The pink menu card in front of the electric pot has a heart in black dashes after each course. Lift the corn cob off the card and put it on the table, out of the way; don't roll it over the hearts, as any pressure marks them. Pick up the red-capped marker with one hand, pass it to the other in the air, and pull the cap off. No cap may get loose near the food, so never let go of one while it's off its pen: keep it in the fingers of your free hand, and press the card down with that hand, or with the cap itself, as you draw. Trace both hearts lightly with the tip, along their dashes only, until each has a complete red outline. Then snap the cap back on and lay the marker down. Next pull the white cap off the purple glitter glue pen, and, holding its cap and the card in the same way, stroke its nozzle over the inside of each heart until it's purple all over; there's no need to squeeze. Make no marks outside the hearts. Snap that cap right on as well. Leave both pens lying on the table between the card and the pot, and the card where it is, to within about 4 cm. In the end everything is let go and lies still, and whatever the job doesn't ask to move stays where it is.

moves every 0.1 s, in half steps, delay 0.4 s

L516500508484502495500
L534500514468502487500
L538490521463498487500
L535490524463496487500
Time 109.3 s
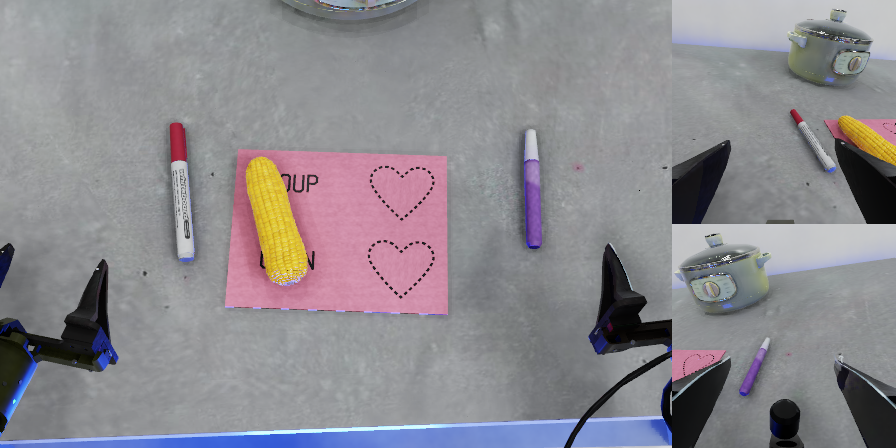C569 R569683321480525595597521515088 L440683318527525593596484477089

L535494524461494487500
L538498521457494490500
L540502520457494494500
L538506519455494496500
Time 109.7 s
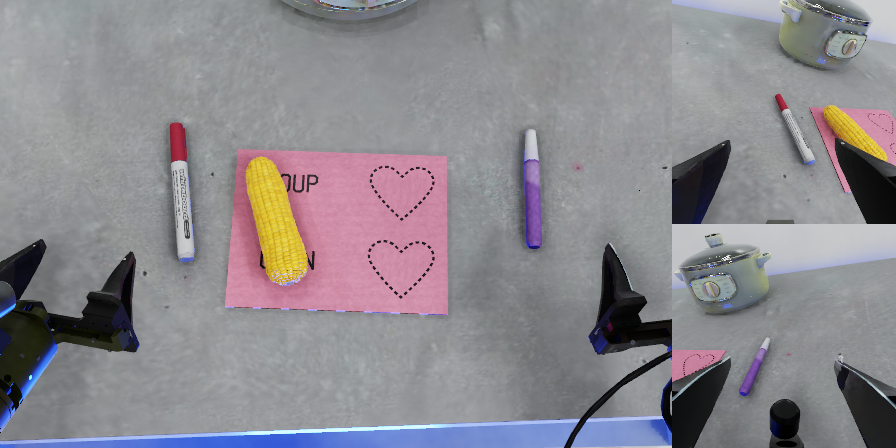C569 R569683321480525595597521515088 L447683320532542585594473478089

L539510517454492498500
L539510517455492500500
L539514517455490505500
L537516516455490508500
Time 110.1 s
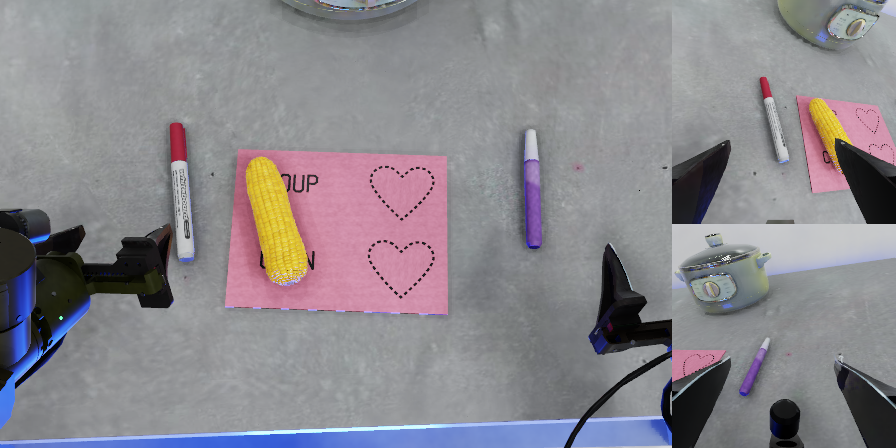C569 R569683321480525595597521515088 L456682324534562571592463488089

L537520516455490512500
L535520515456490515500
L537524513456490518500
L535526512457490520500
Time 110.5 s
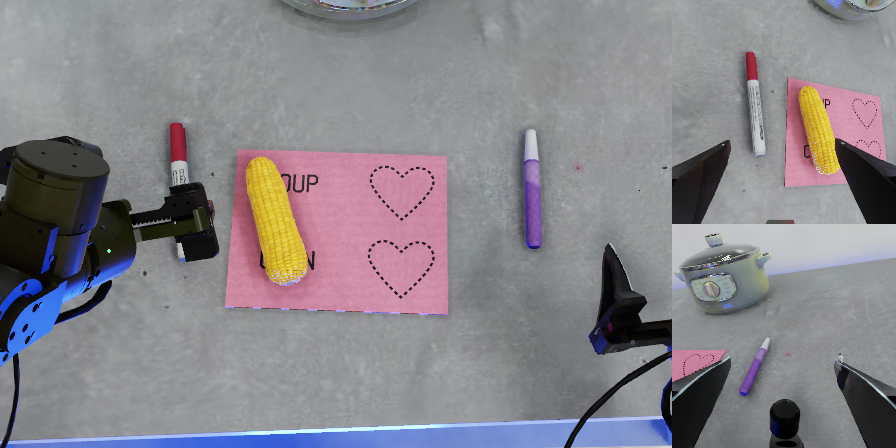C569 R569683321480525595597521515088 L465683328532579551592461502089

L531528510462490524500
L524524508468492525500
L516520505473494521500
L503514502483494516500
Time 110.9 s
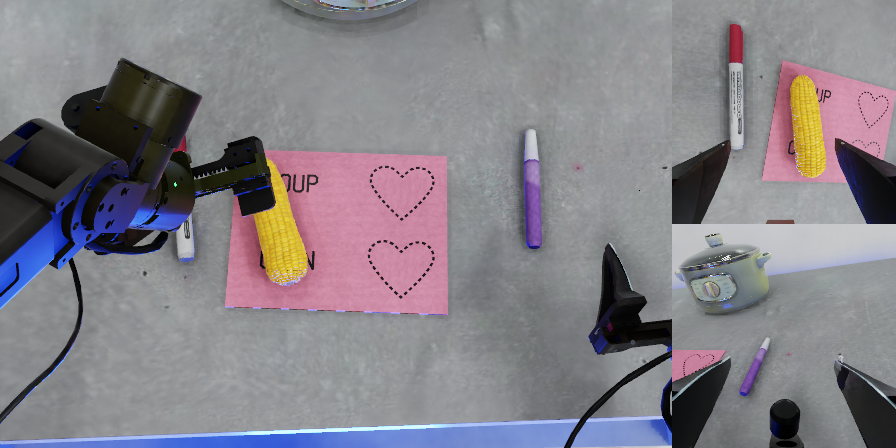C569 R569683321480525595597521515088 L474686332524593529594471515089

L500514500486496515500
L503512502488496516500
L505514503488498516500
L501514503489498514500
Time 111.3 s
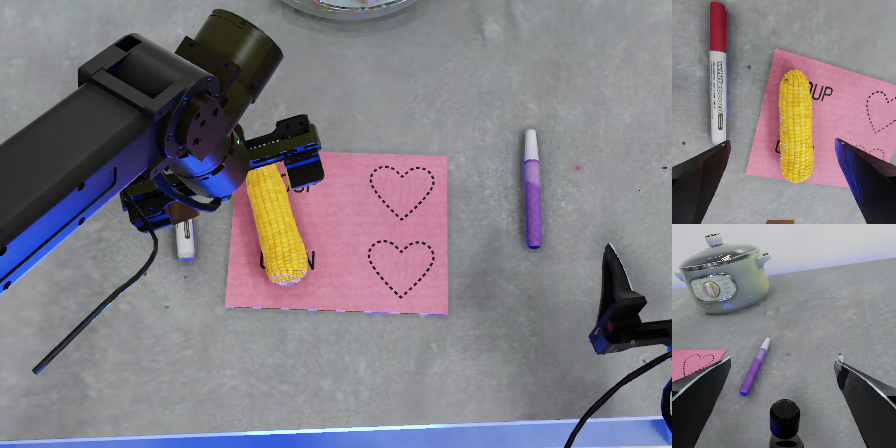C569 R569683321480525595597521515088 L480689334513598512596484523089

L501514503489498514500
L501512503489496514500
L502512501489498514500
L496510500493498512500
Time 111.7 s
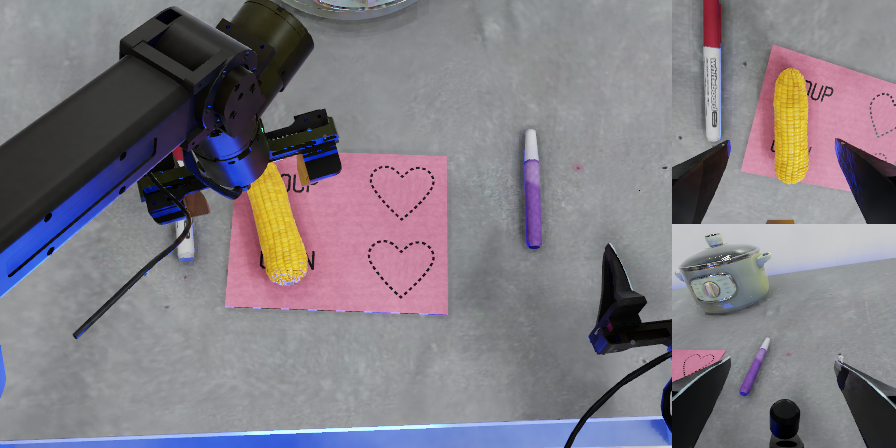C569 R569683321480525595597521515088 L482691335507600505596492525089

L490508496496498510500
L488506497499500506500
L489506498499500506500
L491506499499500506500
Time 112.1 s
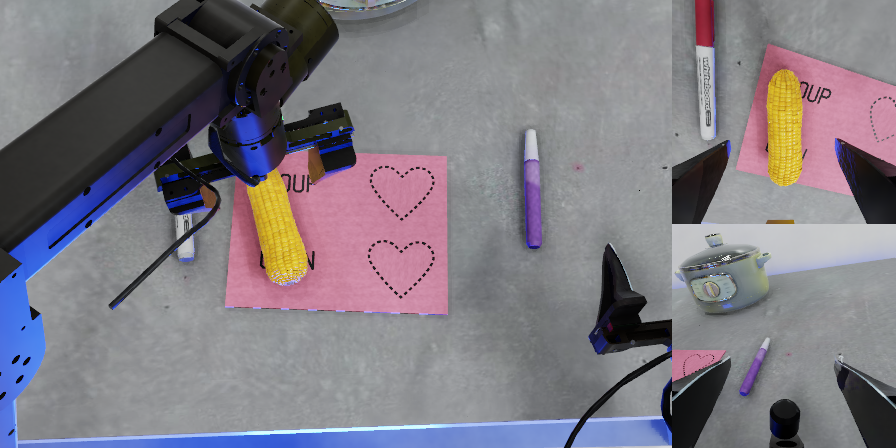C569 R569683321480525595597521515088 L485691336503600500596497527089

L491506499499500506500
L493506500
L496504500
L497502501
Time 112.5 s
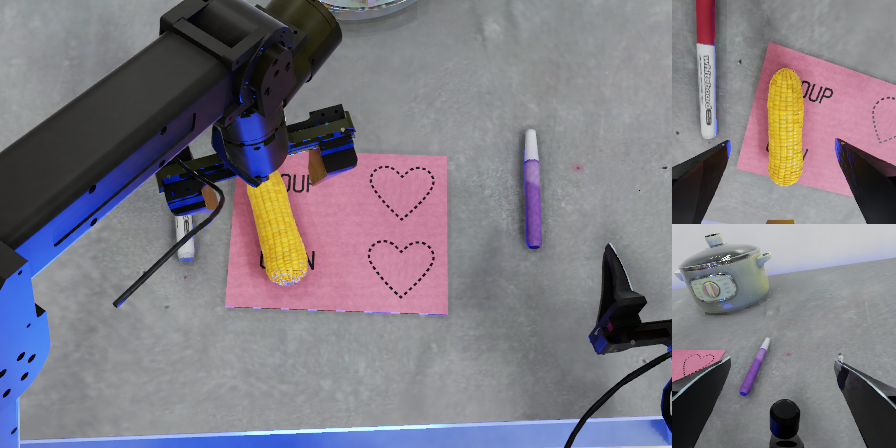C569 R569683321480525595597521515088 L484692336502600500596499527089

L498502499
hold
hold
hold
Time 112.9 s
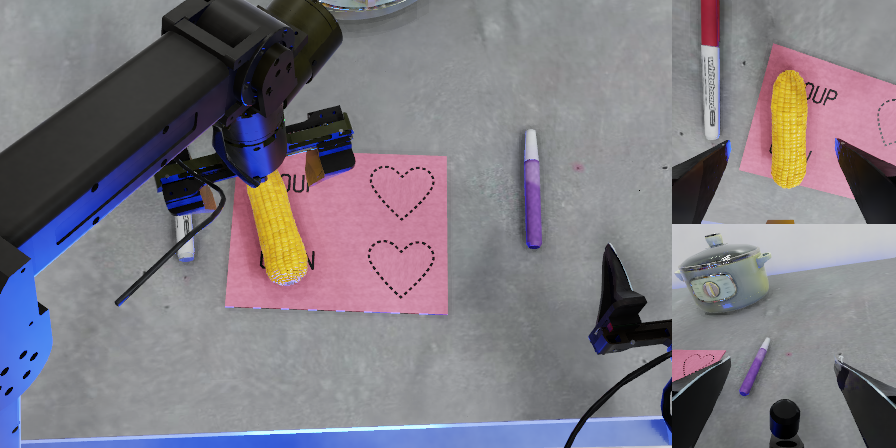C569 R569683321480525595597521515088 L483692336500600499596500527089

L511524486500500500483
L523546474500500500483
L523556481501500498490
L514556497
L504536505
L504522505
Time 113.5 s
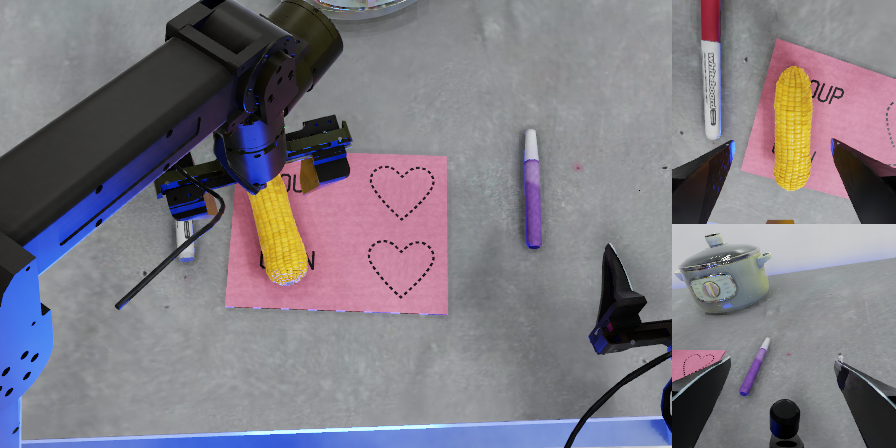C569 R569683321480525595597521515088 L484695334498600498596502527078

L504514505
L503510502501500498460
L503504502501500498460
L502502501501500498465
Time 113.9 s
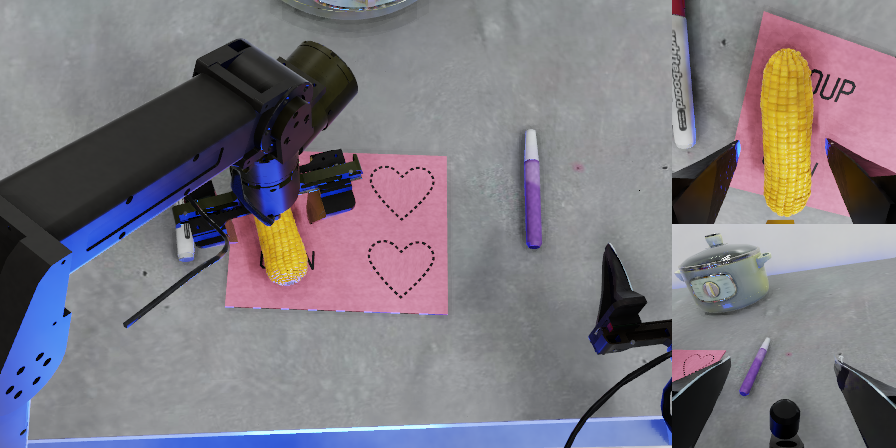C569 R569683321480525595597521515088 L485704332498600498596502526073

L502502501500500500484
L502502501500500500488
L502500501500500500488
L502500501500500500488
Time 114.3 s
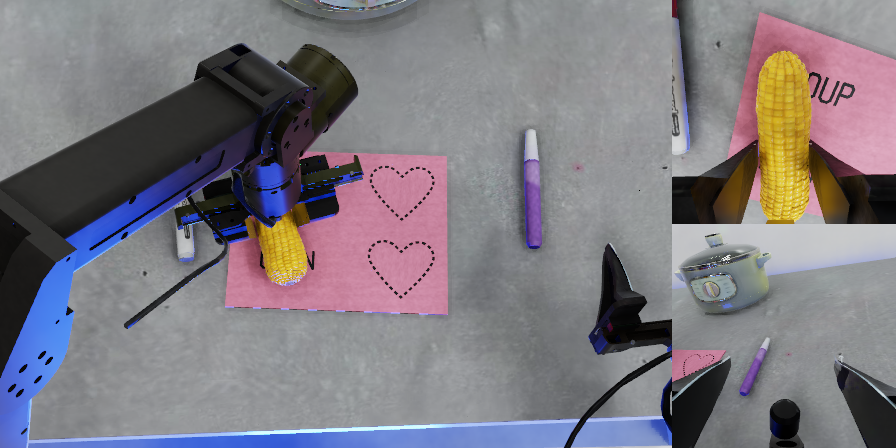C569 R569683321480525595597521515088 L486705332499600499596501526039

L502488501
L502472501
L496454500
L490442496
L492458497
L495482497
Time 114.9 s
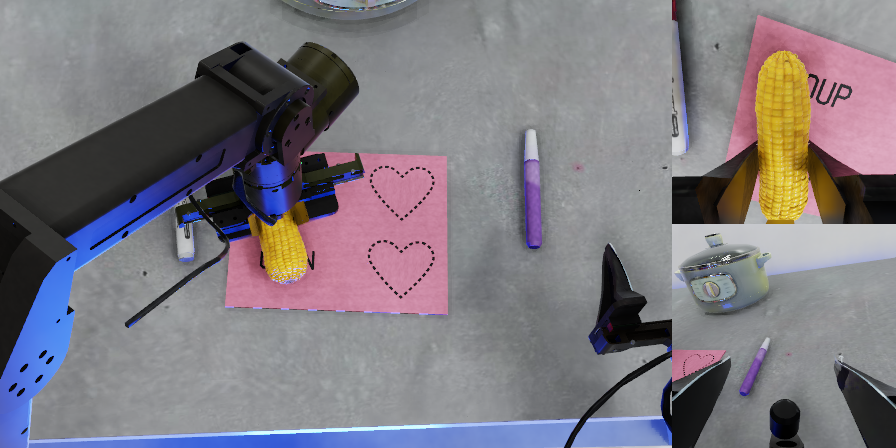C569 R569683321480525595597521515088 L486704333499600499596501526037

L496496495
L497496498
L497496498
L497496498
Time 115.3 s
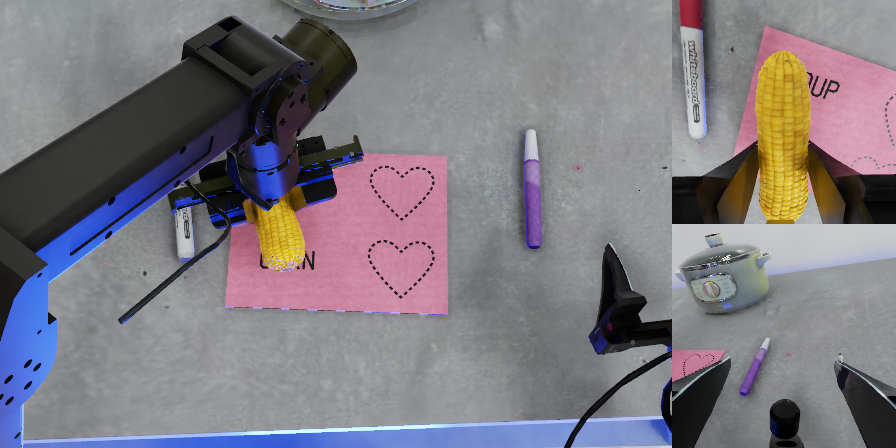C569 R569683321480525595597521515088 L486697333499600500596501527037

L498496499
hold
hold
hold
L472498492
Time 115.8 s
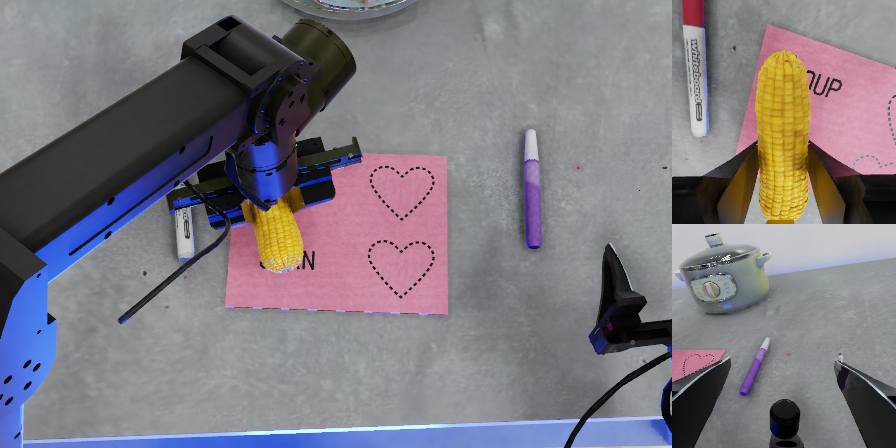C569 R569683321480525595597521515088 L485697333499600499596501527037

L442500483
L432498484
L436500486
L435500483
L437498484
L437498484
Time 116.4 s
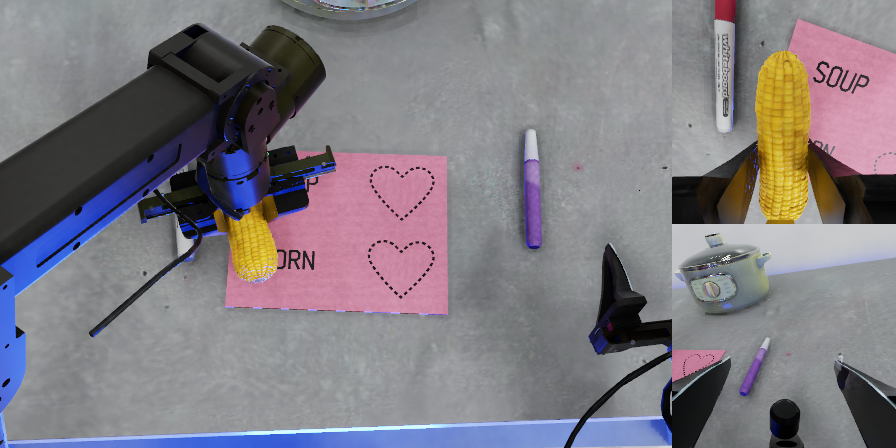C569 R569683321480525595597521515088 L478696330498600498596502527037

L434500485
L437500484
L437504484
L435508483
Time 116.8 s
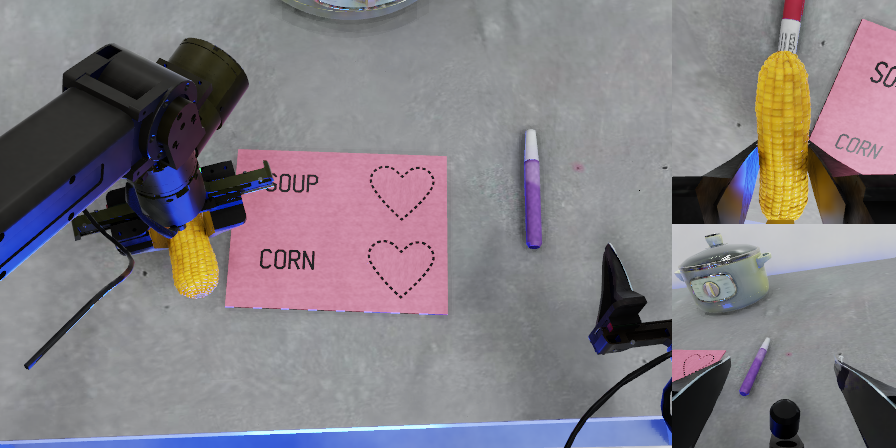C569 R569683321480525595597521515088 L464696326498600498596502527037

L443510486
L469532493
L491554499
L502548504
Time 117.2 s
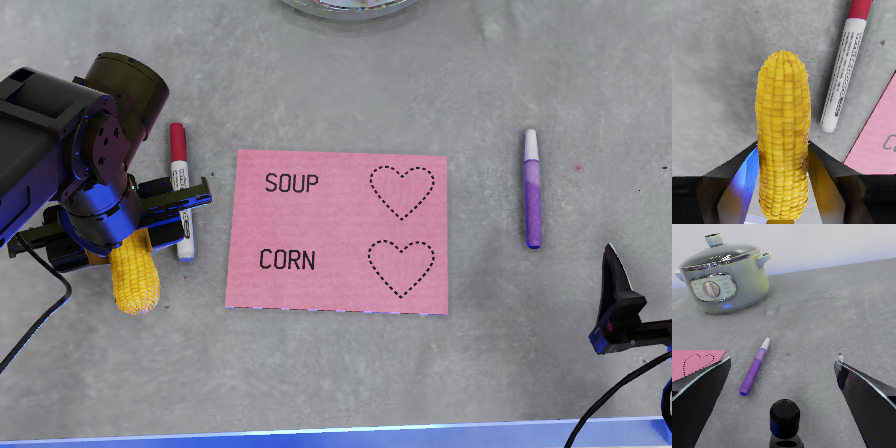C569 R569683321480525595597521515088 L451696322498600498596502528037

L504530509
L505512508
L504504505
L505500503500500496526
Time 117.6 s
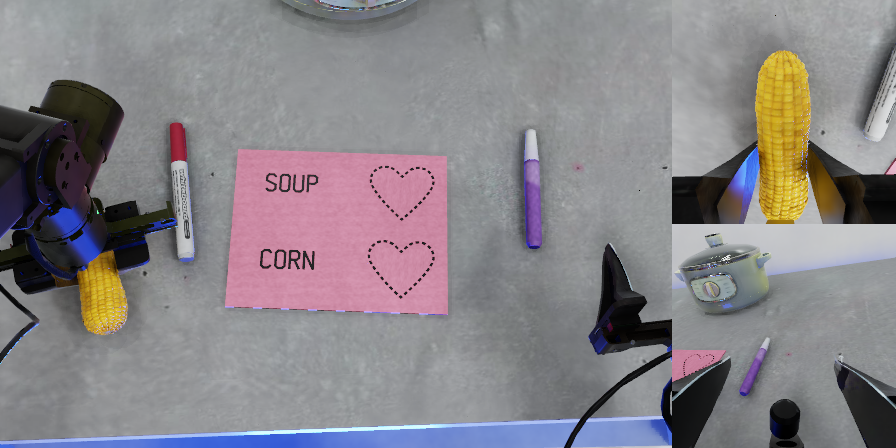C569 R569683321480525595597521515088 L444703320498600497596502527037

L505500503500500496526
L505500503502500497519
L505500503
L505502503
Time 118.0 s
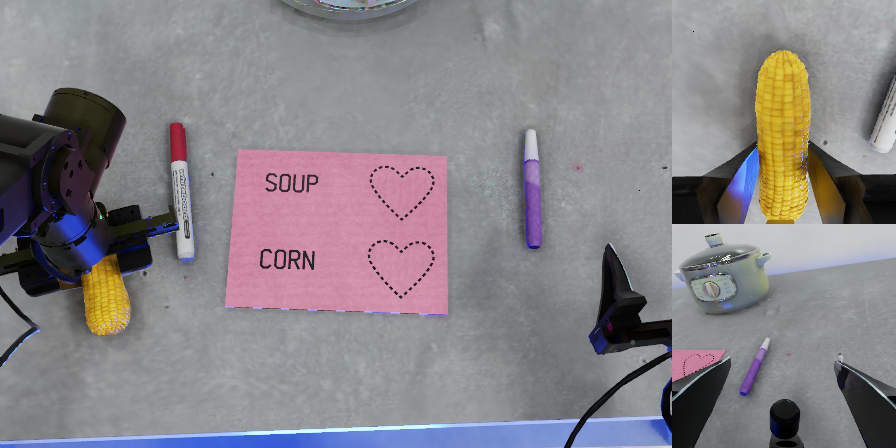C569 R569683321480525595597521515088 L444705320499600498596502527040

L504500500
hold
L501482498
L500464500
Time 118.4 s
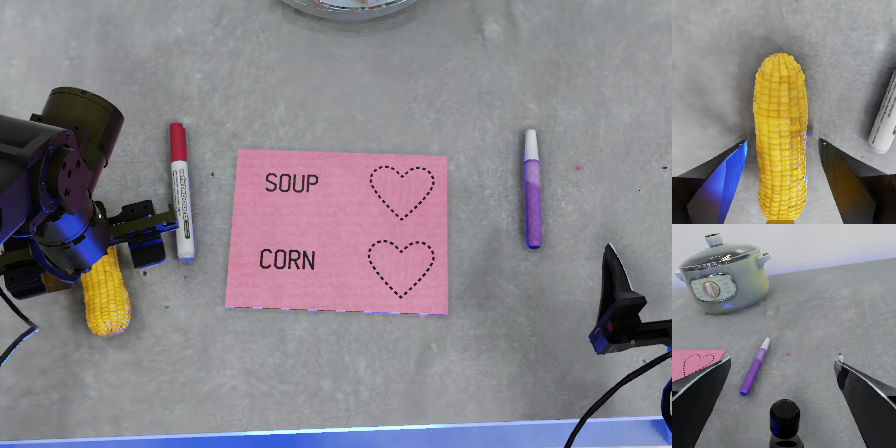C569 R569683321480525595597521515088 L445705321500600499596501527062

L500462500
L499470497
L498474496
L499476497
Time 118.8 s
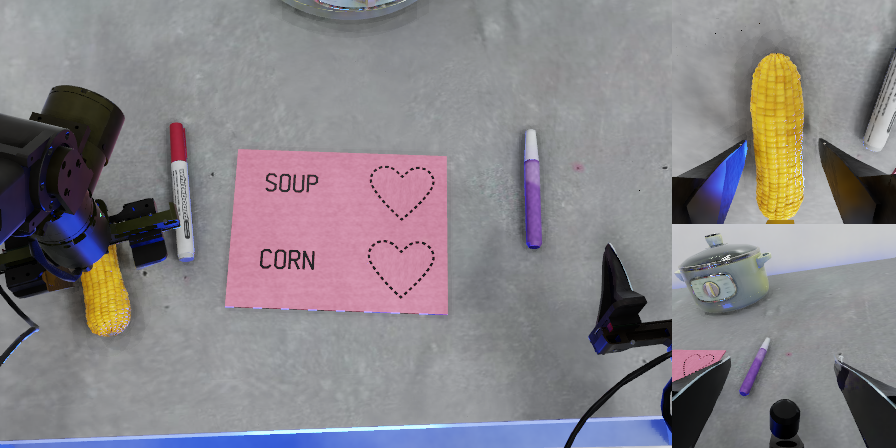C569 R569683321480525595597521515088 L445704321500600500596500526062

L499480497
L499482497
L500482500
L500482500
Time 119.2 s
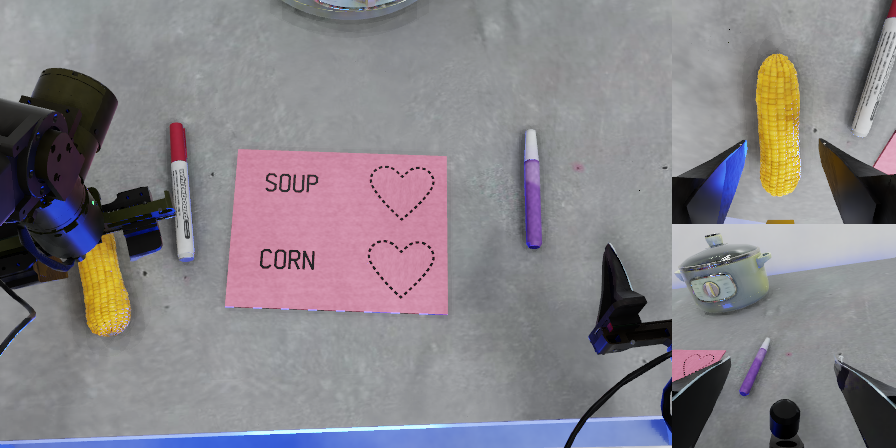C569 R569683321480525595597521515088 L445698321500600500596500526062

L499484497
L499490497
L500494500
hold
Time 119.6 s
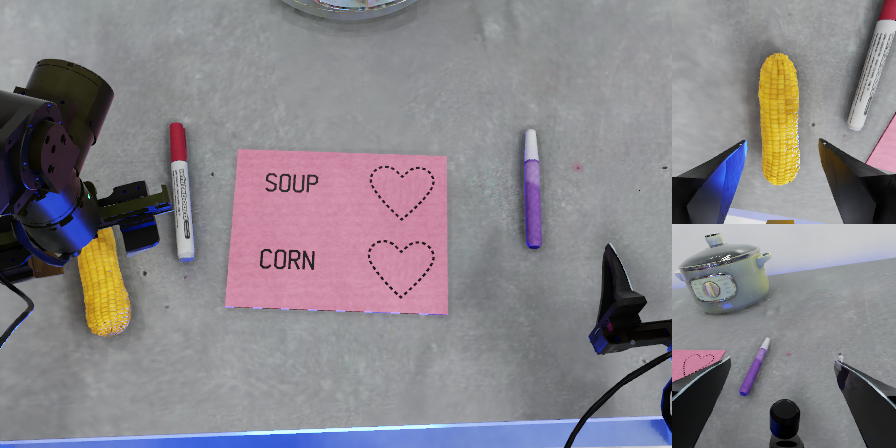C569 R569683321480525595597521515088 L445695321500600500596500526062

hold
hold
hold
L516492524497510501479
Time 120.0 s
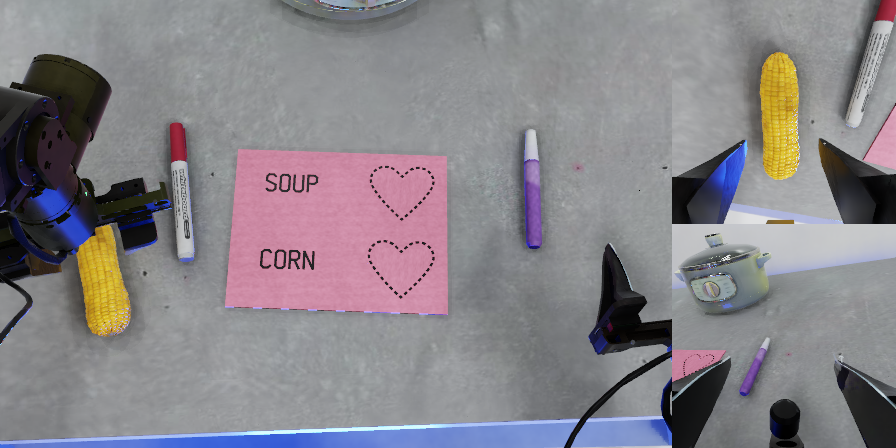C569 R569683321480525595597521515088 L445693321500600500596500526062

L532486548499522502479
L538486556500528500487
L538492556500530500500
L536500555499532502500
L536504553499530502500
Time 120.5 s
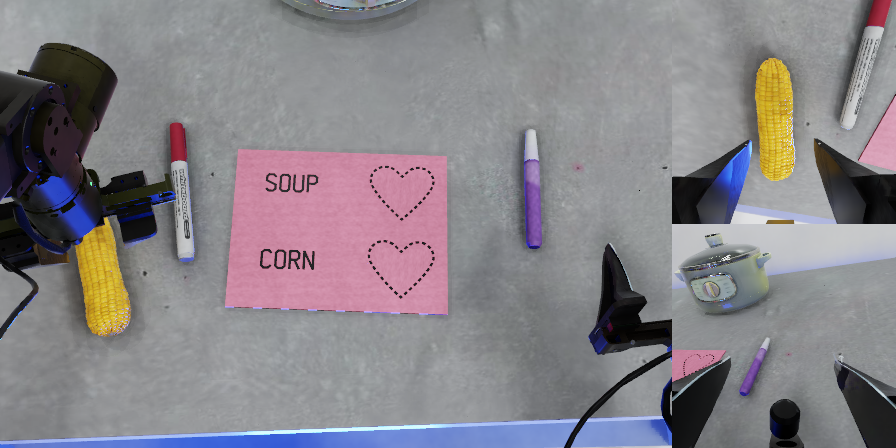C569 R569683321480525595597521515088 L447692324500600499597500523048

L521502531499520502500
L514506523499516502500
L513508525499516502500
L515512528500516500500
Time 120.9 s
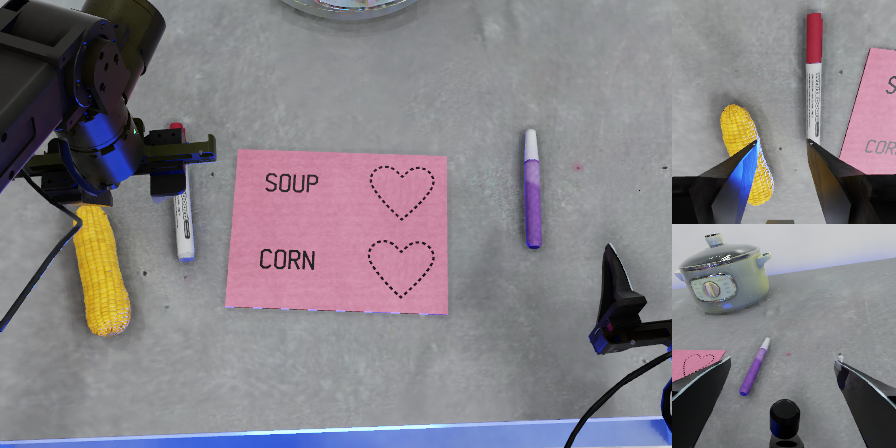C569 R569683321480525595597521515088 L455691336500600499600500505041

L514510523500514500500
L512508519500510500500
L509506515500508500500
L509506512499508502500
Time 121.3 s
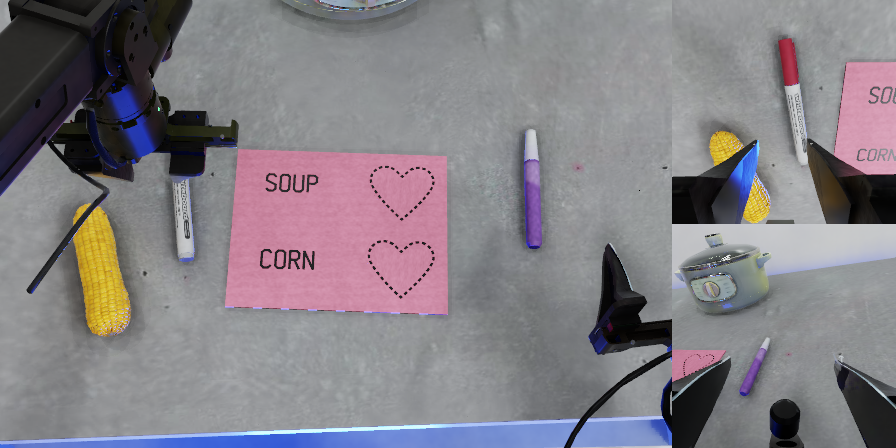C569 R569683321480525595597521515088 L458692341500600499600500495041

L510506511499508502500
L507506511499508502500
L505506510500508500500
L501504506500552500500
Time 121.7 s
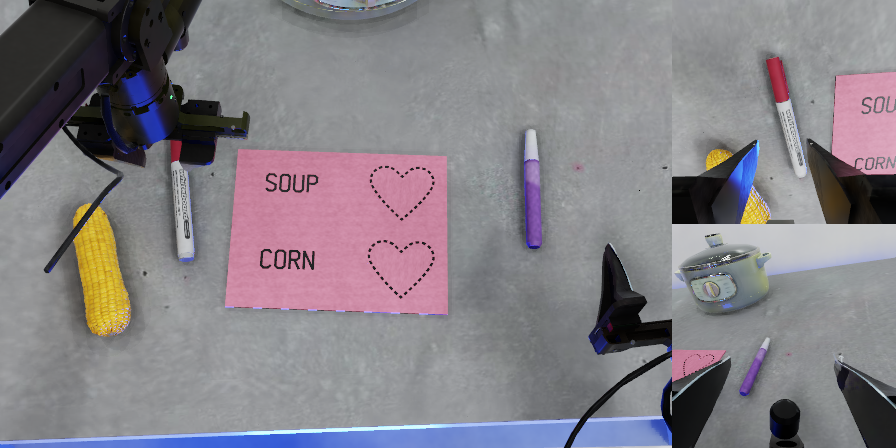C569 R569683321480525595597521515088 L461693345500600499599499490041

L501504503500598500500
L501502503500626500500
L502502501500632500500
L500502500500634500500
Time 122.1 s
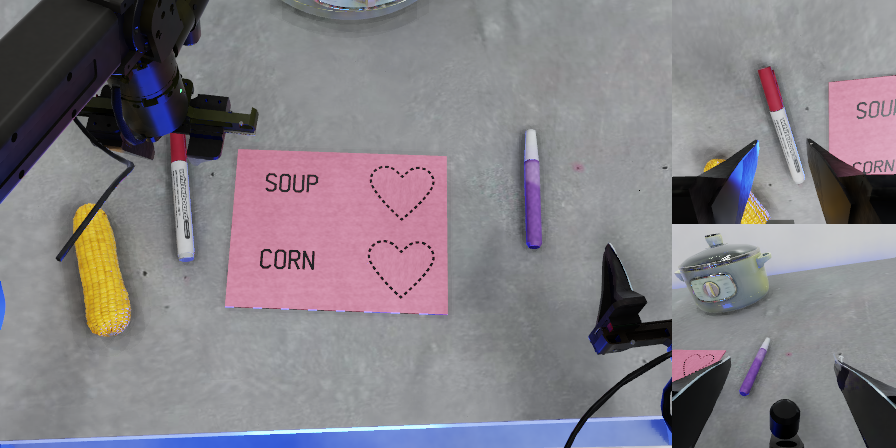C569 R569683321480525595597521515088 L462694346500600499598499482041

L500502500499634502500
L500502500499636502500
L501502498500636500500
L501504498498634499500
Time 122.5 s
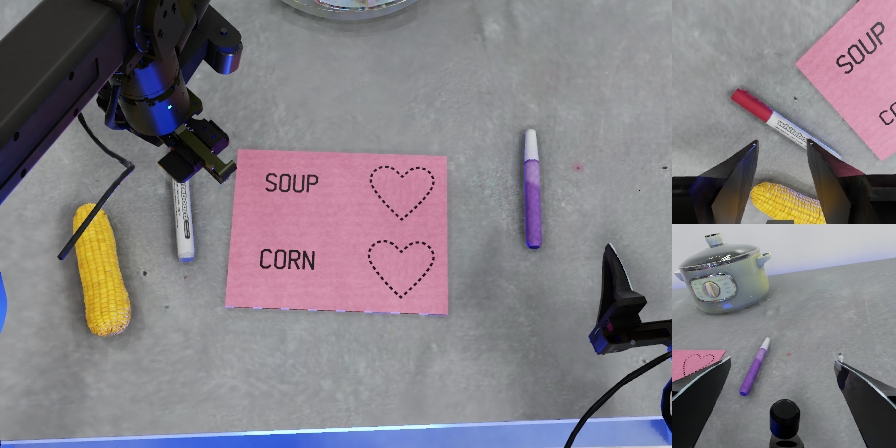C569 R569683321480525595597521515088 L462694347501600498562498422041

L501504498498634499500
L503502499498634499500
L501502498498636499500
L501502498498636499500
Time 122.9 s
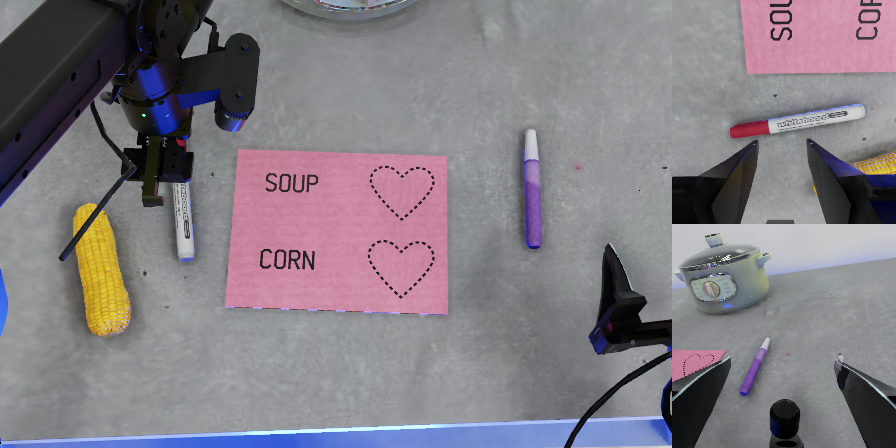C569 R569683321480525595597521515088 L462694347500600498485498401041

L500502496498636499500
L500502496498588499500
L499502494498540499500
L498502496498510499500
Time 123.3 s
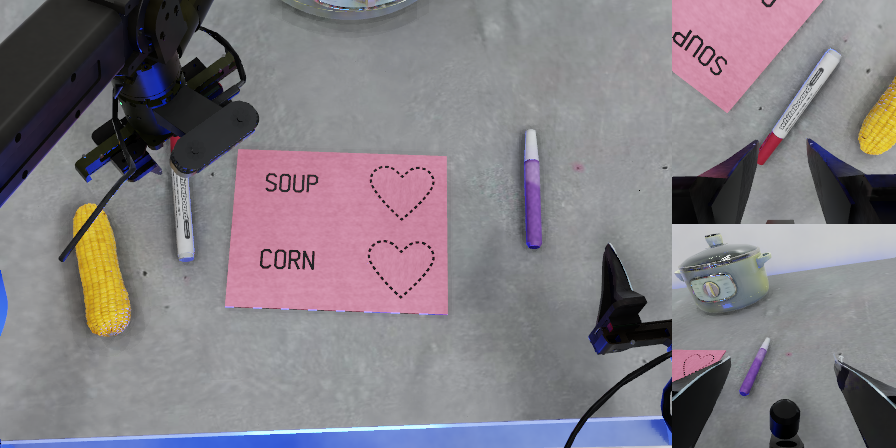C569 R569683321480525595597521515088 L462694347500600498418499443041

L498500496
L500500496
L500502496
L500502496
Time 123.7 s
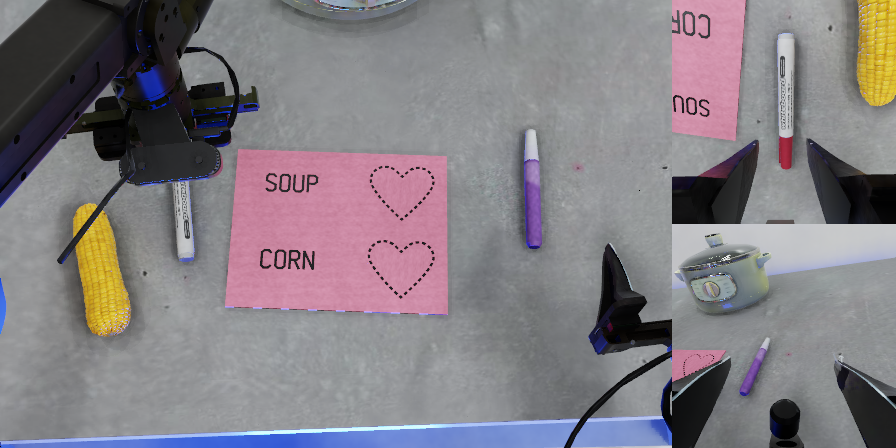C569 R569683321480525595597521515088 L462694348499600499401499487041

L500500496
L498502496
L499500497
hold
hold
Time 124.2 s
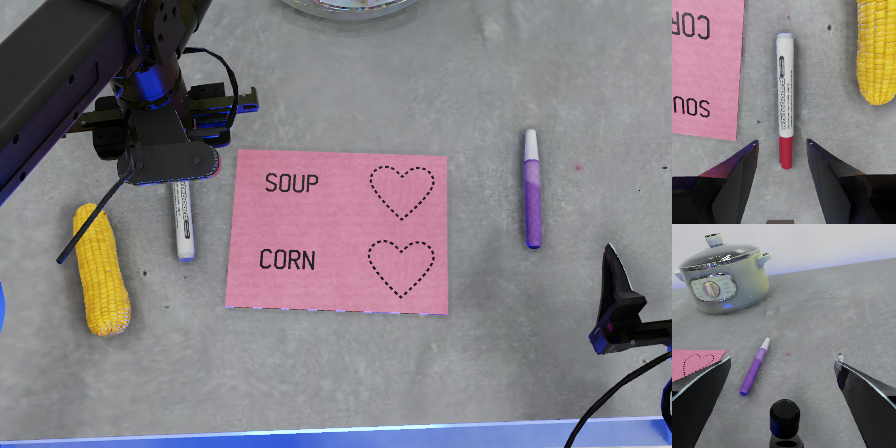C569 R569683321480525595597521515088 L462694347500600499401500488041

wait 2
L499530502500500500495
L498560503500498500495
L499552506
L499542509
L500540507
L500538504
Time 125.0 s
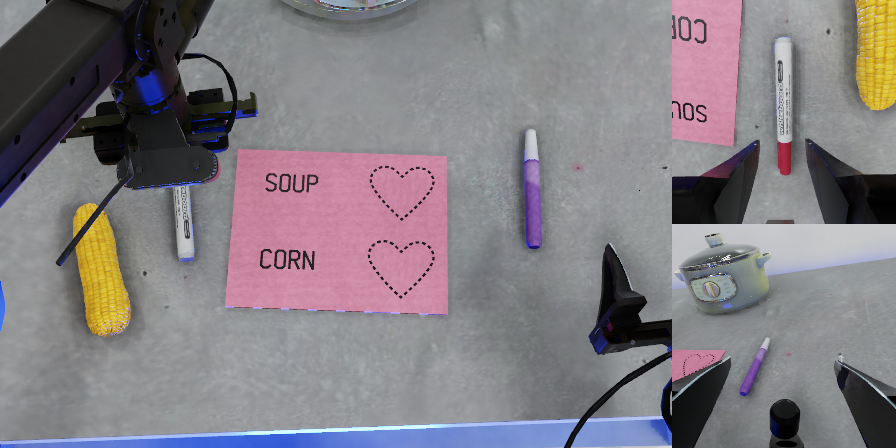C569 R569683321480525595597521515088 L462697346500600497401499488038

L500526504
L500512504503500499463
L498506503502500501463
L499504502500500500478
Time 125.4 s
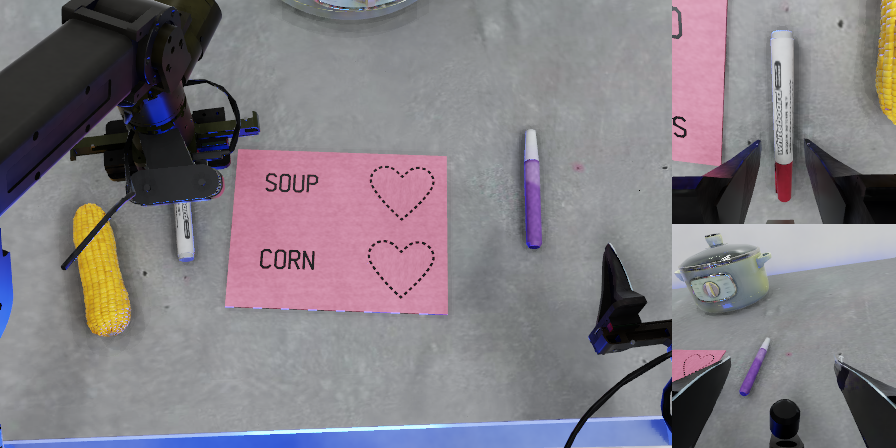C569 R569683321480525595597521515088 L462706347500600497401499488037

L498502503500500500486
L500502504500500500486
L499502502500500500486
L500484500
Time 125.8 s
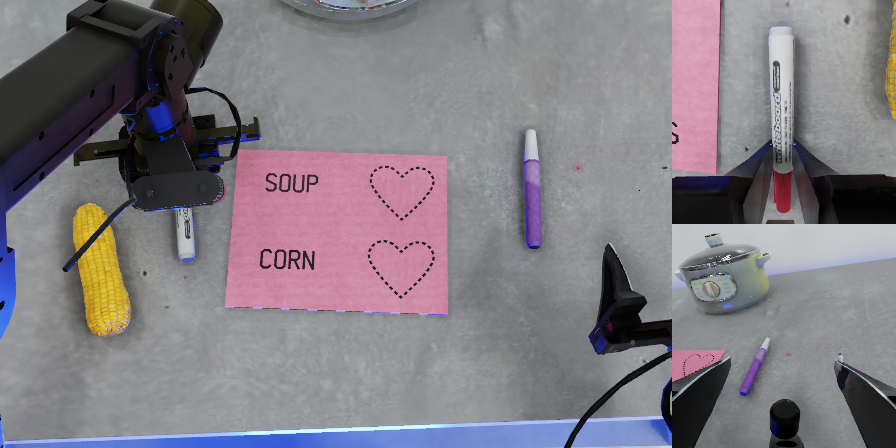C569 R569683321480525595597521515088 L462708347500600498401500488015

L500466500
L500436500
L498418499
L498442496
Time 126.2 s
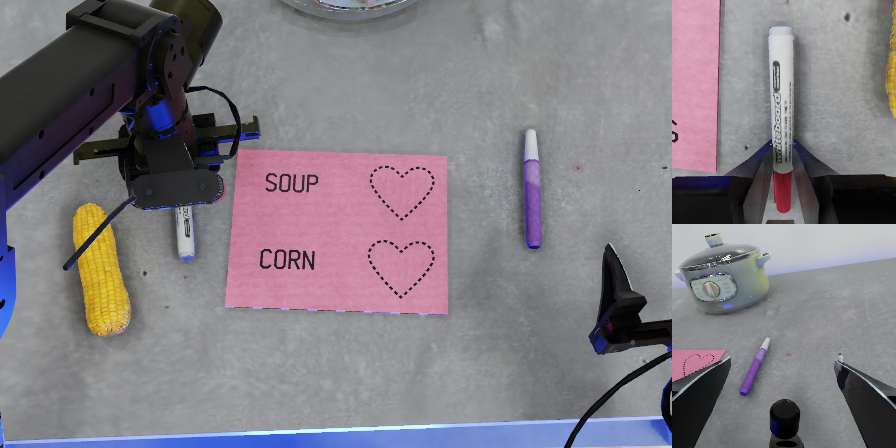C569 R569683321480525595597521515088 L462707347500600498401500488015

L498478492
L497500493
hold
hold
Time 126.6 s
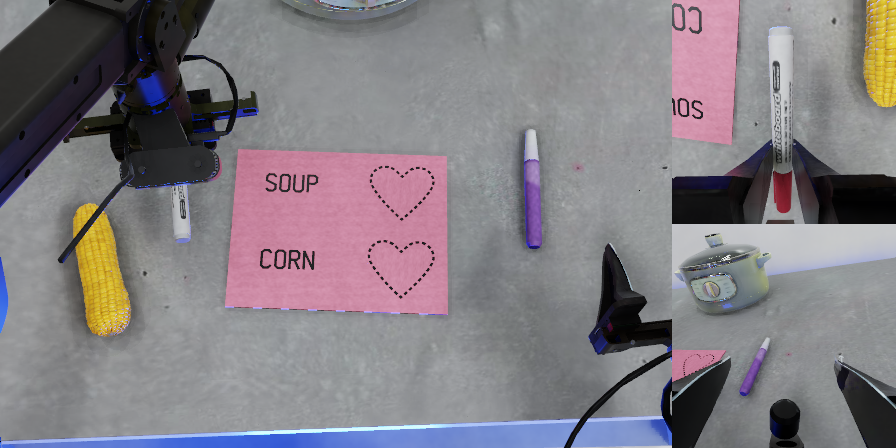C569 R569683321480525595597521515088 L462696348500600499401500488015

L509492496510490495490
L518482497522482488490
L530472505532476482490
L532472508534476479490
L532474508532476475490
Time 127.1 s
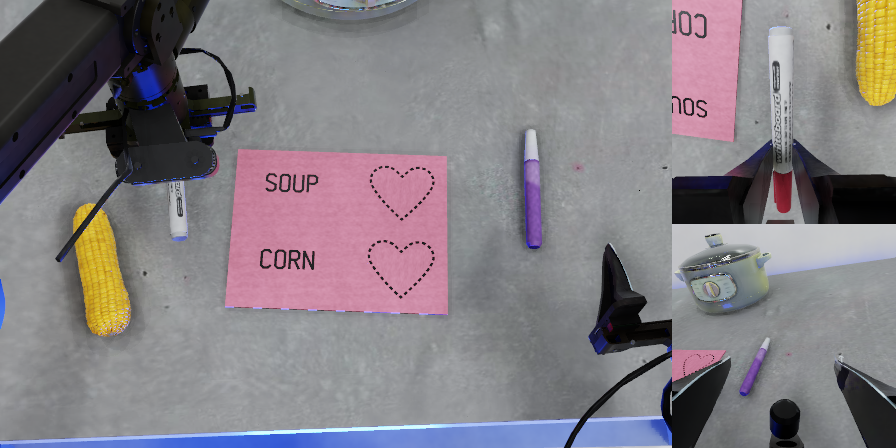C569 R569683321480525595597521515088 L462695347500600498401500487015

L531472510531476472490
L533470511530476471490
L534470509529476468490
R470492503502490497465 L532472508526480469490
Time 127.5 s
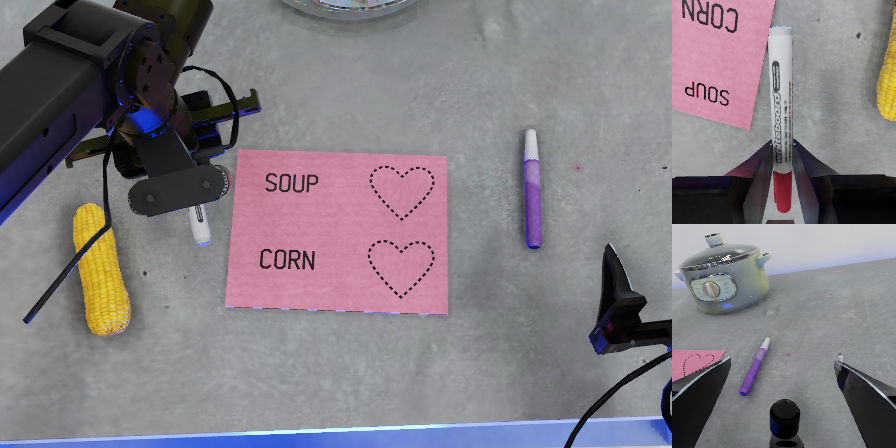C569 R569683321480525595597521515088 L465691346509598515404512476015

R442482506505478496465 L531472510525482471490
R444476507506480494478 L526474511520486475490
R443468509510480495500 L527474510519486474490
R436458512513478494500 L528474508520486472490
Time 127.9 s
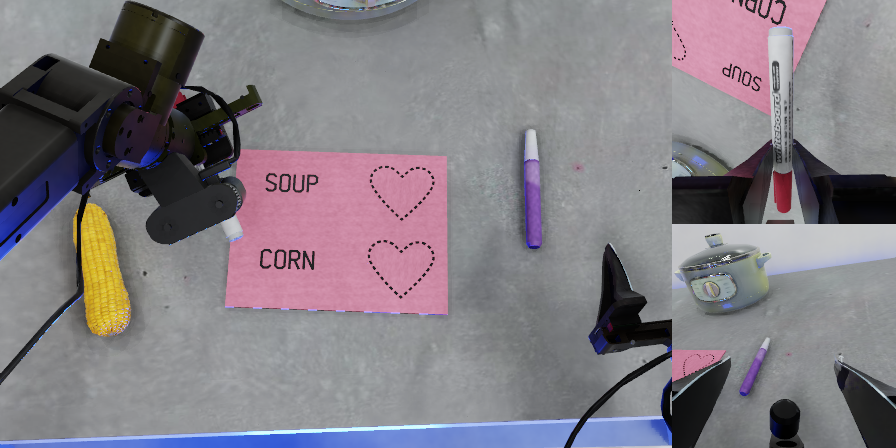C569 R568683321479525594596521517082 L470688345520592533411531467015

R440452513514480497500 L528476508517488473490
R439450514515480498500 L529476511518488471490
R431454513515478498500 L531476507519488469490
R438458513515480498500 L529476506517490473490
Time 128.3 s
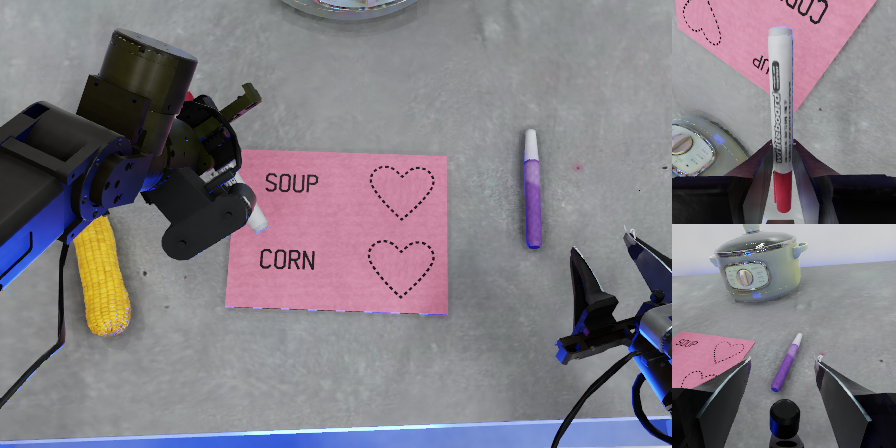C569 R556684321465527590593517531054 L474685345529585545419547464016

R437458515517480499500 L530472509516490470490
R429462515517476499500 L531474507517490466490
R432464515516478501500 L529474506517492468490
R429468512517476503500 L531474507517494468490
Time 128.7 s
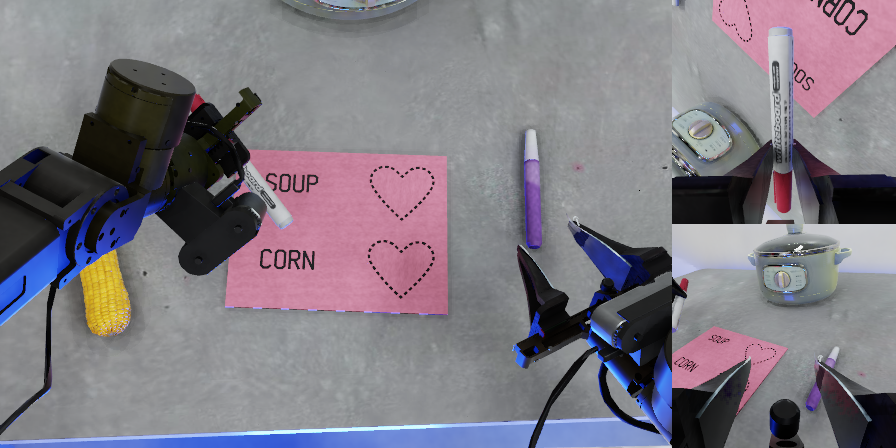C569 R544681322452525584588512546054 L478684345537576554429560463016

R422474513515474502500 L532472508517494466490
R427474511515476502500 L529474506516494467490
R426472513517476503500 L529472506514494466490
R419478513515474502500 L532472506515494465490
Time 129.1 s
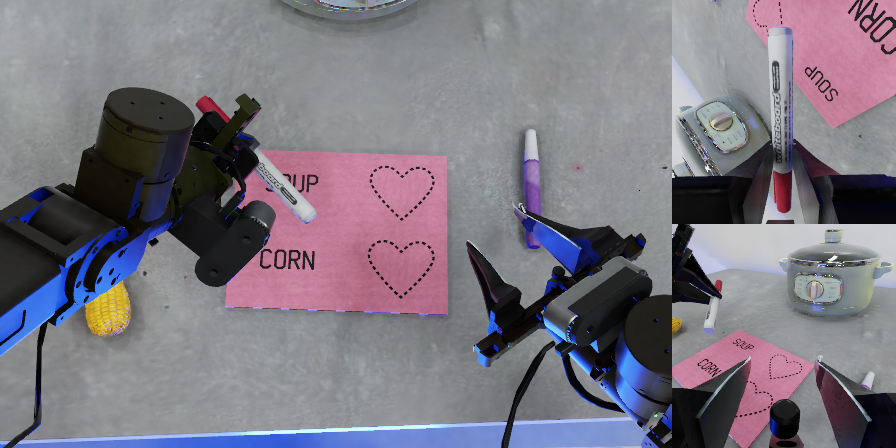C569 R532679323442522578581507558054 L482682345545565561441573465016

R424480512515474502500 L530472505514496466490
R434480527512484503500 L530472505514496462490
R436480543507494504500 L533470504514496459490
R454482537505498503500 L528470503511498467490
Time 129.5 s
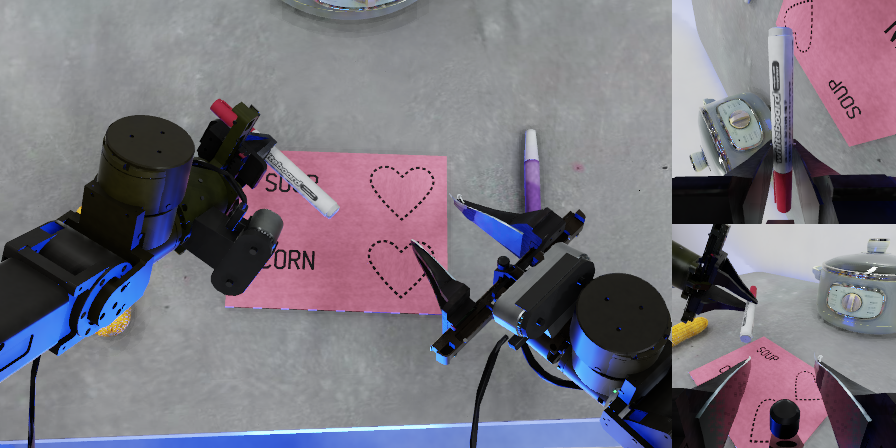C569 R519679325431519570571503570054 L486682344553554566455583468016

R462486535 L516470505511498479490
R462488535 L507476504507498488490
R462488535 L505482503505500491490
R468488529 L502482504504500493490
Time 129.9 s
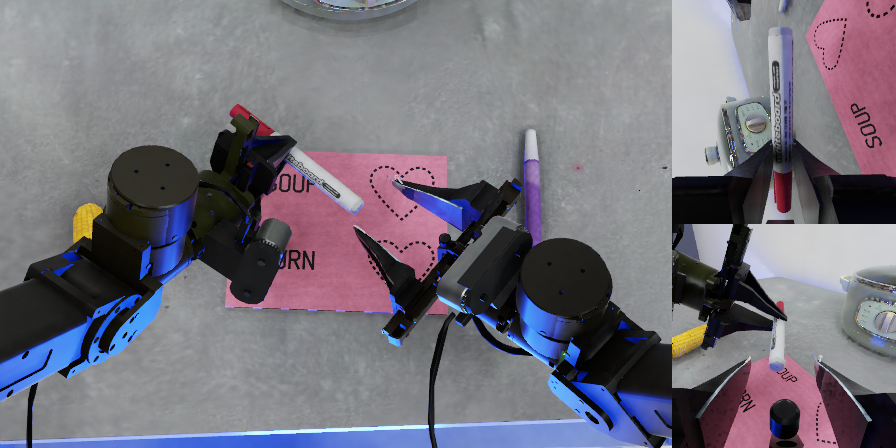C569 R507679329425517563564501576054 L491681344560540570472592472016

R480490521 L502482504504500493490
R482490517 L502486504
R482492517 L501492503
R481492519 L501494503
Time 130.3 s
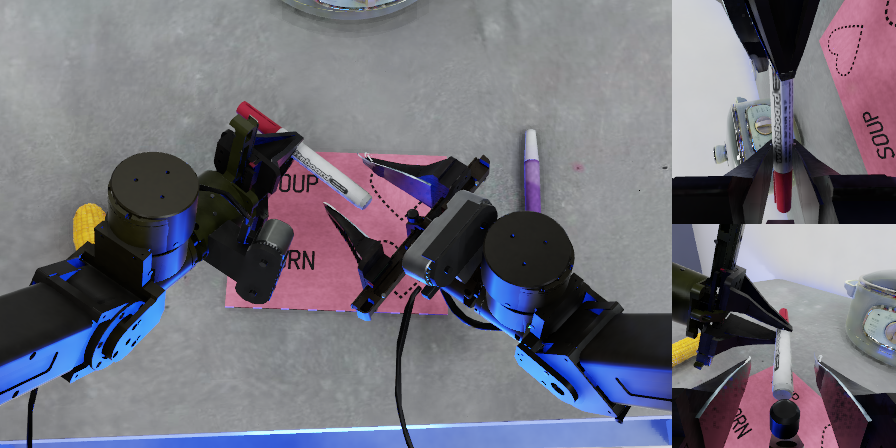C569 R501678334424517563564500577054 L492679344562535570476594474016

R482494517
R482494517
R482492517
R483492516
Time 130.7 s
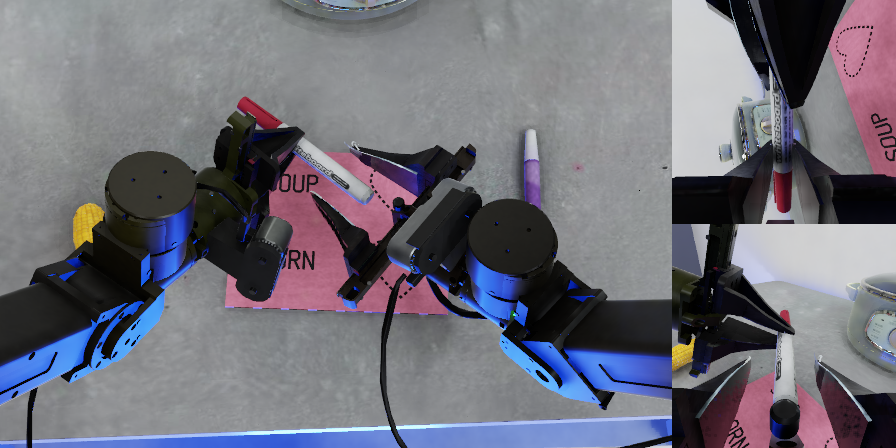C569 R498678336424516563564500577054 L492678345562533571478594475016

R488494512
R493496507
R493494507
R493492507
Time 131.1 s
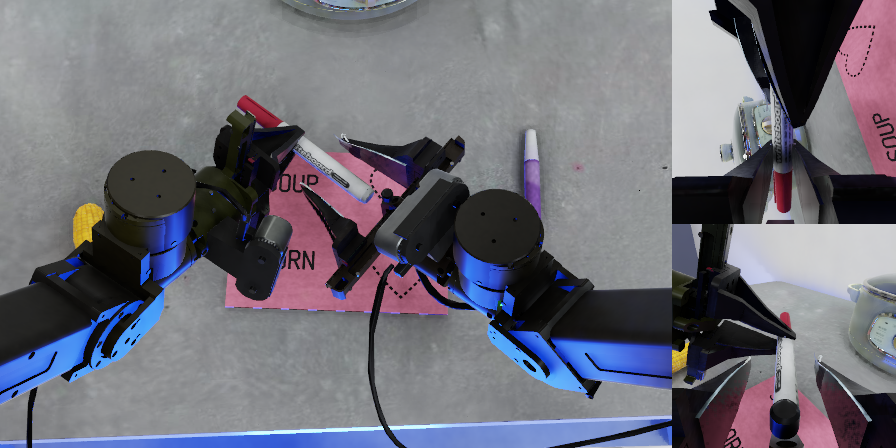C569 R496678338424516563564500577054 L492677345562533571479595475016

R493492507
R497494505
hold
hold
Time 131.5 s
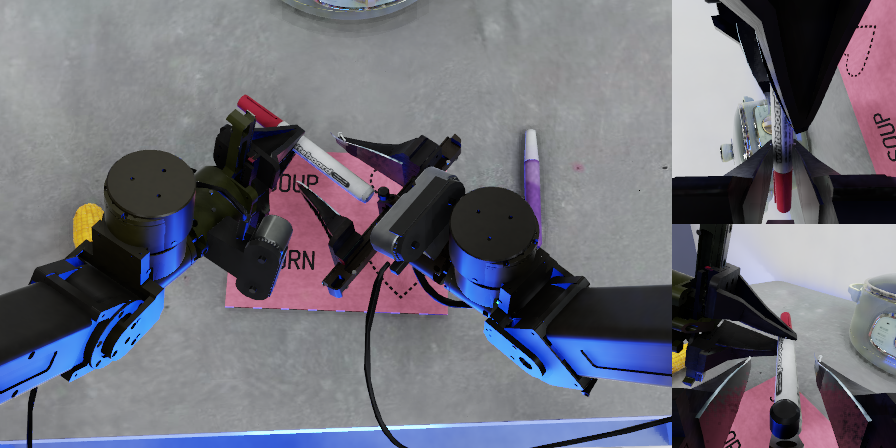C569 R496678339424516563564500577054 L492677345562533571479595475016

hold
hold
hold
R499506502500500500485
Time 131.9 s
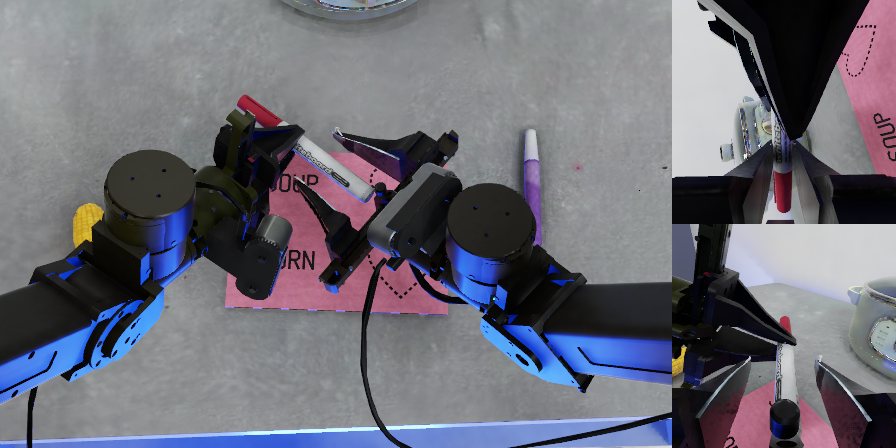C569 R495677339424515564564500576054 L492677345562533571479595475016

R500512504500500500485
R500508504500500500460
R501498503502500501460
R501494503501500503472
R498496499501500503485
R498496499502500501485
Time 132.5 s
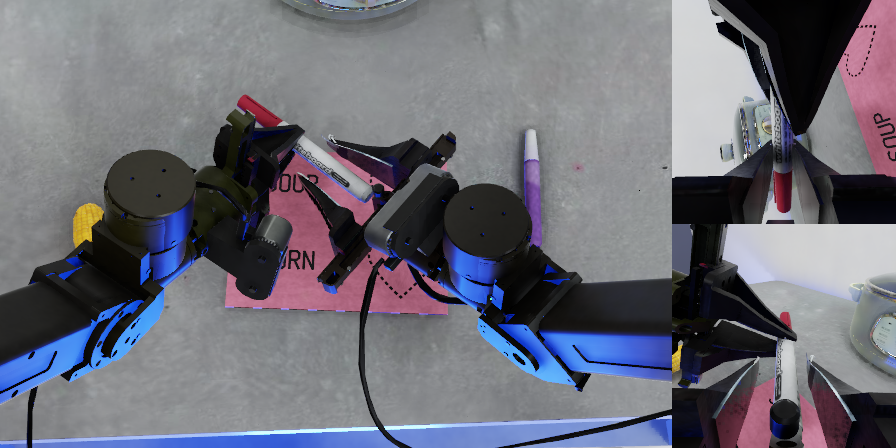C569 R495679340425516564564500576034 L492677345562533571479595475016

R498496499502500501485
R498496499 L501502498500498500515
R498496499 L500502500500498500515
L498500499500500500513
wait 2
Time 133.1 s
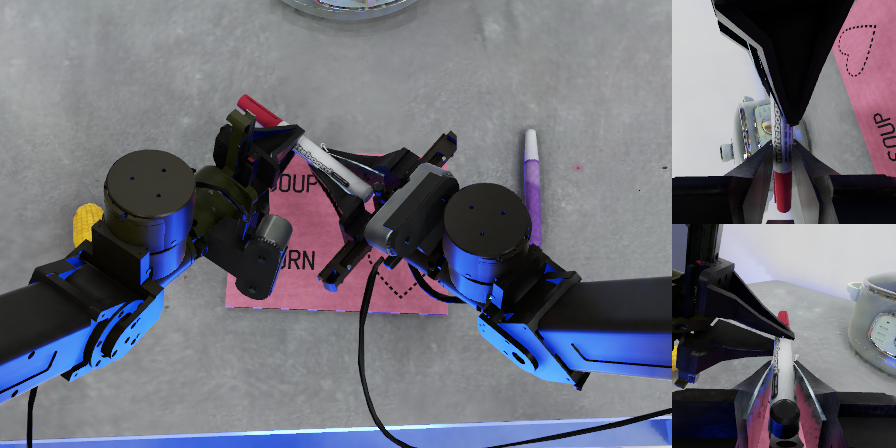C569 R495679340425516564565500576016 L492677345562533571479595475016

hold
hold
L481502516
L459502536
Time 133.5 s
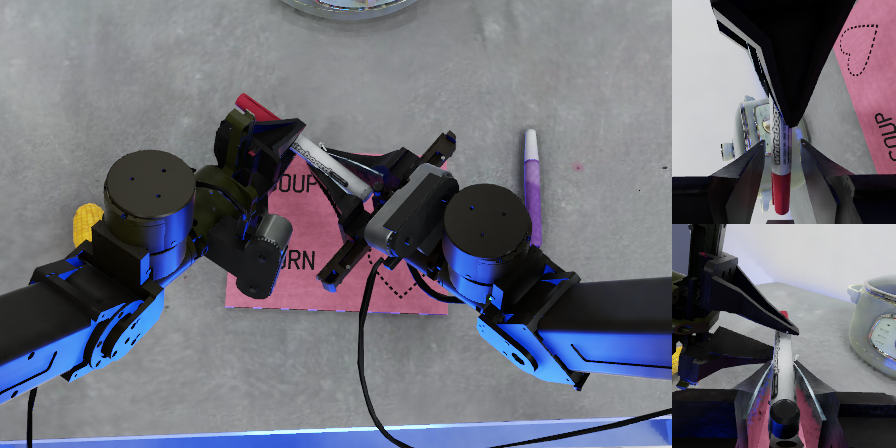C569 R495678340425515564565500576016 L492677345562532571479595475030

L465500535
L483498520
L499500506500502500470
L499502502499500502470
L500502500499500502484
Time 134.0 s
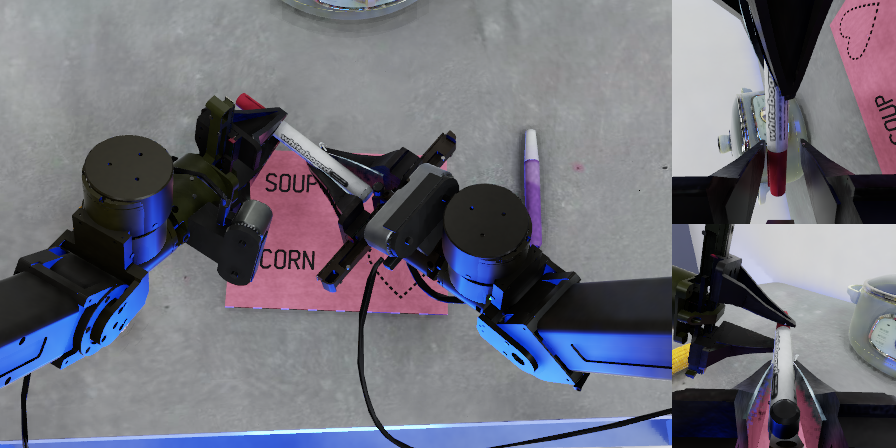C569 R495678340425515564565500576016 L487678349562533572479595475030

L500504500499500502486
L500504500499500502486
L500504500499500502486
R509498494
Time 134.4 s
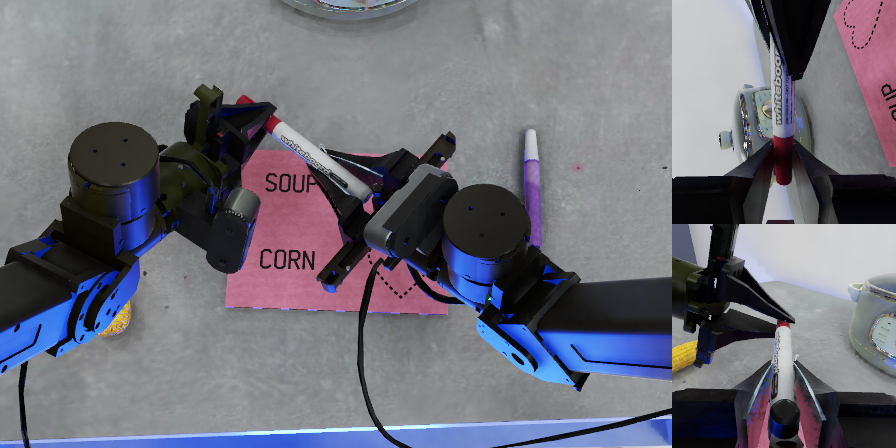C569 R495679340425516564565500576016 L486677350562532572480595475015

R518498485
R534498472
R544498464 L491502506
R542496467 L486502510501492503490
R532500471
R532510487495498485490 L506512490487504506490
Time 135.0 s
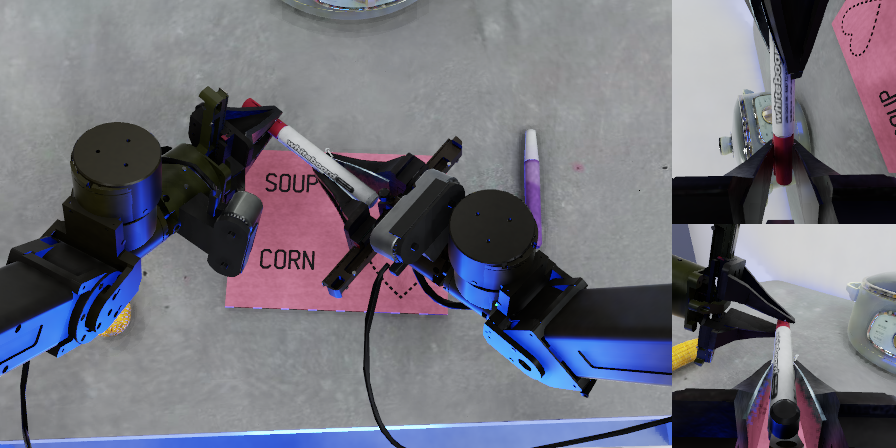C569 R497679338425516564565500576016 L488677349565532569479595476015

R535516500491498469490 L505528484473502514490
R540526508489496458490 L503542480463500522490
R538532507485494456490 L499548478461498525490
R541532506481492455490 L497550479462498528490
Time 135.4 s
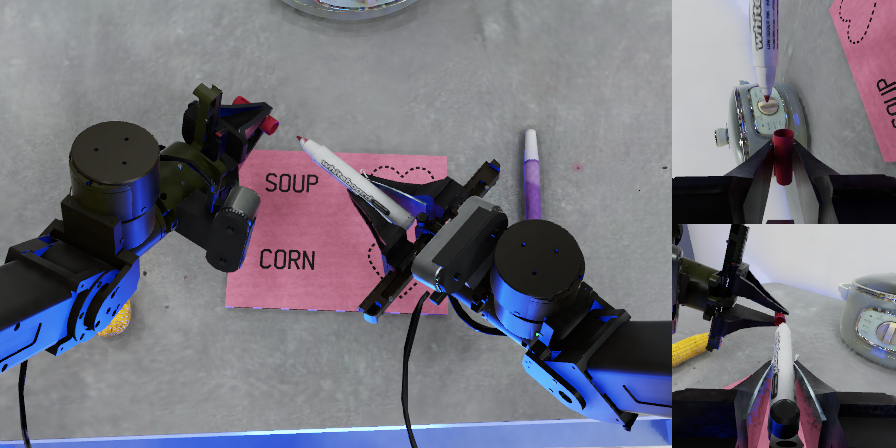C569 R504677333426515565566499575016 L485678351560535572478594473015

R542530505480490457490 L496552476462498528490
R545530504477488457490 L494552475462498528490
R546530502475486461490 L494550475463498529490
R548528502473484464490 L496548476463500529490
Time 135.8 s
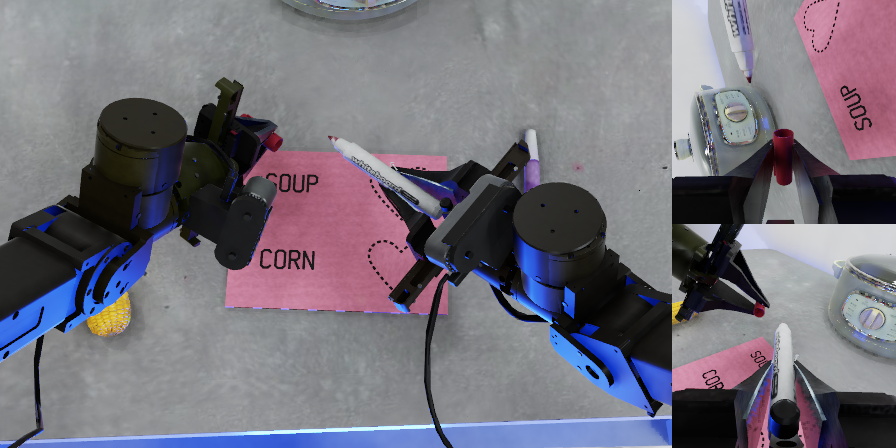C569 R512679335431535563564489576016 L486684349554556563467583455015

R548528502472482466490 L496546476463500529490
R549528500467480470490 L494548475465500530490
R548524499466480475490 L495548474466500528490
R531518491474486484490 L495534478477500519490
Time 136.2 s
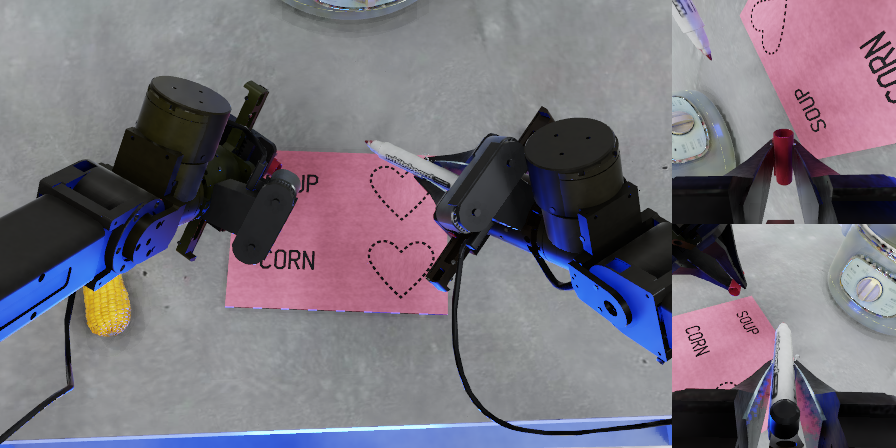C569 R520683338440558555557483581016 L485693345540577549454563438015

R525516490477486491490 L497524486488500509490
R522514495480486495490 L500520493
R524512499480488495490 L503520495
R519510493480490497490 L505518496
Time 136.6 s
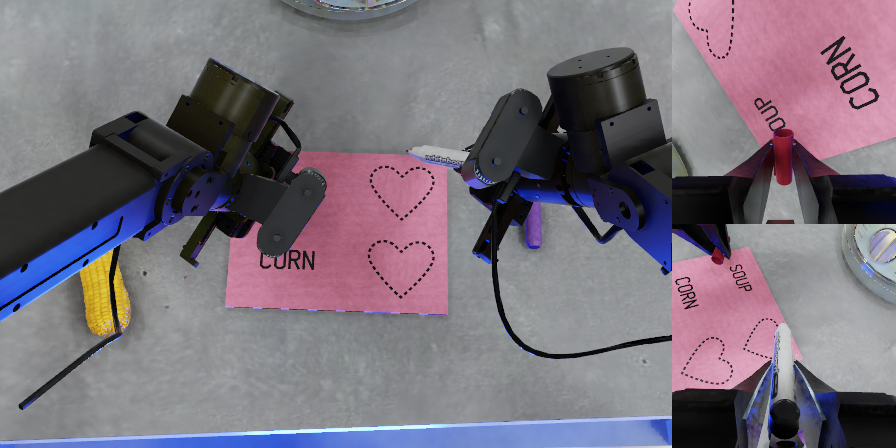C569 R530686341448577538547488587016 L484701342525591532444540427015

R512506491484492499490 L505512496498502499490
R504510490490494501490 L505512496
R499512490493494503490 L505512496
R498514492493496503490 L505512496
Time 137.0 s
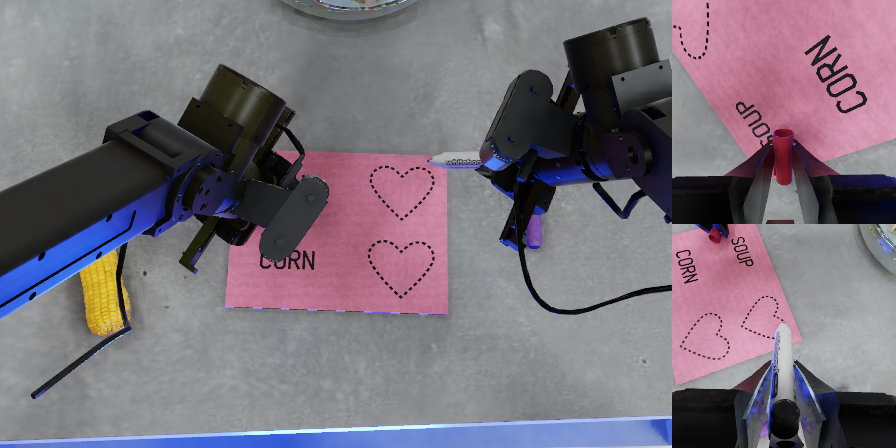C569 R535689342451583527541495591016 L483705341522593529443536426015

R498518492493496503490 L505512496
R499516490493498503490 L503512495
R497510489495498504490 L503512492
R496504491 L503510492
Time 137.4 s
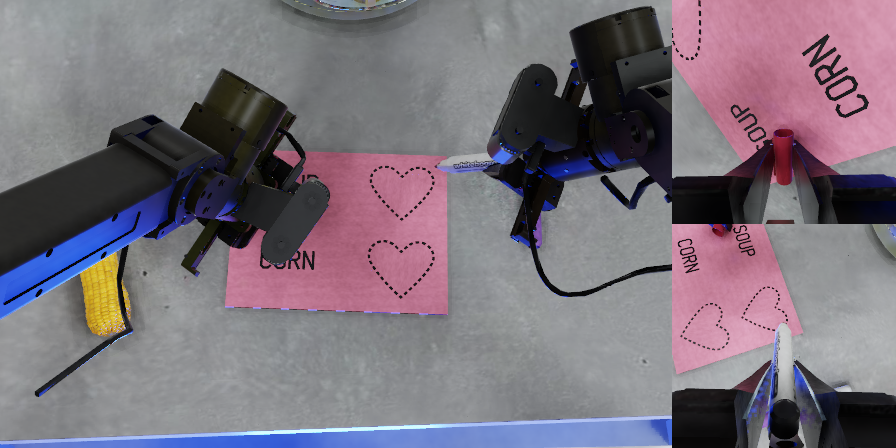C569 R536690342452585523539498592016 L483706341522593529443536426015

R496502491 L501510491
R496502491 L501510491
R496502491 L501510491
R498502492 L501510491
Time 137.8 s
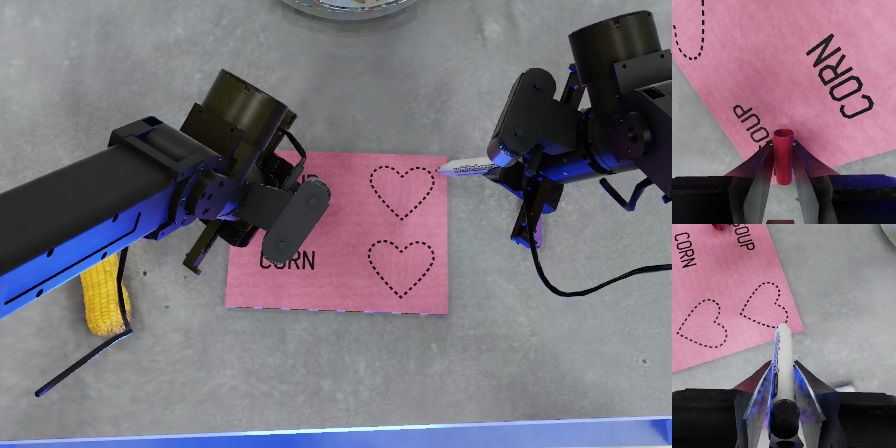C569 R536692342452585522539498592016 L483707342523593530443537427015

R499502494 L501512491
R500502496 L501512491
L501510491
L501510491
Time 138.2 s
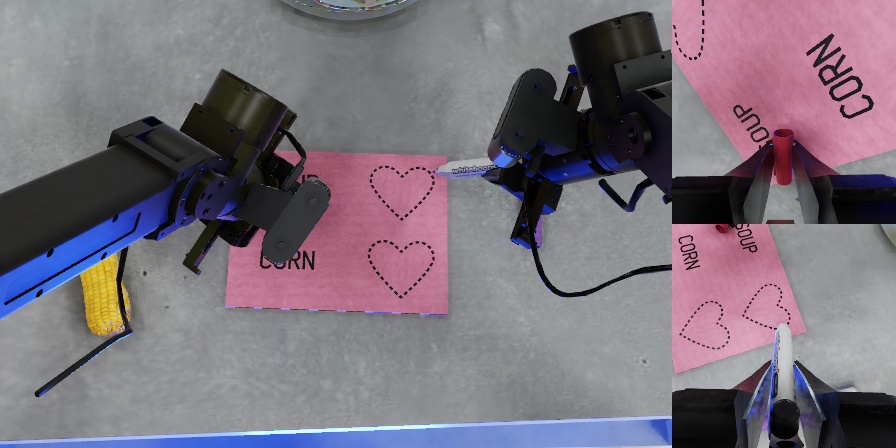C569 R536692342450584521538500592016 L483707342523593530443537427015

L501510491
L501510491
R502504501 L501510491
R504510500 L501512491
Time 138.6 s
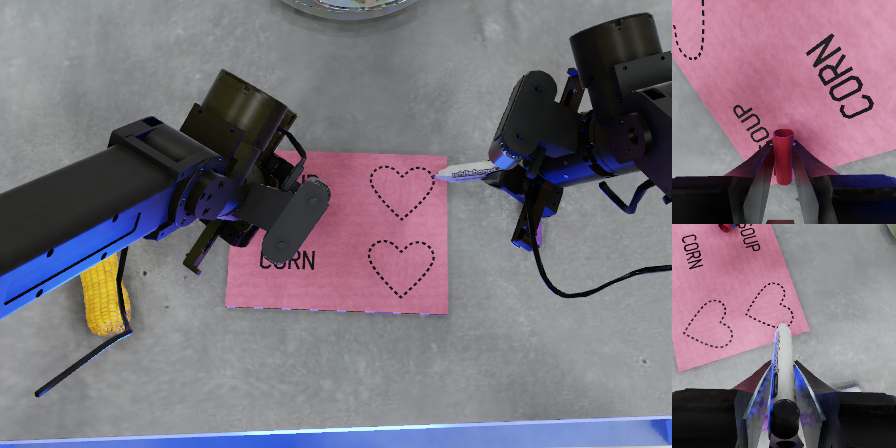C569 R536693341450584520538501593016 L483707342523593530443537427015

R504514500 L501512491
R503514502 L501510491
R502512504 L501510491
R504514505 L501512491
R502510504 L501510491
R501506503 L501510491
R498502503 L501510491
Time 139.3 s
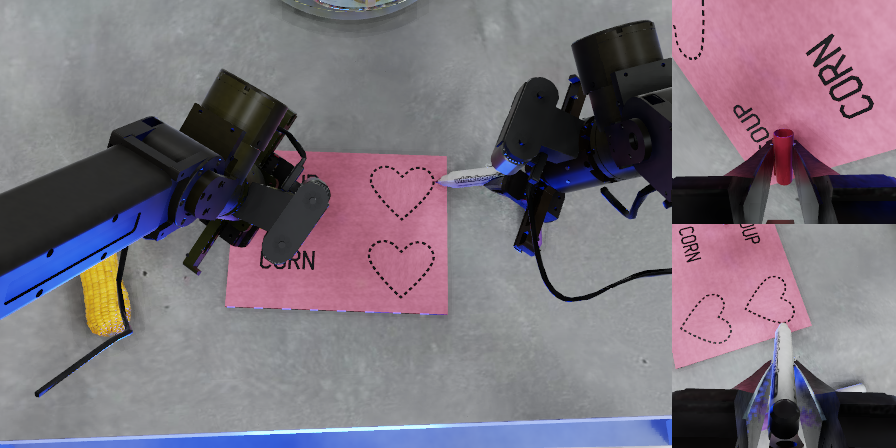C569 R537695340450585519538501592016 L483706342523593530443538427015

R498504503 L501510491
R499504502 L501510491
R499504502 L501512491
R499504502 L501510491
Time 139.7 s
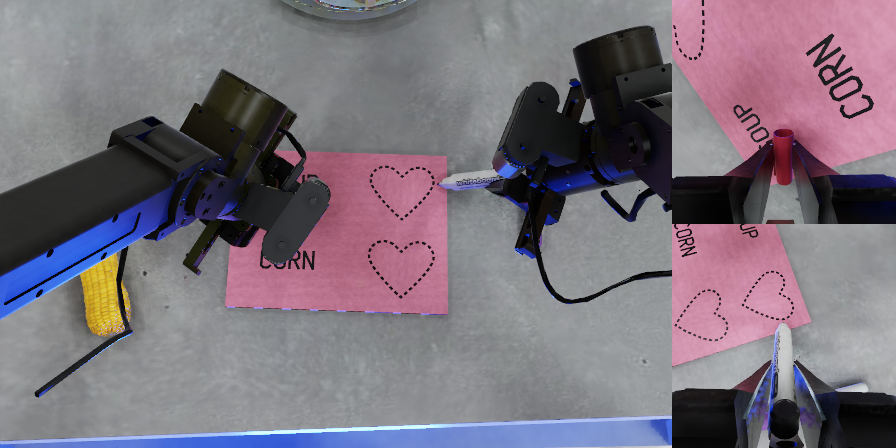C569 R538697341450584519538501592016 L483707342523593530443538427015

L501510491
L501510491
L501512491
L501512491
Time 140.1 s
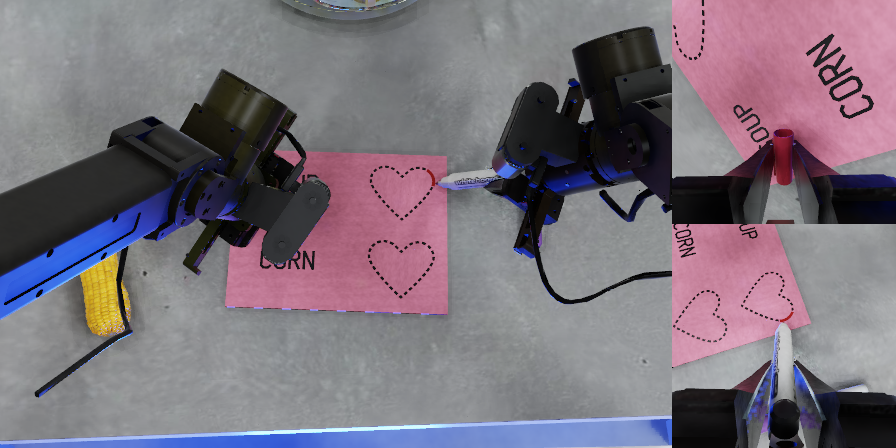C569 R537697341450584520538501593016 L483706342523593530443538427015

L501510491
L501510491
L501512491
L501512491
L501510491
L501510491
L501510491
R500500500 L501510491
L501512491
L501510491
R501498498 L501510491
R503496499 L501510491
L501510491
R496496491 L501510491
R493496481 L501512491
R487496475 L501510491
R484498473 L501510491
R479498473 L501512491
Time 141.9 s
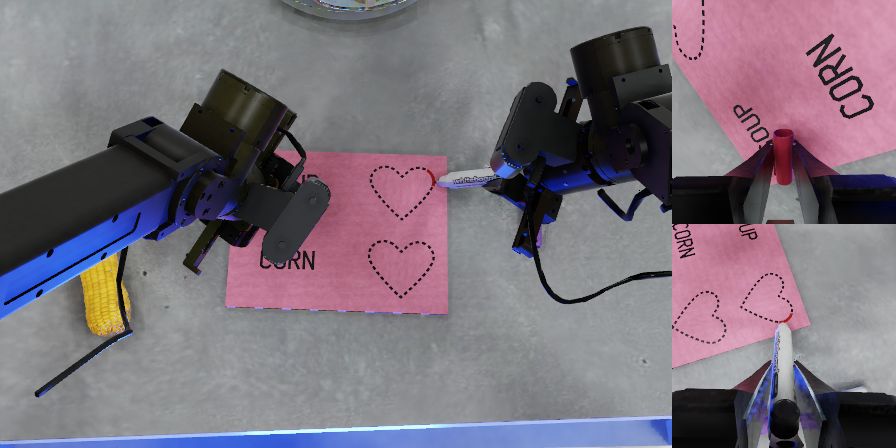C569 R537697341450584520538500593016 L483706342523593530443538427015

R477498472 L501510491
R475498473 L501510491
R475498473 L501510491
R475498475 L501510491
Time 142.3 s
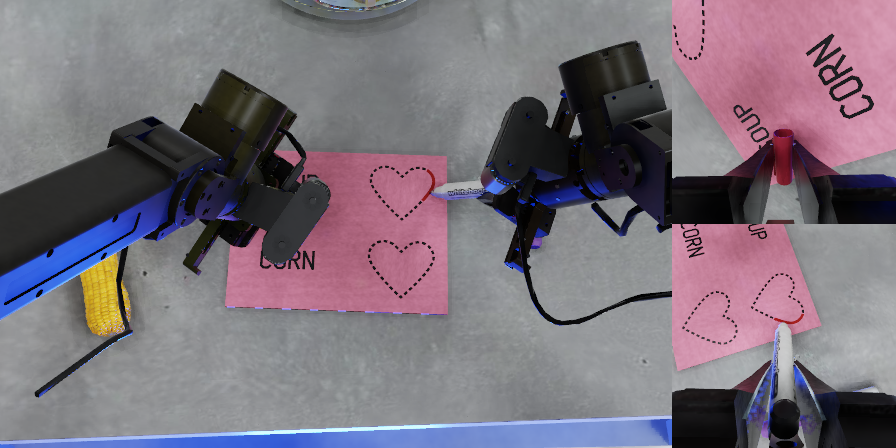C569 R535697338451585521538499593016 L483706342523593530443538427015

R477498476 L501510491
R477498491 L501510491
R477498502 L501510491
R477498514 L501510491
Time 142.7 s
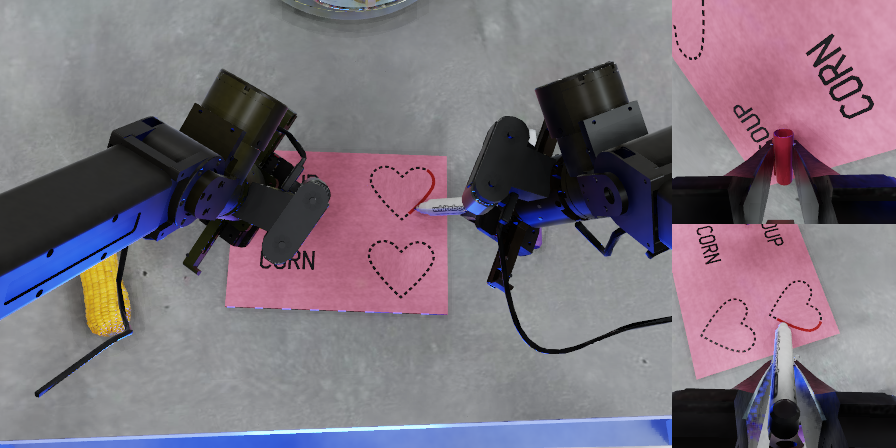C569 R531697333451585521538499593016 L483706342523593530443538427015

R477498519 L501510491
R478498524 L501512491
R480498525 L501510491
R481498526 L501510491
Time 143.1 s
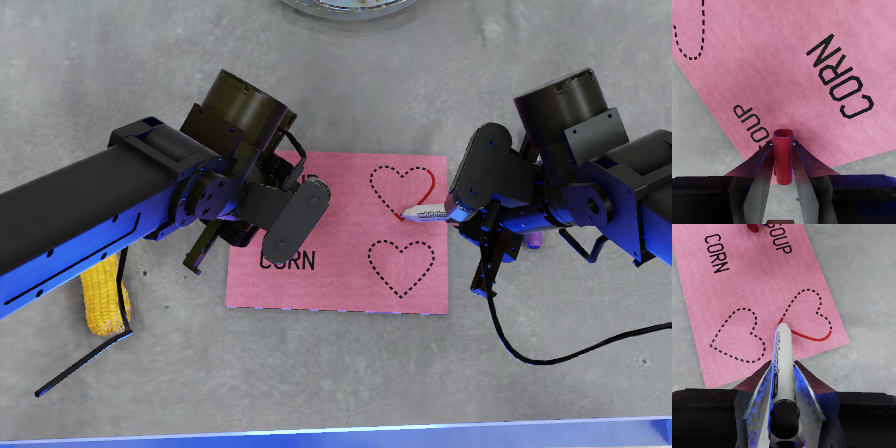C569 R527697333451585521538499593016 L483706342523593530443538427015

R483498527 L501510491
R489498526 L501512491
R492500524 L501512491
R499498525 L501510491
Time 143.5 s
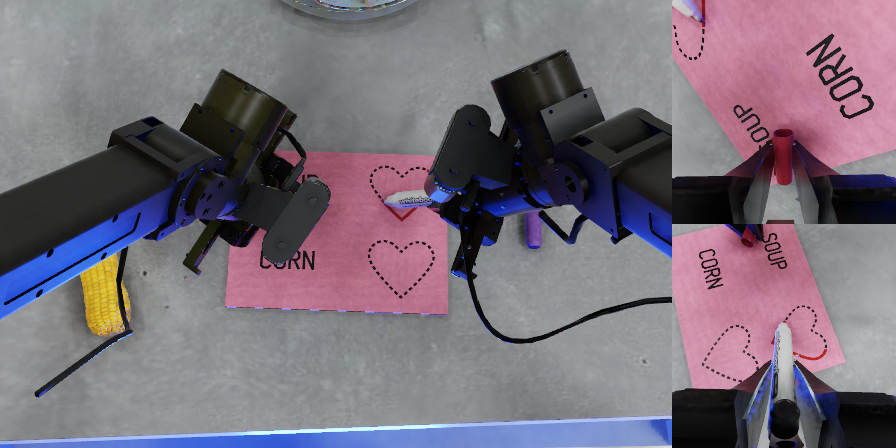C569 R523697337450584519537501593016 L483706342523593530443538427015

R505500526 L501510491
R515500526 L501510491
R521500527 L501510491
R530500521 L501510491
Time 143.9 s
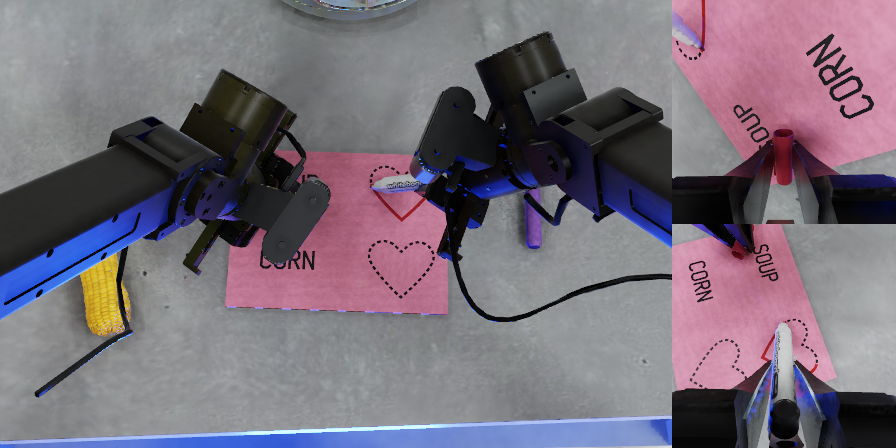C569 R520697341450584519537501593016 L483706342523593530443538427015

R531498514 L501512491
R532498506 L501512491
R530498497 L501510491
R526498488 L501510491
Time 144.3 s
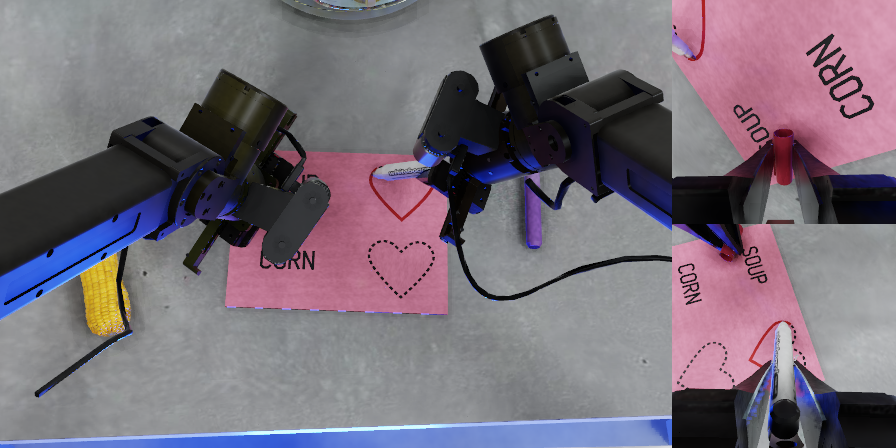C569 R522697344449584519537502593016 L483706342523593530443538427015

R523498481 L501510491
R523498493 L501512491
R524498508 L501510491
R525498513 L501510491
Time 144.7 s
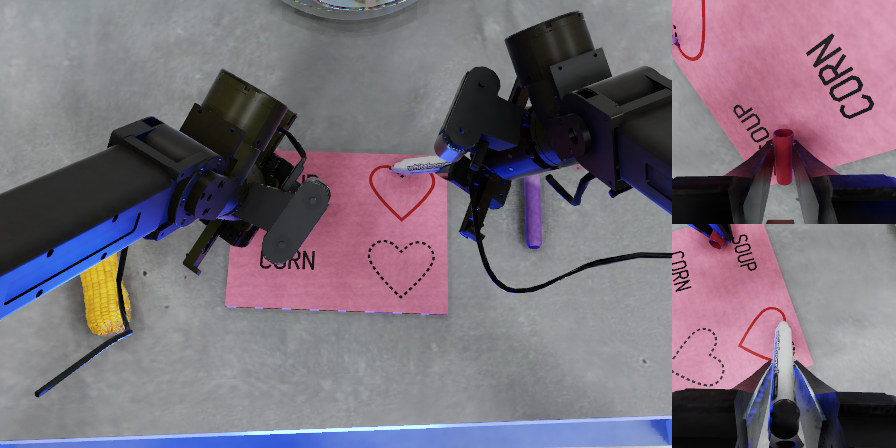C569 R527698345450584520538501593016 L483706342523593530443538427015

R527498514 L501510491
R530498509 L501510491
R529498502 L501510491
R528496494 L501510491
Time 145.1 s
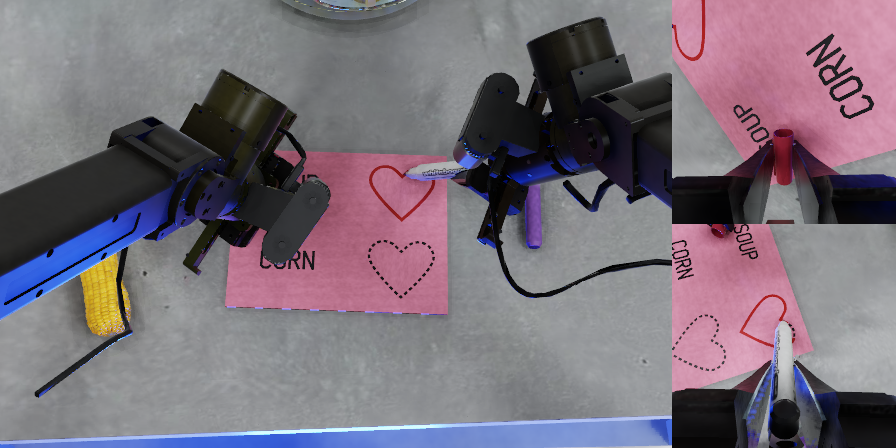C569 R530698344450584519538501593016 L483707342523593530443538427015

R524496484 L501510491
R515498479 L501510491
R509498477 L501510491
R504478482 L501510491
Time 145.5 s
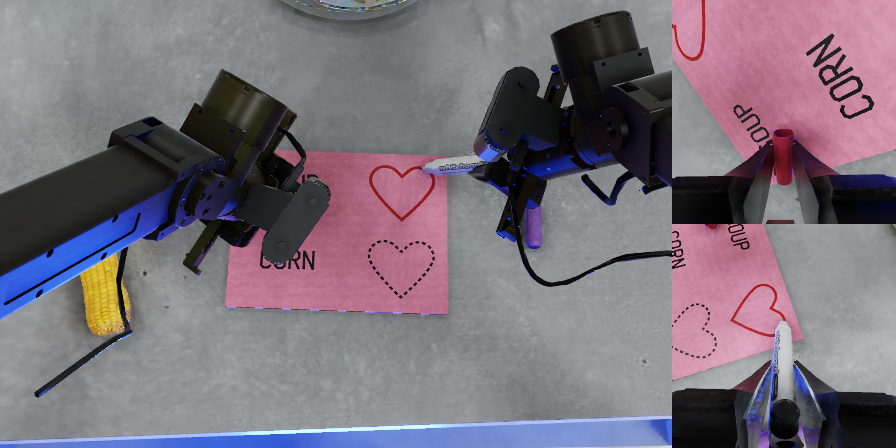C569 R534698345450584520538501593016 L483707342523593530443538427015

R504458486 L501510491
R496460465 L501510491
R488466450505498508490 L501510491
R486482442503498507490 L501510491
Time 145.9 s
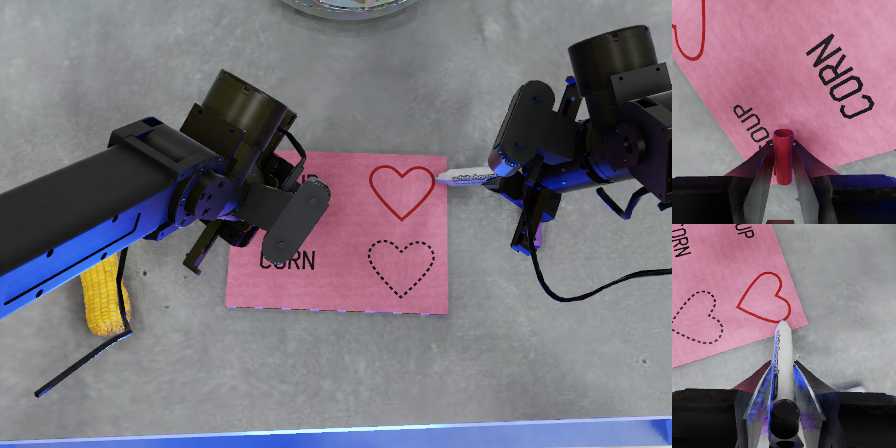C569 R537698341451585520538500592016 L483707342523593530443538427015

R489486468501500506490 L501510491
R490490478501500506490 L501510491
R491494476503500507490 L501510491
R491494473503500507490 L501510491
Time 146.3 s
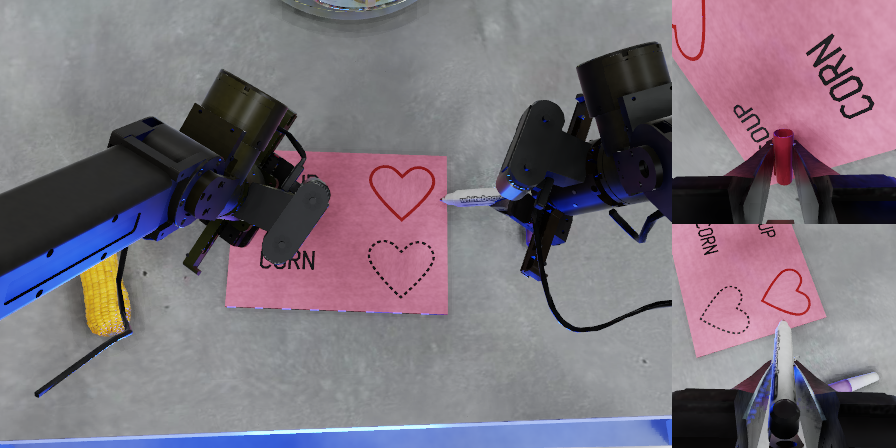C569 R538693333452585519538500593016 L483707342523593530443538427015

R488490481505500508490 L501510491
R490490486503500507490 L501510491
R490490489503500507490 L501510491
R492492490504500505490 L501510491
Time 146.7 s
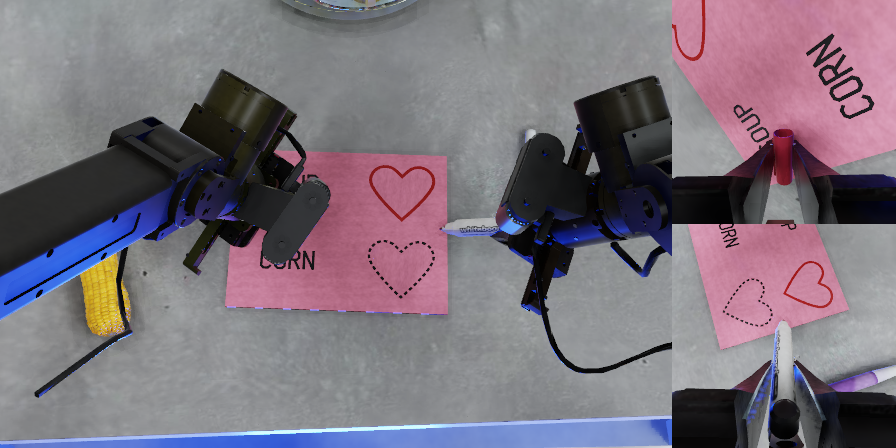C569 R537694326452586518538501593016 L483707342523593530443538427015

R490490489504500505490 L501510491
R489490491505500508490 L501510491
R491490495505500508490 L501510491
R490488501503498507490 L501510491
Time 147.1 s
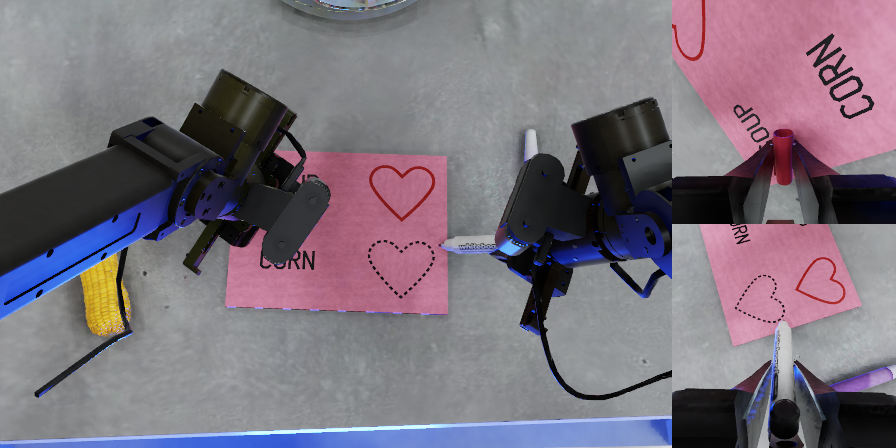C569 R537694323452586519538501593016 L483707342523593530443538427015

R490486505503498507490 L501510491
R491486506503498507490 L501510491
R491484506505498508490 L501510491
R491484506505500508490 L501510491
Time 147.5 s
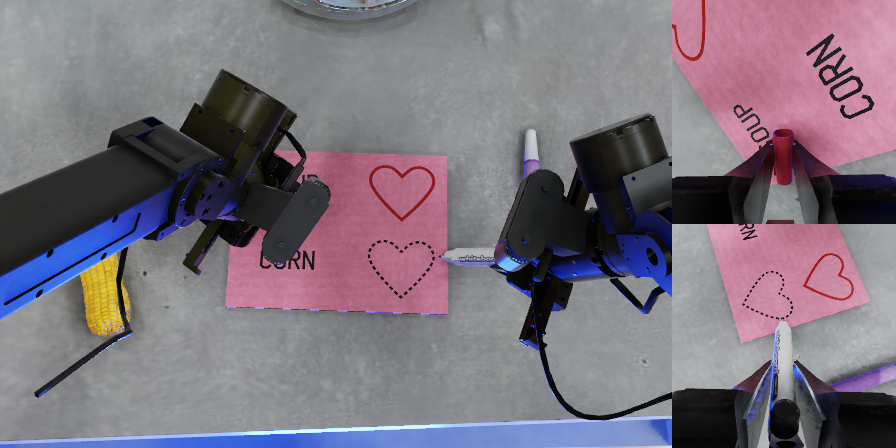C569 R537695320452586519538501592016 L483707342523593530443538427015

R491486506503500507490 L501510491
R495492504 L501510491
R496496502 L501510491
L501510491
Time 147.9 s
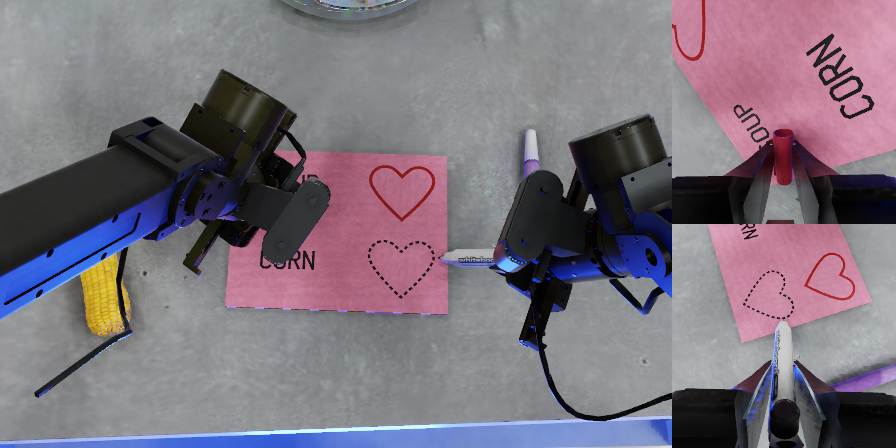C569 R537695320452586519538501592016 L483707342523593530443538427015

L501510491
L501510491
L501510491
R501510498 L501510491
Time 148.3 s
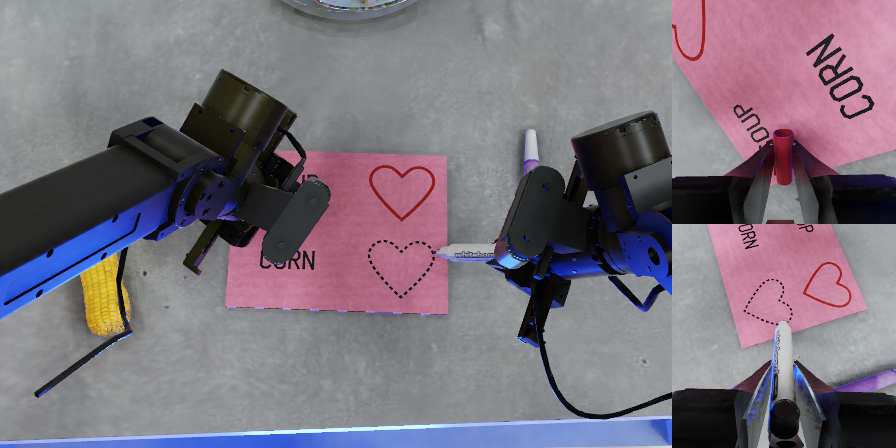C569 R536694321450584520538501593016 L483707342523593530443538427015

R504522498 L501510491
R505526496 L501510491
R505522496 L501510491
R501514498 L501510491
R502512497 L501510491
R498508487 L501510491
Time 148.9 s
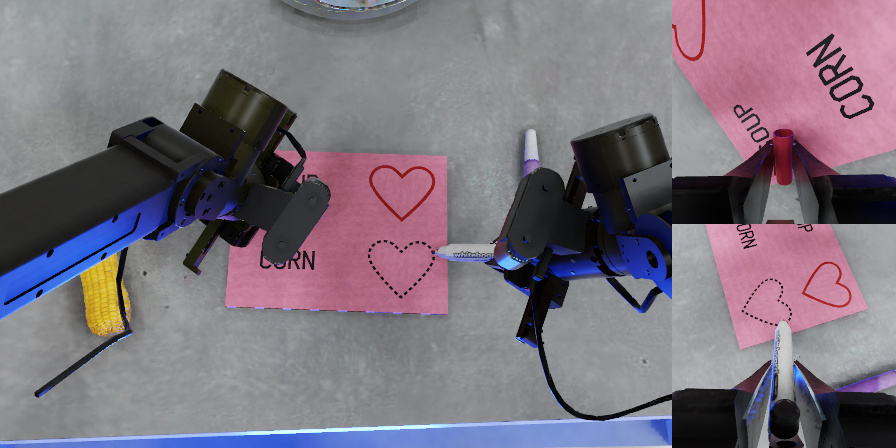C569 R536695321450584520538501592016 L483707342523593530444538427015

R494506480 L501510491
R490506475 L501510491
R488506474 L501510491
R487506475 L501510491
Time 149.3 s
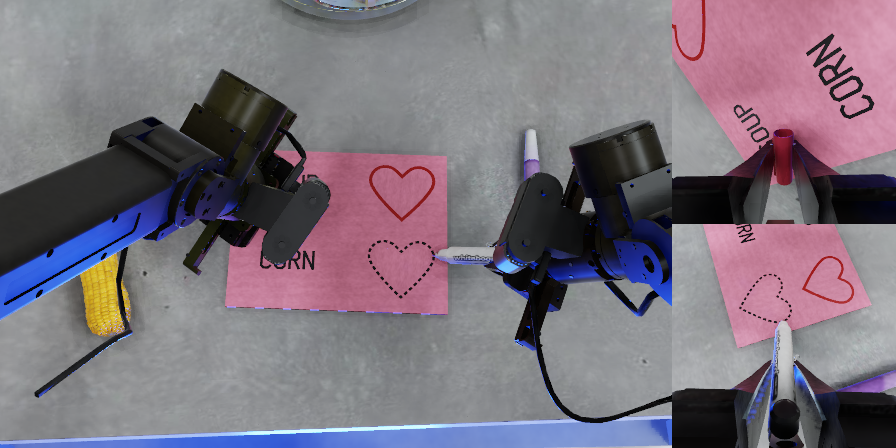C569 R536697321449584521538500592016 L483707342523593530444538427015

R484506476 L501510491
R484508476 L501510491
R483508478 L501510491
R485506482 L501510491
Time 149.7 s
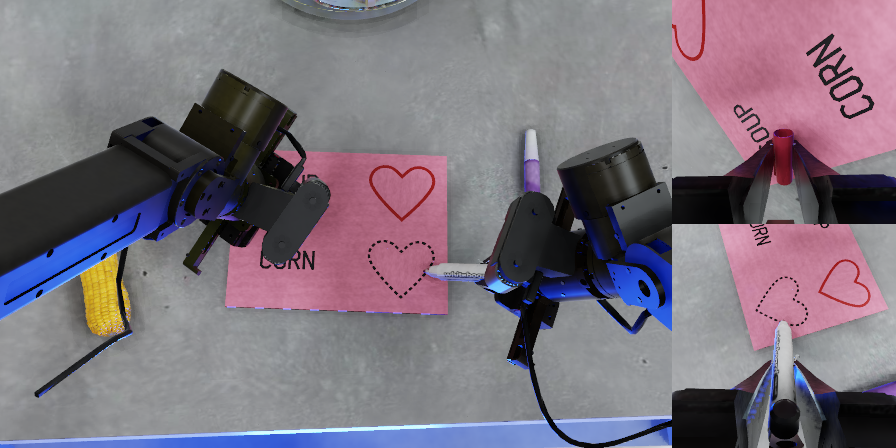C569 R533697317448583520537501593016 L483707342523593530444538427015

R485506482 L501510491
R486506496 L501510491
R488506512 L501510491
R486504522 L501510491
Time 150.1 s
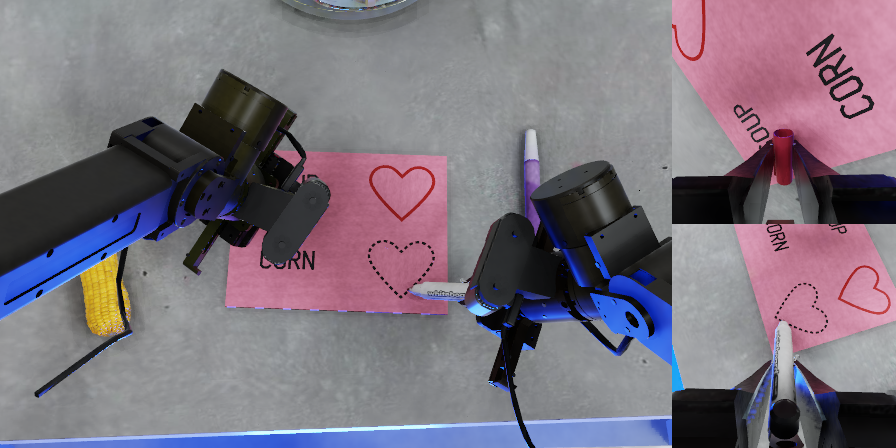C569 R529697312449584519537501593016 L483707342523593530444538427015

R484502526 L501510491
R484502526 L501510491
R486504527 L501510491
R486504527 L501510491
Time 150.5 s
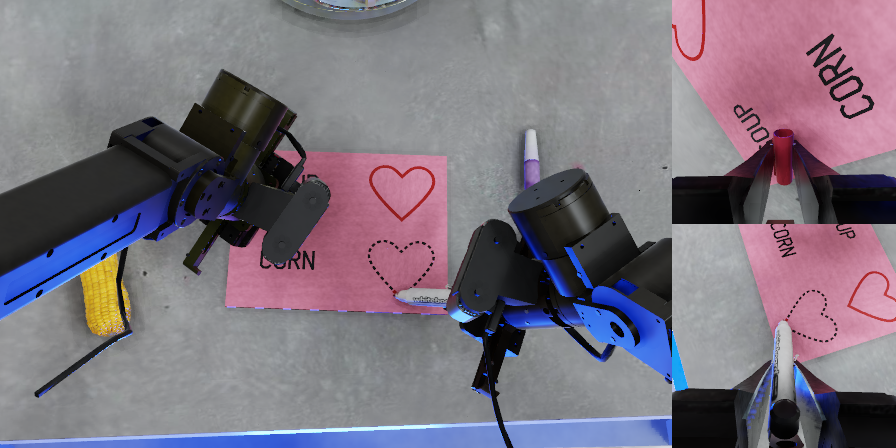C569 R526698312449584519537502593016 L483707342523593530444538427015

R488504528 L501510491
R491504525 L501510491
R497504524 L501510491
R503504525 L501510491
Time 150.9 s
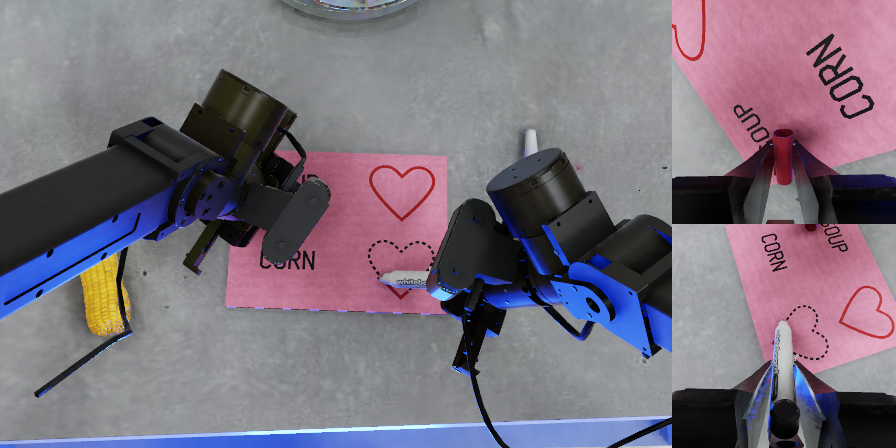C569 R522698316449584519537502593016 L483707342523593530444538427015

R508504526 L501510491
R514504523 L501510491
R520504517 L501510491
R524504510 L501510491
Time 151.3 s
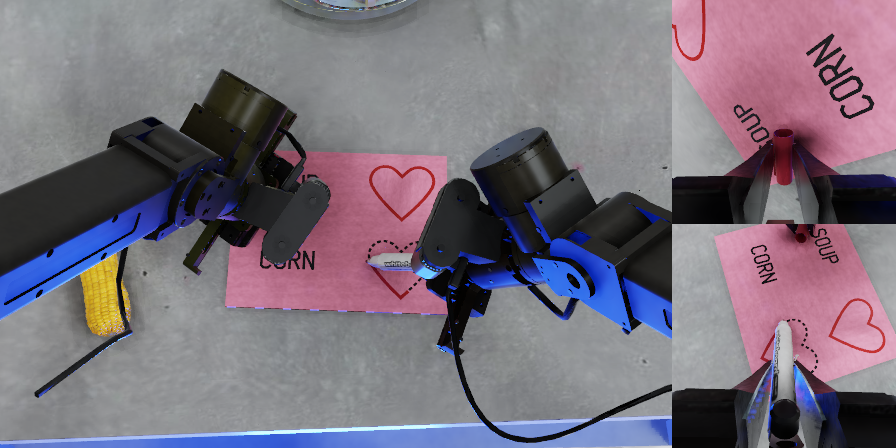C569 R520698321449584519538502593016 L483707342523593530444538427015

R526504507 L501510491
R527504498 L501510491
R527506491 L501510491
R524506480 L501510491
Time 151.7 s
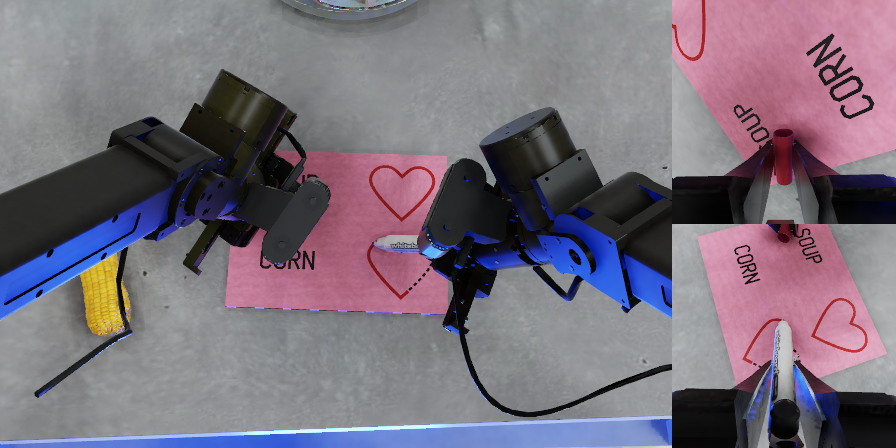C569 R522698325449584520539501592016 L483707342523593530444538427015

R523508474 L501510491
R523506489 L501510491
R524506503 L501510491
R525506509 L501510491
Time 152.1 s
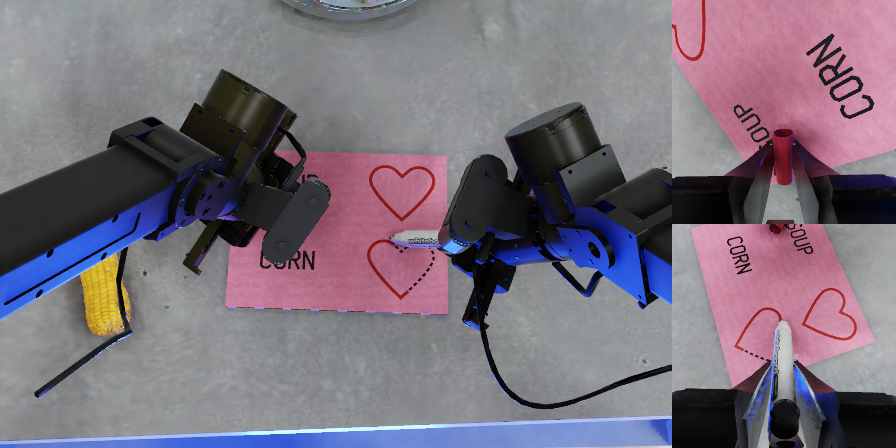C569 R526698325449584521539500592016 L484707342523593530444538427015

R524506508 L501510491
R527504502 L501510491
R528504494 L501510491
R526506485 L501510491
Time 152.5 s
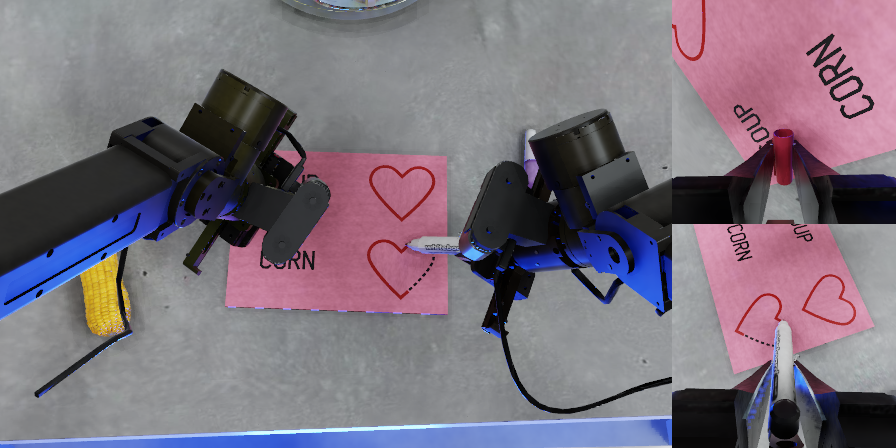C569 R530698324449584521539501592016 L484707342523593530444538427015

R521506478 L501510491
R515506472 L501510491
R509506470 L501510491
R506488475 L501510491
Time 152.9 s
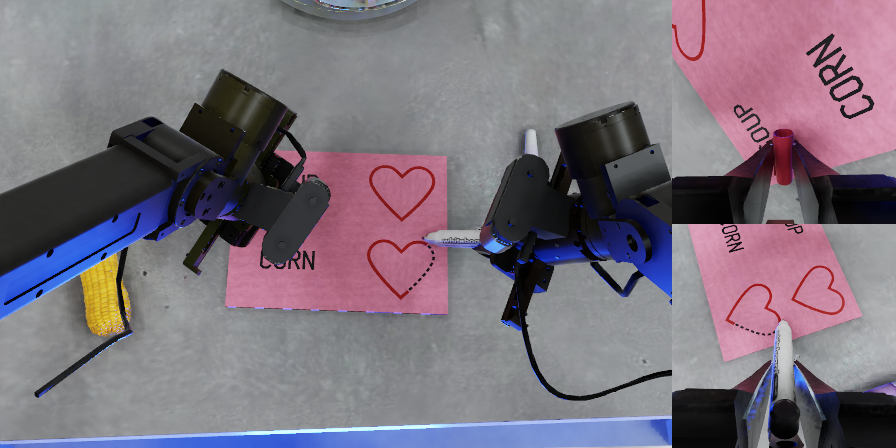C569 R534698325449584521539500592016 L484707342523593530444538427015

R503468480 L501510491
R502474489 L501510491
R501492494 L501510491
R501504494 L501510491
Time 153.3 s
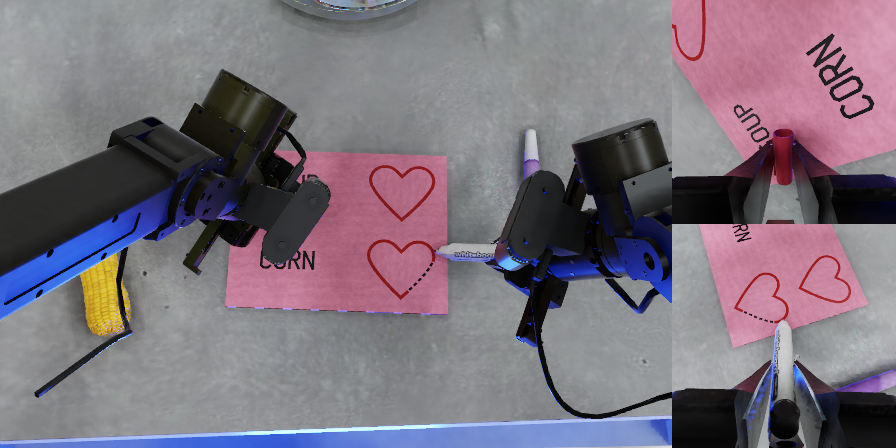C569 R537697322449584521539500592016 L484707342523593530444538427015

R500504496 L501510491
R502504497 L501510491
R502502497 L501510491
R502502497 L501510491
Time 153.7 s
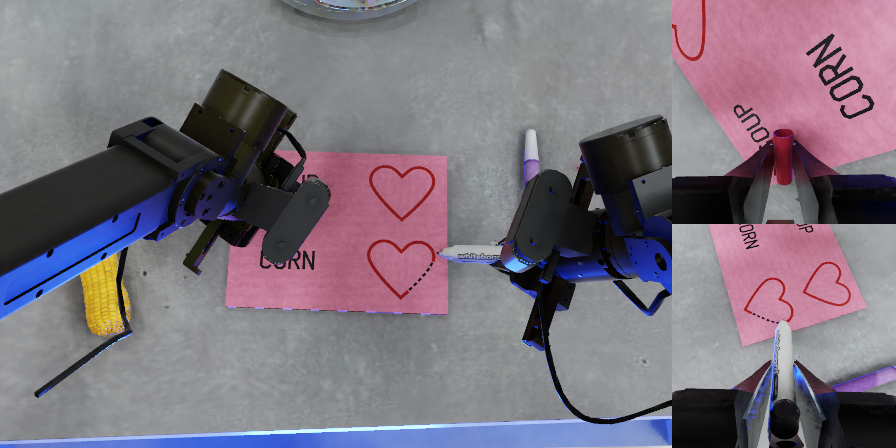C569 R537693320449584521538500592016 L484706342523593530444538427015

L501510491
L501510491
L501510491
R502508501 L501510491
R501512503 L501510491
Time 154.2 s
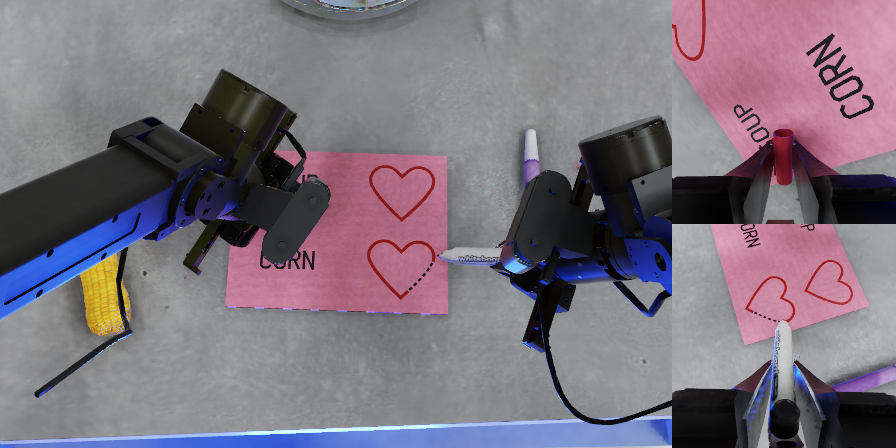C569 R537694320449584520538501592016 L484706342523593530444538427015

R501514503 L501510491
R502514504 L501510491
R501516506 L501510491
R502514504 L501510491
R502510504 L501510491
R502508504 L501510491
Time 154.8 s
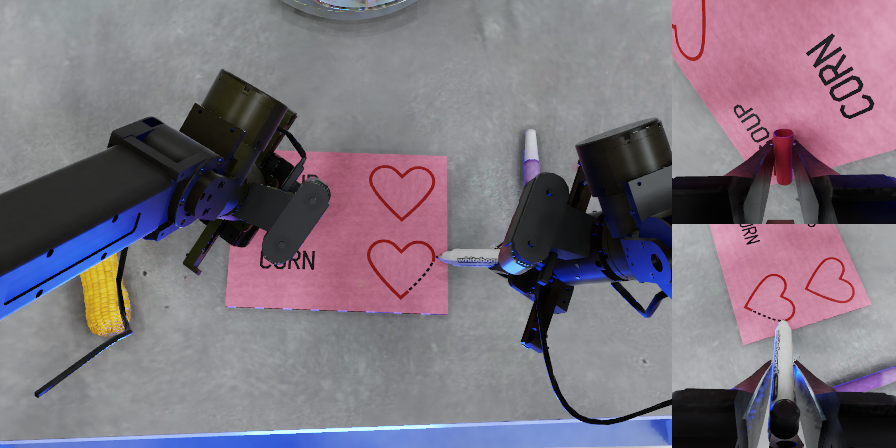C569 R537695320450584520538501592016 L484706342523593530444538427015

R503508502 L501510491
R502508501 L501510491
R502506501 L501510491
R502506501 L501510491
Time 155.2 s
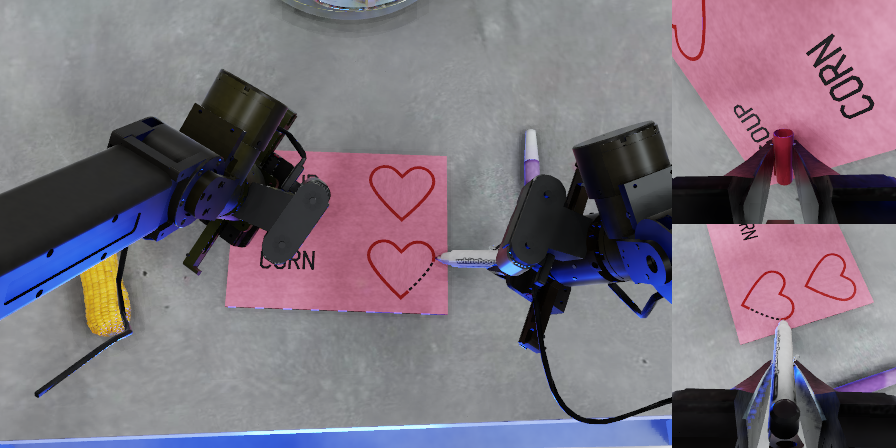C569 R537697320450584520538501592016 L484706342523593530444538427015

R503506499 L501510491
R503506499 L501510491
R503504499 L501510491
R503504499 L501510491
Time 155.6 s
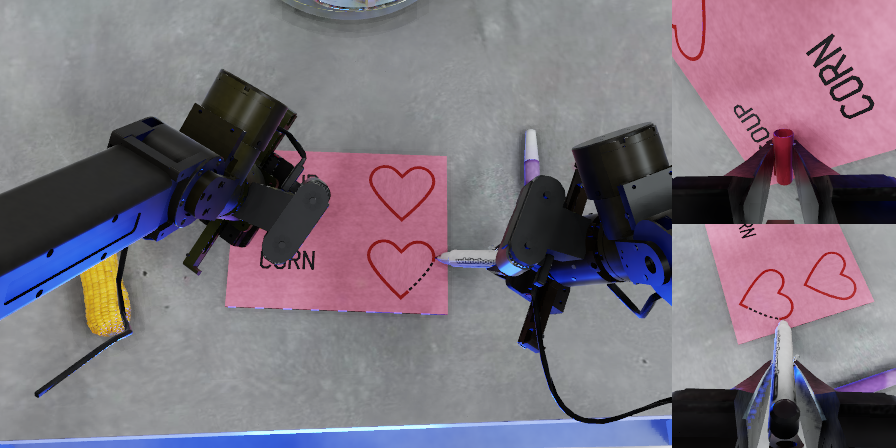C569 R537698321450584520538501592016 L484706342523593530444538427015

R503504499 L501510491
R503504499 L501510491
R503504499 L501510491
R501504498 L501510491
R500500500 L501510491
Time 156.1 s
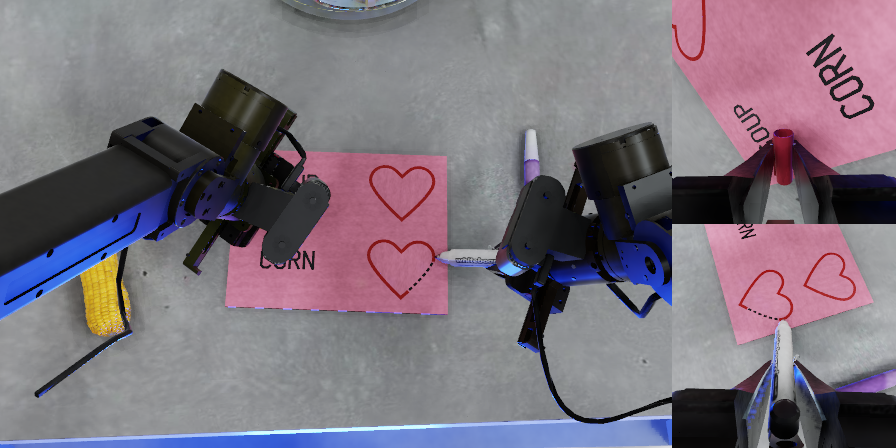C569 R537698321449584520538501593016 L484706342523593530444538427015

R500500500500500500490 L501510491
L501510491
L501510491
R496500491 L501510491
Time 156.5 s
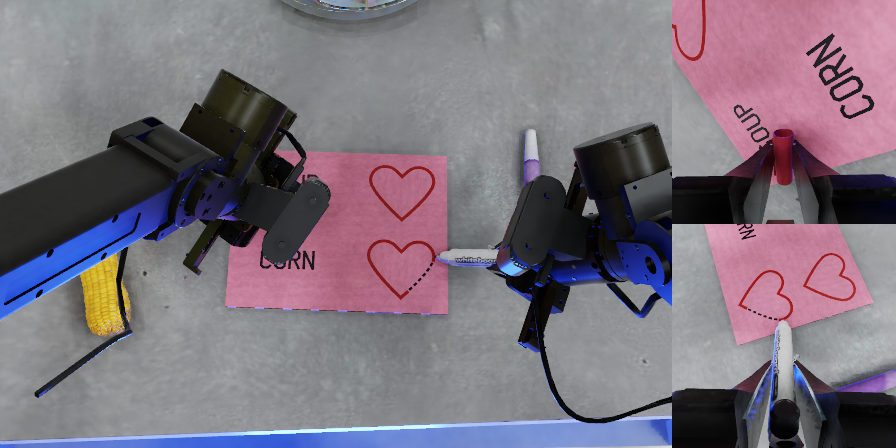C569 R537698321449584520538501593016 L484706342523593530444538427015

R493500484 L501510491
R491500480 L501510491
R489500479 L501510491
R488500481 L501510491
R488500481 L501510491
R487500483 L501510491
R487500483 L501510491
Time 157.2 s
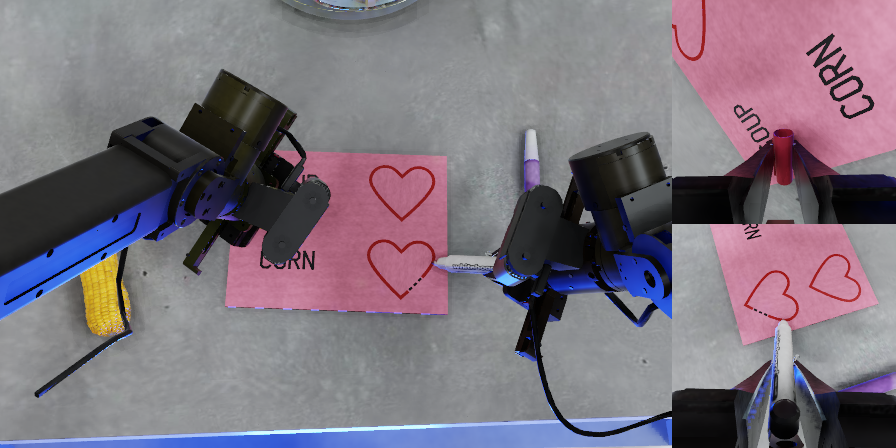C569 R536698319449584521538500593016 L484706342523593530444538427015

R487500483 L501510491
R487500483 L501510491
R485500482 L501510491
R485502482 L501510491
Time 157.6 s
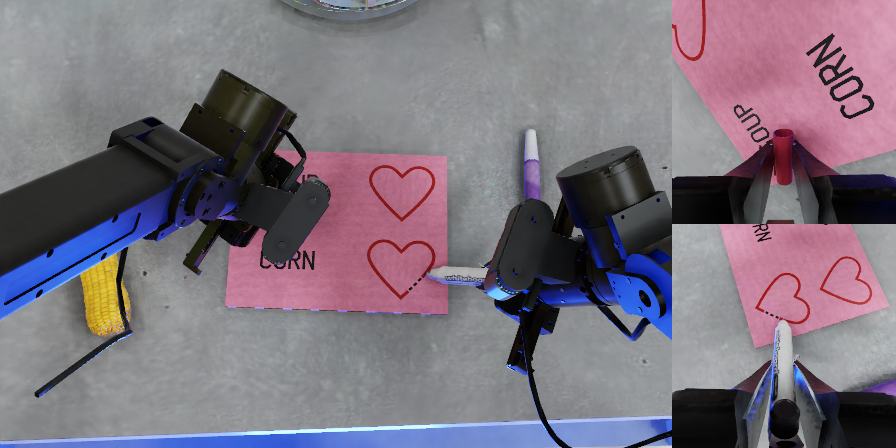C569 R534698316449584521538499593016 L484706342523593530444538427015

R486502484 L501510491
R486500484 L501510491
R489482484 L501510491
R491464488 L501510491
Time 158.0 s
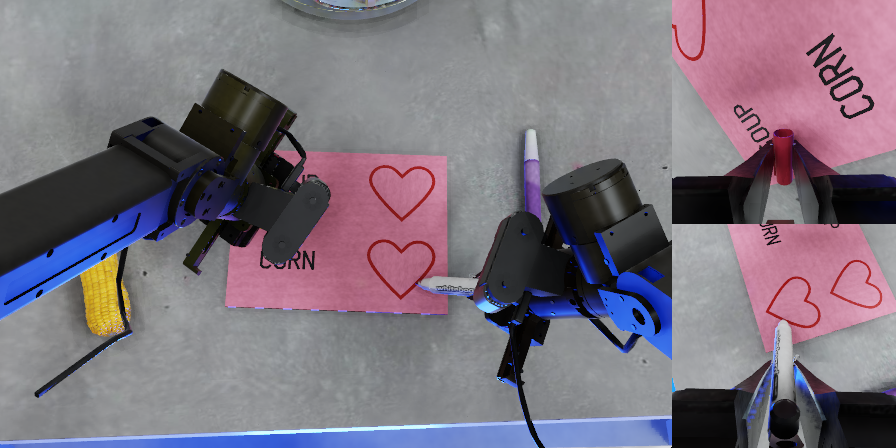C569 R532698314449584521538499593016 L484706342523593530444538427015

R493466496 L501510491
R493478503 L501510491
R494490501 L501510491
R493490503 L501510491
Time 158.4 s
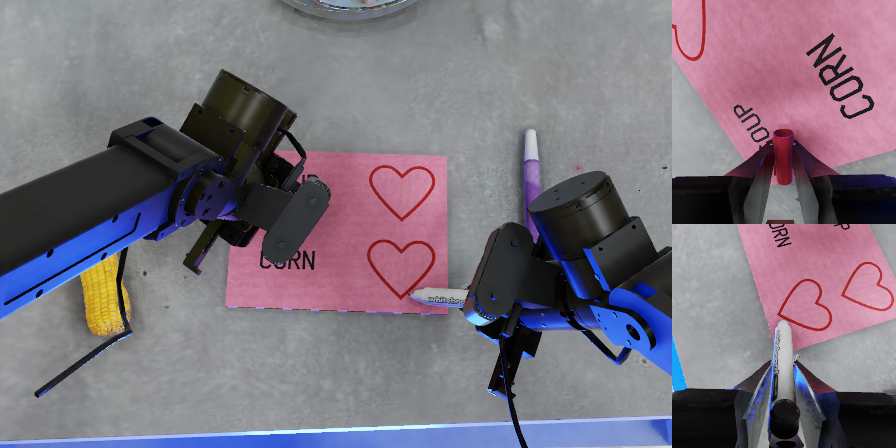C569 R530697311450584520538500593016 L484706342523593530444538427015

R493488503 L501510491
R493488503 L501510491
R495490504 L501510491
R496494502 L501510491
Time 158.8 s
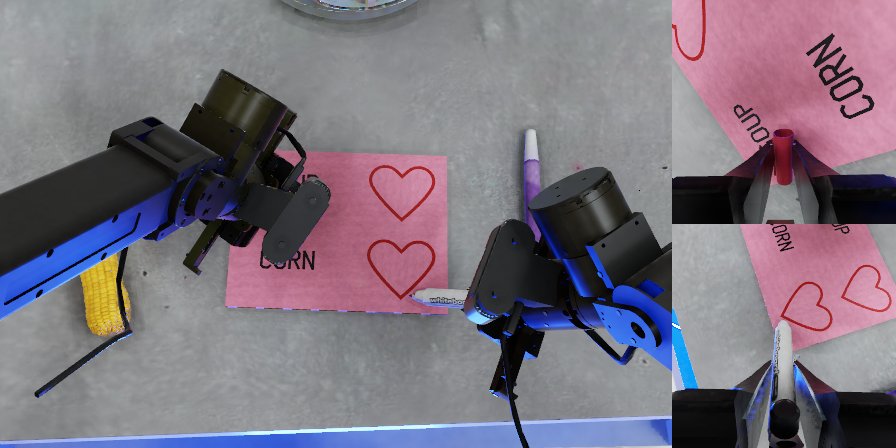C569 R530695310450585520538501593016 L484706342523593530444538427015

R497498501 L501510491
L501510491
L501510491
R484490511510506511490 L503494492497500498490
R471482524519512519490 L501478494499500497490
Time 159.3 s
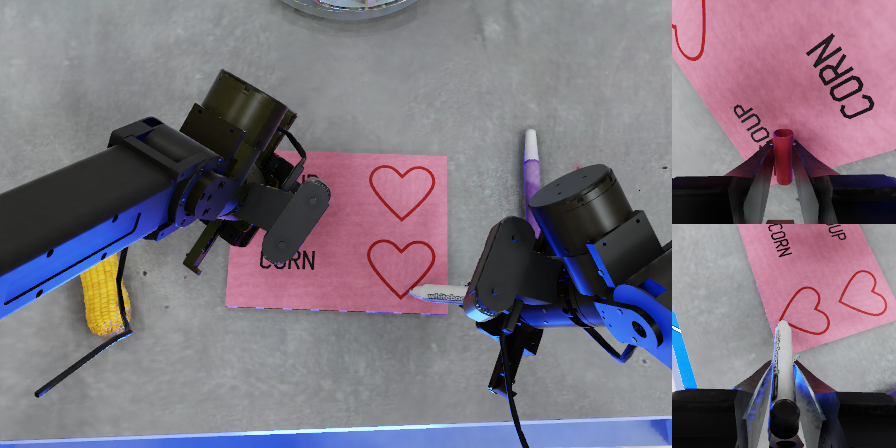C569 R529694311450584520538500593016 L484706342523593530444538427015

R466480533525516525490 L503462499511500486490
R468482537525518525490 L508450510523500474490
R467480538525516527490 L511448516530502467490
R467476538524516529490 L513446520533502466490
R467476538523516531490 L515444521534504467490
R468476537522516533490 L514444523536504468490
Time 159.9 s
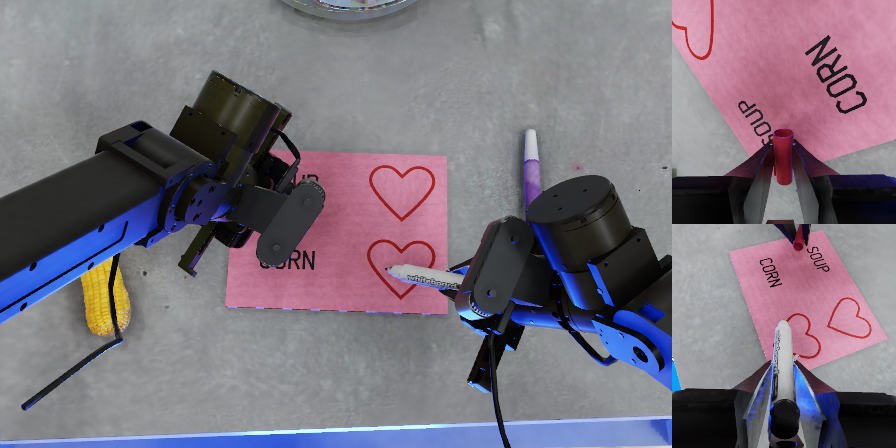C569 R524691314441574532543495590016 L483703341526591534445543428015

R468474537521514534490 L512442522536504468490
R469474535521512534490 L513440520538506469490
R471470536520512536490 L513438520541506469490
R471470536519512538490 L513438520540506470490
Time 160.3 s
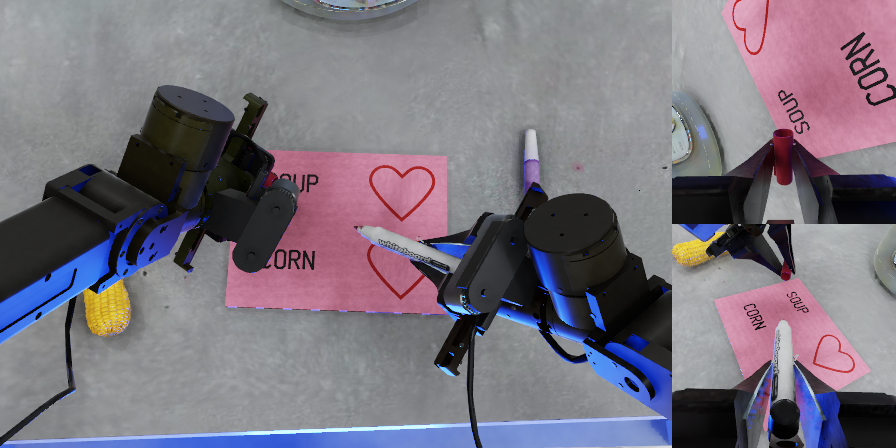C569 R517687320432557547552492585016 L484695344541576550455565438015

R473472533515510533490 L512438519537506474490
R476476527512508526490 L509444515533506478490
R482482522511506521490 L507454511528506482490
R489486517508506514490 L506466509520504487490
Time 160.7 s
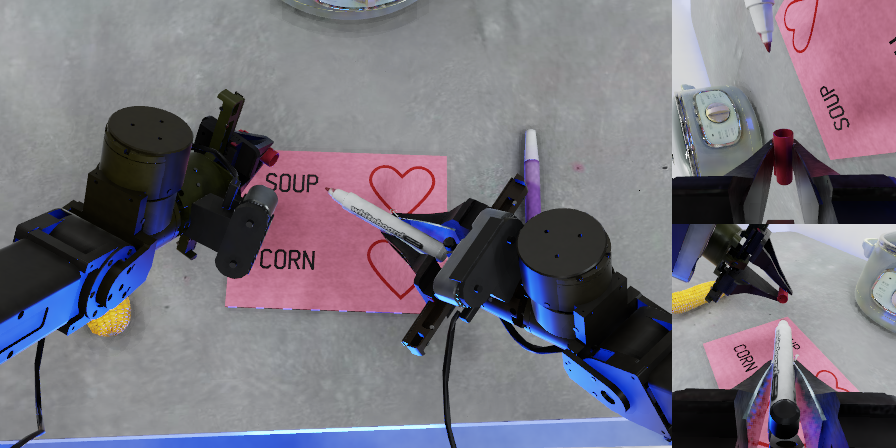C569 R510683326425536556558495581016 L485687347554555564467583455015

R492488516505504508490 L505478503511502493490
R492492516502504504490 L504486500505502496490
R491500515 L503492499
R492502514 L503492499
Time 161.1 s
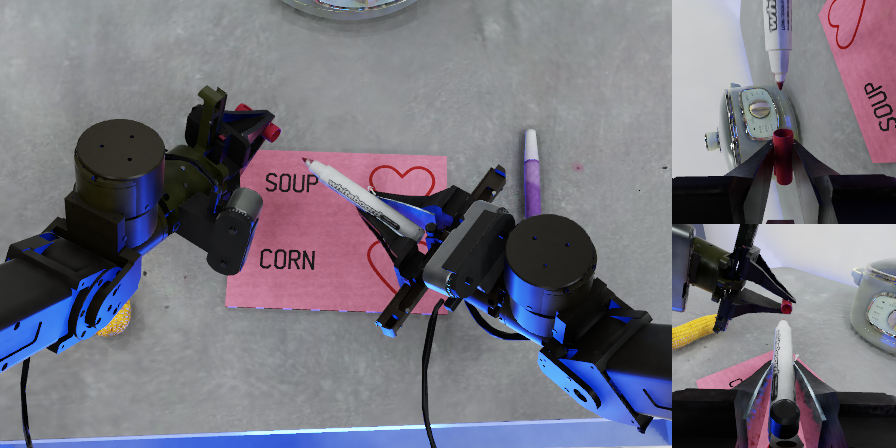C569 R505681330422521559561499579016 L486680350561537571477593471015

R492500514 L503492499
R494500513 L502492501
R499502509 L502494501
R504502505
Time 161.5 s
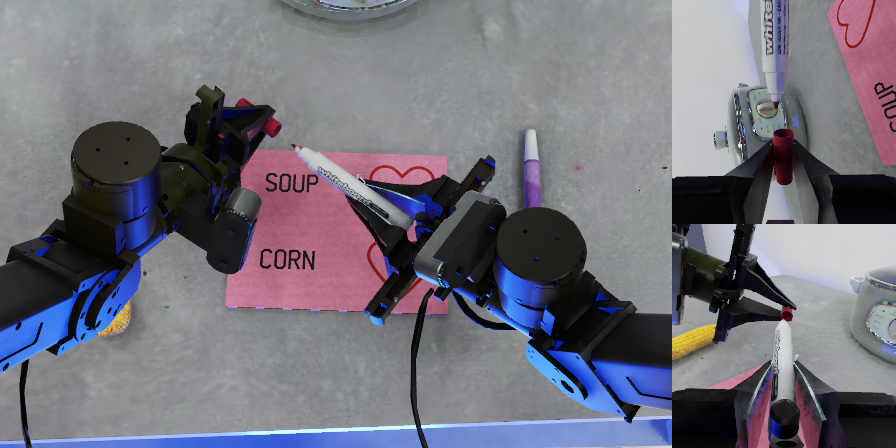C569 R503679333422519560561500579016 L486679351561534571478594474015

R504502505
R504502505
R505502503
R503502502
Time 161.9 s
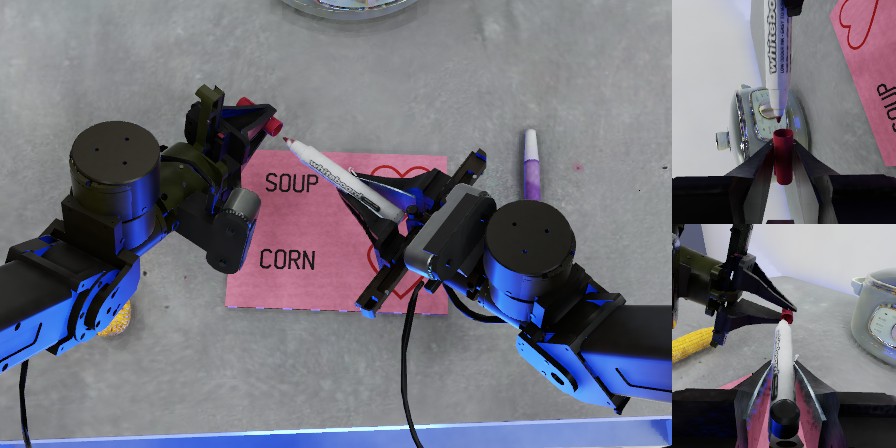C569 R501679334422518560561500579016 L486678350562533571479594474015

hold
hold
hold
hold
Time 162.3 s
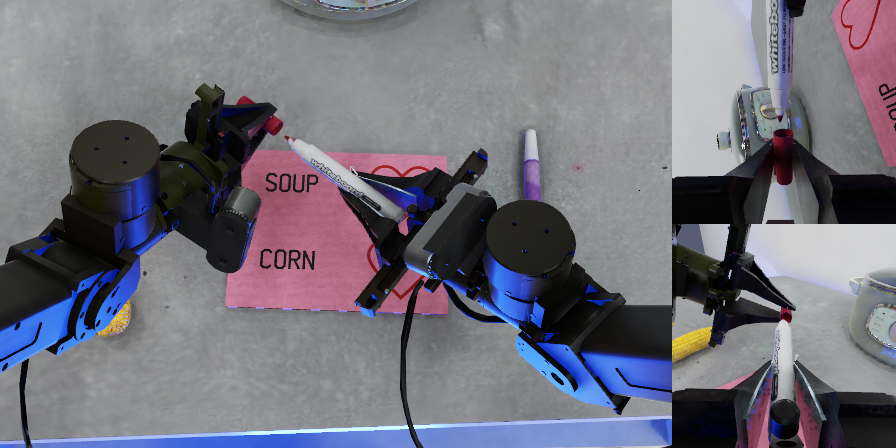C569 R502679334423518561562500579016 L486678351562533571479594475015

R498506503
R496510507
R494506510
R490496513
R492494509
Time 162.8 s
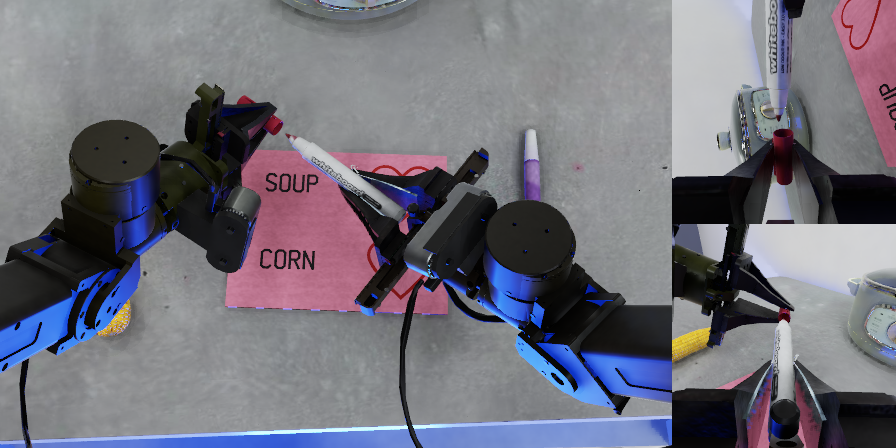C569 R502679335423518561562500578016 L486678351562533571479594475015

R492494509
R489496510
R488496512
R489498510 L502500497500502500490
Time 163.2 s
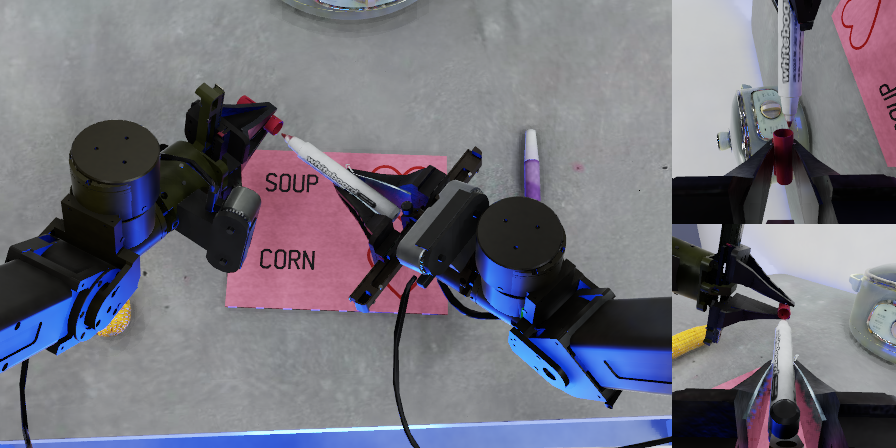C569 R501681336423519561562500578016 L486678351562533571479594475015

R488498512 L507502493500504500490
R489500510 L507502493500506500490
R489504510 L511502490498508499490
R488504512 L516502486498510499490
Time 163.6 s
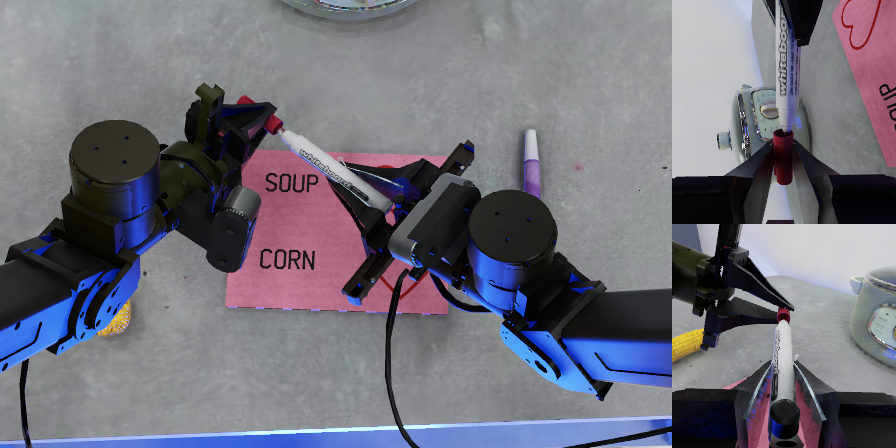C569 R499680337423518561562500578016 L486677351562533571479594475015

R488502512 L519502484498512499490
R488502512 L525500478498516496490
R487500513 L532498475497522493490
R489500514 L536498473497522493490
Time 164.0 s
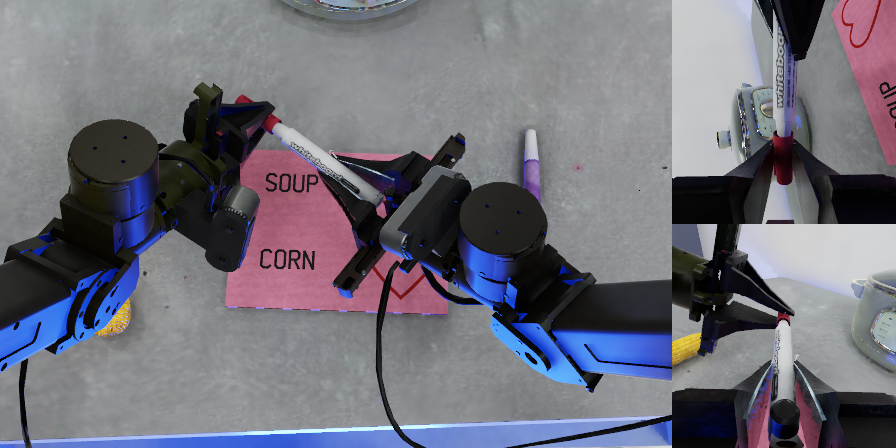C569 R497680339423518561562500579016 L486678351561533572479594475015

R494500510 L538496469497524493490
R496498507 L536496473497522493490
R499498506 L536496473497522493490
R499498506 L536496473497522493490
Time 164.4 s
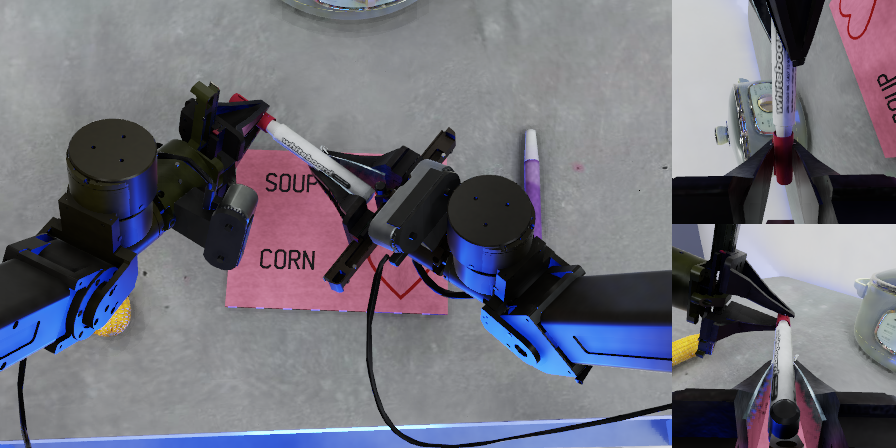C569 R495681340423518561562500579016 L485678352560534573478594474015

R499500506 L534496472497522493490
R499500506 L529496476497518493490
R500500504 L529496476497518493490
R500500504 L529496476497518493490
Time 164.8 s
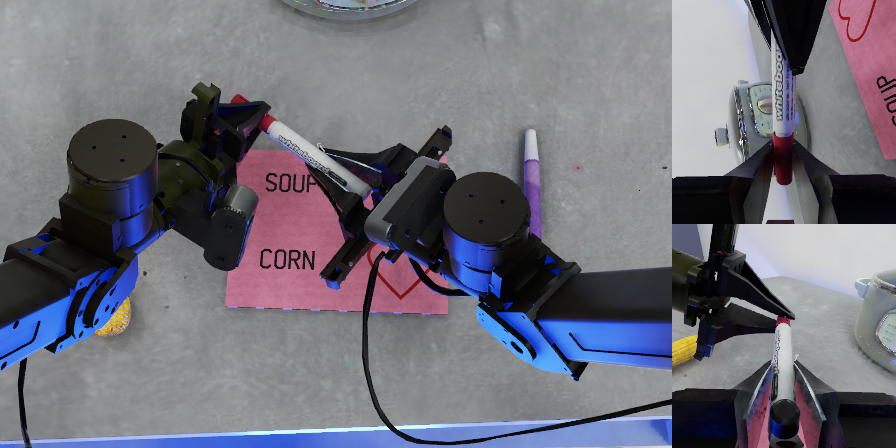C569 R494681341423518561562500579016 L485678351561534572478594474015

R504500500502502501521 L516496489500510496490
R509498496502502501521 L503496499501500498490
R509498496500502500520 L499496502
R505500496500500500506 L486500510500492500490
R503504499 L485502509502492501490
R503504499 L486502510501492503490
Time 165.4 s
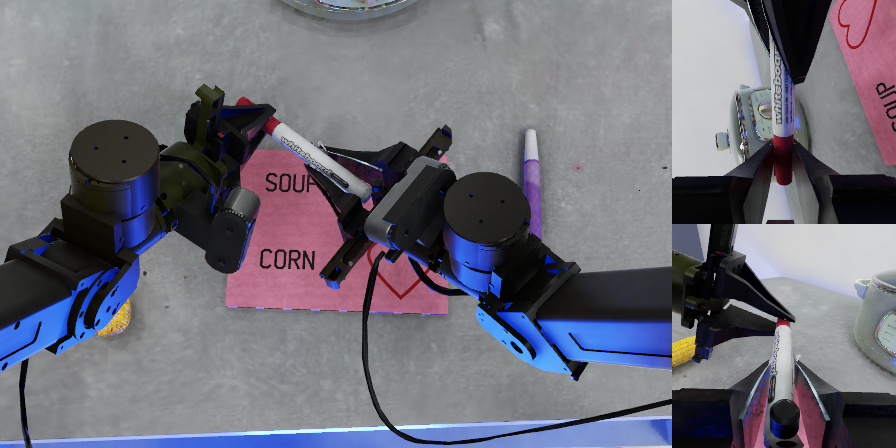C569 R495680341423518561562500578026 L487678350563533570478594475015

R503504499 L485502509501492503490
R503504499 L485504509501492503490
R524504480 L486502510501492503490
R548502461 L488504509501492503490
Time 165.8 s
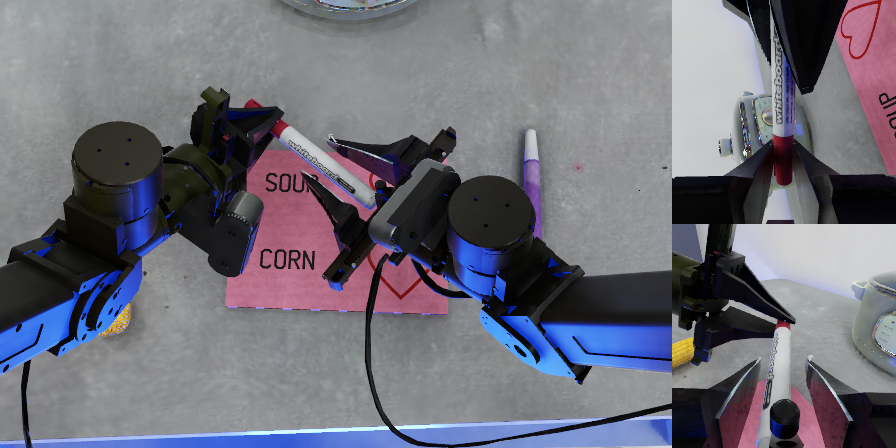C569 R495680340423517561562500578038 L488677349565532569479595475015

R535496470 L490502505
R533492469 L496510510489494503490
R544496459 L500518514476492504490
R548496457 L503520514472490504490
R539498479489504495500 L504528512465486507490
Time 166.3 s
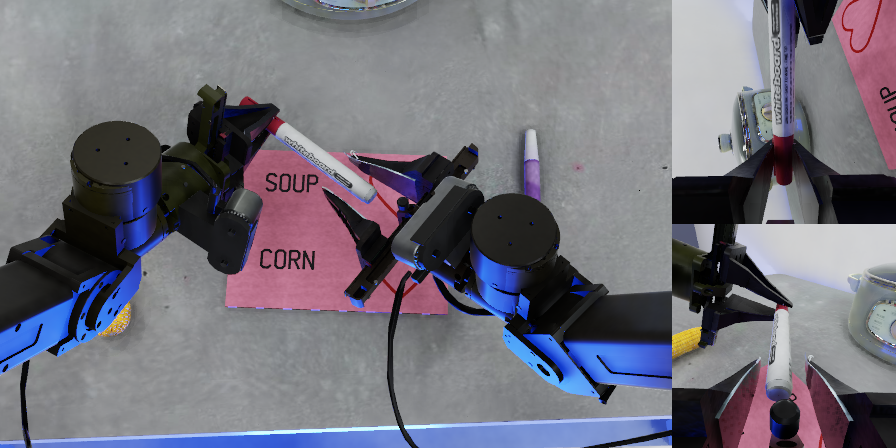C569 R501681336424519562563500578038 L487677350563533571479595475015

R533502499474510489500 L507534516460484508490
R535510508465514485500 L506536518457482509490
R537518509461516483500 L505540515456482510490
R538518507459518482500 L506538513456480510490
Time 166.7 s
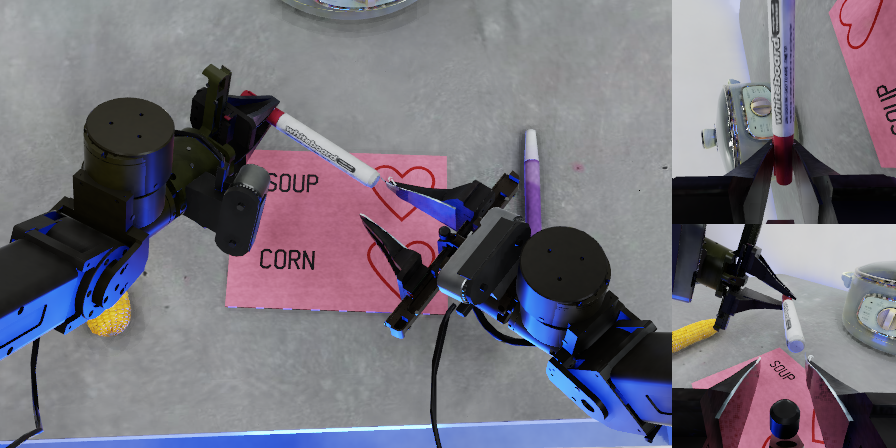C569 R509680330424519562563501577038 L487679353558542570479590463015

R538516507461518483500 L504538512457480513490
R540514508461520483500 L503538514457480516490
R540514508463520484500 L504540512459478517490
R538512507463520484500 L503540511461478518490
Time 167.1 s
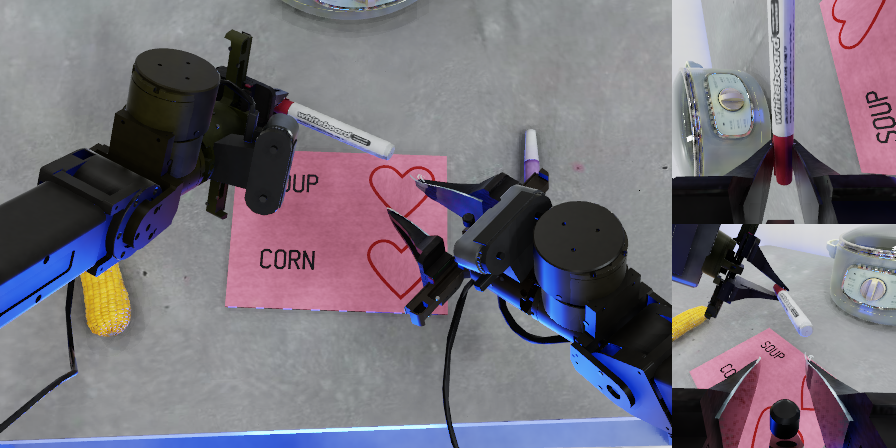C569 R515681331432537563570509571038 L488684357548562562479577440015

R538512507463520484500 L504540509460478520490
R538512507466520483500 L501540510461478521490
R539512505466522483500 L500540507462478524490
R539510505466522483500 L500540507463478526490
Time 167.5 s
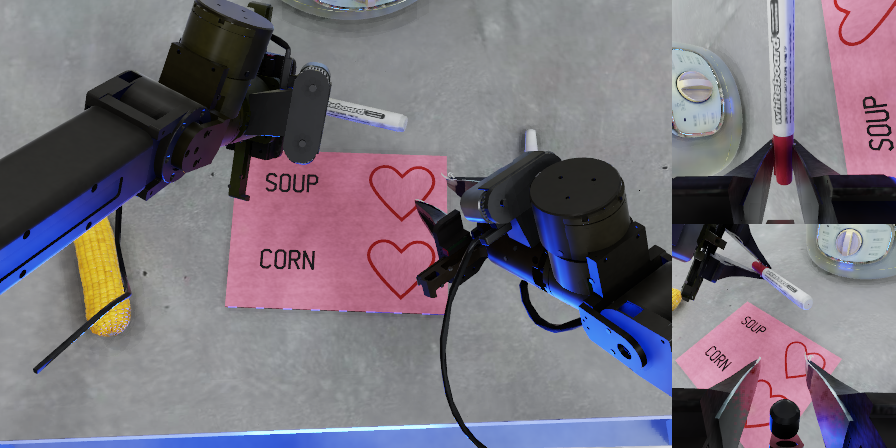C569 R522684333444558559579517558038 L490690362534579551483558420015

R539510505466522483500 L501540506464478527490
R537512504466522483500 L498550499472482523490
R537514504466522483500 L495556492477486519490
R537514504467522484500 L495546492486494510490
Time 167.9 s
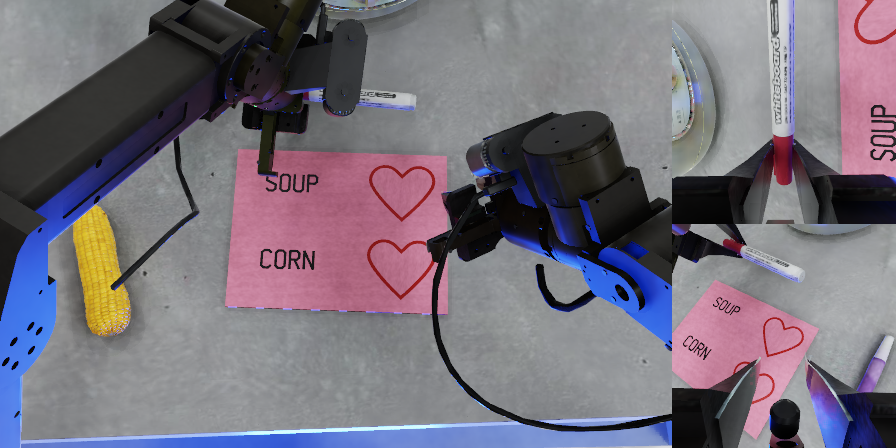C569 R529686334459576550588519543038 L491696366517592535489538408015

R540514504467522484500 L497534493494498506490
R538512503466522483500 L500518496
R537512504467522482500 L502512497
R538512503467522482500 L502508497497502501514
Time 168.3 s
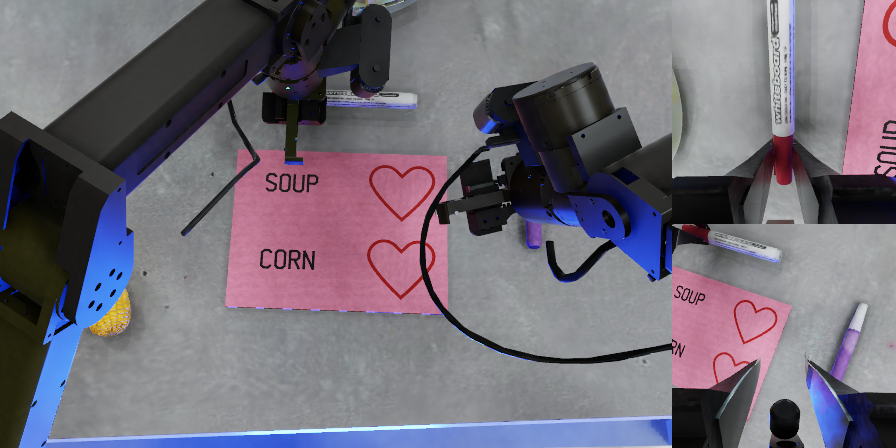C569 R536689336473589537595517527038 L491704368502597522495522403015

R539514501467522482500 L500508496497502501512
R539512501467522482500 L501494494497502501509
R539512501465522481500 L501480491
R527506498478514486500 L501468487497500501505
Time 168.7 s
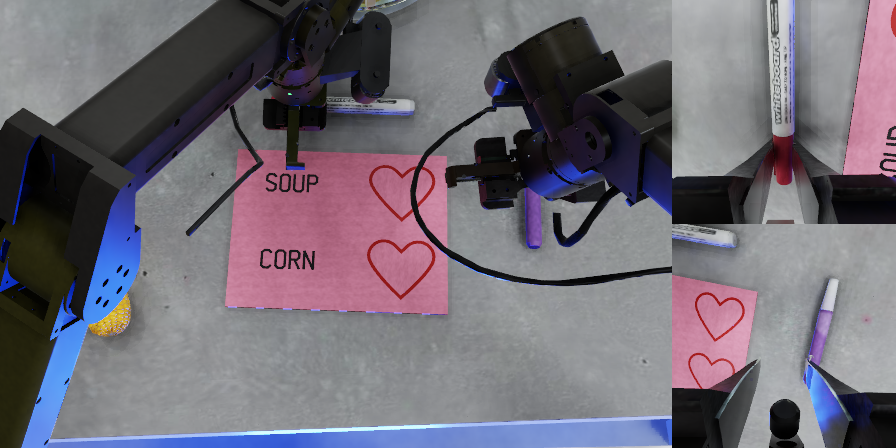C569 R542692337487597520599511510038 L491706368501598522496522402016

R514500492490506494500 L501464484497500501505
R503494495 L501468484
R503494499 L500476486
R503494499 L500480488
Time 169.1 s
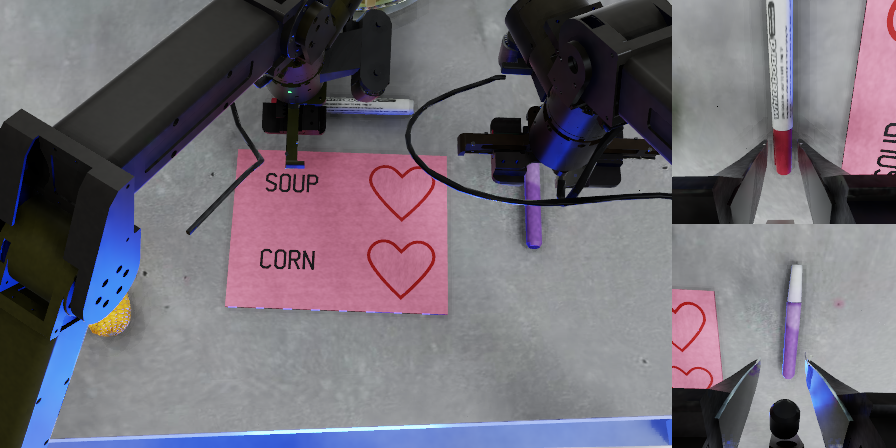C569 R548695339499600501600501496038 L491705367500598521496521402026

R503496499 L501482491
L501482491
L499482490
L499482490
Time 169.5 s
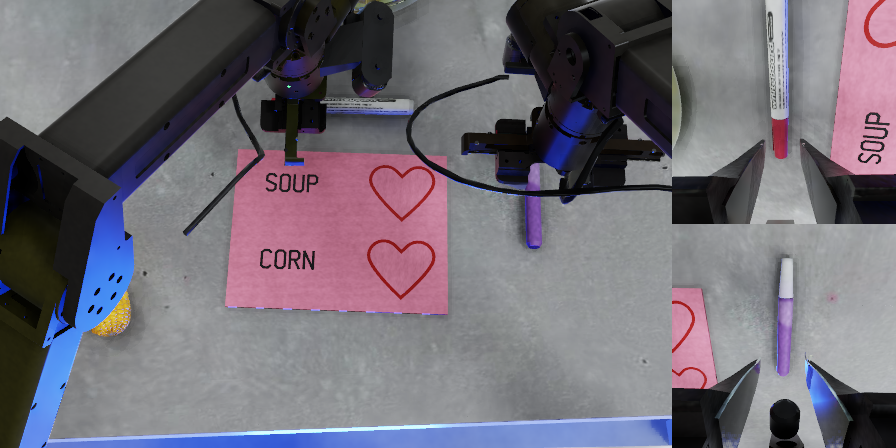C569 R549695338500600499600500494038 L491699365500598521496521402030

L500488493
L501494494
L500496496
L500496496
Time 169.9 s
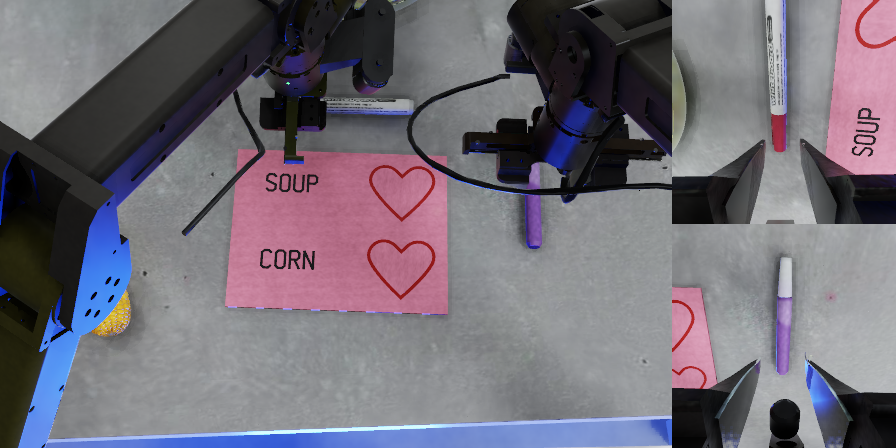C569 R550694338500600499600500494038 L491697365500598521496521402030

L500498496
L500498496
hold
hold
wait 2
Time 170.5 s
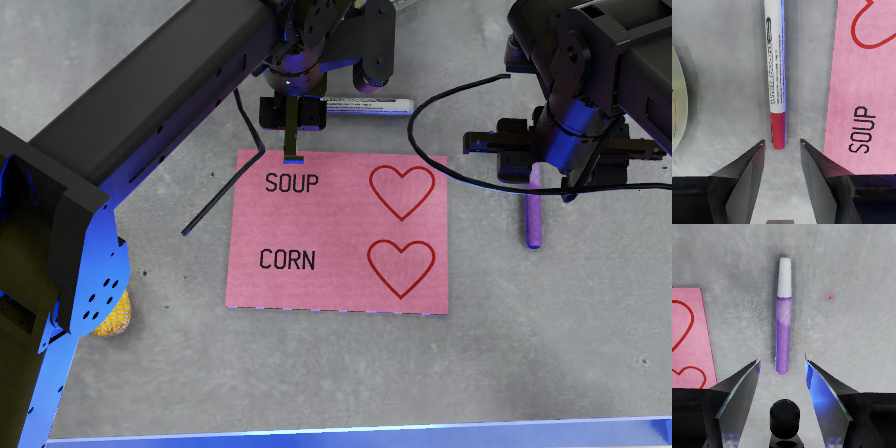C569 R550694338500600499600499494038 L491696364500598520496520402030

R499528502
R499558506
R500560504
R500554504
R499548502500498500500
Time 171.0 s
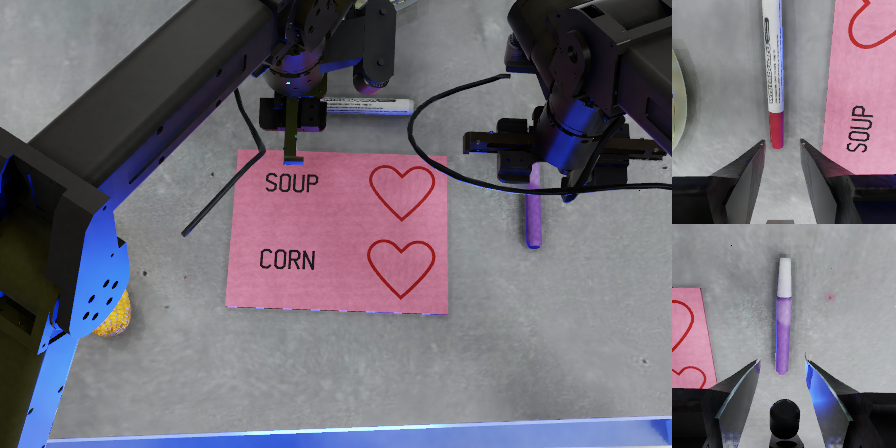C569 R550695338500600499600500494038 L491695364500598520496520402030

R500542500
R501530498
R500516500500498500461
R502512497500498500461
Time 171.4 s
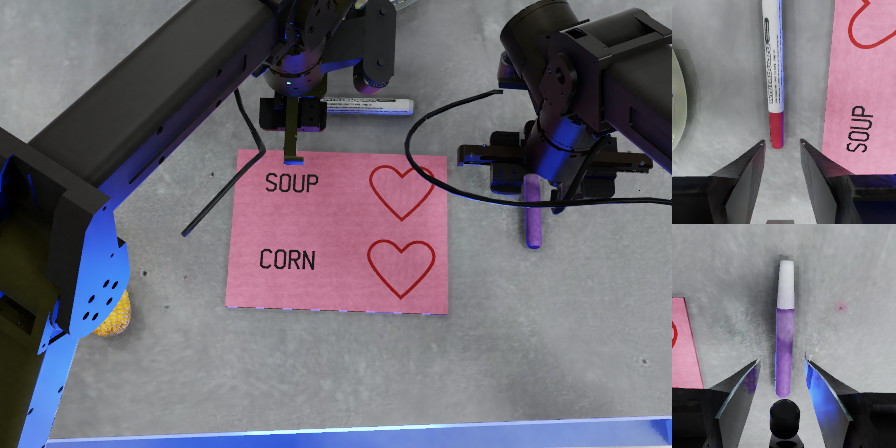C569 R550704339500600499600500494038 L491695364500598520496520402030

R500508496500498500475
R500508496498500499487
R500508496498500499488
R500508496498500499488
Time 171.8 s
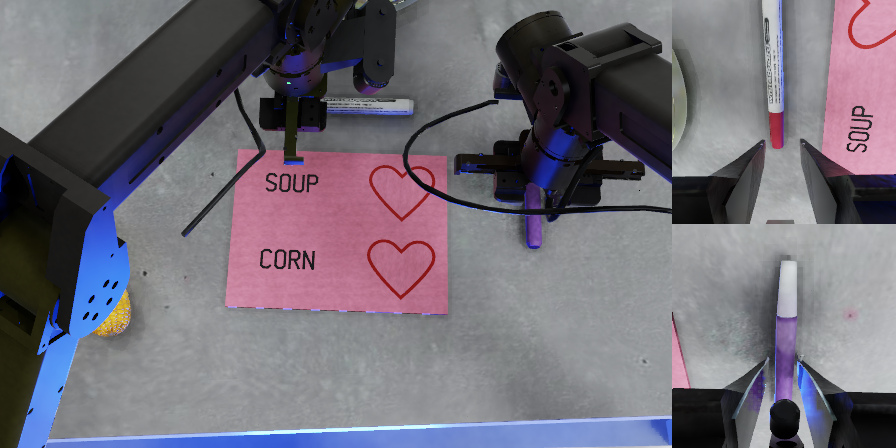C569 R549708339500600499600500494019 L491695364500598520496520402030

R500488496
R500470496
R500438496
R499414502
R497438501
R500474496
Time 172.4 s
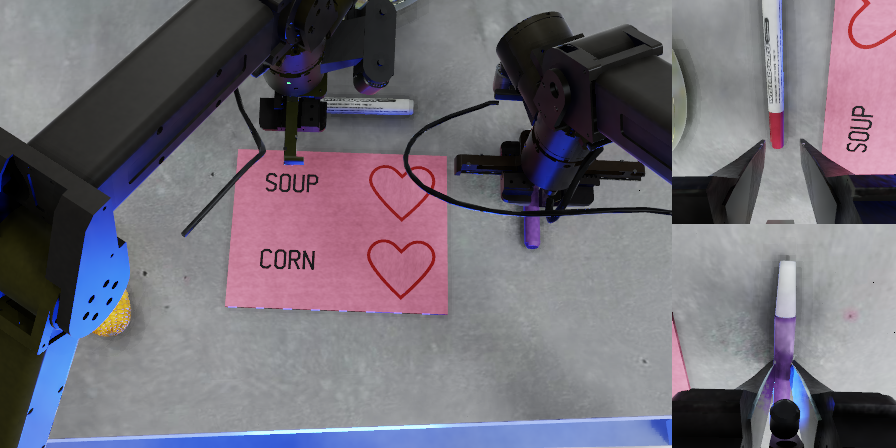C569 R550707339501600499600499494012 L491695364500598520496520402030

R499494494
R497496501
R497496501
R497496501
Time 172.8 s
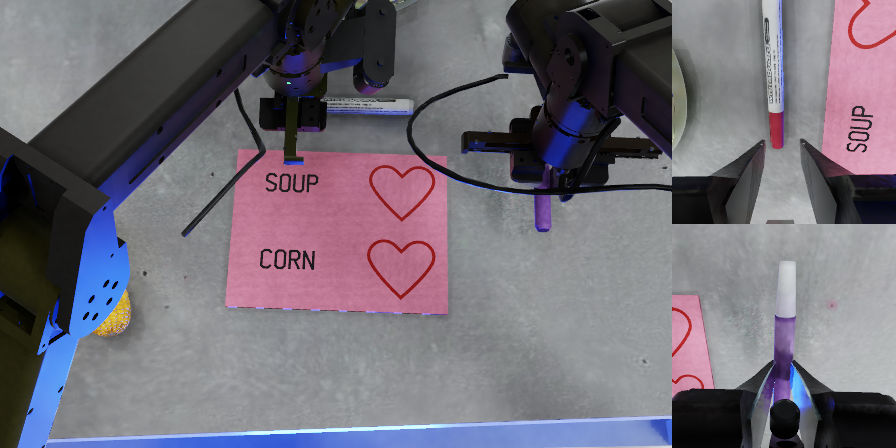C569 R550696339501600499600499494012 L491695364500598520496520402030

R497496501
R499496502
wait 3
R473490502505488508490 L497490493509512496510
R447484502508474517490 L494480487521524492510
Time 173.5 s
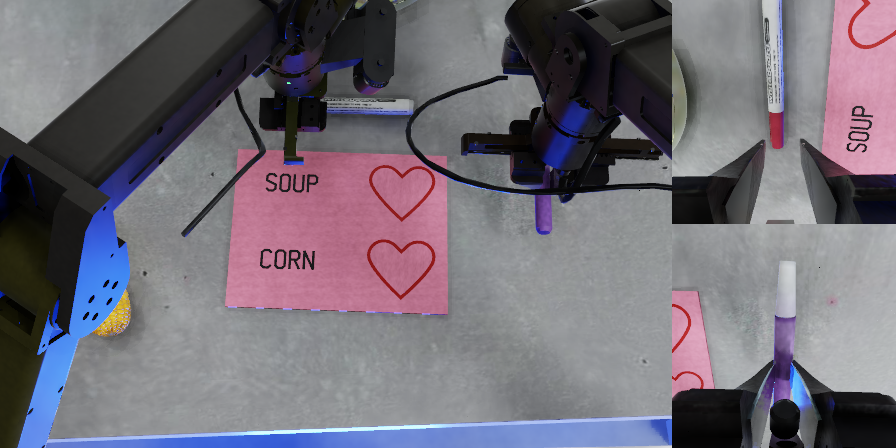C569 R550696339501600499600499495012 L491695364500598520496520402030

R427478504513466525490 L496470488530532490506
R426478506515464526490 L500470493532534489500
R426480506514464523490 L500474493531534491500
R427482504514464523490 L500472493533534492500
R427484504516464524490 L499470490535534493500
R426482506516464524490 L499470490535532496500
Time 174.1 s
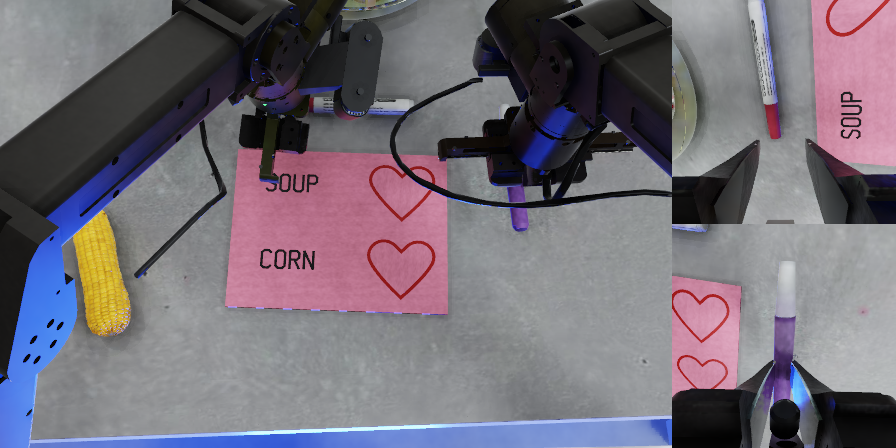C569 R541693339492600504599508509013 L489692360507595531484532406039

R427488504516462524490 L499470490535530496500
R428490502516462524490 L499470490537530497500
R425492503517464522490 L498470487538528500500
R426498501515464521490 L498470487538528500500
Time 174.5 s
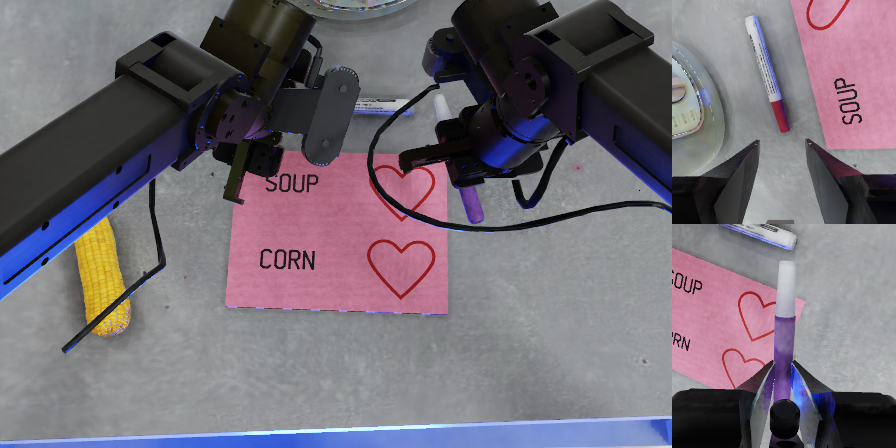C569 R528690339477597509593519531013 L487687357519587546468549419039

R426502501517462522490 L497472486539526501500
R428502502517462522490 L495474485541526502500
R426502501519462523490 L493476484541524502500
R426502501517462522490 L494476482542522505500
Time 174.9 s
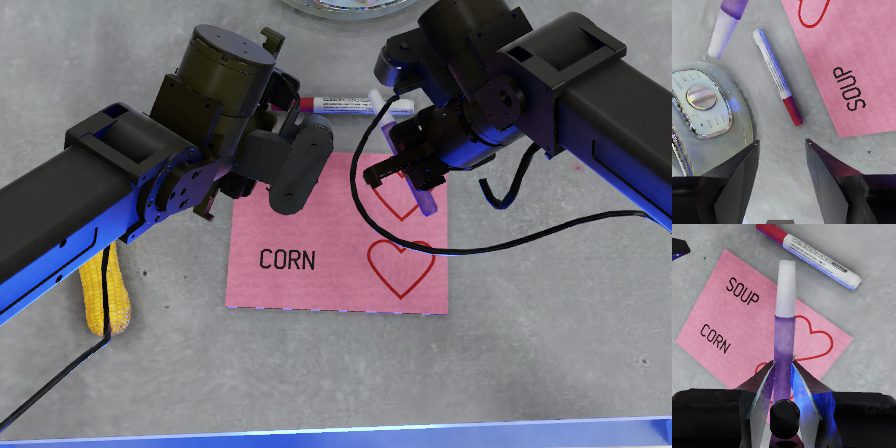C569 R515688340462592512581526552013 L486682353529576559456565438039

R429500501517466522490 L493478484540520504500
R439500500516470519490 L495480485536516503500
R447496502515474518490 L496482488531512503500
R468498502509484512490 L498484496520508503500
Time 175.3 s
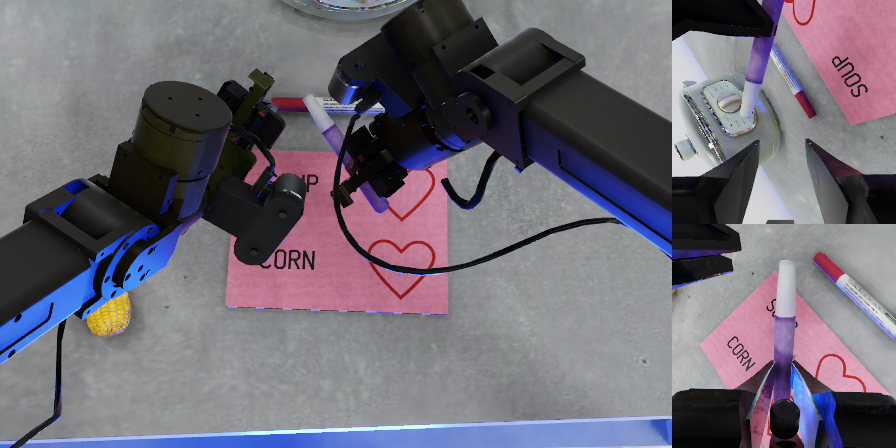C569 R503688340449585511564529571013 L484679349537561570447576462039

R483496501505490508490 L495484492522508502500
R491496499502494504490 L494488487524508503500
R492498497 L492488486527508502500
R492500497 L497486493521506501500
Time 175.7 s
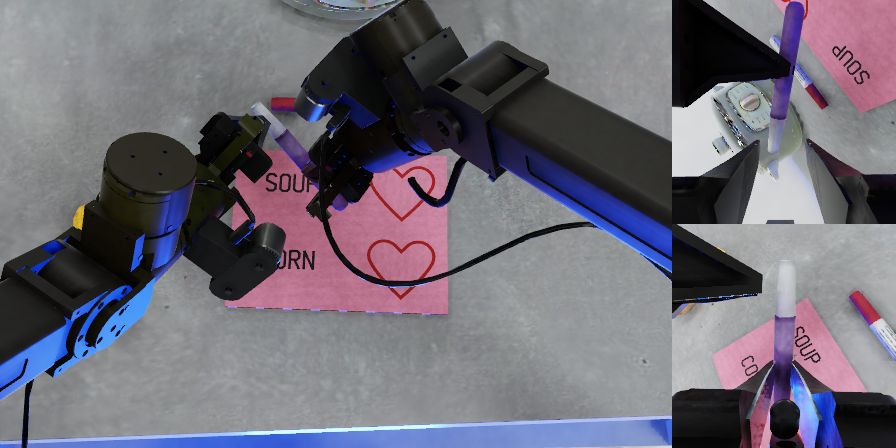C569 R493689340440580509549528582013 L482677346543549576442579482039

R494500499 L497486493518506502500
R496498500 L496488491520506503500
R496498500 L493488489521504504500
L493488489524504503500
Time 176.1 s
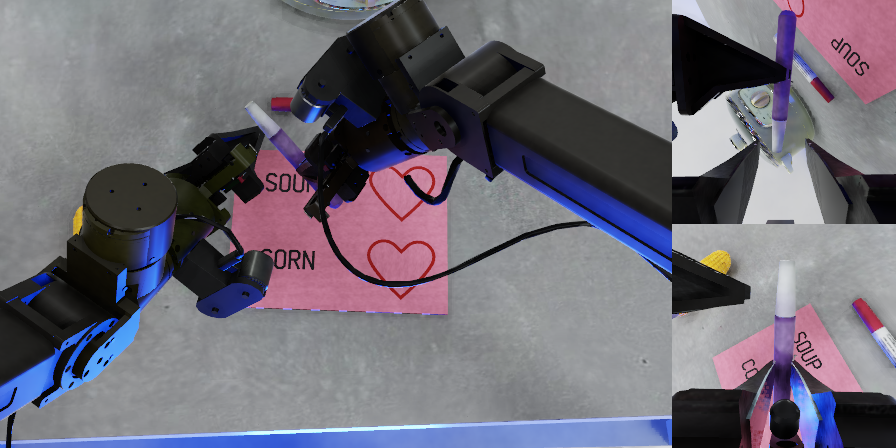C569 R492688340439579509548528584013 L481677343546540580440579495039

L494486494518504502500
L498488499512502500500
L499490502506500499500
L499496502
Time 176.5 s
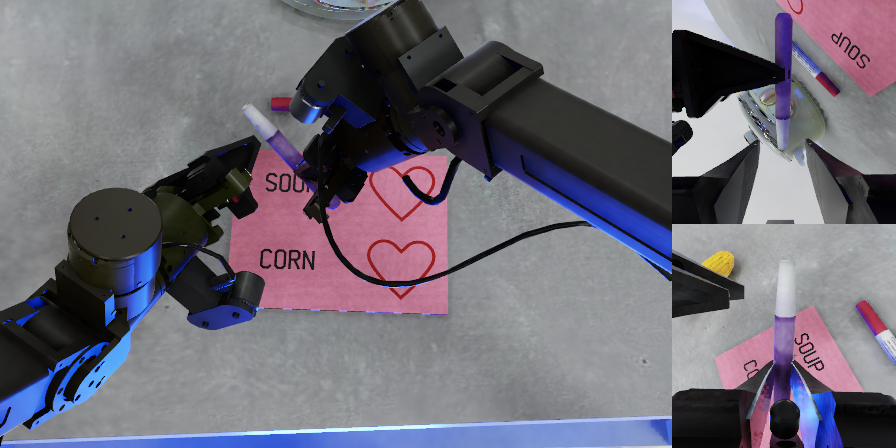C569 R492688340438578508546528584013 L480676341548533582438578505039

hold
hold
L507508519
L516522538
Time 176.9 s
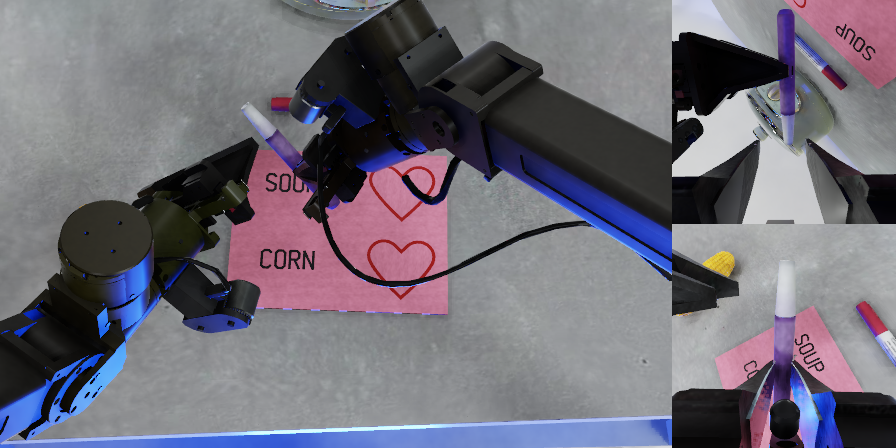C569 R492688340438578508546528584013 L480674341549528583438577510039

L522518544
L521506541
L517500529
L511502521
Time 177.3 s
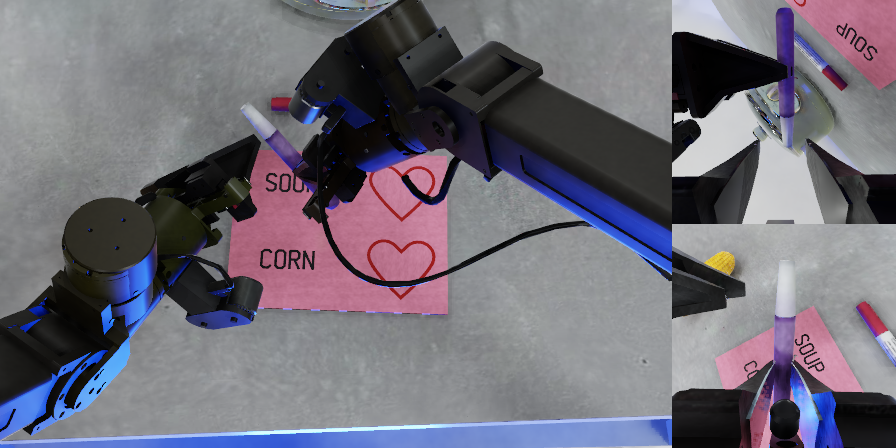C569 R492688340438578508546528584013 L481676343548529583437577510039

L505498510503500499461
L502498504501500498461
L502498501500500500475
L501500503500500500488
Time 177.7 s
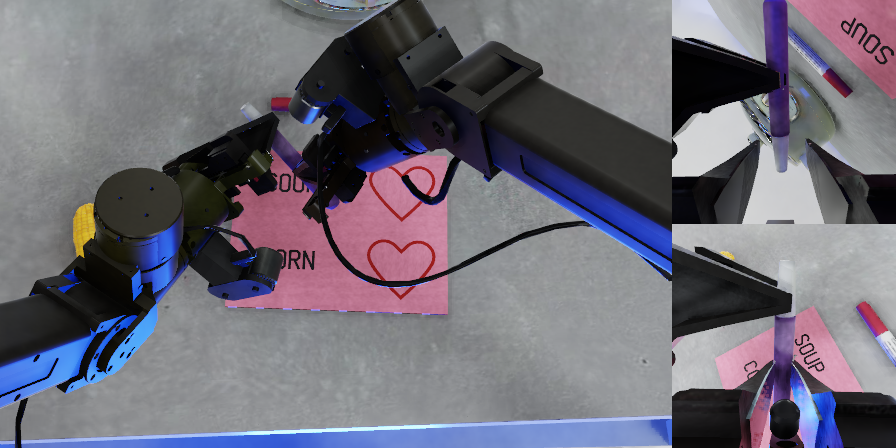C569 R492688340438578508546528584013 L484679349548528583437577510039

L499500502500500500488
L500500500500500500488
R500500500500500500528
R500500500500500500528
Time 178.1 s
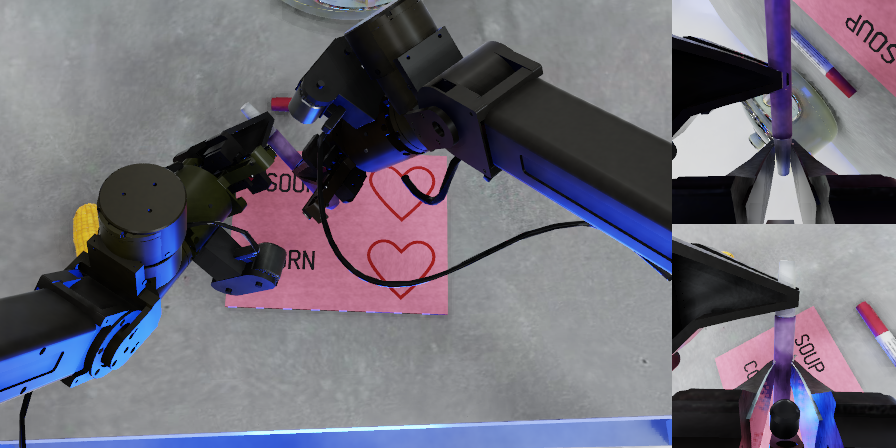C569 R492688340438578508546528584013 L485679350549528583438577511013

R500500500500500500521
hold
hold
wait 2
R502494501511506509500 L502498501494500491490
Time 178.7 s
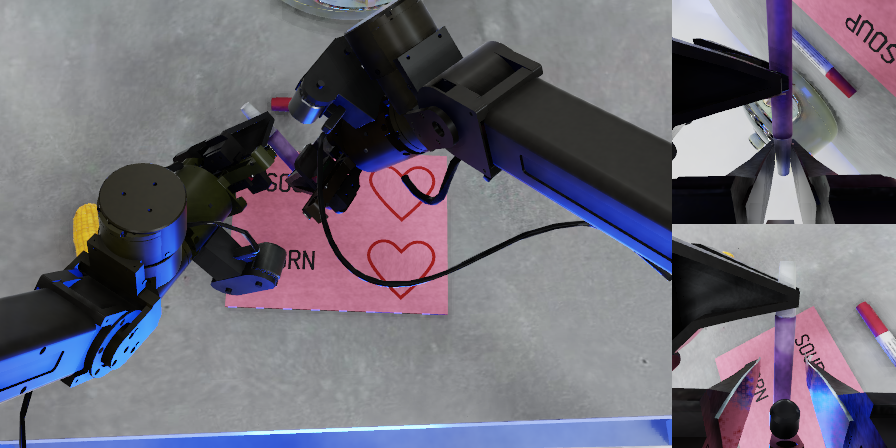C569 R492688340438578508546528584039 L485679350549528583438577511013

R503488499523510516500 L502498501488500485490
R503482502530514521500 L502498501482500480490
R502480508531516522500 L503500499480500478490
R503482511530518523500 L504500498479500477490
R502480508530518523500 L504500498480500476490
R502478508533518523500 L501500498480500476490
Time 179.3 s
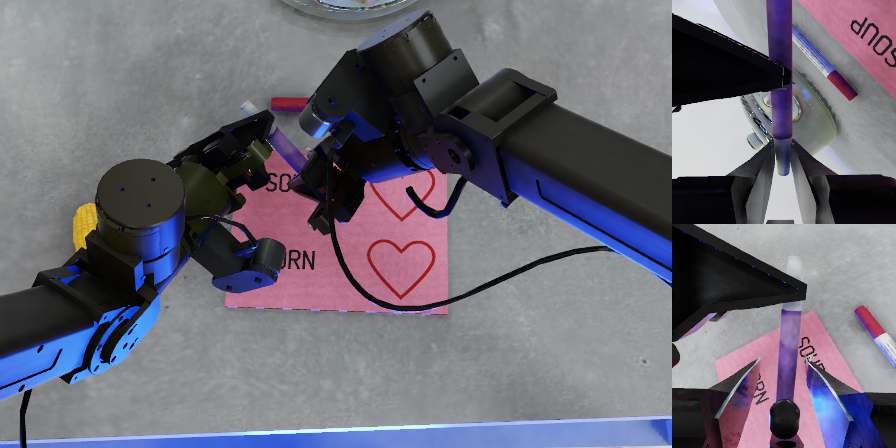C569 R492687339433573515546524585039 L485678350550528582442581507013

R502476508533518523500 L503500499481500477490
R504476509532518524500 L504498498481502477490
R504474509532518524500 L504498498480502476490
R504474509532518524500 L504498498479500477490
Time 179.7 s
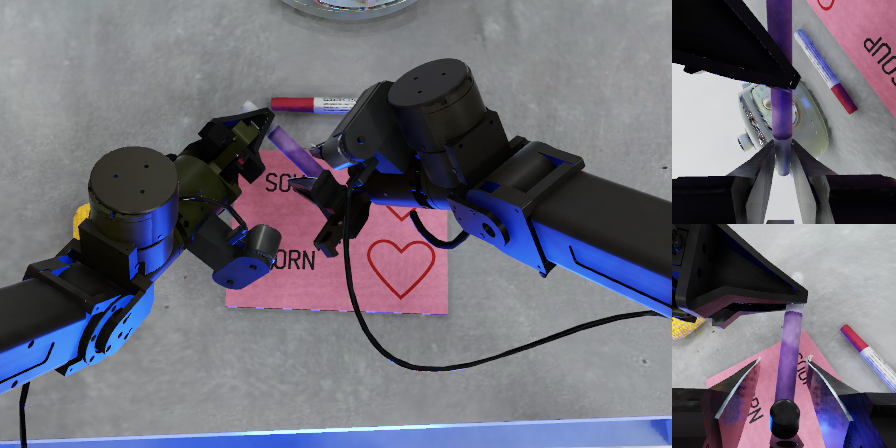C569 R492685339426558534551515585039 L485678350553531579453588497013

R504472509532518524500 L504498498479500477490
R504476509530518523500 L504498498479500477490
R506478509530518523500 L504498498480500476490
R507482507520512517500 L504498498486502484490
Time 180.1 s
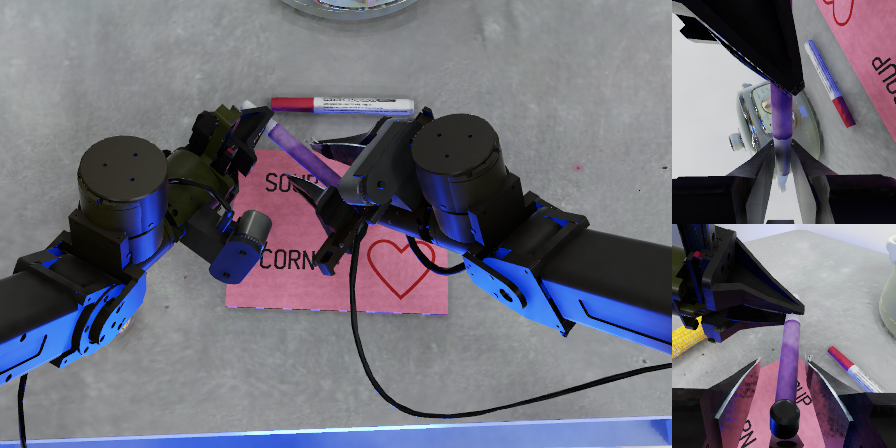C569 R492682340423539550557507582039 L485678350557532575465593487013

R509488505509508508500 L501500498494502491490
R507494504502504504500
R506504501
R507504500
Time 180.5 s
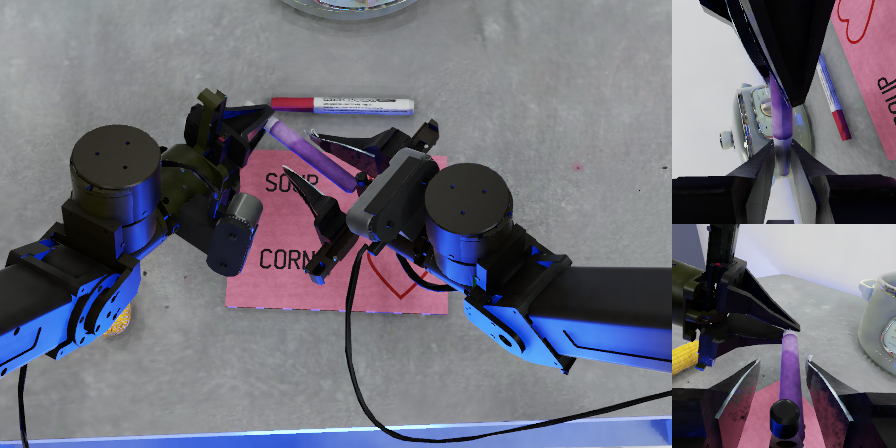C569 R491678341423519561562500578039 L486677350561533572477594477013

R507506500
R506504501
hold
hold
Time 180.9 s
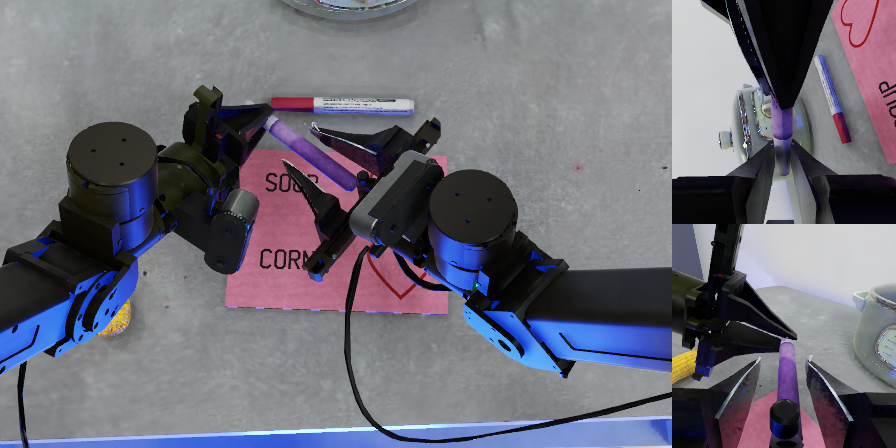C569 R491677341423515563563500577039 L486677350562533571478595476013

hold
R501504503
R501508503
R501508503500502500461
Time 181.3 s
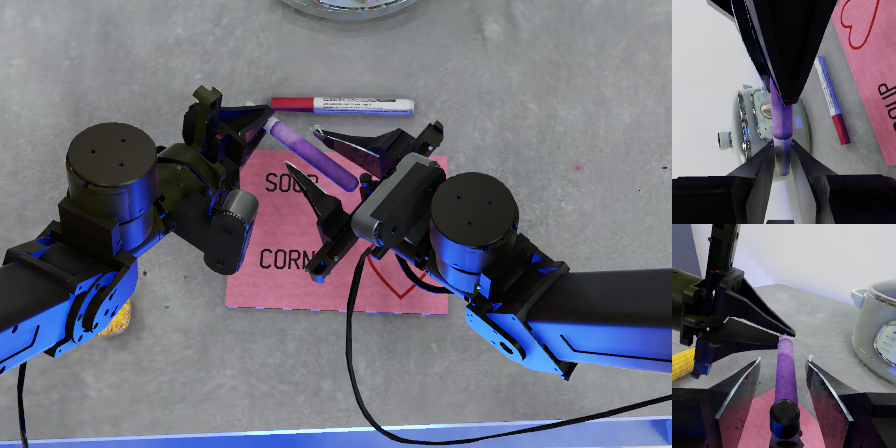C569 R492677341424515563564500577039 L486677350562532571479595475013

R500504500500500500461
R500502500500500500475
R498504499498500499487
R498504499498500499488
R498504499498500499488
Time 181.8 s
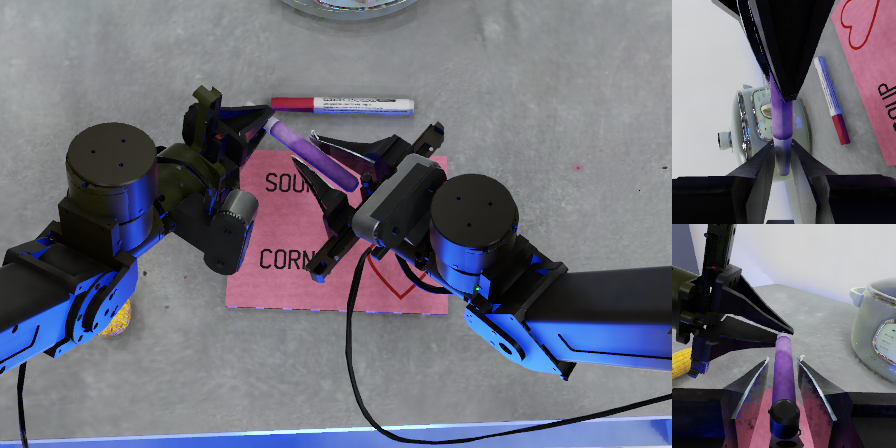C569 R492678342425515564565500576019 L486677350562532571479595475013

hold
R508502491
R518502483
R532502471
R542502462 L491500506501494503490
R540502466 L491500506501494503490
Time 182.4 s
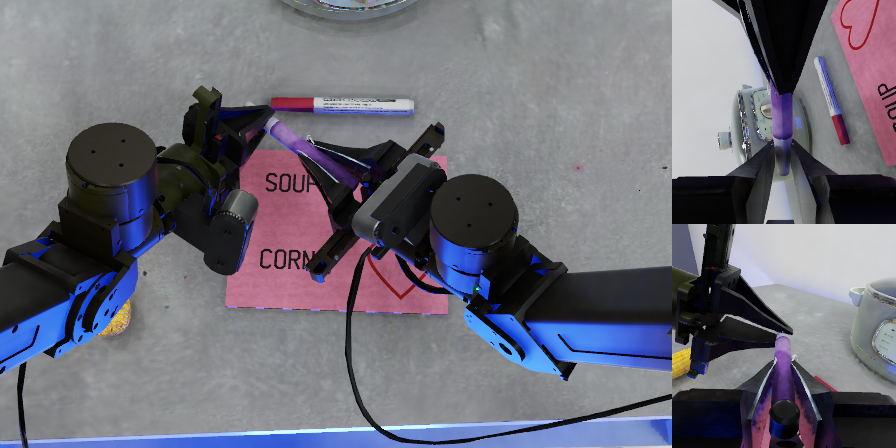C569 R492678342425515564565500576012 L486677350563532571479595475013

R530494474 L504498498
R530498490500498486490 L505516491486502508490
R533504504496496472490 L504532486471500517490
R535516512491496461490 L500546481462498524490
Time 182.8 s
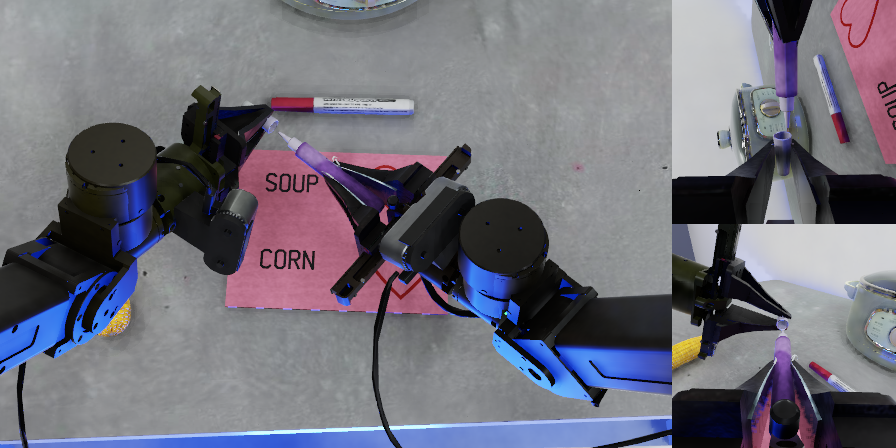C569 R499679336425517565565500576012 L485678350561533572479595475013

R533522511489494458490 L497554479460496527490
R536522510486490458490 L496556476462498528490
R539520510485490460490 L495554478462498528490
R539520510481488462490 L493554477460498530490
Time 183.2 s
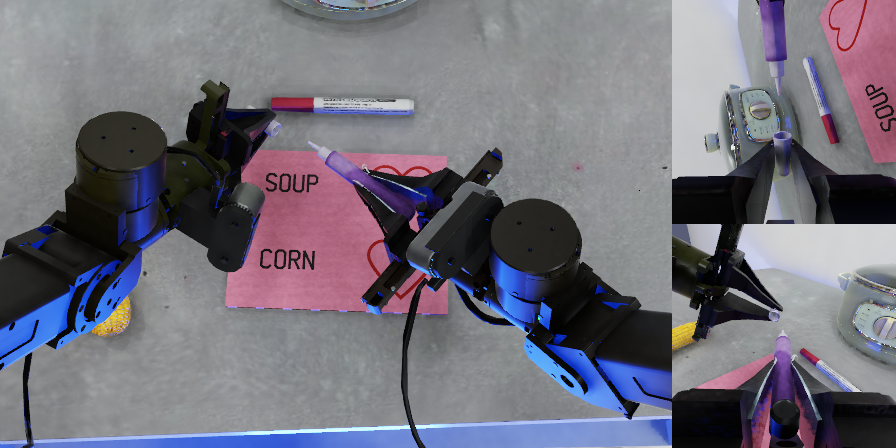C569 R505679335428525564565495576012 L486680350559543568474590466013

R540520508480486464490 L494552475460498530490
R541518509478484467490 L495552474462500531490
R542520507475482468490 L492550474462500531490
R542518507473480472490 L492552474464502532490
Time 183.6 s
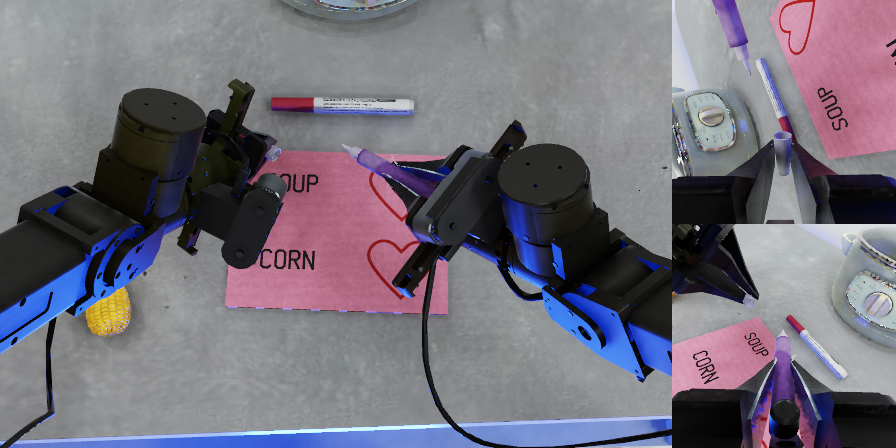C569 R513683338435549558560486579012 L485688347548567557460574446013

R541518506471480475490 L492550474467502531490
R526512500481484486490 L495536478476502520490
R520510498482486491490 L496526483486502510490
R518506502483486494490 L499524490493502503490
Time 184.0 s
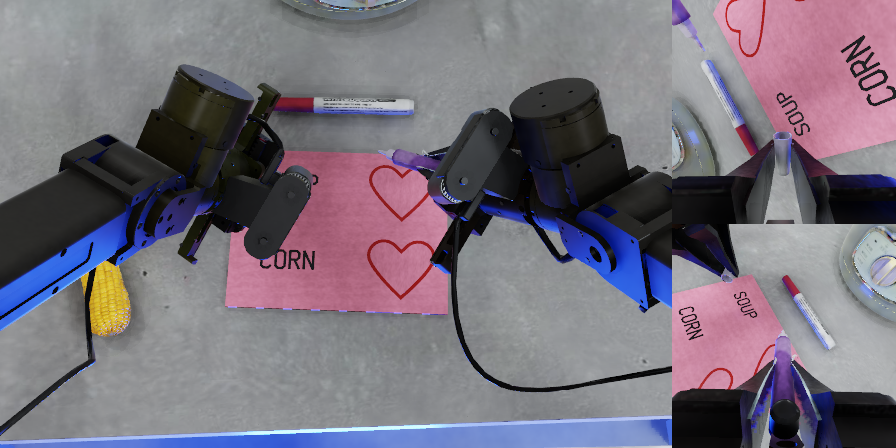C569 R521687341444570545551486585012 L484697344533585540449552432013

R520504505483488497490 L500524493
R516504501485490498490 L501520494
R507500500491492499490 L501514494
R501502498494494501490 L503512495
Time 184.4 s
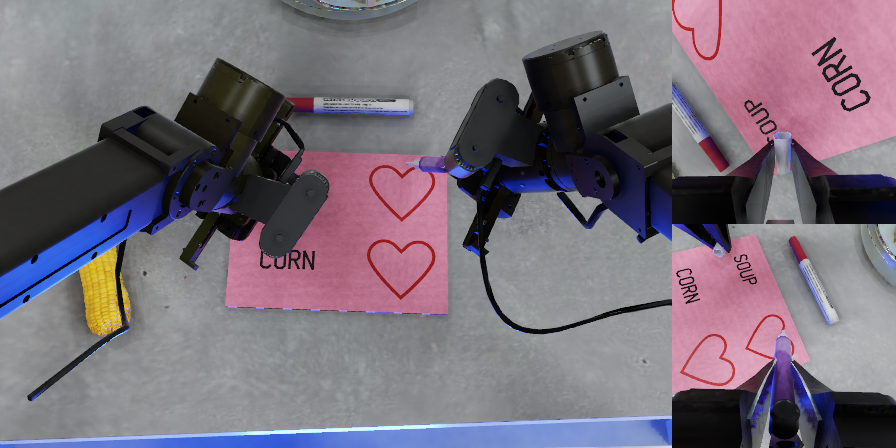C569 R528690342450581530543493590012 L483703342523593530444538426013

R497506498498496503490 L501514494
R497508501 L501514494
R497510501 L501516494
R496508500 L502512497
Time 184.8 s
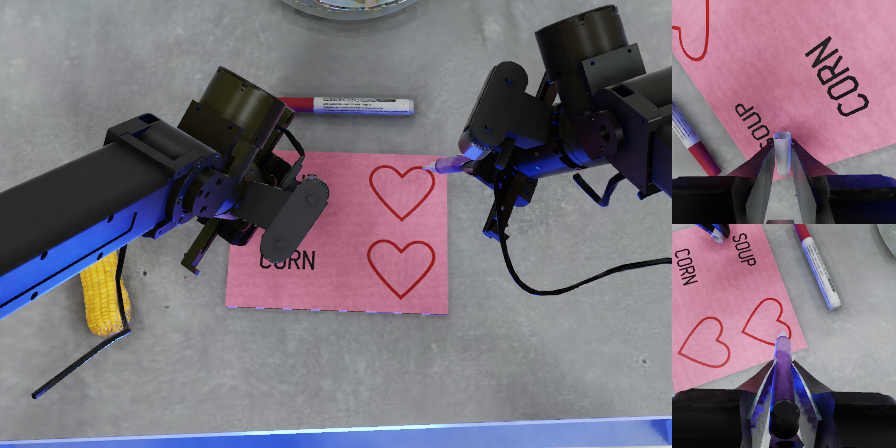C569 R531692343452585522540499592012 L483705341523593529444537426013

R496502500 L501510494
R496496500 L500510493
R495496497 L500510493
R495496497 L500510493
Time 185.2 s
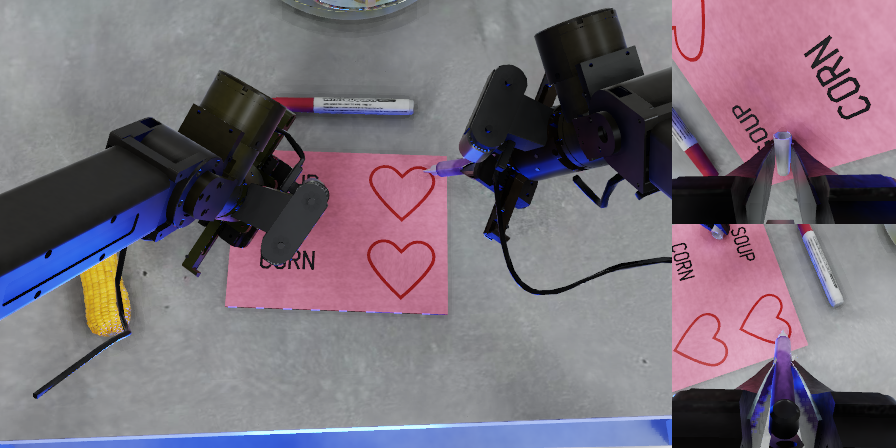C569 R531694343452585521539499592012 L483707342523593530444538426013

R495496497 L500510493
R497496498 L500510493
L500510493
L500510493
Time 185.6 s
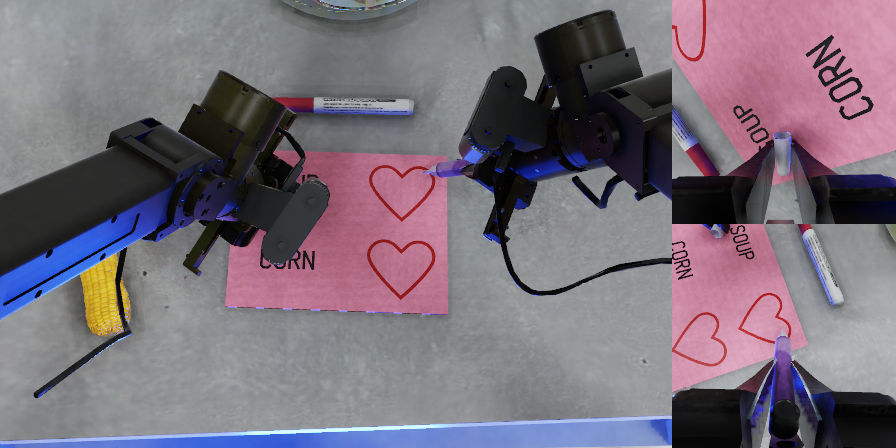C569 R531695343452585521539499592012 L484707342523593530444538426013

L500510493
L500510493
L500510493
R501506503 L500510493
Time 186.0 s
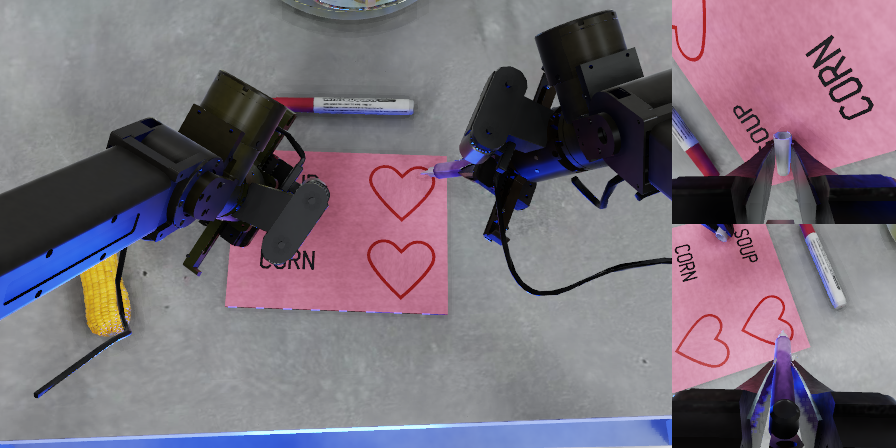C569 R531694343450584520539500592012 L484707342523593530444538426013

R501512503 L500510493
R502516501 L500510493
R502518501 L500510493
R501514503 L500510493
R499510502 L500510493
R500508500 L500510493
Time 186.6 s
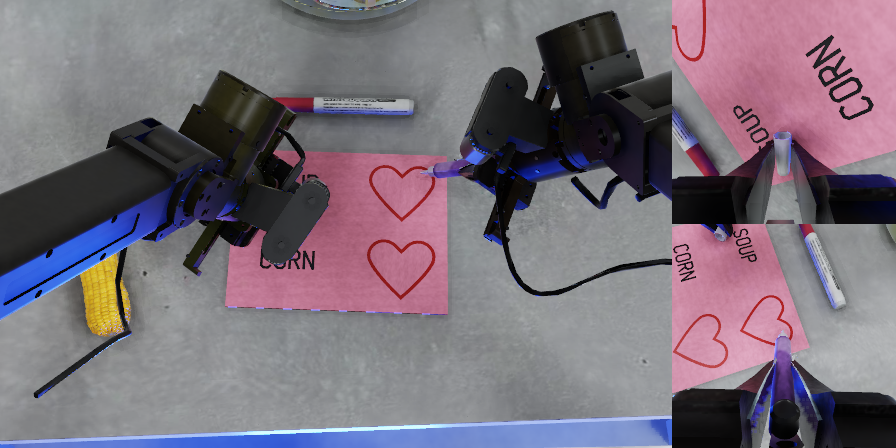C569 R531695343450584521539500592012 L484707342523593530444538426013

R500508500 L500510493
R500508500 L500510493
R500508500 L500510493
R500506500 L500510493
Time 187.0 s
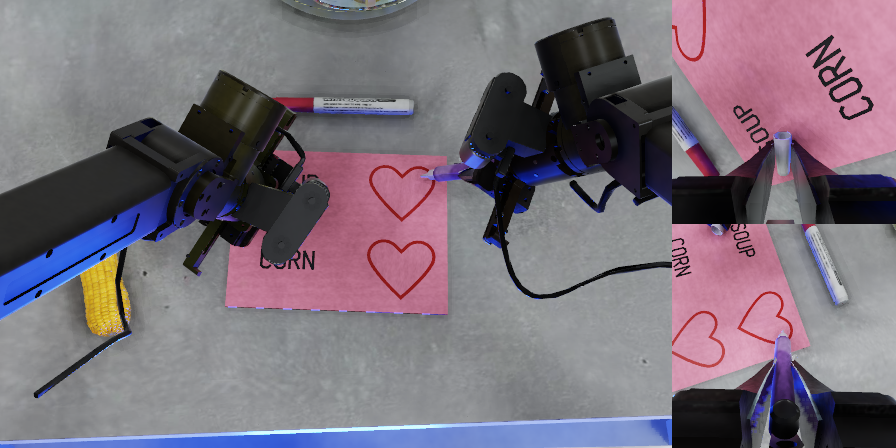C569 R531697343450584521539500592012 L484707342523593530444538426013

R500506500 L500510493
R501506498 L500510493
R501506498 L500510493
R501504498 L500510493
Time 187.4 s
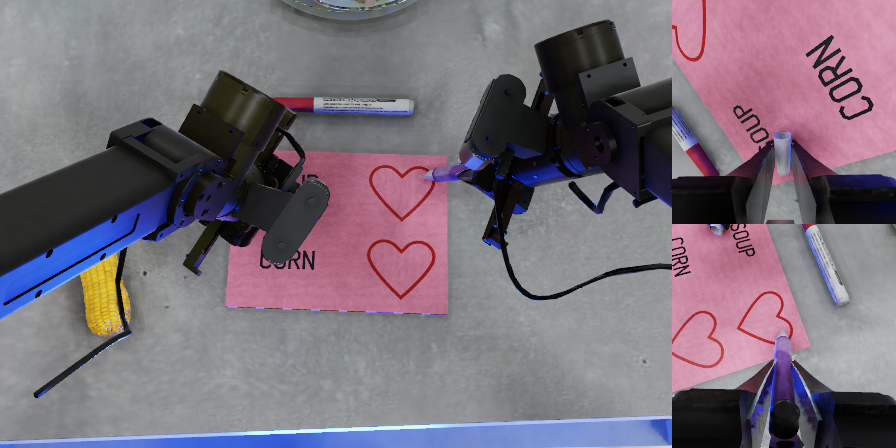C569 R531698344450584521538500592012 L484707342523593530444538426013

R501504498 L500510493
R501504498 L500510493
R501504498 L500510493
R500500500 L500510493
L500510493
L500510493
L500510493
R503500492 L500510493
R506500487 L500510493
R495500485 L500510493
R484500488 L500510493
R474502489 L500510493
R470502491 L500510493
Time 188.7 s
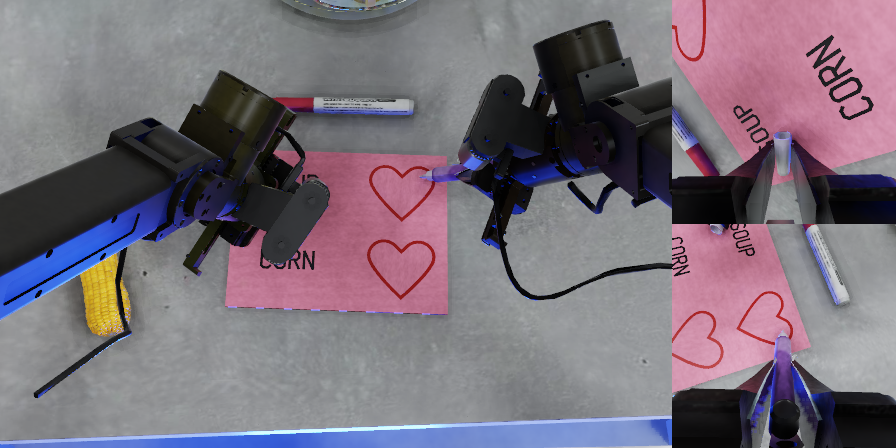C569 R531698343450584521538500592012 L484707342523593530444538426013

R471502498 L500510493
R474502505 L500510493
R478502512 L500510493
R481502519 L500510493
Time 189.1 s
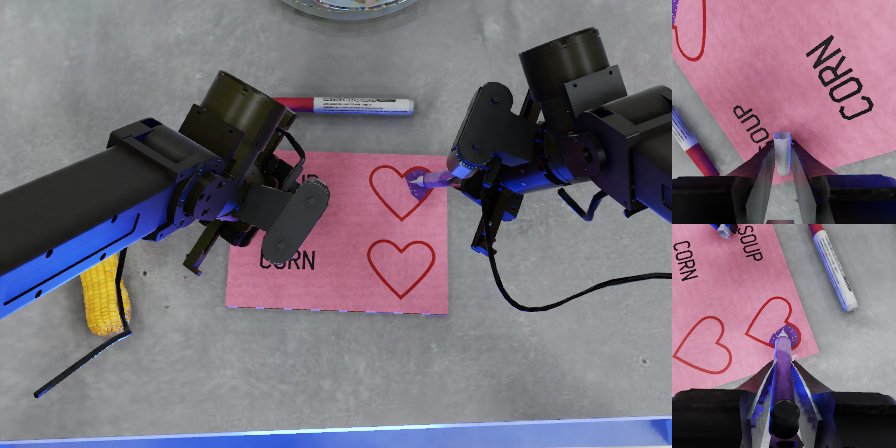C569 R528698342450584521538499593012 L484707342523593530444538426013

R486504508 L500510493
R486502492 L500510493
R502502485 L500510493
R517502480 L500510493
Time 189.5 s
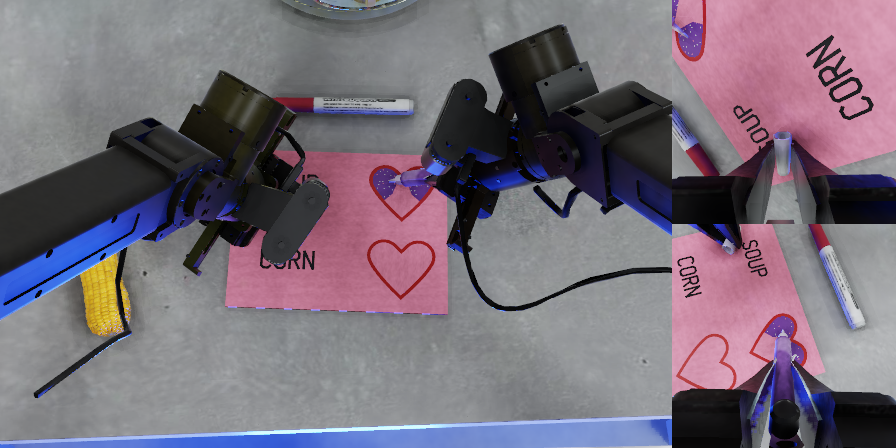C569 R523698343450584520538500593012 L484707342523593530444538426013

R530504481 L500510493
R536502487 L500510493
R539502494 L500510493
R540502496 L500510493
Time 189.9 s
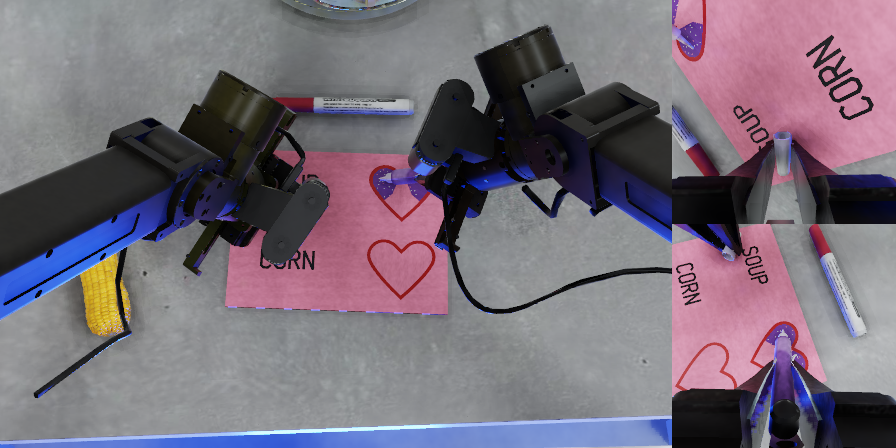C569 R521698342450584522538499592012 L484707342523593530444538426013

R534502495 L500510493
R527502491 L500510493
R505502489 L500510493
R485502491 L500510493
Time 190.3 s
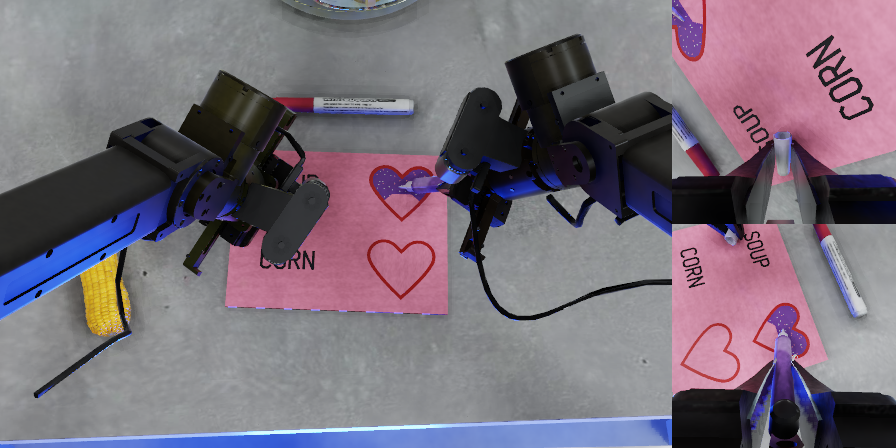C569 R527698341450584521538500592012 L484707342523593530444538426013

R472500492 L500510493
R469502493 L500510493
R473502495 L500510493
R476502497 L500510493
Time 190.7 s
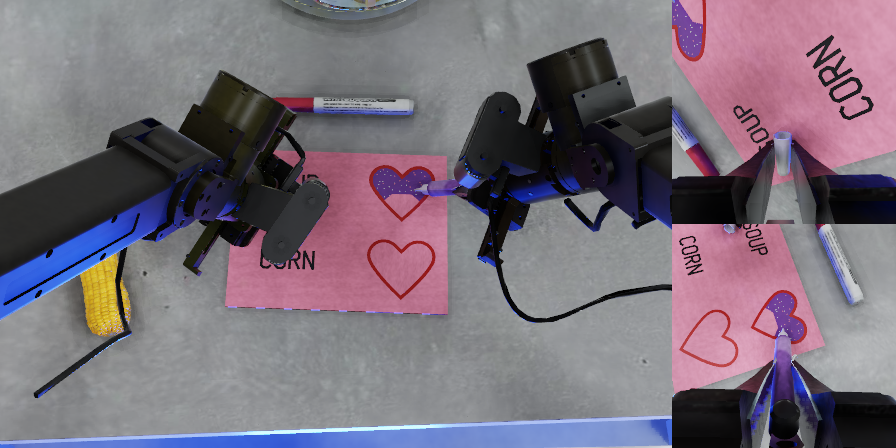C569 R529698340450584521538500592012 L484707342523593530444538426013

R498502492 L500510493
R518502490 L500510493
R531502488 L500510493
R534502491 L500510493
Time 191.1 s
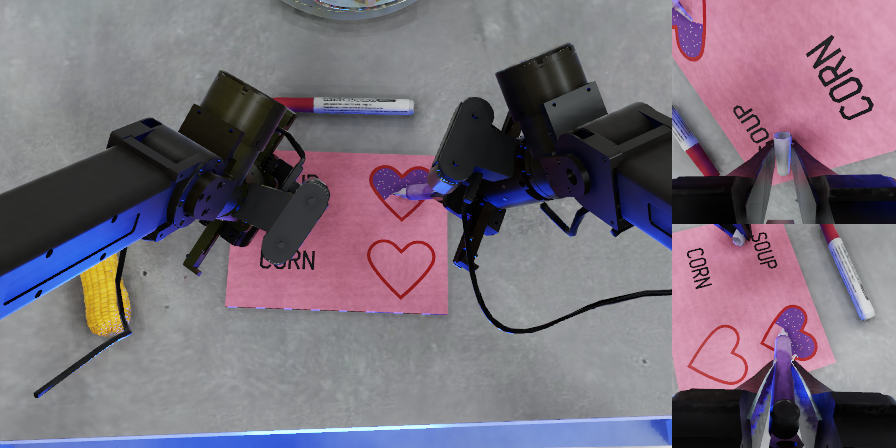C569 R524698339450584521538499593012 L484707342523593530444538426013

R514502490 L500510493
R491502488 L500510493
R491502488 L500510493
R500502486 L500510493
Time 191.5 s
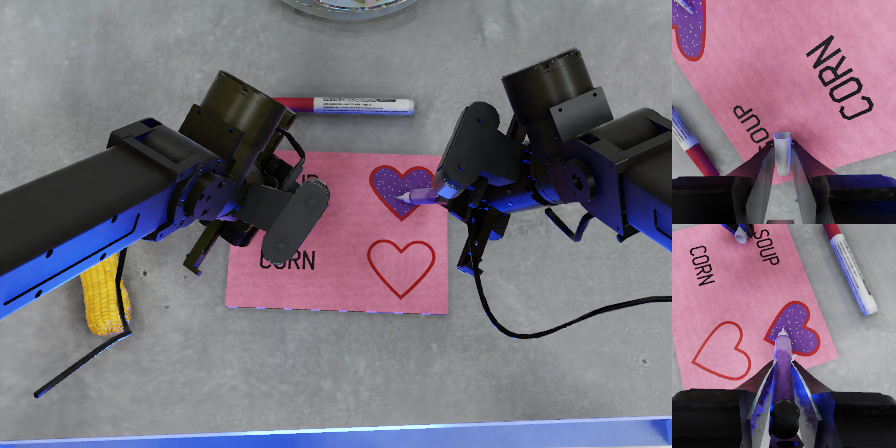C569 R526698337450584521538500592012 L484707342523593530444538426013

R505482489 L500510493
R504462490 L500510493
R505462480 L500510493
R507470474504500505490 L500510493
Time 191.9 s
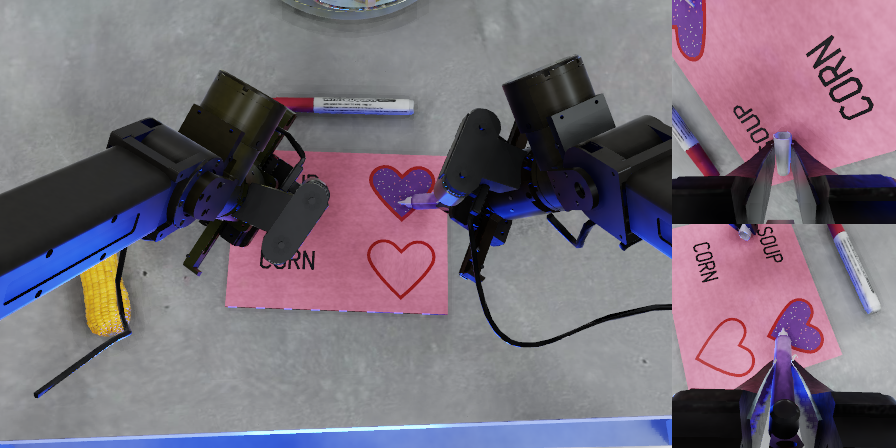C569 R526698336450584521538499592012 L484707342523593530444538426013

R508484468 L500510493
R503490480 L500510493
R501494487 L500510493
R502498485 L500510493
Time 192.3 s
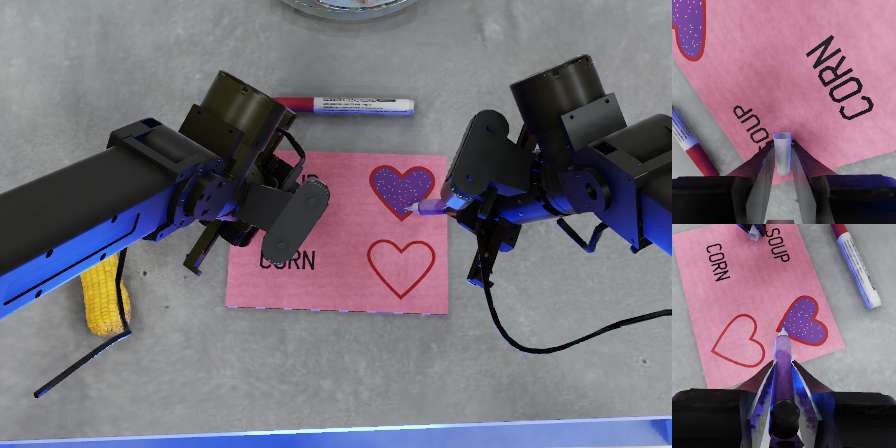C569 R527694332451585520538500592012 L484707342523593530444538426013

R502498485 L500510493
R499496490 L500510493
R500494493 L500510493
R500494493 L500510493
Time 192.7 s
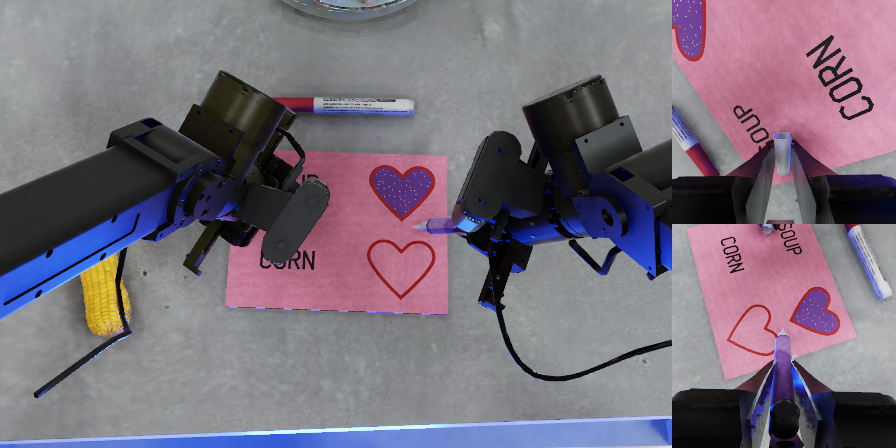C569 R529694328451585519538501592012 L484707342523593530444538426013

R500496493 L500510493
R499494494 L500510493
R497492501 L501510491
R497490505 L500510493
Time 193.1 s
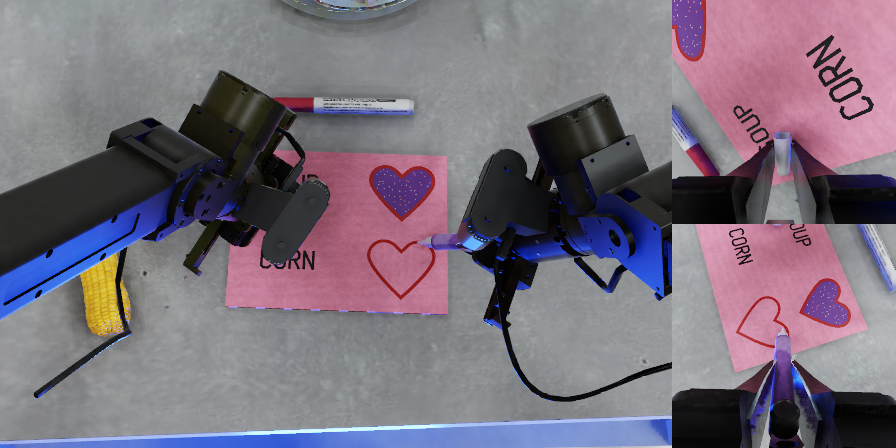C569 R530695324451585519538501593012 L484707342523593530444538426013

R496492507 L500510493
R497492505 L500510493
R496492507 L500510493
R497494505 L500510493
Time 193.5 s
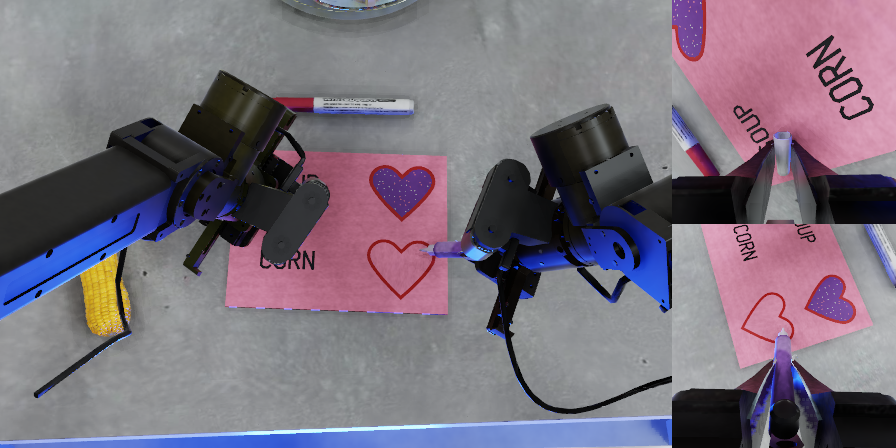C569 R530695323451585519538501593012 L484707342523593530444538426013

R498496503 L500510493
L500510493
L500510493
R499510497 L500510493
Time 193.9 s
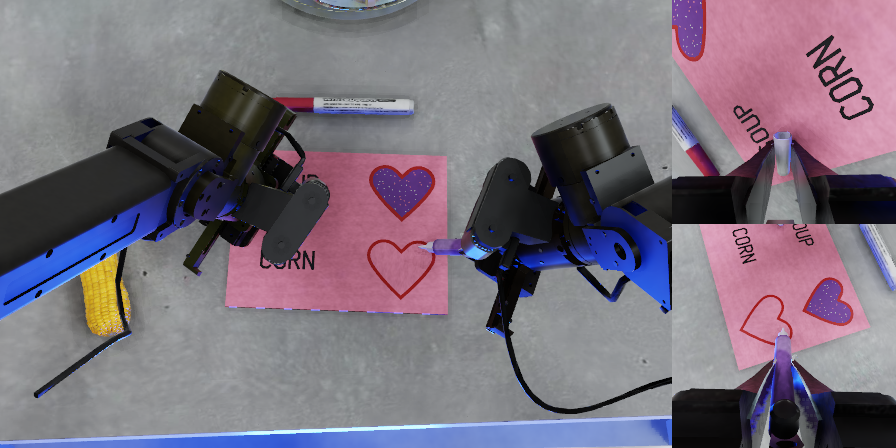C569 R530695323450584521538500592012 L484707342523593530444538426013

R500520496 L500510493
R501522498 L500510493
R500516500 L500510493
R499510502 L500510493
R498508499 L500510493
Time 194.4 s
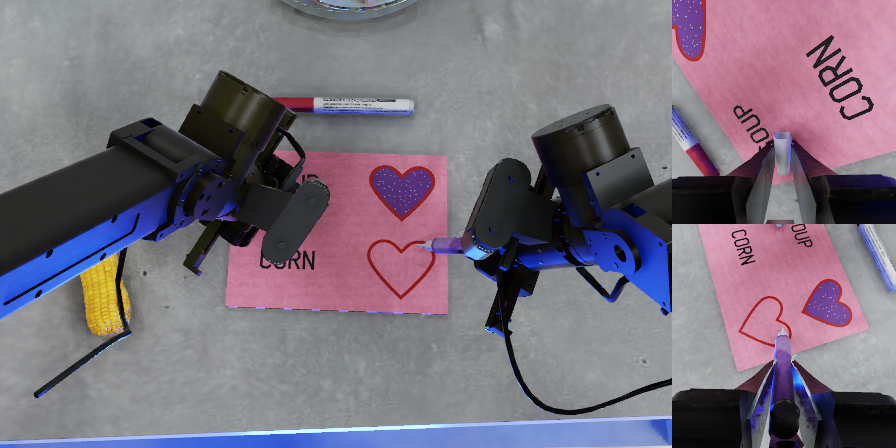C569 R530696323450584521538500592012 L484707342523593530444538426013

R504506490 L500510493
R511504483 L500510493
R501504484 L500510493
R486504489 L500510493
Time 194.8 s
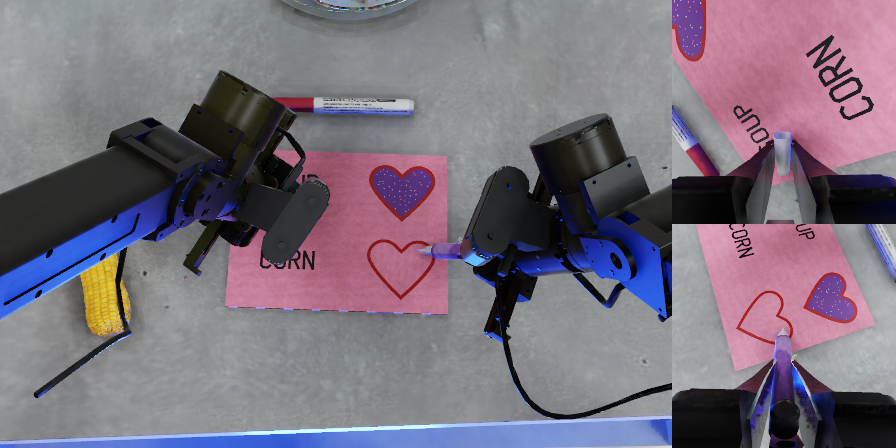C569 R530698323450584521538500592012 L484707342523593530444538426013

R474504493 L500510493
R472504497 L500510493
R473504502 L500510493
R477504507 L500510493
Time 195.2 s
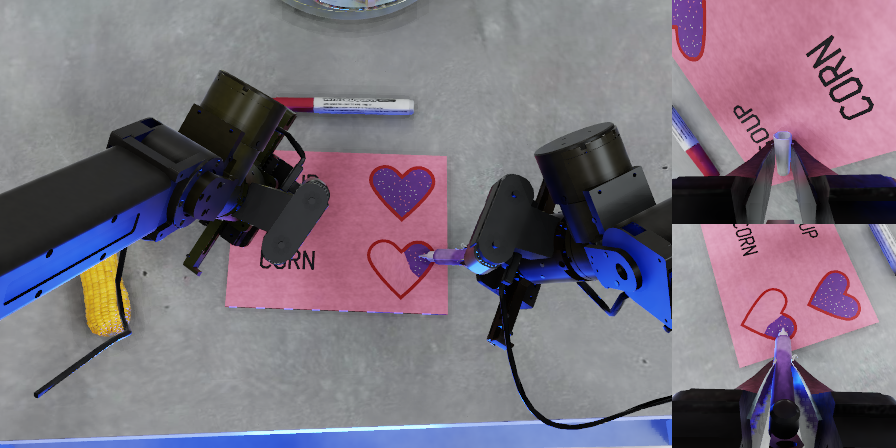C569 R530698322449583521538500592012 L484707342523593530444538426013

R482504515 L500510493
R486506519 L500510493
R486506508 L500510493
R488506493 L500510493
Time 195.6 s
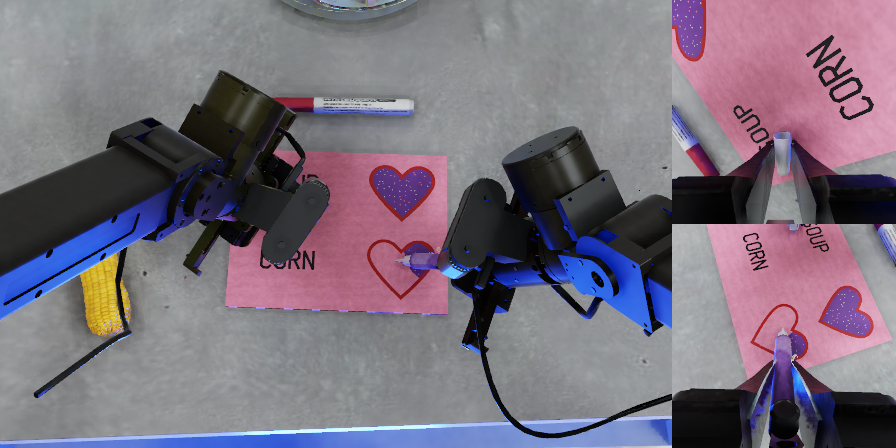C569 R524698321448583521537500593012 L484707342523593530444538426013

R503506483 L500510493
R520506482 L500510493
R533506485 L500510493
R538506488 L500510493
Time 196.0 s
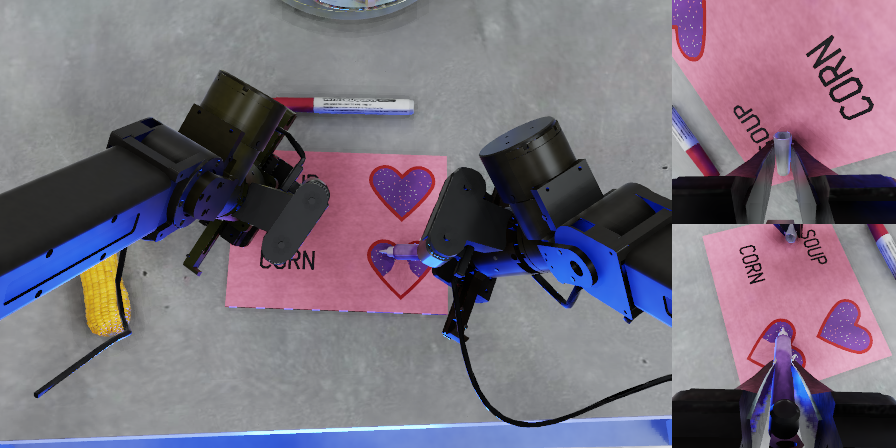C569 R520698323448583521538500593012 L484707342523593530444538426013

R536506492 L500510493
R536506494 L500510493
R530506490 L500510493
R525506487 L500510493
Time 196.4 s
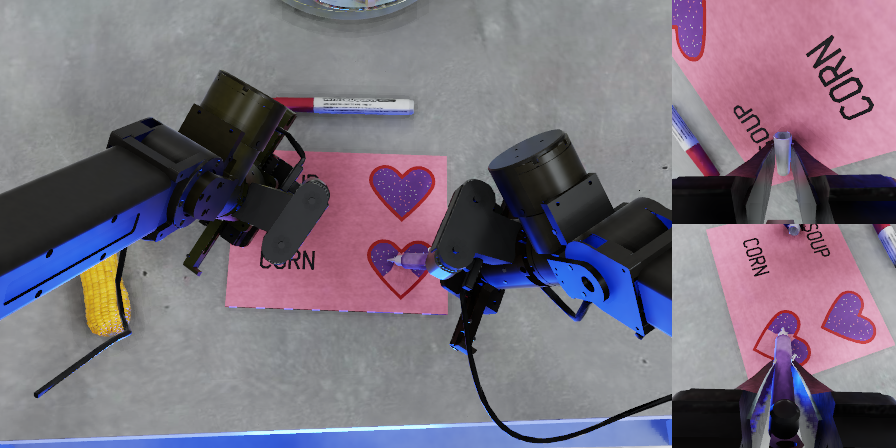C569 R524698321449583522539500592012 L484707342523593530444538426013

R502506485 L500510493
R482506487 L498510492
R471506489 L500510493
R472506497 L500510493
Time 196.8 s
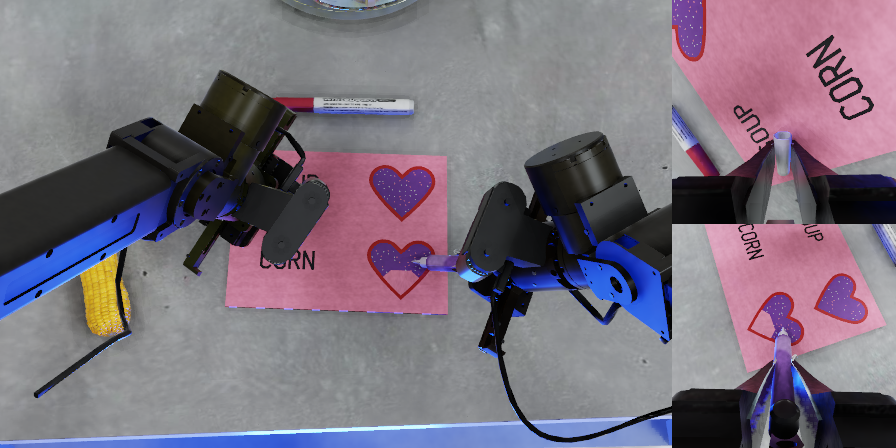C569 R529698320449583522539500592012 L484707342523593530444538426013

R478506498 L500510493
R482506496 L500510493
R503506492 L500510493
R521506489 L501510491
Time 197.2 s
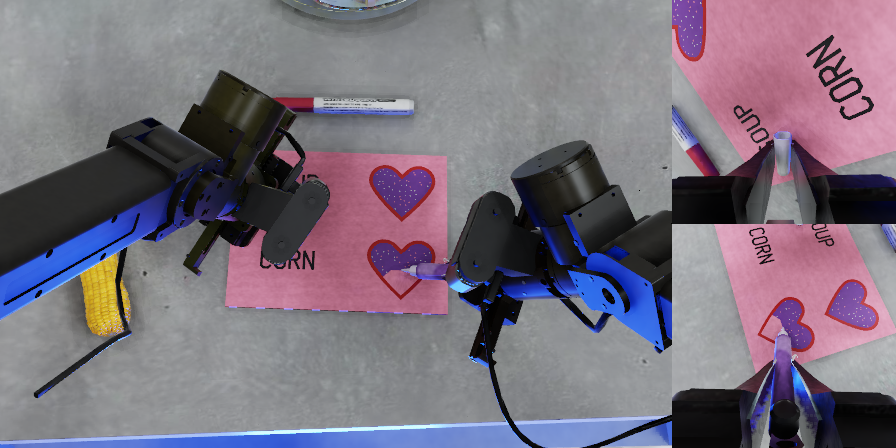C569 R525698318448583521537500593012 L484707342523593530444538426013

R533506488 L500510493
R533506488 L500510493
R510506487 L500510493
R490506486 L500510493
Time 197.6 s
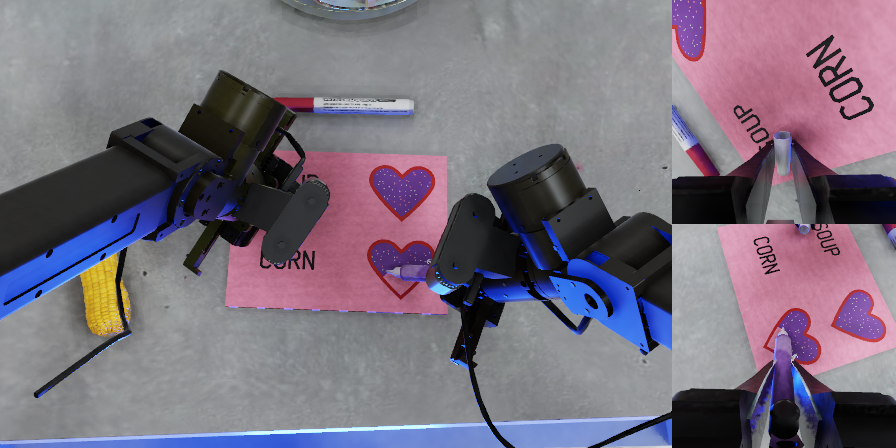C569 R523698318448583522538500592012 L484707342523593530444538426013

R491506485 L500510493
R503506488 L500510493
R508486491 L500510493
R506468494 L501510491
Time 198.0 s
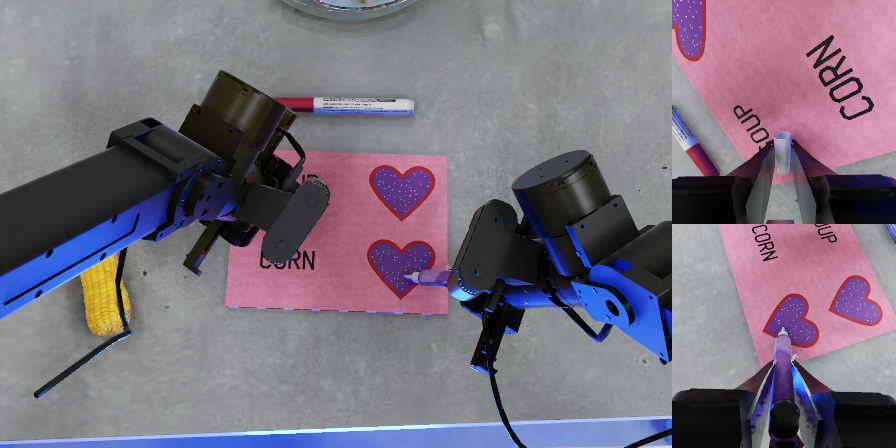C569 R526698316449583522538500592012 L484707342523593530444538426013

R503472499 L500510493
R502488501 L500510493
L500510493
L498510492
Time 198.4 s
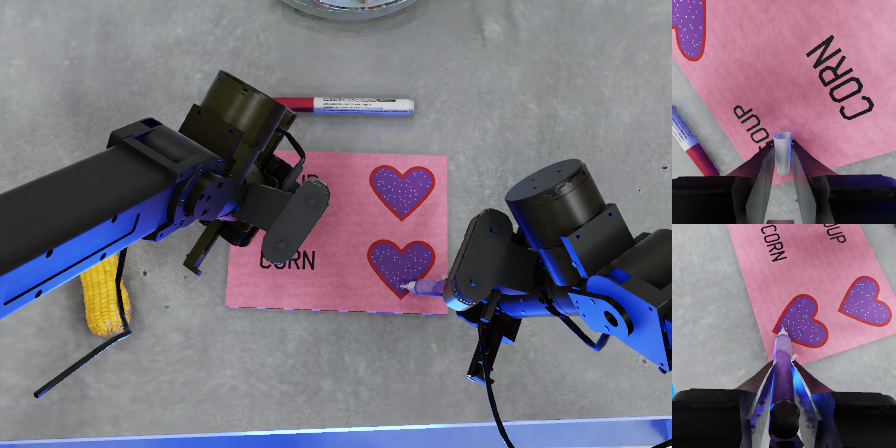C569 R526697314449583521538500593012 L484707342523593530444538426013

L500510493
L500510493
L500510493
L500510493
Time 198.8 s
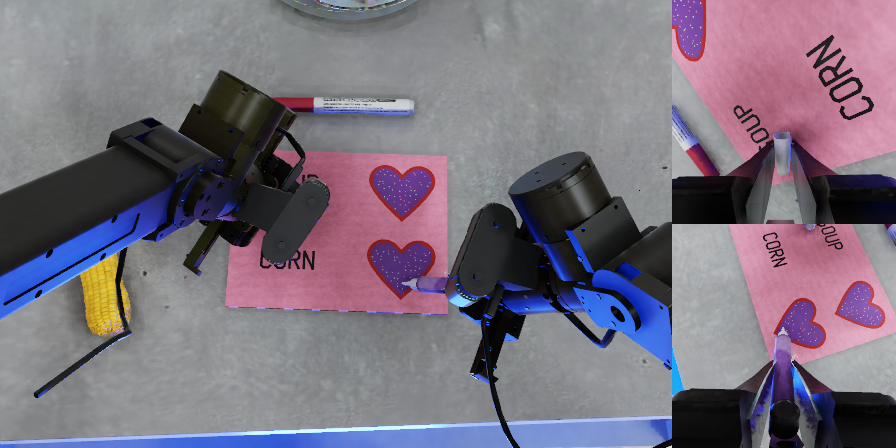C569 R526695314449584521538500593012 L484707342523593530444538426013

L500510493
R485490512511506509490 L500492493
R472482523520512517490 L500476493499502497490
R465476530525516525490 L503462499511500486490
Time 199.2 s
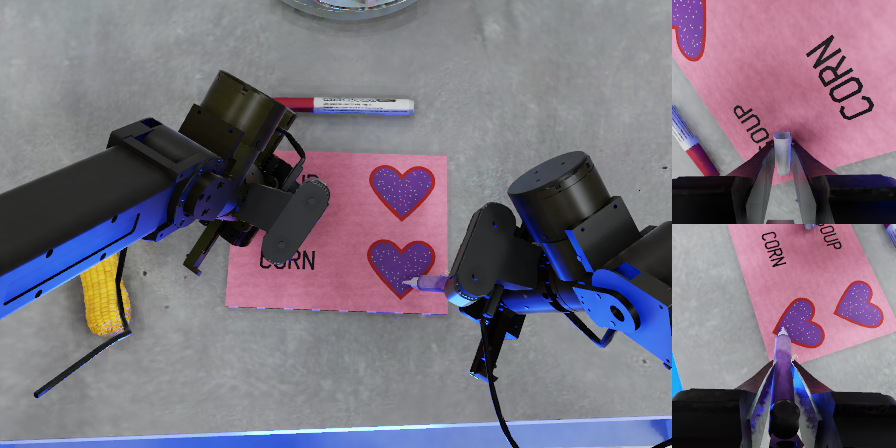C569 R526695314450584521538500592012 L484707342523593530444538426013

R467476531525516527490 L506452509525500475490
R466476533526516530490 L508452514531502470490
R466474533525516532490 L510448518532502468490
R466472533524514534490 L512448519533504469490
R466470533521514534490 L515446518535504470490
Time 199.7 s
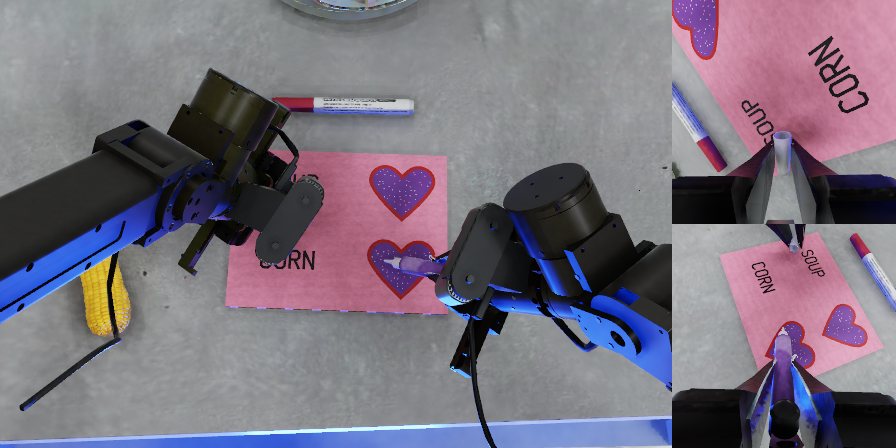C569 R521691318443575533544494589012 L483702342527590534446543428013

R467470531520512536490 L513446517535506470490
R467470531520512536490 L512442519538506469490
R468470529519510538490 L512442519540506470490
R469466528520510540490 L512440519540506473490
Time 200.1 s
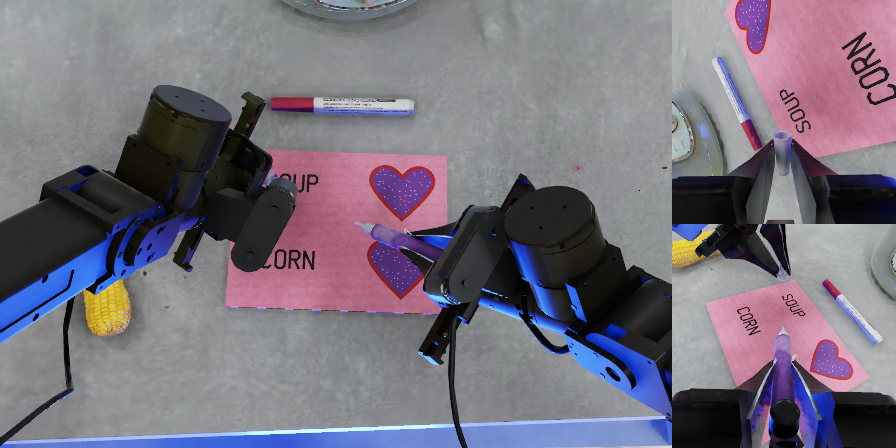C569 R515688323434558548553491584012 L484694344542576551456565438013

R472470527516508536490 L510442518536506475490
R475472525513506529490 L508448514531506479490
R481478519511504523490 L506458509527506484490
R487482513508504517490 L506472506518504490490
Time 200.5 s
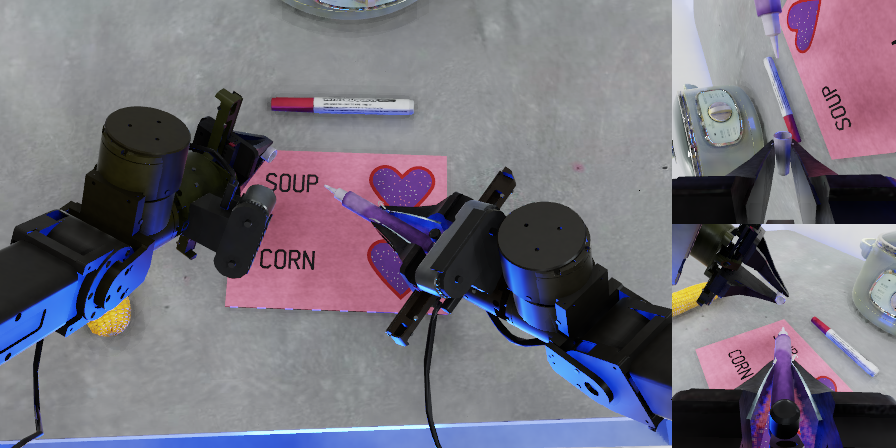C569 R508684328427537558560494580012 L485686347554555564468584456013

R488486512505502510490 L505484503510502495490
R490490513 L503490499
R490496513 L501496498
R491498511 L501496498
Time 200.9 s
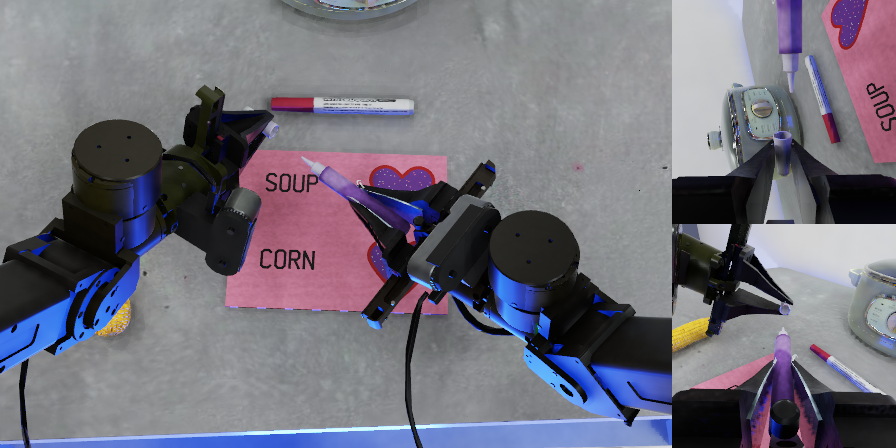C569 R503681332424521561563499578012 L485679350561536571478593472013

R489500510 L503494499
R490498508 L503496499
R497500505 L503496499
L503496499
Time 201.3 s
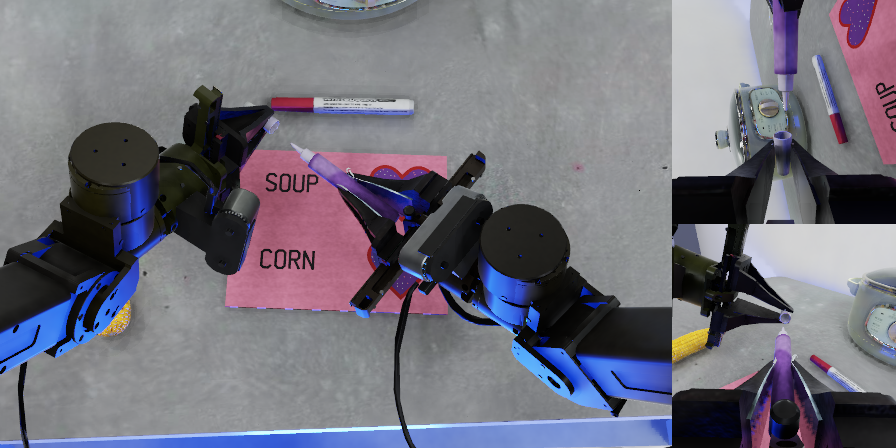C569 R501679334424518562563500578012 L486678350561533571479594474013

R502504501
R502502501
hold
hold
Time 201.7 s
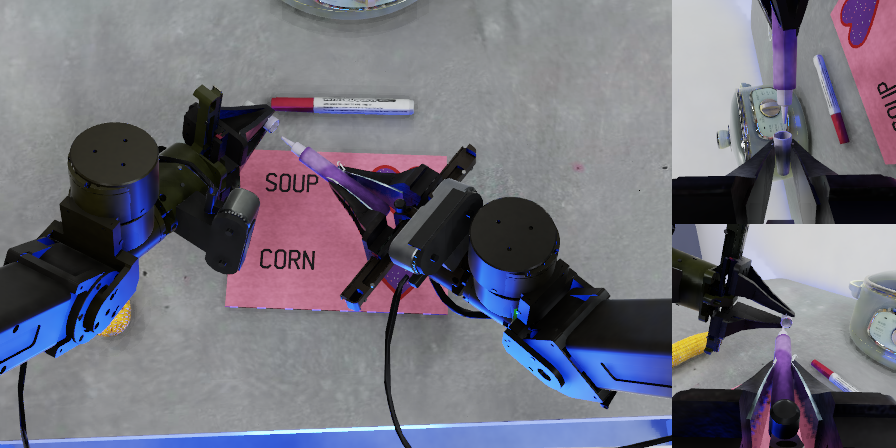C569 R499679336423517562563500578012 L486678350562533572479594475013

hold
R501498503
R500496507
R495498511
R492500514
R493502507
R493500507
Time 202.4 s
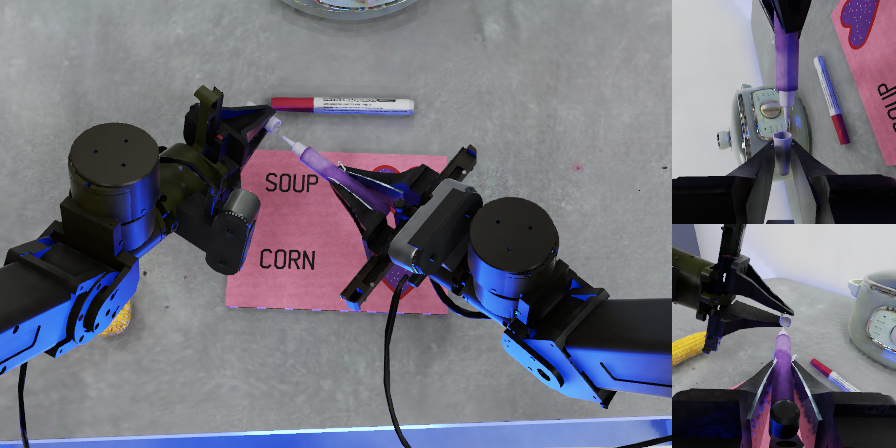C569 R499679336424518562563500577012 L486678350562533571479594475013

R490500508
R489502510
R489502510 L502500497500502500490
R488502509 L506500494498506499490
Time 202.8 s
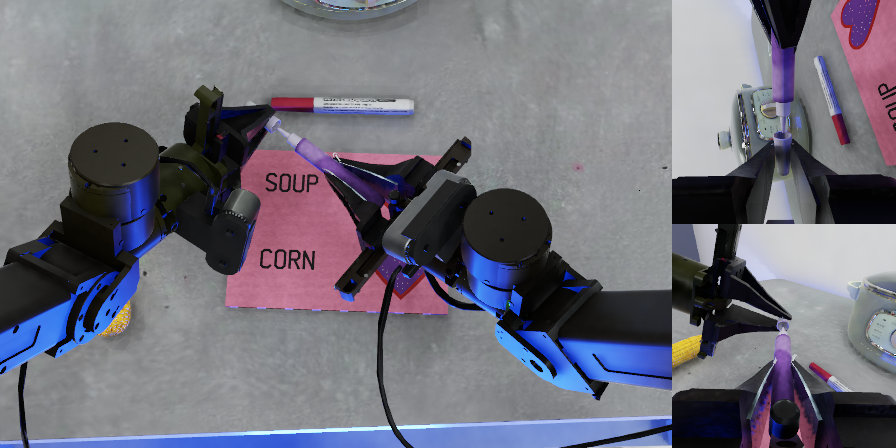C569 R498679338424517563564500577012 L486677350562533571479594475013

R488502509 L507500493498506499490
R488502509 L508502491498506499490
R489504510 L511502490498508499490
R490504508 L512502488498510499490
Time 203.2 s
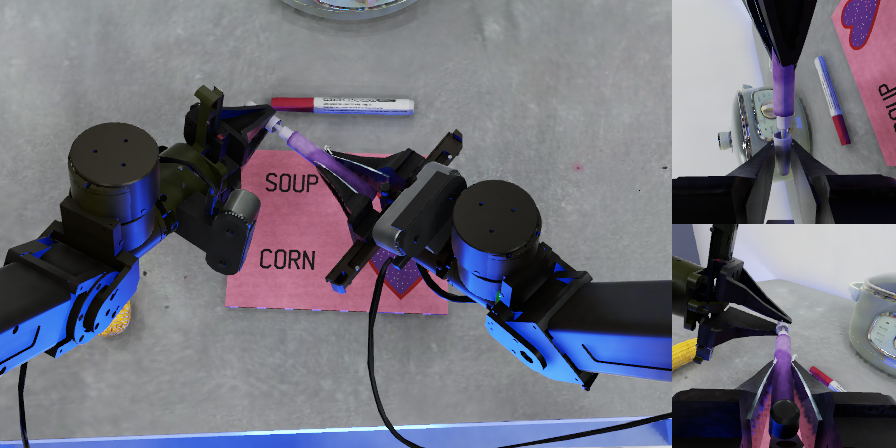C569 R496678340424517563563500577012 L486677350562533571479595475013

R489504510 L517502484497512498490
R488504512 L523502481498514496490
R490504513 L525500478498516496490
R493502507 L525498478498516496490
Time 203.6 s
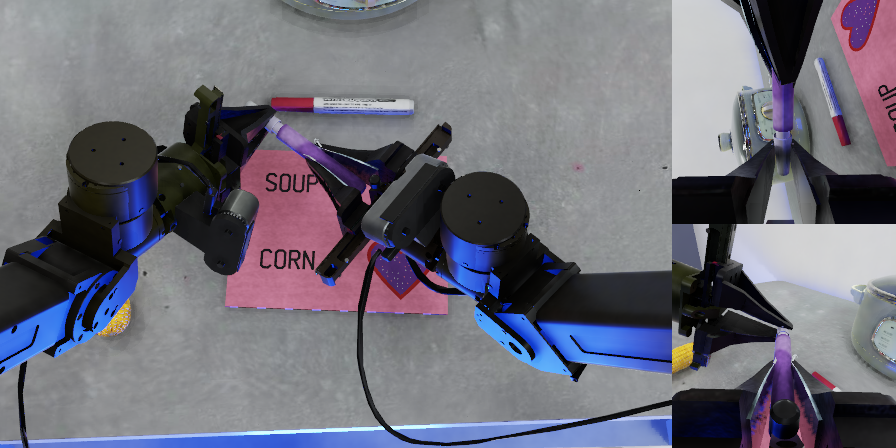C569 R494678341424517562563500578012 L486677350563533571479594475013

R497502505 L528498477496518495490
R500502504 L529498476496518495490
R500502504 L529498476497518493490
R500502504 L529498476499518494490
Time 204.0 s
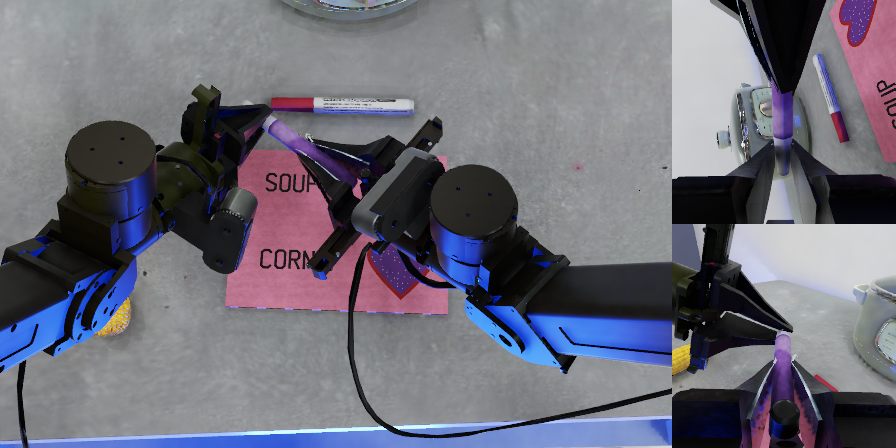C569 R492679342423517562563500578012 L485678351562533571478594475013

R500502504 L531498477499518494490
R500502504 L531498477497518493490
R498500503 L529496476497518493490
R504500500500502500524 L516496486499510497490
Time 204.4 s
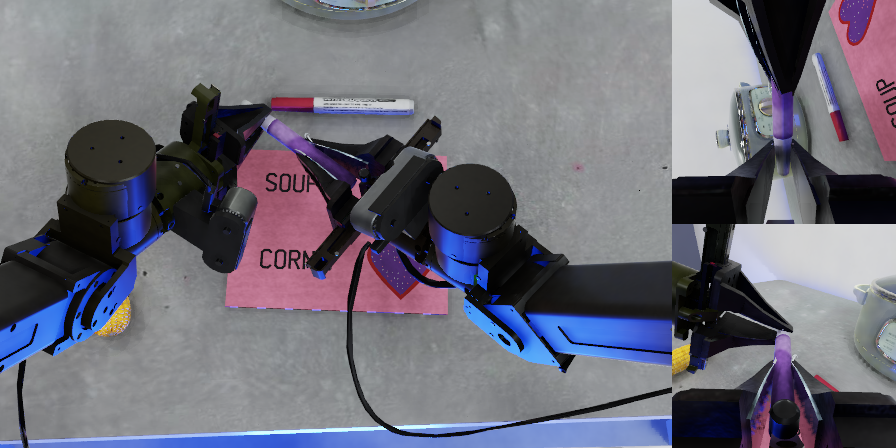C569 R492679342423517562563500578012 L485678351561534571478594474013

R510502495500502500524 L503498499501500498490
R509502496500502500522
R505502496500500500507 L485502512500490500490
L485504509499492502490
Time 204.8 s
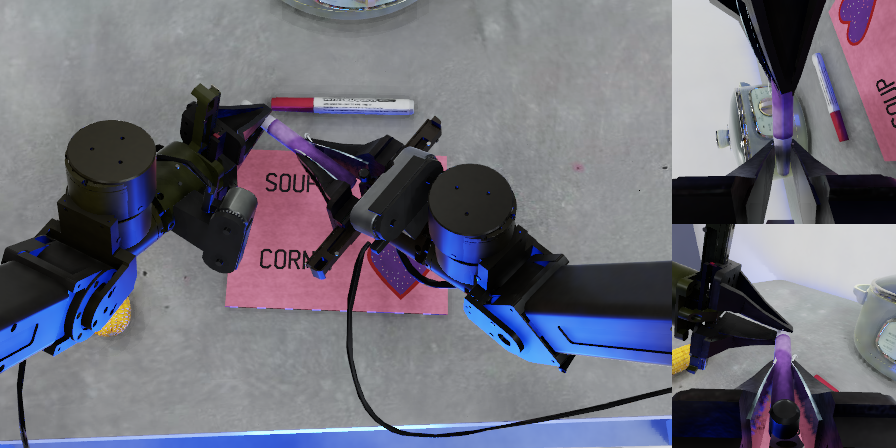C569 R492679342423517562563500578015 L485678350562533571478594475013

L485506509499492502490
L486506508499492502490
L486504508499492502490
R524502480 L489504507499494502490
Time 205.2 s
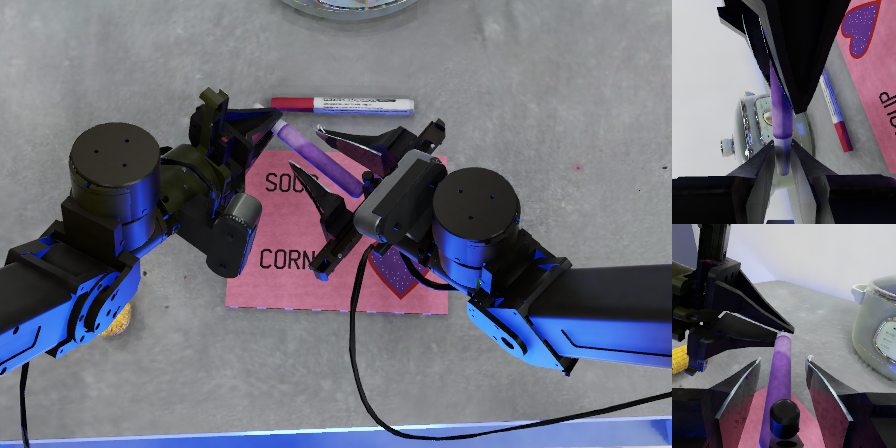C569 R493679342424517563563500577039 L488677349565532569479595476013

R548500461 L492504505
R536498473 L496502502
R534496472 L502510504487494502490
R544500459 L505518508475492503490
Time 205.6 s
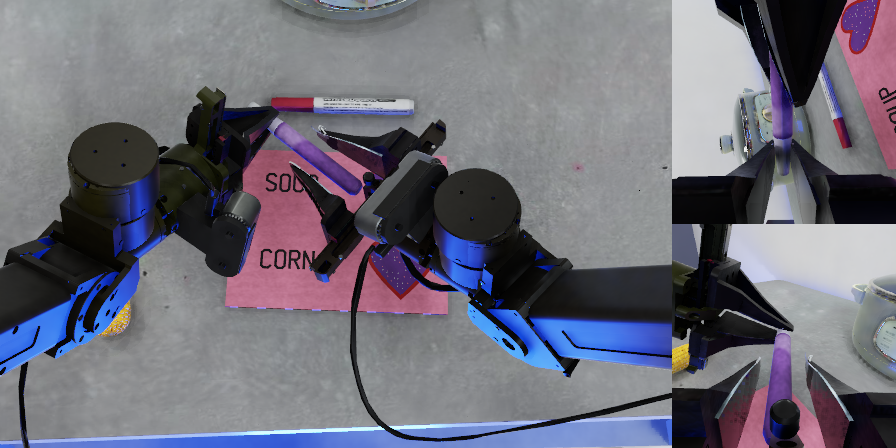C569 R494679341424517563563500577039 L487677350563532570479595476013

R548498457 L505520508472490504490
R556494471497510501540 L506524506469490504490
R568490485493520503540 L506526506469490504490
R567494494492524502535 L506522506472490504490
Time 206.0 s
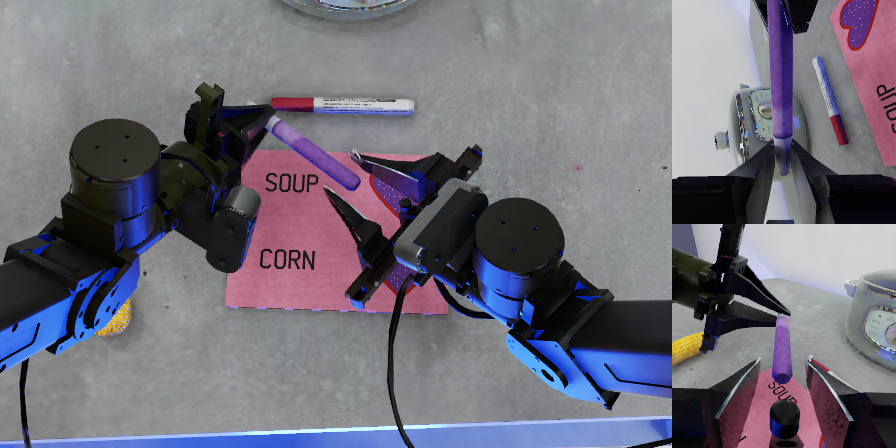C569 R502679335424517563564500577039 L486678351561536571479593471013

R569498495490524501516 L507524504471488505490
R574498491489526503506 L507524504470488507490
R568500493490524501500 L504522505472488506490
R568504493489524503500 L504524505471488508490
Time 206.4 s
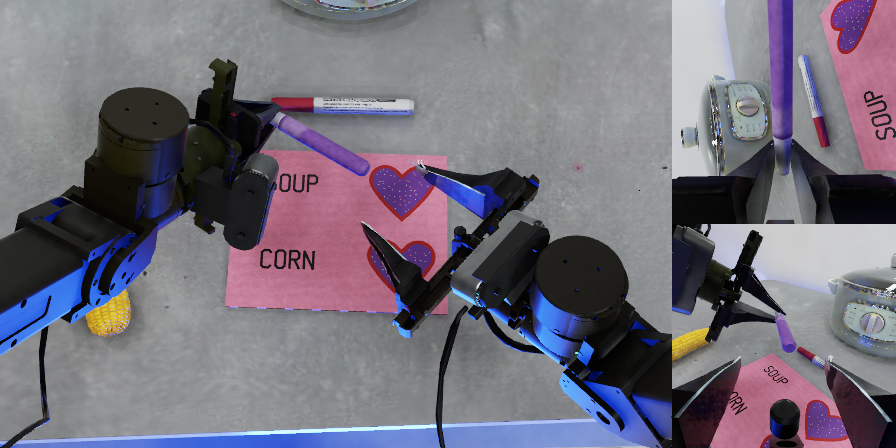C569 R513676330429516568569502572076 L487681353555550567479586453013

R574504491489526503500 L507526504470488510490
R568504493489524503500 L505524503473488509490
R568508493489526503500 L503524502473488509490
R575512490489526503500 L505524503472486511490
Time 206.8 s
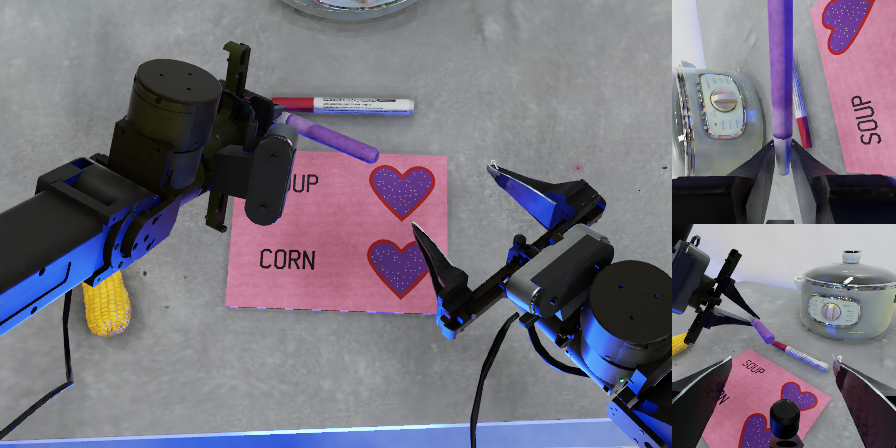C569 R526674328439517578579507561087 L488685354548563561480576438013

R569512491490524501500 L506522501475488510490
R567514490489524503500 L504526500474486512490
R573514489491526504500 L505526503473484514490
R567514490491524504500 L505524503475486513490
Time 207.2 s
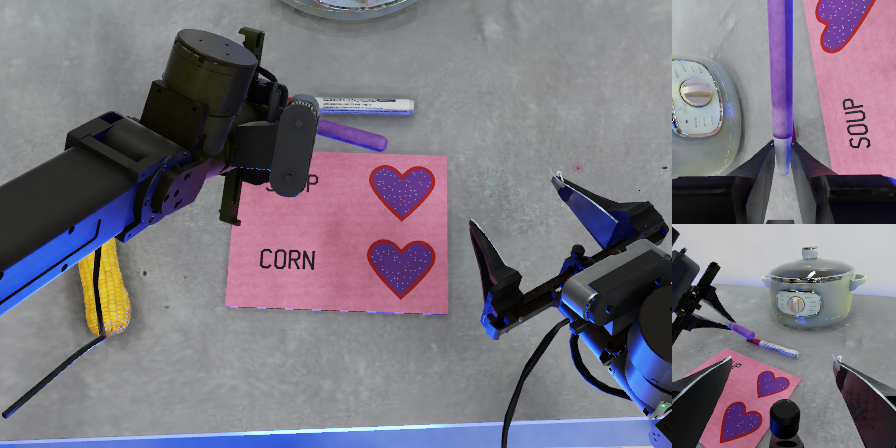C569 R539673327452519586588512547087 L489689356539575553482563425013

R567516490491524504500 L504524500474486515490
R571514488492526505500 L504526500473486516490
R562514487492522505500 L503526499476488516490
R533512492493510503500 L503530499474484519490
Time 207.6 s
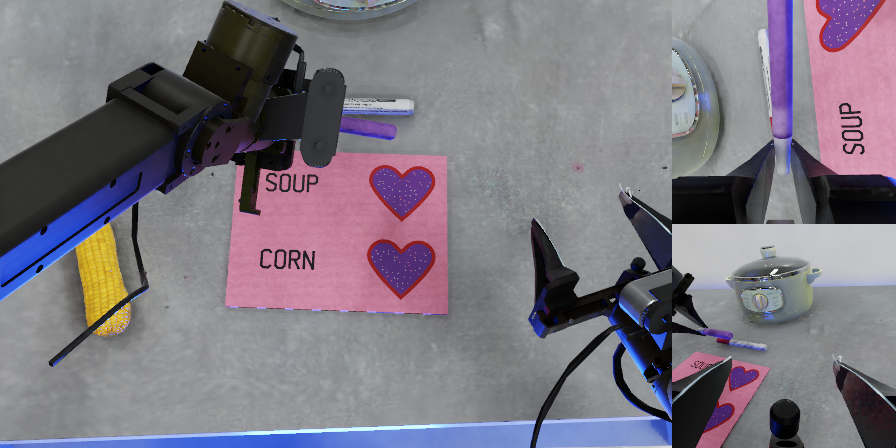C569 R552674325466521592594516531087 L490693357528585544485549414013

R508508495 L503532502471482524490
L504544498475484522490
L498554492480488518490
L497546493486494510490
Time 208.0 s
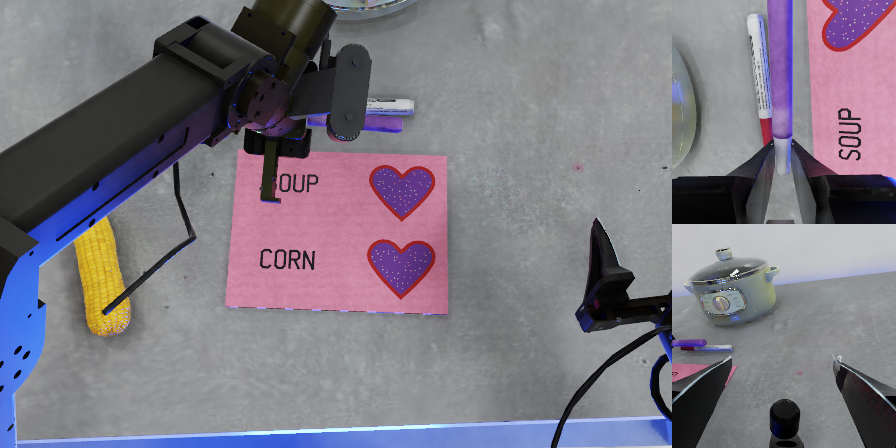C569 R565675324480524595597520515087 L491696359516593534490536407013

L499532494495498504490
L499516497
L501508498
L503502499498502499514
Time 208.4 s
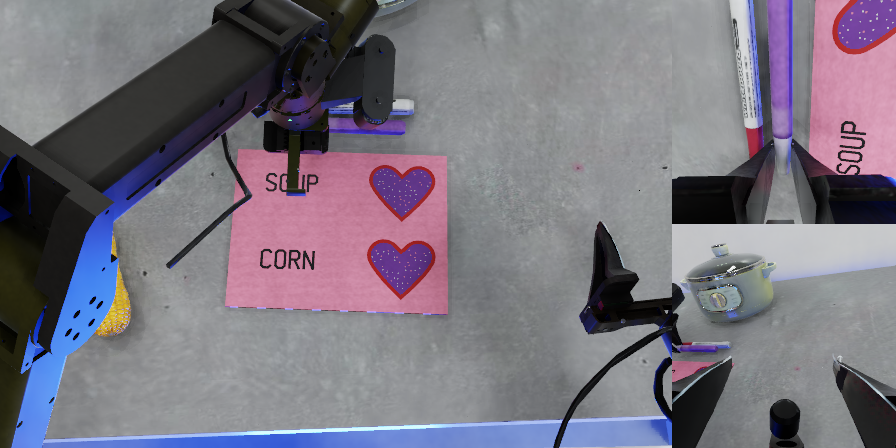C569 R566676323480525595597520515087 L492704360502598522495522403013

L503502499497502501511
L502502497497502501508
L500504496
L500506496
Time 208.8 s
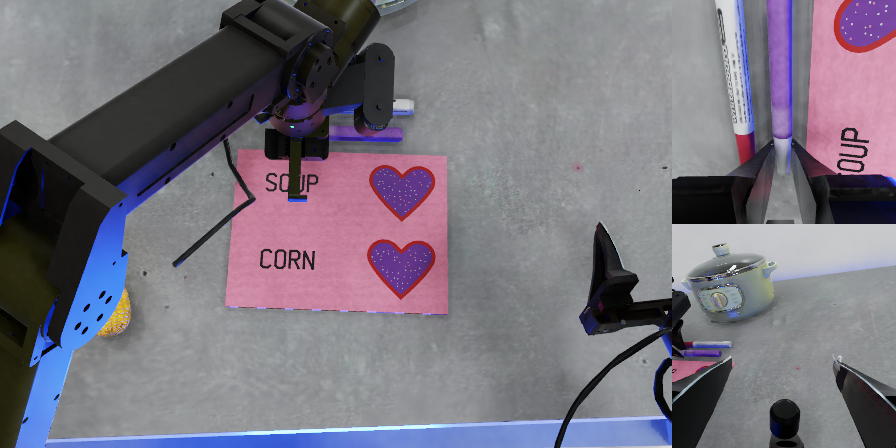C569 R565676323480525595597521515087 L491707360500598521496521402014

L500506496
L500488496
L501474494
L501448487500502500507
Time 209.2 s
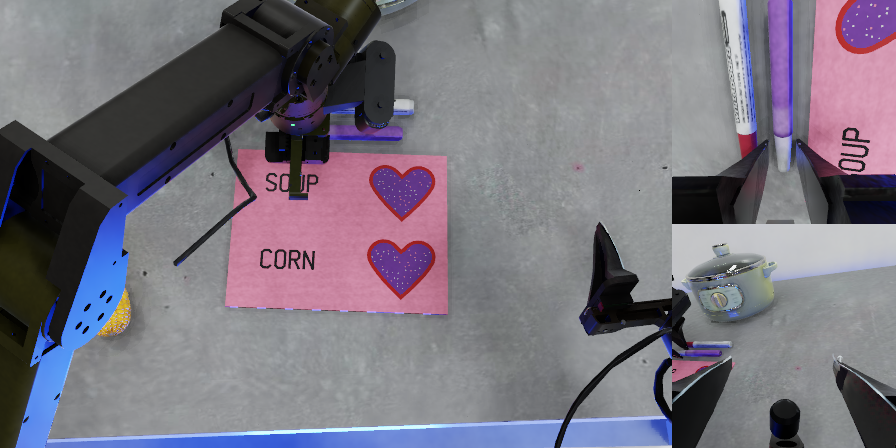C569 R565676323480525595597521515087 L492707360500598521496521402023

L503434480501502498507
L503434480503500499505
L500462488
L492472490500498500540
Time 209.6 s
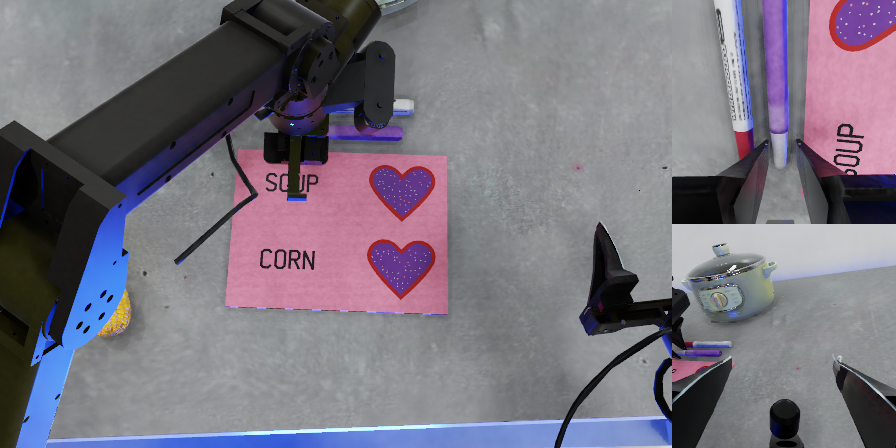C569 R565676323480525595597521515087 L491705359500598519496519402024

L484474492500498500540
L483470494503500499540
L485476493503500499526
L488480493500500500514
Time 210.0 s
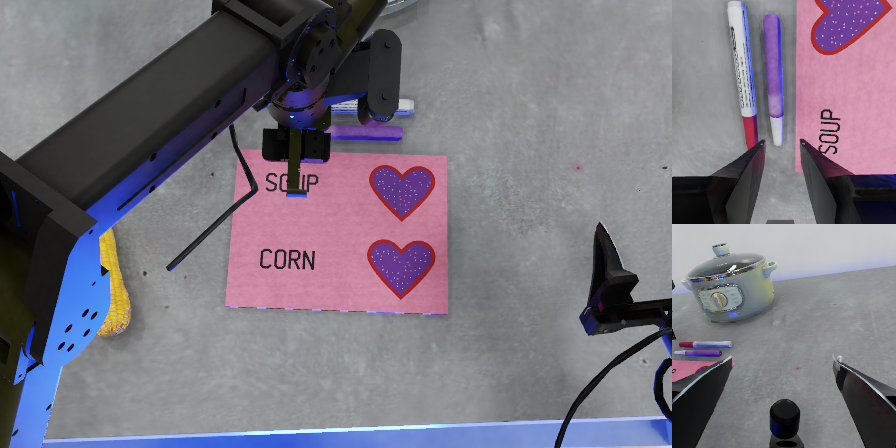C569 R565676323480525595597521515087 L492696356500598520495520402036

L489482495
L490482496
L492480497
L492480497
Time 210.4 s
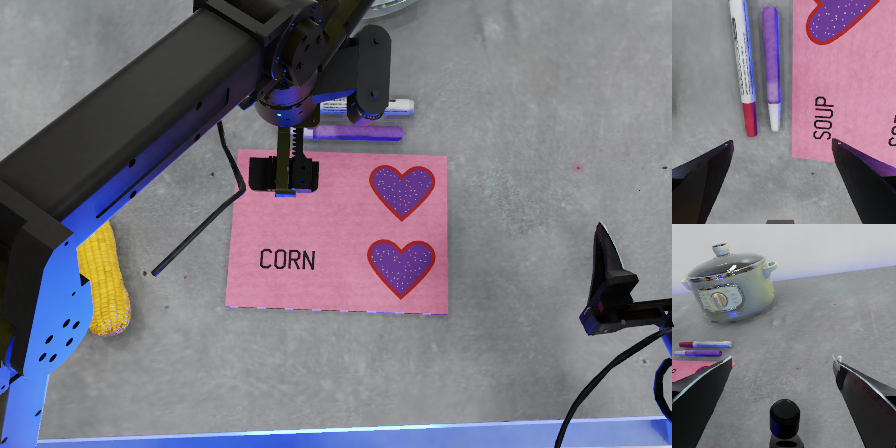C569 R565676323480525595597521515087 L489692354500598520496520402086

L494484499
L496490500
L500494500
L500494500
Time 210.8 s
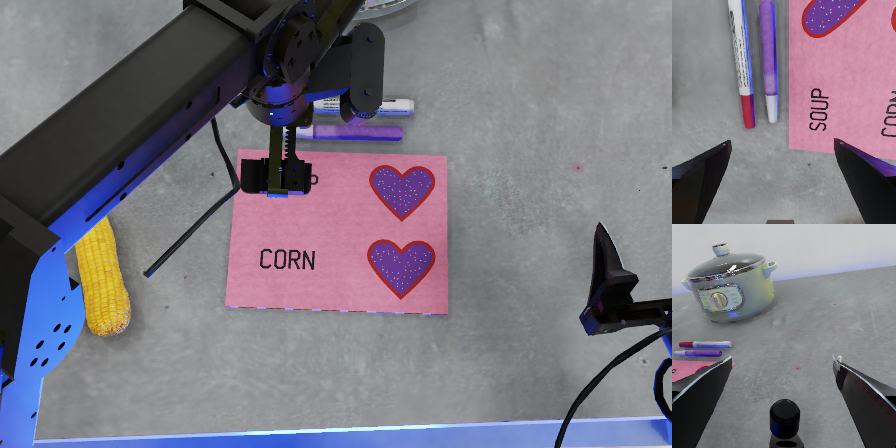C569 R565676323480525595597521515087 L488690353500598520496520402087

L500494500
L500496500
hold
hold
hold
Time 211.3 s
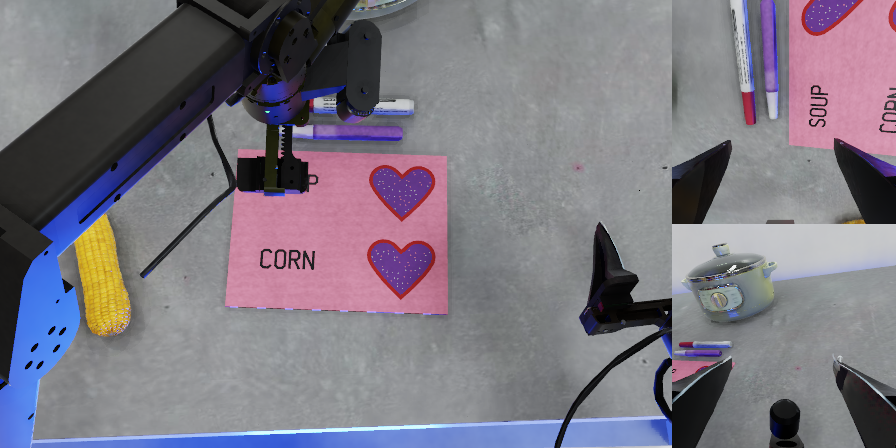C569 R565676323480525595597521515087 L487688353500598520496520402087

hold
hold
hold
hold
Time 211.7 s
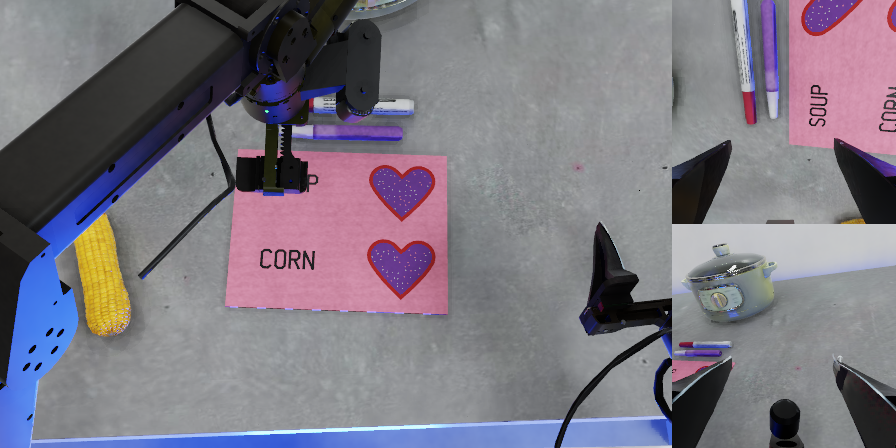C569 R565676323480525595597521515087 L487688353500598520496520402087

hold
hold
hold
hold
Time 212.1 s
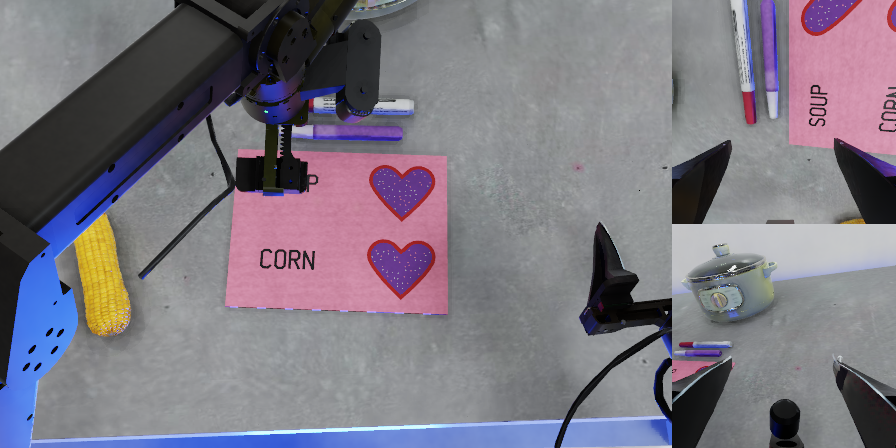C569 R565676323480525595597521515087 L487688353500598520496520402087

hold
hold
hold
hold
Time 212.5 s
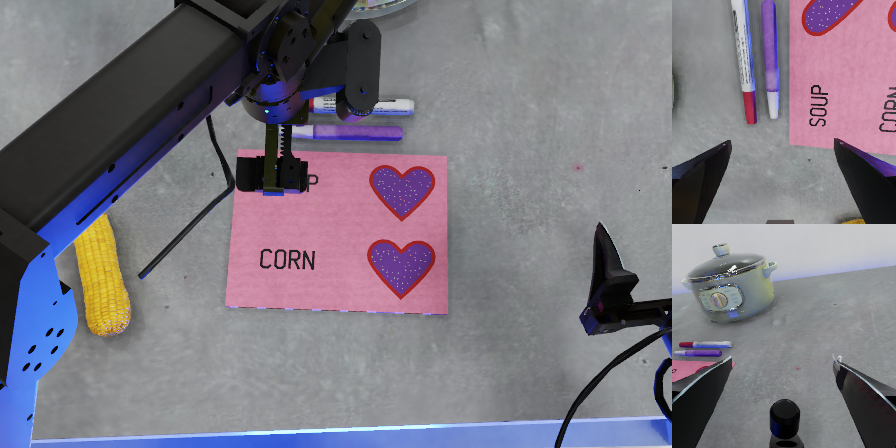C569 R565676323480525595597521515087 L487688353500598520496520402087

done
